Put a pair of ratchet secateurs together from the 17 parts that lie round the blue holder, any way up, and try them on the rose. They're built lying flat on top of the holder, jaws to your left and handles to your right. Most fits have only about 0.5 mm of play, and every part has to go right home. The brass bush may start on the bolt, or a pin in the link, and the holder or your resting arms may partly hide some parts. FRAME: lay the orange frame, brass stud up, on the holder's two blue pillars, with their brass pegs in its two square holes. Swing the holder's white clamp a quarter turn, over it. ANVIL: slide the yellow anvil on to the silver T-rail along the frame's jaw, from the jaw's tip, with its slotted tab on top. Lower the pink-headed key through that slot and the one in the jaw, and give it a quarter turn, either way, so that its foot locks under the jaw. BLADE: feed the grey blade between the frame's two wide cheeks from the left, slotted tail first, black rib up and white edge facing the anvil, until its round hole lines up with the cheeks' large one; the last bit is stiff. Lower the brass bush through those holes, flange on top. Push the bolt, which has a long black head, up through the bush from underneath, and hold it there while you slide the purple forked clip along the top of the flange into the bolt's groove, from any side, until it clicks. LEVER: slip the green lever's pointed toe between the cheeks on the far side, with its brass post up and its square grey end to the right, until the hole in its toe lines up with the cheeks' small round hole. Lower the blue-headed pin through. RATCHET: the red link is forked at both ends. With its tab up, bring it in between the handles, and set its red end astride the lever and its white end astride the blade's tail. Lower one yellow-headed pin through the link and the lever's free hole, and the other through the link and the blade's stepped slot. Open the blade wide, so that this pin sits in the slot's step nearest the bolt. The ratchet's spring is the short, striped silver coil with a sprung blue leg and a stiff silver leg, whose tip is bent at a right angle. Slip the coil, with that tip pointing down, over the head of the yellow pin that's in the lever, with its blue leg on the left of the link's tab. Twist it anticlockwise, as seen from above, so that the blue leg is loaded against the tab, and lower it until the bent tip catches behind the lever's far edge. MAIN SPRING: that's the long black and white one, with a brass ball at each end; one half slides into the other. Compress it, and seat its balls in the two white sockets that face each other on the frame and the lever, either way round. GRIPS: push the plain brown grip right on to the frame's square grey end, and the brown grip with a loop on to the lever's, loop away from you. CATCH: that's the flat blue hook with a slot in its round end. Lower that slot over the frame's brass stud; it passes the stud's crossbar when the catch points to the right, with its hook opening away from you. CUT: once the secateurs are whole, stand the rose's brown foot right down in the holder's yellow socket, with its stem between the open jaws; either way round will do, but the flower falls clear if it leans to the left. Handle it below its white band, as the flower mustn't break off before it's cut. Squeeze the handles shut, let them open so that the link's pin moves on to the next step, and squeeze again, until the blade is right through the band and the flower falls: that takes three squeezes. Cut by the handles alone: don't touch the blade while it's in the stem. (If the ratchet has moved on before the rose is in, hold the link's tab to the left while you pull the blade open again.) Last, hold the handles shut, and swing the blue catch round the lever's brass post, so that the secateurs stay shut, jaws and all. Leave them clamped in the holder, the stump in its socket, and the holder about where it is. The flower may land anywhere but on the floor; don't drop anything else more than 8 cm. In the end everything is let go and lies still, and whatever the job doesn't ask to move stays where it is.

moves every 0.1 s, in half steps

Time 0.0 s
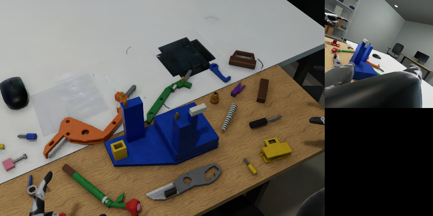C549 R580642379402484507514454588093e641662285 L465640315558483580426447542093e501663218

R496490527500496491500 L497508514493504510471
R492476552503492481500 L496514531485506517471
R490466560506490479500 L491514536484506519488
R489460564506490479500 L489512539484508519500
R485464566505488476500 L490516542483508521500
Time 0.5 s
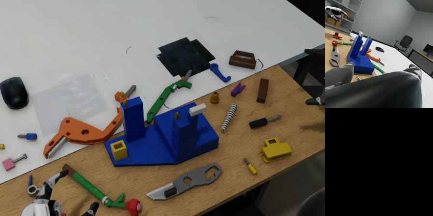C549 R578639389400497502503455589093e647659300 L465644320562499578435443551065e494663221

R484464559506490479500 L490510538486506520500
R486462560505490480500 L490508538487506518500
R484464564504488478500 L489512539483506521500
R490464562506490479500 L490510538484506519500
R494472535507494490500 L489510541483508521500
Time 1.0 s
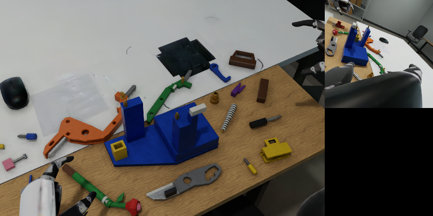C549 R576632405401516494487453587093e651651323 L463648329565524573450441564065e483661227

R495486511 L487516549479508525500e435480537
R496498498 L486516556477508529500e430476546
R497500496 L486510556478510531500
R498500495 L483510556478510531500
R498500495 L485508557478510531500
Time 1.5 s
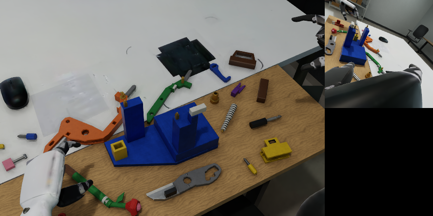C549 R576632406402517494487453587093e651649326 L461654340560554559470447579065e469656237

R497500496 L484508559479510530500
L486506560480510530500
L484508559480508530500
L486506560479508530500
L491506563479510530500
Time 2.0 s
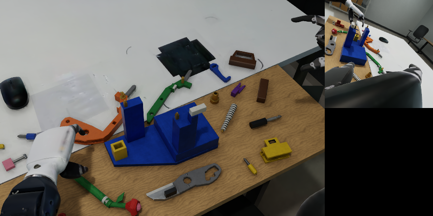C549 R576632406402517494487453587093e651649326 L458660352547579540490460591065e460649253

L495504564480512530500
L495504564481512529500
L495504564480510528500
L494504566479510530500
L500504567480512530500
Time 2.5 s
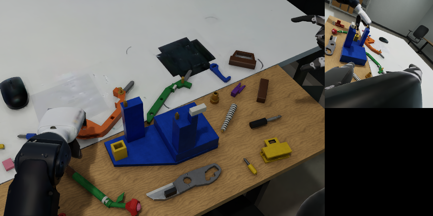C549 R576632406402517494487453587093e651650326 L454665364525595518505480598065e455641270

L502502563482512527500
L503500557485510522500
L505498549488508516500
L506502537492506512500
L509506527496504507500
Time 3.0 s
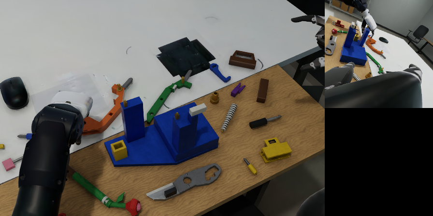C549 R576632406402517494487453587093e651650326 L453667373510599505513494599065e456635284

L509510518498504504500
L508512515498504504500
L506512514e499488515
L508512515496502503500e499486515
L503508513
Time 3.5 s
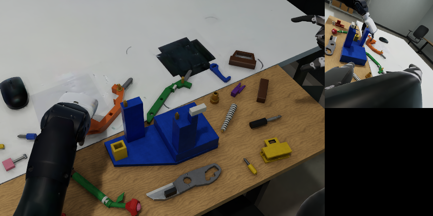C549 R576632406402517494487453587093e651650326 L454671375506600501516498599065e457634287

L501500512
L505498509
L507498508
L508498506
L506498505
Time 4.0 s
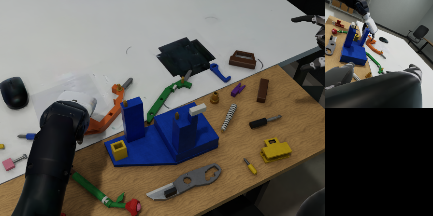C549 R576632406402517494487453587093e651650326 L453671376506600501516498599065e457633288

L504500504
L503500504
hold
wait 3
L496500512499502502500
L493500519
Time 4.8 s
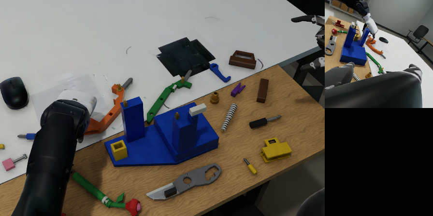C549 R576632406402517494487453587093e651650326 L453672377506600501515498599065e457632289

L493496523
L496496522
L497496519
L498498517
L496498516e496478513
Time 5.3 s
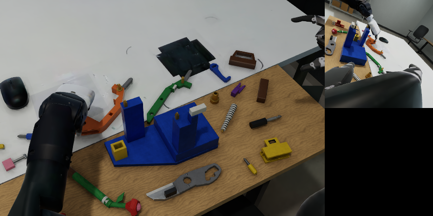C549 R576632406402517494487453587093e651650326 L452672382506600501516498599065e459630293

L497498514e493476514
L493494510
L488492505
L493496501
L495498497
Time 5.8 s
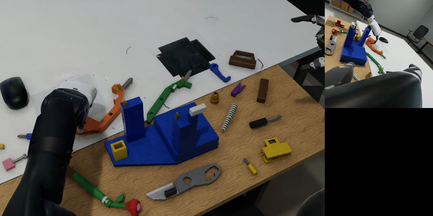C549 R576632406402517494487453587093e651650326 L452671384506600501517498599065e458627295

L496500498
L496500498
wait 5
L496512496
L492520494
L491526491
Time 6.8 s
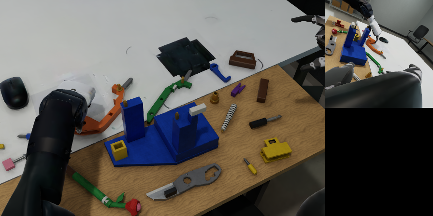C549 R576632406402517494487453587093e651650326 L451672384506600502517497599065e458627295

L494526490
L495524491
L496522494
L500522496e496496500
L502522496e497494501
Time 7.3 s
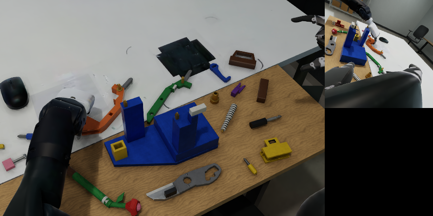C549 R576632406402517494487453587093e651650326 L451677383506600501517498599065e458628294

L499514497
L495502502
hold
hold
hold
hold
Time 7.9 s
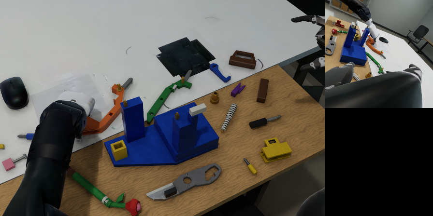C549 R576632406402517494487453587093e651650326 L450679382506600501517498599065e458628294

L499500502500500500460
L500500500500500500460
L502500501500500500460
L502500501500500500460
L500500500500500500460
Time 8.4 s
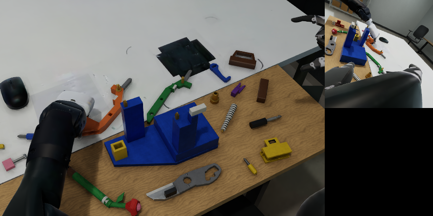C549 R576632406402517494487453587093e651650326 L450679383506600501517498599047e458627294

hold
L500468500
L499436502
L512404508503506499490
L522382515508512497490
L536374518510516498490
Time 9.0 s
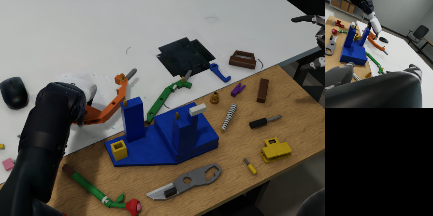C549 R576632406402517494487453587093e651650326 L455664382508600499521499598046e454622294

L539374515510518498490
L549380509510522498490
L554382504509526500490
L562388497507528499490e480436508
L565392490506530501490e482434509
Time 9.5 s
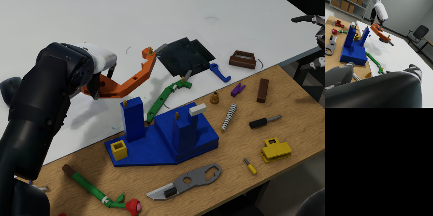C549 R576632406402517494486453587093e651650326 L469640382511599500540496592046e450612296

L568404476506534505490
L572416467506536505490
L565454459502534505490
L547480463502528505490e487474491
L534496468499522506490e486476488
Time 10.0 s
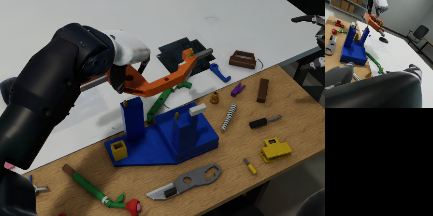C549 R576632406402517494486453587093e651650326 L484629375508600498561496579046e448604296

L525496472500516504490
L517498484503512504490
L514508489504508502490
L511512492502506501490
L508512493e493490492
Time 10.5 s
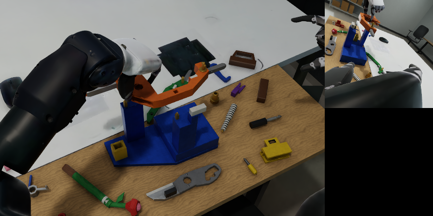C549 R576632406402517494486453587093e651650326 L489632370505600497568499573046e447603295

L507512495502504501490e492486494
L504506496
L504498500504504500490
L505500498
hold
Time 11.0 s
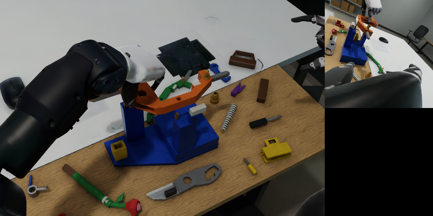C549 R576632406402517494486453587093e651650326 L491634369505600497570499572046e446603294

Le496492498
Le496490498
L499496502
L500490504
L500490504
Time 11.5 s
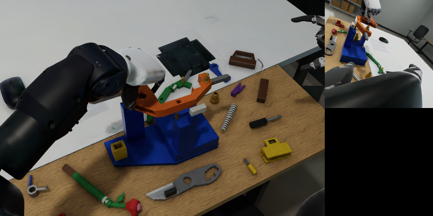C549 R576632406402517494486453587093e651650326 L491635369504600497570499571046e446602294

L501492503
L501494503
hold
hold
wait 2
L499506497501500498490
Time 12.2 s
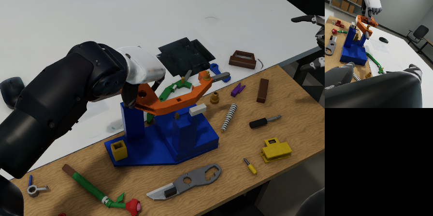C549 R576632406402517494486453587093e651650326 L491634369505600498571498571046e446602294

L496512496503502495490
L493518492503502495490
L491520491
L495514493
L500508496e496492496
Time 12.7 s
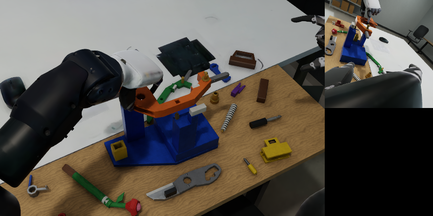C549 R576632406402517494486453587093e651650326 L490636369508600500571495571046e445603292

L501506498e496490496
L496504498
hold
hold
hold
hold
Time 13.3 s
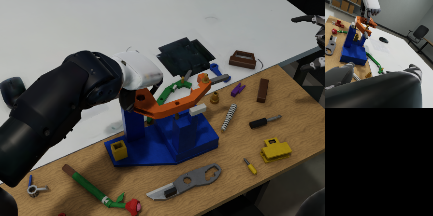C549 R576632406402517494486453587093e651650326 L490637368507600500571495570046e444602292

hold
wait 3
L504504500
L507508504
L505508503
L504506502
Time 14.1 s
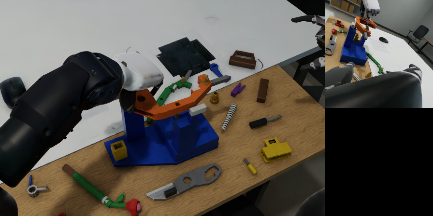C549 R576632406402517494486453587093e651650326 L490637368507600499571495570046e444602292

L502506501
L502504501
L502504501
L502506501
L502504501
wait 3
L498506499
L499512497
L500516496
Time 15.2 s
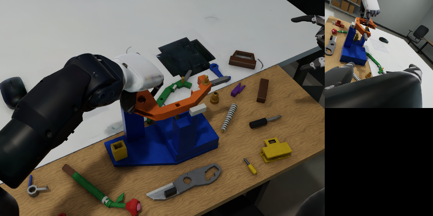C549 R576632406402517494486453587093e651650326 L490638369507600500571495570046e445603292

L502512496
L501510498e496490498
L501512498e495488497
L496512498
L496508498
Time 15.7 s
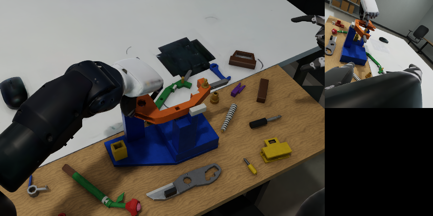C549 R576632406402517494486453587093e651650326 L490641369508600500571494570046e444603291

L500514496
L500516496
L500520496e496494498
L500518496e498494499
L500500500500500500490
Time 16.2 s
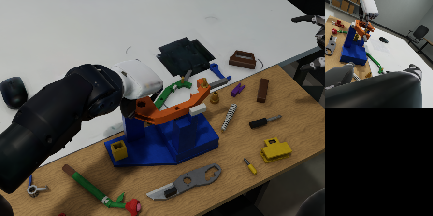C549 R576632406402517494486453587093e651650326 L490642369508600501571493570046e444602290

L500500500
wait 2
L502508496
L503512495
L503514495
L503518495
L503516495
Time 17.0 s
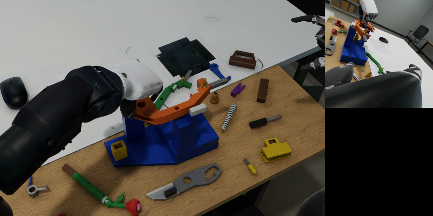C549 R576632406402517494486453587093e651650326 L490642369508600502571493570046e444602290

L503514495e498496499
L504514493e500496500
L503514495
L503512495
L503510495
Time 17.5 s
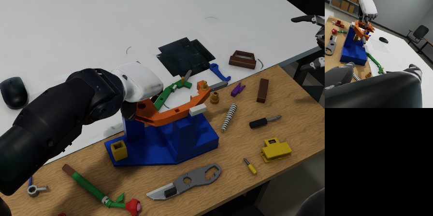C549 R576632406402517494486453587093e651650326 L490643368508600503571493570046e443602290

L502508496
L502506496
L502506496
L502506496498502499528
L502504496500502500528
L501504498500500500522
L499496502500500500505
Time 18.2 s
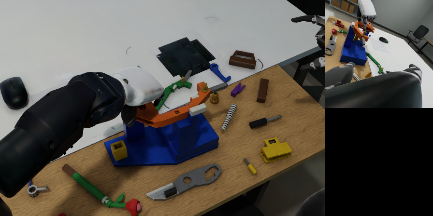C549 R576632406402517494486453587093e651650326 L491645367508600501571494570062e444603290

L498492504
L499492502
L499494502
L499496502
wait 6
R478498482509498495460 L506486492
R452496465520494492460 L512472484
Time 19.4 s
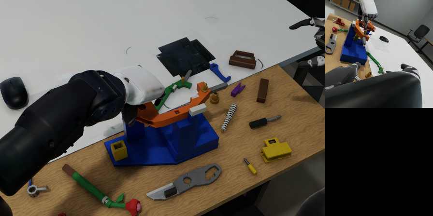C549 R575632405402518494486451586073e651650326 L491645367508600500571494570062e444602290

R440494455523490494460 L518464482504500502500
R439494456522490495460 L491466473506492496500
R437494456523492494461 L470472461505484489500
R443494458521492495485 L458480459504482488500
R443494458521490495500 L443494456504480488500
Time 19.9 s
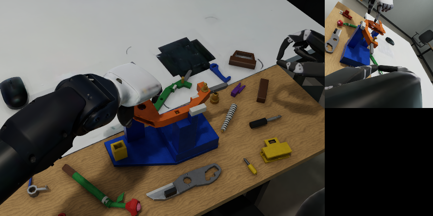C549 R559631394404528491475437573000e645654325 L489636360513599505566487574062e439599282

R442494460521492493500 L435494456505476485500
R443492458521492493500 L428498456504474484500
R441492457521490493500 L426500452503474486500
R442496460521492493500 L424498451503474486500
R442494460521492495500 L427498453503474486500
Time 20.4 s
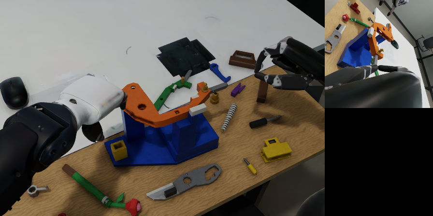C549 R545629385408538491464427558000e639656327 L475633351525596514549475584062e433599263

R441494457521490495500 L426498452503474486500
R439494456521490493500 L426498450504474484500
R443494458521490493500 L428500451503476486500e496498413
R441494457521490493500 L428502451502476487500e501496418
R443496458520492492500 L430504452503476486500
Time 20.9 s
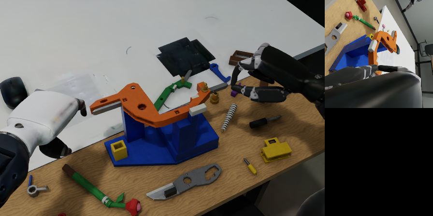C549 R532628375412546494455420541000e631658329 L460629341535591524529465589062e432597245

R444494459519490494500 L432506453500476487500
R463494471513492497500 L448506465499482493500
R475500483508496497500 L459504471499486493500
R481508488506498496500 L466502474502488492500
R482510487505496498500 L463502475501488494500
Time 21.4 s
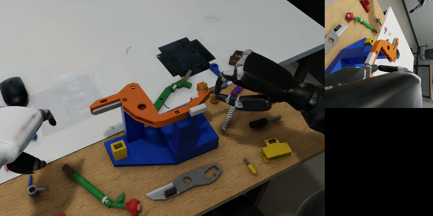C549 R524628369413550495451419532000e625659330 L450628335539587531515461591062e432594235

R485508490505496498500 L471504477500490496500
R487506494 L476502481499492497500
R491504496503500499500 L481502484499494497500
R491504496503500499500 L482502487500494496500
R491504496504498500500 L484502488500494496500
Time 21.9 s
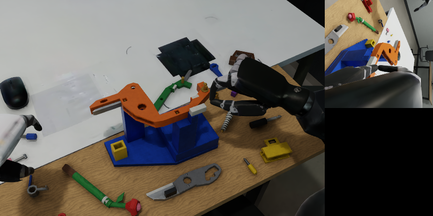C549 R522629368414551495450418529000e623660329 L445628332540585533509460591062e433592231

R491504496 L484502488499494497500
R493504496 L486502488501494498500
R496502498 L490502493
L494504495
L497504496
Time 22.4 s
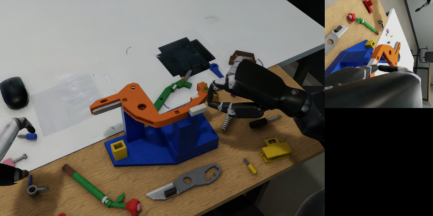C549 R521629367414551495450418527000e623660329 L443628330540585535506460591062e433591229

L497504496
L499502497
L498502499
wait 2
R497508501
R496516500501500498500
R496520500
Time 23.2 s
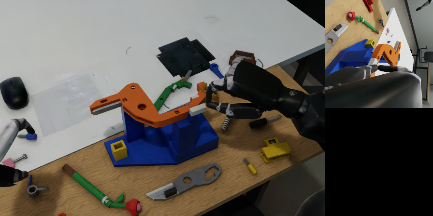C549 R520631367414551495450418526000e623660329 L443628330540585535506460591062e434591229

R496522498
R496524498
R496522498
R496516507
R497510514
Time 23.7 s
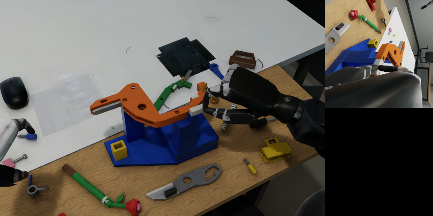C549 R519635368414551495449418526000e623661327 L443628330540585535506460591062e434591229

R497506519
R498504517
R497500521
R494498521
R493498523
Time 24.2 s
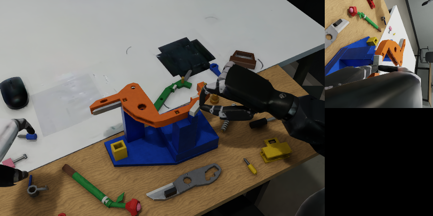C549 R517636371414551494449418526000e622660329 L443628330540585535506460591062e434591229

R495500520
R492500516e499490520
R487500513e495490520
R483498512
R484498510
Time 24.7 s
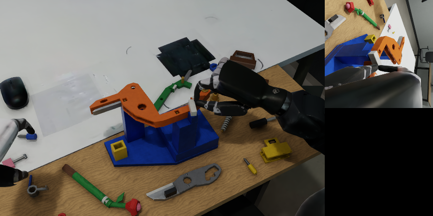C549 R515636373414551495449418526000e621659332 L443628330540585535506460591062e434591229

R484500505
R484500501
R483500498
R485500499
R487500498
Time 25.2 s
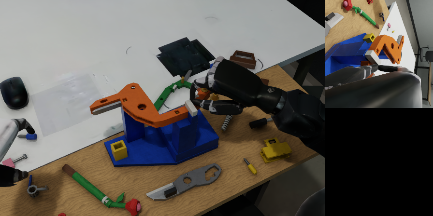C549 R513636375415552496449418526000e619659333 L443628330540585535506460591062e434591229

R488500496
R489498495
R489498495
R489498495
R491500496
R489498495
R489498495
R507494499 L529508496504502488509
R522490504500500500500 L557514493507504477509
R533486510 L569522487506506474506
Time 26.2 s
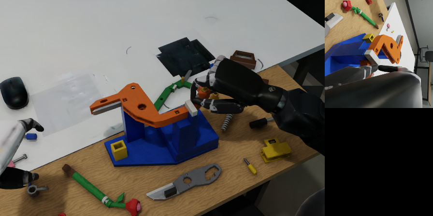C549 R514635375414551495450418526000e620659333 L449629330548579538503455589068e434592228

R551482514498504499500 L570528485504504473500
R564480516495504497500 L573530487503502470500
R558482513496504496500 L566528488504502473500
R561490526489508495500 L564526492503504475500
R565494535480512495500 L565526494502502474500
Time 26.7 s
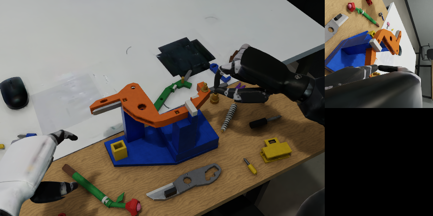C549 R525631378414551494450419531000e628656335 L462633328562567541496451587068e435598227

R574496544477514493500 L572524495503502472500
R549498527487508494500 L551520496501504480500
R549498527487510494500 L552520499501504480500
R559498529480510495500 L562520502501502476500
R573496538477512493500 L575522501501502471500
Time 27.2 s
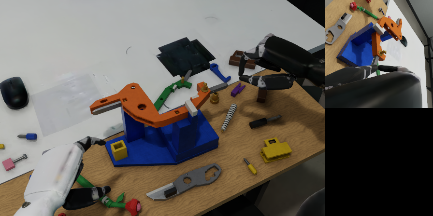C549 R541631386416553492451429550000e638652335 L476637328574553542486450586068e436609229

R551498528487510494500 L554518500501502480500e514554507
R548498528487510494500 L555516502501502480500e517558511
R556498530480510495500 L564520505498502477500
R571496542477514493500 L582522505498504472500
R552498530486510493500e520488501 L561514503501504480500
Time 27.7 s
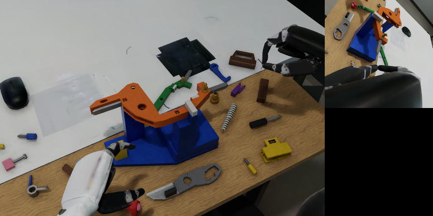C549 R554631394417555491453439564000e646646337 L490642329582540542479454586068e440622233

R553498528486508493500e516490499 L561514508500504482500
R560496532479510497500 L568518511495502482500
R570494539476514495500 L582520514495502478500
R550496529487510496500 L560506510499504484500
R549496527487508496500 L559508511500504487500
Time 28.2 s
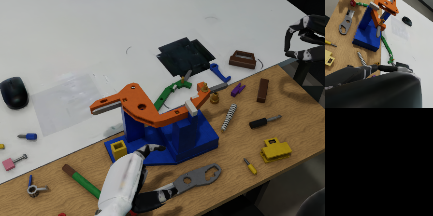C549 R567631400418557490456449574000e651642338 L503646332587530540474460588068e446633239

R559496529480510495500 L566514515495502487500
R573496538477512493500 L582516518495504482500
R551494528485510495500e512482508 L560502514500504487500
R523498512493504496500e498498504 L552502521497504492500
R504498502 L555508529495502497500e466420668
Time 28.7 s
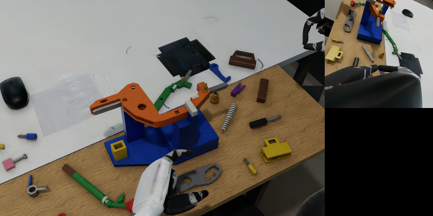C549 R578632406419558487460462583000e655638339 L518654333590521539468471590068e447635255

L564502538497506501500e495442667
L547482536506508501500
L556490532503508499500
L564510529496506500500
L580514533494508499500
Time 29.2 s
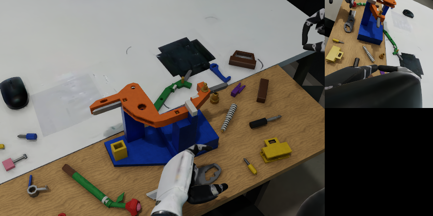C549 R578632405419558487459462583000e654638339 L529657340590524537469475592068e450628281

Re487512500 L558498527500508500500
Re485514499 L559502525499508502500
L561512530496504504500
L576514535494506504500
L559500525499508502500
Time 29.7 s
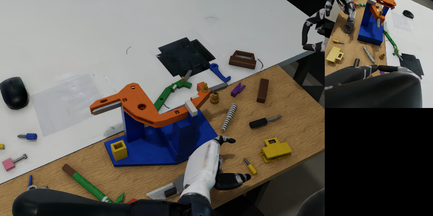C549 R578632405419557486459463583000e653640339 L542660346591527533472479594068e461627298

L556504526500508504500
L560514532496506509500
Re487512500 L571516542496506512500
Re485514499 L555502525501504507500
L553502528500504509500
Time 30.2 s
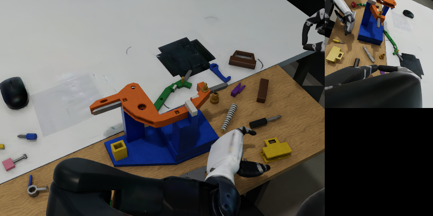C549 R578632405419557486459462583000e651641339 L553664354590533528477480595068e473625310

L551512532498504513500
L553508537503504513500
L550502529502506510500
L534502517499504506500
Re482512500 L525506512
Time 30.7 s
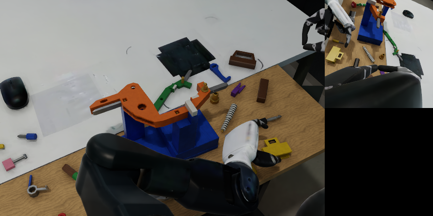C549 R578632405419558487459463583000e651641339 L561666360587540527480479596068e483621317

Re482514500 L520514510501504503500
L516518508e527486518
L517512506499502502500e526482520
L513506509
L515504510504502502500
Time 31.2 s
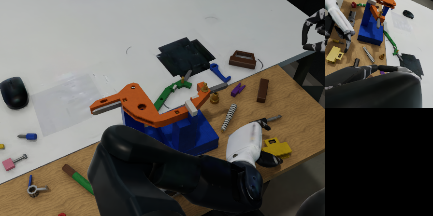C549 R578632405419557486459462583000e649643339 L563670362587543525482480596068e487620320

L513508506
Re487510500 L513510504e521490512
Re487510500 L511506501e517486511
L508500502
L505494503
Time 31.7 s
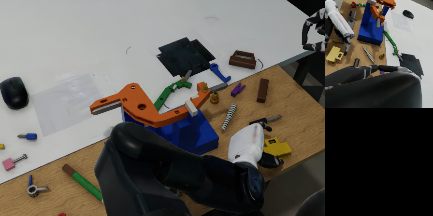C549 R578632405419557486459462583000e647644339 L564672363586544525483479596068e490619321

L504496502
L504496502
L502498501
hold
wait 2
L501508503499502502500
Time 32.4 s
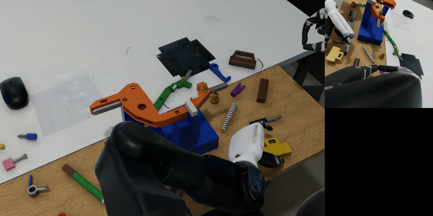C549 R578632405419557486459462583000e647644339 L564672363587543525483479596068e490619321

L500516504
L500518504
L501518503
L503512499
L503514495
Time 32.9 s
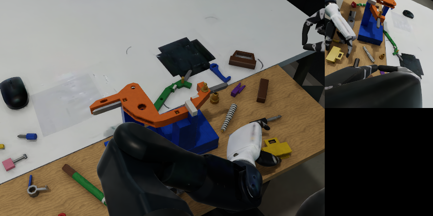C549 R578632405419557486459462583000e647644339 L564675365586544525483478596068e491620321

L503516495
L503520495
L503514495
L503508495
L504504496
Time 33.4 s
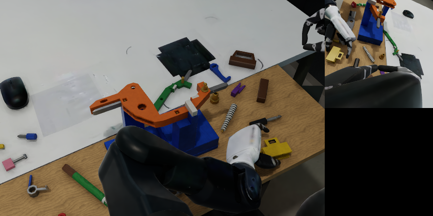C549 R578632405419557486459462583000e647644339 L564677365586544525483478596068e491621321

L502504496
L502504496
hold
hold
hold
hold
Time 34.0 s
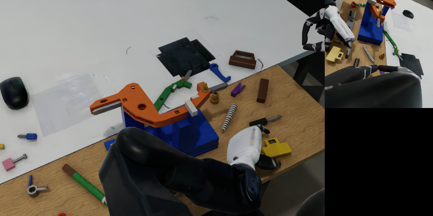C549 R578632405419557486459462583000e647644339 L564677364586544525483479596068e491622320

L500500500500500500460
L500500500500500500460
L500500500500500500460
L500500500500500500461
L500500500500500500461
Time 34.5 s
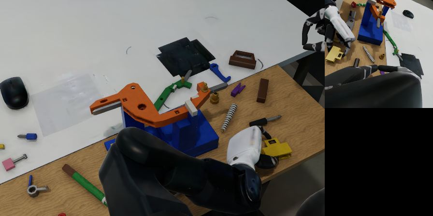C549 R578632405419557486459462583000e647644339 L564677364586544525483479596045e491621320

L500500500500500500461
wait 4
L494468499
L487438498501498498490
L467442481502500492490
L442466469502500487490
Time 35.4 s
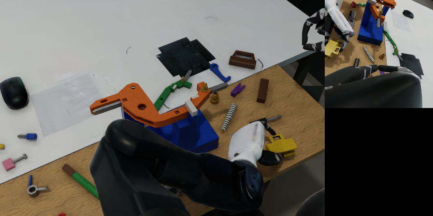C549 R578632405419557486459462583000e647644339 L563669361589540523484480597045e486618320

L428488456501500485490
L426496452499500484490
L425498449496500485490
L425498449496500485490e408524425
L447500472498498490490e432528435
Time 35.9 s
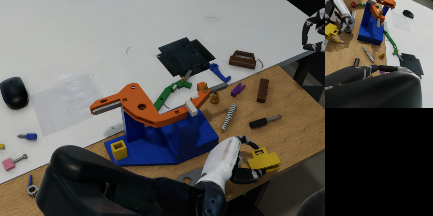C549 R578632405419557486459462583000e647644339 L551666349594527519486481597045e468620309

L440504473498496490490
L433498464499500488490
L425492458501500485490e421512407
L441500475499496493490e443520421
L436502475500494491490
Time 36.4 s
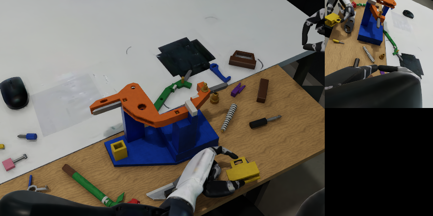C549 R578632405419557486459462583000e647644339 L539665342597517518486481597045e455624293

L433498469504498488490
L420494467504498488490e442498409
L436504480e460502427
L434502481502494496490
L430494474506500492490
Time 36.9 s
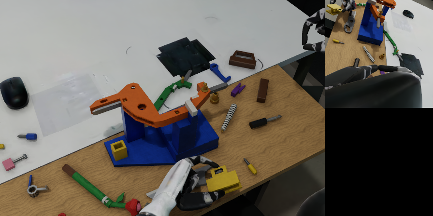C549 R578632405419557486459462583000e647644339 L528662335599506515486479597045e446624279

L420490472508500493490
L436502484e474496436
L438498485504496500490e478498431
L429490481507496495490
L418492477508494497490
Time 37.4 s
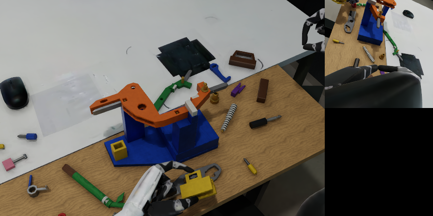C549 R578632405419557486459462583000e647644339 L514658331599500514486472595045e441623264

L439498488504494502490
L440498486504494502490e512546385
L432494484504496500490e541582355
L418500477504490497490
L414516471498486499490
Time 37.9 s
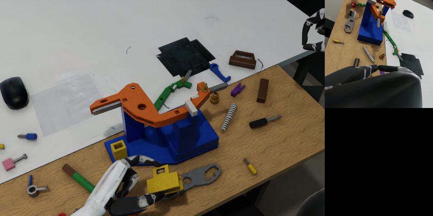C549 R578632405419557486459462583000e647644339 L497653330599504515487463592045e445633242

L423512480498486499490
L432502489501490503490
L457496497502492501490
L458490508501492503490e516518495
L446486514500492509490e503506504
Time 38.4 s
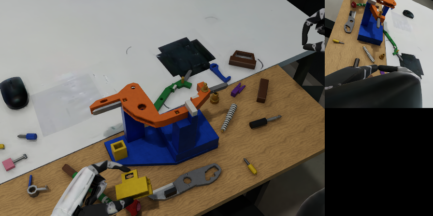C549 R578632405419557486459462583000e647644339 L485653328598508520484462591045e453641232

L426478524501488512490
L449484517500492509490
L448480523496492512490
L438476532494490517490e488490521
L425470539495486520490e486490529
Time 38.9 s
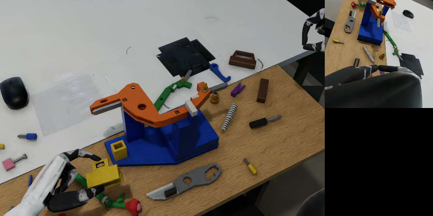C549 R578632405419557486459462583000e647644339 L469650334594520529480463591045e450638235

L454474529499490511490
L465482534495492511490
L454482544488490516490
L444474555488488519490
L449466562489488517490e480478559
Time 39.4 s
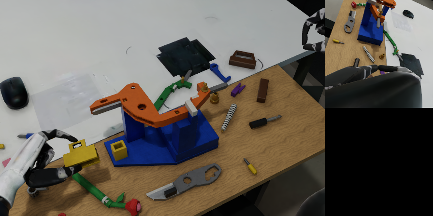C549 R578632405419557486459462583000e647644339 L458648342588533534475469592045e446635243

L463468562489490513490e485482562
L473468558494492508490
L481472551496494507490
L486480538497496505490
L498482530498498504490
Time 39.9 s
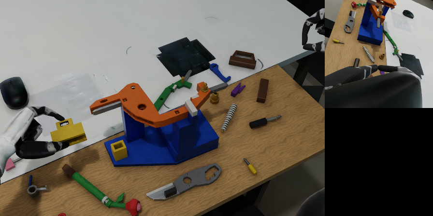C549 R578632405419557486459462583000e647644339 L451644352583541537472474592045e444631253

L505486527498498504490
L508488524498498504490
L507488521
L508486520499498502490
L506488519
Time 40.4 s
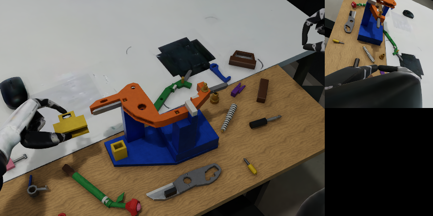C549 R578632405419557486459462583000e647644339 L452644356582544538470476592045e444630257

L508488520499500502490
L505490516
L502490510
L500492504
L498496504
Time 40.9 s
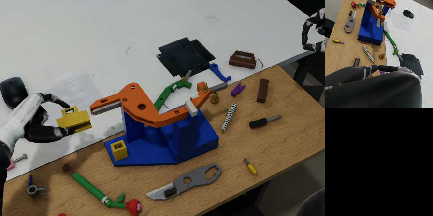C549 R578632405419557486459462583000e647644339 L453643358582544537471476593045e444630259

L498496504
L498496504
L499496502
hold
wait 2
L502502501500496500490
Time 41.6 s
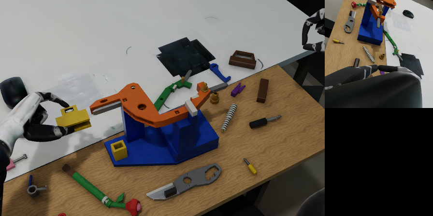C549 R578632405419557486459462583000e647644339 L453643359581545538470476592045e444630259

L505504503501494498490
L505504503
L504506500
L501504498
hold
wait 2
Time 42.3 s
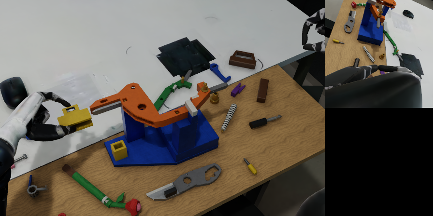C549 R578632405419557486459462583000e647644339 L454643359581544539468476592045e444630259

hold
hold
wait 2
L505498503
L511498505
L514498507
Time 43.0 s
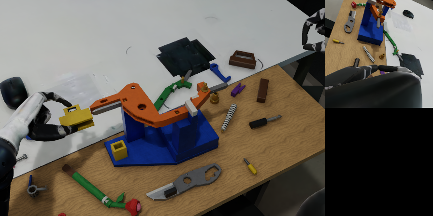C549 R578632405419557486459462583000e647644339 L455643360581544540468476592045e444631259

L511498505
L511498505
L513500506
L514500507
L511500505
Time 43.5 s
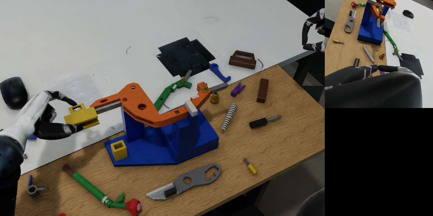C549 R578632405419557486459462583000e647644339 L457643360581544540468477592045e445632260

L505500503
L503498504
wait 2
L506496505
L512494508
L516494508502502501490
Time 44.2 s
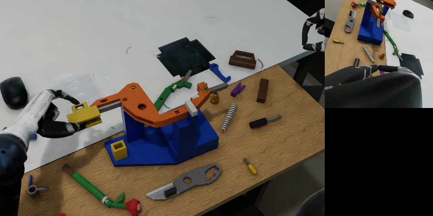C549 R578632405419557486459462583000e647644339 L458643361581544540467477592045e445632261

L511496505
L511496505
L513496506
L514496507
L516496508
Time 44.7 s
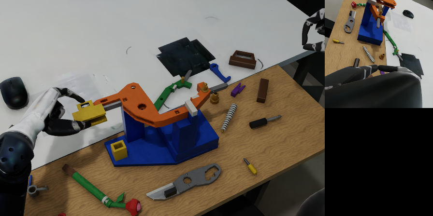C549 R578632405419557486459462583000e647644339 L461643362581544539468476592045e446633262

L516496508
L514496507
L514496507
L516496508
L516496508
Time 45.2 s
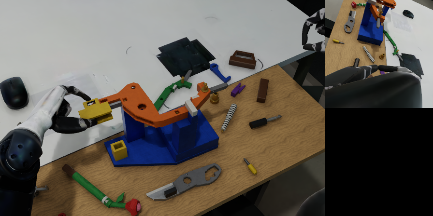C549 R578632405419557486459462583000e647644339 L464643364581544540468476592045e447633264

L516496508e496494504
L516496508e496492504
L513496506
L513496506
L515496505
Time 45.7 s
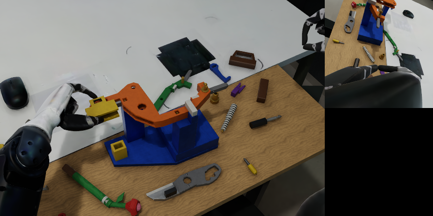C549 R578632405419557486459462583000e647644339 L467643365580544540468476592045e447633265

L515496505
L517496506
L516496508
L516496508503500499490
L511496505
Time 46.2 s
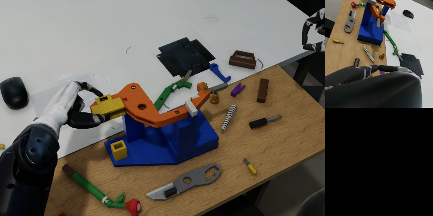C549 R578632405419557486459462583000e647644339 L470643367580544540468476591045e448634266

L506498501e494492499
L506498501e494490499
L500500500
L500500500500500500490
hold
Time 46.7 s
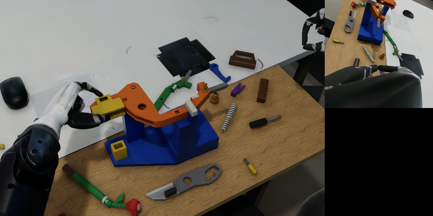C549 R578632405419557486459462583000e647644339 L470643367580544541467475591045e447633266

hold
L500500500500500500527
L502500501500500500527
L500500500500500500521
L500498500500500500505
hold
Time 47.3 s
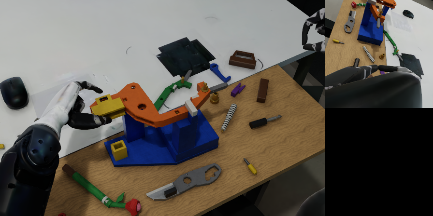C549 R578632405419557486459462583000e647644339 L470643367580544541467475591060e446632266

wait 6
L495478491
L488456483
L458462481501492503500
L429480481501482507500
L441498484499482506500
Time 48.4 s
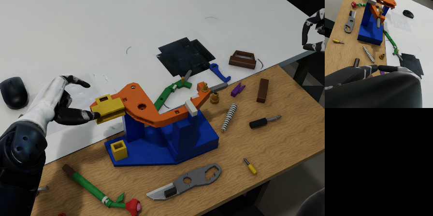C549 R578632405419557486459462583000e647644339 L463636364577544546462474589060e444629263

L441518484497482505500
L436532484495482506500
L425538485495478506500
L444530488496484504500
L446534487495486502500
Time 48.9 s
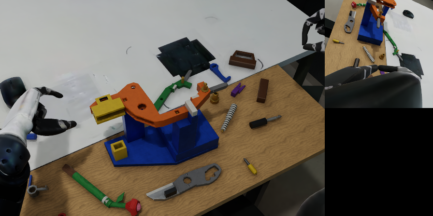C549 R578632405419557486459462583000e647644339 L451641361569548554451475584060e442627258

L439536488492484503500
L427544484490480502500e493488483
L453530488495486502500e491486487
L453530488490488502500
L445534489488488501500
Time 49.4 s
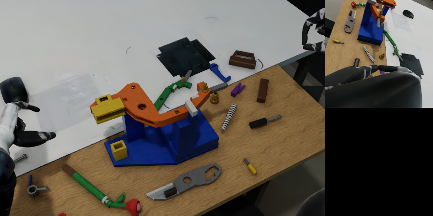C549 R578632405419557486459462583000e647644339 L438650359561552559441481578060e441626256

L436544489487484500500
L438546490486486497500
L442548491485488495500
L443546494487488494500
L446546496486490493500
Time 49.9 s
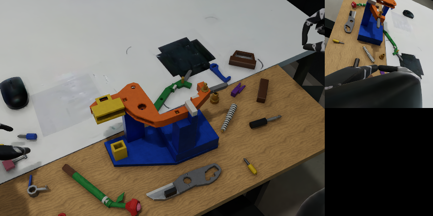C549 R578632405419557486459462583000e647644339 L422661355556558560431493572060e441625258

L453546497486492493500e499488529
L458538499489492495500
L466526501491494496500
L483514503495498497500
L491514505
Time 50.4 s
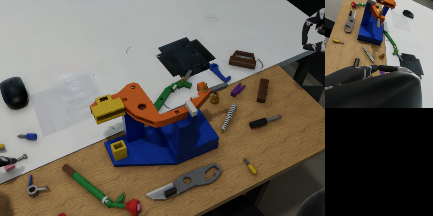C549 R578632405419557486459462583000e647644339 L414669354555560558427502568060e441624263

L494520504498500499500
L494526499
L497522501
L499518502498500499500
L497518501
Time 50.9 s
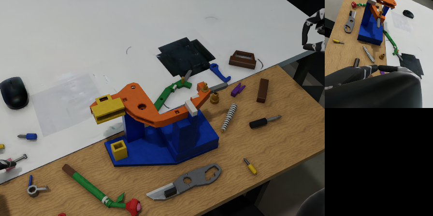C549 R578632405419557486459462583000e647644339 L412673354555560558426504567060e442625266

L497516501496502498500
L496516500e500494513
L497510501
L498502504
L498498504
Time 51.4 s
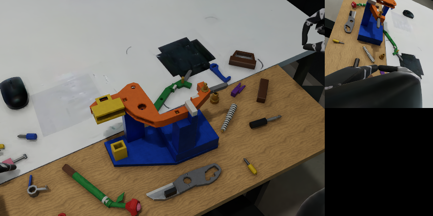C549 R578632405419557486459462583000e647644339 L411676353556561556426506568060e442624267

hold
hold
hold
hold
hold
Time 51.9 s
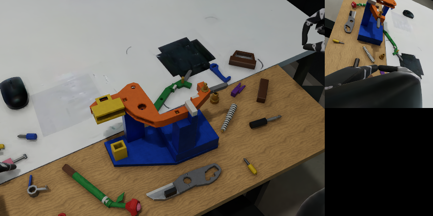C549 R578632405419557486459462583000e647644339 L412676353556561556427505568060e442624268

hold
L500500500500498500471
L500500500500498500471
L501502498500500500486
hold
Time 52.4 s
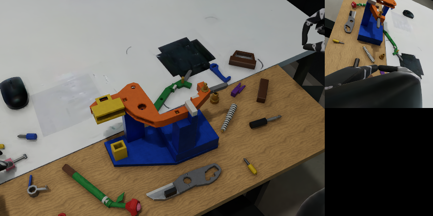C549 R578632405419557486459462583000e647644339 L411676354556561556426505568035e442624268

hold
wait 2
L499510497
L499520497499498502500
L498526495
L501526494
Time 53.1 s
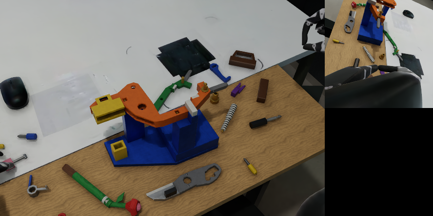C549 R578632405419557486459462583000e647644339 L411678354555560557426504567035e443625268

L500522496
L501522498
L501520498
L501522498
L501518498
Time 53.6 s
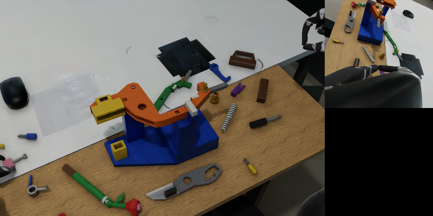C549 R578632405419557486459462583000e647644339 L411681353555560558426504567035e444627269

L502512496
L502508496
L504508497
L502508496
L502510496
L502508496
L502508496
L504508497
L504508497
L502508496498500499467
L502506496498500499467
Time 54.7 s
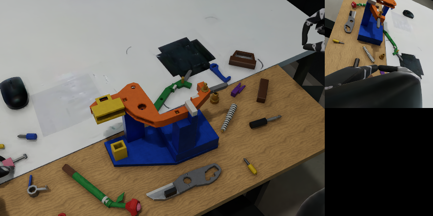C549 R578632405419557486459462583000e647644339 L411682354555560558426503567025e444627269

L501504498498500499481
L501504498498500499481
L501504498498500499481
L501504498
L501504498
L501504498
L501504498
L501504498
L502504496
L502504496
L502504496
L502504496
L501504498
L501504498
L502468501
L501434503502502501490
L512414517509514513490
L512404530513522524490
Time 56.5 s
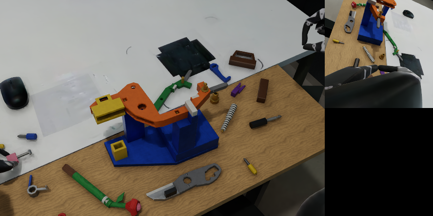C549 R578632405419557486459462583000e647644339 L415675354557563553430503572025e442624267

L522408536513528529490
L527408540514530529490
L531412540517530529490
L534414539517530529490
L536416536517528529490
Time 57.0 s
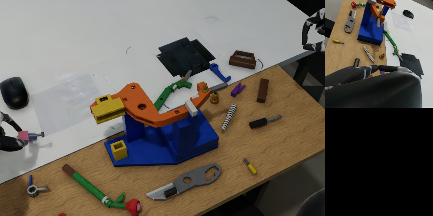C549 R578632405419557486459462583000e647644339 L424661362554572543451485586025e439618266

L537416534517528529490
L540418531517530529490
L542418528517530529490
L543420526517530529490
L542422523517528529490
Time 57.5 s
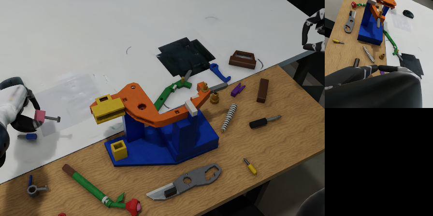C549 R578632405419557486459462583000e647644339 L434650367548580537476471593025e437614267

L544426520517528529490
L546426516517528529490
L547430514517528529490
L547430512519528529490
L549434509519528529490
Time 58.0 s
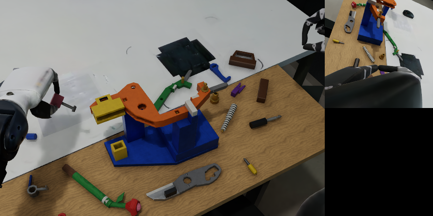C549 R578632405419557486459462583000e647644339 L445639370536587535505461592025e436609268

L548436506517528529490
L547440503517528529490
L548440502519528529490e497484501
L549442500519526529490e496486498
L548448497518524527490
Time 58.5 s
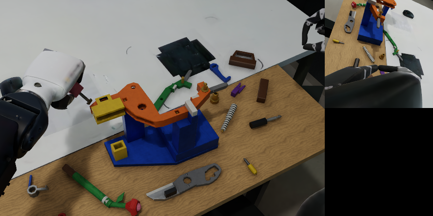C549 R578632405419557486459462583000e647644339 L457630370521590538535456583025e435606268

L530462497512516517490
L527466495512516517490
L528466494513516520490
L532464494513518518490
L521468497510512512490
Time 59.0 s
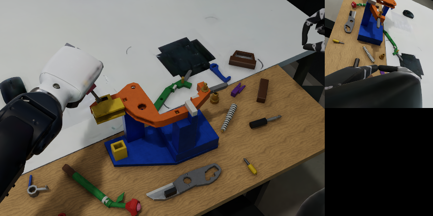C549 R578632405419557486459462583000e647644339 L464626369512590542551458575025e435604268

L517472497509510509490
L517474497510510512490
L517474497510510512490
L518474495508510511490
L518474495508510511490
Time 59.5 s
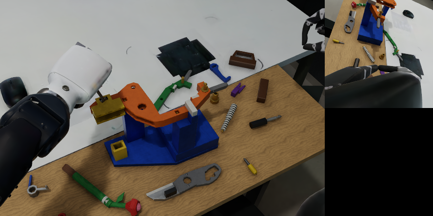C549 R578632405419557486459462583000e647644339 L468624368507589545559460570025e435604268

L518474495508510511490
L513476497508508506490
L507478499505506503490
L504480500504504502490
L504480502504504502490
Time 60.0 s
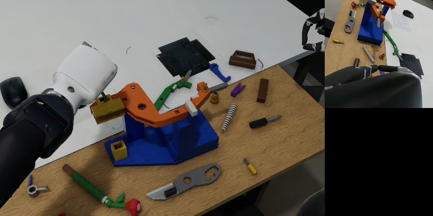C549 R578632405419557486459462583000e647644339 L470623367505588546563461567025e435603268

L502480501506504501490
L504480500504504500490
L500486500
L500490500
L500494500
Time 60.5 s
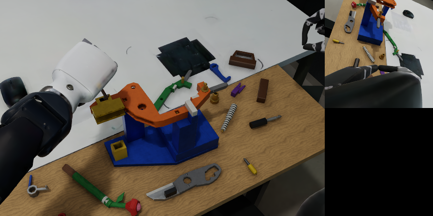C549 R578632405419557486459462583000e647644339 L470621367505588548564460566025e435602268

hold
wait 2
L502506510505508512490
L503512517508514520490
L499512515507512517490
L503512513506512514490
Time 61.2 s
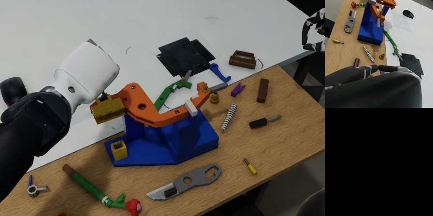C549 R578632405419557486459462583000e647644339 L470622369501586551572464559025e435602269

L503512513507514517490
L503514513506514519490
L506514510508514520490e499482511
L507514508511516523490e499478511
L504506506510514521490
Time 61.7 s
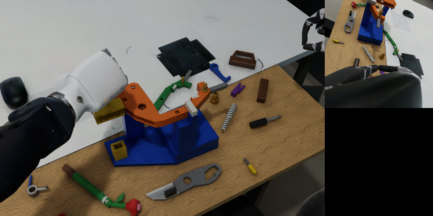C549 R578632405419557486459462583000e647644339 L473626370495582557585474546025e435600271

L497496505505506509490
L496496503
hold
hold
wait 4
L496504500
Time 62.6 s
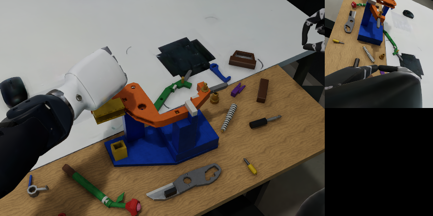C549 R578632405419557486459462583000e647644339 L473625371493580559587476543025e435599272

L490508497
L491508496
L493506496
L497506496e498490499
L499506497e500490500
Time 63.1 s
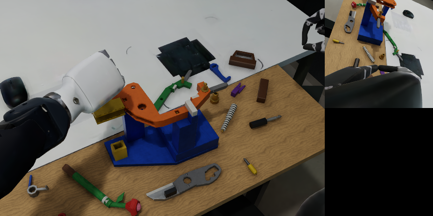C549 R578632405419557486459462583000e647644339 L471627371493581559587477543025e435599271

hold
L498494504
hold
hold
hold
hold
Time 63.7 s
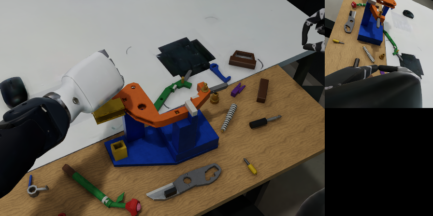C549 R578632405419557486459462583000e647644339 L471626371492580559587477543025e435598271

hold
hold
L504506500
L506510501
L508516502
L508516502
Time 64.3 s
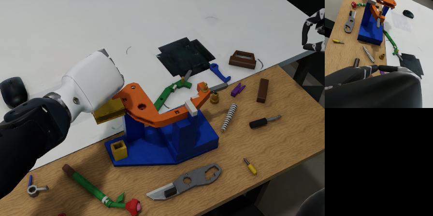C549 R578632405419557486459462583000e647644339 L471626371493580560587476543025e435598271

L509520500
L505522498e502496505
L503524499e500496504
L503520499
L504514500
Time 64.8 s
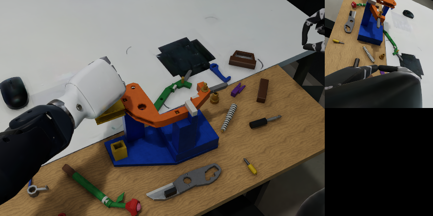C549 R578632405419557486459462583000e647644339 L471630371492580559587476544025e435598272

L504516500
L504518500
L503522499
L504522497
L504522497
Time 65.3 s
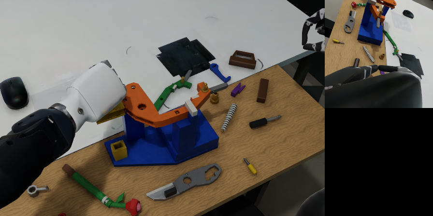C549 R578632405419557486459462583000e647644339 L472633371492580559587476543025e435600272

L503522499
L503522499
L504516500
L504510500
L503506499
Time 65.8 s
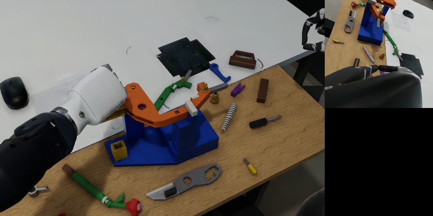C549 R578632405419557486459462583000e647644339 L472635371493580559587476543025e436601273

L503506499
L501506498
L503506499
L501506498
L501506498
L501504498
L501504498
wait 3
L501500498500516500490
L500498500500534500490
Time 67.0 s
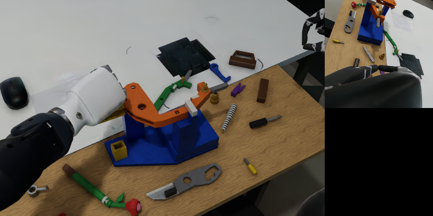C549 R578632405419557486459462583000e647644339 L472635371497579561590475537025e436601273

L500498500499540502490
L497498501498538504490
L499498502499538502490e510466543
L498498504497538501490e515464552
L497498505498540504490
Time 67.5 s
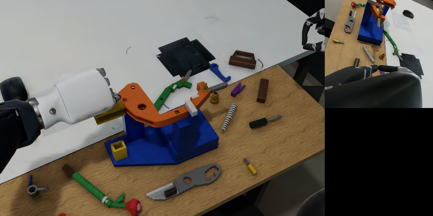C549 R578632405419557486459462583000e647644339 L472635371517579559596474508025e437596280

L500498504497540505490
L504498504498524504490
L506498505499508502490
L504498502
Le502488505
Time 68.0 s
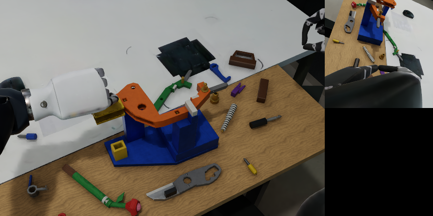C549 R578632405419557486459462583000e647644339 L472635371525580555596475491025e441595287

Le502488505
hold
L500498500499500502531
L500500500499500502531
L500500500500500500521
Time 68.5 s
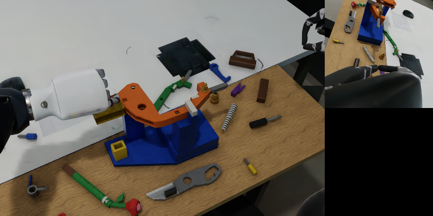C549 R578632405419557486459462583000e647644339 L473636371525581554597476491042e441594288

L499496502500500500507
L500494504
L501496503
L499496502
L499496502
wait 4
L494482486
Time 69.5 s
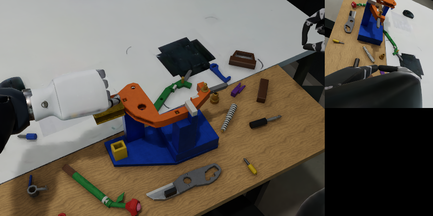C549 R578632405419557486459462583000e647644339 L473636371525581553597476490044e440593287

L487462471
L486454471503486504500
L481454480507472508500
L491466482508468511500e477450442
L494480490505466512500e485456454
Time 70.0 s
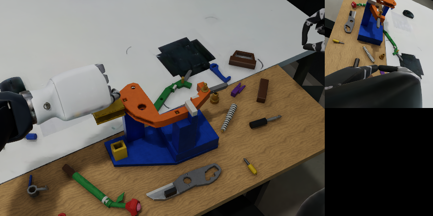C549 R578632405419557486459462583000e647644339 L472629367511580559598481507044e436586277

L499484493505466513500
L505482498508466511500
L506488496508466511500
L508494497506466510500
L513498497506468510500
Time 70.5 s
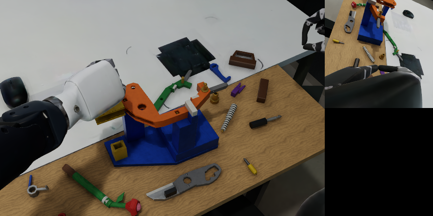C549 R578632405419557486459462583000e647644339 L471626368482576563592491537044e435584273

L518502500506470510500
L519506498505470509500
L523510498505470509500
L522510500505470509500e513558533
L526512502505470509500e517572538
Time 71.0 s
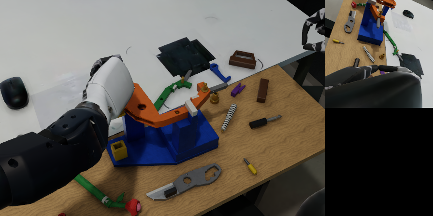C549 R578632405419557486459462583000e647644339 L471624369455568558577497564044e437589279

L525522499504470506500
L528530498502470505500
L527520504505470507500e540578555
L528518507506470510500e548588553
L529528505504470506500
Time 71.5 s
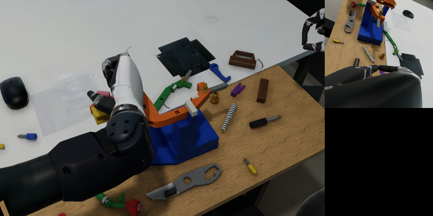C549 R578632405419557486459462583000e647644339 L471625369434560546556498583044e443603289

L530532503502470505500
L528526507504472506500e599686507
L528524507504476506500e629726483
L518560491496476494500
L522582486491476491500
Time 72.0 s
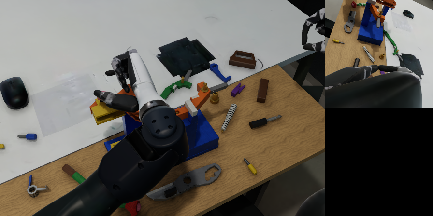C549 R578632405419557486459462583000e647644339 L473627370419550529533498594044e464636293

L523556494496478498500
L522538500502478501500
L520526501501488498500
L514518498
L502506496
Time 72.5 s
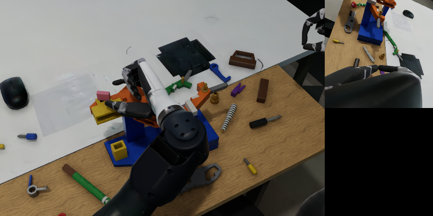C549 R578632405419557486459462583000e647644339 L476633371416550521523497597044e478647294

L496502496
L497502496
L497502496
hold
hold
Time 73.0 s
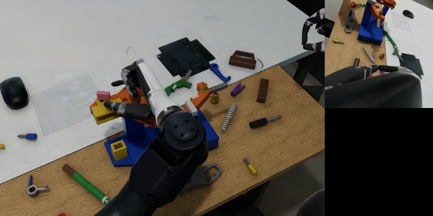C549 R578632405419557486459462583000e647644339 L476633370416550520522498598044e478647293

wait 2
L491502505495502497500
L484506505491502496500
L481504506491502496500
L483500507495502497500
L484500505e470478503
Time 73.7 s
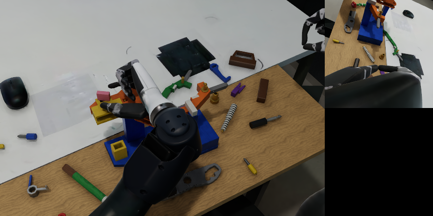C549 R578632405419557486459462583000e647644339 L474635371418554518523502597044e477646293

L483504503e463474502
L479502503
L478500500
L488500501
L495500502e487488503
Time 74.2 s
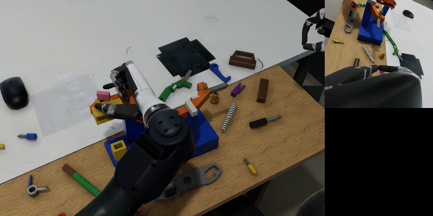C549 R578632405419557486459462583000e647644339 L471636371418554518523503597044e472643293

Le489488504
L496496503
L496496500
hold
hold
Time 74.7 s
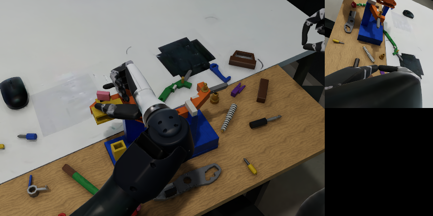C549 R578632405419557486459462583000e647644339 L471636371418554518523503597044e471642293

hold
hold
hold
L500500500498500499460
L502500501498500499460
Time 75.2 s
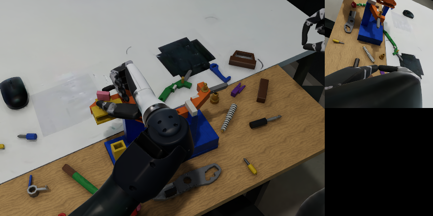C549 R578632405419557486459462583000e647644339 L471636371418554518523503597018e471642293

L502500501500500500476
hold
hold
hold
L503502499500516500499
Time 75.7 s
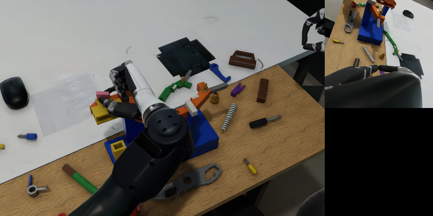C549 R578632405419557486459462583000e647644339 L471636372418554519525503597007e469641292

L506504501500534500499
L503502499500542500499
L496502496499540502499e417450456
L496504494499540502499e414438457
L496502496496540503499
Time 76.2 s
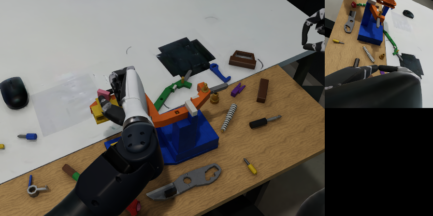C549 R578632405419557486459462583000e647644339 L472636372428554545554502584007e455634283

L493500496499538502499
L493504496497538501499
L493504496498538499499e446438460
L493500496500538500499e450436466
L492498498498538504499
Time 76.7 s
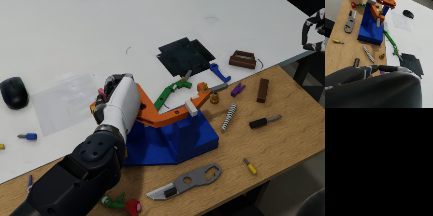C549 R578632405419557486459462583000e647644339 L472636372446554564577502564007e444623274

L492498498498538504499
L493500496499538502499
L493500496499536502499
L492502498499536502499
L494502499499536502499
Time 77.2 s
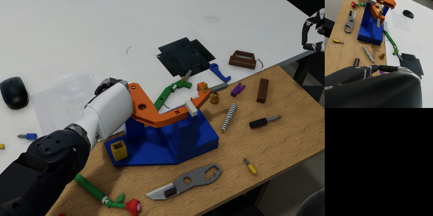C549 R578632405419557486459462583000e647644339 L473636372473555579595503530007e438615269

L494502499499520502499
L494502499
hold
hold
L500502500502502501533
L500502500502502501533
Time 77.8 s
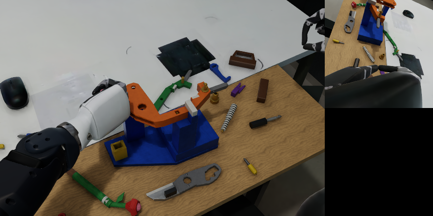C549 R578632405419557486459462583000e647644339 L473636372478555581597503524018e438613269

L500502500500500500520
L500496500501500498505
hold
hold
L504474496500500500523
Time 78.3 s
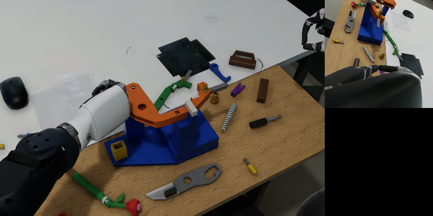C549 R578632405419557486459462583000e647644339 L473636372478555581597503524032e438613269

L508452488500500500523
L519458467499498497513
L528478447496494496500
L527502451493496496500
L528522449490496493500
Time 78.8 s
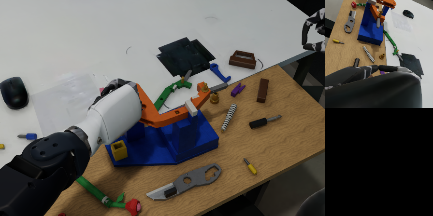C549 R578632405419557486459462583000e647644339 L479629364478556580596501527046e436610265

L529532445489494490500e495502473
L543536436489494490500e498506472
L526526457492496494500
L528526461491496491500
L533532456489494490500
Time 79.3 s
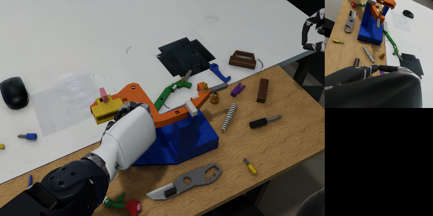C549 R578632405419557486459462583000e647644339 L486635354477562575595497532046e436612260

L550540444487494487500
L535530461489496490500
L538534463490496488500
L541540458488492488500
L553548448485492486500
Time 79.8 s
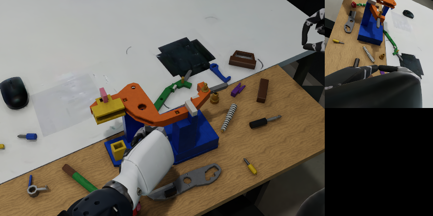C549 R578632405419557486459462583000e647644339 L493643344478571567592492539046e438619257

L553554451481490484500
L552556459480488481500
L552556463480490481500
L547560477480490481500
L539558488479488483500e541562503
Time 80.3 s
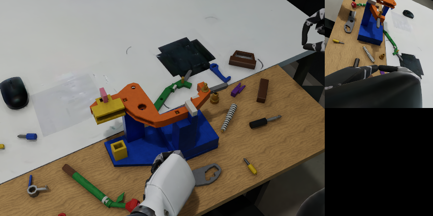C549 R578632405419557486459462583000e647644339 L502654337480581555587488549046e444631257

L531552495482488487500e538554505
L524538496487494489500
L516532499491496491500
L507528504494496495500
L507526504496498496500
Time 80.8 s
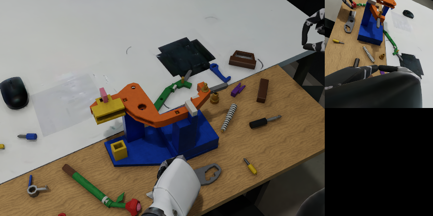C549 R578632405419557486459462583000e647644339 L505663337482587546582487556046e449638258

L508520502
L506518501496498498500
L505518503495498497500
L505518503
L504518504
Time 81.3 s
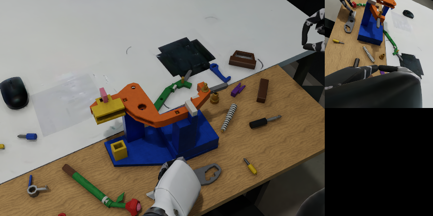C549 R578632405419557486459462583000e647644339 L505668338483589543581488557046e451640258

L504512500
L504508500
L503504499
hold
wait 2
L503512499
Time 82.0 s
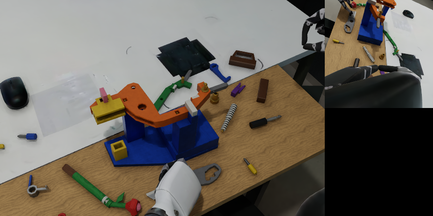C549 R578632405419557486459462583000e647644339 L506669338484589543581487557046e451641258

L502518501
L500522500
L500518500
L501512498
L501512498
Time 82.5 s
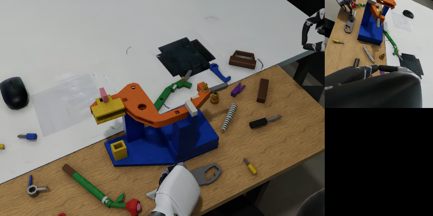C549 R578632405419557486459462583000e647644339 L506673338484589543581488557046e452642257

L500514500
L500516500
L500512500
L501506498
hold
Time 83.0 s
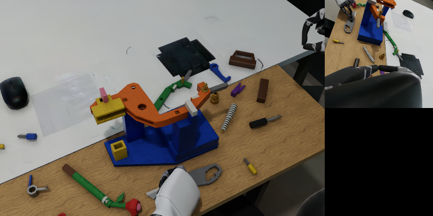C549 R578632405419557486459462583000e647644339 L506676338484589542581487557047e453643256

hold
hold
hold
L500500500501500498460
L502500501501500498460
L497500501500500500473
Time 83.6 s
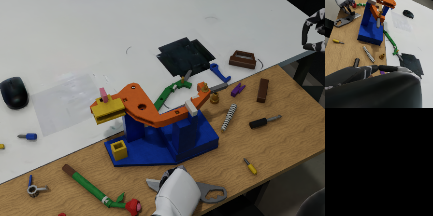C549 R578632405419557486459462583000e647644339 L506676338485589543581486557005e453643256

L497500501498500499494
hold
hold
hold
hold
hold
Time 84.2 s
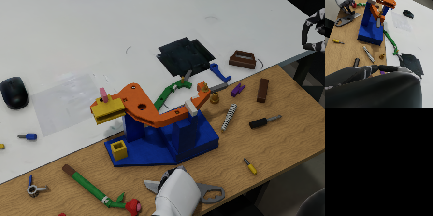C549 R578632405419557486459462583000e647644339 L506676338485589542581486557000e453643256

hold
hold
L500500500502500501540
L500500500502500501540
L500500500500500500540
L500500500499500502523
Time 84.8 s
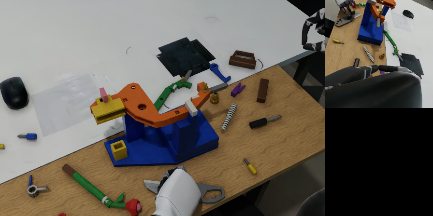C549 R578632405419557486459462583000e647644339 L506676338485589542581486557044e453643256

L500500500500500500514
L500500500500500500506
hold
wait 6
L498456499
L496414500501500503500
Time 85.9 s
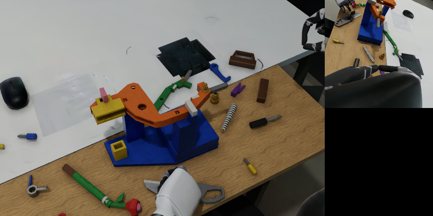C549 R578632405419557486459462583000e647644339 L506675337485590541581487558050e453643256

L496426507
L496466509
L495496502
hold
L497502496
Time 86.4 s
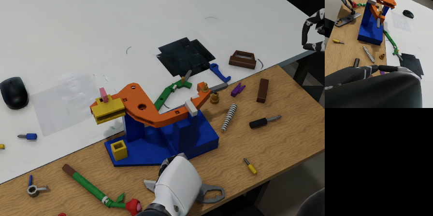C549 R578632405419557486459462583000e647644339 L506665338484589543581486557050e450639259

hold
hold
hold
hold
L499500502491494487471
L498502504484490474471
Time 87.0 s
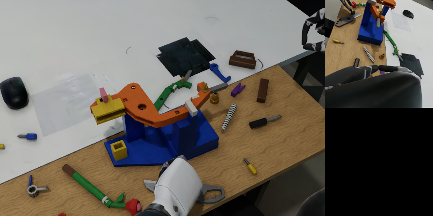C549 R578632405419557486459462583000e647644339 L506667337489592538580485559034e450639259

L493494510486486471486
L492492512485484472500
L493494510483486471500
L493494510483486471500
L491494509483484471500e505508494
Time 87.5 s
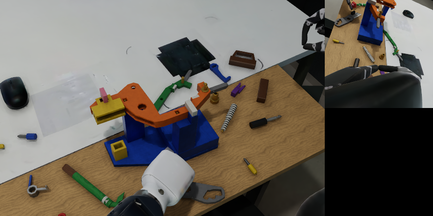C549 R578632405419557486459462583000e647644339 L506667337508597522569478569026e449638260

L491494509483484471500e509512491
L495498506484486470500
L502504501481488471500
L498502504481486471500
L496502504480484468500
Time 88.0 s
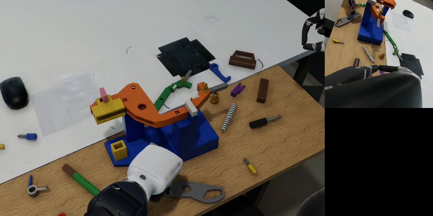C549 R578632405419557486459462583000e647644339 L504667338533594507553475581026e450639259

L495502506482484469500e513518491
L493502505481484471500e516520490
L504504502479486470500
L508504502480488468500
L504502504482488469500
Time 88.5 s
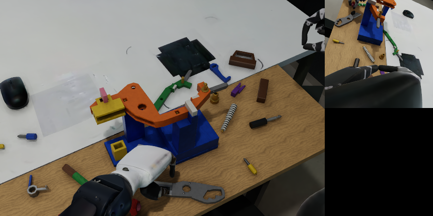C549 R578632405419557486459462583000e647644339 L504667338556582496538478590026e452641258

L499502506481486471500
L497502505479486470500
L497502505479484470500e520520496
L496504504478484471500e521524495
L501506503478484469500
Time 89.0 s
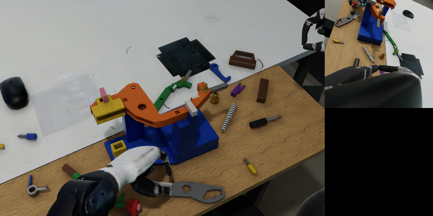C549 R578632405419557486459462583000e647644339 L503668338576564491523486596026e454644257

L501508503478484469500
L498506504479484470500
L498512504486490478500
L499518502491494487500
L502518501494496490500
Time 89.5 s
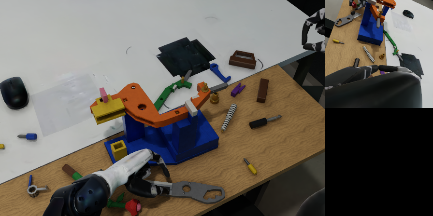C549 R578632405419557486459462583000e647644339 L503670338587548491513495599026e457647256

L503516504495496491500
L503516504497496492500
L503510504498496495500
L501504503
hold
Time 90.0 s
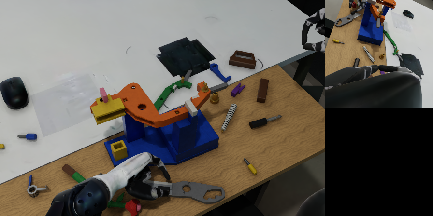C549 R578632405419557486459462583000e647644339 L503673338589545491512497599026e458648256

hold
hold
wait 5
L502512501
L502522501
L504524497
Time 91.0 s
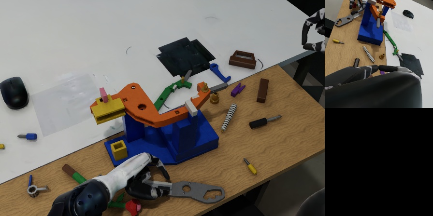C549 R578632405419557486459462583000e647644339 L503674339590543492510497599026e459649256

L504522497
L504516497
L503514499
L503516499
L501518498
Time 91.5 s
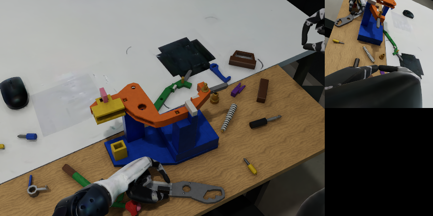C549 R578632405419557486459462583000e647644339 L503678339590543492510497599026e460650255

L502514496
L501508498
L503504499
hold
hold
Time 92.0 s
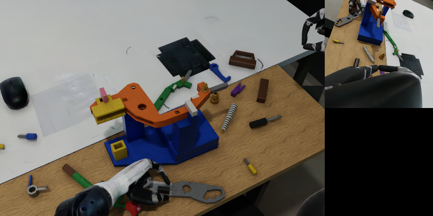C549 R578632405419557486459462583000e647644339 L503679339590543492510497599026e461650255

hold
hold
hold
L500500500499502502476
L500500500499502502476
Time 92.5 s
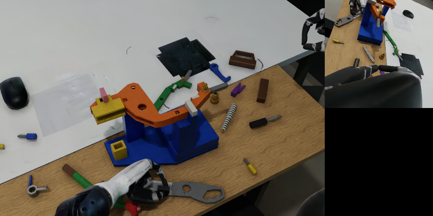C549 R578632405419557486459462583000e647644339 L504680339590544492511497599008e461650255

hold
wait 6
L494468499500496500498
L487436498
L458424499503480499498
L427428504504462500498
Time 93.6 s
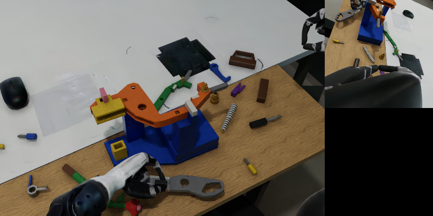C549 R578632405419557486459462583000e647644339 L502672338590544494507499600008e458648254

L414440498502456501498
L417452488500458500498
L419450491500458500498
L421448492500458500498
L384444487495454511498
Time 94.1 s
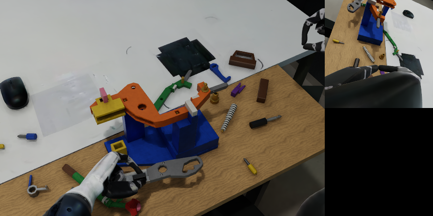C549 R578632405419557486459462583000e647644339 L488661336589538526471502596008e443629246

L351422500500446518498
L371418503504452515498e451346487
L398422503504458511498e471378490
L427426513505464507498
L447430525508468506498
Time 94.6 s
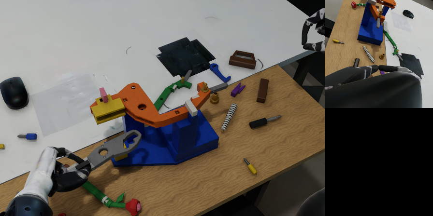C549 R578632405419557486459462583000e647644339 L464649335570543556437502578008e432599244

L474452521506484505498
L493470514504496504498
L496482509
L496490504
L496490503
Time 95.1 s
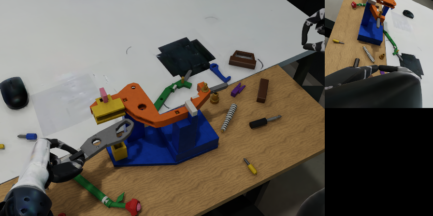C549 R578632405419557486459462583000e647644339 L462645337568544559434500575008e431594246

L496492503
L496494503
L499496502
hold
hold
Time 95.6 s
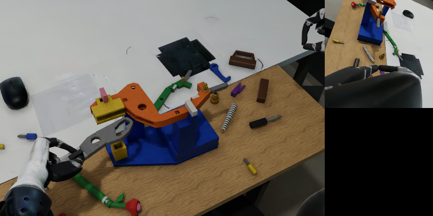C549 R578632405419557486459462583000e647644339 L462644337567544560434499575008e431594246

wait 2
L504500506
L506500510
L510500512
L509500509
L507502504e499490511
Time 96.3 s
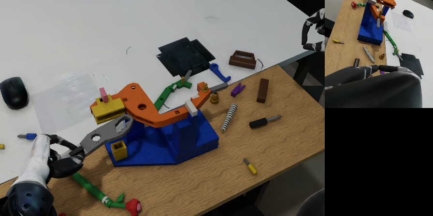C549 R578632405419557486459462583000e647644339 L462643338566544561433499574008e431593248

L504502502e498490508
L504498504
L504494506
L503498504
hold
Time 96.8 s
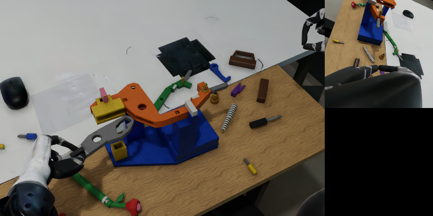C549 R578632405419557486459462583000e647644339 L462644338566544560433499574008e431592249

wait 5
L500498500
L498496499
hold
Le500486504
Le500486504
L497496501
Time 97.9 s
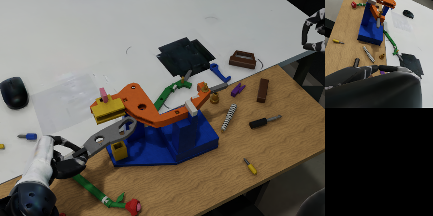C549 R578632405419557486459462583000e647644339 L464644338567544560434500575008e431591250

L497496501
hold
L497502496
hold
hold
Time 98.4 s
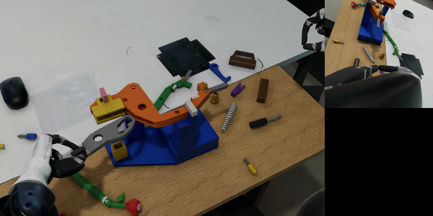C549 R578632405419557486459462583000e647644339 L463644338567544560434499575008e431590250

hold
hold
L504500506
L505500512
L509502513
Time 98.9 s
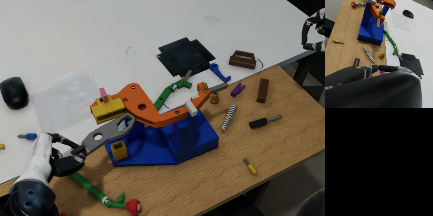C549 R578632405419557486459462583000e647644339 L463643339567543561433499574008e431590251

L513502511e501482530
L515502510e502476532
L518492513
L516490512
L515496505
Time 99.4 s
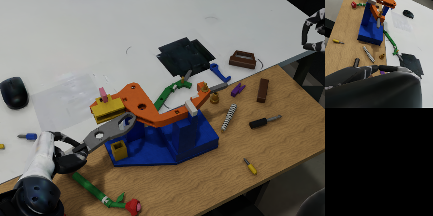C549 R578632405419557486459462583000e647644339 L463644340565545561432499573008e431587254

L513498504
L513498504
L513498504
L513498504
L513498504
L513498504
L504500500
L500502496
L496502494498502499498
L494504490e500476504
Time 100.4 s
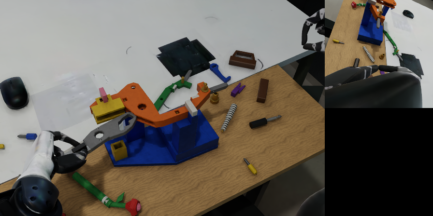C549 R578632405419557486459462583000e647644339 L463644340566544561432499574008e431587254

L492504489498498499498e502472505
L486498493
L484494496
L487498496
L491502496e500488500
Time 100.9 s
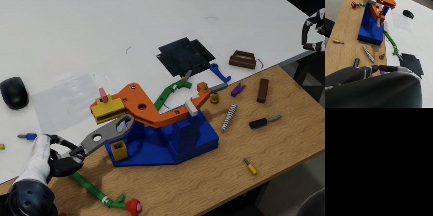C549 R578632405419557486459462583000e647644339 L462644338566544561432501574008e431583254

L495502497e501490503
L494498499
L495496502
L496498500
hold
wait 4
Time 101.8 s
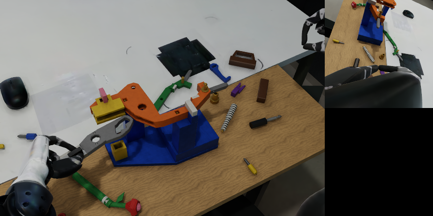C549 R578632405419557486459462583000e647644339 L462644338566544561432500573008e431582254

hold
L504500500502498505498
L512500499503498508498
L521502497502500510498
L520504496e504490524
L514504498e502488519
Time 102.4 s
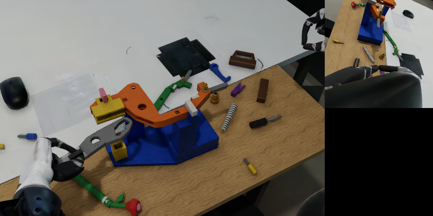C549 R578632405419557486459462583000e647644339 L462645337561547563430495571008e431582256

L509496504
L507490508
L507498504
L507498504
L506498501
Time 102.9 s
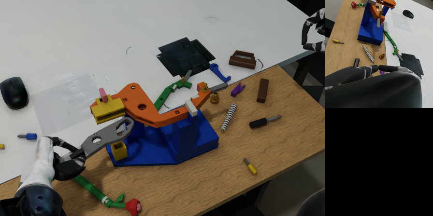C549 R578632405419557486459462583000e647644339 L462644338562548563431495572008e432581257

hold
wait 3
L502498505
L505494509
L505492512
L505494509
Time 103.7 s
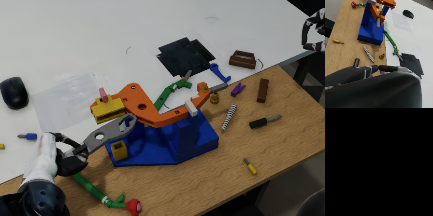C549 R578632405419557486459462583000e647644339 L464643339562547563431495572008e432581259

L507498508e505484525
L511498510e505482529
L515494514
L511496510
L505498503
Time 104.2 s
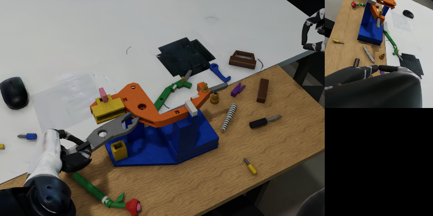C549 R578632405419557486459462583000e647644339 L465643341562547563431495572008e432579263

L504500502
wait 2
L517502511501500498498
L530504521
L542506528503500499498
L547508528
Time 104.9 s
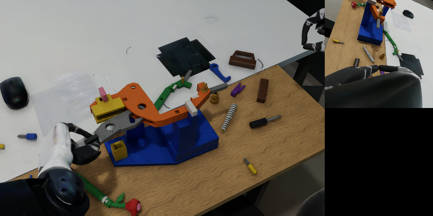C549 R578632405419557486459462583000e647644339 L469642345561545565429493570008e434580269

L544506528
L539504528e520498559
L524504519e516490544
L524500519
L522500518
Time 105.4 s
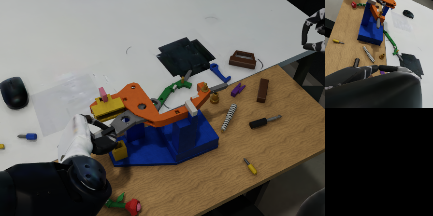C549 R578632405419557486459462583000e647644339 L476643350561545565430494571008e437580279

L522502518
L518502513
L514502512
L513502511e514490527
L513500513e511498523
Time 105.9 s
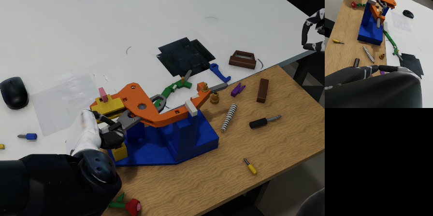C549 R578632405419557486459462583000e647644339 L479643353561545565429494570008e439580284

L515498514
L516500512
L510504507
L505504503e497518496
L505504503e497516496
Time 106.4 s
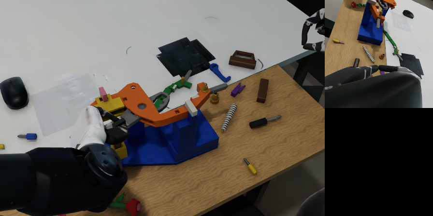C549 R578632405419557486459462583000e647644339 L480643354561546565430494571008e440581286

L504504500
L501504498
hold
L508502502
L513504502
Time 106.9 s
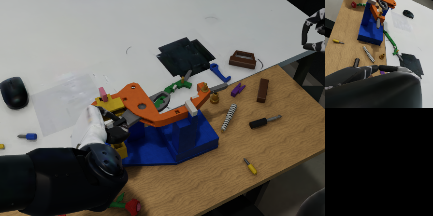C549 R578632405419557486459462583000e647644339 L481643355561546565430494571008e439583285

L513504502e493548488
L513506504e494556486
L514508503
L513508502
L511508501
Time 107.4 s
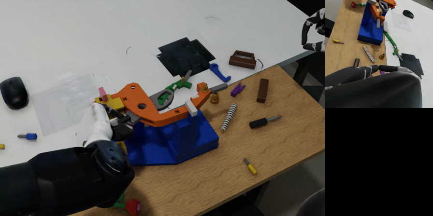C549 R578632405419557486459462583000e647644339 L483643356561546565429493571008e438591283

L507508499
L505504498
L505504498
L505504498
L505504498
L505504498
L504502497
L504502497
L504502497
L503502499
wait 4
L498502495
L496500489
L494502486
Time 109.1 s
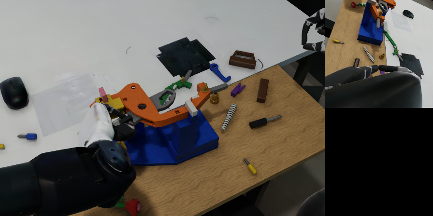C549 R578632405419557486459462583000e647644339 L484643356561545565430493571008e439592284

L497500492
L499498502
L501496507
L501496507
L500498504
L496498503
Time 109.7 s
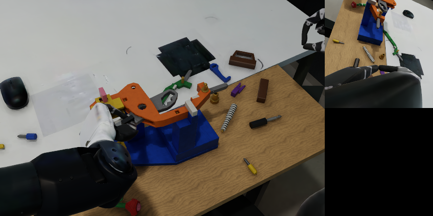C549 R578632405419557486459462583000e647644339 L484643356562545564430494572008e439592284

L496498503
L496498503
L496498503
L496498503
hold
L493500496
L490502493
L485502490500500500498e496474494
L485502490e498466499
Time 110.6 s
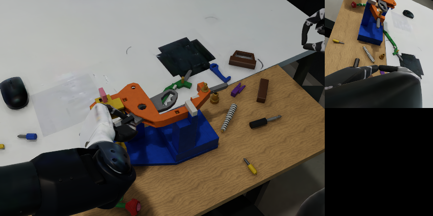C549 R578632405419557486459462583000e647644339 L484643356563545564431494572008e439590284

L489498499
L495494506
L496496509
L495496506e507480512
L494498504e506482510
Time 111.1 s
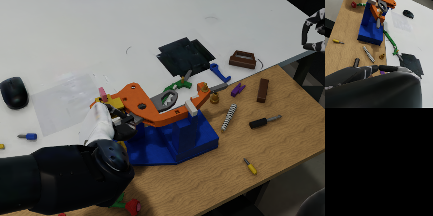C549 R578632405419557486459462583000e647644339 L484643356563545563431495572008e440586286

L494496504
L494496504
L494496504
L494498504
L494498504
L495498502
L489498499
L485498495
L482500491
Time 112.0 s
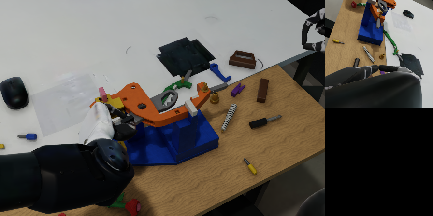C549 R578632405419557486459462583000e647644339 L484643356563545563432495573008e440585287

L486500493e502476501
L489498499e507470512
L500500500500500500498
L500500500
hold
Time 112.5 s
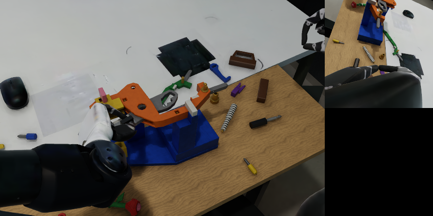C549 R578632405419557486459462583000e647644339 L484643356564544563432496573008e441582288

L496500500
L490500497
L485500495
L479504492
L479502492e498484495
L486500497e504482504
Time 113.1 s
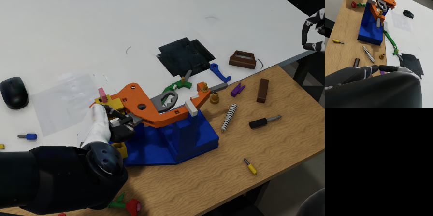C549 R578632405419557486459462583000e647644339 L484643356566543562433496574008e440581287

L492498503498496504498
L498496508
L497498505
L493498505
L494498504
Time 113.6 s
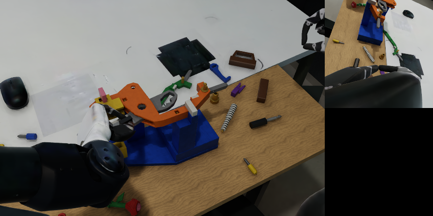C549 R578632405419557486459462583000e647644339 L484643356565544563432497573008e441579288

L494498504
L492500503
L492500503
L492500503
L492498503
L492498503
L490500497
L486502493
L486504488
L484502488
L480500486
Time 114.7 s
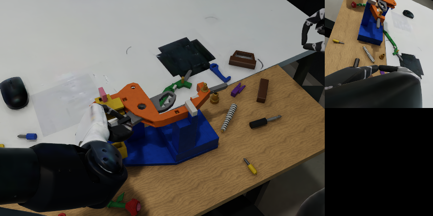C549 R578632405419557486459462583000e647644339 L483643356564544563432496573008e441579288

L482500487
L487500489
L491502491e498492495
L495502493
L495502493
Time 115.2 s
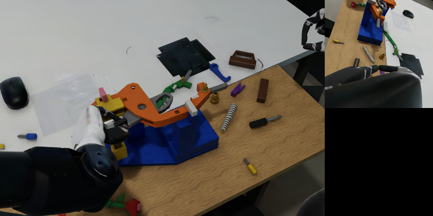C549 R578632405419557486459462583000e647644339 L481643355564544563432495573008e440579286

L496500494
L497502496
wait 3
L503500504
L507500508
L509500513
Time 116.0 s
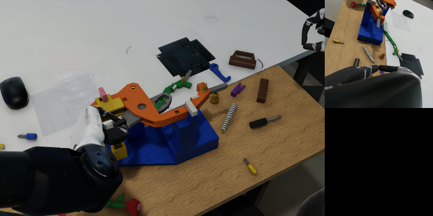C549 R578632405419557486459462583000e647644339 L481643355564544563431496572008e440578287

L513500515
L516498517
L516498517
L514500512
L513500509
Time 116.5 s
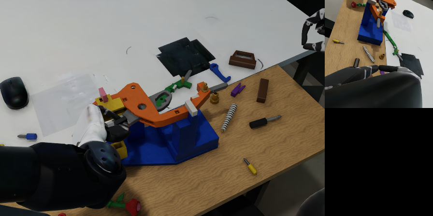C549 R578632405419557486459462583000e647644339 L481643356562545564430496571008e441578288

L513498506
L513498506
L513498506
L513498506
L511498505
L511498505
L512500504
L517500502
L515500501
L515498501
L514498503
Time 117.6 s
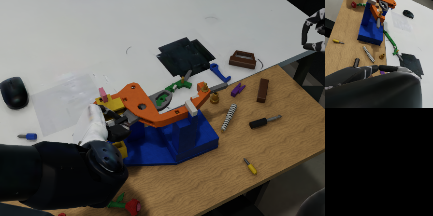C549 R578632405419557486459462583000e647644339 L481643356562545564430495571008e442578289

L514498503
L514498503
L514498503
L512496504
L510498503
L508498502
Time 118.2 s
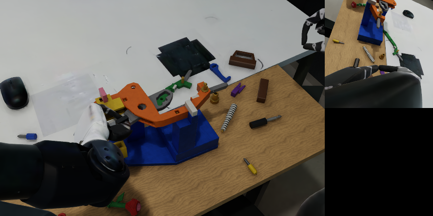C549 R578632405419557486459462583000e647644339 L482643357562545564430495571008e442578290

L507500499
L505500498
L504498500
L504498500
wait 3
L503500499
L506498501
L506498501
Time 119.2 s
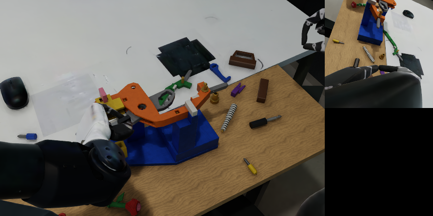C549 R578632405419557486459462583000e647644339 L483643357563545564431495572008e442579290

hold
hold
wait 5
L498500499499500502526
L498500499499500502526
L498502499500500500515
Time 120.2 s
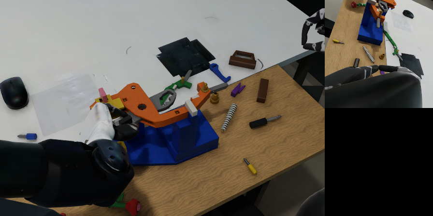C549 R578632405419557486459462583000e647644339 L485643357564544563431496573020e442579291

L488502501499498502505
L488502501
L491502500
L495500502
L496500500
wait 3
R479520503496500498540 L495486497
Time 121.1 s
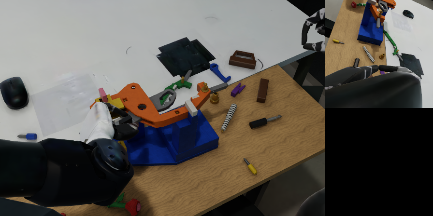C549 R578632405419557486459462583000e647644339 L485643357564544563431496573022e443578291

R454540506490498497540 L492470494
R439550506486496497528 L488458492
R437548509486496497509 L478462485504504496500
R439548510487496496505 L466468479508508493500
R442546509489496495500 L454472475509506491500
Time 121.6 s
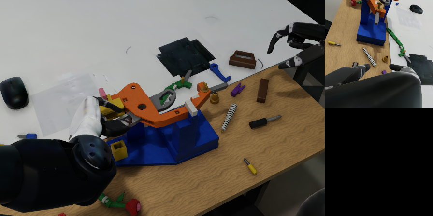C549 R565645407423560478455473586035e638647343 L481636354568541560435496576022e439573281

R440544508490494493500e444510519 L444482470510508489500
R438546507488492492500e441508520 L439488465513512487500
R437544505488490492500 L434498463511510487500
R437544505489488490500 L433502460509508487500
R438546507491488487500 L436498462512512486500
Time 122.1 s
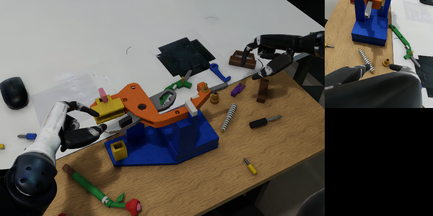C549 R553657409429563469449485585035e626647347 L471632348581527553447494585022e433574263

R441546506491490487500 L438500463511512487500
R439544506494488486500 L436504462509510487500e489536428
R438546507495488484500 L439502461509512487500e491544433
R440542508494488486500 L439510456509512487500
R452542507496490489500 L436518453507512486500
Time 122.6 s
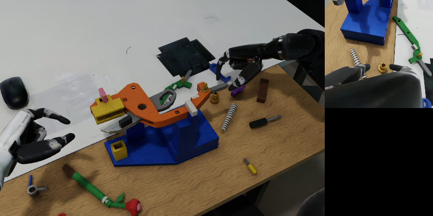C549 R540670410441569459441497580035e615644353 L459628341590512541460489591022e431582249

R466542505499494493500 L442516456508514484500
R479540503498496495500 L445530453504510484500
R487524500 L454542453499508484500
R493506501 L465542463498506486500
R496498503 L482534473498506486500
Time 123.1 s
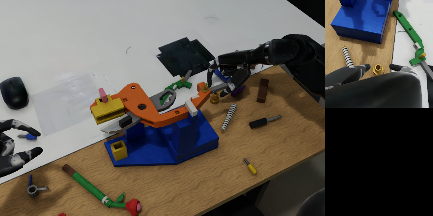C549 R537676410444571456439500579036e611644354 L449628334595504532468486594022e432599239

L487520482501504489500
L490512488502504492500
L490508488502504492500
L491506491504504493500
L491504491504504493500
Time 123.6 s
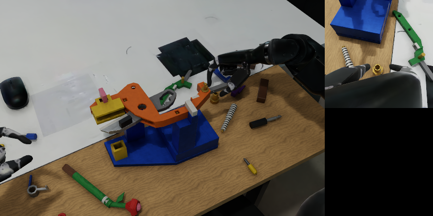C549 R537676410444571457439500579036e611644354 L445629331596498529471486595022e434607239

L493506492503504495500
L497506496e508528502
L502504501e507520499
L504508500
L504510497
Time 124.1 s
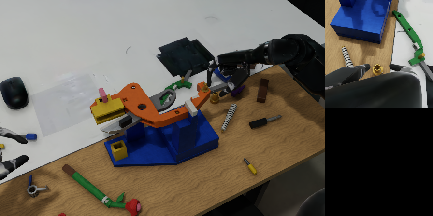C549 R537676410444571457439500579036e611644354 L444629331596496527472484595022e435611239

L504506497
L503504499
hold
hold
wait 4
R501510498
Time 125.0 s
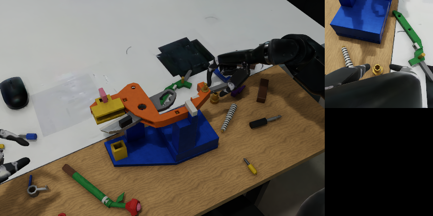C549 R536676411444571457439499579036e611644354 L445630330596495527472485595022e435611239

R503520499
R504524497
R504524496
R504518496
R504518497
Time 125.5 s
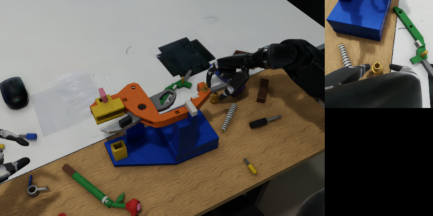C549 R536679411444571457438499579036e611645353 L445630330596495527472485595022e435611239

R503518499
R503520499
R502516496
R502510496
R502504496
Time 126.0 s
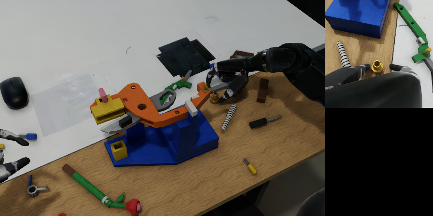C549 R537682411444571457439499579036e610645353 L445630330596495527472485595022e435611239

hold
hold
hold
hold
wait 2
R500500500500502500460
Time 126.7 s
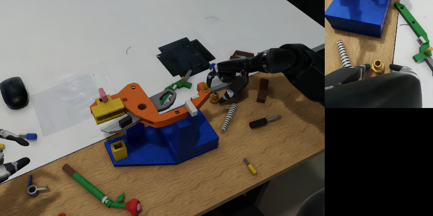C549 R537682410444571457439499579026e611645353 L445630330596495527472485595022e435611239

R502500501500502500460
R500500500500500500487
R500500500500500500490
R500500500500500500490
R499498502500500500490
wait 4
R502482501
R503462504
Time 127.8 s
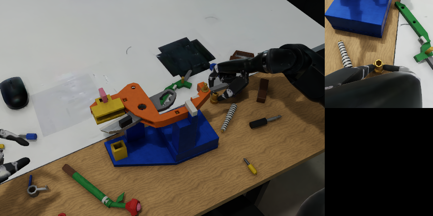C549 R537682410445571456439501579015e611645353 L445630330596495527472485595022e435611239

R501454503
R499448506
R499466506
R500484504
R501494503
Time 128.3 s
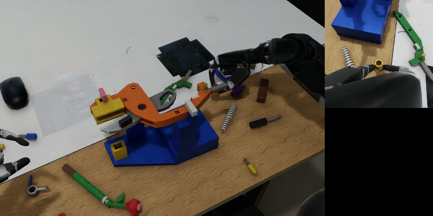C549 R537675410445571457438500579015e611644354 L445630330596495527472485595022e435611239

R502496501
R502496501
R502496501
R502496501
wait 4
R506492501501498503490e508498502
R522468495501492507490e532488507
R546440489502486510490e560476514
R570418481505478512490e588462517
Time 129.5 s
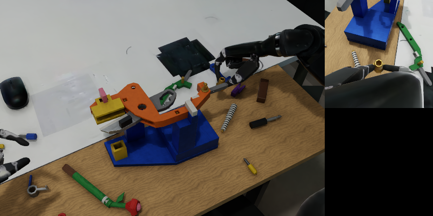C549 R540665408442566452433496574015e618640356 L445630330596495527472485595022e435611239

R583408467506472510490e601452517
R590412458506470505490e604444511
R582420451507472504490e596444505
R568438453505476503490e578452501
R547466468503484499490e550468498
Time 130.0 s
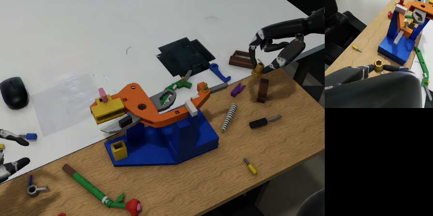C549 R555644396450563441418487556015e638629359 L445630330596495527472485595023e435611239

R524492487502494496490e523486498
R508504497
R502506496
R501506498
R501504498
R501504498
R501504498
hold
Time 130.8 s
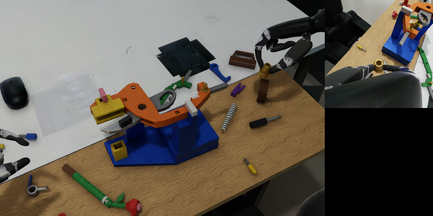C549 R557643395451564440417488555015e640628358 L445630330596495527472485595023e435611239

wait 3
R497500496499500502490e501502498
R494498490496502507490e508504493
R486494478493504514490e516508486
R482494464488506521490e527510478
R482494455484510523490e535512470
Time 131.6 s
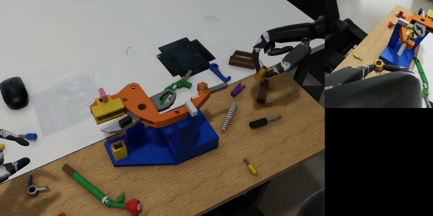C549 R552641389443554438420481557015e644629355 L445630330596495527472485595023e435611239

R485496448480512523490e540514464
R489498441474514525490e545514458
R493500437470518525490e550512453
R499506435465522521490e552508450
R505512436462524517490e553506448
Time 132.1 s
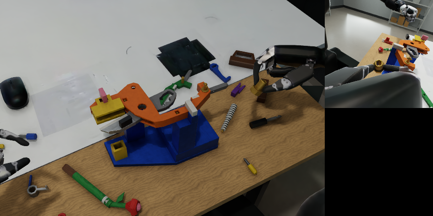C549 R548638375424523439435480573015e654632346 L445630330596495527472485595023e435611239

R510518438461524512490e550502449
R516524441459524506490e547500450
R520528445461524503490e544496452
R523532449463522497490e540494455
R523532453467520495490e535492461
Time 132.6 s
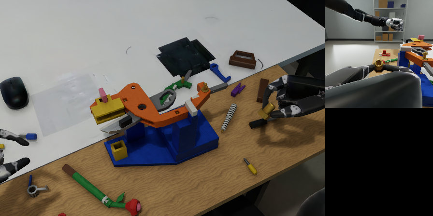C549 R551643362412501453453503588015e663632335 L445630330596495527472485595023e435611239

R520528459474516494490e528492467
R518524469480512495490e521494475
R512516481487508496490e514496485
R506510492495504497490e505496494
R503504499
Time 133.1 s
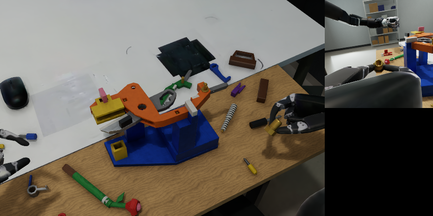C549 R554648356409498459459516590015e667631331 L445630330596495527472485595023e435611239

R503502504
R503500504
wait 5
R496504503e496506500
R483516507500504504490e483528494
R464532514500510509490e463556484
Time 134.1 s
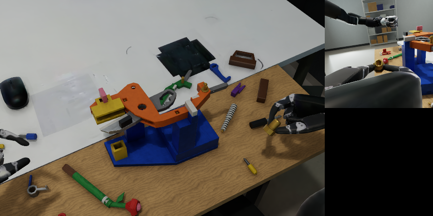C549 R553650357408498461461514591015e665634330 L445630330596495527472485595023e435611239

R445548513497514514490e440584473
R424558505496516518490e418600462
R405564493495516520490e401608453
R387562475495512520490e384606445
R376554458495510520490e375596438
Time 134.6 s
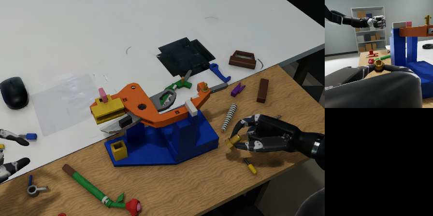C549 R534665358404488474472510596015e646655321 L445630330596495527472485595023e435611239

R371540445496508518490e371580436
R374524435496504516490e376562439
R386508437497502514490e389544445
R409498446498500513490e412530457
R440494464499498511490e442516473
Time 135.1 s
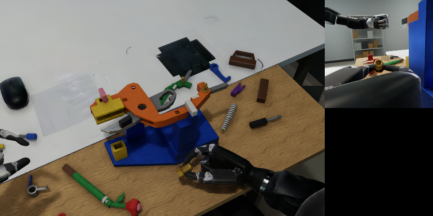C549 R509669345405478476474507596015e623667308 L445630330596495527472485595023e435611239

R470494485e470506488
R488496496
R496498500
R496498500
R496498498
R496496498
R498496499
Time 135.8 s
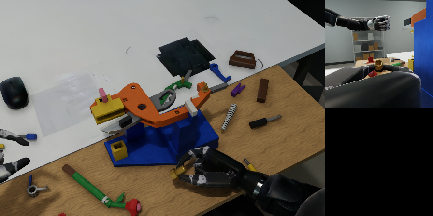C549 R507669344406476476474507596015e620668307 L445630330596495527472485595023e435611238

hold
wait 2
L527514500505492507520
L552528499508484515520
L563534491506486514512
L560540487505486513505e526542452
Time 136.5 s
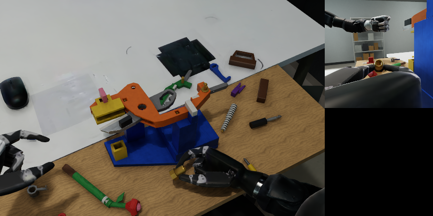C549 R507669344406476476474507596015e619668307 L453633332593503536465477591039e437613233

L561544490505484513500e533558456
L569550492505484509500
L576558491503484508500
L574546494507482512500
L568538493508486511500e540562477
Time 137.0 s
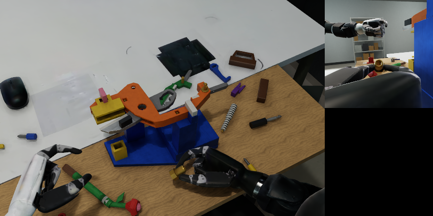C549 R507669344406476476474507596015e619668307 L467643331585514551456465583039e444625226

L570538494507486508500e546570483
L571542497509482509500
L571536497509484509500
L573536496507484508500
L574536499508482511500
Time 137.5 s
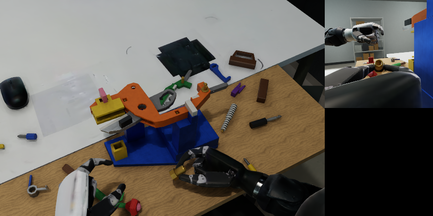C549 R507669344406476476474507596015e619668307 L480652331573521565449453572039e455639224

L572534500509486509500
L569532501510486507500
L560528501507484508500
L558526500506488505500e583560494
L547518501507490504500e582552492
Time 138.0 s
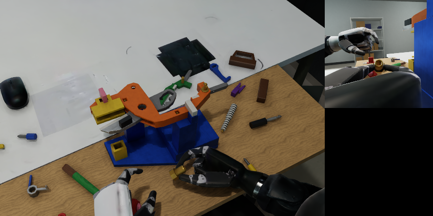C549 R507669344406476476474507596015e619668307 L492658331564524574448443563039e468652224

L531514500504492497500
L524516505499496497500
L517514511
L516512512499498502500e550526502
L514508512e558528500
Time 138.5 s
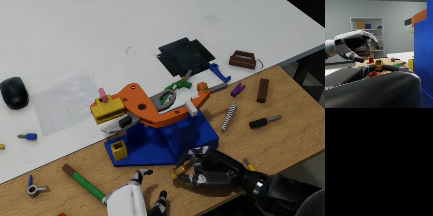C549 R507669344406476476474507596015e619668307 L497661333560524576447441561039e479659224

L515508510504496497500
L516510508
L513508509500498500500
L512504508e547516501
L506502505e541514498
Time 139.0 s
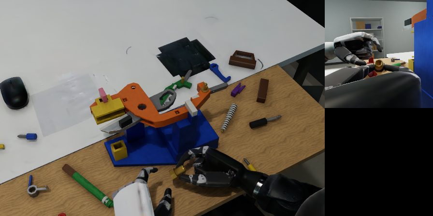C549 R507669344406476476474507596015e619668307 L500662335559525577446441560039e487662225

L504502500
L505502498
L504500500
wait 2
L512506508
L522512515504502502500
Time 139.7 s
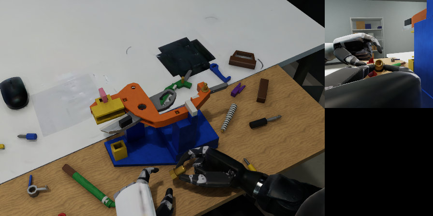C549 R507669344406476476474507596015e619668307 L501664335558524578445441559039e491663225

L523510516
L516506517e547516512
L512502517e552516512
L510506516
L512508508
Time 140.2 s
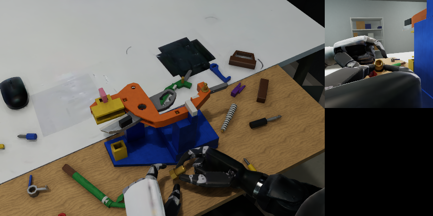C549 R507669344406476476474507596015e619668307 L504666339559523578446440559039e499666228

L509504509
L508502511e533508510
L511504514e537508511
L508502511
L506502505
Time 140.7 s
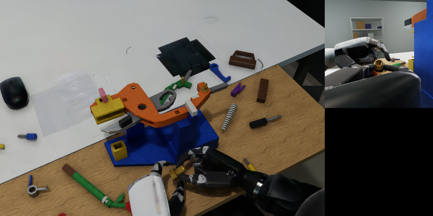C549 R507669344406476476474507596015e619668307 L506666341559523577446440559039e503667230

hold
hold
hold
L500500500498498499460
L500500500498498499460
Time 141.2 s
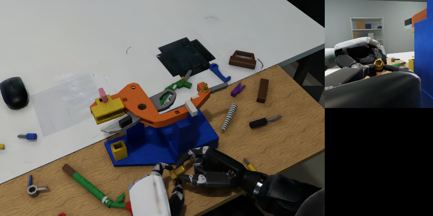C549 R507669344406476476474507596015e619668307 L507667341559523577446440559022e504667230

L500500500501498498484
L500502500500500500484
L500500500500500500484
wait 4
R500500500500500500527
R500500500500500500527
R500500500500502500516
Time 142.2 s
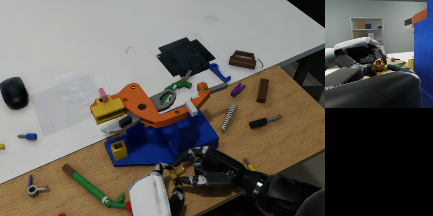C549 R507669344406476476474507596028e619668307 L507667341559523578446440559022e504667230

R500500500500500500505
hold
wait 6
R506478505
R514454512501502498500
R535446524505500498500
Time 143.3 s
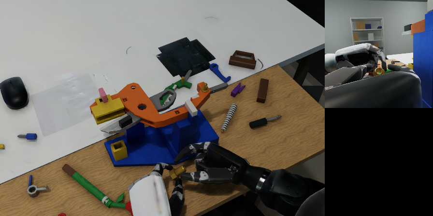C549 R508663345406476476474507596030e621667309 L507667341559523578446440559022e504667230

R550452534508498497500
R547472532509498495500 Le518502500
R548482533510496494500e557472555 L485480499497504510490e496500503
R556486536510496494500e567462562 L470462498496510518490
R565486548515496492500 L456444498497510525490
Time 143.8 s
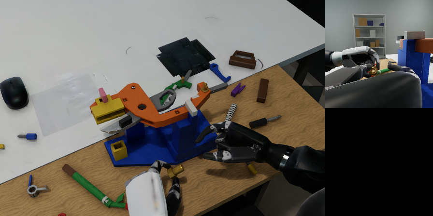C549 R520658353406482473472502596030e632662319 L504663340560529574452439563022e502667230

R546490534512498495500 L462460501499506520490
R544490533512498495500 L468462502499508520490e469496514
R550486534512496495500 L468464502494510521490e465496516
R562484546513496491500e568440552 L463450502497512525490
R543488535511498492500e551450545 L474462503500508518490
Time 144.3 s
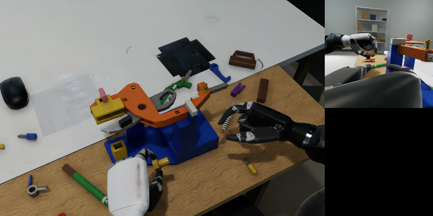C549 R532655363406489469470495595030e645653327 L496655340560542569467435568022e491665233

R543490535513498491500 L472468506499506520490e468494520
R550488538512496490500 L475468505494510521490e467492526
R561488548513496487500 L474456507497512525490
R546490538512498490500 L479464507500508518490
R544488537512498490500 L480468508499508520490
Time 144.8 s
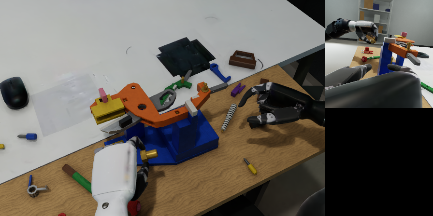C549 R543651371406498466466488593030e655641334 L491649342557553563481434573022e482663238

R549486540512496490500 L480468508496510522490
R560482550515496487500 L476460508496512527490e453480537
R542486537512498490500e532448520 L479468507499506520490e474490530
R542486537511498487500e530446521 L487470509500508518490
R548482542514496485500 L489474508497512521490
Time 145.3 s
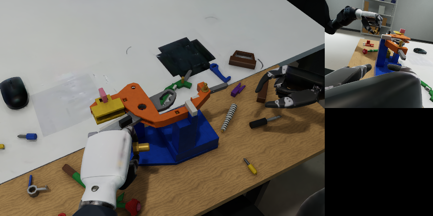C549 R553648379407508463462483591030e662631338 L487644343552563557494436576022e475660243

R559478552518496482500 L483468512494514526490
R541482538512500488500 L487474509497510519490
R539482537511500487500 L486472511498510521490e467478531
R544478542513498482500 L486476511495510524490e464472536
R554472553520498478500 L480470517496510527490
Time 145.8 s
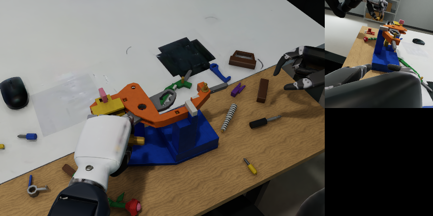C549 R566644390411525463457478588030e668618341 L485638345545575548514441580022e464653251

R552464557520498477500 L481466520495512529490
R550462556520500474500 L483466521493514532490
R540466546518500478500 L485468517496512527490
R526464542520500474500 L485466522497512530490
R516462539520502468500 L486468524494514535490
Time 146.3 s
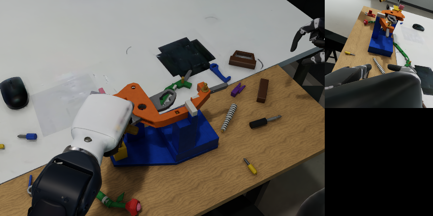C549 R576636402419548468452475584030e670605345 L483633349531587538534452581022e454643261

R507468526514502480500 L489464530492518538490
R497478510507498495500 L490462533494518539490
R498496499 L497464537494516539490
L503466539494516539490
L508468542494518539490e472408566
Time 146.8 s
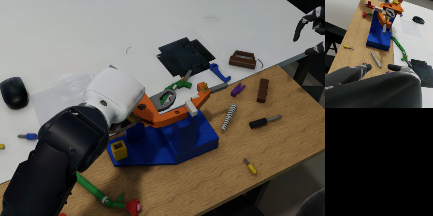C549 R577633404422555470450474583030e670600347 L484630356507596526559475577022e448629275

L509470545494518539490e473402563
L507470544497516538490
L507470544498514535490
L512480535498510526490e501436547
L519486529499508520490e499440538
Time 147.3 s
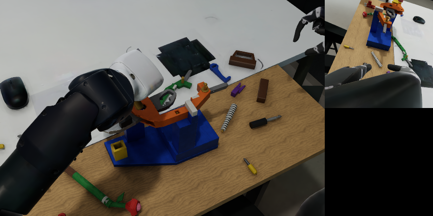C549 R577633404422555470450474583030e670600347 L488629364485597520572497570022e446613288

L510484525501506516490
L506482523503504513490
L508488520501504512490
L513496515499506511490e501452521
L510496516499506511490e499444520
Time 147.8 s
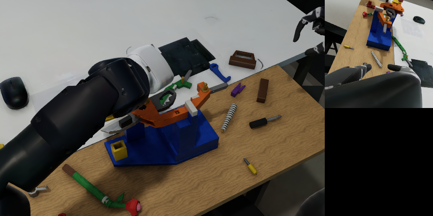C549 R577633404422555470450474583030e670600347 L491629368478596519575505566022e447606294

L505486518500504513490
L496480516503500508490
L500486509
L501494503e499484502
L499496502e499484502
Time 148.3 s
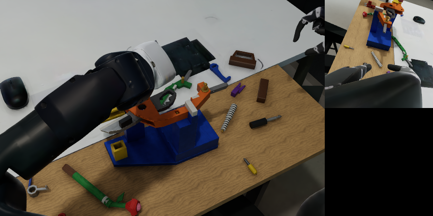C549 R577633404422555470450474583030e670600347 L491628370474594519575508565022e447601296

L498492504
L499492502
L498498499
hold
hold
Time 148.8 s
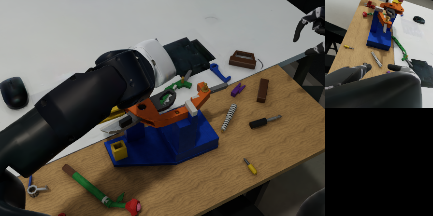C549 R577633404422555470450474583030e670600347 L491627370473594520575507565022e447600296

hold
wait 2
L502504496511498510490
L503506495523496520490
L507510490528496525490
L511518487526498524490
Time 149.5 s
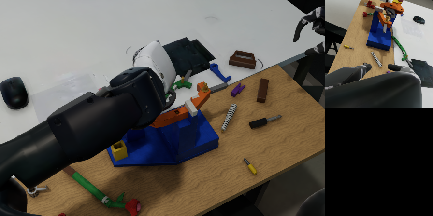C549 R577633404422555470450474583030e670600347 L490625370459585534571506570022e447602295

L514516489526498524490e512530504
L512516488526498524490e513530506
L512512490526498524490
L511512492527498522490
L511522492517498515490
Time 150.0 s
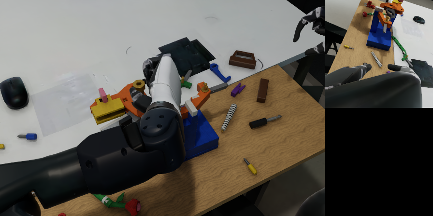C549 R577633404422555470450474583030e670600347 L490625368442564550568504573022e449609296

L511530492507498508490
L506526496505498507490
L504524497507498508490
L502520496505498507490
L502518496
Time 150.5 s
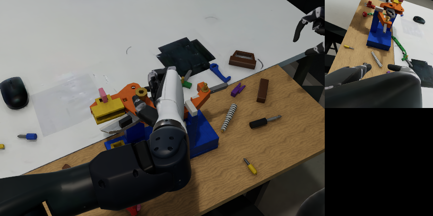C549 R577633404422555470450474583030e670600347 L492629367437556554567503575022e452616295

L503508499e505518494
L503504499e504514496
L503504499
L503504499
hold
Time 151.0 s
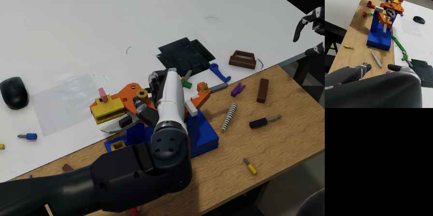C549 R577633404422555470450474583030e670600347 L492630367437556554566503575022e452618295

hold
hold
hold
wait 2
L496504503
L494510504
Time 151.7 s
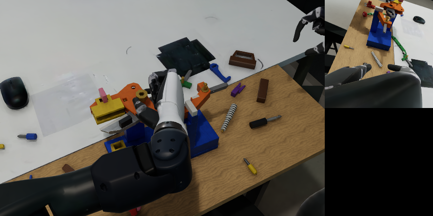C549 R577633404422555470450474583030e670600347 L492631367437556553566504575022e452618295

L495510502
L496506500
hold
hold
hold
L500506500
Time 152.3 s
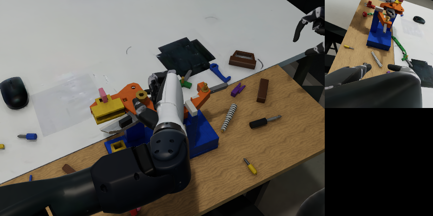C549 R577633404422555470450474583030e670600347 L492631368437556554567503575022e452619294

L501512498
L501512498
L501514498
L501514498e506524487
L501514498e506528487
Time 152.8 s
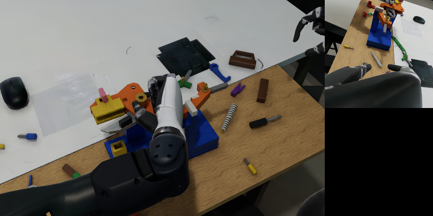C549 R577633404422555470450474583030e670600347 L491633367437555554567503574022e452621293

L499520497
L500522496
L500518496
L499518497
L500522496
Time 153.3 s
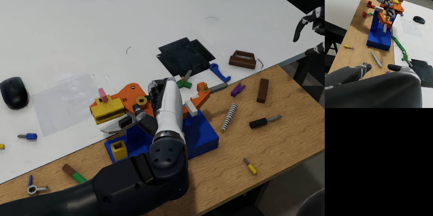C549 R577633404422555470450474583030e670600347 L491636367437555555567503574022e453625291

L500522496e508528484
L500516496e507524486
L500514496
L500510496
L499508497
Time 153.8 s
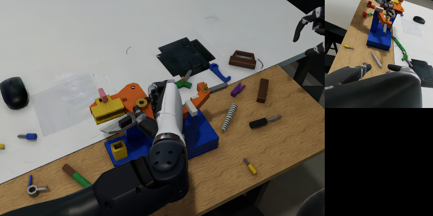C549 R577633404422555470450474583030e670600347 L491637367437555555566502575022e454628290

L499508497
L499508497
L499506497
L499506497
L501504498
L501504498498500499525
L501504498498500499525
L501506498498500499516
L502502501500500500506
hold
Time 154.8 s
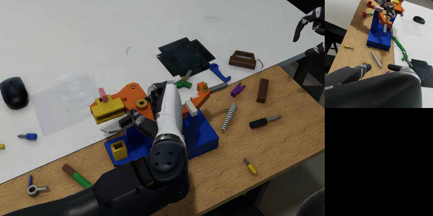C549 R577633404422555470450474583030e670600347 L491638367437556554566502575034e454628289

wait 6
L506478496
L510454494
L495446484502502487500
L477442475505504476500
L446456464507500468500
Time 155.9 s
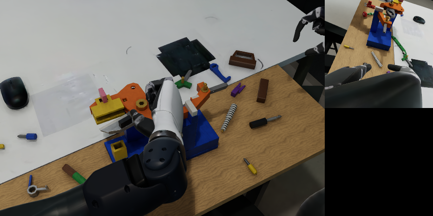C549 R577633404422555470450474583031e670600347 L491632363445564554568497573035e451625286

L429472458506496465500e446492406
L420484454506492465500e452500389
L421494448506492465500
L443498463505492480500
L441496462506490483500
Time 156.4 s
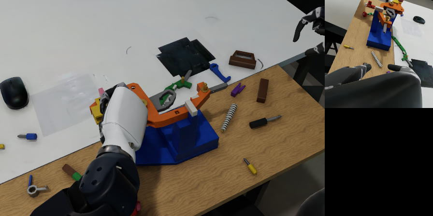C549 R577633404422555470450474583031e670600347 L477630353462574555562476574035e441623265

L442490460512492475500
L444488464511492478500e493512414
L437496460508488484500e503520412
L439500456512490479500
L439506456512488481500
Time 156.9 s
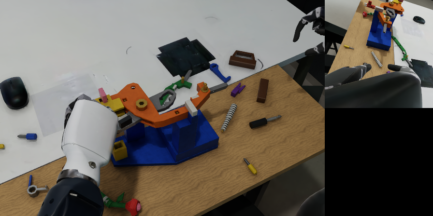C549 R577633404422555470450474583031e670600347 L467627346474574562554458573035e440625248

L431504455512486486500e515514411
L434498454515486487500e524524411
L439506452513486487500
L461514465507492490500
L465504472509492495500e524522456
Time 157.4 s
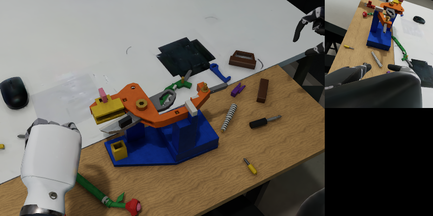C549 R577633404422555470450474583031e670600347 L454628337477571567543445572035e444627231

L465494476513492497500e529530463
L469500476511492496500
L478506480506494496500
L480496486508496497500e522524482
L480492490507496499500e524528487
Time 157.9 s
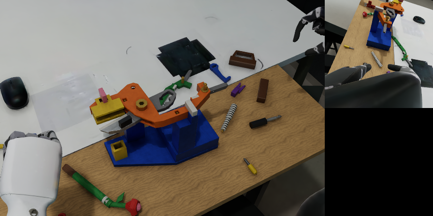C549 R577633404422555470450474583031e670600347 L446627331475566571538440570035e449632223

L485496490508496497500
L488498492508496497500
L487494491507496499500
L486492493506496501500
L488490496506496501500e513514497
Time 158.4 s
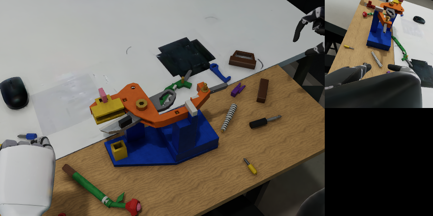C549 R577633404422555470450474583031e670600347 L444628329475565572536437569035e451634221

L492488498e511514501
L497492501
L499492502
L498490504
L496490503
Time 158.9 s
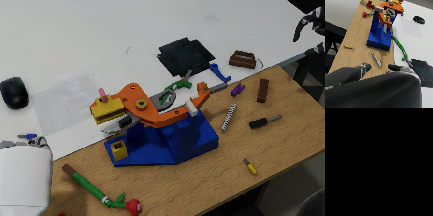C549 R577633404422555470450474583031e670600347 L444627329475564573535436568035e453636220

L497492501
L499494502
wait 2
R496504498e497506501
R488512492502496496500e494520504
R478526482503490495500e485540504
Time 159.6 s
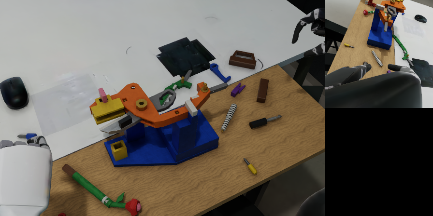C549 R576634404424557469448474581031e669603347 L443627329474563573535436568035e453636221

R466536474504486493500e477562506
R459548471504486493500e467582504
R455554469505486494500e458596499
R454558471505490494500e448608492
R456558476504496493500e441614484
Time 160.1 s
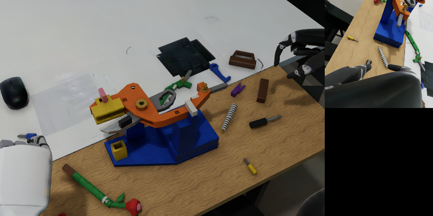C549 R568647398434567466437475574031e660622347 L443627329474563573535436568035e453636221

R459558480501502494500e429616476
R465556485498508495500e423616466
R470556488496516496500e418610457
R478556489491522496500e415602451
R485554486486524497500e413592446
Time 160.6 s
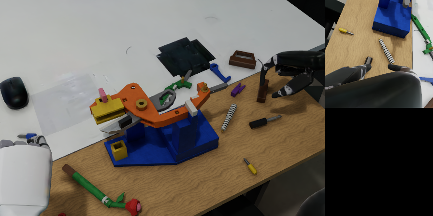C549 R564660397438574473442481579031e644645340 L443627329474563573535436568036e453636221

R491552482482526500500e415580442
R495550479479528501500e421566443
R498546477478526500500e428554447
R499538475479522501500e440540455
R499528479486516502500e455528464
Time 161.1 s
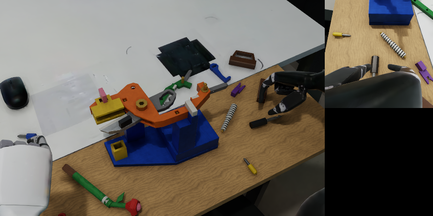C549 R566673393435572476462496592031e627660328 L443627329474563573535436568036e453636221

R498518486490510502500e472518475
R499508493495506502500e486508488
hold
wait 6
R498508499
R498514499
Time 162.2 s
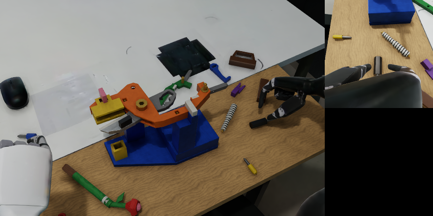C549 R566675391433571476465499594031e623662325 L443627329474563573535436568036e453636221

R498516499
R500516500
R498516499
R498516499
R498510499
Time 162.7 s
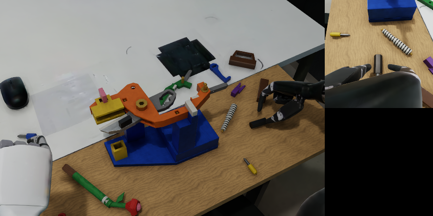C549 R566678391433571476466499594031e623663323 L443627329474563573535436568036e453636221

R498504499
R497502501
hold
hold
hold
hold
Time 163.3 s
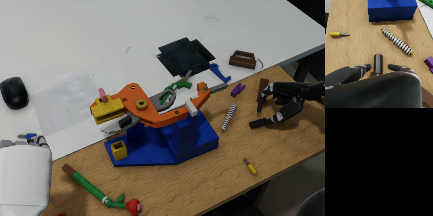C549 R566679391433571476466499594031e623663323 L443627329474563573535436568036e453636221

hold
R503512499
R504520500
R506524496
R504520496
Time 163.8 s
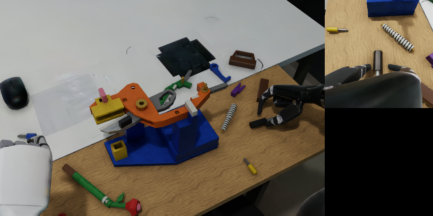C549 R567682391434571477466499594031e623663321 L443627329474563573535436568036e453636221

R502514496
R499514497
R499514497e487506489
R497516496e486506488
R499512497
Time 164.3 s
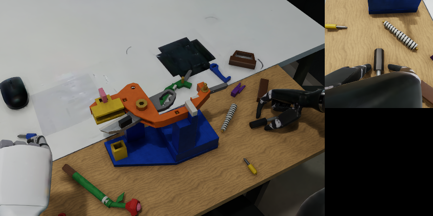C549 R567685391433571477465498594031e622664319 L443627329474563573535436568036e453636221

R501508498
R503508499
R503508499
R503506499
R503508499
R503508499
R503506499
R503506499
R503506499497502501465
R503506499497502501465
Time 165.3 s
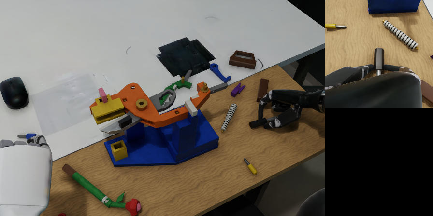C549 R567685391433570477465498594017e622665318 L443627329474563573535436568036e453636221

R501504498498502499487
R501504498498500499487
R500504500498500499487
hold
R498476499504498497490 L527512504496504485506
R496448496508496497490 L554526509493510470506
R495450497508496497490 L547518510496510476505
R486462493521492497490 L547518510497508474500
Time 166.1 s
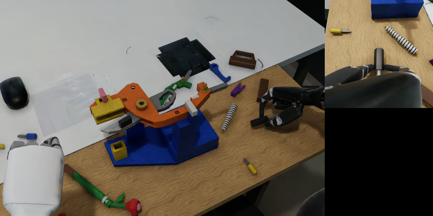C549 R566681389434572477464498593017e622664319 L449630330485568572530434569038e454638222

R476476481533488496490 L557526511496510467500e529540519
R469482471538484496490 L569532514495512460500e536546522
R470492465536484495490 L573534516494512457500
R474494467536484495490 L573532514494512459500
R474494467536484495490 L572530513495512460500
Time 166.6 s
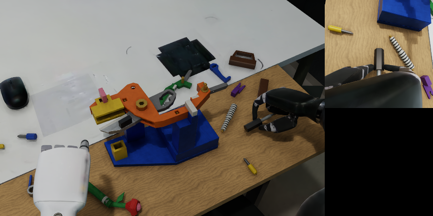C549 R560677386441581495453471583017e623666310 L465640333516572567513431571038e461647227

R474494467536486495490 L566532515495510460500
R472494466536486495490 L566536515494510459500e547544523
R473492464533484496490 L566538515494510459500e552544521
R472492466533484496490 L572536513494510457500
R484492479521490497490 L546524507495506473500
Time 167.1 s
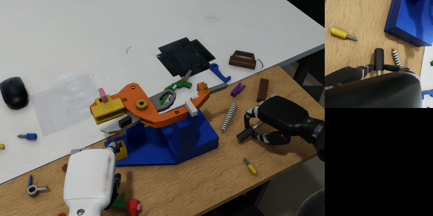C549 R555674381445583512443453567017e625667301 L479647336542566562498432573038e469655231

R482496478520490496490 L547526505495508473500
R479494479529488496490 L556532508495510466500
R473494469535484497490e531494486 L568538511493510461500
R474496467534486495490e536492491 L572538511494510459500
R478498469535484493490 L570536512494512459500
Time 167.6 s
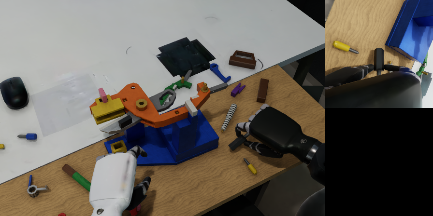C549 R547671375447580529434440544017e629667297 L494656339566553554485439578038e478660234

R477496471534484495490 L571536510492512458500
R478496471534486495490 L568536511492510458500
R480496472535486493490 L572534513494510457500
R478496473534486495490e520494505 L572536513494510459500
R478496473534486495490e518494509 L570536512492510458500
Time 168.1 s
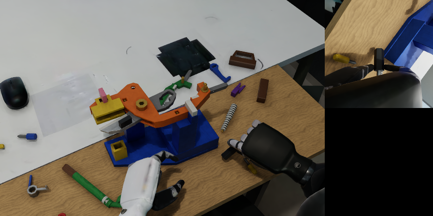C549 R541669368447571546426435517017e632666294 L510665342585530544474452584038e488665238

R478496473535484493490 L570530517495508469500
R477492475536484495490 L567524522497504479500
R487494487521492499490 L546510516499502488500
R485494486521492497490 L521502508
R479486483531488495490
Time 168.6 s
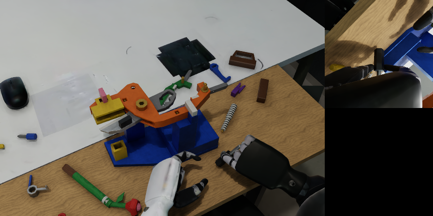C549 R536668361446561558422438493017e634665295 L521669345590520540471457586038e495668242

R474488476536484495490
R476490477536486495490
R477490480533486496490
R479490483528488498490
R483490489523492498490
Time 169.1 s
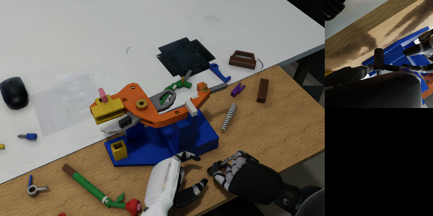C549 R530666354442548566421446470017e633665296 L521670345589520540471457586038e495668242

R491490496513496500490
R491488496513494502490
R489486495515494501490
R487488494516494499490
R488488492518494500490
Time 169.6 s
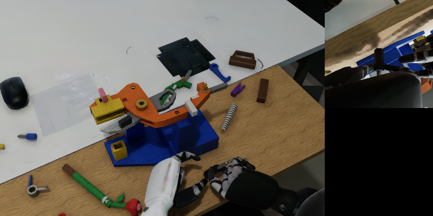C549 R528666351440541569421453460017e633666297 L521670345589520540471457585038e495668242

R490486493515494501490
R494488499508496502490
R496488503 Le489498499
R498488504 Le491498500
R500488504
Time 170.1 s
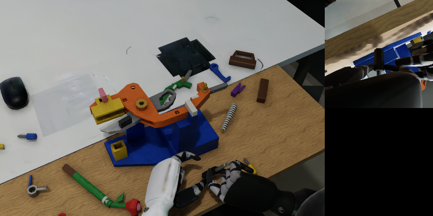C549 R526666350439539569422455456017e632666298 L521669345589519541470456585038e495668241

R498488504
R498488504e497502496
R501490503
R501496503
hold
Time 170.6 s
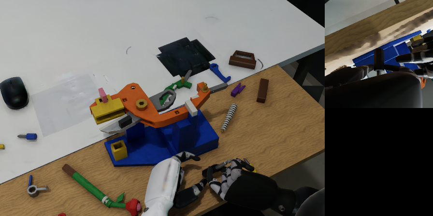C549 R527664350438537570423455455017e632666298 L521670345589520541471457585038e495668242

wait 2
L511510501
L517520502
L520520501
L521512503
L520508505
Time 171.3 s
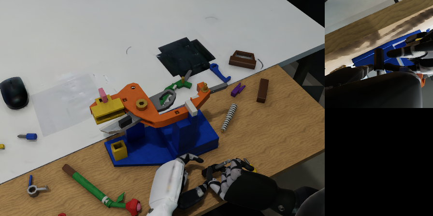C549 R526664350438537570423455455017e632666298 L523673346589520541471457586038e496668242

L520506505
L516502504
L515502505
L515504505e498500508
L519502507e498500508
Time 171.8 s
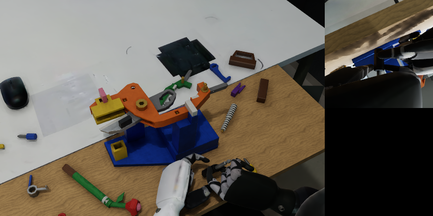C549 R526664350438537570423455455017e632666298 L528674347589519540471457586038e498668243

L511502505
L502500505
hold
hold
hold
L499500502502500501460
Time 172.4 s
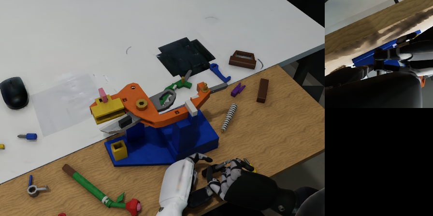C549 R526664350438537570423455455017e632666298 L528674347590519540471457586038e498668244

L499500502502500501460
L502500501500500500486
L503502499500500500490
L501500498500500500490
L501500498500500500490
R501500503500500500528
R501500503500500500528
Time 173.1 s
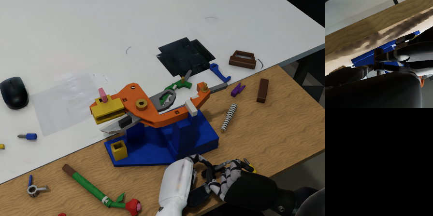C549 R526664350438537569423455455018e632666298 L528674348589519541471457585016e498668244

R502500501500500500517
R500502500500500500505
hold
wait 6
R515486487
R529472477
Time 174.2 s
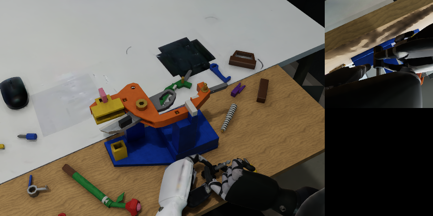C549 R527662349438536569423454455033e633665298 L528674348589520541471457585015e498668244

R538454490496504500500
R538448508494508499500
R527454513496506503500
R520454523497508505500
R518452536494510504500
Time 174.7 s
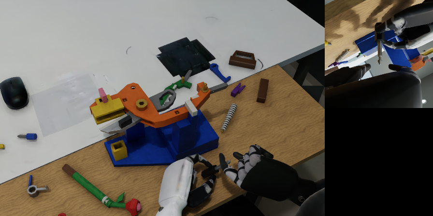C549 R534651352441538571422451462033e638663297 L528674348589520541471457585015e498668244

R519438543495510506500e509494540
R522436546496510507500e507494544 L491490500502490496490
R523438549496510507500 L481480502503480490490
R522442546494512508500 L478476500504476488490
R523444547493512510500 L481480497502476487490
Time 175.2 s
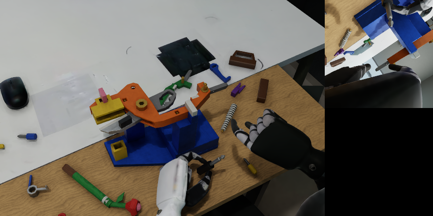C549 R540639362446540574422444472033e639663303 L525671348586515549461457581015e501669242

R527444549493512510500 L481480497503476486490
R528446552494512508500 L483482498504476487490
R531446551495512511500e506488547 L483484498504476488490
R532448552494514513500e507486548 L482486500502476487490
R532450552495514511500 L480484499502476487490
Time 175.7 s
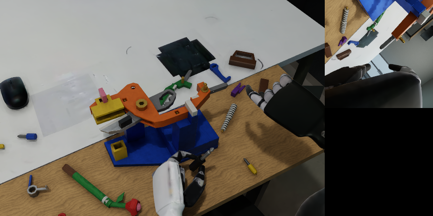C549 R548628375450542576425436486033e640661312 L520667348575505565442459570015e510669239

R535452551494512513500 L482486500503476486490
R539454553492512516500 L483486498504476487490
R542456554492514516500 L482490500504476488490
R547464554491514518500 L480490499502476487490
R549470555490514520500 L479490498503474486490
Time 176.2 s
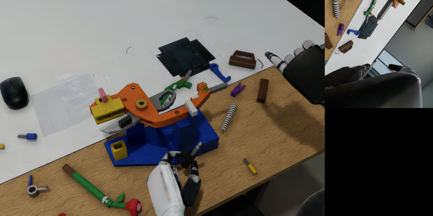C549 R558619388452542577434425499033e640659318 L515663348561496579426463556015e520669238

R547480550489514517500 L482488500504476487490
R549492549488512519500 L482494500503474486490
R556500550488512523500 L478496500501472485490
R548502539493510519500 L484500501502478487490
R545526531491508518500 L486498502502480487490
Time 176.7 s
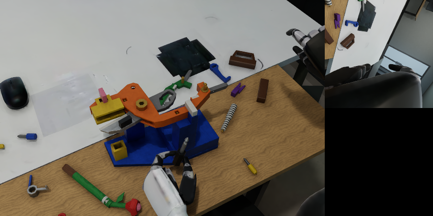C549 R572617400451540578450414513033e642658318 L510661348541486590411471536015e532667240

R546540529491506522500 L482498500503478486490
R549552531489508522500e488520452 L482496500503476486490
R530536517493506510500e480518463 L482498505504474484490e525494517
R511518505494502504500e485512481 L489500504503482490490e499502511
R500504500e496504496 Le479506501
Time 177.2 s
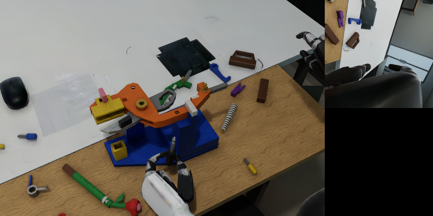C549 R580624405450538578460410519033e641660312 L506660348523480595404479519015e537666242

Re498500499 Le471508499
Re500500500 L497502501e468508497
L487498503502488496490
Re496502498 L487498503502488496490e496502512
Re496502498 L496498503500494496490e483504507
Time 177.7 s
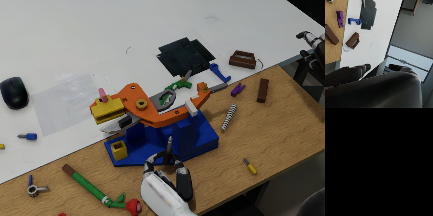C549 R580624405450538578461410519033e641661312 L504660348517479596403481513015e534667243

Re498502499 L503498504e470508501
L487502503503488495490
Re496502498 L486502502503486495490e496502512
Re497502496 L496502503502494496490e485504508
L491500505504488493490
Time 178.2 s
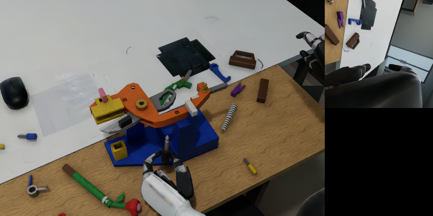C549 R580624405450538577461410519033e640661311 L503660348509477597401485506015e533668245

L487504503501488494490
L492510507501492494490
L496512509502496496490
L496514509
L494512508501496498490
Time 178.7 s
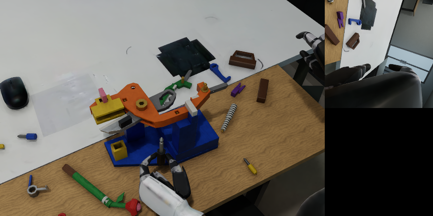C549 R580624405450538577461410519033e640661311 L501663349504477597401487501015e533668247

L494510508
L494510508502496496490e486504511
L494510508
L497504505
hold
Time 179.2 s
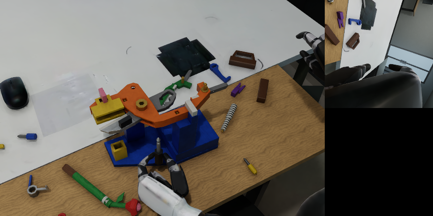C549 R580624405450538577461410519033e640661311 L499665351501476597401489498015e532668249

hold
hold
hold
hold
hold
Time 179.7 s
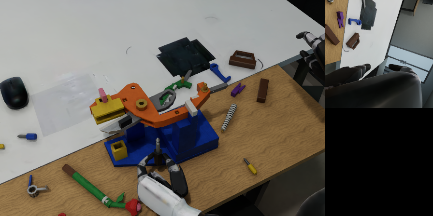C549 R580624405450538577461410519034e640661311 L499665351501475597401489498015e531668250

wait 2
L494502517
L488504534
L482498545
L480494546
L483492543
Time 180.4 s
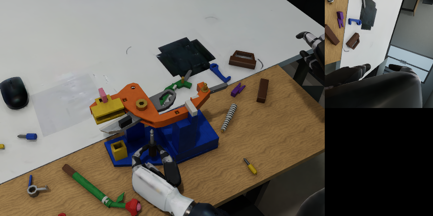C549 R580624405450538577461410519034e640661311 L495667358501476597401489498015e528668256

L486494538
L489494530
L495496520
L496496516
L495498515
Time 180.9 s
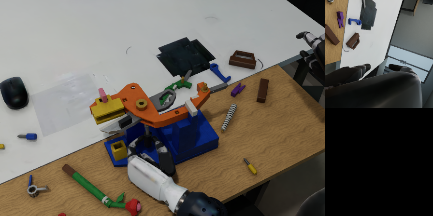C549 R580624405450538577461410519034e640661311 L493667363501476597401488498015e525668262

L494498517e484500514
L494498517e484500514
L496496518
L493498514
L496498507
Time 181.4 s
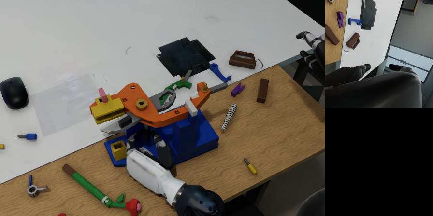C549 R580624405450538577461410519034e640661311 L492666367502476597401489499015e523668265

L496498503
hold
hold
L494496499500502500490
L492490498
L492490498
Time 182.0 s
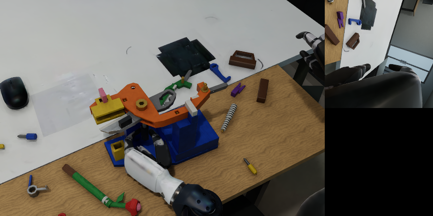C549 R580624405450538577461410519034e640661311 L491665367502475597401489499015e522668265

L498490499
L504490502
L505488503
L505488503
L504484502
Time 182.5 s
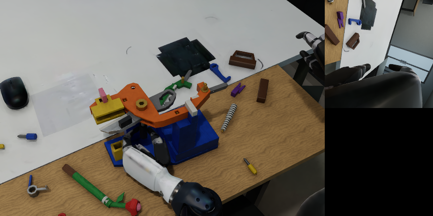C549 R580624405450538577461410519034e640661311 L491663366502476597401489499015e522668265

L504488502
L504494502
L504498502
L504500502
hold
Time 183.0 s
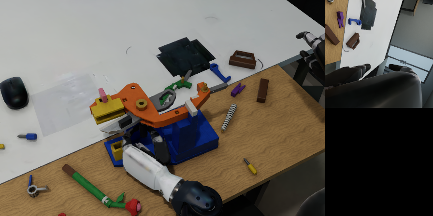C549 R580624405450538577461410519034e640661311 L491662367502475597401489499015e522668265

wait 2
L502494501
L502488501
L500486500
L500484500
L500484500
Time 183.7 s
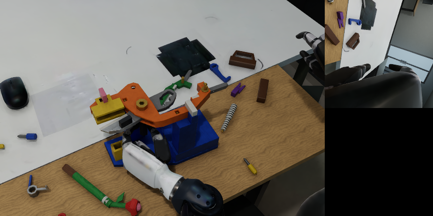C549 R580624405450538577461410519034e640661311 L491660366502476597401489499015e523668265

L500484500
L499484502503500499491
L499484502
L500486500
L498486499
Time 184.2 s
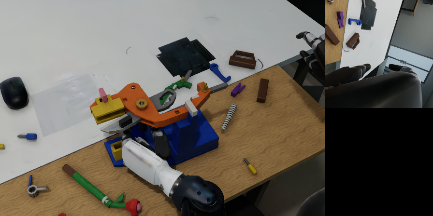C549 R580624405450538577461410519034e640661311 L491657367502475597401490499015e523667266

L498484499502500501491
L498484499
L497484501
L497484501
L498484499
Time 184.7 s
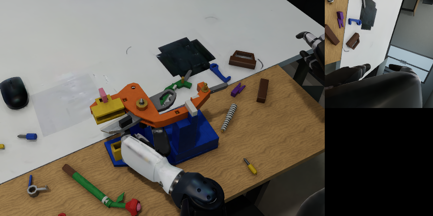C549 R580624405450539577461410519034e640661311 L491653367502475597401489499015e523667267

L498492499
L498496499
L498496499
L498496499
L498496499
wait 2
R487514505488496492488
R471530508476492486488
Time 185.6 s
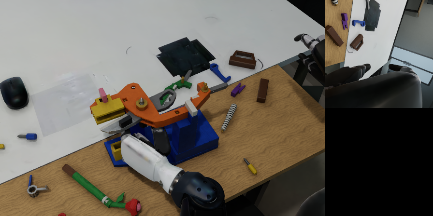C549 R579628406451545574458413525031e640661312 L491653367502475597401490499015e523667267

R467536513470490483495
R468534515470492483500
R470534516470492483500
R468532515470492485500
R471532519470492483500
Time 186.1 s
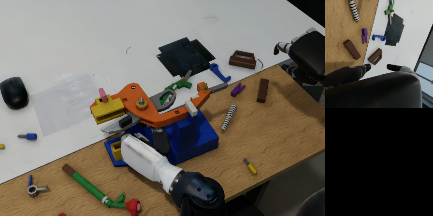C549 R571639409453569556446428544029e639658322 L491653367502475597401490499015e523667267

R470532521470492483500
R470530521470492483500
R468530520470492485500
R468530520470492485500
R469532522470492483500
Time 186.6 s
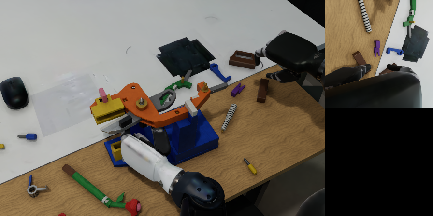C549 R563653413462589527433454559029e633653337 L491653367502475597401490499015e523667267

R471532523470492483500
R471532523470492485500
R467532522470492485500
R463534520468492484500
R466530519470492485500
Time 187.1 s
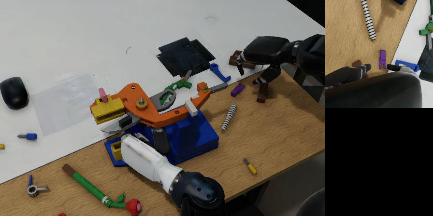C549 R556666416475597498425482563029e625646350 L491653367502475597401490499015e523667267

R471524519475494488500e467456553
R475518514482496491500e479460543
R485516513490496493500
R495512515496500496500
R496512509496500498500
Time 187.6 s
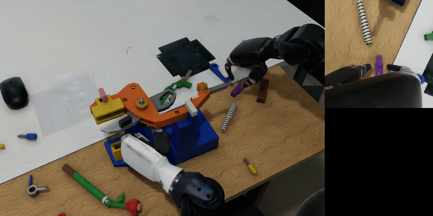C549 R552673418481597484422495563029e620640357 L491653367502475597401490499015e523667267

R494514504496498498500
R494512504e503484513
R492512503496498500500e503484513
R497514505
R502506510
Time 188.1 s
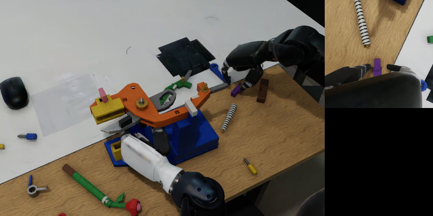C549 R551676418482597481421498562029e619638358 L491653367502475597401490499015e523667267

R500502504
hold
hold
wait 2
R503510504498500499500
R505520503
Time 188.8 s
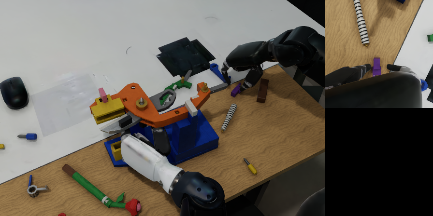C549 R551678419482597481421498562028e619638358 L491653367502475597401489499015e523667267

R508522502
R507520499
R507518499
R505518498e510494503
R504518500e510494503
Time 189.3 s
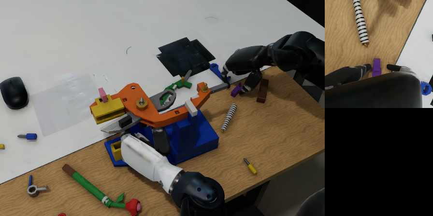C549 R551681419482596481421498561028e619639358 L491653367502475597401489499015e523667267

R506520501
R505512503
R504506500
R503504499
hold
R503504499
R503504499
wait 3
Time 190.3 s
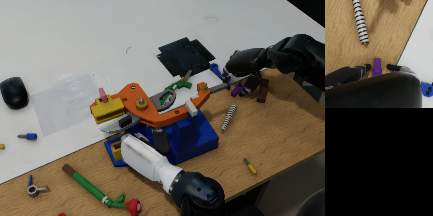C549 R551683419482596480421498561028e620638358 L491653367502475597401489499015e523667267

R503502499501502498474
R502502501501502498474
R500500500500500500493
R498498499500500500493
R500498500500500500493
hold
R496466500
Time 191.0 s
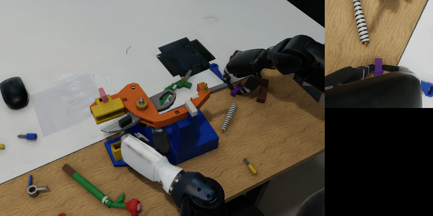C549 R552683418483597480421499562011e620638358 L491653367502475597401489499015e523667267

R491432500
R465406489500492504493
R441390484502486510493
R427392475502484510493
R425394472503484508493
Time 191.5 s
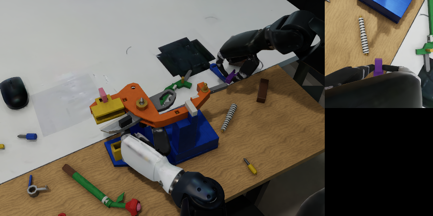C549 R543665414483596477417499556011e616632363 L491653367502475597401489499015e523667267

R418398462503480508493e459446538
R417402456501476507493e457440537
R422408455503476504493
R422408455504478504493
R416412440504474506493
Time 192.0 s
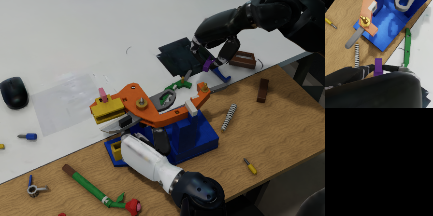C549 R524645403483595473409496541011e606621370 L491653367502475597401489499015e523667267

R414418431502470505493e447434525
R427434435502474505493e460432523
R443444449505478503493
R450452453505480503493
R465470467504486502493
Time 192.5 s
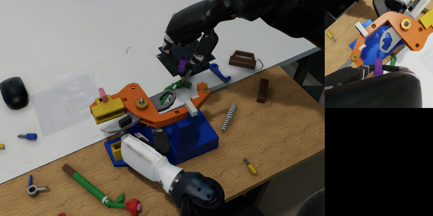C549 R509632389486595471403493523011e596610373 L491653367502475597401489499015e523667267

R465478458502484501493e480458508
R462480446501480498493e478452509
R457474443505478498493
R469474463504486500493
R469486451502484501493
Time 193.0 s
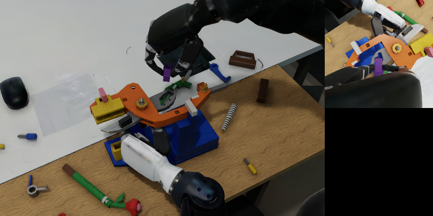C549 R500629378491595471401494510011e589604374 L491653367502475597401489499015e523667267

R468498439503478499493e471474499
R463502426504474497493e464472496
R474496454505482498493
R478506454504484500493
R480520450503484499493
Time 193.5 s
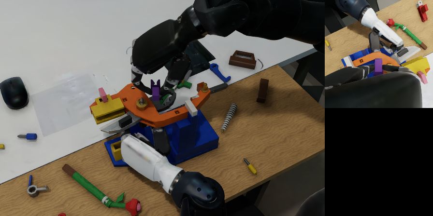C549 R495630367497596471400496497011e584601373 L491653367502475597401489499015e523667267

R481526448503482499493e479498494
R482524455503484499493e482494496
R491516469504488497493
R490512479503490499493
R489514486500492500493
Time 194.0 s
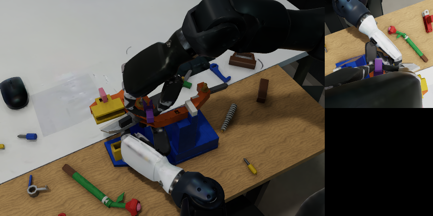C549 R491636357502596473401499485011e580601372 L491653367502475597401489499015e523667267

R491516491
R492514494500496500493
R494514495
R494514495500496500493
R492514494500496500493
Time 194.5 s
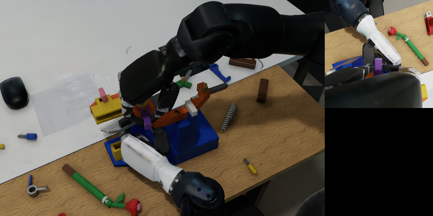C549 R490640356504596474402499483011e579603371 L491653367502475597401489499015e523667267

R494510495
R496504496
hold
hold
hold
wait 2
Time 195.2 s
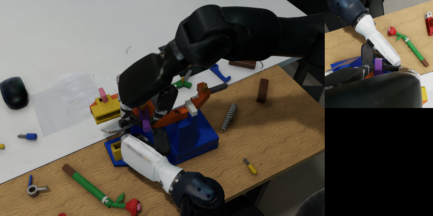C549 R490641356504596474402499482012e578603370 L491653367502475597401489499015e523667267

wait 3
R501492507
R502484514503500499493
R503488513
R502490505
R504496504
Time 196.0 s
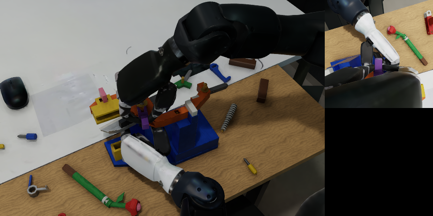C549 R489640357504597475402499481012e578602371 L491653367502475597401489499015e523667267

R504498504
R504498504
R504498502
R504498502
hold
hold
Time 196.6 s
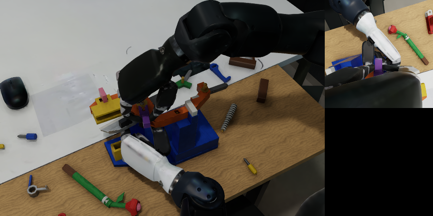C549 R490639357505597475402500481012e578602371 L491653367502475597401489499015e523667267

hold
hold
R496500504
R490502511
R491508513
R494514513
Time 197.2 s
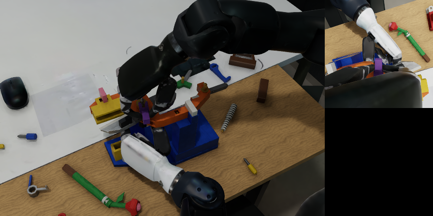C549 R489640360505597475402500482012e578602371 L491653367502475597401489499015e523667267

R495514506
R493506505
R492502507499498502493
R491498509
R492498512
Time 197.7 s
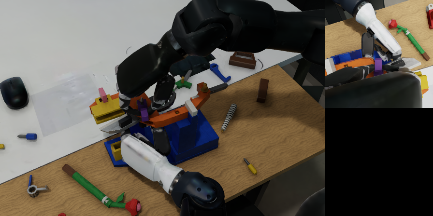C549 R489640362505597474402500481012e578602371 L491653367502475597401489499015e523667267

R494498513e499484502
R494500513e501484503
R493498510
R493498505
R494498504
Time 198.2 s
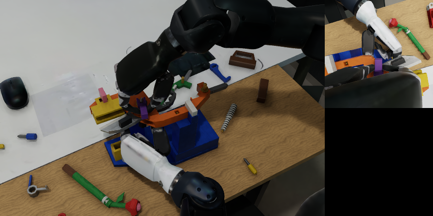C549 R488641363506596474402500481012e578600371 L491653367502475597401489499015e523667267

R493498501
R494500499
R496500500
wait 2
R497498501501500503523 L500500500502500501525
R497500501501500503523 L500500500502500501525
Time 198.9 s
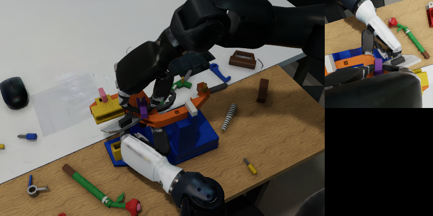C549 R488640364504597474402499481017e578599371 L491652367502474596401489499021e523667267

R497500501501500503513 L502500501500500500516
R501502498500500500505 L500508500496500500506
L500506500
hold
hold
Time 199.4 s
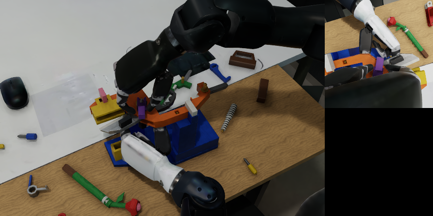C549 R487640364504597475402499481023e578599371 L491652367502474597401489499029e523667267

R499476506501500498514 L498510477
R498450513499500497514 L495516451
R501444538503508504508 L493522437
R506452561508516511500 L492524436
R512472557507516508500 L495522451
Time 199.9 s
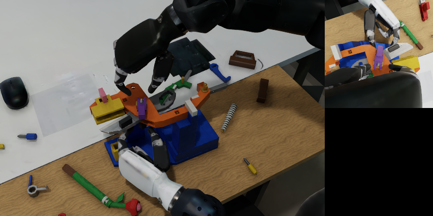C549 R488631371500597477401496486033e579595372 L490653357502473596401489499029e522669257

R518500558506518505500 L483514449495506502500
R518520563508518506500 L468504442495512506500
R523534567506520505500 L456502431494512508500
R522530551504516502500 L461512447493508505500e483500440
R519536547504516500500 L459506453494510508500e481498448
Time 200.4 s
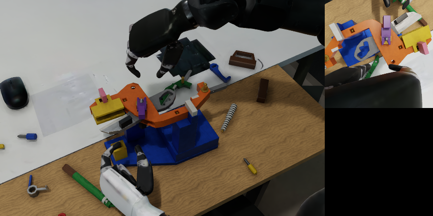C549 R492634385492598484400492499033e585597374 L484652346512475596402484508029e515670244

R518540554506516501500 L456494454496512509500
R521550562504518500500 L447484449496514512500
R519540547503514499500 L454494462496510509500
R515544541504512497500 L453490464496512513500
R512552544505512498500 L447480463495516515500e435484455
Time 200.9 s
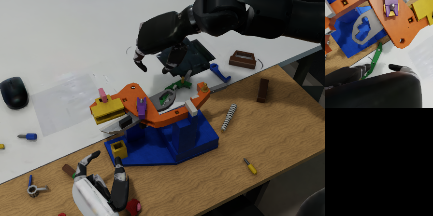C549 R495641396490599490401491508033e588601374 L475648339523477595404477518029e505669235

R514562549506514496500 L436472457496516518500e424478451
R512548530502510496500e501510498 L455484469496510512500
R510548525502508496500 L458484477496510513500
R509554536504508496500 L453476479496514518500
R513562546505510494500 L437466473496516522500
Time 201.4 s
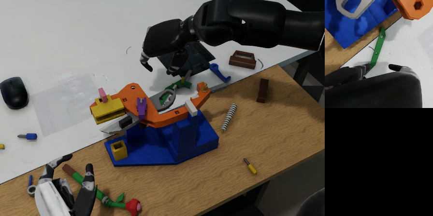C549 R498653409492600497402492518033e588605373 L462640331538483591411465530029e489663227

R511550528503508495500 L453478481495512515500
R509552522500506496500 L457478488494510517500
R507556526502506496500 L460476491494512517500
R508560529503506495500 L453472490494512517500
R508554520501504494500 L460474491495510515500
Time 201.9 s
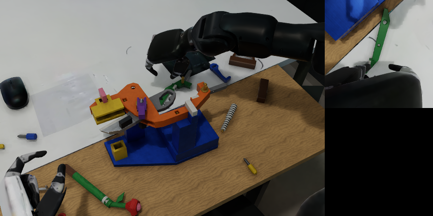C549 R501665417495600500403495523033e584609371 L453634329549492587420455540029e474655222

R503532508 L476486495497506510500
R501528503 L478490500497506510500
R500528504 L476492504496506509500
R503530504501502498500 L471488504496506509500
R504528502 L476486504498506508500
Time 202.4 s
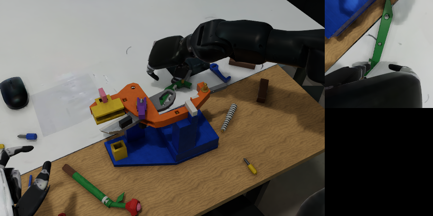C549 R502671418497600501403496524033e582611370 L448631329553499584427450546029e466650222

R500522500e492498498 L479490503496504507500
R501520503e490494497 L481492502497504505500
R504518506 L482490500497504505500
R498512504 L481492502497504505500
R497510501 L486492502
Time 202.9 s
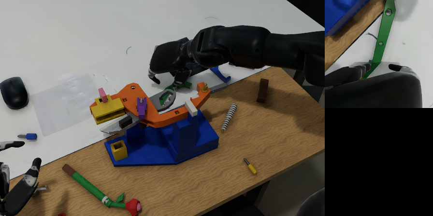C549 R503675420497600501403497525033e580612369 L444629330556503583431447549029e462647223

R496508498 L491496500
R499504497 L496498500
hold
L496502498
L496502498
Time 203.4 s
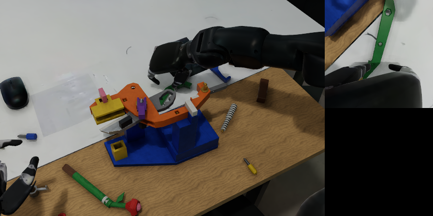C549 R502676420497600501403497525033e580612369 L444629330556504582431447549029e461646223

hold
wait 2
R503512499501502498500
R504520497
R504526496
R503524495499502497500
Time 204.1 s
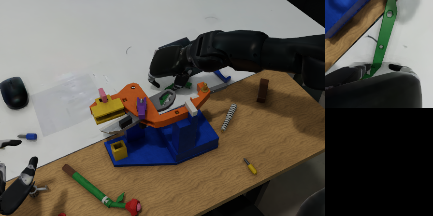C549 R502678419497600501403497525033e580613368 L443629330556503582431447549029e461646223

R504518497
R504522496
R505526494
R507532495
R509536491
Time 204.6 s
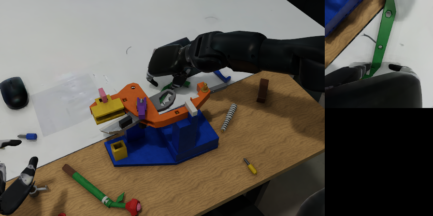C549 R501678420495600502403495526033e578614367 L443629330557503582431447549029e461646223

R512534490
R515530492
R508514497
R508514497
R508514497
R508514497
R507512499
R507512499
R507512499499500497463
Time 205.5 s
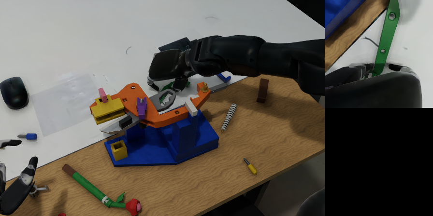C549 R502681419497600501403497526026e578615367 L443629330557503582431447549029e461646223

R507512499499500497463
R506510496499500497486
R506508496499500497486
R505508498499500497486
R505510498
R506508496
R505508498
R505508498
R505508498
R504476502500502500490
R504444506
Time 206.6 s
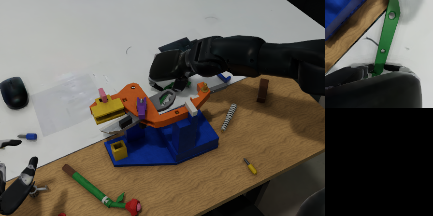C549 R503681418499600500403499526018e578614367 L443629330557503582431447549030e461646223

R490418529500508500490
R477398560503516504490
R476378562506526505490
R482370545508532506490
R503376504508534506490
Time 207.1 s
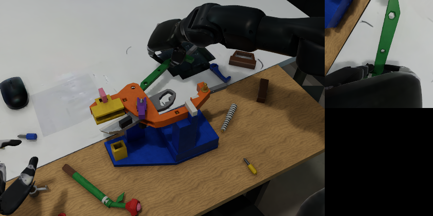C549 R505661427501600502411500545018e577604370 L443629330557503582431447549030e461646223

R525386477508534506490
R538420454505524507490
R535452452504516504490
R529470459503510504490e536526504
R523478467501508503490e521558493
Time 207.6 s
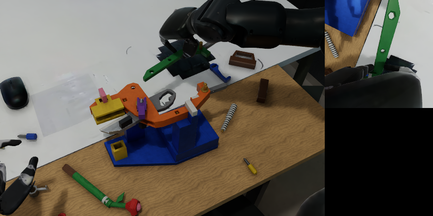C549 R514647419501600507421497561018e587602374 L443629330557503582431447549030e461646223

R512488475497506505490
R500496473496504504490
R492494471
R488490474500502504490
R488490479e490530488
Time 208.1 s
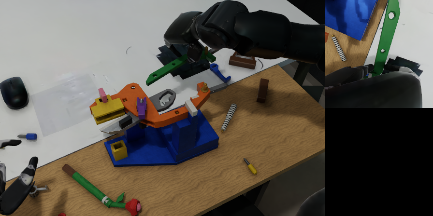C549 R516647414501600506423497564018e588610372 L443629330557503582431447549030e461646223

R490492479
R492492480
R492490485
R491488487500502504490e488526488
R494490490e490520488
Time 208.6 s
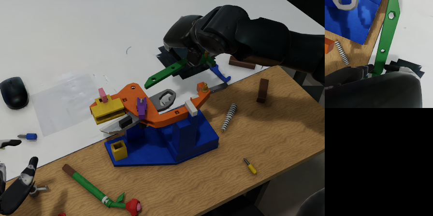C549 R516647410500600506424496565018e587615369 L443629330557503582431447549030e461646223

R491494491
R495494497
R496490500
R496490500
R496490500
R496490500
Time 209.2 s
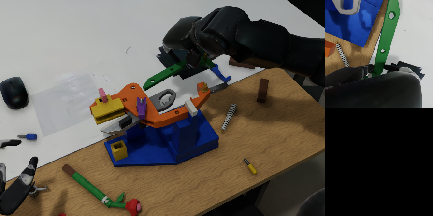C549 R515647409499600505424496565018e586617369 L443629330557503582431447549030e461646223

R497494501
R497496501
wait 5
R496496496499498502490
R492492489498498504490
R493494492
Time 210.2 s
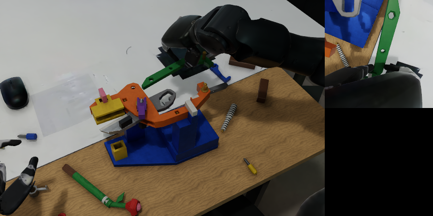C549 R514646409498600505424495565018e586617369 L443629330557503582431447549030e461646223

R496498494e496514494
Re498514495
hold
R504506497
R503504499
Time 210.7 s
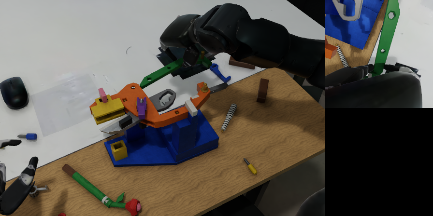C549 R513645408497600505423495564018e585618368 L443629330557503582431447549030e461646223

hold
hold
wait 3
R494498499
R489498495
R487500494
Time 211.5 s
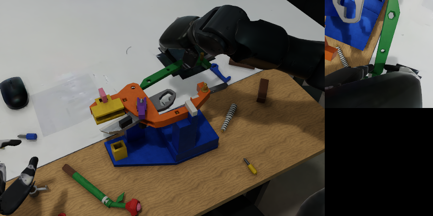C549 R513645407497600504423495564018e584618368 L443629330557503582431447549030e461646223

R487500494e479522483
R487498491e475526479
R484502483
R487504487
R496502496
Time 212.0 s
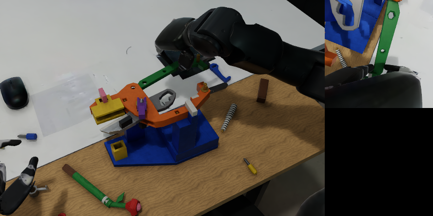C549 R511645406497600504423495564018e581621365 L443629330557503582431447549030e461646223

R498500499
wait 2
R490500493502502501490
R484500488
R484500483
R485500486e483508489
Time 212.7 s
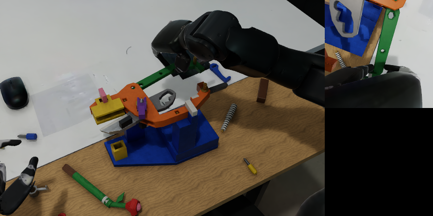C549 R509645404497600505424494565018e579622364 L443629330557503582431447549030e461646223

R486498488e485506490
R485500486
R487500489
R487498491
R486500488
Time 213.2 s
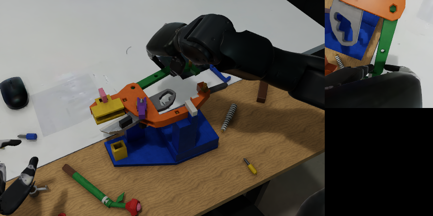C549 R506645402497600506424494564018e576621363 L443629330557503582431447549030e461646223

R490498493
R496498496
hold
hold
hold
hold
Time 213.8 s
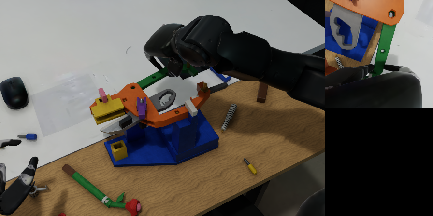C549 R505645401497600506424494564018e575621363 L443629330557503582431447549030e461646223

R500500500499500502522
R499500502500500500522
R500500500500500500514
R500500500500498500505
hold
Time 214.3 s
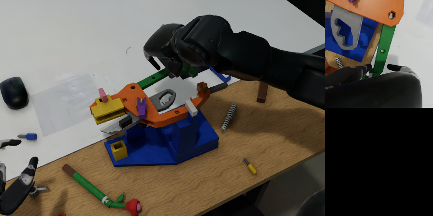C549 R505645401497600505424494564028e575620363 L443629330557503582431447549030e461646223

hold
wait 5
R496478504 L496514513490502515506
R491458509500502500500 L489528526481502529506
R513448513491502509500 L488528534480504537500
R538450514483500516500 L485522535480504537500
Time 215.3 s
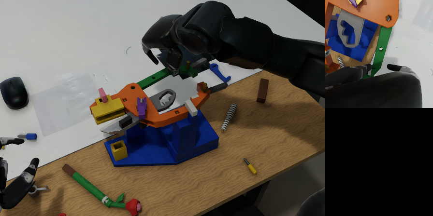C549 R504639401493600500423495563028e577616366 L441634334555523580442442557032e457643226

R567466518480500523500 L486520533480504535500
R581484518477502524500 L486520533480502535500
R560500514485502517500 L488510523488500523500
R561504512488504516500 L491508522489502522500
R568500502482502522500 L489518526485502526500
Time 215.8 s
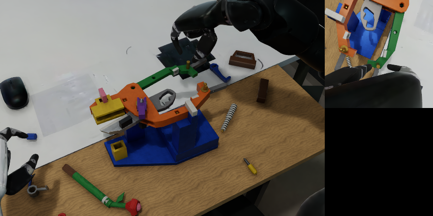C549 R517636402475595483424491564028e594620369 L439640340549547574458438566032e451638231

R560502505486502520500e561540490 L488514523488502521500
R570504512488506519500e565542485 L488508523489502522500
R572502502487506522500 L488514525485502526500
R570504503489506522500 L491514522487500522500
R575504510494508521500 L488510523489500522500e494500530
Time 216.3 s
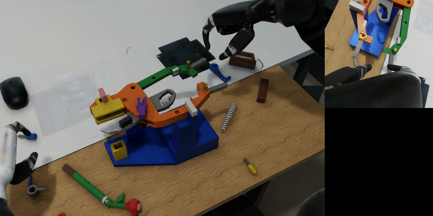C549 R532635403457587475428483568028e610629365 L436644344539564567470440574032e447635237

R578504505496508522500 L490514524488502525500e496502531
R580504506494510521500 L492514525487502522500
R581506504497512521500 L501514530488504519500
R581504504501512521500 L498514530489502522500
R586504502503512521500e582534447 L498516530489502522500
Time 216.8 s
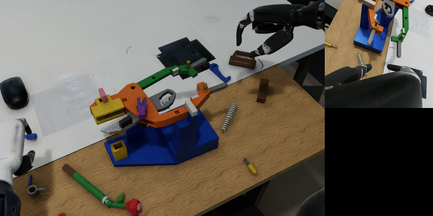C549 R547633403440577477437472572029e625637358 L434648348527577558482444581032e446634243

R559508502501508512500e558520464 L501506521494502513500
R561512503503508508500 L498506521494502513500
R564502501506508514500 L494512521490502520500e505508531
R581502502509512518500 L494518526487502522500e506510537
R559508502505510509500 L503508521492502512500
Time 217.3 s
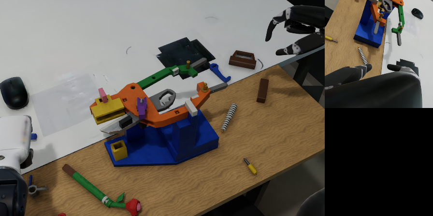C549 R563631405427567487448459575029e639643347 L432652353514586550491451587032e446635249

R558510500506510505500 L505506522494502513500
R565502499511508510500 L500512522490502520500
R582500501514510512500 L498518526487504522500
R557508502508508506500 L501508521494502513500
R527512500e506512479 L498510526491502518500e507506535
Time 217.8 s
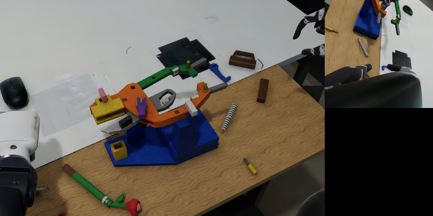C549 R576630406422563497456448573029e647646337 L431655356503590543498457590032e446634254

R505508498 L496522531483504530500e510504547
R501504498 L500530540480506532500
R499504497 L502524546480506532500
R499506497 L497520546481504533500
L499520547481506533500
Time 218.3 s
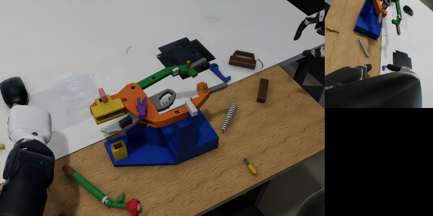C549 R577630405422563497455448573029e647646336 L428663364475594525510477597032e447633266

L505510531490504520500
L505508529492504516500
L500512527489504522500
L500518527488502521500
L507508521493502510500
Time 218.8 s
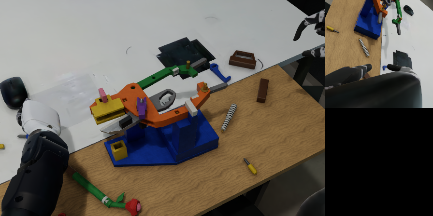C549 R577630405422563497455448573029e646647336 L427667369460590516514489598032e450633275

L506504519494502508500
L503504517494504513500
L503508517494504513500
L505508518494502513500
L503508517492502512500
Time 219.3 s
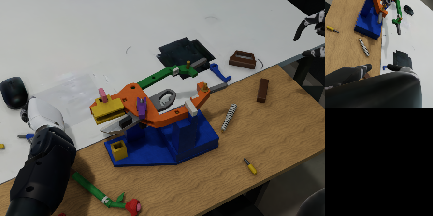C549 R577630405422563497455448573029e646647336 L426669371452587512516495599032e451632279

L506508519493502510500
L506502514497502505500
L506500510
L504498504
L504498504
L504498504
L504498504
L504498504
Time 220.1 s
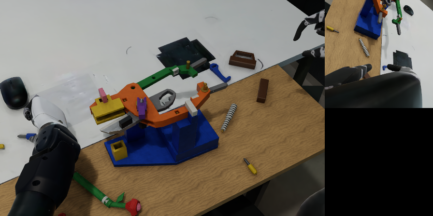C549 R577630405422563497455448573029e646647336 L426670373449585509516499599032e452632282

L505500503
hold
hold
hold
L487510505500504500500
L475516510
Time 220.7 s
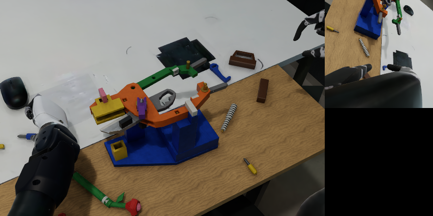C549 R577630405422563497455448573029e646647336 L425671374449585511519499598033e453632282

L468518506500502500500
L481508506
L495512502
L500514500
L501518498
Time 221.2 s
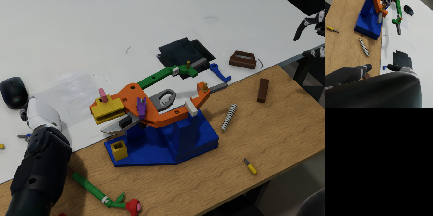C549 R577630405422563497455448573029e646647336 L422674375449585512520499598033e453632283

L499518497
L497518496
L497520496
L499518497
L499512497
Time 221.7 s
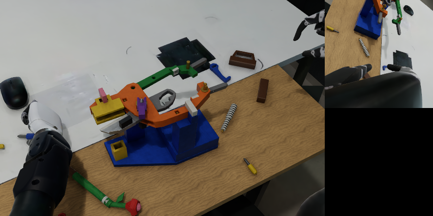C549 R577630405422563497455448573029e646647336 L422677375449585512520499598033e454633284

L499506497
L497504496
L497504496
L497504496
L497502496
hold
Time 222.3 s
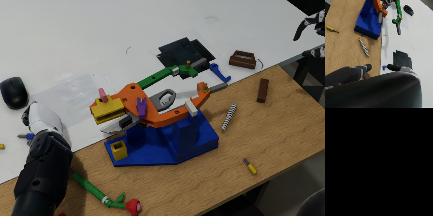C549 R577630405422563497455448573029e646647336 L422677375449585511520499598033e455633284

hold
hold
hold
L500500500500500500465
L500500500500500500465
L500500500500500500489
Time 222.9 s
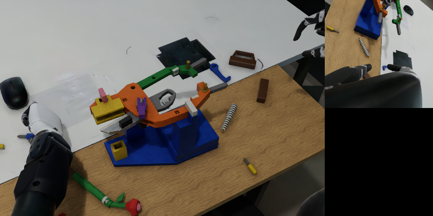C549 R577630405422563497455448573029e646647336 L422677375449585511520499598013e454633284

L500500500500500500493
L498500499500500500493
L500500500500500500493
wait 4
L499466502499498497493
L499434502
L508416511502494483493
L510406516504488473493
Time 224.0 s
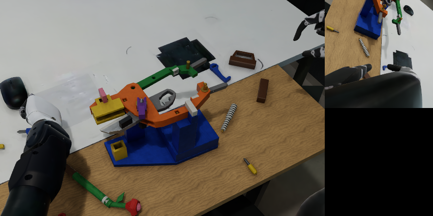C549 R577630405422563497455448573029e646647336 L424669375456590508515499599013e452630284

L524416523505488467493
L536426527503490466493
L543436526502492465493
L548438526503494463493
L554444527501496462493
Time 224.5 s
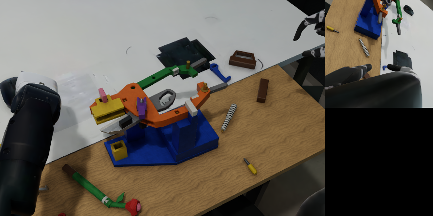C549 R577630405422563497455448573029e646647336 L430657377482598505503495600013e451624288

L555446525501496462493
L563446527501500462493
L566446524499502462493
L569446523499504462493
L573446523499504462493
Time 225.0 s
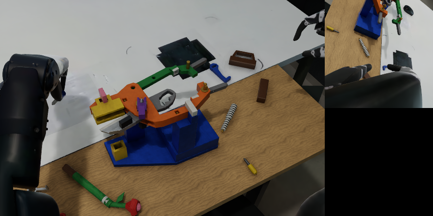C549 R577630405422563497455448573029e646647336 L445647381519598503500497600013e453619296

L573448519500506464493
L573450516499508466493
L550464511501508476493e499474515
L555462510499510475493e498472513
L563454504497512470493
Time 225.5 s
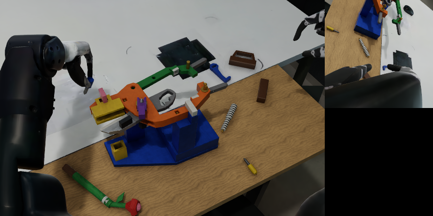C549 R577630405422563497455448573029e646647336 L462639383545589498507499600013e455615300

L564446502498512468493
L566448502500512469493
L553464502500512478493e498478508
L546472498500512482493e494478504
L535472497501510485493
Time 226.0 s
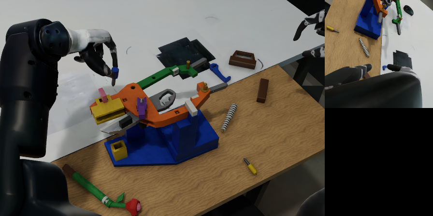C549 R577630405422563497455448573029e646647336 L476632383563577491517498599013e456611303

L527472495501508485493
L527478495502508487493
L521484499500508491493e492480498
L519494498500508491493e488480496
L510496498502504496493
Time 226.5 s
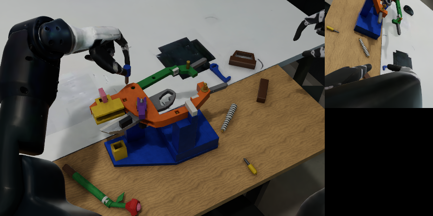C549 R577630405422563497455448573029e646647336 L482630382569571486522498597013e455609303

L505494498503502495493
L511498496501504494493
L515502496501506494493
L516504495501506494493e496496496
L511504496501504494493e491490496
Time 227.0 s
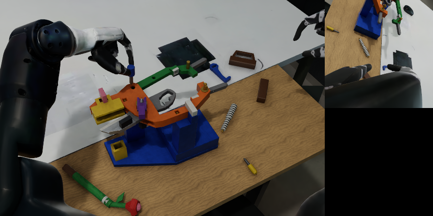C549 R577630405422563497455448573029e646647336 L485631381573567484524496597013e455609302

hold
L496492500
L497490501
L502490501
L502492501
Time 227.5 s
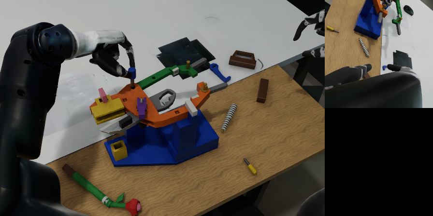C549 R577630405422563497455448573029e646647336 L485631381573567484525496597013e454609302

hold
hold
hold
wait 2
L495502502504500496493
L490504502509498491493
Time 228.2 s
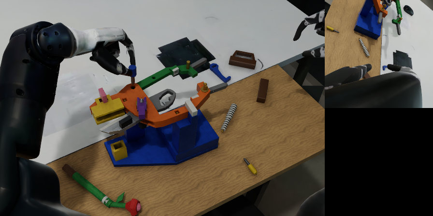C549 R577630405422563497455448573029e646647336 L485629382574566486526492596013e454609302

L490508502504498491493
L493514496
L497510496
L501504498
L501504498
L501506498
L501504498
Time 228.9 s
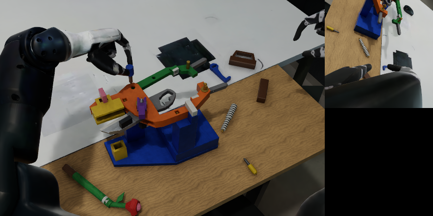C549 R577630405422563497455448573029e646647336 L484630382576564487524490596013e454610301

hold
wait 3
L503506499
L507510499
L512512499499500502493
L509508500
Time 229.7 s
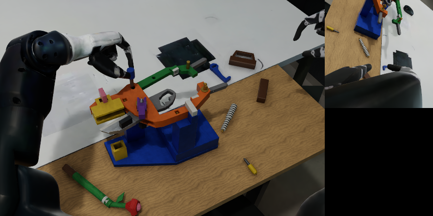C549 R577630405422563497455448573029e646647336 L484631381576564487525491596013e453611300

L505504503
L501502503
hold
hold
hold
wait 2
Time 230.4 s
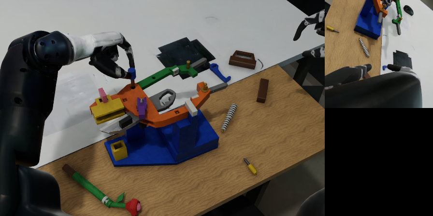C549 R577630405422563497455448573029e646647336 L485632381576564487525491596013e454611300

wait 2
L500506500
L497512501
L497516501
L498514499
L499514497
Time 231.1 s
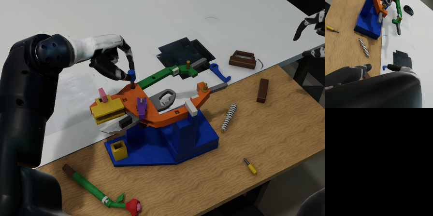C549 R577630405422563497455448573029e646647336 L484633382576564487524491597013e454612300

L501516498
L499518497
L499520497
L499520497
L499522497
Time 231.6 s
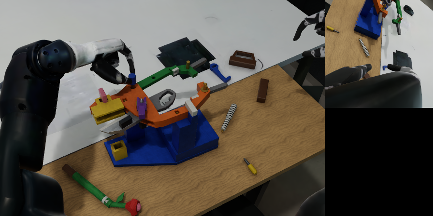C549 R577630405422563497455448573029e646647336 L484636382576564487524490597013e454614300

L497524496
L497522496
L499520497
L499514497
L499508497
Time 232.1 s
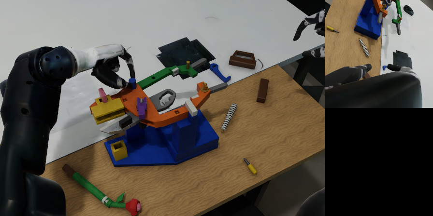C549 R577630405422563497455448573030e646647336 L484639382576564487524490596013e455615300

L497508496
L497508496
L497508496
L499508497
L499506497
L499506497
L498498499500500500526
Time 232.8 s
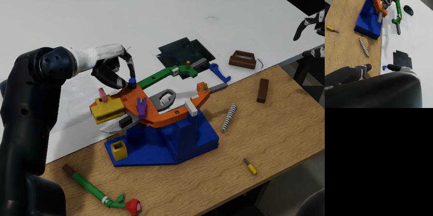C549 R577630405422563497455448573030e646647336 L484639382576564487525490596013e455615300

L496490503502500501526
L497492501502500501516
L499490502502500501505
L499490502
L499490502
L499490502
L501490503
L502492501
L502494501
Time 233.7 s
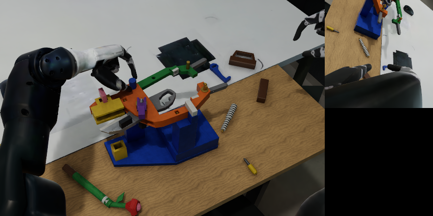C549 R577630405422563497455448573030e646647336 L484640381575564487525490596027e455615300

L500496500
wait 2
L478488505500500500509
L455480509500500500509
L453464499505488489506
L464450487510478480500
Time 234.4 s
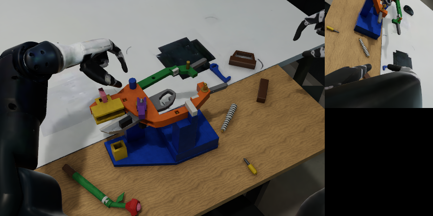C549 R577630405422563497455448573030e646647336 L479636382577563489523489597032e454613300

L475460470511474474500
L479482456509472473500
L486496451507472472500
L487504449507472472500
L489512450507472472500
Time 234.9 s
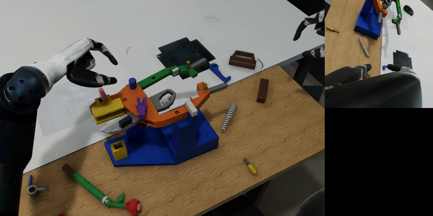C549 R577630405422563497455448573030e646647336 L476626374590541517493475597032e448624282

L491516451507472472500
L495524451505472471500
L499528453506474470500
L502534452506474470500
L501538453506472470500e528562420
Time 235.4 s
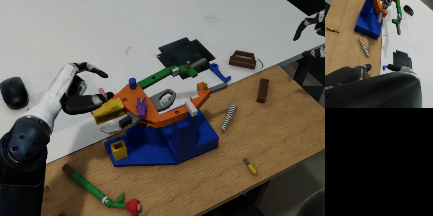C549 R577630405422563497455448573030e646647336 L475626365589517542464471589032e451638266

L505544453507474468500e534560418
L501546453506474470500
L499552453506472470500
L503554453507472468500
L507560459506476470500e556548432
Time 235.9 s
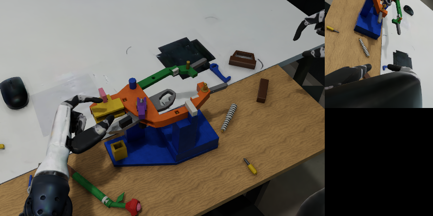C549 R577630405422563497455448573030e646647336 L474634355578492562439475575032e461651250

L508554466505482476500e544532443
L504546473502486483500
L502534479503488486500
L508526488502492487500
L511520496501494489500e514508489
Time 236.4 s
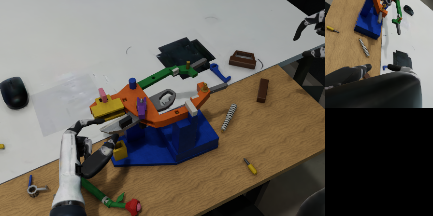C549 R577630405422563497455448573030e646647336 L475642351570481569429481568032e469657243

L511516501502494492500e507504495
L513514502501496494500
L508514502501494494500
L510514503501494494500
L508512502500496496500
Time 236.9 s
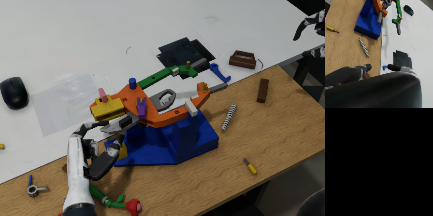C549 R577630405422563497455448573030e646647336 L478644352567477571426483565032e472658242

L504508500e499500497
L499504497e496496496
L499502497
L496500498
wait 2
L504496506
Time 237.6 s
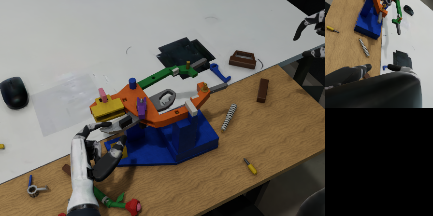C549 R577630405422563497455448573030e646647336 L478645352566477571425484564032e472658243

L510494512503500499500
L513494513
L515492514
L510494512e485492513
L510496512e481490511
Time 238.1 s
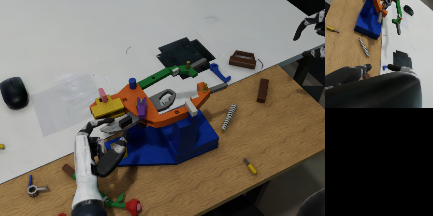C549 R577630405422563497455448573030e646647336 L480644354565475572424485564032e472659245

L512494512
L509492513
L509496509
L506500505
L504502504e489494504
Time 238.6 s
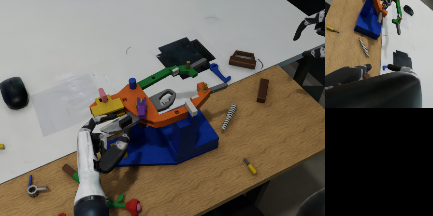C549 R577630405422563497455448573030e646647336 L481643355565475571425484564032e470658246

L503500504e489494504
L504498502
hold
hold
hold
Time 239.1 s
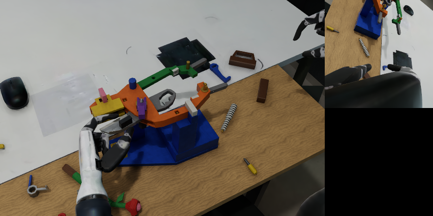C549 R577630405422563497455448573030e646647336 L482643356566475571425484564033e470657247

L500500500500500500465
L500500500500500500465
L500500500500500500489
hold
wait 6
L506502496500490500497
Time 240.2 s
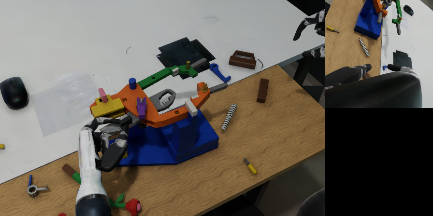C549 R577630405422563497455448573030e646647336 L482643356566476571425484564009e469657247

L512502493500480500497
L512502493501484498497
L514502494502482496497e522512500
L514500494501476498497e525514503
L514498494500474500497
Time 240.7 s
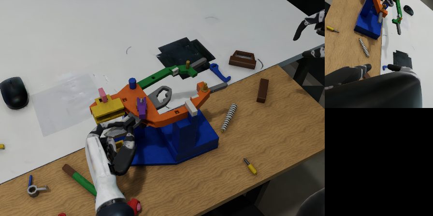C549 R577630405422563497455448573030e646647336 L484643354551476582414483549009e475660247

L517500493501474498497
L513500495501484498497
L508500497501494498497e513506504
L504500500
hold
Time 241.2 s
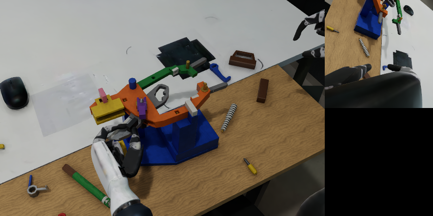C549 R577630405422563497455448573030e646647336 L485643353543475587410484540009e481663248

hold
hold
L496502503500508500497
L489502504500514500497
L490500502500512500497
L493498501e469484500
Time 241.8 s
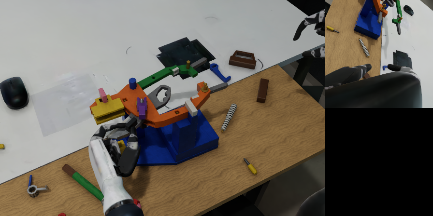C549 R577630405422563497455448573030e646647336 L485643354548475584412484545009e477661247

L496498500e477488502
L496498500
L496500500
hold
hold
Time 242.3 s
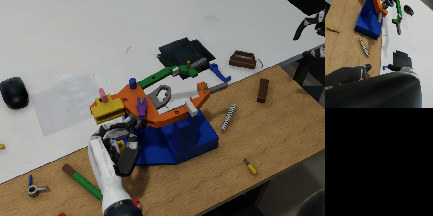C549 R577630405422563497455448573030e646647336 L485643354549475584413484546009e474660247

L500500500500500500526
L500500500500500500526
L497500501500500500515
L497500501500500500505
hold
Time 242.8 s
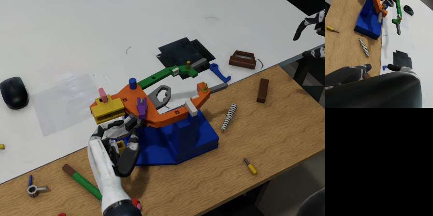C549 R577630405422563497455448573030e646647336 L484644354549475584413484546022e473659246

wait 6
L491494478500500500512
L478488454500500500512
L470494447499504515508
L471510450497508530500e433448442
L473512464497512538500e426440456
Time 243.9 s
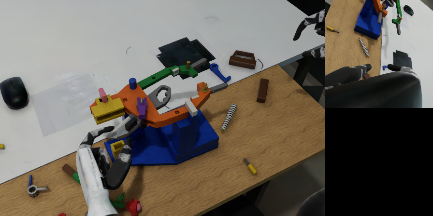C549 R577630405422563497455448573030e646647336 L481641346555479581417475550031e466654239

L472508475497512543500
L472506480497512543500
L478506482497514541500
L478510482499514542500
L478510482499514542500
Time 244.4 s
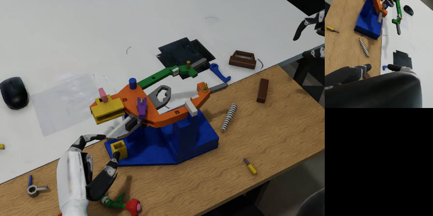C549 R577630405422563497455448573030e646647336 L476642342567497574434451558031e455644233

L478510482497512541500
L478510482497512541500
L478510482499514542500
L478512482499514542500
L478514482497514541500
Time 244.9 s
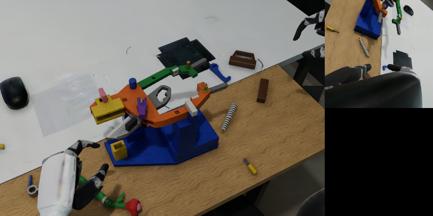C549 R577630405422563497455448573030e646647336 L471644337572524565465432564031e447633230

L479514483497514541500
L478512485499512542500
L477512484499512542500
L479512483498514539500
L479514483498514539500
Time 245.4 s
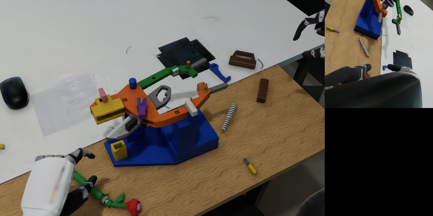C549 R577630405422563497455448573030e646647336 L468646334568548556497426567031e443625229

L479512483500514540500
L479512483500514540500
L478512485500512540500
L478512485500512540500e479452505
L481512484501514538500e479450507
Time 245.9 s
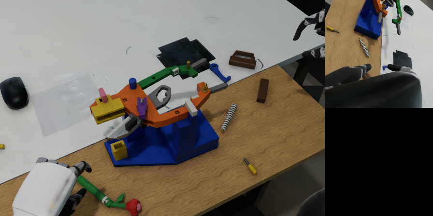C549 R577630405422563497455448573030e646647336 L465650330557566549526429566031e439618229

L476508486502514541500
L474506489502512541500
L480512486500514540500
L486514484500516540500e486460506
L486514484501516538500e485456508
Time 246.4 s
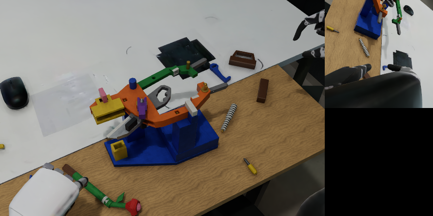C549 R577630405422563497455448573030e646647336 L461655325535584542559446560031e436609230

L481508488503514539500
L480504490505514540500
L481510488503514539500
L482516487503512539500
L482516487503512539500e494472504
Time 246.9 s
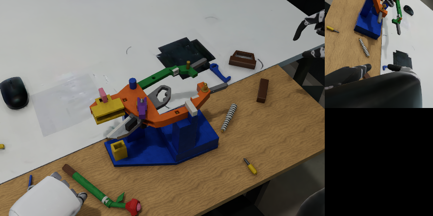C549 R577630405422563497455448573030e646647336 L457658322511591541581468550031e435604230

L483520485500514540500e493470505
L480518486500514540500
L482512491505512536500
L493510492502508523500
L498514495501504512500
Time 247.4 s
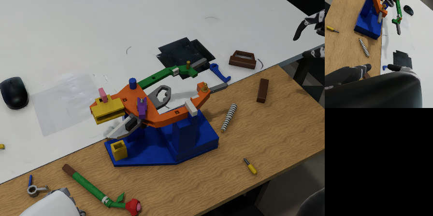C549 R577630405422563497455448573030e646647336 L455662319490591540590491542031e434600231

L499516497501504507500
L499518497501504507500
L499518497501502507500
L503518499502502505500e497502510
L504520497500502504500e498502513
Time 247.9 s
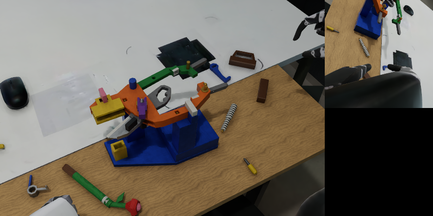C549 R577630405422563497455448573030e646647336 L454667317486591540592497540032e434601231

L501516503502504505500
L499502511504502504500
L502502505
L504500504
L503500504
L504500504
L503500504
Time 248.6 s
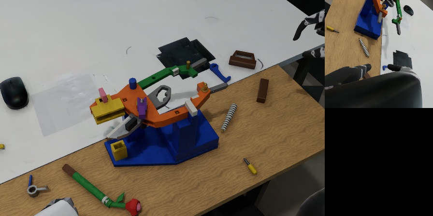C549 R577630405422563497455448573030e646647336 L454668317484590541592499539032e434601232

hold
hold
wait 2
L502510501
L502518501
L501522498
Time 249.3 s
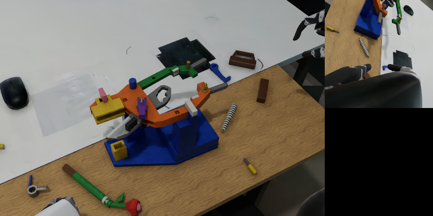C549 R577630405422563497455448573030e646647336 L454669318483589542592499539032e434602233

L502520496
L503516495
L502516496
L502518496
L502520496
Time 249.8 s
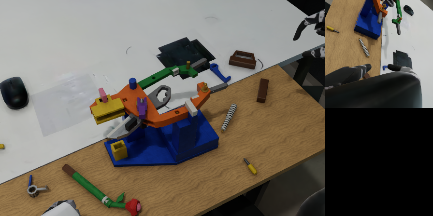C549 R577630405422563497455448573030e646647336 L454672318483589542592499539032e434605233

L502516496
L502508496
L502504496
L502504496
L500504496
L500502496
hold
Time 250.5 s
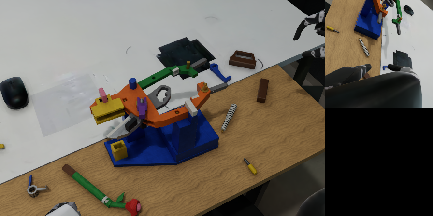C549 R577630405422563497455448573031e646647336 L454674318484589542592499539032e434606234

hold
hold
L500500500500498500466
L500500500500498500466
L500500500500500500489
hold
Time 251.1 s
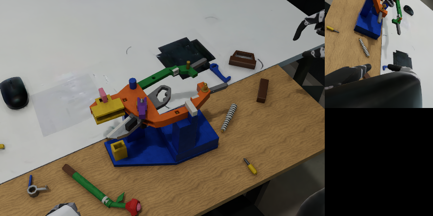C549 R577630405422563497455448573031e646647336 L454674318483590541592499539008e434605233

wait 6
L498470504
L497442505
L506416519506506496497
L514404534512510493497
L532402547514516489497
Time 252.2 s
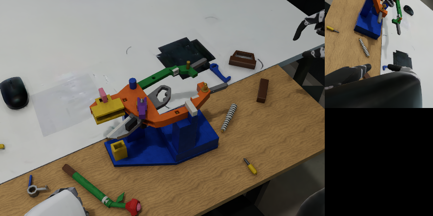C549 R577630405422563497455448573031e646647336 L458660321490589544594493534008e433599234

L542406554515520487497
L541406561518522487497
L540408564518522487497
L543414566519524485497
L549414569519524485497e493484568
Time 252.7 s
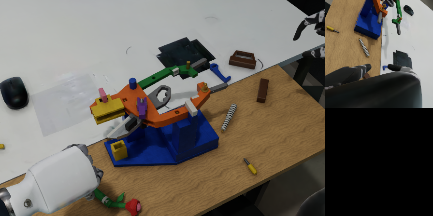C549 R577630405422563497455448573031e646647336 L468640333511583555596477515008e432597242

L554418571519526485497e494482580
L554414576520530487497
L554420580521530486497
L558434576518532487497
L542462550511520492497e507494571
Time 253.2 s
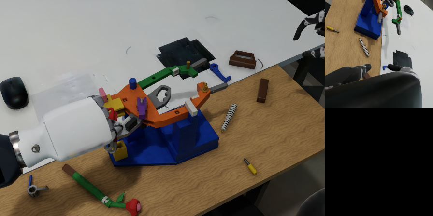C549 R577630405422563497455448573031e646647336 L479625348533573559593465490008e432596259

L523482525506508496497e505488536
L507492508
L503492504
L501494503
L499494502
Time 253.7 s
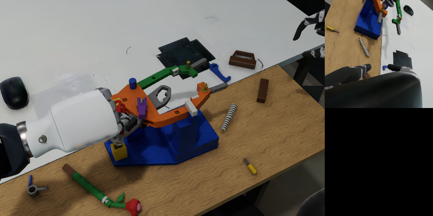C549 R577630405422563497455448573031e646647336 L481624350535572560593465488008e433595263

hold
hold
hold
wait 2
L521492521496496503497
L540484542494492504497
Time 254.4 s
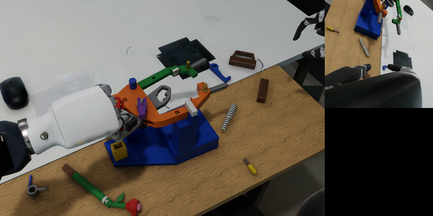C549 R577630405422563497455448573031e646647336 L482623352532573560594465492008e433594265

L557476551493494505497
L546480534e509468545
L548490535495500506497e512460553
L550494547491494513497
L561488557491494513498
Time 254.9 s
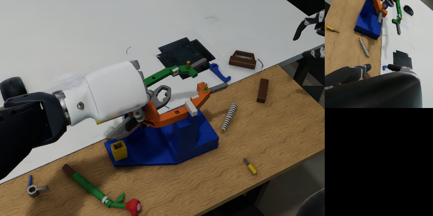C549 R577630405422563497455448573031e646647336 L491622363523579556596471502008e436588277

L568494556490496515498
L566506557487496518498e541458587
L566510555487496518498e548450588
L561506557491496522498
L557504551494496521498
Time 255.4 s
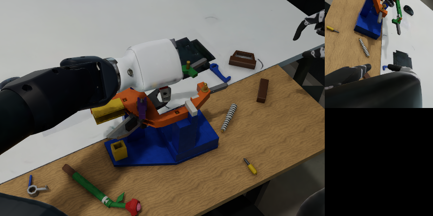C549 R577630405422563497455448573031e646647336 L502624375509587549598484511008e444581293

L552510539493498519498
L543514530493500514498e547468554
L527508518496500507498e534466535
L518508513499500506498
L513510509
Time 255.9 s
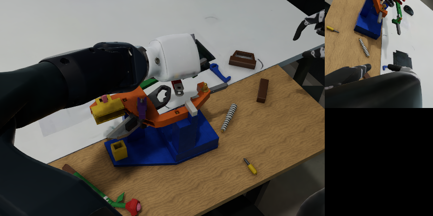C549 R577630405422563497455448573031e646647336 L509627382499589545599494514008e452576303

L510518507498500504498
L506520505
L506520505498500504498e515492514
L504520504e515492514
L505518503497500505498
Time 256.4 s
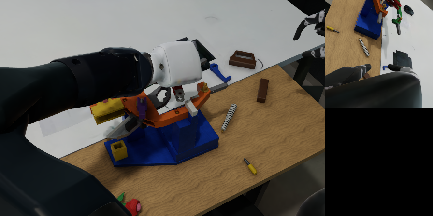C549 R577630405422563497455448573031e646647336 L510632383496590543599497515008e455576306

L508506506
L506506505
L503504504
hold
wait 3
L501512498502502501498
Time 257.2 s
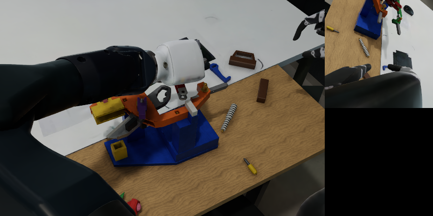C549 R577630405422563497455448573031e646647336 L511632384496590544599498515008e456576307

L503520499504506500498
L504518497
L502520496
L503516499
L503518499
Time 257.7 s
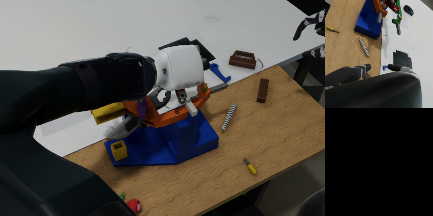C549 R577630405422563497455448573031e646647336 L511636384496589545599497513008e456578308

L499518497
L496518500
L497514501e504498504
L500508500e506496505
hold
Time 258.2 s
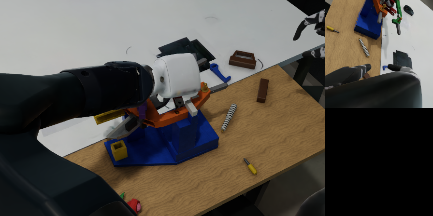C549 R577630405422563497455448573031e646647336 L510640383496590544599498513008e456580308

L504492502
L504494502
L504496502
hold
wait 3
L496498503
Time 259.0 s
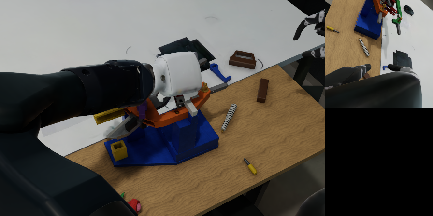C549 R577630405422563497455448573031e646647336 L511640384496589545599498513008e456579308

L492496507
L488496510
L492498507
L493500505
L492502507
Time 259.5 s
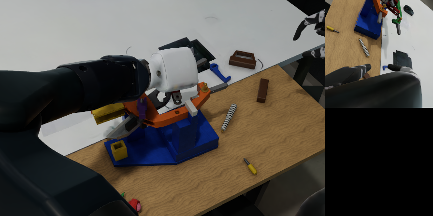C549 R577630405422563497455448573031e646647336 L509638386497589545599497513008e457579309

L491502509
L488504510e510492507
L486506511e510490507
L488502512
L494500508
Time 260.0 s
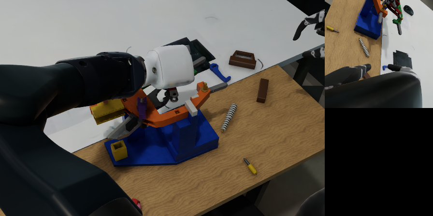C549 R577630405422563497455448573031e646647336 L507639388497589545599497512008e458578310

hold
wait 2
L492502498499498502498
L486502497500494500498
L484502496500492500498
L483502498500492500498
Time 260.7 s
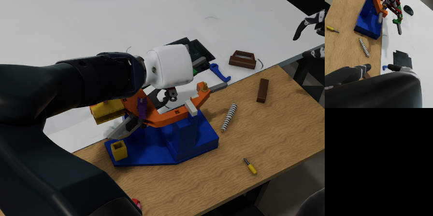C549 R577630405422563497455448573031e646647336 L506639388496589545599497515008e458578309

L479502497500492500498
L480502495500492500498
L479502492498494499498
L483500494
L484502492
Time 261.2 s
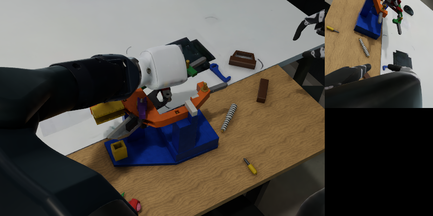C549 R577630405422563497455448573031e646647336 L503639387493589545598498519008e456577308

L486502488
L485504486
L484502488
L484502488
L486502488
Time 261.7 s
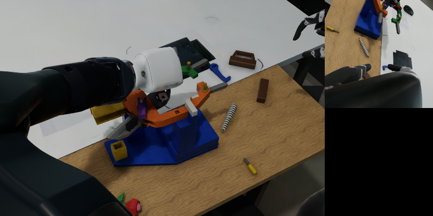C549 R577630405422563497455448573031e646647336 L500639385494590544598497519008e454577306

L490502493
L493502496
L495502497
L496502498
L496502498
L496502498
hold
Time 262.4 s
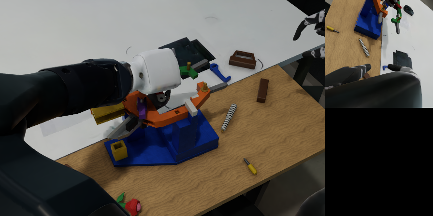C549 R577630405422563497455448573031e646647336 L500639385494590544598497519008e454577305

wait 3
L498500499500500500525
L498500499500500500525
L500500500500500500514
L503502499500500500505
L502500501
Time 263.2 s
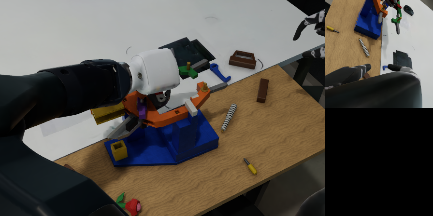C549 R577630405422563497455448573031e646647336 L499639385494589544598497520021e453577305

hold
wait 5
L499488515501500498506
L499476533501502498506
L497472543502502501505
L498470544
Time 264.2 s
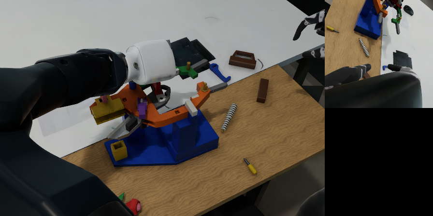C549 R577630405422563497455448573031e646647336 L497637389494589544598497520024e455576307

L503478526
L505488512
L505496503
L504498500
L504498500
L504498500
L504498502
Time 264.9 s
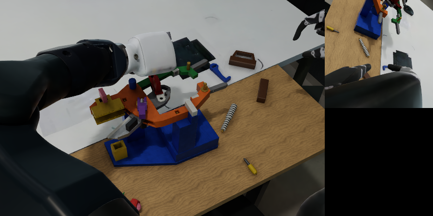C549 R577630405422563497455448573031e646647336 L497634392494589545598497519024e457576308

hold
hold
hold
L496494503501496498500e496502496
L487484505504490497500e486508488
L469470509507482499500e472516475
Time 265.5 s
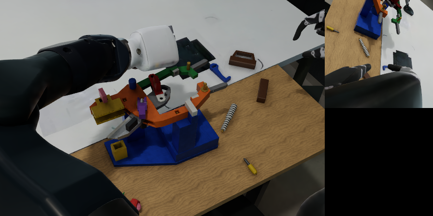C549 R577630405422563497455448573031e646647336 L498630394493588547597496522024e456576307

L447458507510474498500e459524462
L422448504512466499500e451530451
L403440497512462499500e450532444
L393436491513462500500e451532440
L392440484513464502500e457528443
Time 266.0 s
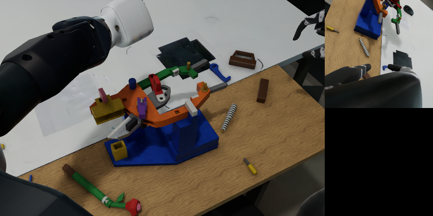C549 R577630405422563497455448573031e646647336 L483614396481583553589491545024e448581299

L405454480508468502500e466522452
L434476481504478502500e478514467
L466496488502490501500e489508481
L486508493
L493508496
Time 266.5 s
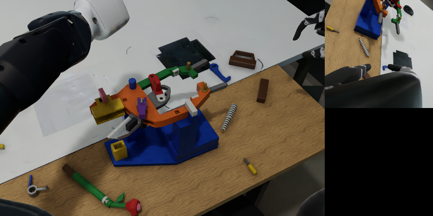C549 R577630405422563497455448573031e646647336 L470607393473580553582490557024e443584292

L493506496
L493504496
L492504498
L496504500
hold
hold
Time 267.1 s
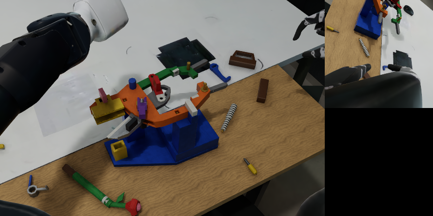C549 R577630405422563497455448573031e646647336 L470608393473580553582490557024e443585292

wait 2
L496504503e500506500
L492516507501494503500e503524504
L485536513504488502500e507554508
L476560517504482500500e511584510
L464588514503474499500e518610509
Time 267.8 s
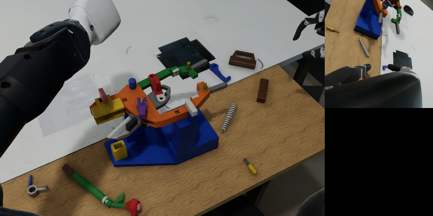C549 R577630405422563497455448573031e646647336 L465610395466576555577490563024e443592293

L449612504500464496500e526630502
L436632489497456492500e536644491
L425652467495448488500e545652477
L417668441491442487500e553652466
L415680415486440484500e561646454
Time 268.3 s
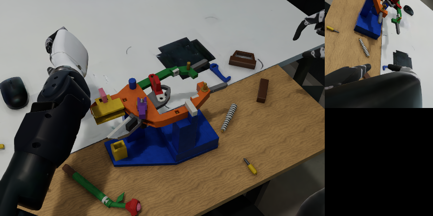C549 R577630405422563497455448573031e646647336 L440636389445575535539486591024e452625289

L421684394481440484500e564632447
L432676380480444486500e563614444
L452656380479452488500e558592446
L470624398481462488500e548568457
L488580434488476492500e534542472
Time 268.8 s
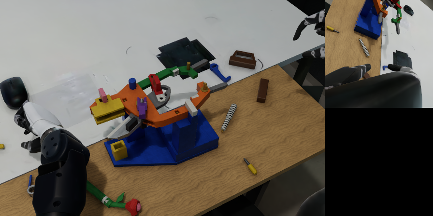C549 R577630405422563497455448573031e646647336 L423668363442582500498498600024e463646278

L503540470496490496500e518522487
L507514495
L505504503
L504500504
L504498504
L504498504
hold
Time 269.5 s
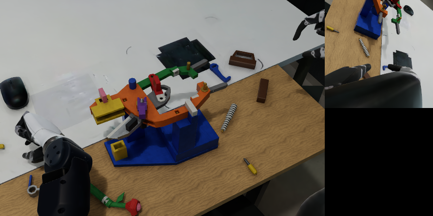C549 R577630405422563497455448573031e646647336 L423671361443582498495499600024e465648277

hold
hold
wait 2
L471500508
L443498516
L427492522
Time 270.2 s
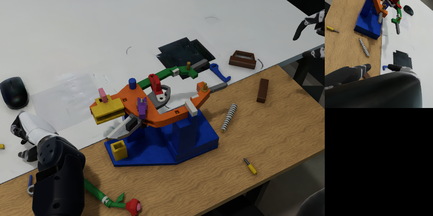C549 R577630405422563497455448573031e646647336 L418673363444583498495500600024e464646279

L421488524
L429490523
L440492517
L453492514e480460526
L474502512e488474521
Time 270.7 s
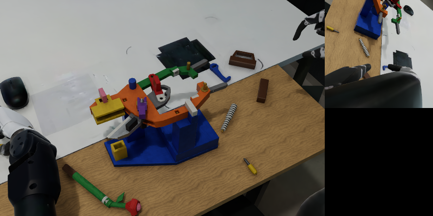C549 R577630405422563497455448573031e646647336 L405673367444583498495500600024e460639285

L485508508
L495514506
L500516504
L505512507
L504512506
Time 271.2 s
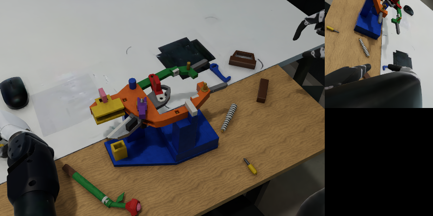C549 R577630405422563497455448573031e646647336 L403677367444583497494499600024e461638288

L500512504
L501514503
L503508504
L503502504
L503502504
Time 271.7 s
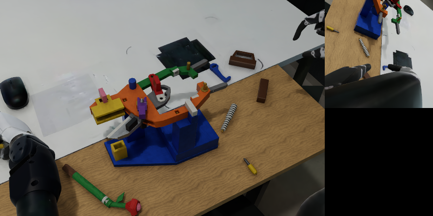C549 R577630405422563497455448573031e646647336 L403679367444583497494499600024e462638288

L503502504
hold
hold
hold
L502500501500502500473
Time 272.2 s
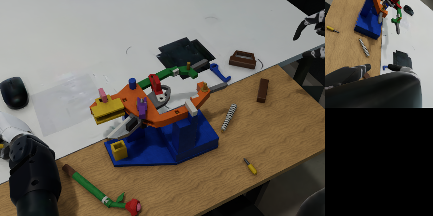C549 R577630405422563497455448573031e646647336 L403679368443582498494499600018e462638289

L502500501500500500473
L500500500500500500493
hold
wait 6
L499472497501498498497
L501444494500498496497
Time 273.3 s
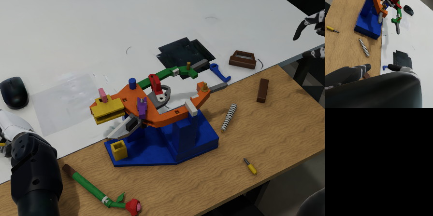C549 R577630405422563497455448573031e646647336 L405676368445583497495500600009e462638288

L531428504508496484497
L551426510512492475497
L573434519513496469497
L581438522512498466497
L584442524511498463497e499486515
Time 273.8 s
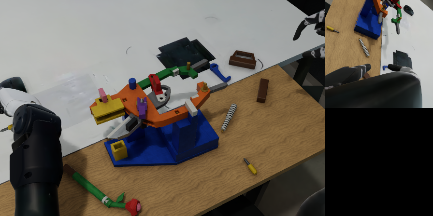C549 R577630405422563497455448573032e646647336 L419661370467594502488494599009e460637287

L586444525510500462497e499482520
L573440525509500469497
L562442524510498471497
L553456519509500478497
L557460519507504477497e500482518
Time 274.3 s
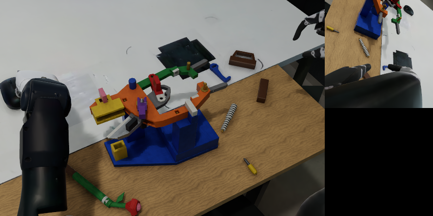C549 R577630405422563497455448573032e646647336 L433652374490599506485492599009e462635292

L563462518505504471497e497478519
L548462515504504478497
L547458517504504478497
L558460518503506472497
L554462518503506477497
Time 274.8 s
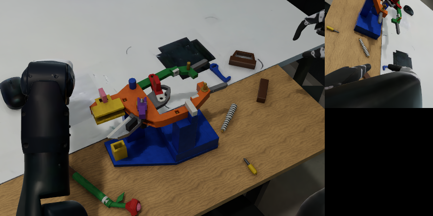C549 R577630405422563497455448573032e646647336 L448646377516598508488494599009e462631297

L556462519503508475497e493472519
L563462518502510470497e489466517
L539470512500506482497
L532466512500506482497
L549468513499510475497
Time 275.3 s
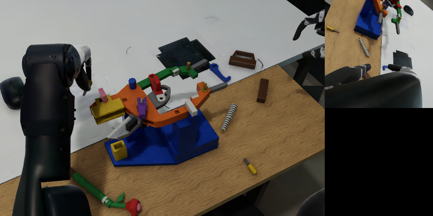C549 R577630405422563497455448573032e646647336 L462640381537593506494496600009e462626301

L545470513499508479497e489468513
L555472516499512479497e489466513
L553468515499514479497
L539468515501510480497
L552468517500514478497
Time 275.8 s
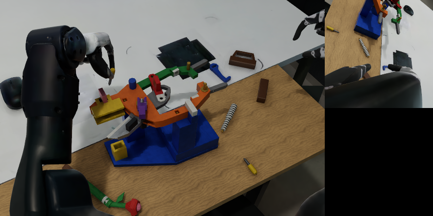C549 R577630405422563497455448573032e646647336 L475635384554584500504498600009e463620305

L564470519499518475497e501466521
L553474515500516482497e493464514
L534476512499512488497
L525478512498510486497
L532480512498512486497
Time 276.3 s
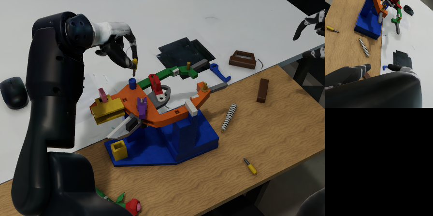C549 R577630405422563497455448573032e646647336 L487631387566574491516498599009e464615309

L533484510499510488497e499474511
L524488505501508494497e489474504
L508494506502504496497
L501496507501502494497
L508500506501504494497
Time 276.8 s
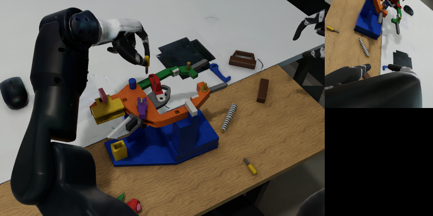C549 R577630405422563497455448573032e646647336 L492631388570570486522498597009e465612311

L511500505500504496497e495488502
L517500506501504494497e495486502
L509500504502504496497
L502498505
hold
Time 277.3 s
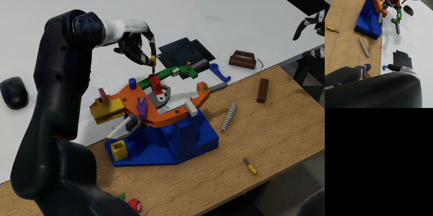C549 R577630405422563497455448573032e646647336 L496631389573567484525497597009e465611311

L499496502
L497496501
L497496501
hold
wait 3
L497504501503500499497
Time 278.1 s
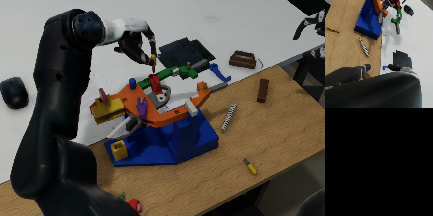C549 R577630405422563497455448573032e646647336 L496631390573567484525496597009e465611311

L494510499507500499497
L492516498509500500497
L491518496
L493512496
L495506497
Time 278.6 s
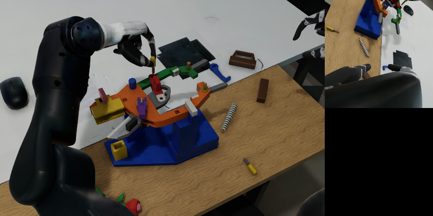C549 R577630405422563497455448573032e646647336 L496632390573567486526491596009e464613310

L494504499
L494504499
L496504500
L496504498
hold
hold
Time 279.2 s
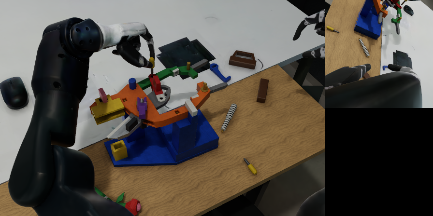C549 R577630405422563497455448573032e646647336 L495633390573567487526491596009e464613310

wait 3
L505502503
L511506505
L509504504
L507504504
L505502503
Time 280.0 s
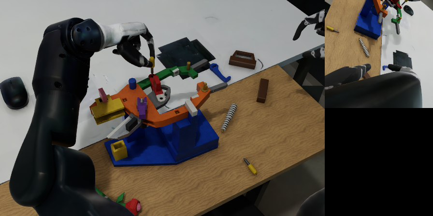C549 R577630405422563497455448573032e646647336 L495633390573567487525491596009e464613310

L504502502
L504500500
L504500500
L504500500
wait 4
L498506499
L497512496
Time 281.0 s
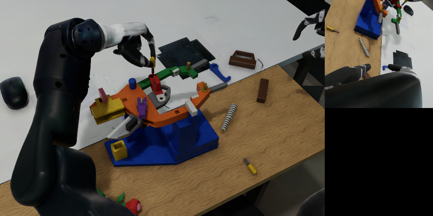C549 R577630405422563497455448573032e646647336 L495633391573567487525491596009e464613310

L499516497
L499520497
L501514498
L501514498
L501514498
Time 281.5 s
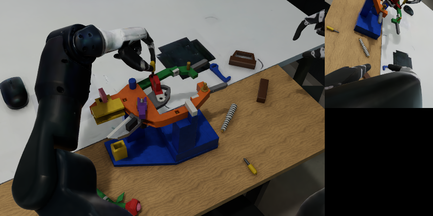C549 R577630405422563497455448573032e646647336 L495636390573567487525491596009e465615309

L501512498
L500508500
L498504499e495494497
Le495494497
hold
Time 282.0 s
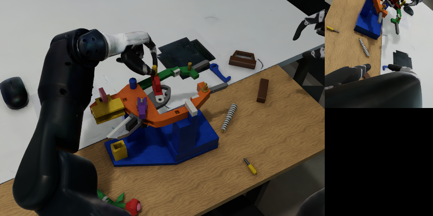C549 R577630405422563497455448573032e646647336 L496638390573567486526492596009e465616309

L496496500
hold
hold
hold
hold
hold
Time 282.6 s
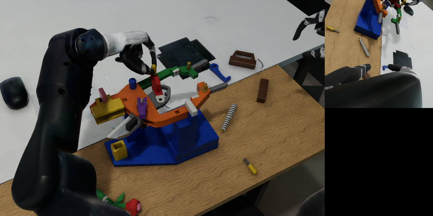C549 R577630405422563497455448573032e646647336 L496638390573567487526491596009e464615309

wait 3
L500506500
L499512502
L499514502
L501518503
L501520503
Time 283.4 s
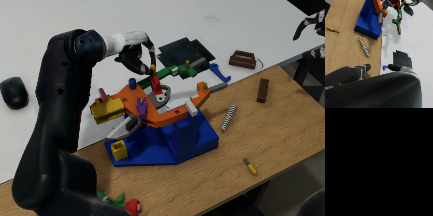C549 R577630405422563497455448573032e646647336 L496639391573567487526490596009e465615309

L501516503
L502512501
L502508501
L500508500
L500508500
L502508501
L500508500
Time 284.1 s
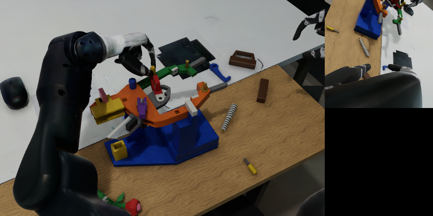C549 R577630405422563497455448573032e646647336 L495640391573567487526491596009e465616309

L500506500
hold
hold
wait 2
L500500500500500500525
L500500500500500500525
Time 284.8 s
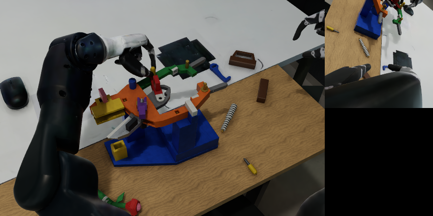C549 R577630405422563497455448573032e646647336 L495640391573567487526491596015e465616309

L500500500500500500515
L500498500500500500505
hold
hold
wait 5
R489512486511494492486 L480486504
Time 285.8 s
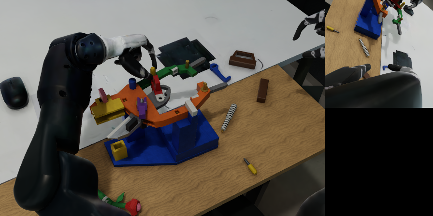C549 R577630405422563497455448573032e646647336 L495641391573567487525491596022e465616309

R481528471523488485486 L458474508
R477534460529486483494 L445458499503496495500
R481538457526486484500 L438446490504492488500
R489524472516490490500 L453464486504492491500
R492522476513492491500 L452470474504488491500
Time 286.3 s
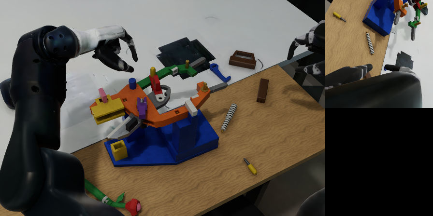C549 R572635399431572503442442557023e647650330 L485634390576564490521490597022e461612308

R491520478519492489500 L450468462505486485500
R487522471519490489500e528492480 L441474453504484484500
R486524471519490489500e536486482 L432484448503480486500
R490528471521490486500 L434486445504482488500
R492526471521490486500 L436490444505482489500
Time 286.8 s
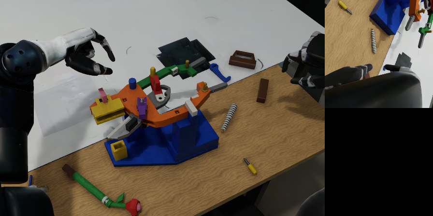C549 R569639394437577512433438542023e651649326 L475626380584554502508483598022e452616295

R490524471518490487500e530484488 L437494442504480493500
R487524471519490489500e535476493 L439496439503482495500e460514418
R492526471519490485500 L440498437503484495500
R492526471519490485500 L439500434502482496500
R490522471520490487500 L442502433501480498500
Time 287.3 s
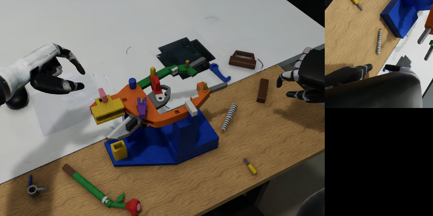C549 R566643387446581523423441524023e656647324 L461623366586548517492479597022e443620276

R489522472520490487500e529474501 L446506433501482498500
R488524470519488489500e533468505 L450508430500484500500
R491526469521488486500 L451512427500484500500
R492524471518490487500 L455512429501484503500
R488522470517490488500e515482505 L459516426498484504500
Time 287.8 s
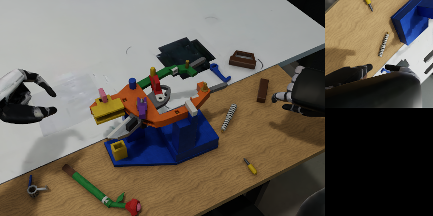C549 R563648381452581533416447508023e660644323 L451623351583547530479477595022e440622258

R486522471520488487500e517478511 L463520421497484505500
R488522470520488487500 L464520424497484505500
R487520471520490487500 L469528422496486507500
R486520471519490489500e505490507 L474534422496486509500
R486522469516488490500e507486512 L478536422496488509500
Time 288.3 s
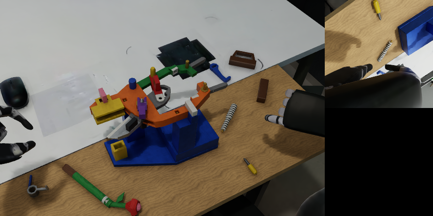C549 R559653373458580543410457492023e662642323 L444626334576552539470475592022e439622240

R484526465522486486500 L487528449496494504500
R480526463528486485500 L495518475
R477530455526484484500e491506505 L501506494e497488487
R477532453526484484500e491504509 Le495484491
R479532456529484483500
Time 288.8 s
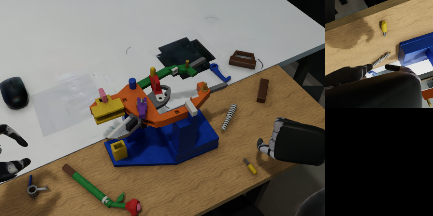C549 R554659364463572558407475472023e660643324 L443630330575553540468476592022e440621233

R479530461529486483500 L498496499
R480532463524486483500
R483532467521488486500e488504516
R488526474517492488500e490496524
R490522484511494492500
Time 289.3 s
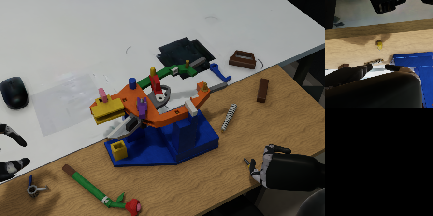C549 R549666355465564568409492460023e658645325 L443629330575553540468476592022e440620232

R495520493507496495500 Le495486493
R497518496505498498500 Le495484493
R498516495505498498500
R496516494e495496515
R497516492504498497500e494496517
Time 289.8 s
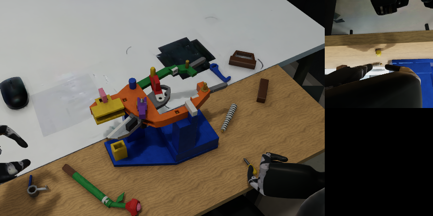C549 R548670353465562570409496458023e657645326 L443630329575554539468476592022e439619232

R497514496504498496500
R499508502
R501504503
hold
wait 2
R501510503
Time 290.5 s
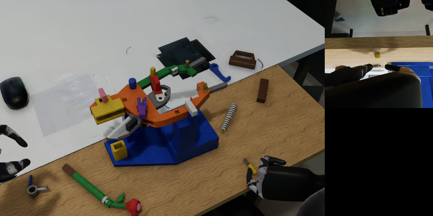C549 R548671353465562571410498457022e656645327 L443629330575553540468476592022e439619232

R498520504502504501500
R499522502
R496520496
R498514495498500499500
R499514497
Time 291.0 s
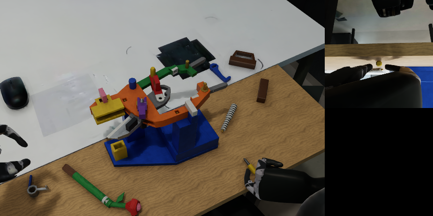C549 R548675354467561572409499460022e655647326 L443629330575553540468476592022e439619232

R499514497
R499518497
R498512495
R498506495
R498506495
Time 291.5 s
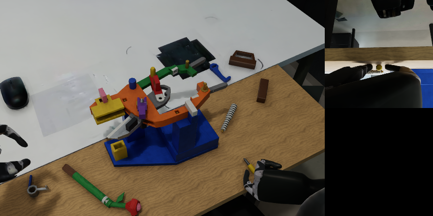C549 R548676355467560573408499460022e655647325 L443629330575553540468476592022e439619232

R498504495
R498504495
R500504496
R500502496
R500502496
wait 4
R501502498500500500478
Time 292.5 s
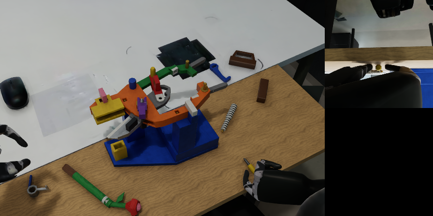C549 R548677354467560573409498460016e655648325 L443629330575553540468476592023e439619232

R501502498500500500478
R499500502500502500495
R501500503500502500495
R501500503500502500495
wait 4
R503470508
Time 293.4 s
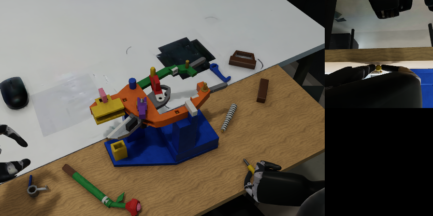C549 R548677354467561572408498460010e654647325 L443629330575553540468476592023e439619232

R505438513
R508416546496506500495
R510406579493514501495
R512402602491518500495
R510402606490518502495e491416607
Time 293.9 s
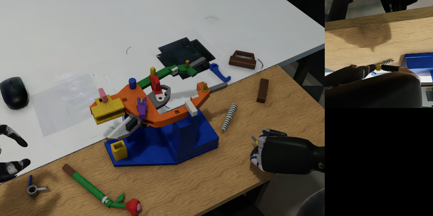C549 R552664366477573564405496471010e655640336 L443629330575553540468476592023e439619232

R503414602493518501495e486414605
R498426595494516499495
R493434586491516500495
R493450559499510502495
R488446565495514502495
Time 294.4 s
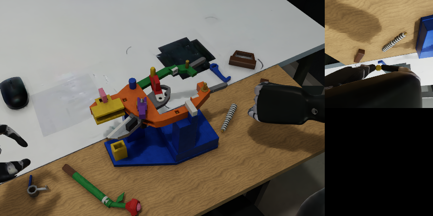C549 R553653383486580559402496483010e652627351 L443629330575553540468476592023e439619232

R483446574479520501495e464436563
R472428589479522503495e451426572
R463418589480522504495
R456424572478520505495
R449426562476520504495
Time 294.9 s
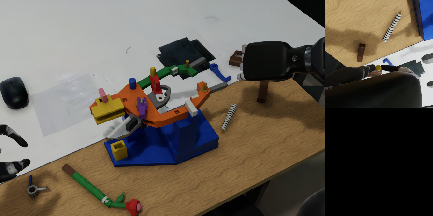C549 R549647399498594533400496504010e640614365 L443629330575553540468476592023e439619232

R438432543473516505495
R434434534472514506495
R426438519472510506495e421452537
R424442509471510505495e419450533
R421444497471508505495
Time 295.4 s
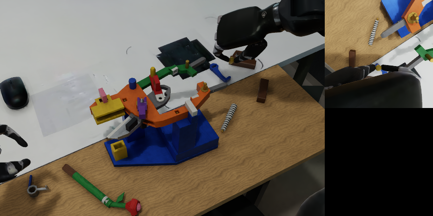C549 R536639403499600504401498515010e623606373 L443629330575553540468476592023e439619232

R420446490471506505495
R440460490481502506495
R443464485481500506495
R439466474475500505495e446468509
R441468475478500505495e447466507
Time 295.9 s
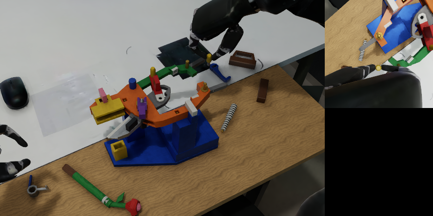C549 R523634397497598480401500517010e609601376 L443629330575553540468476592023e439619232

R438468472482498505495
R435472465479498505495
R434476458478498505495
R434482454479496505495
R439486456481494506495e451486496
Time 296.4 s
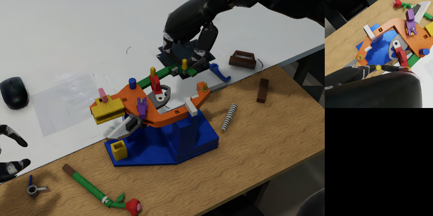C549 R509632387495592462401500514010e597599376 L443629330575553540468476592023e439619232

R446490460484496505495e460486496
R457490474491498505495
R469488482494498504495
R476496486496498504495
R481504488496500503495
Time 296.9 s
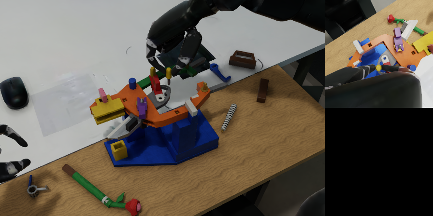C549 R502632380494589454401500512010e590598375 L443629330575553540468476592023e439619232

R481506488496500503495
R483506489495498502495
R485506490e492494498
R487506491e496492500
R489504495499500502495
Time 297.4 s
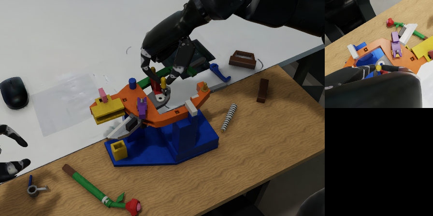C549 R499636377495587450401501511010e588599374 L443629330575553540468476592023e439619232

R487498494496500503495
R488496496
R492494498
R495492502
R495492502
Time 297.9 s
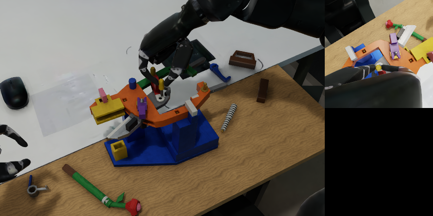C549 R498636377495586449401501511010e587599374 L443629330575553540468476592023e439619232

R495492502
R496492500
R496494500
R497494501
hold
hold
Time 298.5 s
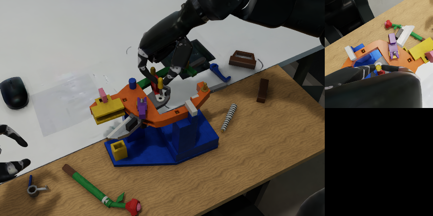C549 R498635377494586449401500511010e587599374 L443629330575553540468476592023e439619232

hold
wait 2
R502500496505500503495
R504500496508502506495
R506502496505500503495
R507506504
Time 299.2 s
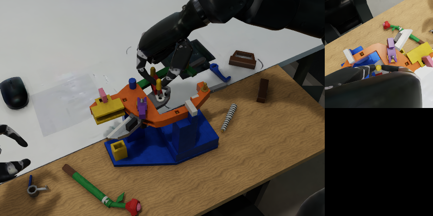C549 R497634375492587452401496510010e588599374 L443629330575553540468476592023e439619232

R504506504
R504506504
R505506503
R504504502
R504502502
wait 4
R500504500
R503506499
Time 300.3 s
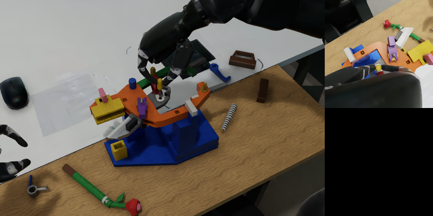C549 R497635376492587452401497510010e589600374 L443629330575553540468476592023e439619232

R501506498
hold
hold
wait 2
R499506497
R497512496
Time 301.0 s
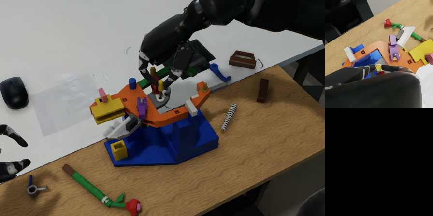C549 R498636376492588452401497511010e589600374 L443629330575553540468476592023e439619232

R496514498
R496510498
R498510499
R497512496
R497514496
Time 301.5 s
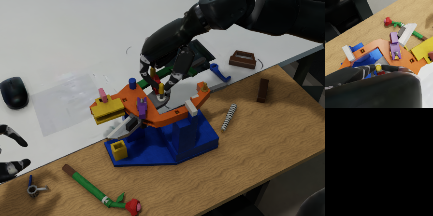C549 R498639376492588452401497511010e589602374 L443629330575553540468476592023e439619232

R497516496
R497516496
R500514496499498502495
R500514496
R499516497
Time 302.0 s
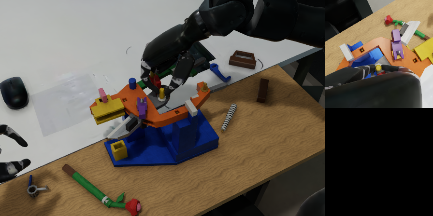C549 R498642376492587452401497511010e590604374 L443629330575553540468476592023e439619232

R498514499
R497508496
R497506496
R497506496
R500506496
R500506496
R499506497
R499506497
R500506496
R499504497
R501504498
R499504497501500498523
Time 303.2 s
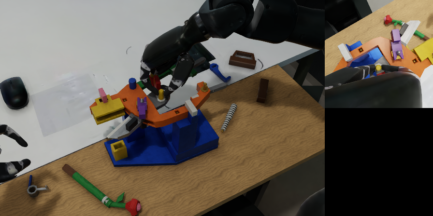C549 R498642376491587452401496511010e590605374 L443629330575553540468476592023e439619232

R501504498501500498523
R501504498501498498513
R500496500500500500505
R499494502
R499494502
R500496500
hold
R499484484 L497522505494502513500
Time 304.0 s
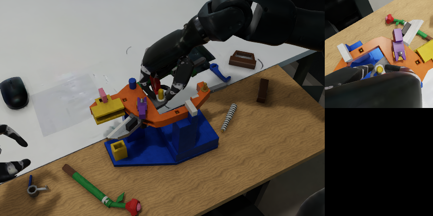C549 R498644375493588452401498511021e591605374 L443630330574555539469476592023e439618232

R499468466 L495544511488504528500
R523466471492506507500 L495552515486504533500
R550472489483514512500 L496548516487504531500
R572490522481524511500 L497542514488506528500
R577500538479526510500 L497538514488504525500
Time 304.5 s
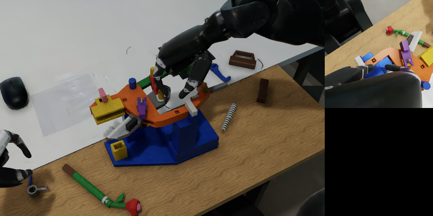C549 R506638372483582445402493520021e601607374 L440642332557576529477481595023e438618236

R568502534483520507500 L498530513490504520500
R568502534485522508500 L500528513493504519500
R569500532485524508500e580530486 L497532514491504522500
R570502535485522508500e578528483 L498534513490504520500
R571502533485522508500 L500530513493502519500
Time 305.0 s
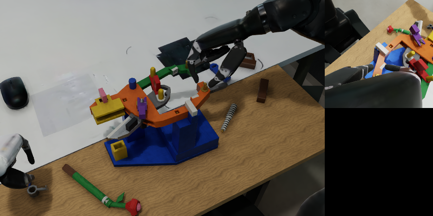C549 R522637379467572439408490538021e619612372 L438650334543588521483485597023e438618241

R575502533486522506500 L498532513492502521500
R576500535488524507500 L501536512489504522500e509528527
R577502538488526505500 L500534513490504520500e513532529
R578502536488526505500 L502536514491502518500
R579500535491524505500 L502538514491502518500
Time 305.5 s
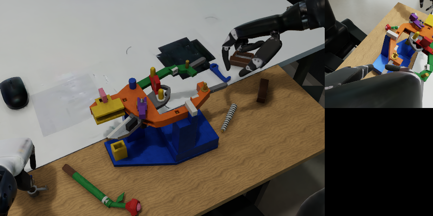C549 R539636386452563439417490555021e636614367 L436658336525596512487491599023e439623246

R553504524495516502500 L502524510495502511500
R551502523495516502500 L499522511495502511500
R559498525493518505500 L496530509491502518500e518534522
R574498535494522504500 L499538511489502522500e522542527
R552502526497516501500 L510528512496502509500
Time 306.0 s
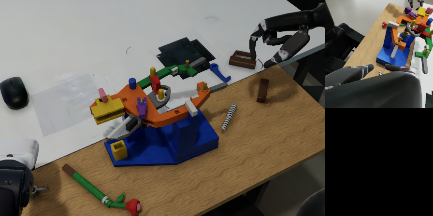C549 R553635393442559444426491566021e648613361 L434663338510599507489494599023e441627251

R551502523497516501500 L513536504496502503500
R560498527496518503500 L504542500495502506500
R570500535496520500500 L503550499495502506500e526540506
R554500527497516501500 L506540501e527542504
R543500521497514501500 L510528498
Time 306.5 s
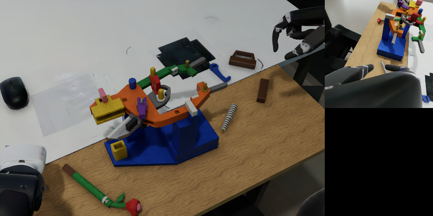C549 R565635398435556449434492575021e657611356 L434670339505600504491496600023e445633252

R539500517498512499500e530478484 L511516496
R538500519500510500500e528474485 L504508497
R534500517501508498500 L501504498
R528502512498508499500 L501504498e513516502
R521500508500506500500 L501504498e514518503
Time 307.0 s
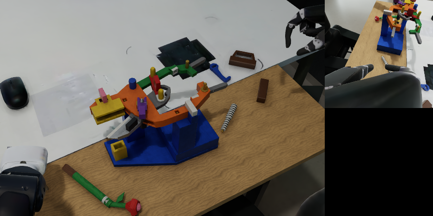C549 R572634401432556453439492579021e661607353 L434670339505600504491497600023e446634252

R518502509500506500500 L505508498
R517500511 L505508498
R517498511500506500500
R518498509
R511498505
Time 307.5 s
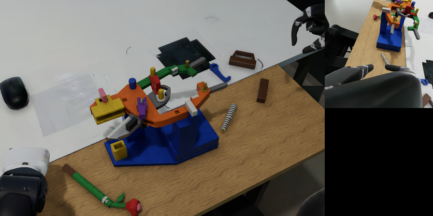C549 R576634403431556455442493581021e663606352 L435671339506600504491497600023e447636253

R505500503
Re505490498
hold
hold
R501496503
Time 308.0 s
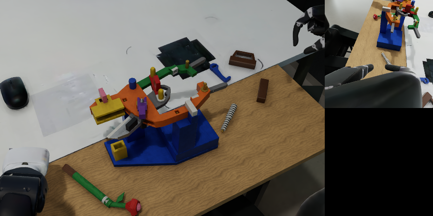C549 R577635403430556455442493581021e664605352 L435671339506600504491497600023e447636253

hold
L499510497499502502500
L499518497
L499522497500502500500
L503520499500504500500
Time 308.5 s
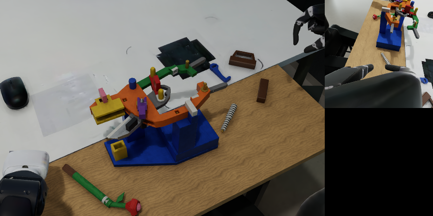C549 R577634403430556456442492581021e664605352 L434674338505600503492497600024e448637252

L503514499
L503512499
L502514501
L502516501
L503512499
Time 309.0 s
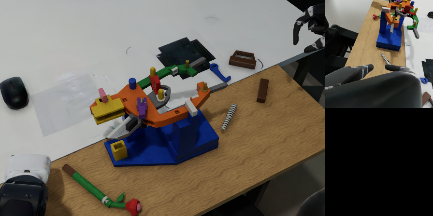C549 R577634403430556456442493581021e664605352 L434677338505600503492497600024e448638252

L504506500
L504502502
hold
hold
hold
L501500503500500500474
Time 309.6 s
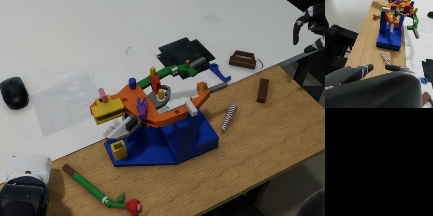C549 R577634403430556456442493581021e664605352 L435678338505600503493498600017e449638251

L499500502500500500474
L500500500500500500494
hold
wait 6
L500500500500500500531
L500498500500500500531
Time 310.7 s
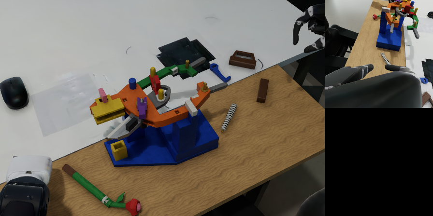C549 R577634403430556456442493581021e664605352 L435678338505600503493498600009e449638252

L500500500500500500520
L500500500500500500506
hold
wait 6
L497454501
L495410502
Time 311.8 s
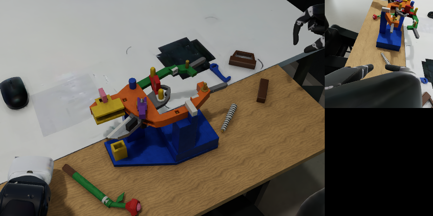C549 R577634403430556456442492581021e664605352 L436675337507600500493500600025e448638252

L489420508
L487456509506498505500
L496490503
hold
hold
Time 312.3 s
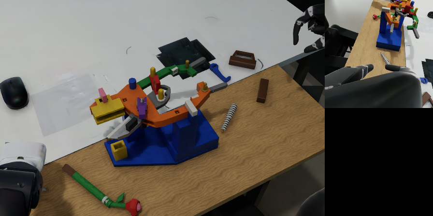C549 R577634403430556456442492581021e664605352 L434666339505600504493497600025e446634253

hold
L504520496498502499500
L507534495498506499500
L505540494498506499500
L505538494
L504530496500504500500
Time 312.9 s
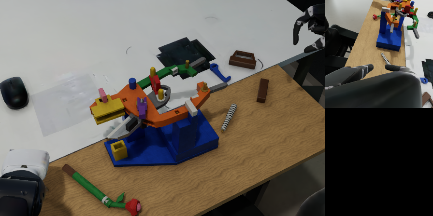C549 R577634403430556456442492581021e664605352 L435673338505600503495497600025e447636251

L505526498
L504522497
L503516499
L503514499498504499500
L502516501
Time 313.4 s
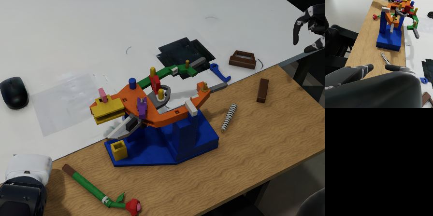C549 R577634403430556456442492581022e664605352 L435676338505600503497498600025e448637250

L502518501
L504514500
L504508500
L502504501
hold
hold
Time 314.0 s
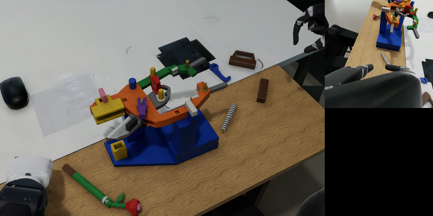C549 R577634403430556456442492581022e664605352 L435678338506600502497498600025e448638250

hold
hold
hold
hold
L500500500500500500472
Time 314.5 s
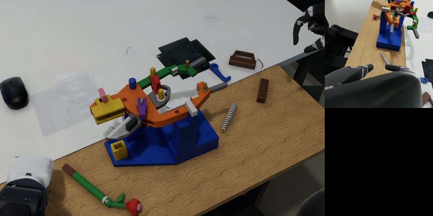C549 R577634403430556456442492581022e664605352 L436678338506600502498498600019e448638251

L500500500500500500472
L500500500500500500492
hold
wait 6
R484504483513494506511 L503470499501498498500
R466506465524486510511 L504440497502498496500
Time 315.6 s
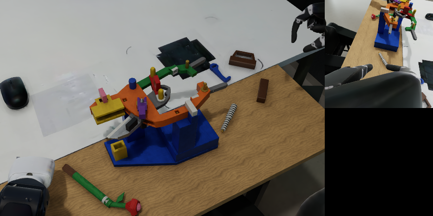C549 R575633403429557458441486580027e664605351 L437677337507600501498499600003e448637250

R471510463519486507507 L502442501
R470512461519486507500 L519456489505498485500
R465510458527484509500 L546472474504498469500
R473508464516486508500 L534484477503498477500
R472512462516486508500 L535492470500498478500
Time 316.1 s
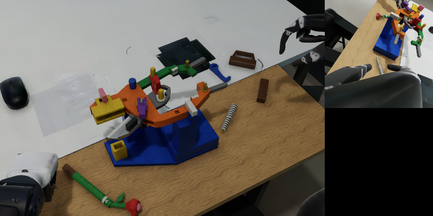C549 R567633396431560460434470569029e665610349 L443669335521598505498496600003e447636247

R466514461524486510500 L551488469503498468500
R471510463516488508500 L536490478502500479500
R471512463514486507500 L537494474500500478500
R468512462525484508500 L553488470501500467500
R474510467516488508500 L541490476501500476500e517520479
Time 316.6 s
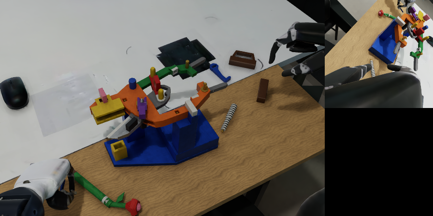C549 R560633390431564466430453554029e663616348 L455666330544590507497493600003e448637242

R471510463515488510500e486540488 L542494474501498476500e521524479
R466512461524486510500 L560488474504500469500
R470508465518486509500 L551494478502502474500
R471508463516486508500 L548494475500500473500
R467510463524486510500 L558486473503500468500
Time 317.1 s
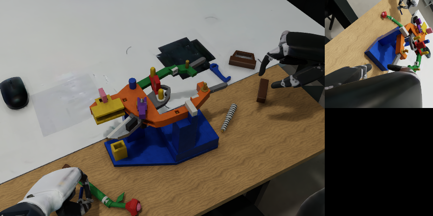C549 R552634382430566471428439535029e660624346 L467664324563577508496492600003e453642236

R472510466518488509500 L548490475502502474500
R471510463515486510500 L549494473501502476500
R468512462522486509500 L559488471502502470500
R472510466518488509500e487510503 L552490477502502474500e530524479
R470510465515486510500e489504508 L551492474502502474500e536526478
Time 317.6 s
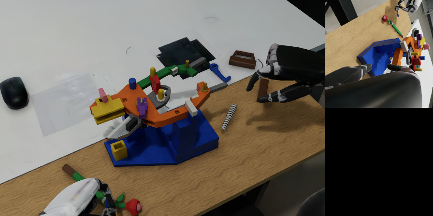C549 R544635374428565474431430516029e656630345 L479661318578562508497491600003e458646231

R470514465523486507500 L562486470502502470500
R472508471519488507500 L559490471500502473500
R466508465520486510500e480506513 L530498484499500484500
R459510462528482512500e475504519 L510500494499500493500
R456514454533480510500
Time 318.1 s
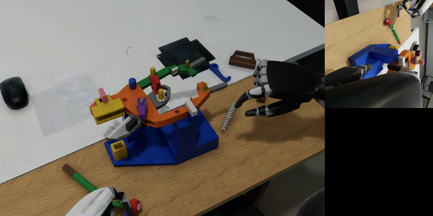C549 R537636366427565479435425494029e653631347 L488660314586551507497491600003e463649227

R453512455532480512500
R453514450529480514500
R452514454529482514500e461508521
R454514453530480512500e462498528
R455516451533478510500
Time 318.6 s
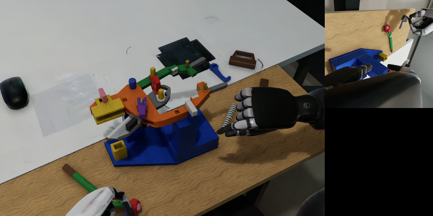C549 R527639353424563485445425462029e644635350 L488660314586551507497491600003e463649227

R454514453532480512500
R452514452529480514500e451506523
R452514452529480514500e448496528
R453514455532480512500
R452514454532480512500
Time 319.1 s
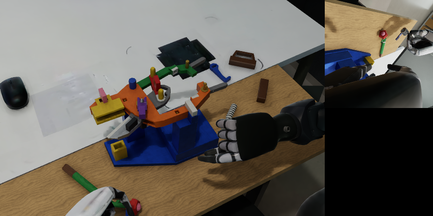C549 R517643341420559490461436434029e633637355 L488660314586550507497491600003e463649227

R452514454531480513500
R452514452530480512500e437496523
R453514450530482512500e437492524
R453516450534480512500
R453518450533478514500
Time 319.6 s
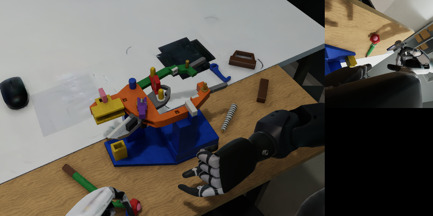C549 R506648327415553494480458412029e618638359 L488660314586550507497491600003e463649227

R452518449531478513500
R452518449530480512500
R454516453528482512500
R462514459523484512500
R469510467520486510500
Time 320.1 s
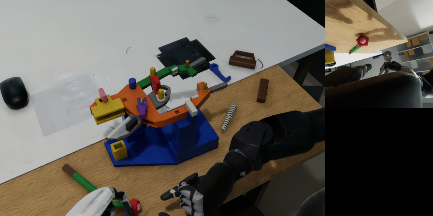C549 R498653315412547493497480402029e605639358 L488660314586550507497491600003e463649227

R481504480511492505500
R480502486505496503500
R480506490505496503500
R479508488504496504500
R481504488
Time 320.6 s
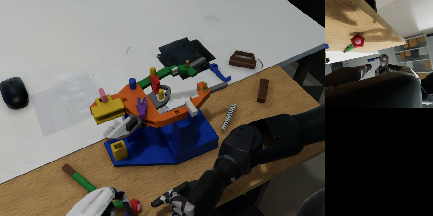C549 R494655313411546493500485401029e600639358 L488660314586550507497491600003e463649227

R483504489502498501500
R485504490504498502500
R485504490
R488504492503498504500
R492500494
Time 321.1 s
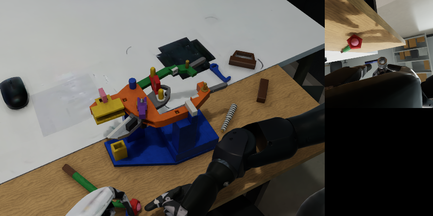C549 R491657312411545493501487401029e597640357 L488660314586550507497491600003e463649227

R496498496
R497498496
R498498495
R499498497
hold
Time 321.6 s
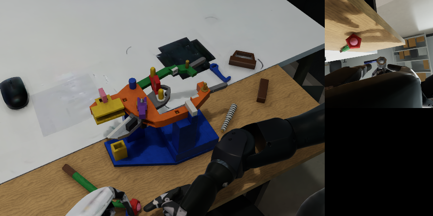C549 R491657311411545493502487401029e596640356 L488660314586550507497491600003e463649227

hold
R488504496496504494500
R479510494494508490500
R479508494495508493500
R482506496497506496500
R484506501
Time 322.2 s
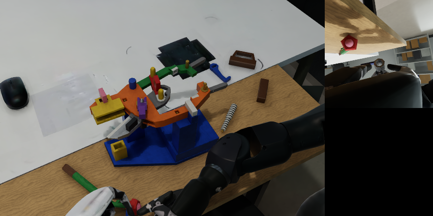C549 R487658310412547495498485401029e593641355 L488660314586550507497491600003e463649227

R484506501
R487508500
R487508500
R487510500
R491506500
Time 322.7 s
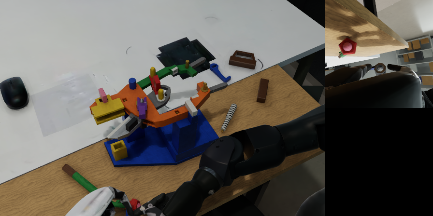C549 R484660310413548495497485401029e591642354 L488660314586550507497491600003e463649227

R496500500
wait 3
R497500501
R496498503
hold
hold
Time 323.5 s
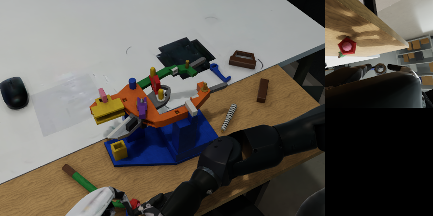C549 R483660310413549496497485401029e590642354 L488660314586550507497491600003e463649227

hold
hold
R500500500498500499467
R500500500498500499467
R499500502500500500484
R499500502500500500484
R499500502500500500484
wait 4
L500500500500500500527
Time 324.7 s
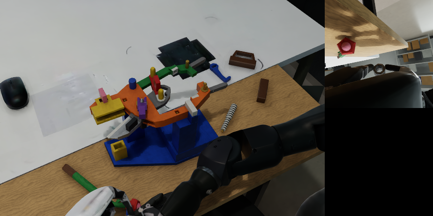C549 R483660310413549495497484401021e590642353 L488660314586550508497490599005e463649227

L500500500500500500527
L500500500500500500517
L499498502500500500506
hold
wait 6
L477496497
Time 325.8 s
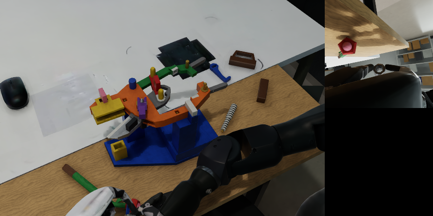C549 R483660311413549495497484401021e590642354 L488660314586550507497491600022e463649227

L454494497
L435480506503496504500
L429468512504492506500
L448470510504494506500
L443458521506490505500
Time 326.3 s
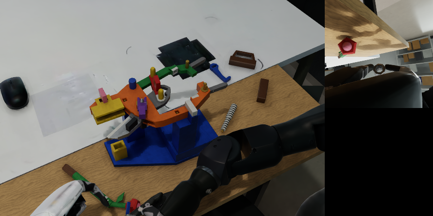C549 R483660311413549495497484401021e590642354 L475655316585551513492489599022e457644228

L429442532509484504500
L413428540510480507500
L413426540510480507500
L415424541512480508500
L415424541512480508500
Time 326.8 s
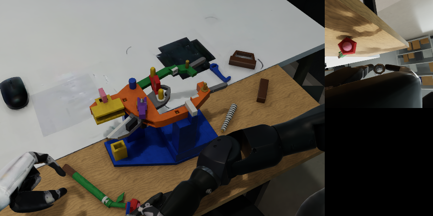C549 R483660311413549495497484401021e590642354 L456641324580553529476482596022e450638234

L415424541512480508500
L413422540512480508500
L445448526508488506500e473466518
L476472513504494504500
L495492502
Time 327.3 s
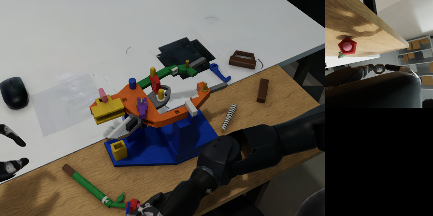C549 R483660311413549495497484401021e590642354 L442629330574553541467476591022e444631239

hold
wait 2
Re500500500
R501498498498500499490e499498502
R501494498496500500490e499496502
R500490500494500499490e498494504
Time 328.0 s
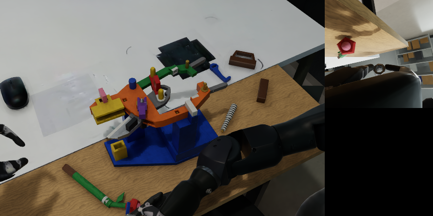C549 R483659310413549494497482402021e589642354 L442629330574554541466476591022e444631238

R498486499490498497490e497492505
R499482497487498498490e496490507
R499478497487498498490e496488509
R502476496486498497490e496486512
R500474500484498496490e496484513
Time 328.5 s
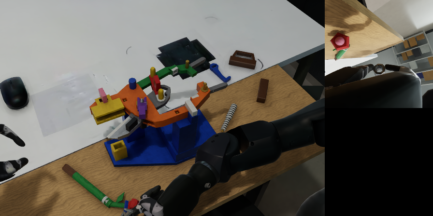C549 R482654310414550487496470405021e588640355 L442629330574554541467476591022e444631238

R500470500481498497490e496482513
R500466500481498497490e495480515
R501466503479498497490e495478515
R500462504478498496490e494476517
R496460507476498495490e494476517
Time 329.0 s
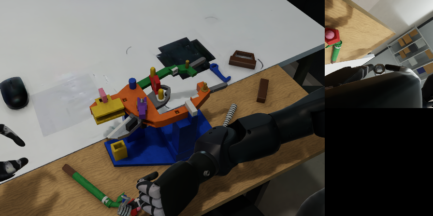C549 R482646312416549477495451413021e587635358 L442629330574554541467476591022e444631238

R496458507476500495490e492474516
R496456509474500494490e494472517
R496456513472500493490e493470519
R494454517471502495490e493468519
R493454519472502493490e493468519
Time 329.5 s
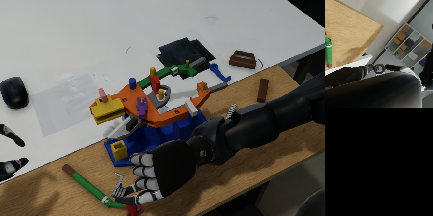C549 R479635316418546466490430429021e585629362 L442629330574554541467476591022e444631238

R492454521470502492490e493466519
R490452524469504491490e493464519
R488454528469506491490e493462519
R489454530469506491490e494462517
R488456534469506491490e494462517
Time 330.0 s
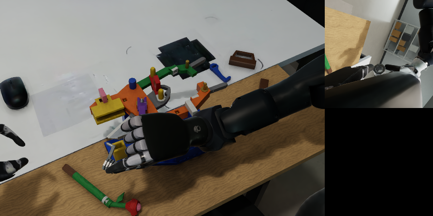C549 R476626324420542457481414452020e584622365 L442629330574554541467476591022e444631238

R486458538470508489490e494460517
R484460541470510489490e492458516
R483462543470512489490e493456514
R484466546468512488490e493456514
R485468548469512487490e494456513
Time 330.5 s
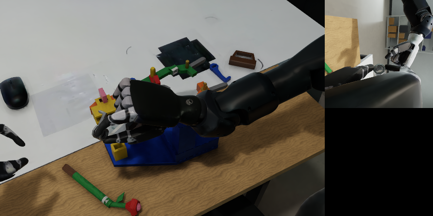C549 R471618338420536452466407487020e582612369 L442629330574554541467476591022e444631238

R484470550469514487490e496456513
R485472553469516487490e495456511
R487478554470518488490e495454511
R488482556471518486490e496454509
R490484555471518486490e496454509
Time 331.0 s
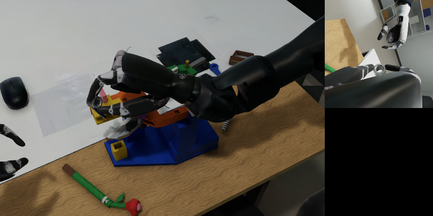C549 R468616353417532455455413521020e580603371 L442629330574554541467476591022e444631238

R492486556471520486490e496454507
R496490558471522486490e496454507
R498492557472522484490e497454505
R501494556474522485490e498454504
R505496554476522486490e498454504
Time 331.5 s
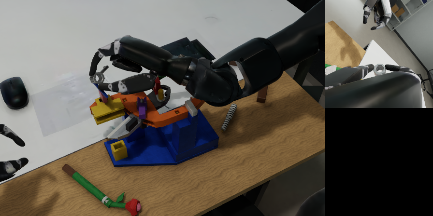C549 R468618367413532462451429551020e580594373 L442629330574554541467476591022e444631238

R507500553476522486490e499456502
R511502550476524486490e499456502
R514502549476524486490e500458500
R515504546478522487490e500458500
R518504545478524487490e501458498
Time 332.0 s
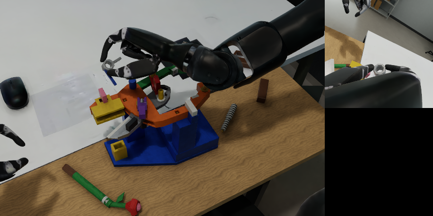C549 R473624381411537473457454578020e579584373 L442629330574554541467476591022e444631238

R522506542478524485490e501460498
R524504537480522486490e503460499
R525502535481522488490e504462497
R527504531481522488490e502464496
R528504529481522488490e502464496
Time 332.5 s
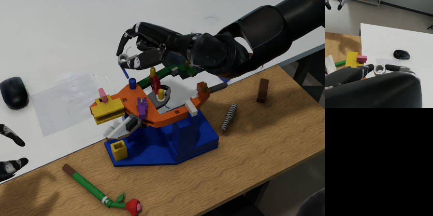C549 R481629389411543483470476593020e579576372 L442629330574554541467476591022e444631238

R530504526483520489490e502466496
R529502523485520490490e504468496
R528502520485518490490e503472495
R528502516487518491490e503472495
R527502513487516491490e503474495
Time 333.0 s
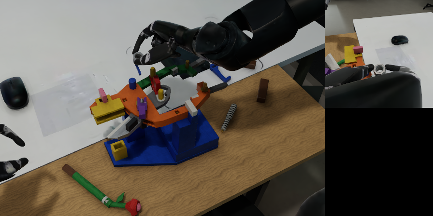C549 R490632392413549490485494599020e580569371 L442629330574554541467476591022e444631238

R525502512488514492490e503476495
R523500512490514493490e504478496
R522500509490514493490e504480497
R520500505492512494490e504482497
R517498506493510496490e504484497
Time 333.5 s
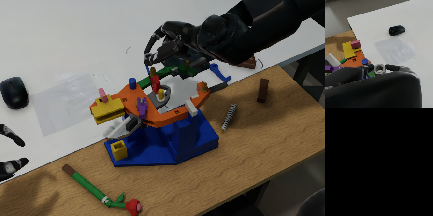C549 R496634393415553495496504600020e580565370 L442629330574554541467476591022e444631238

R515500505495508497490e504486497
R513498506495506497490e504488497
R510498503497504496490e503492499
R505496503e503494499
R504498502e503496499
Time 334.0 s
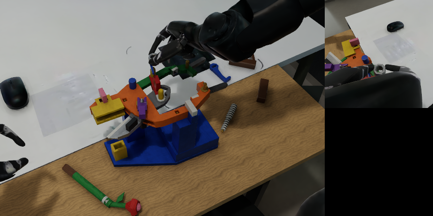C549 R498635393416555496500507600020e580563370 L442629330574554541467476591022e444631238

R503498504
hold
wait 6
R497504496496500507490
R495508493496498513490
R496510494497498510490e496496498
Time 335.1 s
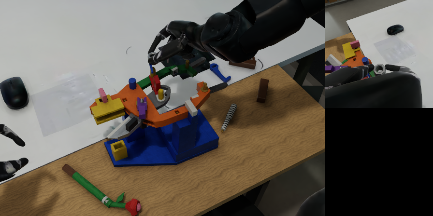C549 R498635393414550495500509600020e581564370 L442629330574554541467476591022e444631238

R499516493496498509490e491492496
R497512492497498510490
R495506488498496508490
R497506492
R498506495
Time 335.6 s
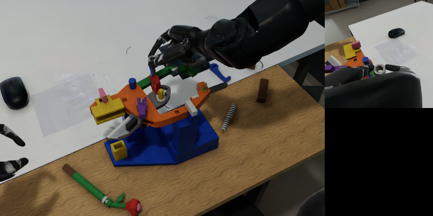C549 R497636393411545494499510599020e581564370 L442629330574554541467476591022e444631238

R497504496
R497502496
R499502497
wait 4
R496506498
R495512497
R495512497
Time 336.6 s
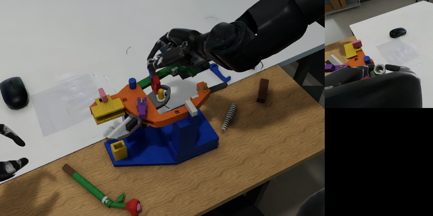C549 R497637392411545493498510599020e581565370 L442629330574554541467476591022e444631238

R496512500
R498514504e486496493
R501512503e484492492
R501514498
R498508499
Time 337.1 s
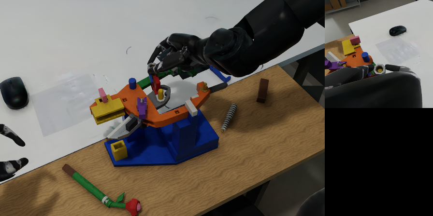C549 R497641392411545493498510599020e579565370 L442629330574554541467476591022e444631238

R498508499
R500504500
Re491496496
hold
hold
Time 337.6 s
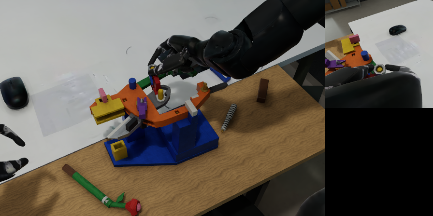C549 R497642392411545493498510599020e578566370 L442629330574554541467476591022e444631238

hold
hold
hold
hold
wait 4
R503500504502492501490
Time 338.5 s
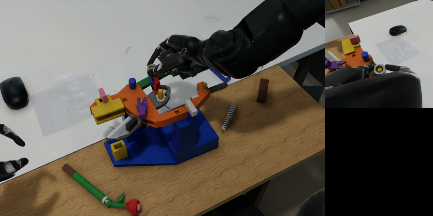C549 R496642392411545493498510599020e578565369 L442629330574554541467476591022e444631238

R506500505502482501490
R505498507500478500490
R505494507499478502490
R505496507501478503490
R504498506499478502490
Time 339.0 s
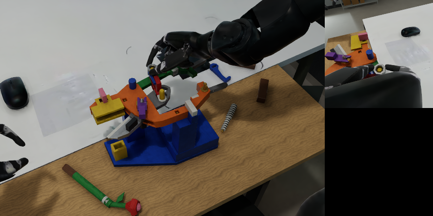C549 R496641391415545475477510597020e582565371 L442629330574554541467476591022e444631238

R503498508500478500490
R503498508502478501490
R503498508501478503490
R503500508499478502490
R503500508500478500490
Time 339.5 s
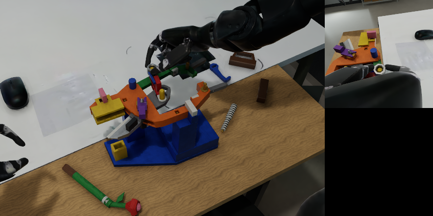C549 R495641391422545457457511590020e585566372 L442629330574554541467476591023e444631238

R503498508502480501490
R500500504502478501490
R499500502501478503490
R498500504501478503490
R499500506502478501490
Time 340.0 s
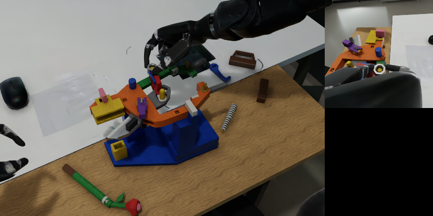C549 R495641391432545442440511579020e585569373 L442629330574554541467476591023e444631238

R499498506502478501490e505532507
R497498505501478503490e505538507
R497498505498480504490
R499500506498478504490
R497502505499478502490
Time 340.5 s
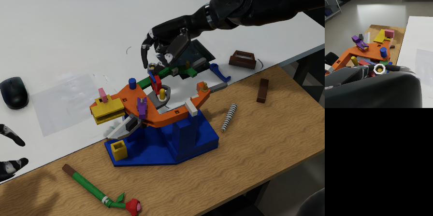C549 R494641390446544429425512565020e584576374 L442629330574554541467476591023e444631238

R496502504502478501490
R496500504502478501490e487550500
R496500504501478503490e483556498
R493500505496492504490
R495504506
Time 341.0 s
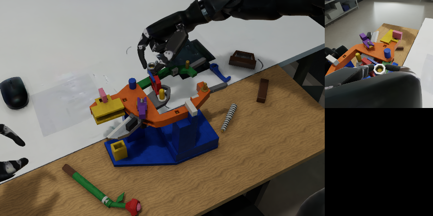C549 R494641390458544421415512551020e581584373 L442629330574554541467476591023e444631238

R496504503
R496502503
R496500503
R496500503
R496500503
R496500503
R501504503
R504506504502504501490
R508510506502506501490
R509512504
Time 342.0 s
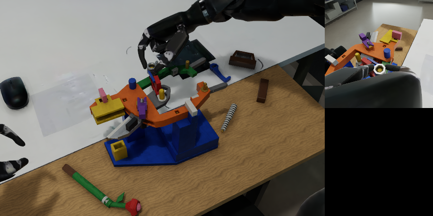C549 R494641390457544421415510552020e582584374 L442629330574554541467476591023e444631238

R510516503e521520506
R508520502e517528506
R504518502
R504516502
R504512502
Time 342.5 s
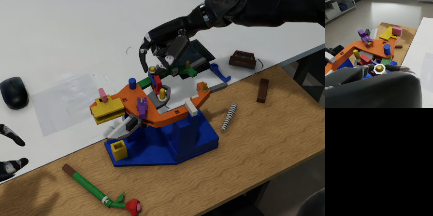C549 R494644390456544422416510553020e584588374 L442629330574554541467476591023e444631238

R504508502
R504506502
R504506502
R504504502
R504504502
R504504502
R504502502
R502502501500500500523
R502502501500500500523
R502502501500500500515
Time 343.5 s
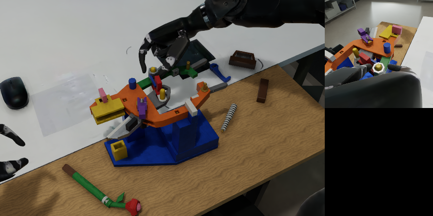C549 R494644390456544422416510553030e584588374 L442629330574554541467476591023e444631238

R501498498500500500505
hold
hold
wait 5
R500478500
R503454499
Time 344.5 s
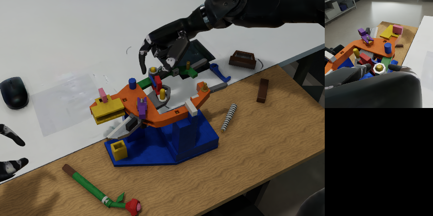C549 R495644389456545422416511553032e585587374 L442629330574554541467476591023e444631238

R526444497501494498500
R549446495503488495500
R568464493503484490500
R573478492503482490500e555484510
R579490490503480490500e556494508
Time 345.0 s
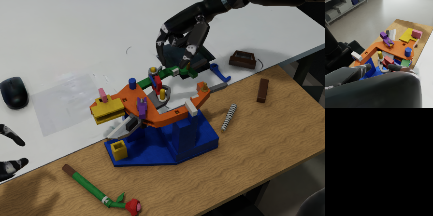C549 R507635387469549418411516543032e593579376 L442629330574554541467476591023e444631238

R548490493499490497500
R552500494503488495500
R565502490504482491500
R578500487504478488500
R581500493507478490500e550504502
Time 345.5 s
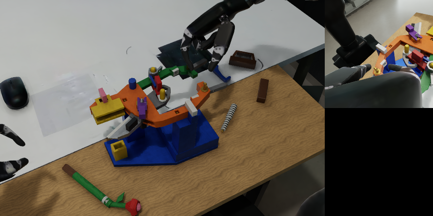C549 R523636384485553416407522531032e602577377 L442629330574554541467476591023e444631238

R579502494511476492500e550510502
R566502493507480495500
R571512493510480494500
R573516492514476494500
R566514493512480495500e546514498
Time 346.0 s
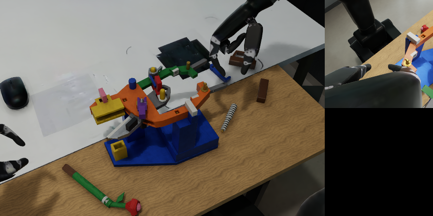C549 R539638383504562422404525515032e612577377 L442629330574554541467476591023e444631238

R566518497518482495500e555518496
R567524495522482500500
R551518496515490501500
R547524501520494501500
R551536505531494500500e562514488
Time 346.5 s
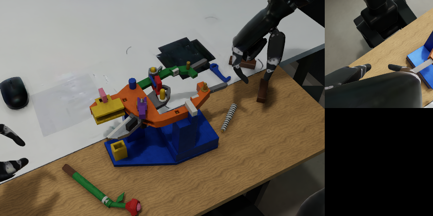C549 R551643384514577437403524509032e624578375 L442629330574554541467476591023e444631238

R549542504535498502500e568518485
R540544504533504505500
R529546505531510504500
R520546505530514503500
R506550505528518503500
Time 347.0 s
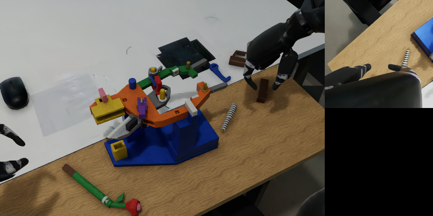C549 R557652390507593463404516523032e635582372 L442629330574554541467476591023e444631238

R498552504528518503500
R491552505526520502500
R486554506524524501500
R471556508522526500500
R462556506520526501500
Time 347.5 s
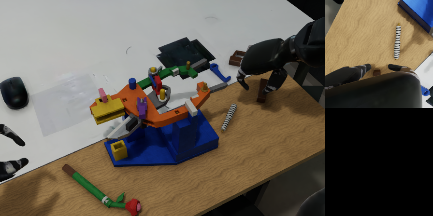C549 R556659399502600491411506545032e633594372 L442629330574554541467476591023e444631238

R457562497509526504500e466736452
R465570494503528504500
R472570488498526504500
R480552486496514503500e465592463
R485536490497508501500
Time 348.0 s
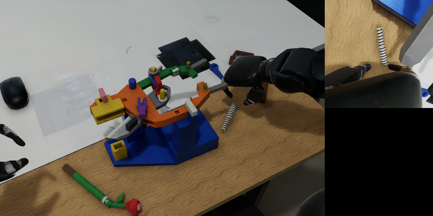C549 R549669400499600499419500559032e625628364 L442629330574554541467476591023e444631238

R490530497500506500500
R494526499e483542476
R494524499500504500500e483546471
R494526495497506501500
R496526494
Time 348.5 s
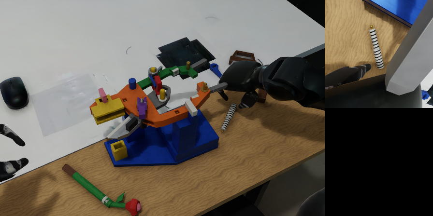C549 R547673401498600501422498562032e621636359 L442629330574554541467476591023e444631238

R496522498498504499500
R497518501e483538471
R498510499e486536473
R500512491
R503510495
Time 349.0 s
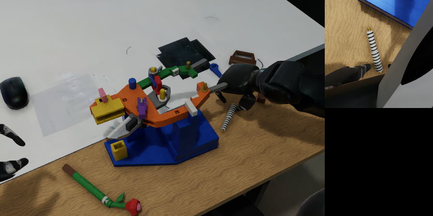C549 R547675401497600501422497563032e619641356 L442629330574554541467476591023e444631238

R503506499
R503504499
R503504499
hold
hold
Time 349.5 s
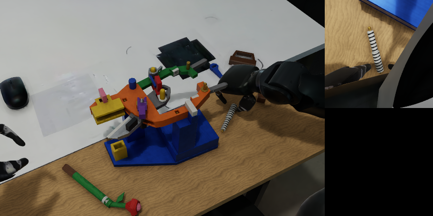C549 R547676401498600501423498563032e619641356 L442629330574554541467476591023e444631238

hold
hold
R501510498503500499491
R501520498503500499491
R500524496
R500522496e490532471
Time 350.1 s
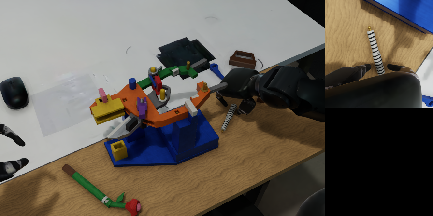C549 R548678402499600502423498563030e619643354 L442629330574554541467476591023e444631238

R499514497e488532470
R499518493
R500518496
R501518498
R498512499e491518482
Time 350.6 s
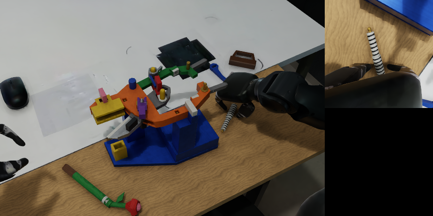C549 R548681401499600502423498563029e618647350 L442629330574554541467476591023e444631238

R500508500e490516484
R499508497
R500508496
R500508496
R499508497
R499508497
R500508496
R500508496
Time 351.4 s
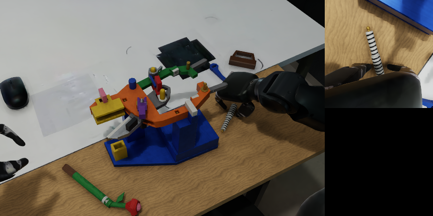C549 R548681402498600503423497563029e617649348 L442629330574554541467476591023e444631238

R500508496498500499473
R499508497498500499473
R499506497498500499490
R499504497498500499490
R499504497498500499490
R499504497
R501504498
R501504498
hold
R501504498
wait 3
R501470503
R503438504500500500490
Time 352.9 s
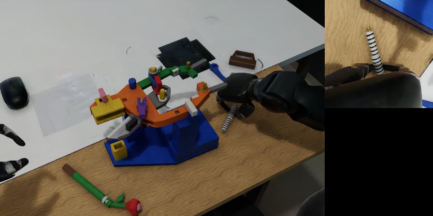C549 R548682401500600501423499564014e617649348 L442629330574554541467476591023e444631238

R508404515505490503490
R512380530512484504490
R518370540514480503490
R515366541514476503490e541394574
R505364540516472504490e542378577
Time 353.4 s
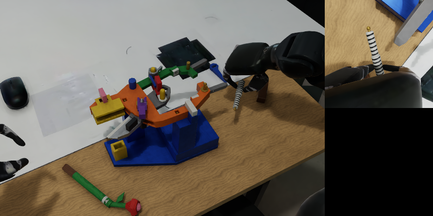C549 R549658403499600501413499549014e622633361 L442629330574554541467476591023e444631238

R499360547520470501490
R481370538521466503490
R469382527518466504490e508390546
R452408512516464504490e496396540
R445420511518464500490
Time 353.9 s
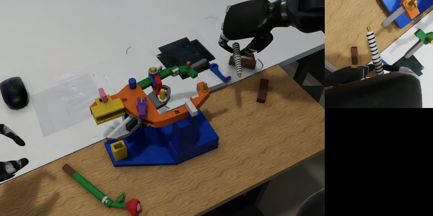C549 R540634407496599511402494521014e624611372 L442629330574554541467476591023e444631238

R433442500514464503490
R422458490513466504490
R439474488507474504490e472450515
R438488485508478502490e472448515
R437494491512478499490
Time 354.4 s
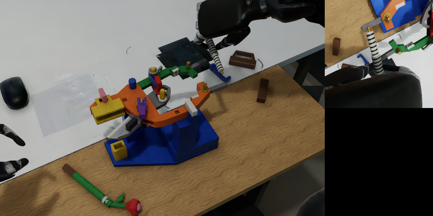C549 R524630404492598516400493497014e616601376 L442629330574554541467476591023e444631238

R437496491511478501490
R433506478507480504490e456474507
R437514478505484503490e462470506
R447512481506486501490
R453506486505488503490
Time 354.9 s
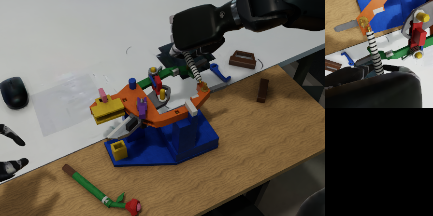C549 R511634400491598519402494484014e607598377 L442629330574554541467476591023e444631238

R464502487503490504490e479474503
R480508490501494503490e489468504
R491508496
R495506497
R496506496
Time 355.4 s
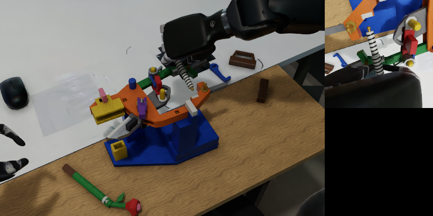C549 R506637398489597520402493479014e604595377 L442629330574554541467476591023e444631238

R496506496e499480502
R496508496e499476502
R499508497
R496498500
R496496498
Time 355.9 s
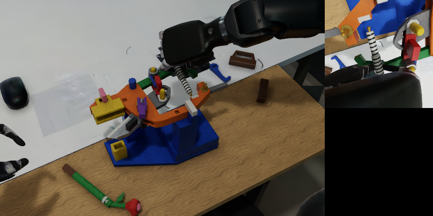C549 R505641398489597520402493479014e603594377 L442629330574554541467476591023e444631238

R496492498e500486500
R498492499e502486501
R498492499
R498490499
R498492499
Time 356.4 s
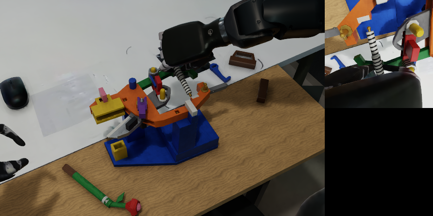C549 R505641397489597520402493479014e603593377 L442629330574554541467476591024e444631238

R500494500
hold
hold
hold
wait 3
R504496497497494496490
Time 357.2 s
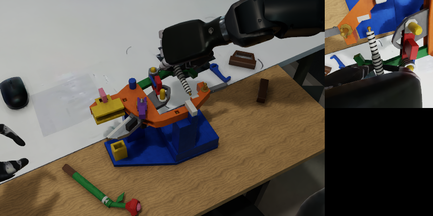C549 R505640397488597520403492478014e603592377 L442629330574554541467476591024e444631238

R506492496496492496490
R504492500499494497490
R502496505e499484502
Re497488501
hold
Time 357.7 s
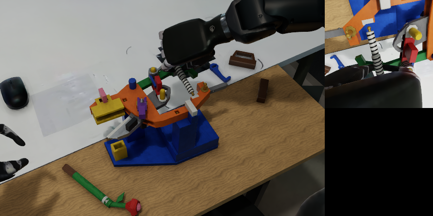C549 R505640396489598518404494474014e603589377 L442629330574554541467476591024e444631238

R501498503
hold
hold
R506508492
R509514482
R508514484
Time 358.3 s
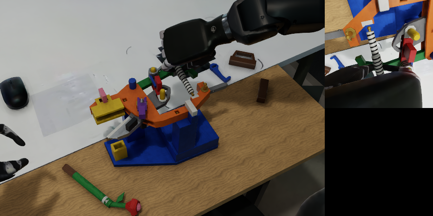C549 R506639395488598518403493475014e604589377 L442629330574554541467476591024e444631238

R511514483e504488500
R511510483e504482500
R512506481
R507504486
R507506486
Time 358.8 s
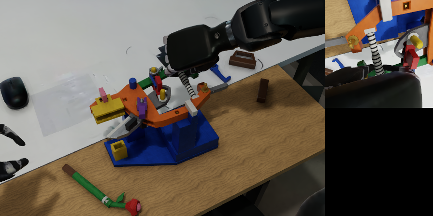C549 R507641393488597519403493477014e605588377 L442629330574554541467476591024e444631238

R507506481
R508506479
R508508479
R505506485e500492500
R504506488e498492499
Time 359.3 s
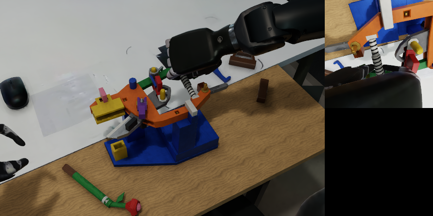C549 R508641391488597519403493477014e606587377 L442629330574554541467476591024e444631238

R504506491
R503506490
R504506491
R504506491
R504504493
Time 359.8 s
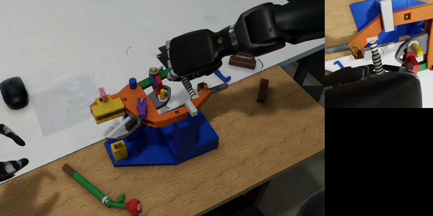C549 R509641390488597519403493476014e606587377 L442629330574554541467476591024e444631238

R500504496
R501502498
hold
hold
hold
R496504498493500496490
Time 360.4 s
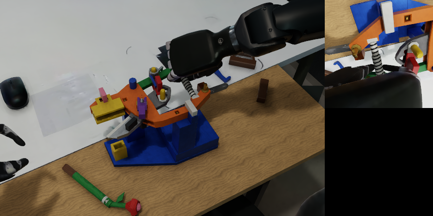C549 R509642389489598518403493476014e606586377 L442629330574554541467476591024e444631238

R496508496486500493490
R497508501484500492490
R499508502483500489490
R498508504485500490490e479482498
R500510504485502490490e477480497
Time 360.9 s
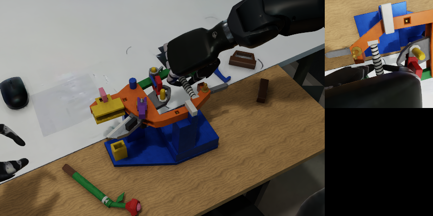C549 R509645389496600502403497477014e603585377 L442629330574554541467476591024e444631238

R500506504492500494490
R497500505
hold
hold
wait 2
R496502504
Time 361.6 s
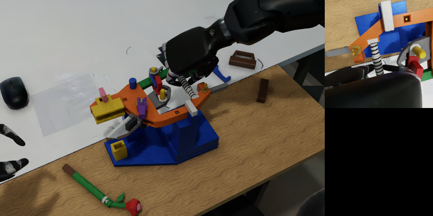C549 R509646389498600500403498477014e601583377 L442629330574554541467476591024e444631238

R493504510
R492504512
R491502513
R491502513e483482498
R492502512e481478497
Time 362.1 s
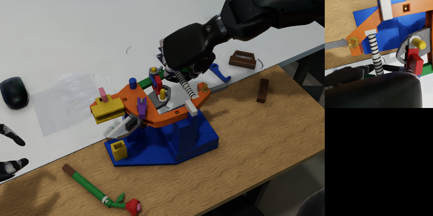C549 R508646392498600499403497477014e599582377 L442629330574554541467476591024e444631238

R496502507
R498502504
R496502503
hold
hold
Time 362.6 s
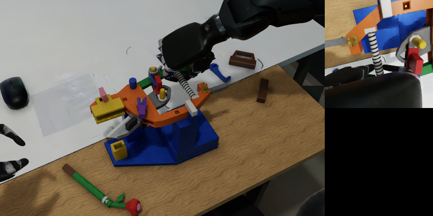C549 R507646393498600500403498476014e598581377 L442629330574554541467476591024e444631238

hold
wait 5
R500498500502500501520
R500498500502500501520
R501500498500500500513
R501498503500502500505
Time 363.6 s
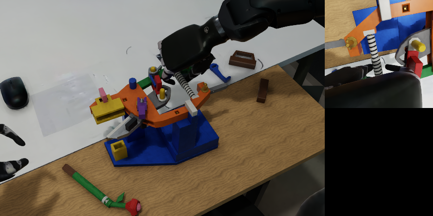C549 R507647392498600500403498476022e598581377 L442629330574554541467476591024e444631238

R502498505
R502498505
R503498504
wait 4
R505482498500500500516
R511464496500500500516
R512452493502502501510
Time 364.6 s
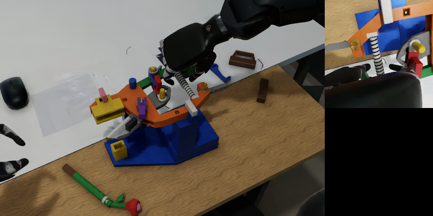C549 R508645391499600499403499476035e599580377 L442629330574554541467476591024e444631238

R509444491
R504464491e504460496
R501482498e499472497
R501494503
R499496502
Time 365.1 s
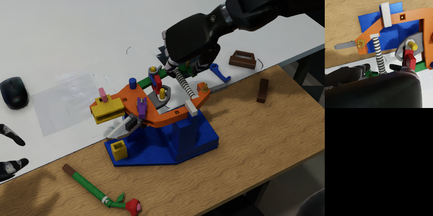C549 R509639390499600501403499477036e600573376 L442629330574554541467476591024e444631238

hold
hold
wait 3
R499496497e500500500
R495488493499502502500e504506502
R493476488498504504500e510514503
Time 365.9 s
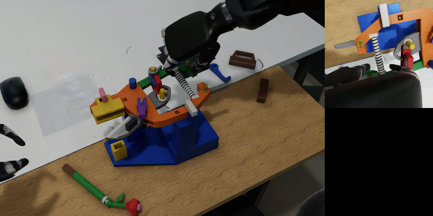C549 R508636389497600501403498477036e601574376 L442629330574554541467476591024e444631238

R490464479496506507500e516522504
R494456477496508509500e520528505
R498446477495512511500e524534505
R506436479494514513500e529536505
R516428481493516514500e531540504
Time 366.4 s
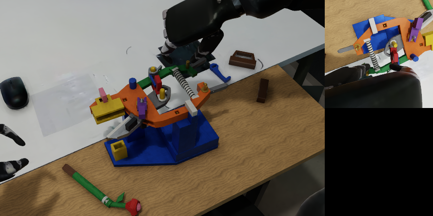C549 R507624385490600499402490485036e605579377 L442629330574554541467476591024e444631238

R527426486493516514500e532540503
R537426489494518513500e533540501
R546432494494518513500e531538500
R549438495494518513500e532534498
R552450499495516511500e529530496
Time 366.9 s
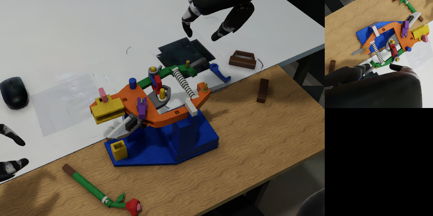C549 R518604383479598495402479502036e612587377 L442629330574554541467476591024e444631238

R549462500496514507500e524526496
R539474502496512504500e517520497
R526486502496508503500e510514498
R513496502e505508498
R504502502
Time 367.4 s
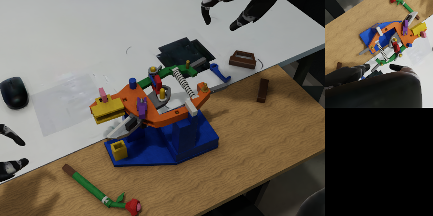C549 R524599383475597494403475509036e615591377 L442629330574554541467476591024e444631238

R504504502
R504504502
R502504501
R502504501
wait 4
R499502502e500502500
R498504508504502502500e500508500
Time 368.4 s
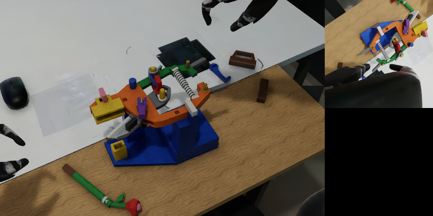C549 R525600384475597495403476510036e616591377 L442629330574554541467476591024e444631238

R496512518505504503500e501516498
R494520526507506504500e501524498
R489528530509506504500e499534497
R489534537511508505500e498542495
R490542542511510505500e499548493
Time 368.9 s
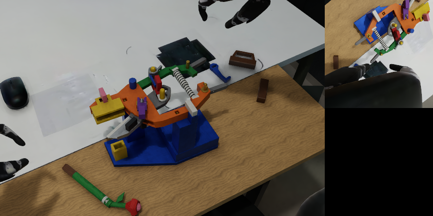C549 R524603391472596505405472514036e616596376 L442629330574554541467476591024e444631238

R493550546513512506500e500556491
R496556549515512505500e502562487
R498564548516512504500e502566483
R503568548517514502500e503570479
R508574546518514500500e503574475
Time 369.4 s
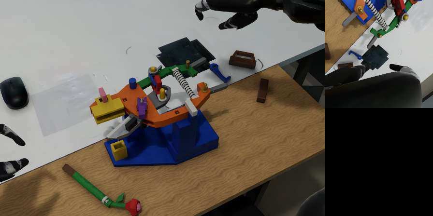C549 R525614407471591528409464521036e617612373 L442629330574554541467476591024e444631238

R513578542519512498500e505576471
R519584538521512495500e508578466
R523588534520514492500e509578460
R527590527520514492500e511578456
R530590520521512490500e513578451
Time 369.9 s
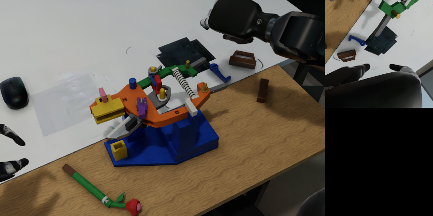C549 R531626418479584550410463524036e618627366 L442629330574554541467476591024e444631238

R537592511521510486500e516576445
R538592505520510483500e515574443
R541592498518510482500e515570438
R540590491516508481500e516564436
R541588485515506478500e517560435
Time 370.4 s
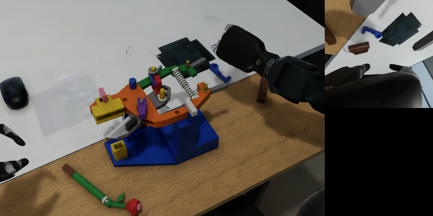C549 R543644420498571571408471526036e622644352 L442629330574554541467476591024e444631238

R541584480515506478500e517554435
R538580477513504478500e517550435
R537576471512502477500e514544436
R533570469509502478500e512538439
R531564469508502479500e512534444
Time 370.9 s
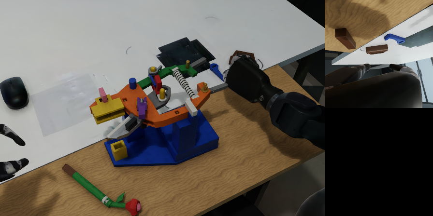C549 R552657416514557581405485526036e625655338 L442629330574554541467476591024e444631238

R528558471507502481500e511528447
R525552472504500482500e508524453
R520544474504500484500e507520459
R515536478502500487500e505514467
R509528482500500491500e503510477
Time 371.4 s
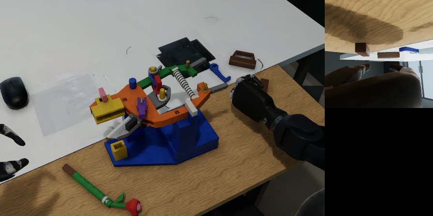C549 R557665411522550584404496528036e627659329 L442629330574554541467476591024e444631238

R504520488499498493500e501506485
R499512493e501504494
R497506496
R496504498
R496504498
R496504498
R496502498
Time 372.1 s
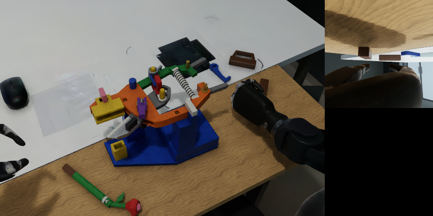C549 R557667410523550584404498527036e628660327 L442629330574554541467476591024e444631238

hold
hold
hold
R523504512499502502500
R542506523
R556508528501504498500e546476520
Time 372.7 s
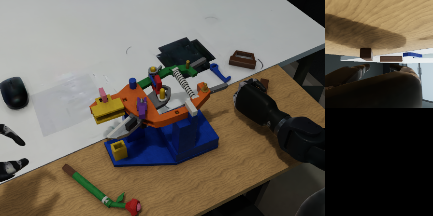C549 R559668411521551584404498526036e629660327 L442629330574554541467476591024e444631238

R555506525501506498500e544474524
R534502517
R514510507
R504518502
R500522500
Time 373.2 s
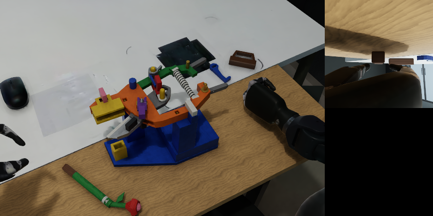C549 R566671414524550583404499529036e635656329 L442629330574554541467476591024e444631238

R498518499e500498504
R498514499e502496505
R500514500
R504512502
R504512502
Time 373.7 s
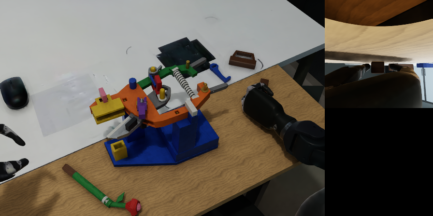C549 R566675414524551583404499529036e634657329 L442629330574554541467476591024e444631238

R502508501
R500504500
hold
hold
hold
R500500500500498500460
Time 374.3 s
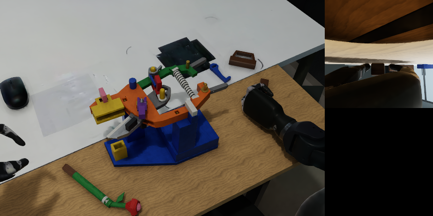C549 R566676414524550583404499529029e634657329 L442629330574554541467476591024e444631238

R500500500500498500460
R502500501500500500484
R502500501500500500484
R502500501500500500484
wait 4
R499466502497502501490
R501434503494504504490
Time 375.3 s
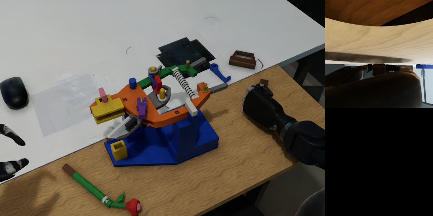C549 R566676413524552582404499529021e634657329 L442629330574554541467476591024e444631238

R497424501485506513490
R493430501477510520490
R490442497472512520490e494474548
R490446497472512520490e495466555
R492446503475510519490
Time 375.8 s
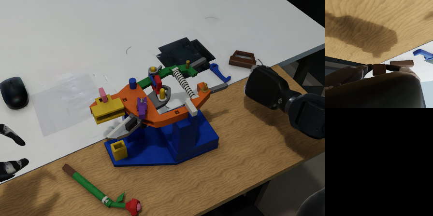C549 R566665412521575562408494539021e634651339 L442629330574554541467476591024e444631238

R494446504476510522490
R495452502473512522490e495466547
R495458502474512521490e498460548
R499458506475512519490
R498464504472512520490
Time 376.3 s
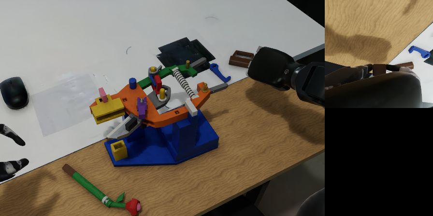C549 R565659411511592538414490550021e632645347 L442629330574554541467476591024e444631238

R498464504473512522490
R496466503472512524490e499470529
R499468502473512522490e507466530
R506468505474512521490
R503470504474512521490
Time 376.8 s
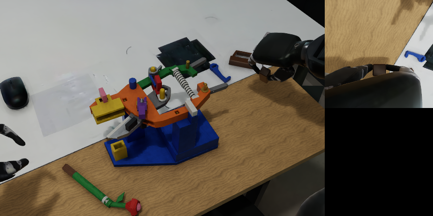C549 R564655409493599512421487560021e632640353 L442629330574554541467476591025e444631238

R499474502473512522490
R497476501472512524490e513472520
R500476500471512523490e520470519
R504476504473510522490
R501476503474510525490
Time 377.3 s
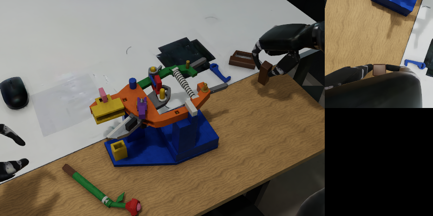C549 R563652408473595488430489570021e633636356 L442629330574554541467476591025e444631238

R498484499473512527490
R496490494471510526490e511498496
R495494491469508527490e513498495
R501494494471510526490
R504490500473512527490
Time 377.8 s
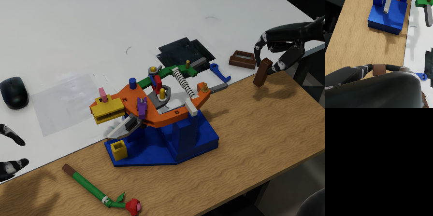C549 R561650405452583470437491577021e634636355 L442629330574554541467476591025e444631238

R499490497473510527490
R496494496474508530490e506512487
R496494496474508530490e510512485
R502498496473508527490
R499498497474510530490
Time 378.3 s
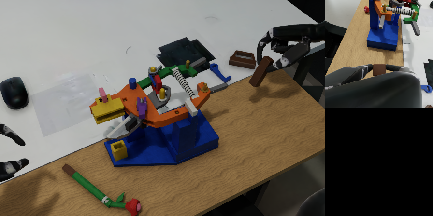C549 R560648403430558458445495583021e635640351 L442629330574554541467476591025e444631238

R496498496473508531490
R495502491473506531490e499524475
R496502494475508532490e502524474
R499504493476508531490
R499506493473506531490
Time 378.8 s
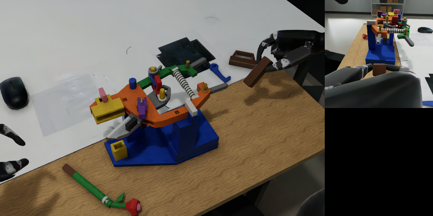C549 R557647400416526453451499587021e633646346 L442629330574554541467476591025e444631238

R495504491475506532490
R495504493477506533490
R494504490479506534490
R495508493478506536490e486528464
R495510491478506536490e486528464
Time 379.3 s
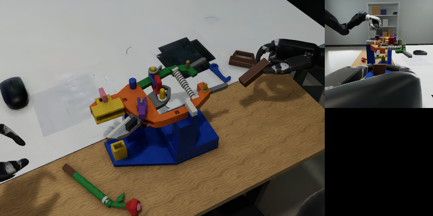C549 R554646398411492455455503589021e628654338 L442629330574554541467476591025e444631238

R497516492480506532490
R495516491480504535490
R495514493480506537490
R494514490480506537490
R490512488485504526490
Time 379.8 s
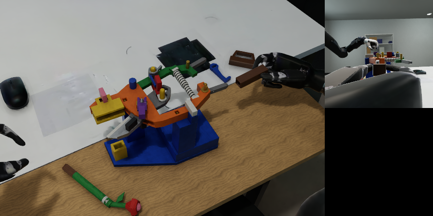C549 R551648396416460463458505591021e622660331 L442629330574554541467476591025e444631238

R486508488492502516490
R486502488496500512490
R487500491496500512490e495506488
R487502491495502511490e496506489
R490504493
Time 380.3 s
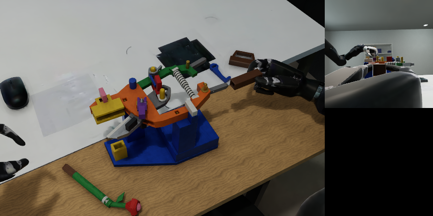C549 R548649394419451466459506591021e618662327 L442629330574554541467476591025e444631238

R496502494
hold
hold
hold
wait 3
R492490498499498502490
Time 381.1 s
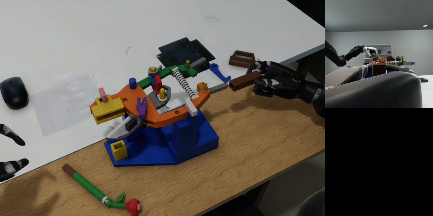C549 R548649394420450467459506591021e618662327 L442629330574554541467476591025e444631238

R486482497498496504490
R487484498
R493492501
R497496501
hold
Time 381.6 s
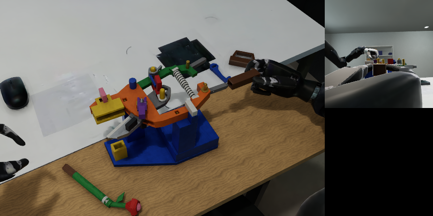C549 R546647393421449466457505590021e617662327 L442629330574554541467476591025e444631238

hold
R495502497
R489504495
R487504494
R486502493
R486502493
R487502491e506500496
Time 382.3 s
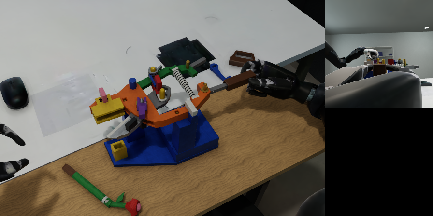C549 R543647392422448466457506590021e616663326 L442629330574554541467476591025e444631238

R487502491e508500497
R487504491
R490504493
R490504493
R488504492
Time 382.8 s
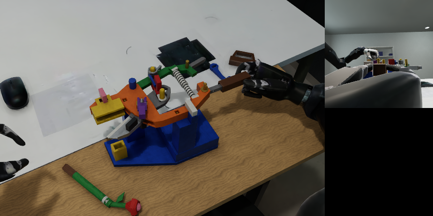C549 R540646390422448466457506590021e616663326 L442629330574554541467476591025e444631238

R487504491
R487504491
R481504488e506500496
R481504488e508500497
R500500500500500500490
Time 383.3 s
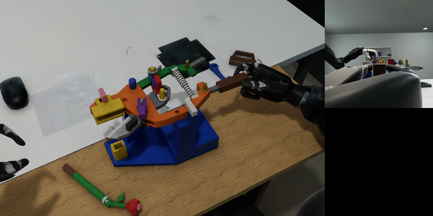C549 R539646390421448467459505591021e617663325 L442629330574554541467476591025e444631238

R500500500
hold
hold
R499500502500496500490
R502502505500492500490
R504502506499490502490
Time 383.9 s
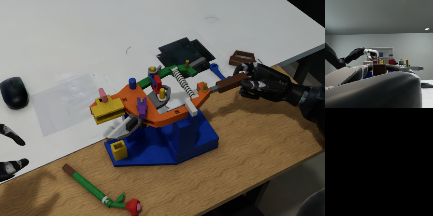C549 R539646390423447465456505590021e617663326 L442629330574554541467476591025e444631238

R504500506499490502490
R504500506
R504500506
R503500504
R503500504
R503502504
R503500504
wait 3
R496502498
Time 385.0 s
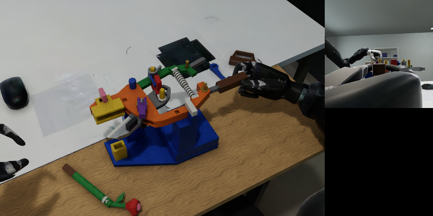C549 R539646390425447462452504588021e617661329 L442629330574554541467476591025e444631238

R491502496
R487504494
R486504493
R484502492
R478502489
R475502488
R500500500
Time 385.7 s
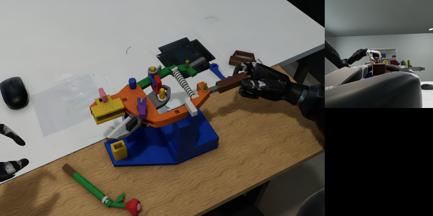C549 R539646390424446463454505588021e616662328 L442629330574554541467476591025e444631238

hold
R496498498
R494498495
R494498495
R496500496502500501522
R495500497502500501522
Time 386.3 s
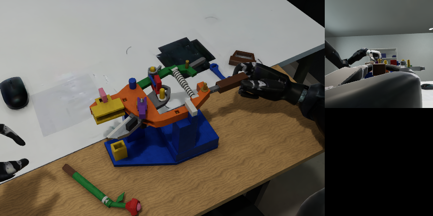C549 R539646390424446463453505588025e616662328 L442629330574554541467476591025e444631238

R495498497502500501515
hold
hold
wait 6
R513478509
R525458517
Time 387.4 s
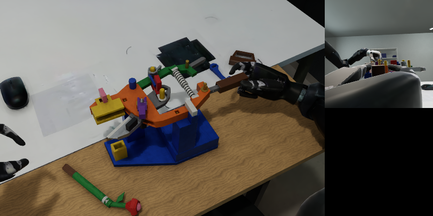C549 R539645390425446463453505588031e617661329 L442629330574554541467476591025e444631238

R529456519508502493500
R527462518519502485500
R519476512525502477500
R513488509529502474500e551472532
R511492505529502472500e552470530
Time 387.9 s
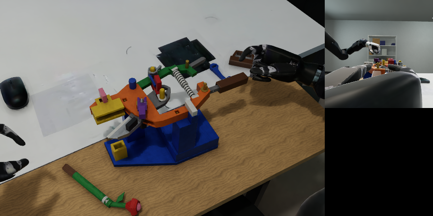C549 R544640394418461458455499589031e624658334 L442629330574554541467476591025e444631238

R512498504529500472500
R511494505529500472500
R511494505529502472500
R511492505529502474500
R511494505529502474500
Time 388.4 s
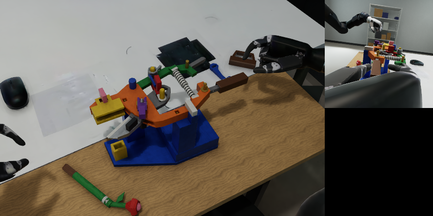C549 R547641396411496454455487588031e633651339 L442629330574554541467476591025e444631238

R507502504520500481500
R506506501512500488500
R504512500509500491500e520488505
R504514500509500491500e520488505
R506512501506500492500
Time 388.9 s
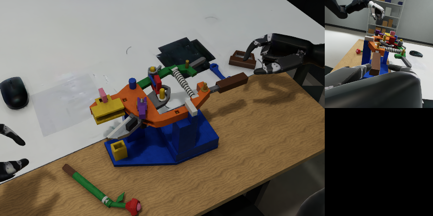C549 R548643397411509455454482587031e636648341 L442629330574554541467476591025e444631238

R504506500
R504502500
hold
hold
hold
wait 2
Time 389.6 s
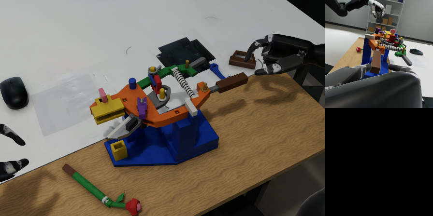C549 R549643397411510455454482587031e637648341 L442629330574554541467476591025e444631238

hold
hold
R500500500500500500465
R498500499500500500465
R498500499500500500489
hold
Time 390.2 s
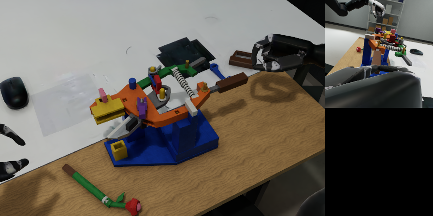C549 R549643397411511455454482587000e637648341 L442629330574554541467476591025e444631238

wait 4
R498508499
R496516500
R495520497
R493522496
R492522498498500499500
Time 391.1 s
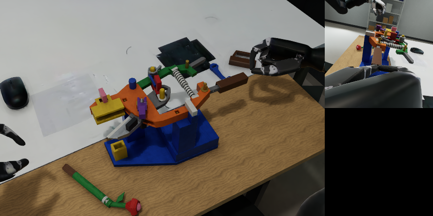C549 R548646397411511455454481586000e637649340 L442629330574554541467476591025e444631238

R494518499
R489512495
R486510493
R482510491
R480504490
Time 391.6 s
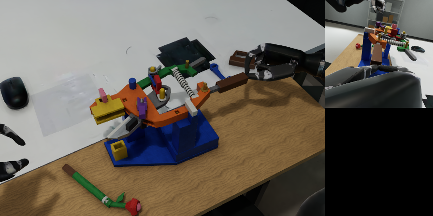C549 R546649396411512455454482587000e635650340 L442629330574554541467476591025e444631238

R480500490
R478496489
R474498485
R469498482
R466498479498494504500
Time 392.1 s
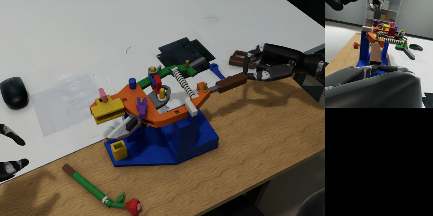C549 R545650397410513458456482588000e635651339 L442629330574554541467476591025e444631238

R500500500500500500500
R500500500
R496500498
R495500497
R495500497
R516498508
R538498519
R548490524503500499500
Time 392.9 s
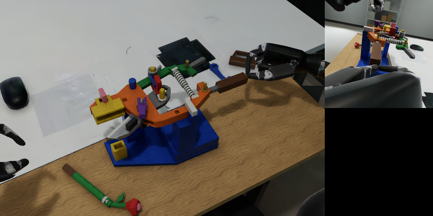C549 R546650397411513457455482588000e635650339 L442629330574554541467476591025e444631238

R552482526505502498500
R535484515
R504474497515498501500
R478460480528496503500
R477470480528496503500
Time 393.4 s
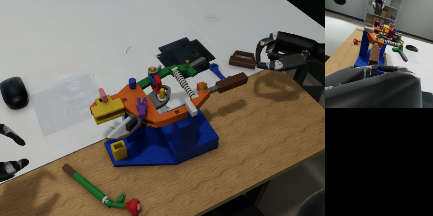C549 R552643400411518459456473585000e639647341 L442629330574554541467476591025e444631238

R484490483519496503500
R490504488511498501500
R495504493
R499504497
hold
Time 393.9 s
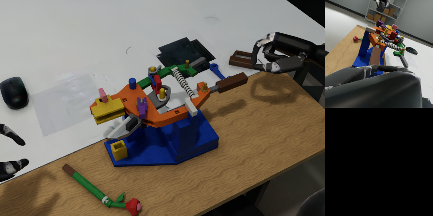C549 R549642398411521459454464581000e638649340 L442629330574554541467476591025e444631238

hold
hold
R500508500
R498516499
R496520500
R496524500
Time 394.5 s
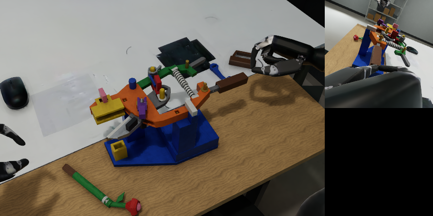C549 R548644398411521459454463581000e637649339 L442629330574554541467476591025e444631238

R496522500
R498516499
R493512496
R487510494
R484510492
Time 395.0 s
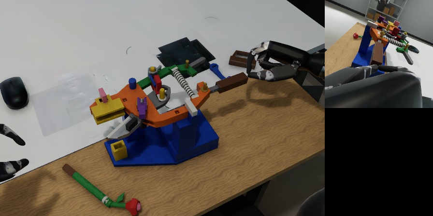C549 R547647397411521459454463581000e636651338 L442629330574554541467476591025e444631238

R482504491
R482498491
R480496490
R476498486
R470498483
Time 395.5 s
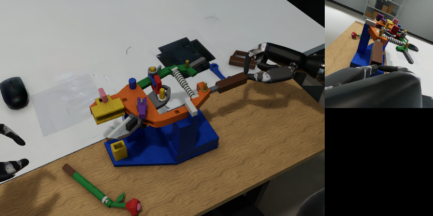C549 R545648397411522461456464582000e635652337 L442629330574554541467476591025e444631238

R468496480
R500500500500500500500
R500500500
R496502498
R495500497
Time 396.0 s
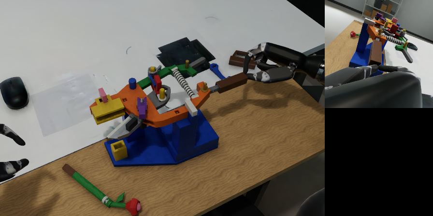C549 R545648398410523463457464583000e635652337 L442629330574554541467476591025e444631238

R496498496
R515494505
R537492516
R548482519504500497500
R553478524505502494500
R535482515504500496500
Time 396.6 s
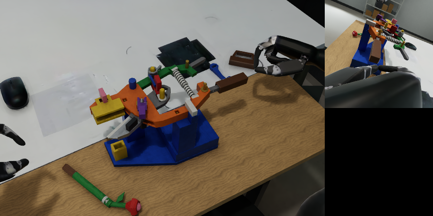C549 R552645401411524462456463582000e639649339 L442629330574554541467476591025e444631238

R507474499516500490500
R483462485526498484500
R480468481524496487500
R486482488517496493500
R492498494512498493500
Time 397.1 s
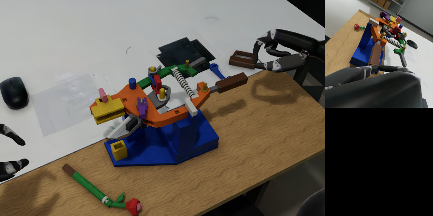C549 R549640398414537465450455574000e640646341 L442629330574554541467476591025e444631238

R497500496506500496500
R502496501
R504496502
R504498502
R503498504
R503498504
R503498504
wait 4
R498508499
R498516499
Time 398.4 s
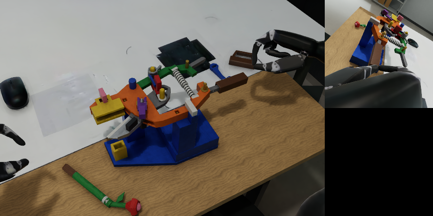C549 R549640398414539466450454573000e641646341 L442629330574554541467476591025e444631238

R496520498
R497524496
R494526495496500498500
R494526495
R489522495
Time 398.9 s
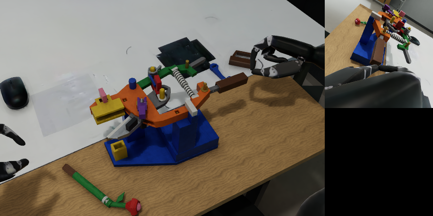C549 R549645398415540466450455574000e640648340 L442629330574554541467476591025e444631238

R486518493
R483516489
R481510488
R479504488
R479498488
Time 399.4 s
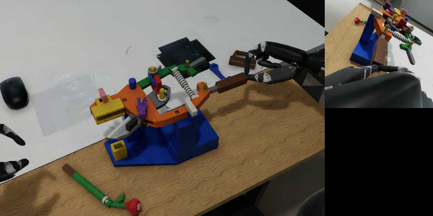C549 R546647397415540466450456574000e638649339 L442629330574554541467476591025e444631238

R483496489501498503500
R479498488
R474498485
R471498481
R472496480
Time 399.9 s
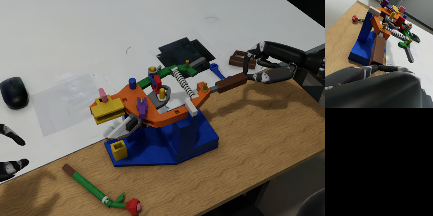C549 R546648398414541469452456576000e637650339 L442629330574554541467476591025e444631238

R467496477501494503500
R464498473501494503500
R459496471498492504500
R500500500500500500500
R500500500
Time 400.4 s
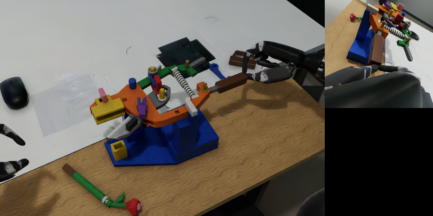C549 R545648399414542471453456577000e637650339 L442629330574554541467476591025e444631238

R496500496
R494500495
R494498495
R489498490
R487496485
R487498487
R484496483
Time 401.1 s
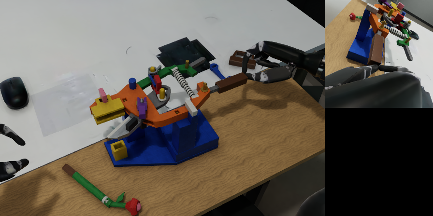C549 R546648399414543472453456577000e637650339 L442629330574554541467476591025e444631238

R482494478
R482494478
R481496480
R481496480498494504500
R483496480498494504500
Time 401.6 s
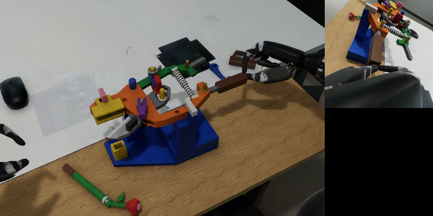C549 R546648399414543474454457578000e637650338 L442629330574554541467476591025e444631238

R483496480498494504500
R481496480498494504500
R483496480500494504500
R483496480501494503500
R484496479501492503500
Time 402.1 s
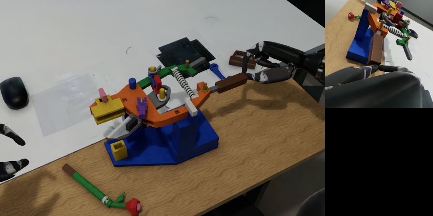C549 R546648399414543474455456578000e637650338 L442629330574554541467476591025e444631238

R483496480499492502500
R481496480498492504500
R486494478498494504500
R491492478499494502500
R489492477501492503500
R488494479501492503500
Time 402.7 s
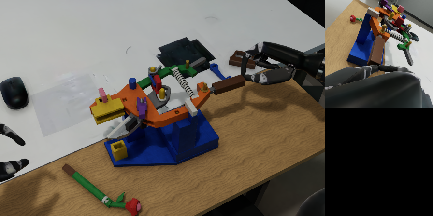C549 R544647397414542472454455577000e637651338 L442629330574554541467476591025e444631238

R495500491
R496500494
R496502494
R496502494
R498502495
R498502495
R497500496
R497500496
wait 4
R494498499
R487496498
R485496499502502501500
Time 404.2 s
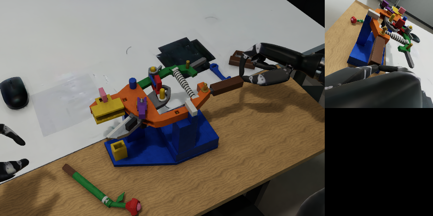C549 R543647396414542471453456576000e636651338 L442629330574554541467476591026e444631238

R487496500
R490498502
R492498503
R489496499
R487496496
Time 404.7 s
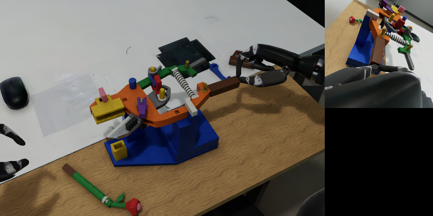C549 R541647395414543473454456577000e634652338 L442629330574554541467476591026e444631238

R486496493
R486496493
R487496494
R487496494
R487496494
R487496494
R487496494
R487496494
R487496494
R511498505499498502540
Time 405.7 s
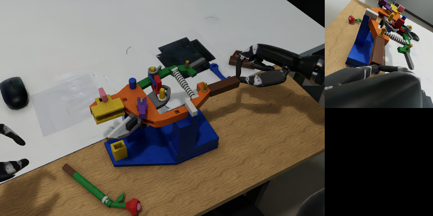C549 R542647395414543473454456577004e635652338 L442629330574554541467476591026e444631238

R534500517498500499540
R552502535497506496540
R565508554496514494540
R552506553498514495535
R534516557495522491518
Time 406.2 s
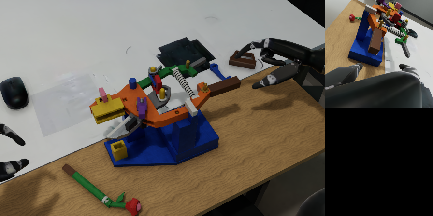C549 R549647400413543474456459580069e638649339 L442629330574554541467476591026e444631238

R521528566490532488506
R520534577487538487500
R518528576486538488500e460508514
R519526579488538488500e453510514
R518524576486538488500
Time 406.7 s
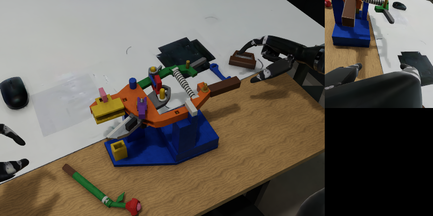C549 R555658415415551492476475594070e630651341 L442629330574554541467476591026e444631238

R519524574486536488500
R516522575487536489500
R511524572485538495500e371518503
R508526569482538496500
R508526569482536496500
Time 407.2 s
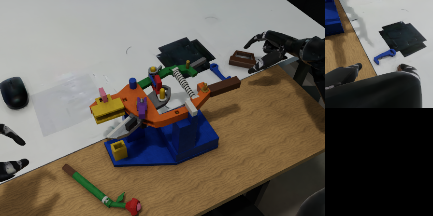C549 R562666429421561507500487599070e609654342 L442629330574554541467476591026e444631238

R508524569486536493500
R506512547491524496500e425480516
R501508538492520498500
R510512543491522496500
R517514546492524494500
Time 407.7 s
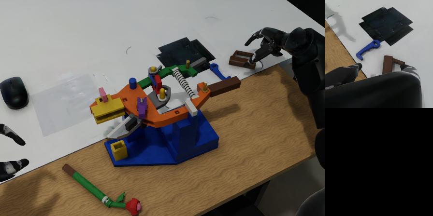C549 R565672439428567517520497598070e593649346 L442629330574554541467476591026e444631238

R512506535496516496500
R507508526499512497500
R514516522499512497500e467486504
R516520517497510496500e465486503
R506516514497508501500
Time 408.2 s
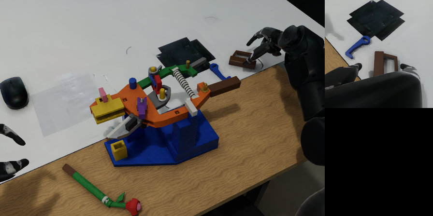C549 R566675443431569520527499596070e586646348 L442629330574554541467476591026e444631238

R506512514498508499500
R513512515499508497500
R515514514500508496500e474486503
R516510512500508496500e470484503
R505504509
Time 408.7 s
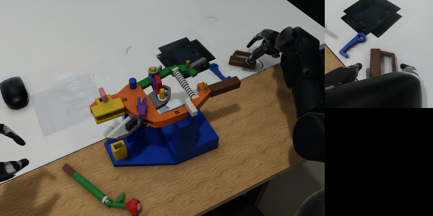C549 R567678444433571522531500595070e581644348 L442629330574554541467476591026e444631238

R503500508
R512500508
R514502507
R514502507
R511500505
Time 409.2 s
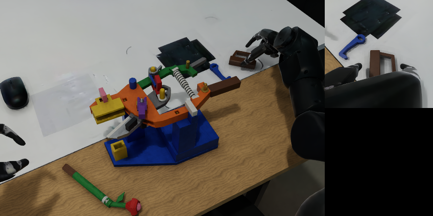C549 R566678445432570522531500595070e580643349 L442629330574554541467476591026e444631238

R507500504
R504500502
hold
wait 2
R508510502
R513518504
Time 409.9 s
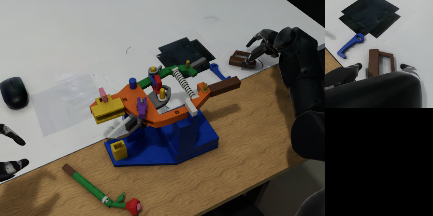C549 R567679445433571523532500595070e580643349 L442629330574554541467476591026e444631238

R516520504
R514518503e491496500
R513516502e485494499
R502514501
R489512499
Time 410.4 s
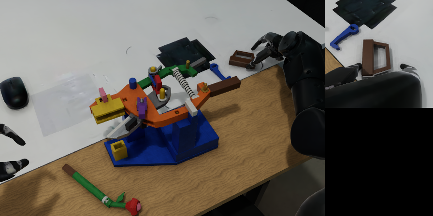C549 R571683446434571523533499594070e580642349 L442629330574554541467476591026e444631238

R492514498
R495512497
R497508496
R499504497e490498497
Re490496497
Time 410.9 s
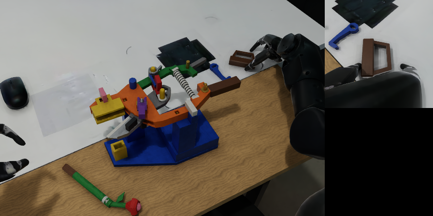C549 R571684446433571523532499595070e580642349 L442629330574554541467476591026e444631238

R496502498
R496500498
hold
R498500499500498500460
R498500499500498500460
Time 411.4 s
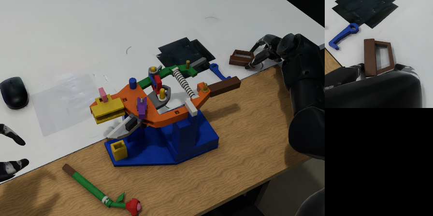C549 R571684446433571523532499595056e579642349 L442629330574554541467476591026e444631238

R498500499500500500460
R500500500500500500460
R500500500500500500460
R500500500500500500460
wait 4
R502480496503500499490 L524518501496510498509
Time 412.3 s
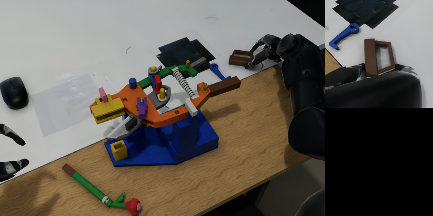C549 R570684446433571523532499595052e579642349 L442629330574554541467476591026e444631238

R503460495 L548536502490520497509
R504448493503498499490 L564546502488526496506
R502462496 L545526504495518497500
R510466480513494495490 L544524506495518497500
R517468457521488495490e488536452 L553534506490524497500
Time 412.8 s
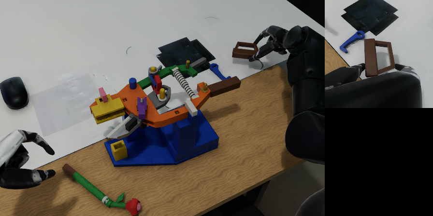C549 R571675445433570524530495595052e577643347 L452637330579555526480483597029e445633241

R523472444521488493490e494544441 L560542505490526497500e499502520
R527480440521490495490 L559540507490524497500e499500520
R530476439523488494490 L560540505489526499500
R529476441522488491490 L555534505492524498500
R526480444522490491490 L559536507492526498500
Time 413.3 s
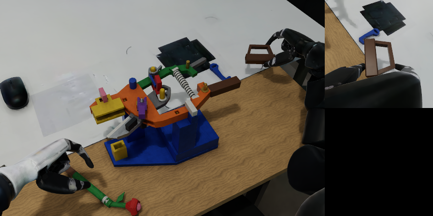C549 R577664432434568532517472595052e579654333 L468649330583555500504495600029e446634247

R519478443524488492490 L561540508492526498500e503502535
R516482445521488493490e554546444 L560538510491526500500e498498535
R515486447521490493490e566546443 L556534508491526500500
R518490446524488487490 L558534509493526501500
R518490451523490489490 L558534509493524501500
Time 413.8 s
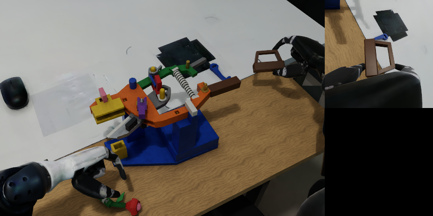C549 R578658421434565538505453588052e588663320 L482660331581555477525504597029e447636254

R512486444525488490490 L562536502494518499500e508506529
R508480435530484488490e582532429 L563536495496514498500e508508515
R504482428535482488490e600532420 L538522494500508500500
R510492427533482483490 L515506501
R510498427530482484490 L504500502
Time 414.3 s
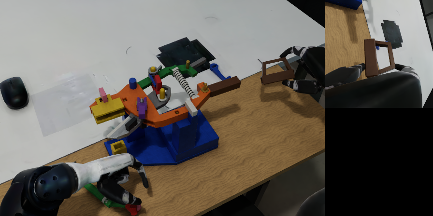C549 R578649407433558547488430570052e603669305 L491665330579554469532506594029e448637258

R498492428533480487490e583508427
R494492430533482487490e587502432 Le493490501
R493500429530482484490 Le491488500
R488502429529480486490
R483498431533480487490e571488451 L498494504
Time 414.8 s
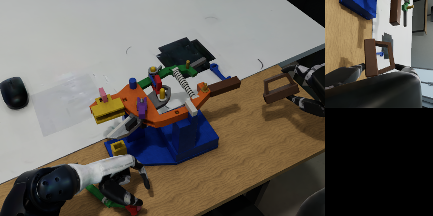C549 R573643392430549553472414543052e618669290 L492666330578554469532506594029e448637257

R483502436531480486490e577484458
R479508434529478486490
R476506437530480488490
R471504437530480488490
R468508439530480488490e555482489
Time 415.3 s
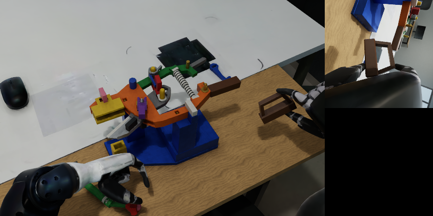C549 R565639376426539555459409510052e630666283 L491666330579554470532506594029e448636258

R465506440532478489490e556482499
R464508442533478487490
R463506444532480489490
R458506446531482491490e533490519
R452506447534480490490e537490534
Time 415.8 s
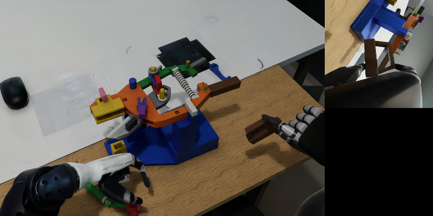C549 R554639361421531553451416477052e637663284 L492666330579554470532506594029e448636258

R448510443535476488490
R448508447534478490490
R444506450533480492490e505500540 Le494492499
R442506451532480494490e500502545 Le494492499
R461502465522486495490
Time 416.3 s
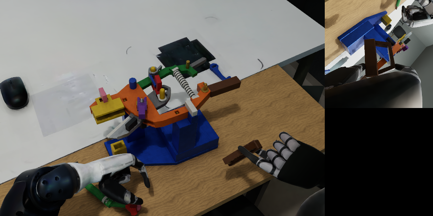C549 R541641346416524548450431447052e639663292 L492666330579554470532506594029e447635258

R461506470521486495490
R451510464528484494490
R459506471521486495490
R456504472521486497490e482506536
R447510463528484494490
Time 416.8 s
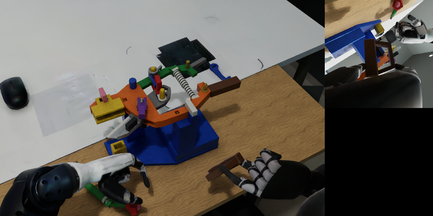C549 R530644337412521543453447430052e635665298 L491666330579554470532506594029e447635258

R455508469521486495490
R452506474520488496490
R443514472524486496490e470504552
R442514469521484497490e471500559
R439518474523486494490
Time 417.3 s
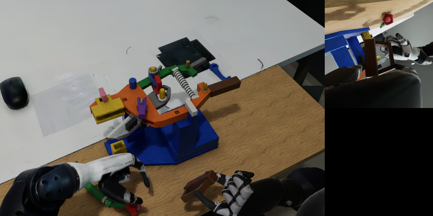C549 R518648328409518537459463416052e628666307 L492666330579554470532506594029e447635258

R436522480524488492490
R439520483523488494490
R458508486514492498490e474492556
R466504488512492499490e481488560
R469510487513492497490
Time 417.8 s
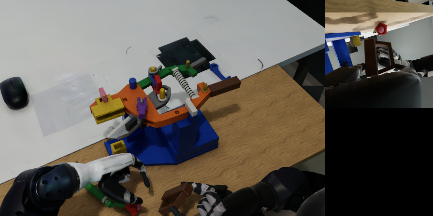C549 R506653323407517533464478409052e621665317 L492666330579554470532506594030e447635258

R470512492513494497490
R474508494510496498490e481488542
R477502493507496499490e485486548
R481502493507494499490
R487506498505496498490
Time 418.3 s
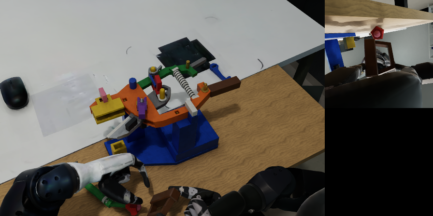C549 R501655321406517531467485407052e616663325 L492666330579554470532506594030e447635258

R488504496505496498490
R487504496505496498490e488486534
R487504496504496500490e488484539
R491500496
hold
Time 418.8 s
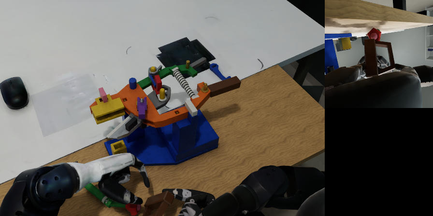C549 R498656319406516529469488406052e614661329 L492666330579554470532506594030e447635258

hold
hold
R503500504
hold
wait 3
R539476512486508497490 L464476500504486500500
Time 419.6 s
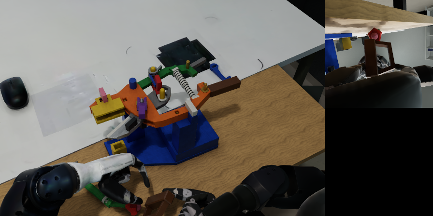C549 R499655320406517529468486406052e616661330 L491665330579554471532505595030e446635257

R577452525471514495490 L429450498512474499500
R590448525471514495490 L417448497513470502500
R581462520477512493490e587476505 L428464489505474503500
R572466518476510495490e575474506 L440470490504476502500
R547480510487504496490 L462484492501484503500
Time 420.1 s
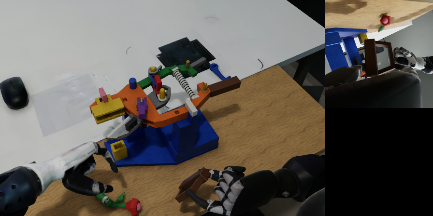C549 R515644328410528533459467415052e633656331 L476653331583556492513495599030e442629247

R544484515487506496490 L456480494504484502500
R549478522479510494490 L447468494506478501500
R552472521478510496490 L442466496508476502500
R551476523479510494490 L441468493506478501500
R549478527477512493490 L439466492506476501500
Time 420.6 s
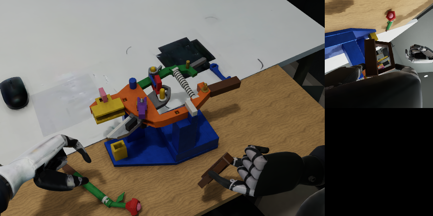C549 R526638335414538534450453427052e643652330 L465644331582556510497488599030e440624241

R546478525480510495490 L441468493506476501500
R543480526479510497490 L441468493506476501500
R542480528478510496490 L438468494506476501500
R540482527479510494490 L440468495506476501500
R539480528479510494490 L438468494506476501500
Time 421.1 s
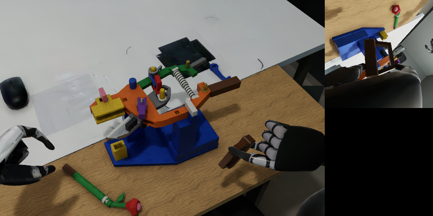C549 R534634343418547533443442441052e652646331 L452635331579555528481480596030e439620235

R538480532478510496490 L436466495506474501500
R534482530482510496490 L440468495506476501500
R536480536476512495490 L465484494503486499500
R540476542470514494490 L485502495
R540476549470516494490 L495508497
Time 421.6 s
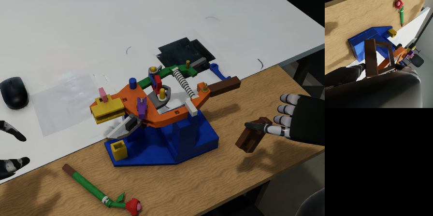C549 R544631354424560526435432467052e660637333 L443628330574553541468474591030e439617232

R537478552470516492490 L495506497
R533482554470516492490 L496506498e496488496
R532482558470516492490 L496506498e496486496
R527484558470516494490 L495504497
R523484561470516494490
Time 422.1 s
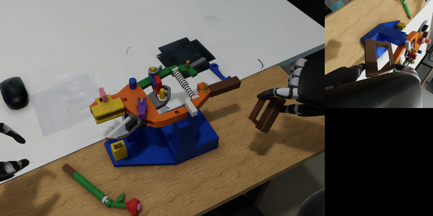C549 R552630368431571515428431498052e665626338 L442629330574553541467476591030e438616231

R518488563470516494490
R515486563472516493490
R511488563470516494490
R507490566470516494490e483492525
R501494565470516494490e473502527 Le495484497
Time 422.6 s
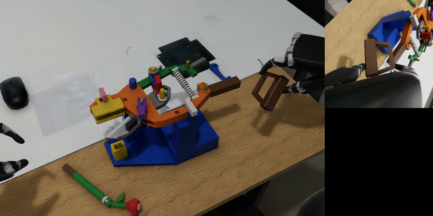C549 R557632382438578502425440527052e664620344 L442629330574553541467476591030e438616231

R495496564469516496490 Le496482496
R489498564468514497490
R489498568468516497490 L500496500
R483502570469516496490
R479504570469514496490
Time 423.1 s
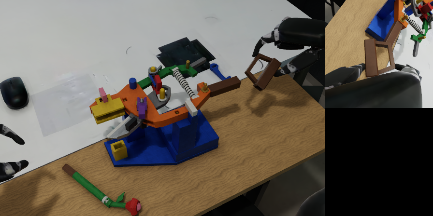C549 R557637398442580486428456553052e656619352 L442629330574553541467476591030e438614230

R472506571468514497490e434510543
R468508573466516497490e427510544
R460512567468514497490
R454512566472514497490 Le496486498
R460510549479510498490 Le495484497
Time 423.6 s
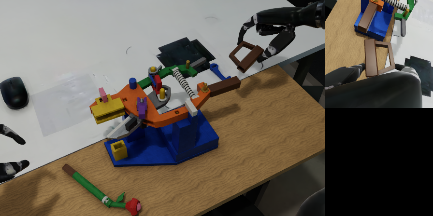C549 R552644415443577471435480574052e640620363 L442630330574553541466476591030e437613230

R458512544480506499490
R462514541482506500490 L499496502
R463514538483506498490
R466510528487504500490
R473504518493502501490e459504511
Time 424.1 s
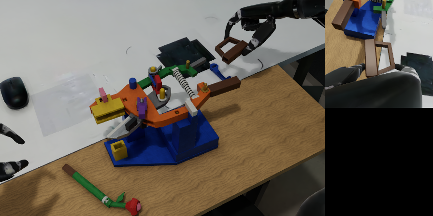C549 R547649423442573463440492580052e628619368 L442629330574553541467476591030e437612230

R475504510493502501490
R474504507493502501490
R475504505 Le496486498
R478504505496500500490 Le496484498
R480506504
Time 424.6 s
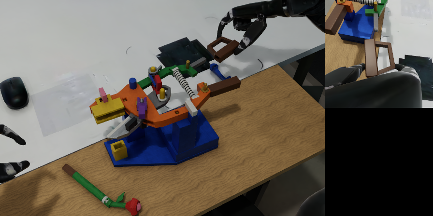C549 R542650424441570460442497581052e621619369 L442630330574553541467476591030e437610229

R480506504496502498490 L497496501
R480504504496502498490
R484502501
R490502502
R496502500
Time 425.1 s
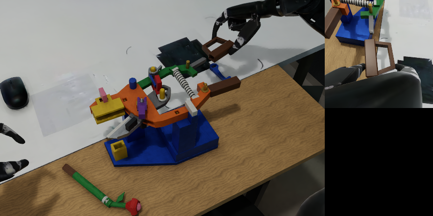C549 R540651425441570459442499582052e618618370 L442629330574553541467476591030e437610229

hold
hold
hold
R493498496499502502490
R488496496498506504490
R488496496498506504490
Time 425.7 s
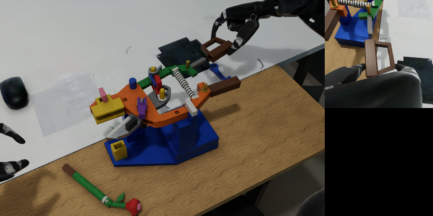C549 R539651425441570460444500583052e618619370 L442629330574553541467476591030e437610229

R492498498
hold
hold
hold
hold
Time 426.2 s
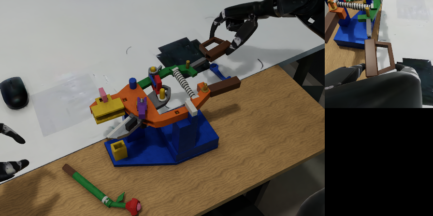C549 R538651424439569460445499583052e617619370 L442629330574553541467476591030e437610229

hold
hold
R496500496
R491500491
R488502488
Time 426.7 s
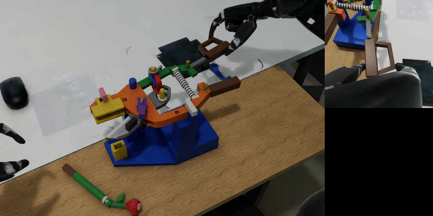C549 R537651424439569461445499584052e617620370 L442629330574553541467476591030e437610229

R493504492
R493502492
R491502491
R487500489
R486502488
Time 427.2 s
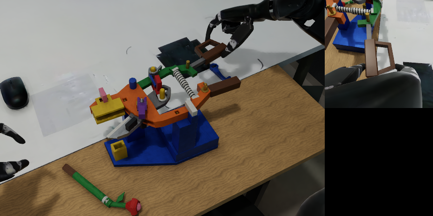C549 R535651422439569461445499584052e616621369 L442629330574553541467476591030e437610229

R488502488
R487502487e485516495
R487502487e483518494
R486502484
R487502485
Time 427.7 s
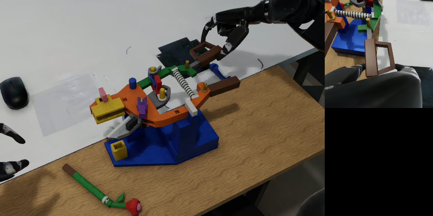C549 R532651420439569461445498584052e614623369 L442629330574553541467476591030e437610229

R488500488
R488500488501498498490
R486498488
R489498490e480514495
R489500490e478518491
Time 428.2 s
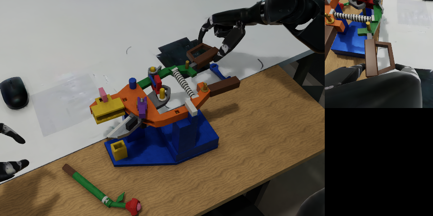C549 R530650418440570462445498584052e612624368 L442629330574553541467476591030e437610229

R485500486
R482502482
R485500486497496501490
R485500486
R481500484e474518489
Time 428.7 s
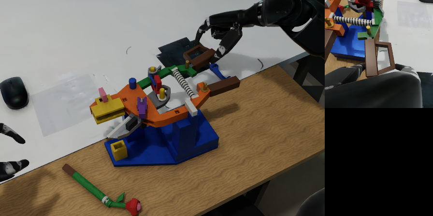C549 R528650417439569462445498584052e610626367 L442629330574553541467476591030e437610229

R485502486e476518490
R485500486
R489500490
R495500493
R495500493
R494500495
R494498495
R496500496
R496500496
R496500496
R493502492
R491502487
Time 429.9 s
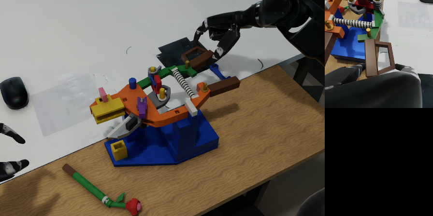C549 R527651415439569461445499584052e607628366 L442629330574553541467476591030e437610229

R492502489
R492502489
R492502489
R492500489
R490500488
R492500489
R492502489
R492502489
R492500489500496500523
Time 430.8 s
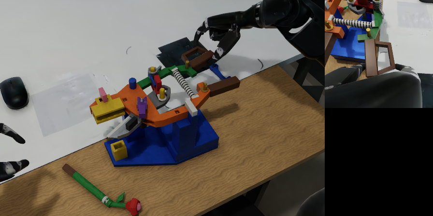C549 R527651415439569462446499584052e607629366 L442629330574553541467476591030e437610229

R489500490500496500523
R491500491500496500517
R502502501501500498505
R509498509
R509498509
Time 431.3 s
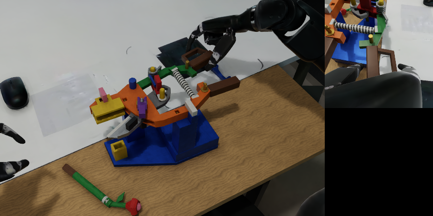C549 R524651412440569459443499582063e606629366 L442629330574553541467476591030e437610229

R507498508
R504500504
hold
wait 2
R504482504
R507462508500502500500
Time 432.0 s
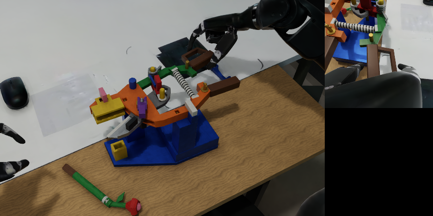C549 R525650413440569459443500582063e606628366 L442629330574553541467476591030e437610229

R504448506
R497446501
R491466496
R487486491
R492500494
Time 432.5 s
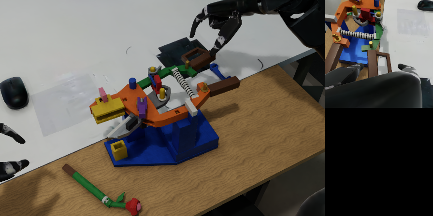C549 R526641415440569461444498583063e604626367 L442629330574553541467476591031e437610229

R496502496
R496502496
R497502496
hold
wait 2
R501486503e491498500
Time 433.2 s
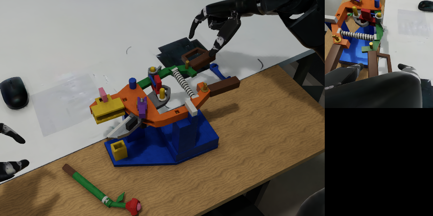C549 R525641414440569460444499583063e603626367 L442629330574553541467476591031e437610229

R505458507502502501500e470494501
R508434511e455490500
R505438507500502504500e459488502
R496462503e475492501
R494486499
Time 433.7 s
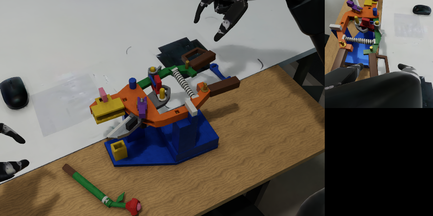C549 R528632416438569462446499584063e596625367 L442629330574553541467476591031e437610229

R496496498
hold
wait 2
R502504505504500497500e500500500
R507516521511506492500e503502499
R513532542521510486500e504506497
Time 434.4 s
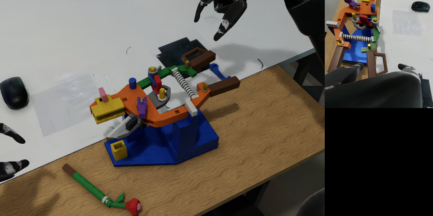C549 R529633419440573467448496585063e596625367 L442629330574553541467476591031e437610229

R519546561530512479500e504510496
R527560571538514472500e508514493
R533566577546512465500e511518492
R536566576552506459500e512520490
R538562572554500453500e512520490
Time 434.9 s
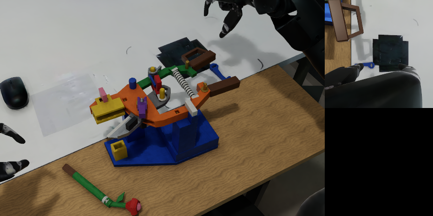C549 R538642440463593507452474584063e598628365 L442629330574553541467476591031e437610229

R533558563556492450500e512522488
R524556550556482445500e513524487
R514558534553474443500e513524487
R502562519545468444500e514524485
R495566506540464446500e513522487
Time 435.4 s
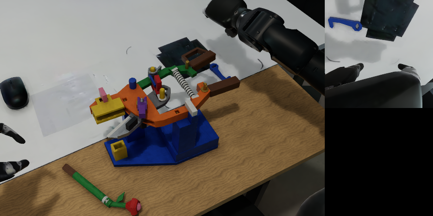C549 R542647452499588547427467560063e600632363 L442629330574553541467476591031e437610229

R489572495532460449500e513520487
R487574485524460452500e512518488
R492572480518466455500e510516489
R495564479511472463500e509512491
R495552482507478472500e508510493
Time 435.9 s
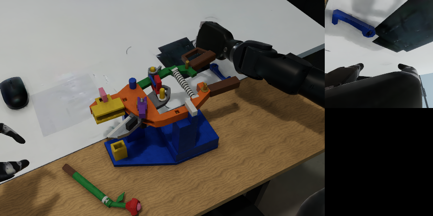C549 R536662448514571569404493527064e602636360 L442629330574553541467476591031e437610229

R499534488504486484500e504506496
R501518494501494494500e504504497
R499508497
R499504497
hold
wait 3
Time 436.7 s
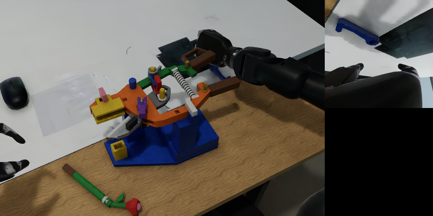C549 R535665447515570570403498523064e603637360 L442629330574553541467476591031e437610229

hold
hold
hold
R500500500500500500465
R500500500500500500465
R500500500500500500483
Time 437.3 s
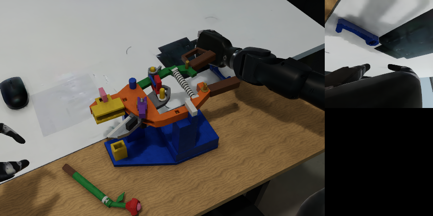C549 R535665447515570570403498523032e603637360 L442629330574553541467476591031e437610229

hold
hold
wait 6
R504510491e507506495
R515526474e521522484
R520536468e525528477
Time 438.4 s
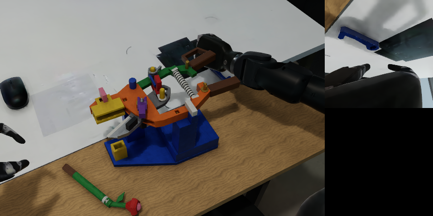C549 R535668444513570570402498521032e604639359 L442629330574553541467476591031e437610229

R517528479e517520484
R512512495
R506500501
R503496504
R504496504
R504496504
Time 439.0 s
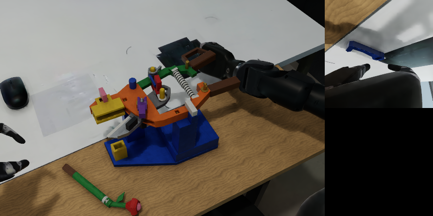C549 R537672442514571569402499521032e606641357 L442629330574553541467476591031e437610229

R504498502
hold
hold
hold
R500512500
R500522500
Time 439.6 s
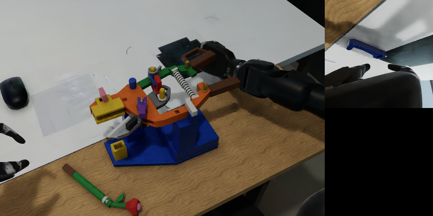C549 R538671443515570570403498523032e606641357 L442629330574553541467476591031e437610229

R497526496
R495524493
R491522491e498496504
R495522493e500494504
R496520496
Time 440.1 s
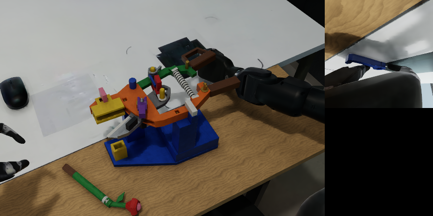C549 R537677441515570570402499522032e605642356 L442629330574553541467476591031e437610229

R499514502
R497512501
R497512496
R497508496
R496508496
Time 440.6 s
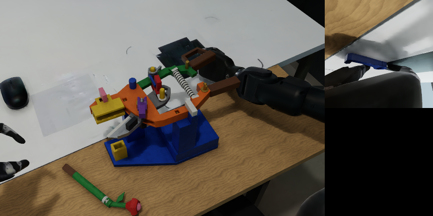C549 R538677443515570570403498523032e605641357 L442629330574553541467476591031e437610229

R496508496
R496508496
R496506496
R497504496
R497504496
R497504496
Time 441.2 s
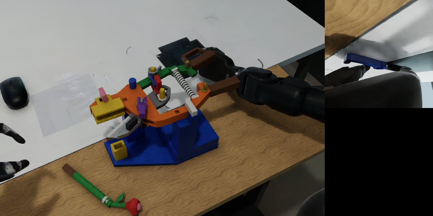C549 R538677443515569570403498523032e605641357 L442629330574553541467476591031e437610229

R497504496498498499467
R497504496498498499467
R497502496497498501482
R499502497497500501482
R501502498498500499482
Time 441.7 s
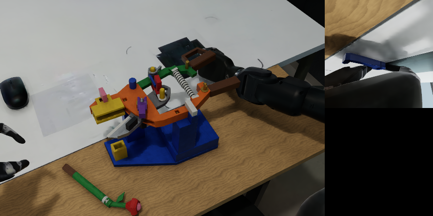C549 R537677443514570570402498522023e605641357 L442629330574553541467476591031e437610229

hold
hold
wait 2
R505484503
R509466504
R507454508
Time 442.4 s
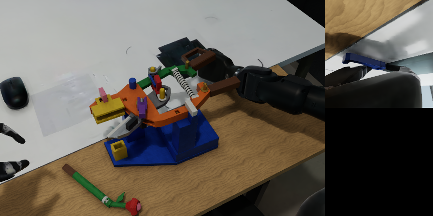C549 R537676441514572568402500521023e606641357 L442629330574553541467476591031e437610229

R507446512505504503490
R505460512505504503490
R501472512505502503490
R502482510
R502484510
R502484510
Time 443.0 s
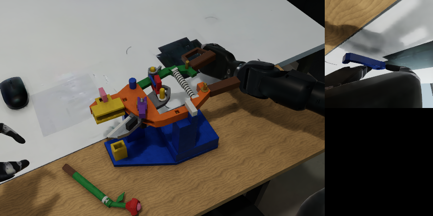C549 R538673441515572568402500522023e607640358 L442629330574553541467476591031e437610229

R502484510
R503486508
R502490505
R501496503
hold
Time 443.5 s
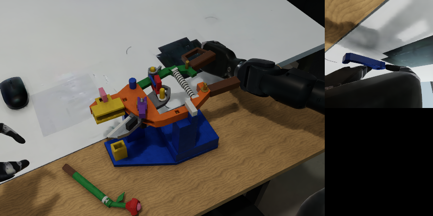C549 R538671442515571569403499522023e608639359 L442629330574553541467476591031e437610229

hold
R501490503502496501490e507496504
R501466507507488504490e523486512
R503434513513474506490e547468521
R507406508515462505490e570450530
R514386498518454504490e587434532
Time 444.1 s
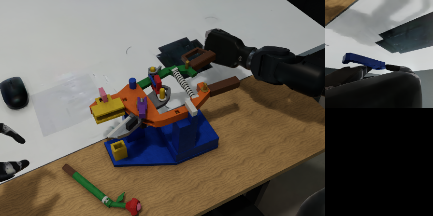C549 R536657442497566575400493502023e617633362 L442629330574553541467476591031e437610229

R521376479519448503490e599422529
R529380459516446499490e603414522
R536392440513446497490e601410512
R540408428510450494490e592414503
R540430428508458493490e578422496
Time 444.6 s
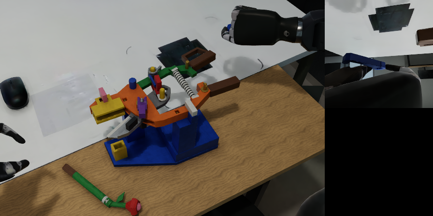C549 R538632428465558573408493461023e637616366 L442629330574553541467476591031e437610229

R534450436504466493490e560438492
R525472459501480494490e538460494
R513490482499492497490e517482497
R504500493
R498504495
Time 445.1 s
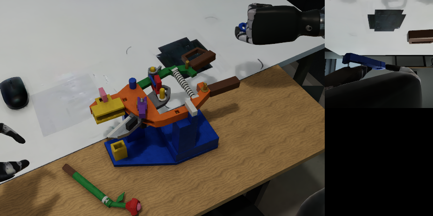C549 R543625418456558568415497447023e646607365 L442629330574553541467476591031e437610229

R498502495
R498502495
R500502496
hold
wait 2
R489502490500496500490e496498504
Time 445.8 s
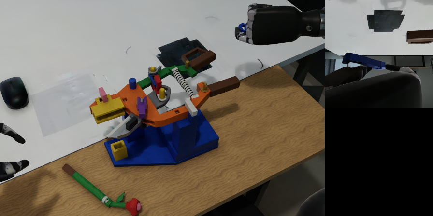C549 R542625418455558568415497447023e646607365 L442629330574553541467476591031e437610229

R466502470498482499490e483488512
R435500437495466497490e466476523
R417494414495456497490e450462533
R410492397496448496490e439450537
R420492391495446491490e433442536
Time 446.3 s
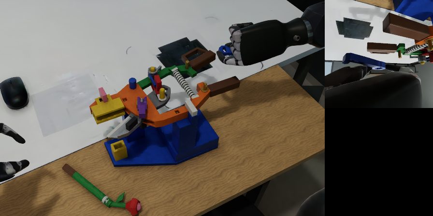C549 R528628396439565545437495422023e638600370 L442629330574553541467476591031e437610229

R434490398496448489490e435436532
R454488413498454490490e440438526
R469490436500466491490e453446519
R483490462501480494490e468464511
R489492486502490496490e482482505
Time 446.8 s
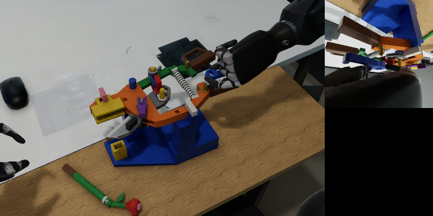C549 R520628377434571524462496408023e627589375 L442629330574553541467476591031e437610229

R495494497
R496498500
hold
hold
hold
hold
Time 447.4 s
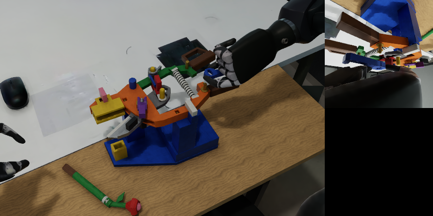C549 R519627377433570524463496407023e627588375 L442629330574553541467476591031e437610229

hold
hold
R499506502
R499512502
R500518500
R501518498e492486503
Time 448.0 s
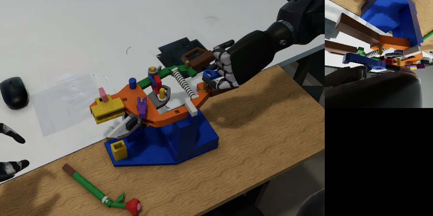C549 R519629377433570524463497407023e626588375 L442629330574553541467476591031e437610229

R501520498e490482502
R501512498
hold
R498496499
hold
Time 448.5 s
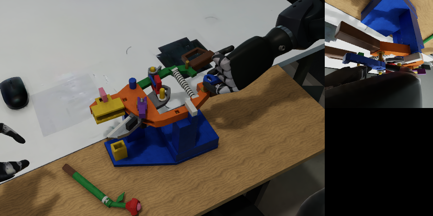C549 R520631377434571524463497407023e625587375 L442629330574553541467476591031e437610229

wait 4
R496502500491500505490
R490502497485502508490
R493508501491502505490
R498508499
hold
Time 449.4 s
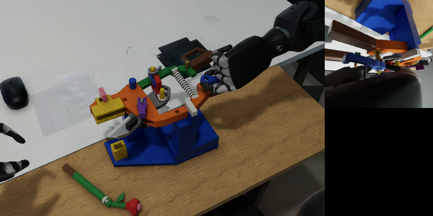C549 R518631376431570520463490407023e624589376 L442629330574553541467476591031e437610229

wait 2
R501508503
R502514501
R503518499
R503518499
R502518501
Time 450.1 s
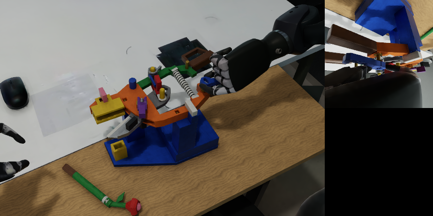C549 R518633377431569520463490408023e624590376 L442629330574553541467476591032e437610229

R503518499e493496501
R503520499e493496501
R505522498
R504518500
R506520501
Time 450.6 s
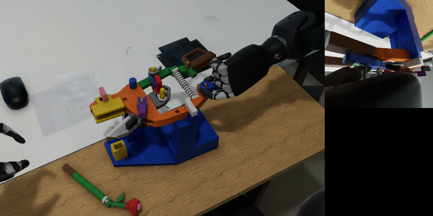C549 R518636376430569520463490408023e623591376 L442629330574553541467476591032e437610229

R504516500
R504512500
R504508502
R504508502
R504508502
R504506502
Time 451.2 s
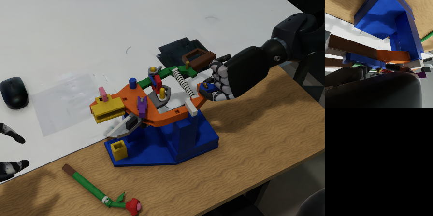C549 R518636376430569520464489407023e623591376 L442629330574553541467476591032e437610229

R504504502
R502504501
R502504501
R502504501
R502504501
R502504501
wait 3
R502502501499500497523
R502502501499500497523
R503502499501500498516
R498496499500500500505
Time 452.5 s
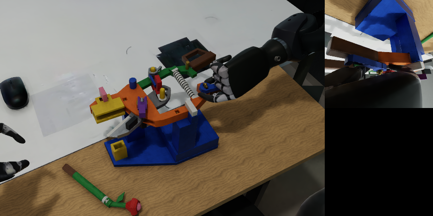C549 R519637377431569520464490407033e623591376 L442629330574553541467476591032e436610229

hold
hold
hold
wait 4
R499474502 L515518514496514509490
R501452503501500503500 L531536527491526518490
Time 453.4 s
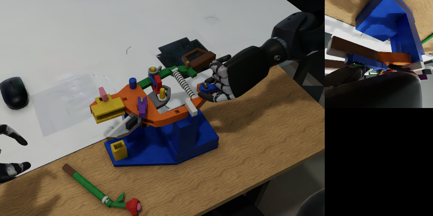C549 R519637377432571519463490408034e622591376 L442631330574556538470477593032e436610230

R521444512500508509500 L539542537491530522500
R541444525497518514500 L540540540492530521500
R563464531496524516500 L536538536492530521500
R574480530494526517500 L532536534493528519500
R560492523494520513500 L525522526496518513500
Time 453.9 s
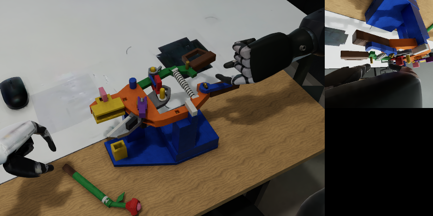C549 R530628382429565528451483414034e636588372 L450643337567573513498484599027e435614244

R560496523494522513500 L522526522496518513500
R565488526494524517500 L522536520493522519500
R556492519495520515500 L521530517493518514500
R563494522496520513500 L520526519493518514500
R567488522494524517500 L518534518493522519500
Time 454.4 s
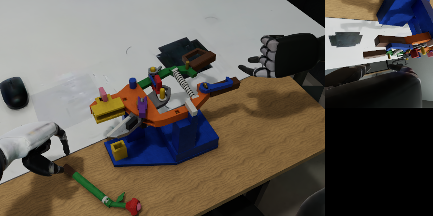C549 R541627388428559536441475423034e647589367 L453650340558581500513491599027e436615252

R556492519494518513500 L517528515495518515500
R559494520494520513500e552520463 L517528515493518514500
R564488523494524517500e556524459 L511534514491520518500
R558494518495520515500 L511528514493516514500
R564500520494520513500 L513526515495516515500
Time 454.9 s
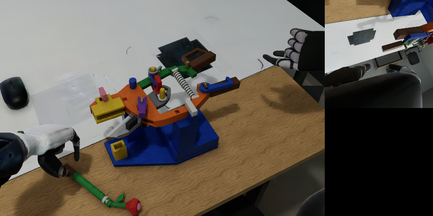C549 R557625395429553547431463438034e659592358 L455659342543589485529502596027e437616261

R567492522495524515500 L509532513492520521500
R557490519498520513500e538514463 L508528511492516516500
R553494515496516512500e537520462 L507522512495516515500
R552494517496518513500 L504524511495516515500
R552500517495518511500 L503524508493514514500
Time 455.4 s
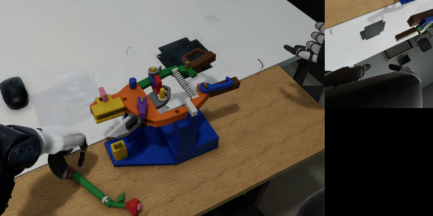C549 R570624401433549556426453452034e666595351 L455666344527593474540514591027e439617267

R541496511498514508500 L505518509495510511500e499484524
R523492507502506505500e517516479 L505518507496508507500e497482519
R510492503e514522480 L501516507499506506500
R504494500 L498514508
L502516505501504503500
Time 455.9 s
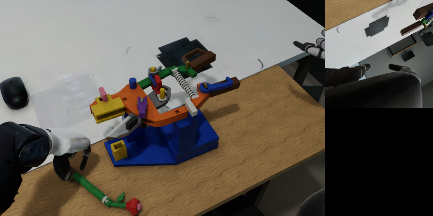C549 R575623402434547558425451455034e669597348 L455670345520593471544518588027e439615271

L504518502498504504500
R499492502e506522487 L504520500e499488511
R499492502e508526484 L504520500499504502500e497484510
L498510504
R503504499 L496498507
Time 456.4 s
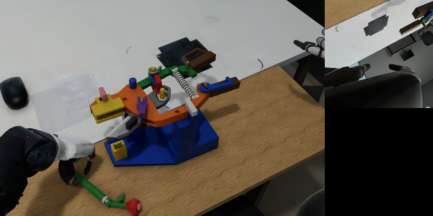C549 R574622402433546559426450455034e670600346 L456674345518593469546520586027e439614272

L498498504
hold
hold
hold
hold
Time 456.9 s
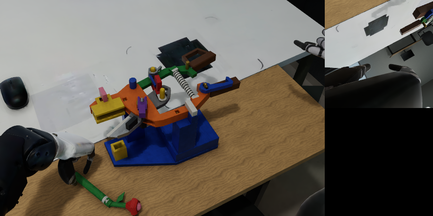C549 R575622402434546559426450455034e670601346 L456674345518593469546520587027e439614273

hold
hold
L501510503499500502500
L499518502
L500522500
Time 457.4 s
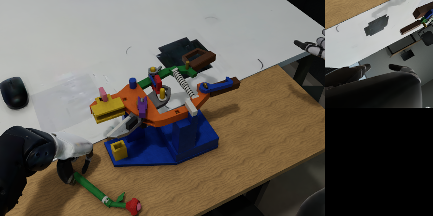C549 R575622402434546559426451455034e670601346 L455675346517594470545520587027e439614273

L504522500
L505516498e499488511
L504518496e497484510
L498512499497502501500
L495508506
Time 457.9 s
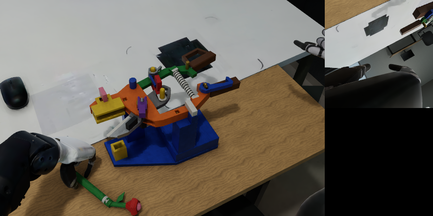C549 R575622402434546559426451455034e670601346 L455679346517594469546521587027e439613275

L500510500
L505506498
L505504498e499492502
L504504497e497492501
L502504496
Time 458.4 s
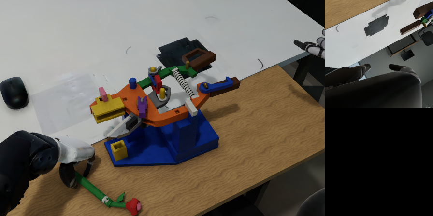C549 R575622402434546559426451455034e670601346 L455680346516594469546521586026e439612275

hold
L502502496
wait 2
L501502498500500500477
L500502500500500500477
L500500500501500498491
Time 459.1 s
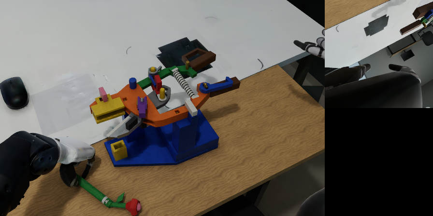C549 R575622402434546559426451455034e670601346 L455680346516594469546521586014e439612275

L500500500500500500491
L500500500500500500491
hold
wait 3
L502470496502496496491
L504440493504494496491
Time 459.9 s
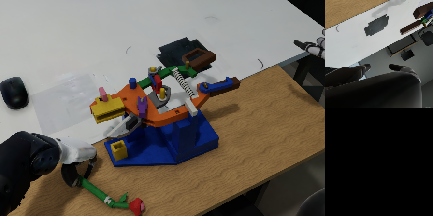C549 R575622402434546559426451455034e670601346 L457678345519593468546520587014e439612274

L504444484511484487491
L503458479517474479491
L506480470514472476491
L507496459510472476491
L507496463512472475491
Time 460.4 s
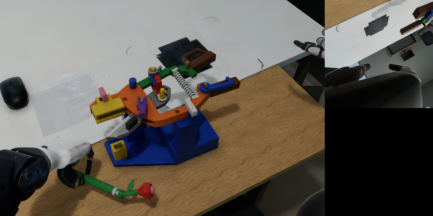C549 R575622402434546559426451455034e670601346 L460670342538591484532503595014e436611262

L507494468514472476491
L503496470512472475492
L504496473511472474492
L503496475512470475492
L504496478512472475492
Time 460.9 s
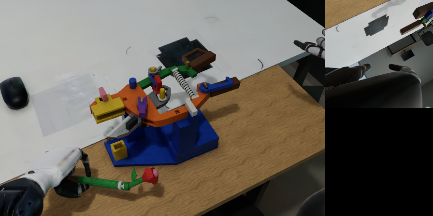C549 R575622402434546559426451455034e670601346 L462666337560579511504484599014e436614248

L506498479511472474492
L505498480511472474492
L510496485512474475492
L512498486512474475492
L511498487513472473492
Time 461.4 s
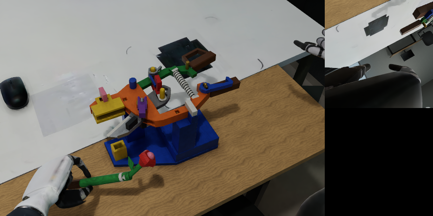C549 R575622402434546559426451455034e670601346 L464663335570562535477473593014e438619238

L508498488512472472492
L509498491512474472492
L510496494513474473492
L509496495513472473492
L511498496513472473492
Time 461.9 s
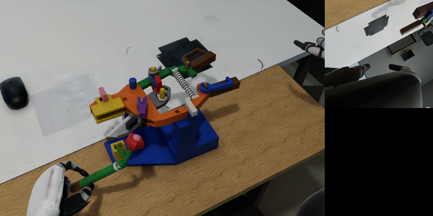C549 R575622402434546559426451455034e670601346 L464661334570541559450470581014e443627231

L511498501513474473492
L510496503514474471492e526536488
L507494504514474471492e526536493
L506492505515474474492
L507492508516474472492
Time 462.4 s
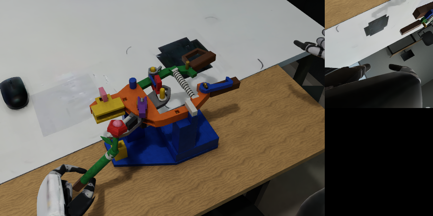C549 R575622402434546559426451455034e670601346 L464659335562519576429473565014e449634229

L508492511514474471492
L507492512514474471492
L506490514516474472492e532540516
L505490516516472472492e531538522
L505486521516474472492
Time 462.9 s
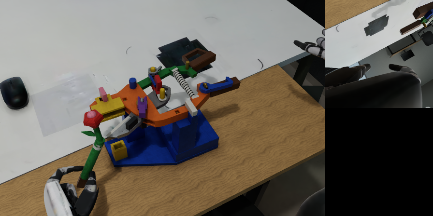C549 R575622402434546559426451455034e670601346 L464657337541496591409486540014e458646231

L505482527518476473492
L499484529520474474492
L498486530518472473492
L498486535517472470492
L500482540519474471492
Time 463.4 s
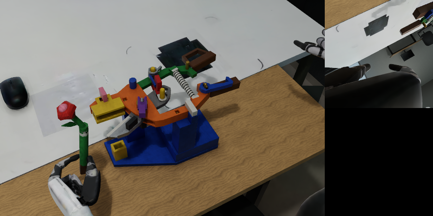C549 R575622402434546559426451455034e670601346 L462654343515476596401503516014e470656239

L500484540520476474492
L504486529513486482492e562536542
L511492523508494488492e555528529
L515498519505496494492
L518504518503496495492
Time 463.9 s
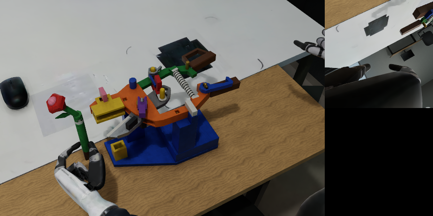C549 R575622402434546559426451455034e670601346 L463652349503468595401513508014e480663247

L514502516
L511500514501496498492
L511496514e536514518
L512496517504498497492e540514518
L510498512504498496492
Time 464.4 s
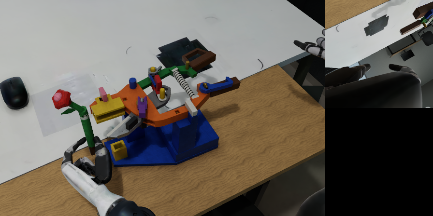C549 R575622402434546559426451455034e670601346 L466653352500467594401515505014e486665251

L506502505
hold
hold
hold
L509506504499496502492
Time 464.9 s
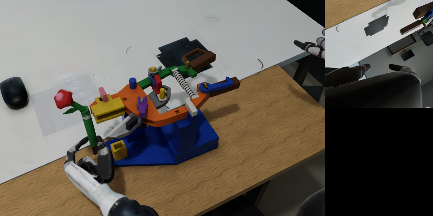C549 R575622402434546559426451455034e670601346 L466653352499467594401515505014e488666252

L520514510498490504492
L529514519497492501492
L535508524e560512527
L522500518e553510519
L522502515
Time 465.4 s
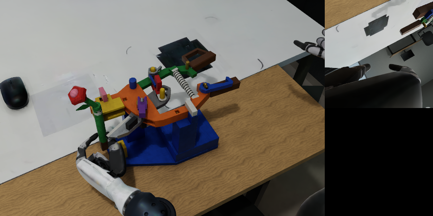C549 R575622402434546559426451455034e670601346 L470654356496467594401513501014e497668256

L522508515
L520506514
L514502512e532504512
L513498511e535504511
L515502510
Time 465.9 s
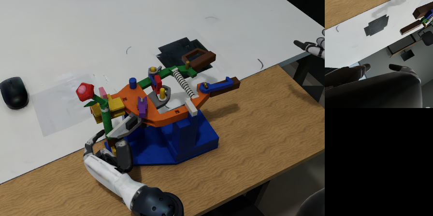C549 R575622402434546559426451455034e670601346 L474655358496467594401513500014e503669259

L517508511
L515506510
L510502507e520502505
L505500503e516500504
hold
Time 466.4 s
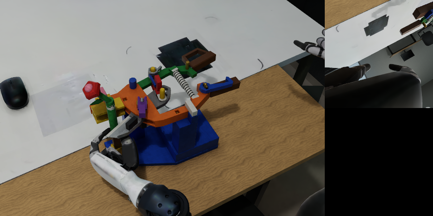C549 R575622402434546559426451455035e670601346 L476655360496467594401514501014e506669260

hold
hold
hold
L502506501
L504512502
L504516500
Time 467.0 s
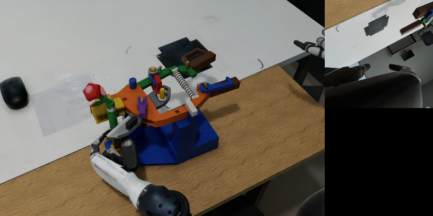C549 R575622402434546559426451455035e670601346 L476657360496468595401514500014e507669260

L504512500
L502512501
L500514500e515502496
L498516499e518502495
L499514497
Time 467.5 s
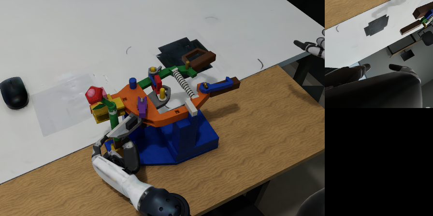C549 R575622402434546559426451455035e670601346 L477659360496467594401513501014e509669259

L498512499
L498510499
L498510499
L500510500
L498510499
L500500500500500500492
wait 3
L500506500
L500510500
L500514500
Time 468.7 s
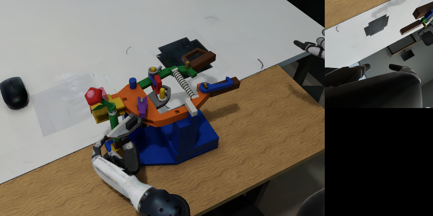C549 R575622402434546559426451455035e670601346 L477659360496465594401513501014e509669259

L498518499
L500500500500500500492
hold
hold
hold
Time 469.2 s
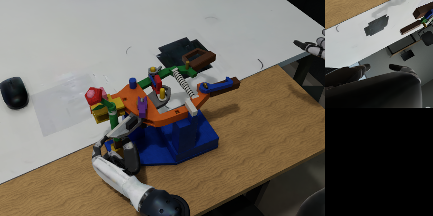C549 R575622402434546559426451455035e670601346 L477659360496465593401512501014e509669259

hold
L495504497
L491506496
L496510496
L499514497
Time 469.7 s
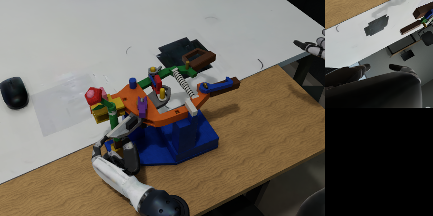C549 R575622402434546559426451455035e670601346 L477659360497464593401513501014e509669259

L499518497
L498522499
L500500500500500500492
hold
hold
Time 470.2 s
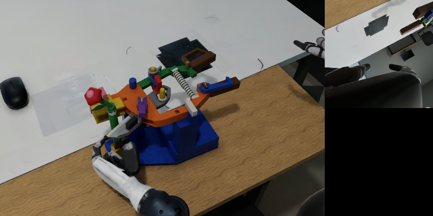C549 R575622402434546559426451455035e670601346 L477659360497463593401512501014e509669259

hold
hold
L500500500
L500498500500504500492
L499496502
L497494501500504500492
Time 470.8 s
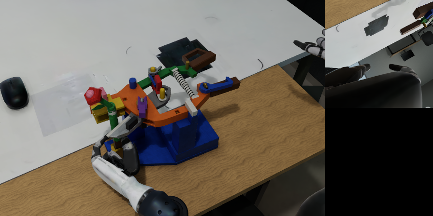C549 R575622402434546559426451455035e670601346 L477659360498464593401513503014e509669259

L497494501500504500492
L497494501502506501492
L497494501
L497490501501504503492
L499488502501504503492
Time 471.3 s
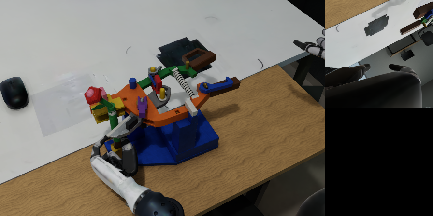C549 R575622402434546559426451455035e670601346 L477660360501466594401513506014e507669258

L497488501502504501492
L500494500
L500502500501502503492e480498495
L502508501e480498495
L500504500
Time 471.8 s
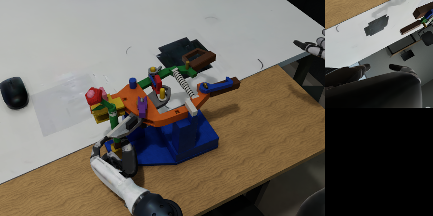C549 R575622402434546559426451455035e670601346 L477660360503465594401512508014e504669257

L500508500
L500510500
L500508500
hold
hold
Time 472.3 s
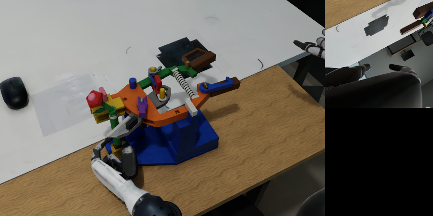C549 R575622402434546559426451455035e670601346 L477663360503466594401512508014e504669257

hold
L500496500
hold
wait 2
L500504500
L500510500
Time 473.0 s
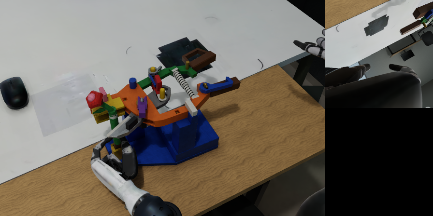C549 R575622402434546559426451455035e670601346 L477663360503465593401512508014e504669257

L502516501
L502520501
L502514501
L504512502
L504512502
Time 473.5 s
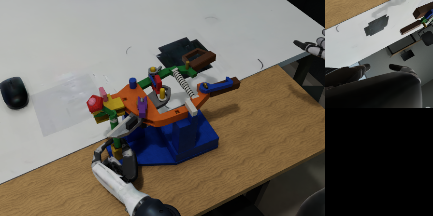C549 R575622402434546559426451455035e670601346 L477666360503465594401512508014e504669256

L504512502
L502508501
L502508501
L502508501
L504508502
L504508502
L502506501
L502506501
L502506501
L502506501
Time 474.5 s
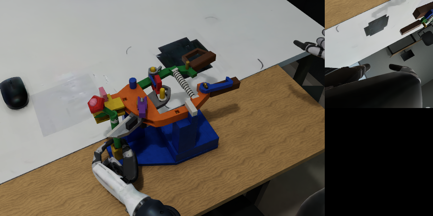C549 R575622402434546559426451455035e670601346 L477666360503464593401511508014e504669256

L500504500
L500504500
L500504500498502499527
L500504500498502499527
L500504500498502499516
L500494500503500499505
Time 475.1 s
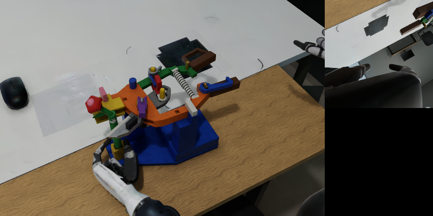C549 R575622402434546559426451455035e670601346 L477667360504466594401512508028e504669256

L500494500
L500494500
L500494500
L500496500
L500496500
hold
R478510505490500511488 L494486481
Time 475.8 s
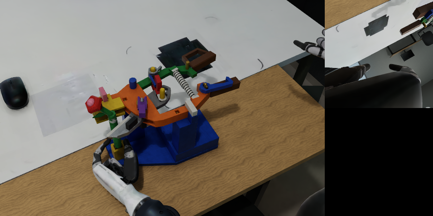C549 R574622403433546559426450455035e670602346 L477667360504465594401513509029e504669255

R455518509478498522488 L486474460502498501500
R442524509472498529494 L475464447501504507500
R440522508474498530500e457590506 L468462444499510511500
R447520507476498526500e458586499 L452458449500516518500
R455516509476498526500 L443456454501520521500
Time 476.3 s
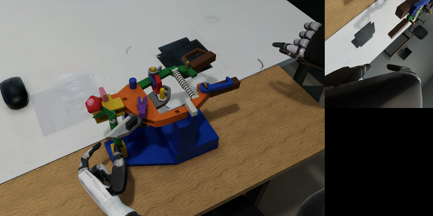C549 R564627406424543549438429466029e662617348 L474658351512463592402509516029e497668246

R469516505482500518500 L448466465500516518500
R469514505484498519500 L448462465499516520500
R465514507480498522500 L449454464501520521500e401454451
R470514507484498519500 L453458468502516519500e412454457
R467510504484498519500e462548495 L445460466500516522500
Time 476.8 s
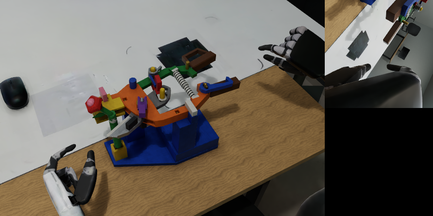C549 R557632408417537542452415479029e654629349 L462649343533465588406495534029e476659234

R465512507480498522500e459550493 L445456466500520522500
R471510505484498519500 L450462471499516520500
R471516504482498518500 L446462469499514520500
R469512505480498522500 L447458467501520521500
R471512504484498519500 L452464470500516518500
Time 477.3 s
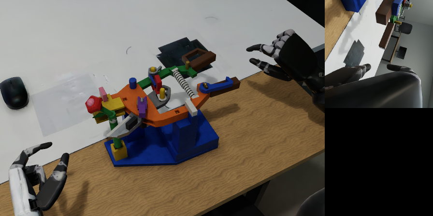C549 R552636410411530535466406493029e645638348 L452639336552469579415482549029e462648226

R469510505484498519500 L445460471499514520500
R470508507483498521500 L452458472502518519500
R471508505486498520500e456536489 L452460474502516519500
R467510504483496521500e448538488 L467474486500506513500
R468512506480498523500 L486486497499500506500e502502501
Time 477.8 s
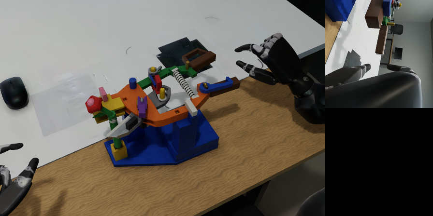C549 R546639413407520530481402506029e635645346 L443632331564475573423474558029e453637222

R473510505484498519500 L496492500e512516504
R474506503492498512500
R479500505496500507500 L504504502
R479500505 L504504502
R482498505497498505500
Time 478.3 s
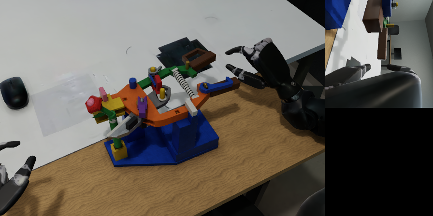C549 R541642414405515529488402513029e629648345 L443631331564475573423473558029e454639223

R483500503
R483500503498500504500 Le512514504
R483500503498500504500 Le512516504
R487500503
R495498502
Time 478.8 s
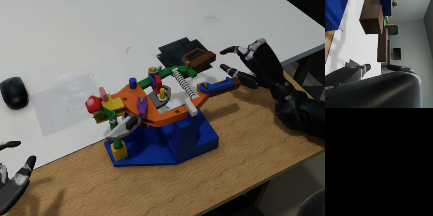C549 R538643415405514528490402514029e625649346 L443631331564474573423473558029e456641223

R497496501
R498496499
R498496499
hold
hold
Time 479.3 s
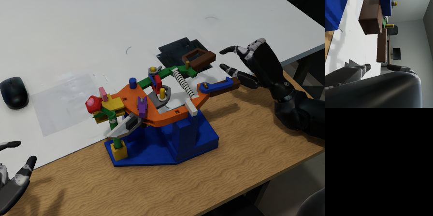C549 R538643415405513528491401514029e624649346 L443631331564475573423473558029e456641223

hold
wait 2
R488502501
R479504501
R478504500
R481502502
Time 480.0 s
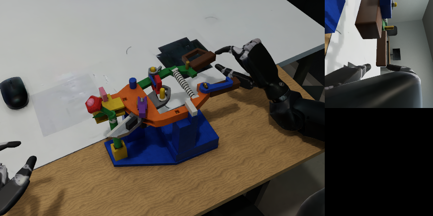C549 R535643415405513528491402515029e622649347 L443631331564475573423473558029e456641223

R484502505
R484502505
R485502504
R485502504
R487504503
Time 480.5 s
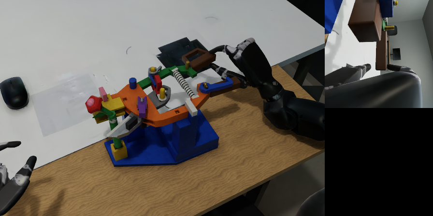C549 R531643416405512528492402515029e618649348 L443631331564475573423473558029e456641223

R492502503
R496502500
hold
hold
hold
R500502500500498500474
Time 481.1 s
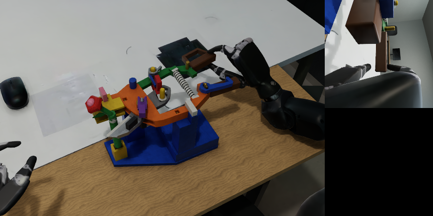C549 R531643416405512528492401514024e617649348 L443631331564475573423473558029e456641223

R500502500500498500474
R500504500499500497485
R500504500500500500485
R500504500498500499485
hold
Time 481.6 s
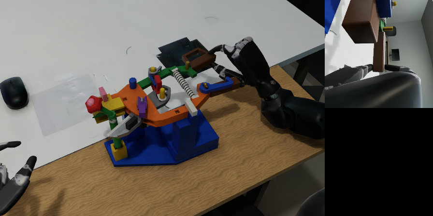C549 R530642416405512527492401514019e617649348 L443631331564475573423473558029e456641223

hold
hold
hold
hold
R514500480500512500490
R525500463498524499490
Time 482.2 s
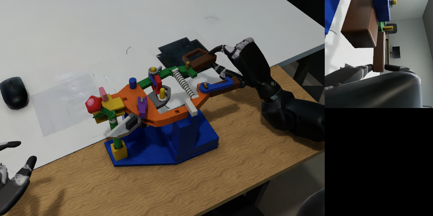C549 R531642416405512530492401515019e618650347 L443631331564475573423473558029e456641223

R525502463498520499490
R521504466499516502490
R517502470499514502490
R515504470499514502490e502534445
R512502472500512500490e495532446
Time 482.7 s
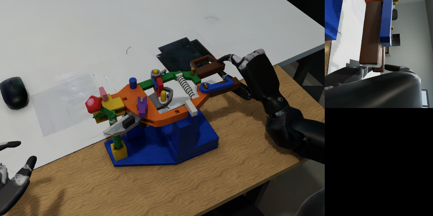C549 R537642408412513545493401516019e622657336 L443631331564475573423473558029e456641223

R512504481496510503490
R506504483497506501490
R505502485500506500490
R504502482500506500490e487522458
R503504479499506502490e484526452
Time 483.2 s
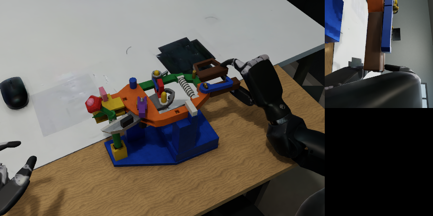C549 R538642405415514551494402516019e622661329 L443631331564475573423473558029e456641223

R504506484498506504490
R501504489
R500504491
R499506493
R501506494
R501504494
R499504493
R499504493
R499504493
R496502513500490500490
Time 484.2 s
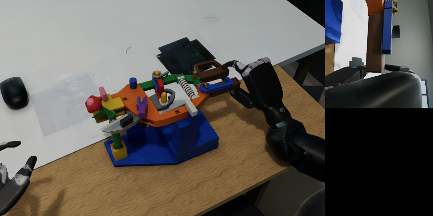C549 R539642404416513553495402517019e620662326 L443631331564475573423473558029e456641223

R493502532502482501490
R493500528503484499490
R489500530501486498490
R488500530500484500490
R487502531503484499490
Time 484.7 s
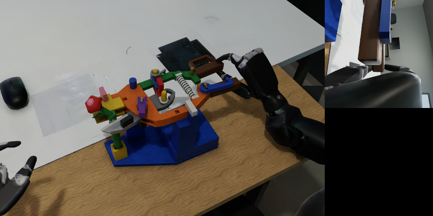C549 R535642410409512539494402517019e619658334 L443631331564475573423473558029e456641223

R493500519503492499490
R494500517501494498490
R495500515500492500490
R494500517500490500490
R494500517502492501490
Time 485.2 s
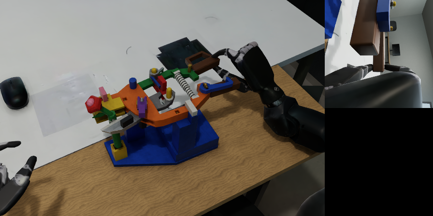C549 R533643413406512532493402516019e617655340 L443631331564475573423473558029e456641223

R494500517503492499490
R492500516501492498490
R496500513
R498498508
R503500504
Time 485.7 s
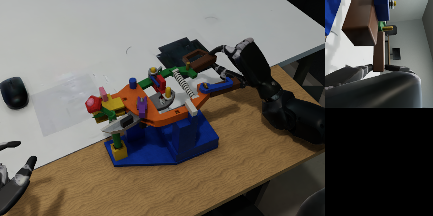C549 R531643415405512528492402515019e616653344 L443631331564475573423473558029e456641223

R503500504
hold
hold
hold
hold
R512500481500514500490
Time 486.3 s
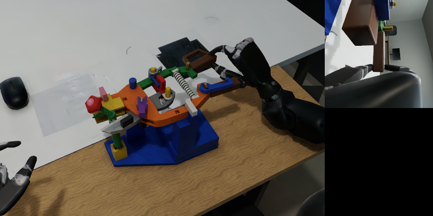C549 R531642415405512530492401515019e616653343 L443631331564475573423473558029e456641223

R520500463500524500490
R520506461497518501490
R514506462496514503490
R512502466497514501490
R512502466499514502490
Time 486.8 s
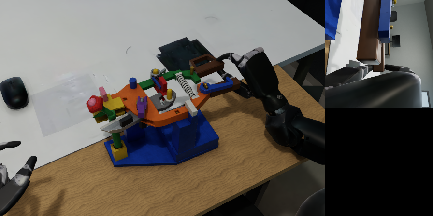C549 R536642409411513544494402516019e620659333 L443631331564475573423473558029e456641223

R509504469499510502490
R505504476497506501490
R503504479497506501490
R503502479500506500490
R503504477499506502490e487520458
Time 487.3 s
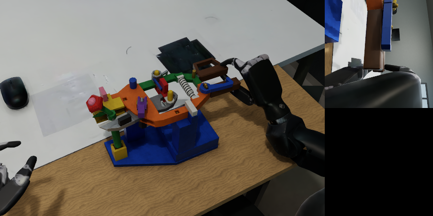C549 R538642405415513550495401516019e620661328 L443631331564475573423473558029e456641223

R503504477497506501490e485520454
R503504481496504503490
R500504487
R498504490
R498504490
R498504490
R498504490
R498504490
R498504490
R498504490
R495500511500490500490
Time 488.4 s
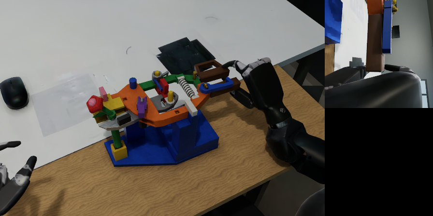C549 R539642404416513553496402517019e618664323 L443631331564475573423473558030e456641223

R491500531502482501490
R491498527503484499490
R488500528502486496490
R487500527500484500490
R484500528500484500490
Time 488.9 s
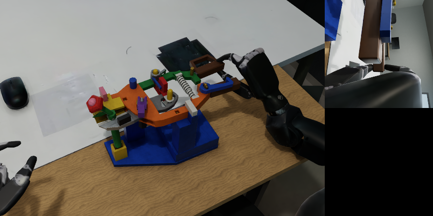C549 R536642409409512541494401516019e618660332 L443631331564475573423473558030e456641223

R489500517501490498490
R491500513501492498490
R492500512500492500490
R490500515500492500490
R490500515500492500490
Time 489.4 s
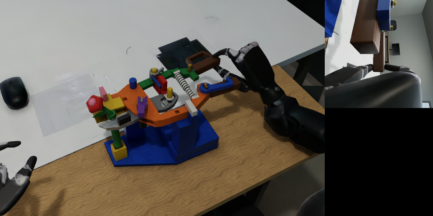C549 R533642413406512533493401515019e617656339 L443631331564475573423473558030e456641223

R491498513500492500490
R491498513500492500490e497478534
R493500510e500480527
R496498504
hold
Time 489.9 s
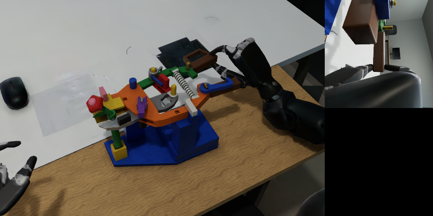C549 R531643415405512529492401515019e616653343 L443631331564475573423473558030e456641223

hold
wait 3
R509500478500512500490
R517500461500522500490
R519506462497518501490
R513508464496514503490
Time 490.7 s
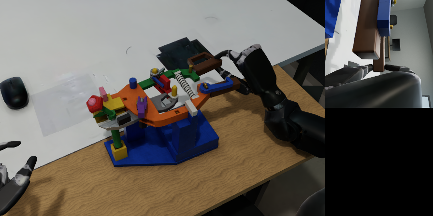C549 R535642411409513540493402516019e619657337 L443631331564475573423473558030e456641223

R513502469499514502490
R512506468497514501490
R510506471497510501490
R506506479497506501490
R505504480498506499490
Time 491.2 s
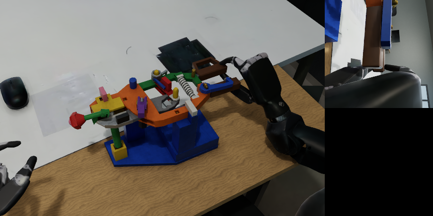C549 R538642406414513549495402517019e620661329 L443631331564475573423473558030e456641223

R505504480500506500490
R503506479500506500490e487520458
R503506479498506499490e483522454
R502508483495504502490
R500506487
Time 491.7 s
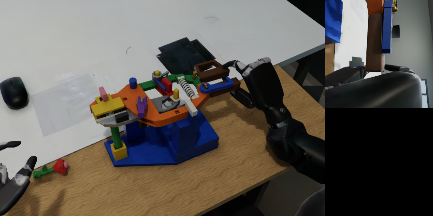C549 R539642404416513553496402517019e618664323 L443631331564475573423473558030e456641223

R500504491
R499508493
R499508493
R499506493
R498504490
R500504491
R499506493
R499506493 L527500513499510515468
R499506493 L555500525497520528468
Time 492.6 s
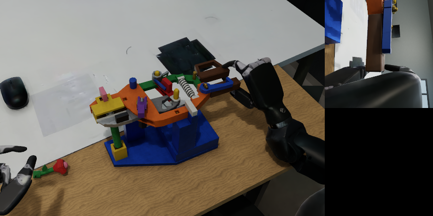C549 R539642404416513553496402518019e618664323 L446633332567480571427470561007e456641224

R499506493 L565494532497524532490
R499506493 L561486535499524533500
R500506491 L559486534498522535500
R500506491 L559486534498522535500e484496546
R499506493 L559486534498524535500e485496548
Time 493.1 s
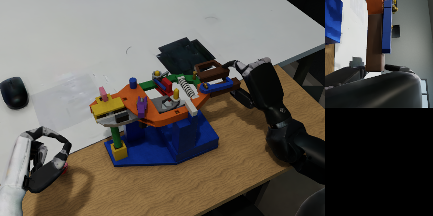C549 R539642404416513553496402518019e618664323 L460633338581502558448456574000e452639231

R499506493 L558488536499522533500
R499506493 L562488537500522531500
R499506493 L564486538500524531500
R499506493 L564484538502524532500
R500506491 L563484540501524534500
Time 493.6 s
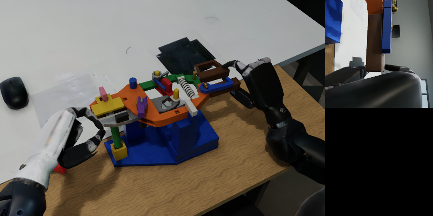C549 R539642404416513553496402518019e618664323 L475633347587530540480448583000e448637244

R500506491 L562484537499524533500
R499508493 L562482537501524534500
R499508493 L562480537502522532500
R500506491 L564482538502522532500
R500504491 L563482540501524534500
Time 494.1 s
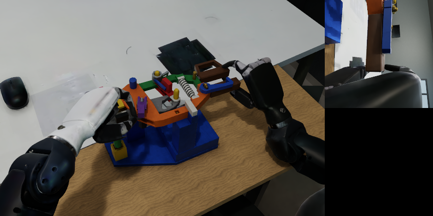C549 R539642404416513553496402518019e618664323 L490633354581555522510450586000e445632261

R499506493 L562482542499524533500
R499506493 L564480543500522531500
R500506491 L564480543502522532500
R500506491 L567480540501524534500
R499506493 L567482540501524534500
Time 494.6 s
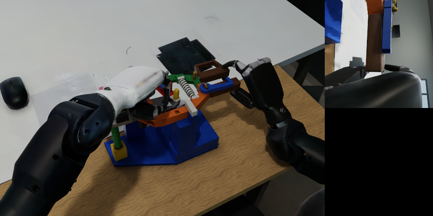C549 R539642404416513553496402518019e618664323 L504633362565576505540460583000e447624281

R499506493 L569480541502524532500e533460599
R500506491 L570480539502524532500e541458598
R500506491 L573482538500526531500
R499506493 L573482536500526531500
R499506493 L549482527503518521500
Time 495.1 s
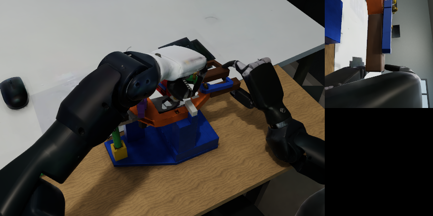C549 R539642404416513553496402518019e618664323 L519632370543590493562475575000e455614301

R500506491 L545482522502516519500
R498504490 L539492521499514520500
R499506493 L538492523501514521500
R499506493 L534488517502512514500
R500506491 L525496512502508510500
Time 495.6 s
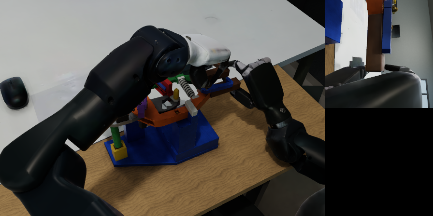C549 R539642404416513553496402518019e618664323 L526630374530595489571485569000e462608310

R500506491 L520504510502506510500
R499506493 L516508508500506509500
R499506493 L514506507500506509500
R499506493 L513504509501506507500
R499506493 L514504507501506507500
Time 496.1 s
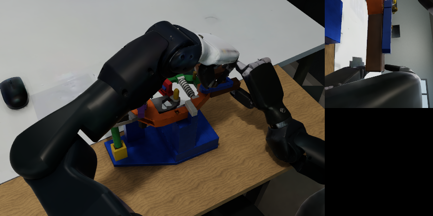C549 R539642404416513553496402518019e618664323 L529632376524596488575489566000e466606313

R500506491 L513504506499506506500
R500506491 L507502504500504504500
R499506493 L503498504
R499506493
R500506491
R500506491
R499506493
R499506493
R499506493
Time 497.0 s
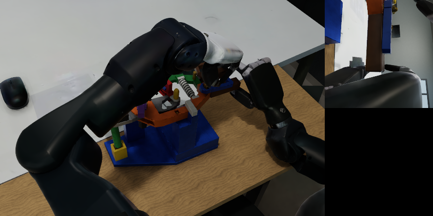C549 R539642404416513553496402518019e618664323 L531633377522597487576491564000e467606315

R500506491
R500506491
R499506493 L500506500
R499506493 L501512498
R499506493 L501516498
R499506493 L501518498
R500506491 L504520497
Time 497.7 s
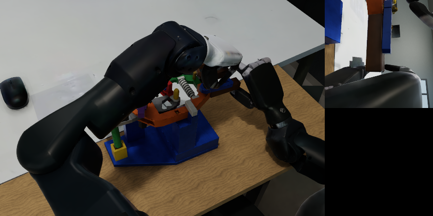C549 R539642404416513553496402518019e618664323 L530634377521597488576492564000e467606315

R500506491 L504520497
R499506493 L504520497
R499506493 L503518499
R500504491 L502518501499498497500
R500504491 L500516504
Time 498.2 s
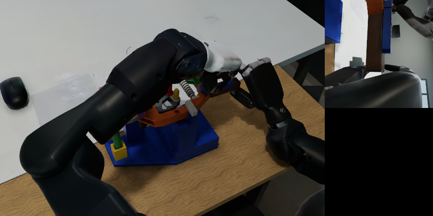C549 R539642404416513553496402518019e618664323 L531638377521597488576492564000e468609314

R499506493 L499516506
R499506493 L501516507499496497500
R499506493 L502512505
R499506493 L505508507499490497500
R499506493 L505504512500484500500
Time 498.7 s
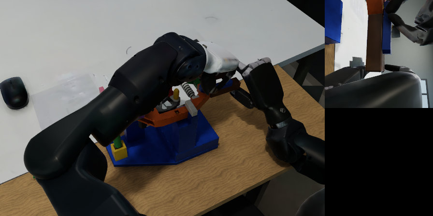C549 R539642404416513553496402518019e618664323 L530640379522597489572491568000e469610314

R500506491 L510502512500484500500
R500504491 L511502505500490500500
R497504492 L508500506500490500500
R499506493 L505502509498488499500
R499506493 L505502513498486499500
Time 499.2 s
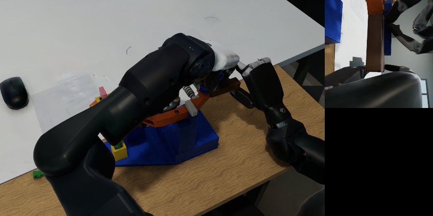C549 R539642404416513553496402518019e618664323 L531641381522597491566492575000e471611316

R499506493 L506502514500486500500
R499506493 L504500511501490498500e518518504
R500506491 L504498511501490498500e519522503
R500504491 L503502513499484497500
R499504493 L504508511496482498500
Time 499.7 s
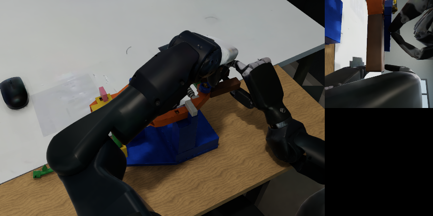C549 R539642404416513553496402518019e618664323 L531640385523597495556491583000e476613317

R499506493 L503504508499488497500
R499506493 L498504508501486498500e518522500
R499506493 L493502510500482500500e522526500
R500506491 L498506508497480496500
R500504491 L499508506497482496500
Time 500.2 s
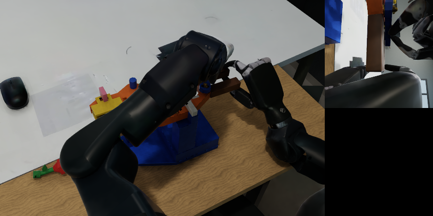C549 R539642404416513553496402518019e618664323 L529640388522597498544491589000e480617318

R499506493 L494506508499480497500
R499508493 L492506507499480497500e523528498
R500506491 L491504505499480497500e527534495
R500504491 L496510500498482495500
R500504491 L496510500497482496500
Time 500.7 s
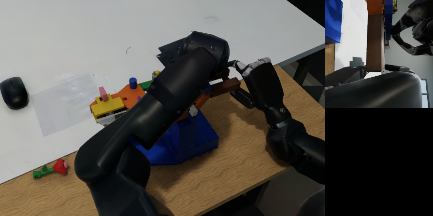C549 R539642404416513553496402518019e618664323 L525639390522597504528490595000e484621318

R499506493 L491510496497486496500
R499506493 L493510492497492496500
R499506493 L489508490497494496500e516530490
R499506493 L490508493497494496500e519532489
R500506491 L498512495497496496500
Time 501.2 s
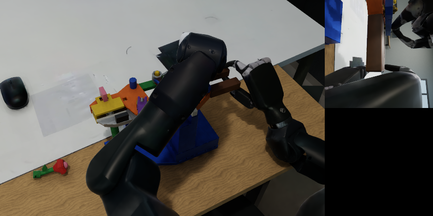C549 R539642404416513553496402518019e618664323 L522639389523597505521490597000e487625317

R500506491 L505510494
R499506493 L503508495
R499506493 L501508494
R500506491 L501510494
R500504491 L500508496
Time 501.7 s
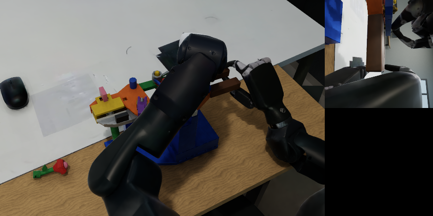C549 R539642404416513553496402518019e618664323 L522639389523597506521489597000e488626317

R499504493 L502508496
R499506493 L502506496
R499506497500496500490 L502506496
R498504504502494501490 L502506496
R496502507502492501490 L502506496
R495500511501492498490 L502506496
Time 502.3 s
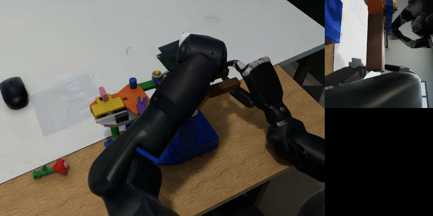C549 R539642404415512551496401517019e618663324 L522639389523597506521489597000e488626317

R496500513501492498490 L502506496
R496500512500494500490 L502506496
R498502508 L502506496
R499502506 L502506496
R499502506 L502506496
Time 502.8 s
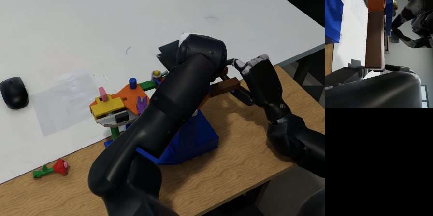C549 R538642405413512548495401516019e619662326 L522639389523597506521489597000e488626317

R499502506 L502504496
R499502506 L502504496
R500502504 L502506496
R500502504 L502506496
R499502506 L502506496
R499502506500500500524 L502506496
R500502504500500500524 L502504496
R500502504498500499515 L502504496
R501496503 L502506496
R501494503 L502506496
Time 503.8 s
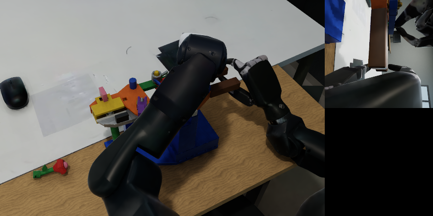C549 R538644406413514548494402517031e619662326 L522639389523597506521489597000e488626317

R502496501 L502506496
L502504496
L502504496
L502506496
L502506496
L502506496
L502506496
L502504496
R522498504 L504484502
R544498511 L505462507
R558496513491498496500 L492440512501500498500
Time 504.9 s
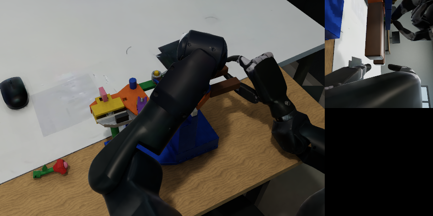C549 R542642407412513546495402519031e622661327 L522638388524597502521493598000e488625318

R560496510480496490500 L474420516507498499500e478446518
R538494503487496491500 L474434516509496500500
R527492500487496494500 L454460497508494497500
R521494499479494492500 L442480473506494492500
R520490496478494491500 L424486465506492492500
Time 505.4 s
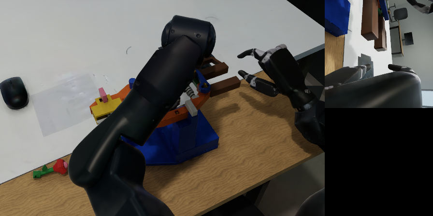C549 R549642408411526538488407534031e633658327 L516630386528596505521489597000e481620317

R518492500488498492500 L438494476504492496500
R518492500487498494500 L438494476505490494500
R520494501481496493500 L436492466504490491500
R524490501480494490500 L426492459504490491500
R517492502488496492500 L442494473503490495500
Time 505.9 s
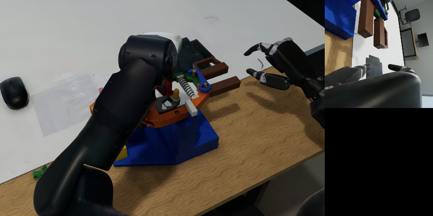C549 R552641408412536530481414546031e640655329 L503630378534594508516486598000e469624308

R517490502487498494500 L442494473504490493500
R517490502481496493500 L438490467504490491500
R520484501479494492500 L426492459505488489500
R516488504489498495500 L443494472504490493500
R516488504490498493500 L443494472504490493500
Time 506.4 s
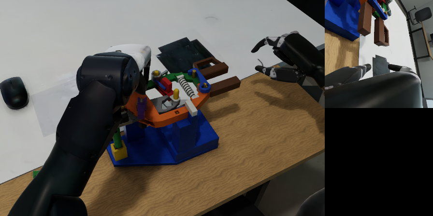C549 R556640408412543522475421556031e645650331 L492630371540591511510484598000e461627299

R517490502482494491500 L439490465507492490500
R521486502480494490500 L426490459508490488500
R517486506489498495500e506488510 L444494474505492494500
R513488504487496494500e505492509 L444496472504492496500
R515490501481496493500 L441490466507492490500
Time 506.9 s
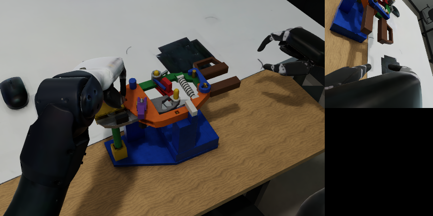C549 R559640407415551509467434568031e649646335 L480630362548586514504481598000e454630287

R520486501479494492500 L427492457508488488500e457498425
R515486505489498495500 L445496471505490494500e462490441
R516488508488498492500 L440496468503490495500
R518492504481496493500 L435490464505490489500
R523488507480496490500e507476521 L426492456506488487500
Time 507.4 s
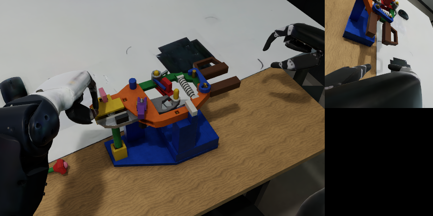C549 R563639406418556496460448575031e652640339 L468629353556580520497478598000e448631273

R518488509487498494500e500488513 L442498469504488491500
R514488507487498496500 L445498466503488490500e477490437
R516490504481496493500 L442492460506490487500e476486428
R523488507478496489500 L424494451506486487500
R518488509487498494500 L441496466504488491500
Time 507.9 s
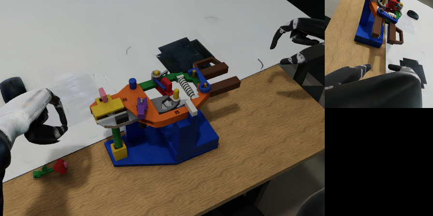C549 R566638406421559484454462580031e654634344 L456629343563573526488476596000e444631258

R516488508487498494500 L448498465504488488500
R518490504481496493500 L448492461506488483500e492492440
R521488508481496493500 L441494457506484483500e493490434
R516490508487498494500 L452498467503488490500
R515492505486498493500 L463496471504488488500
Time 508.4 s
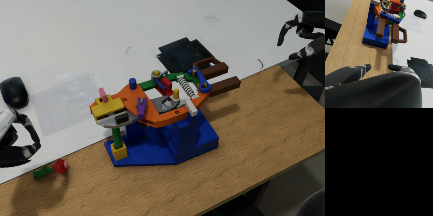C549 R570637405425560472450475583031e655628347 L447630335571563533477477595000e444631246

R514492503482496491500 L470492474505488485500
R515492505484496492500 L471494477505488485500
R513492506487498494500 L476496481506490487500
R511496505491498496500 L480494486504490491500e500494473
R512494504488498496500 L487492494504494497500e496490480
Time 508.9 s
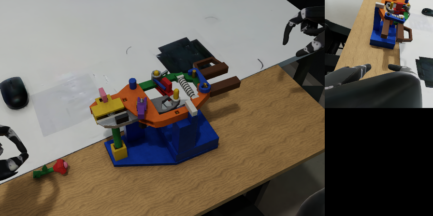C549 R573636404429559463446488583032e656623351 L443630330575553539469477592000e445633240

R513494502485498495500 L489492499
R513492504486498493500 L490490502
R513490504486496493500 L492490503
R512492504487498496500 L494488504
R506494505493500496500e507476508 L493488505
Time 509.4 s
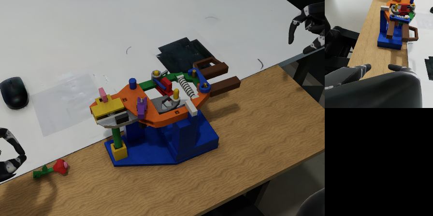C549 R576635403433557453443499582032e655618354 L443630329575554539468477592000e445632239

R503500504e507482504 L496490504
R504500506 L496494503
R503500504 L497496501
hold
hold
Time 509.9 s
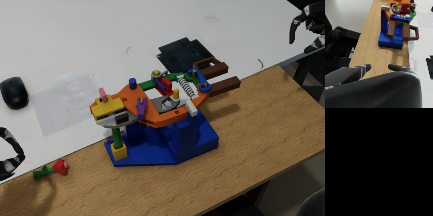C549 R576635404433558453443501582032e656616354 L442630329574554540468477592000e445632239

hold
hold
hold
hold
hold
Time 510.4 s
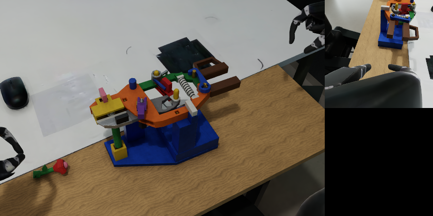C549 R576635404433558453443501582032e656616354 L442630329574554540468477592000e444632239

hold
hold
hold
hold
hold
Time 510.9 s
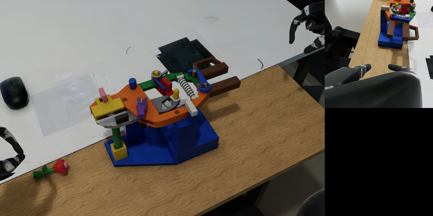C549 R576635404433558453443501582032e656616354 L442630329574554540468477592000e444632239

done
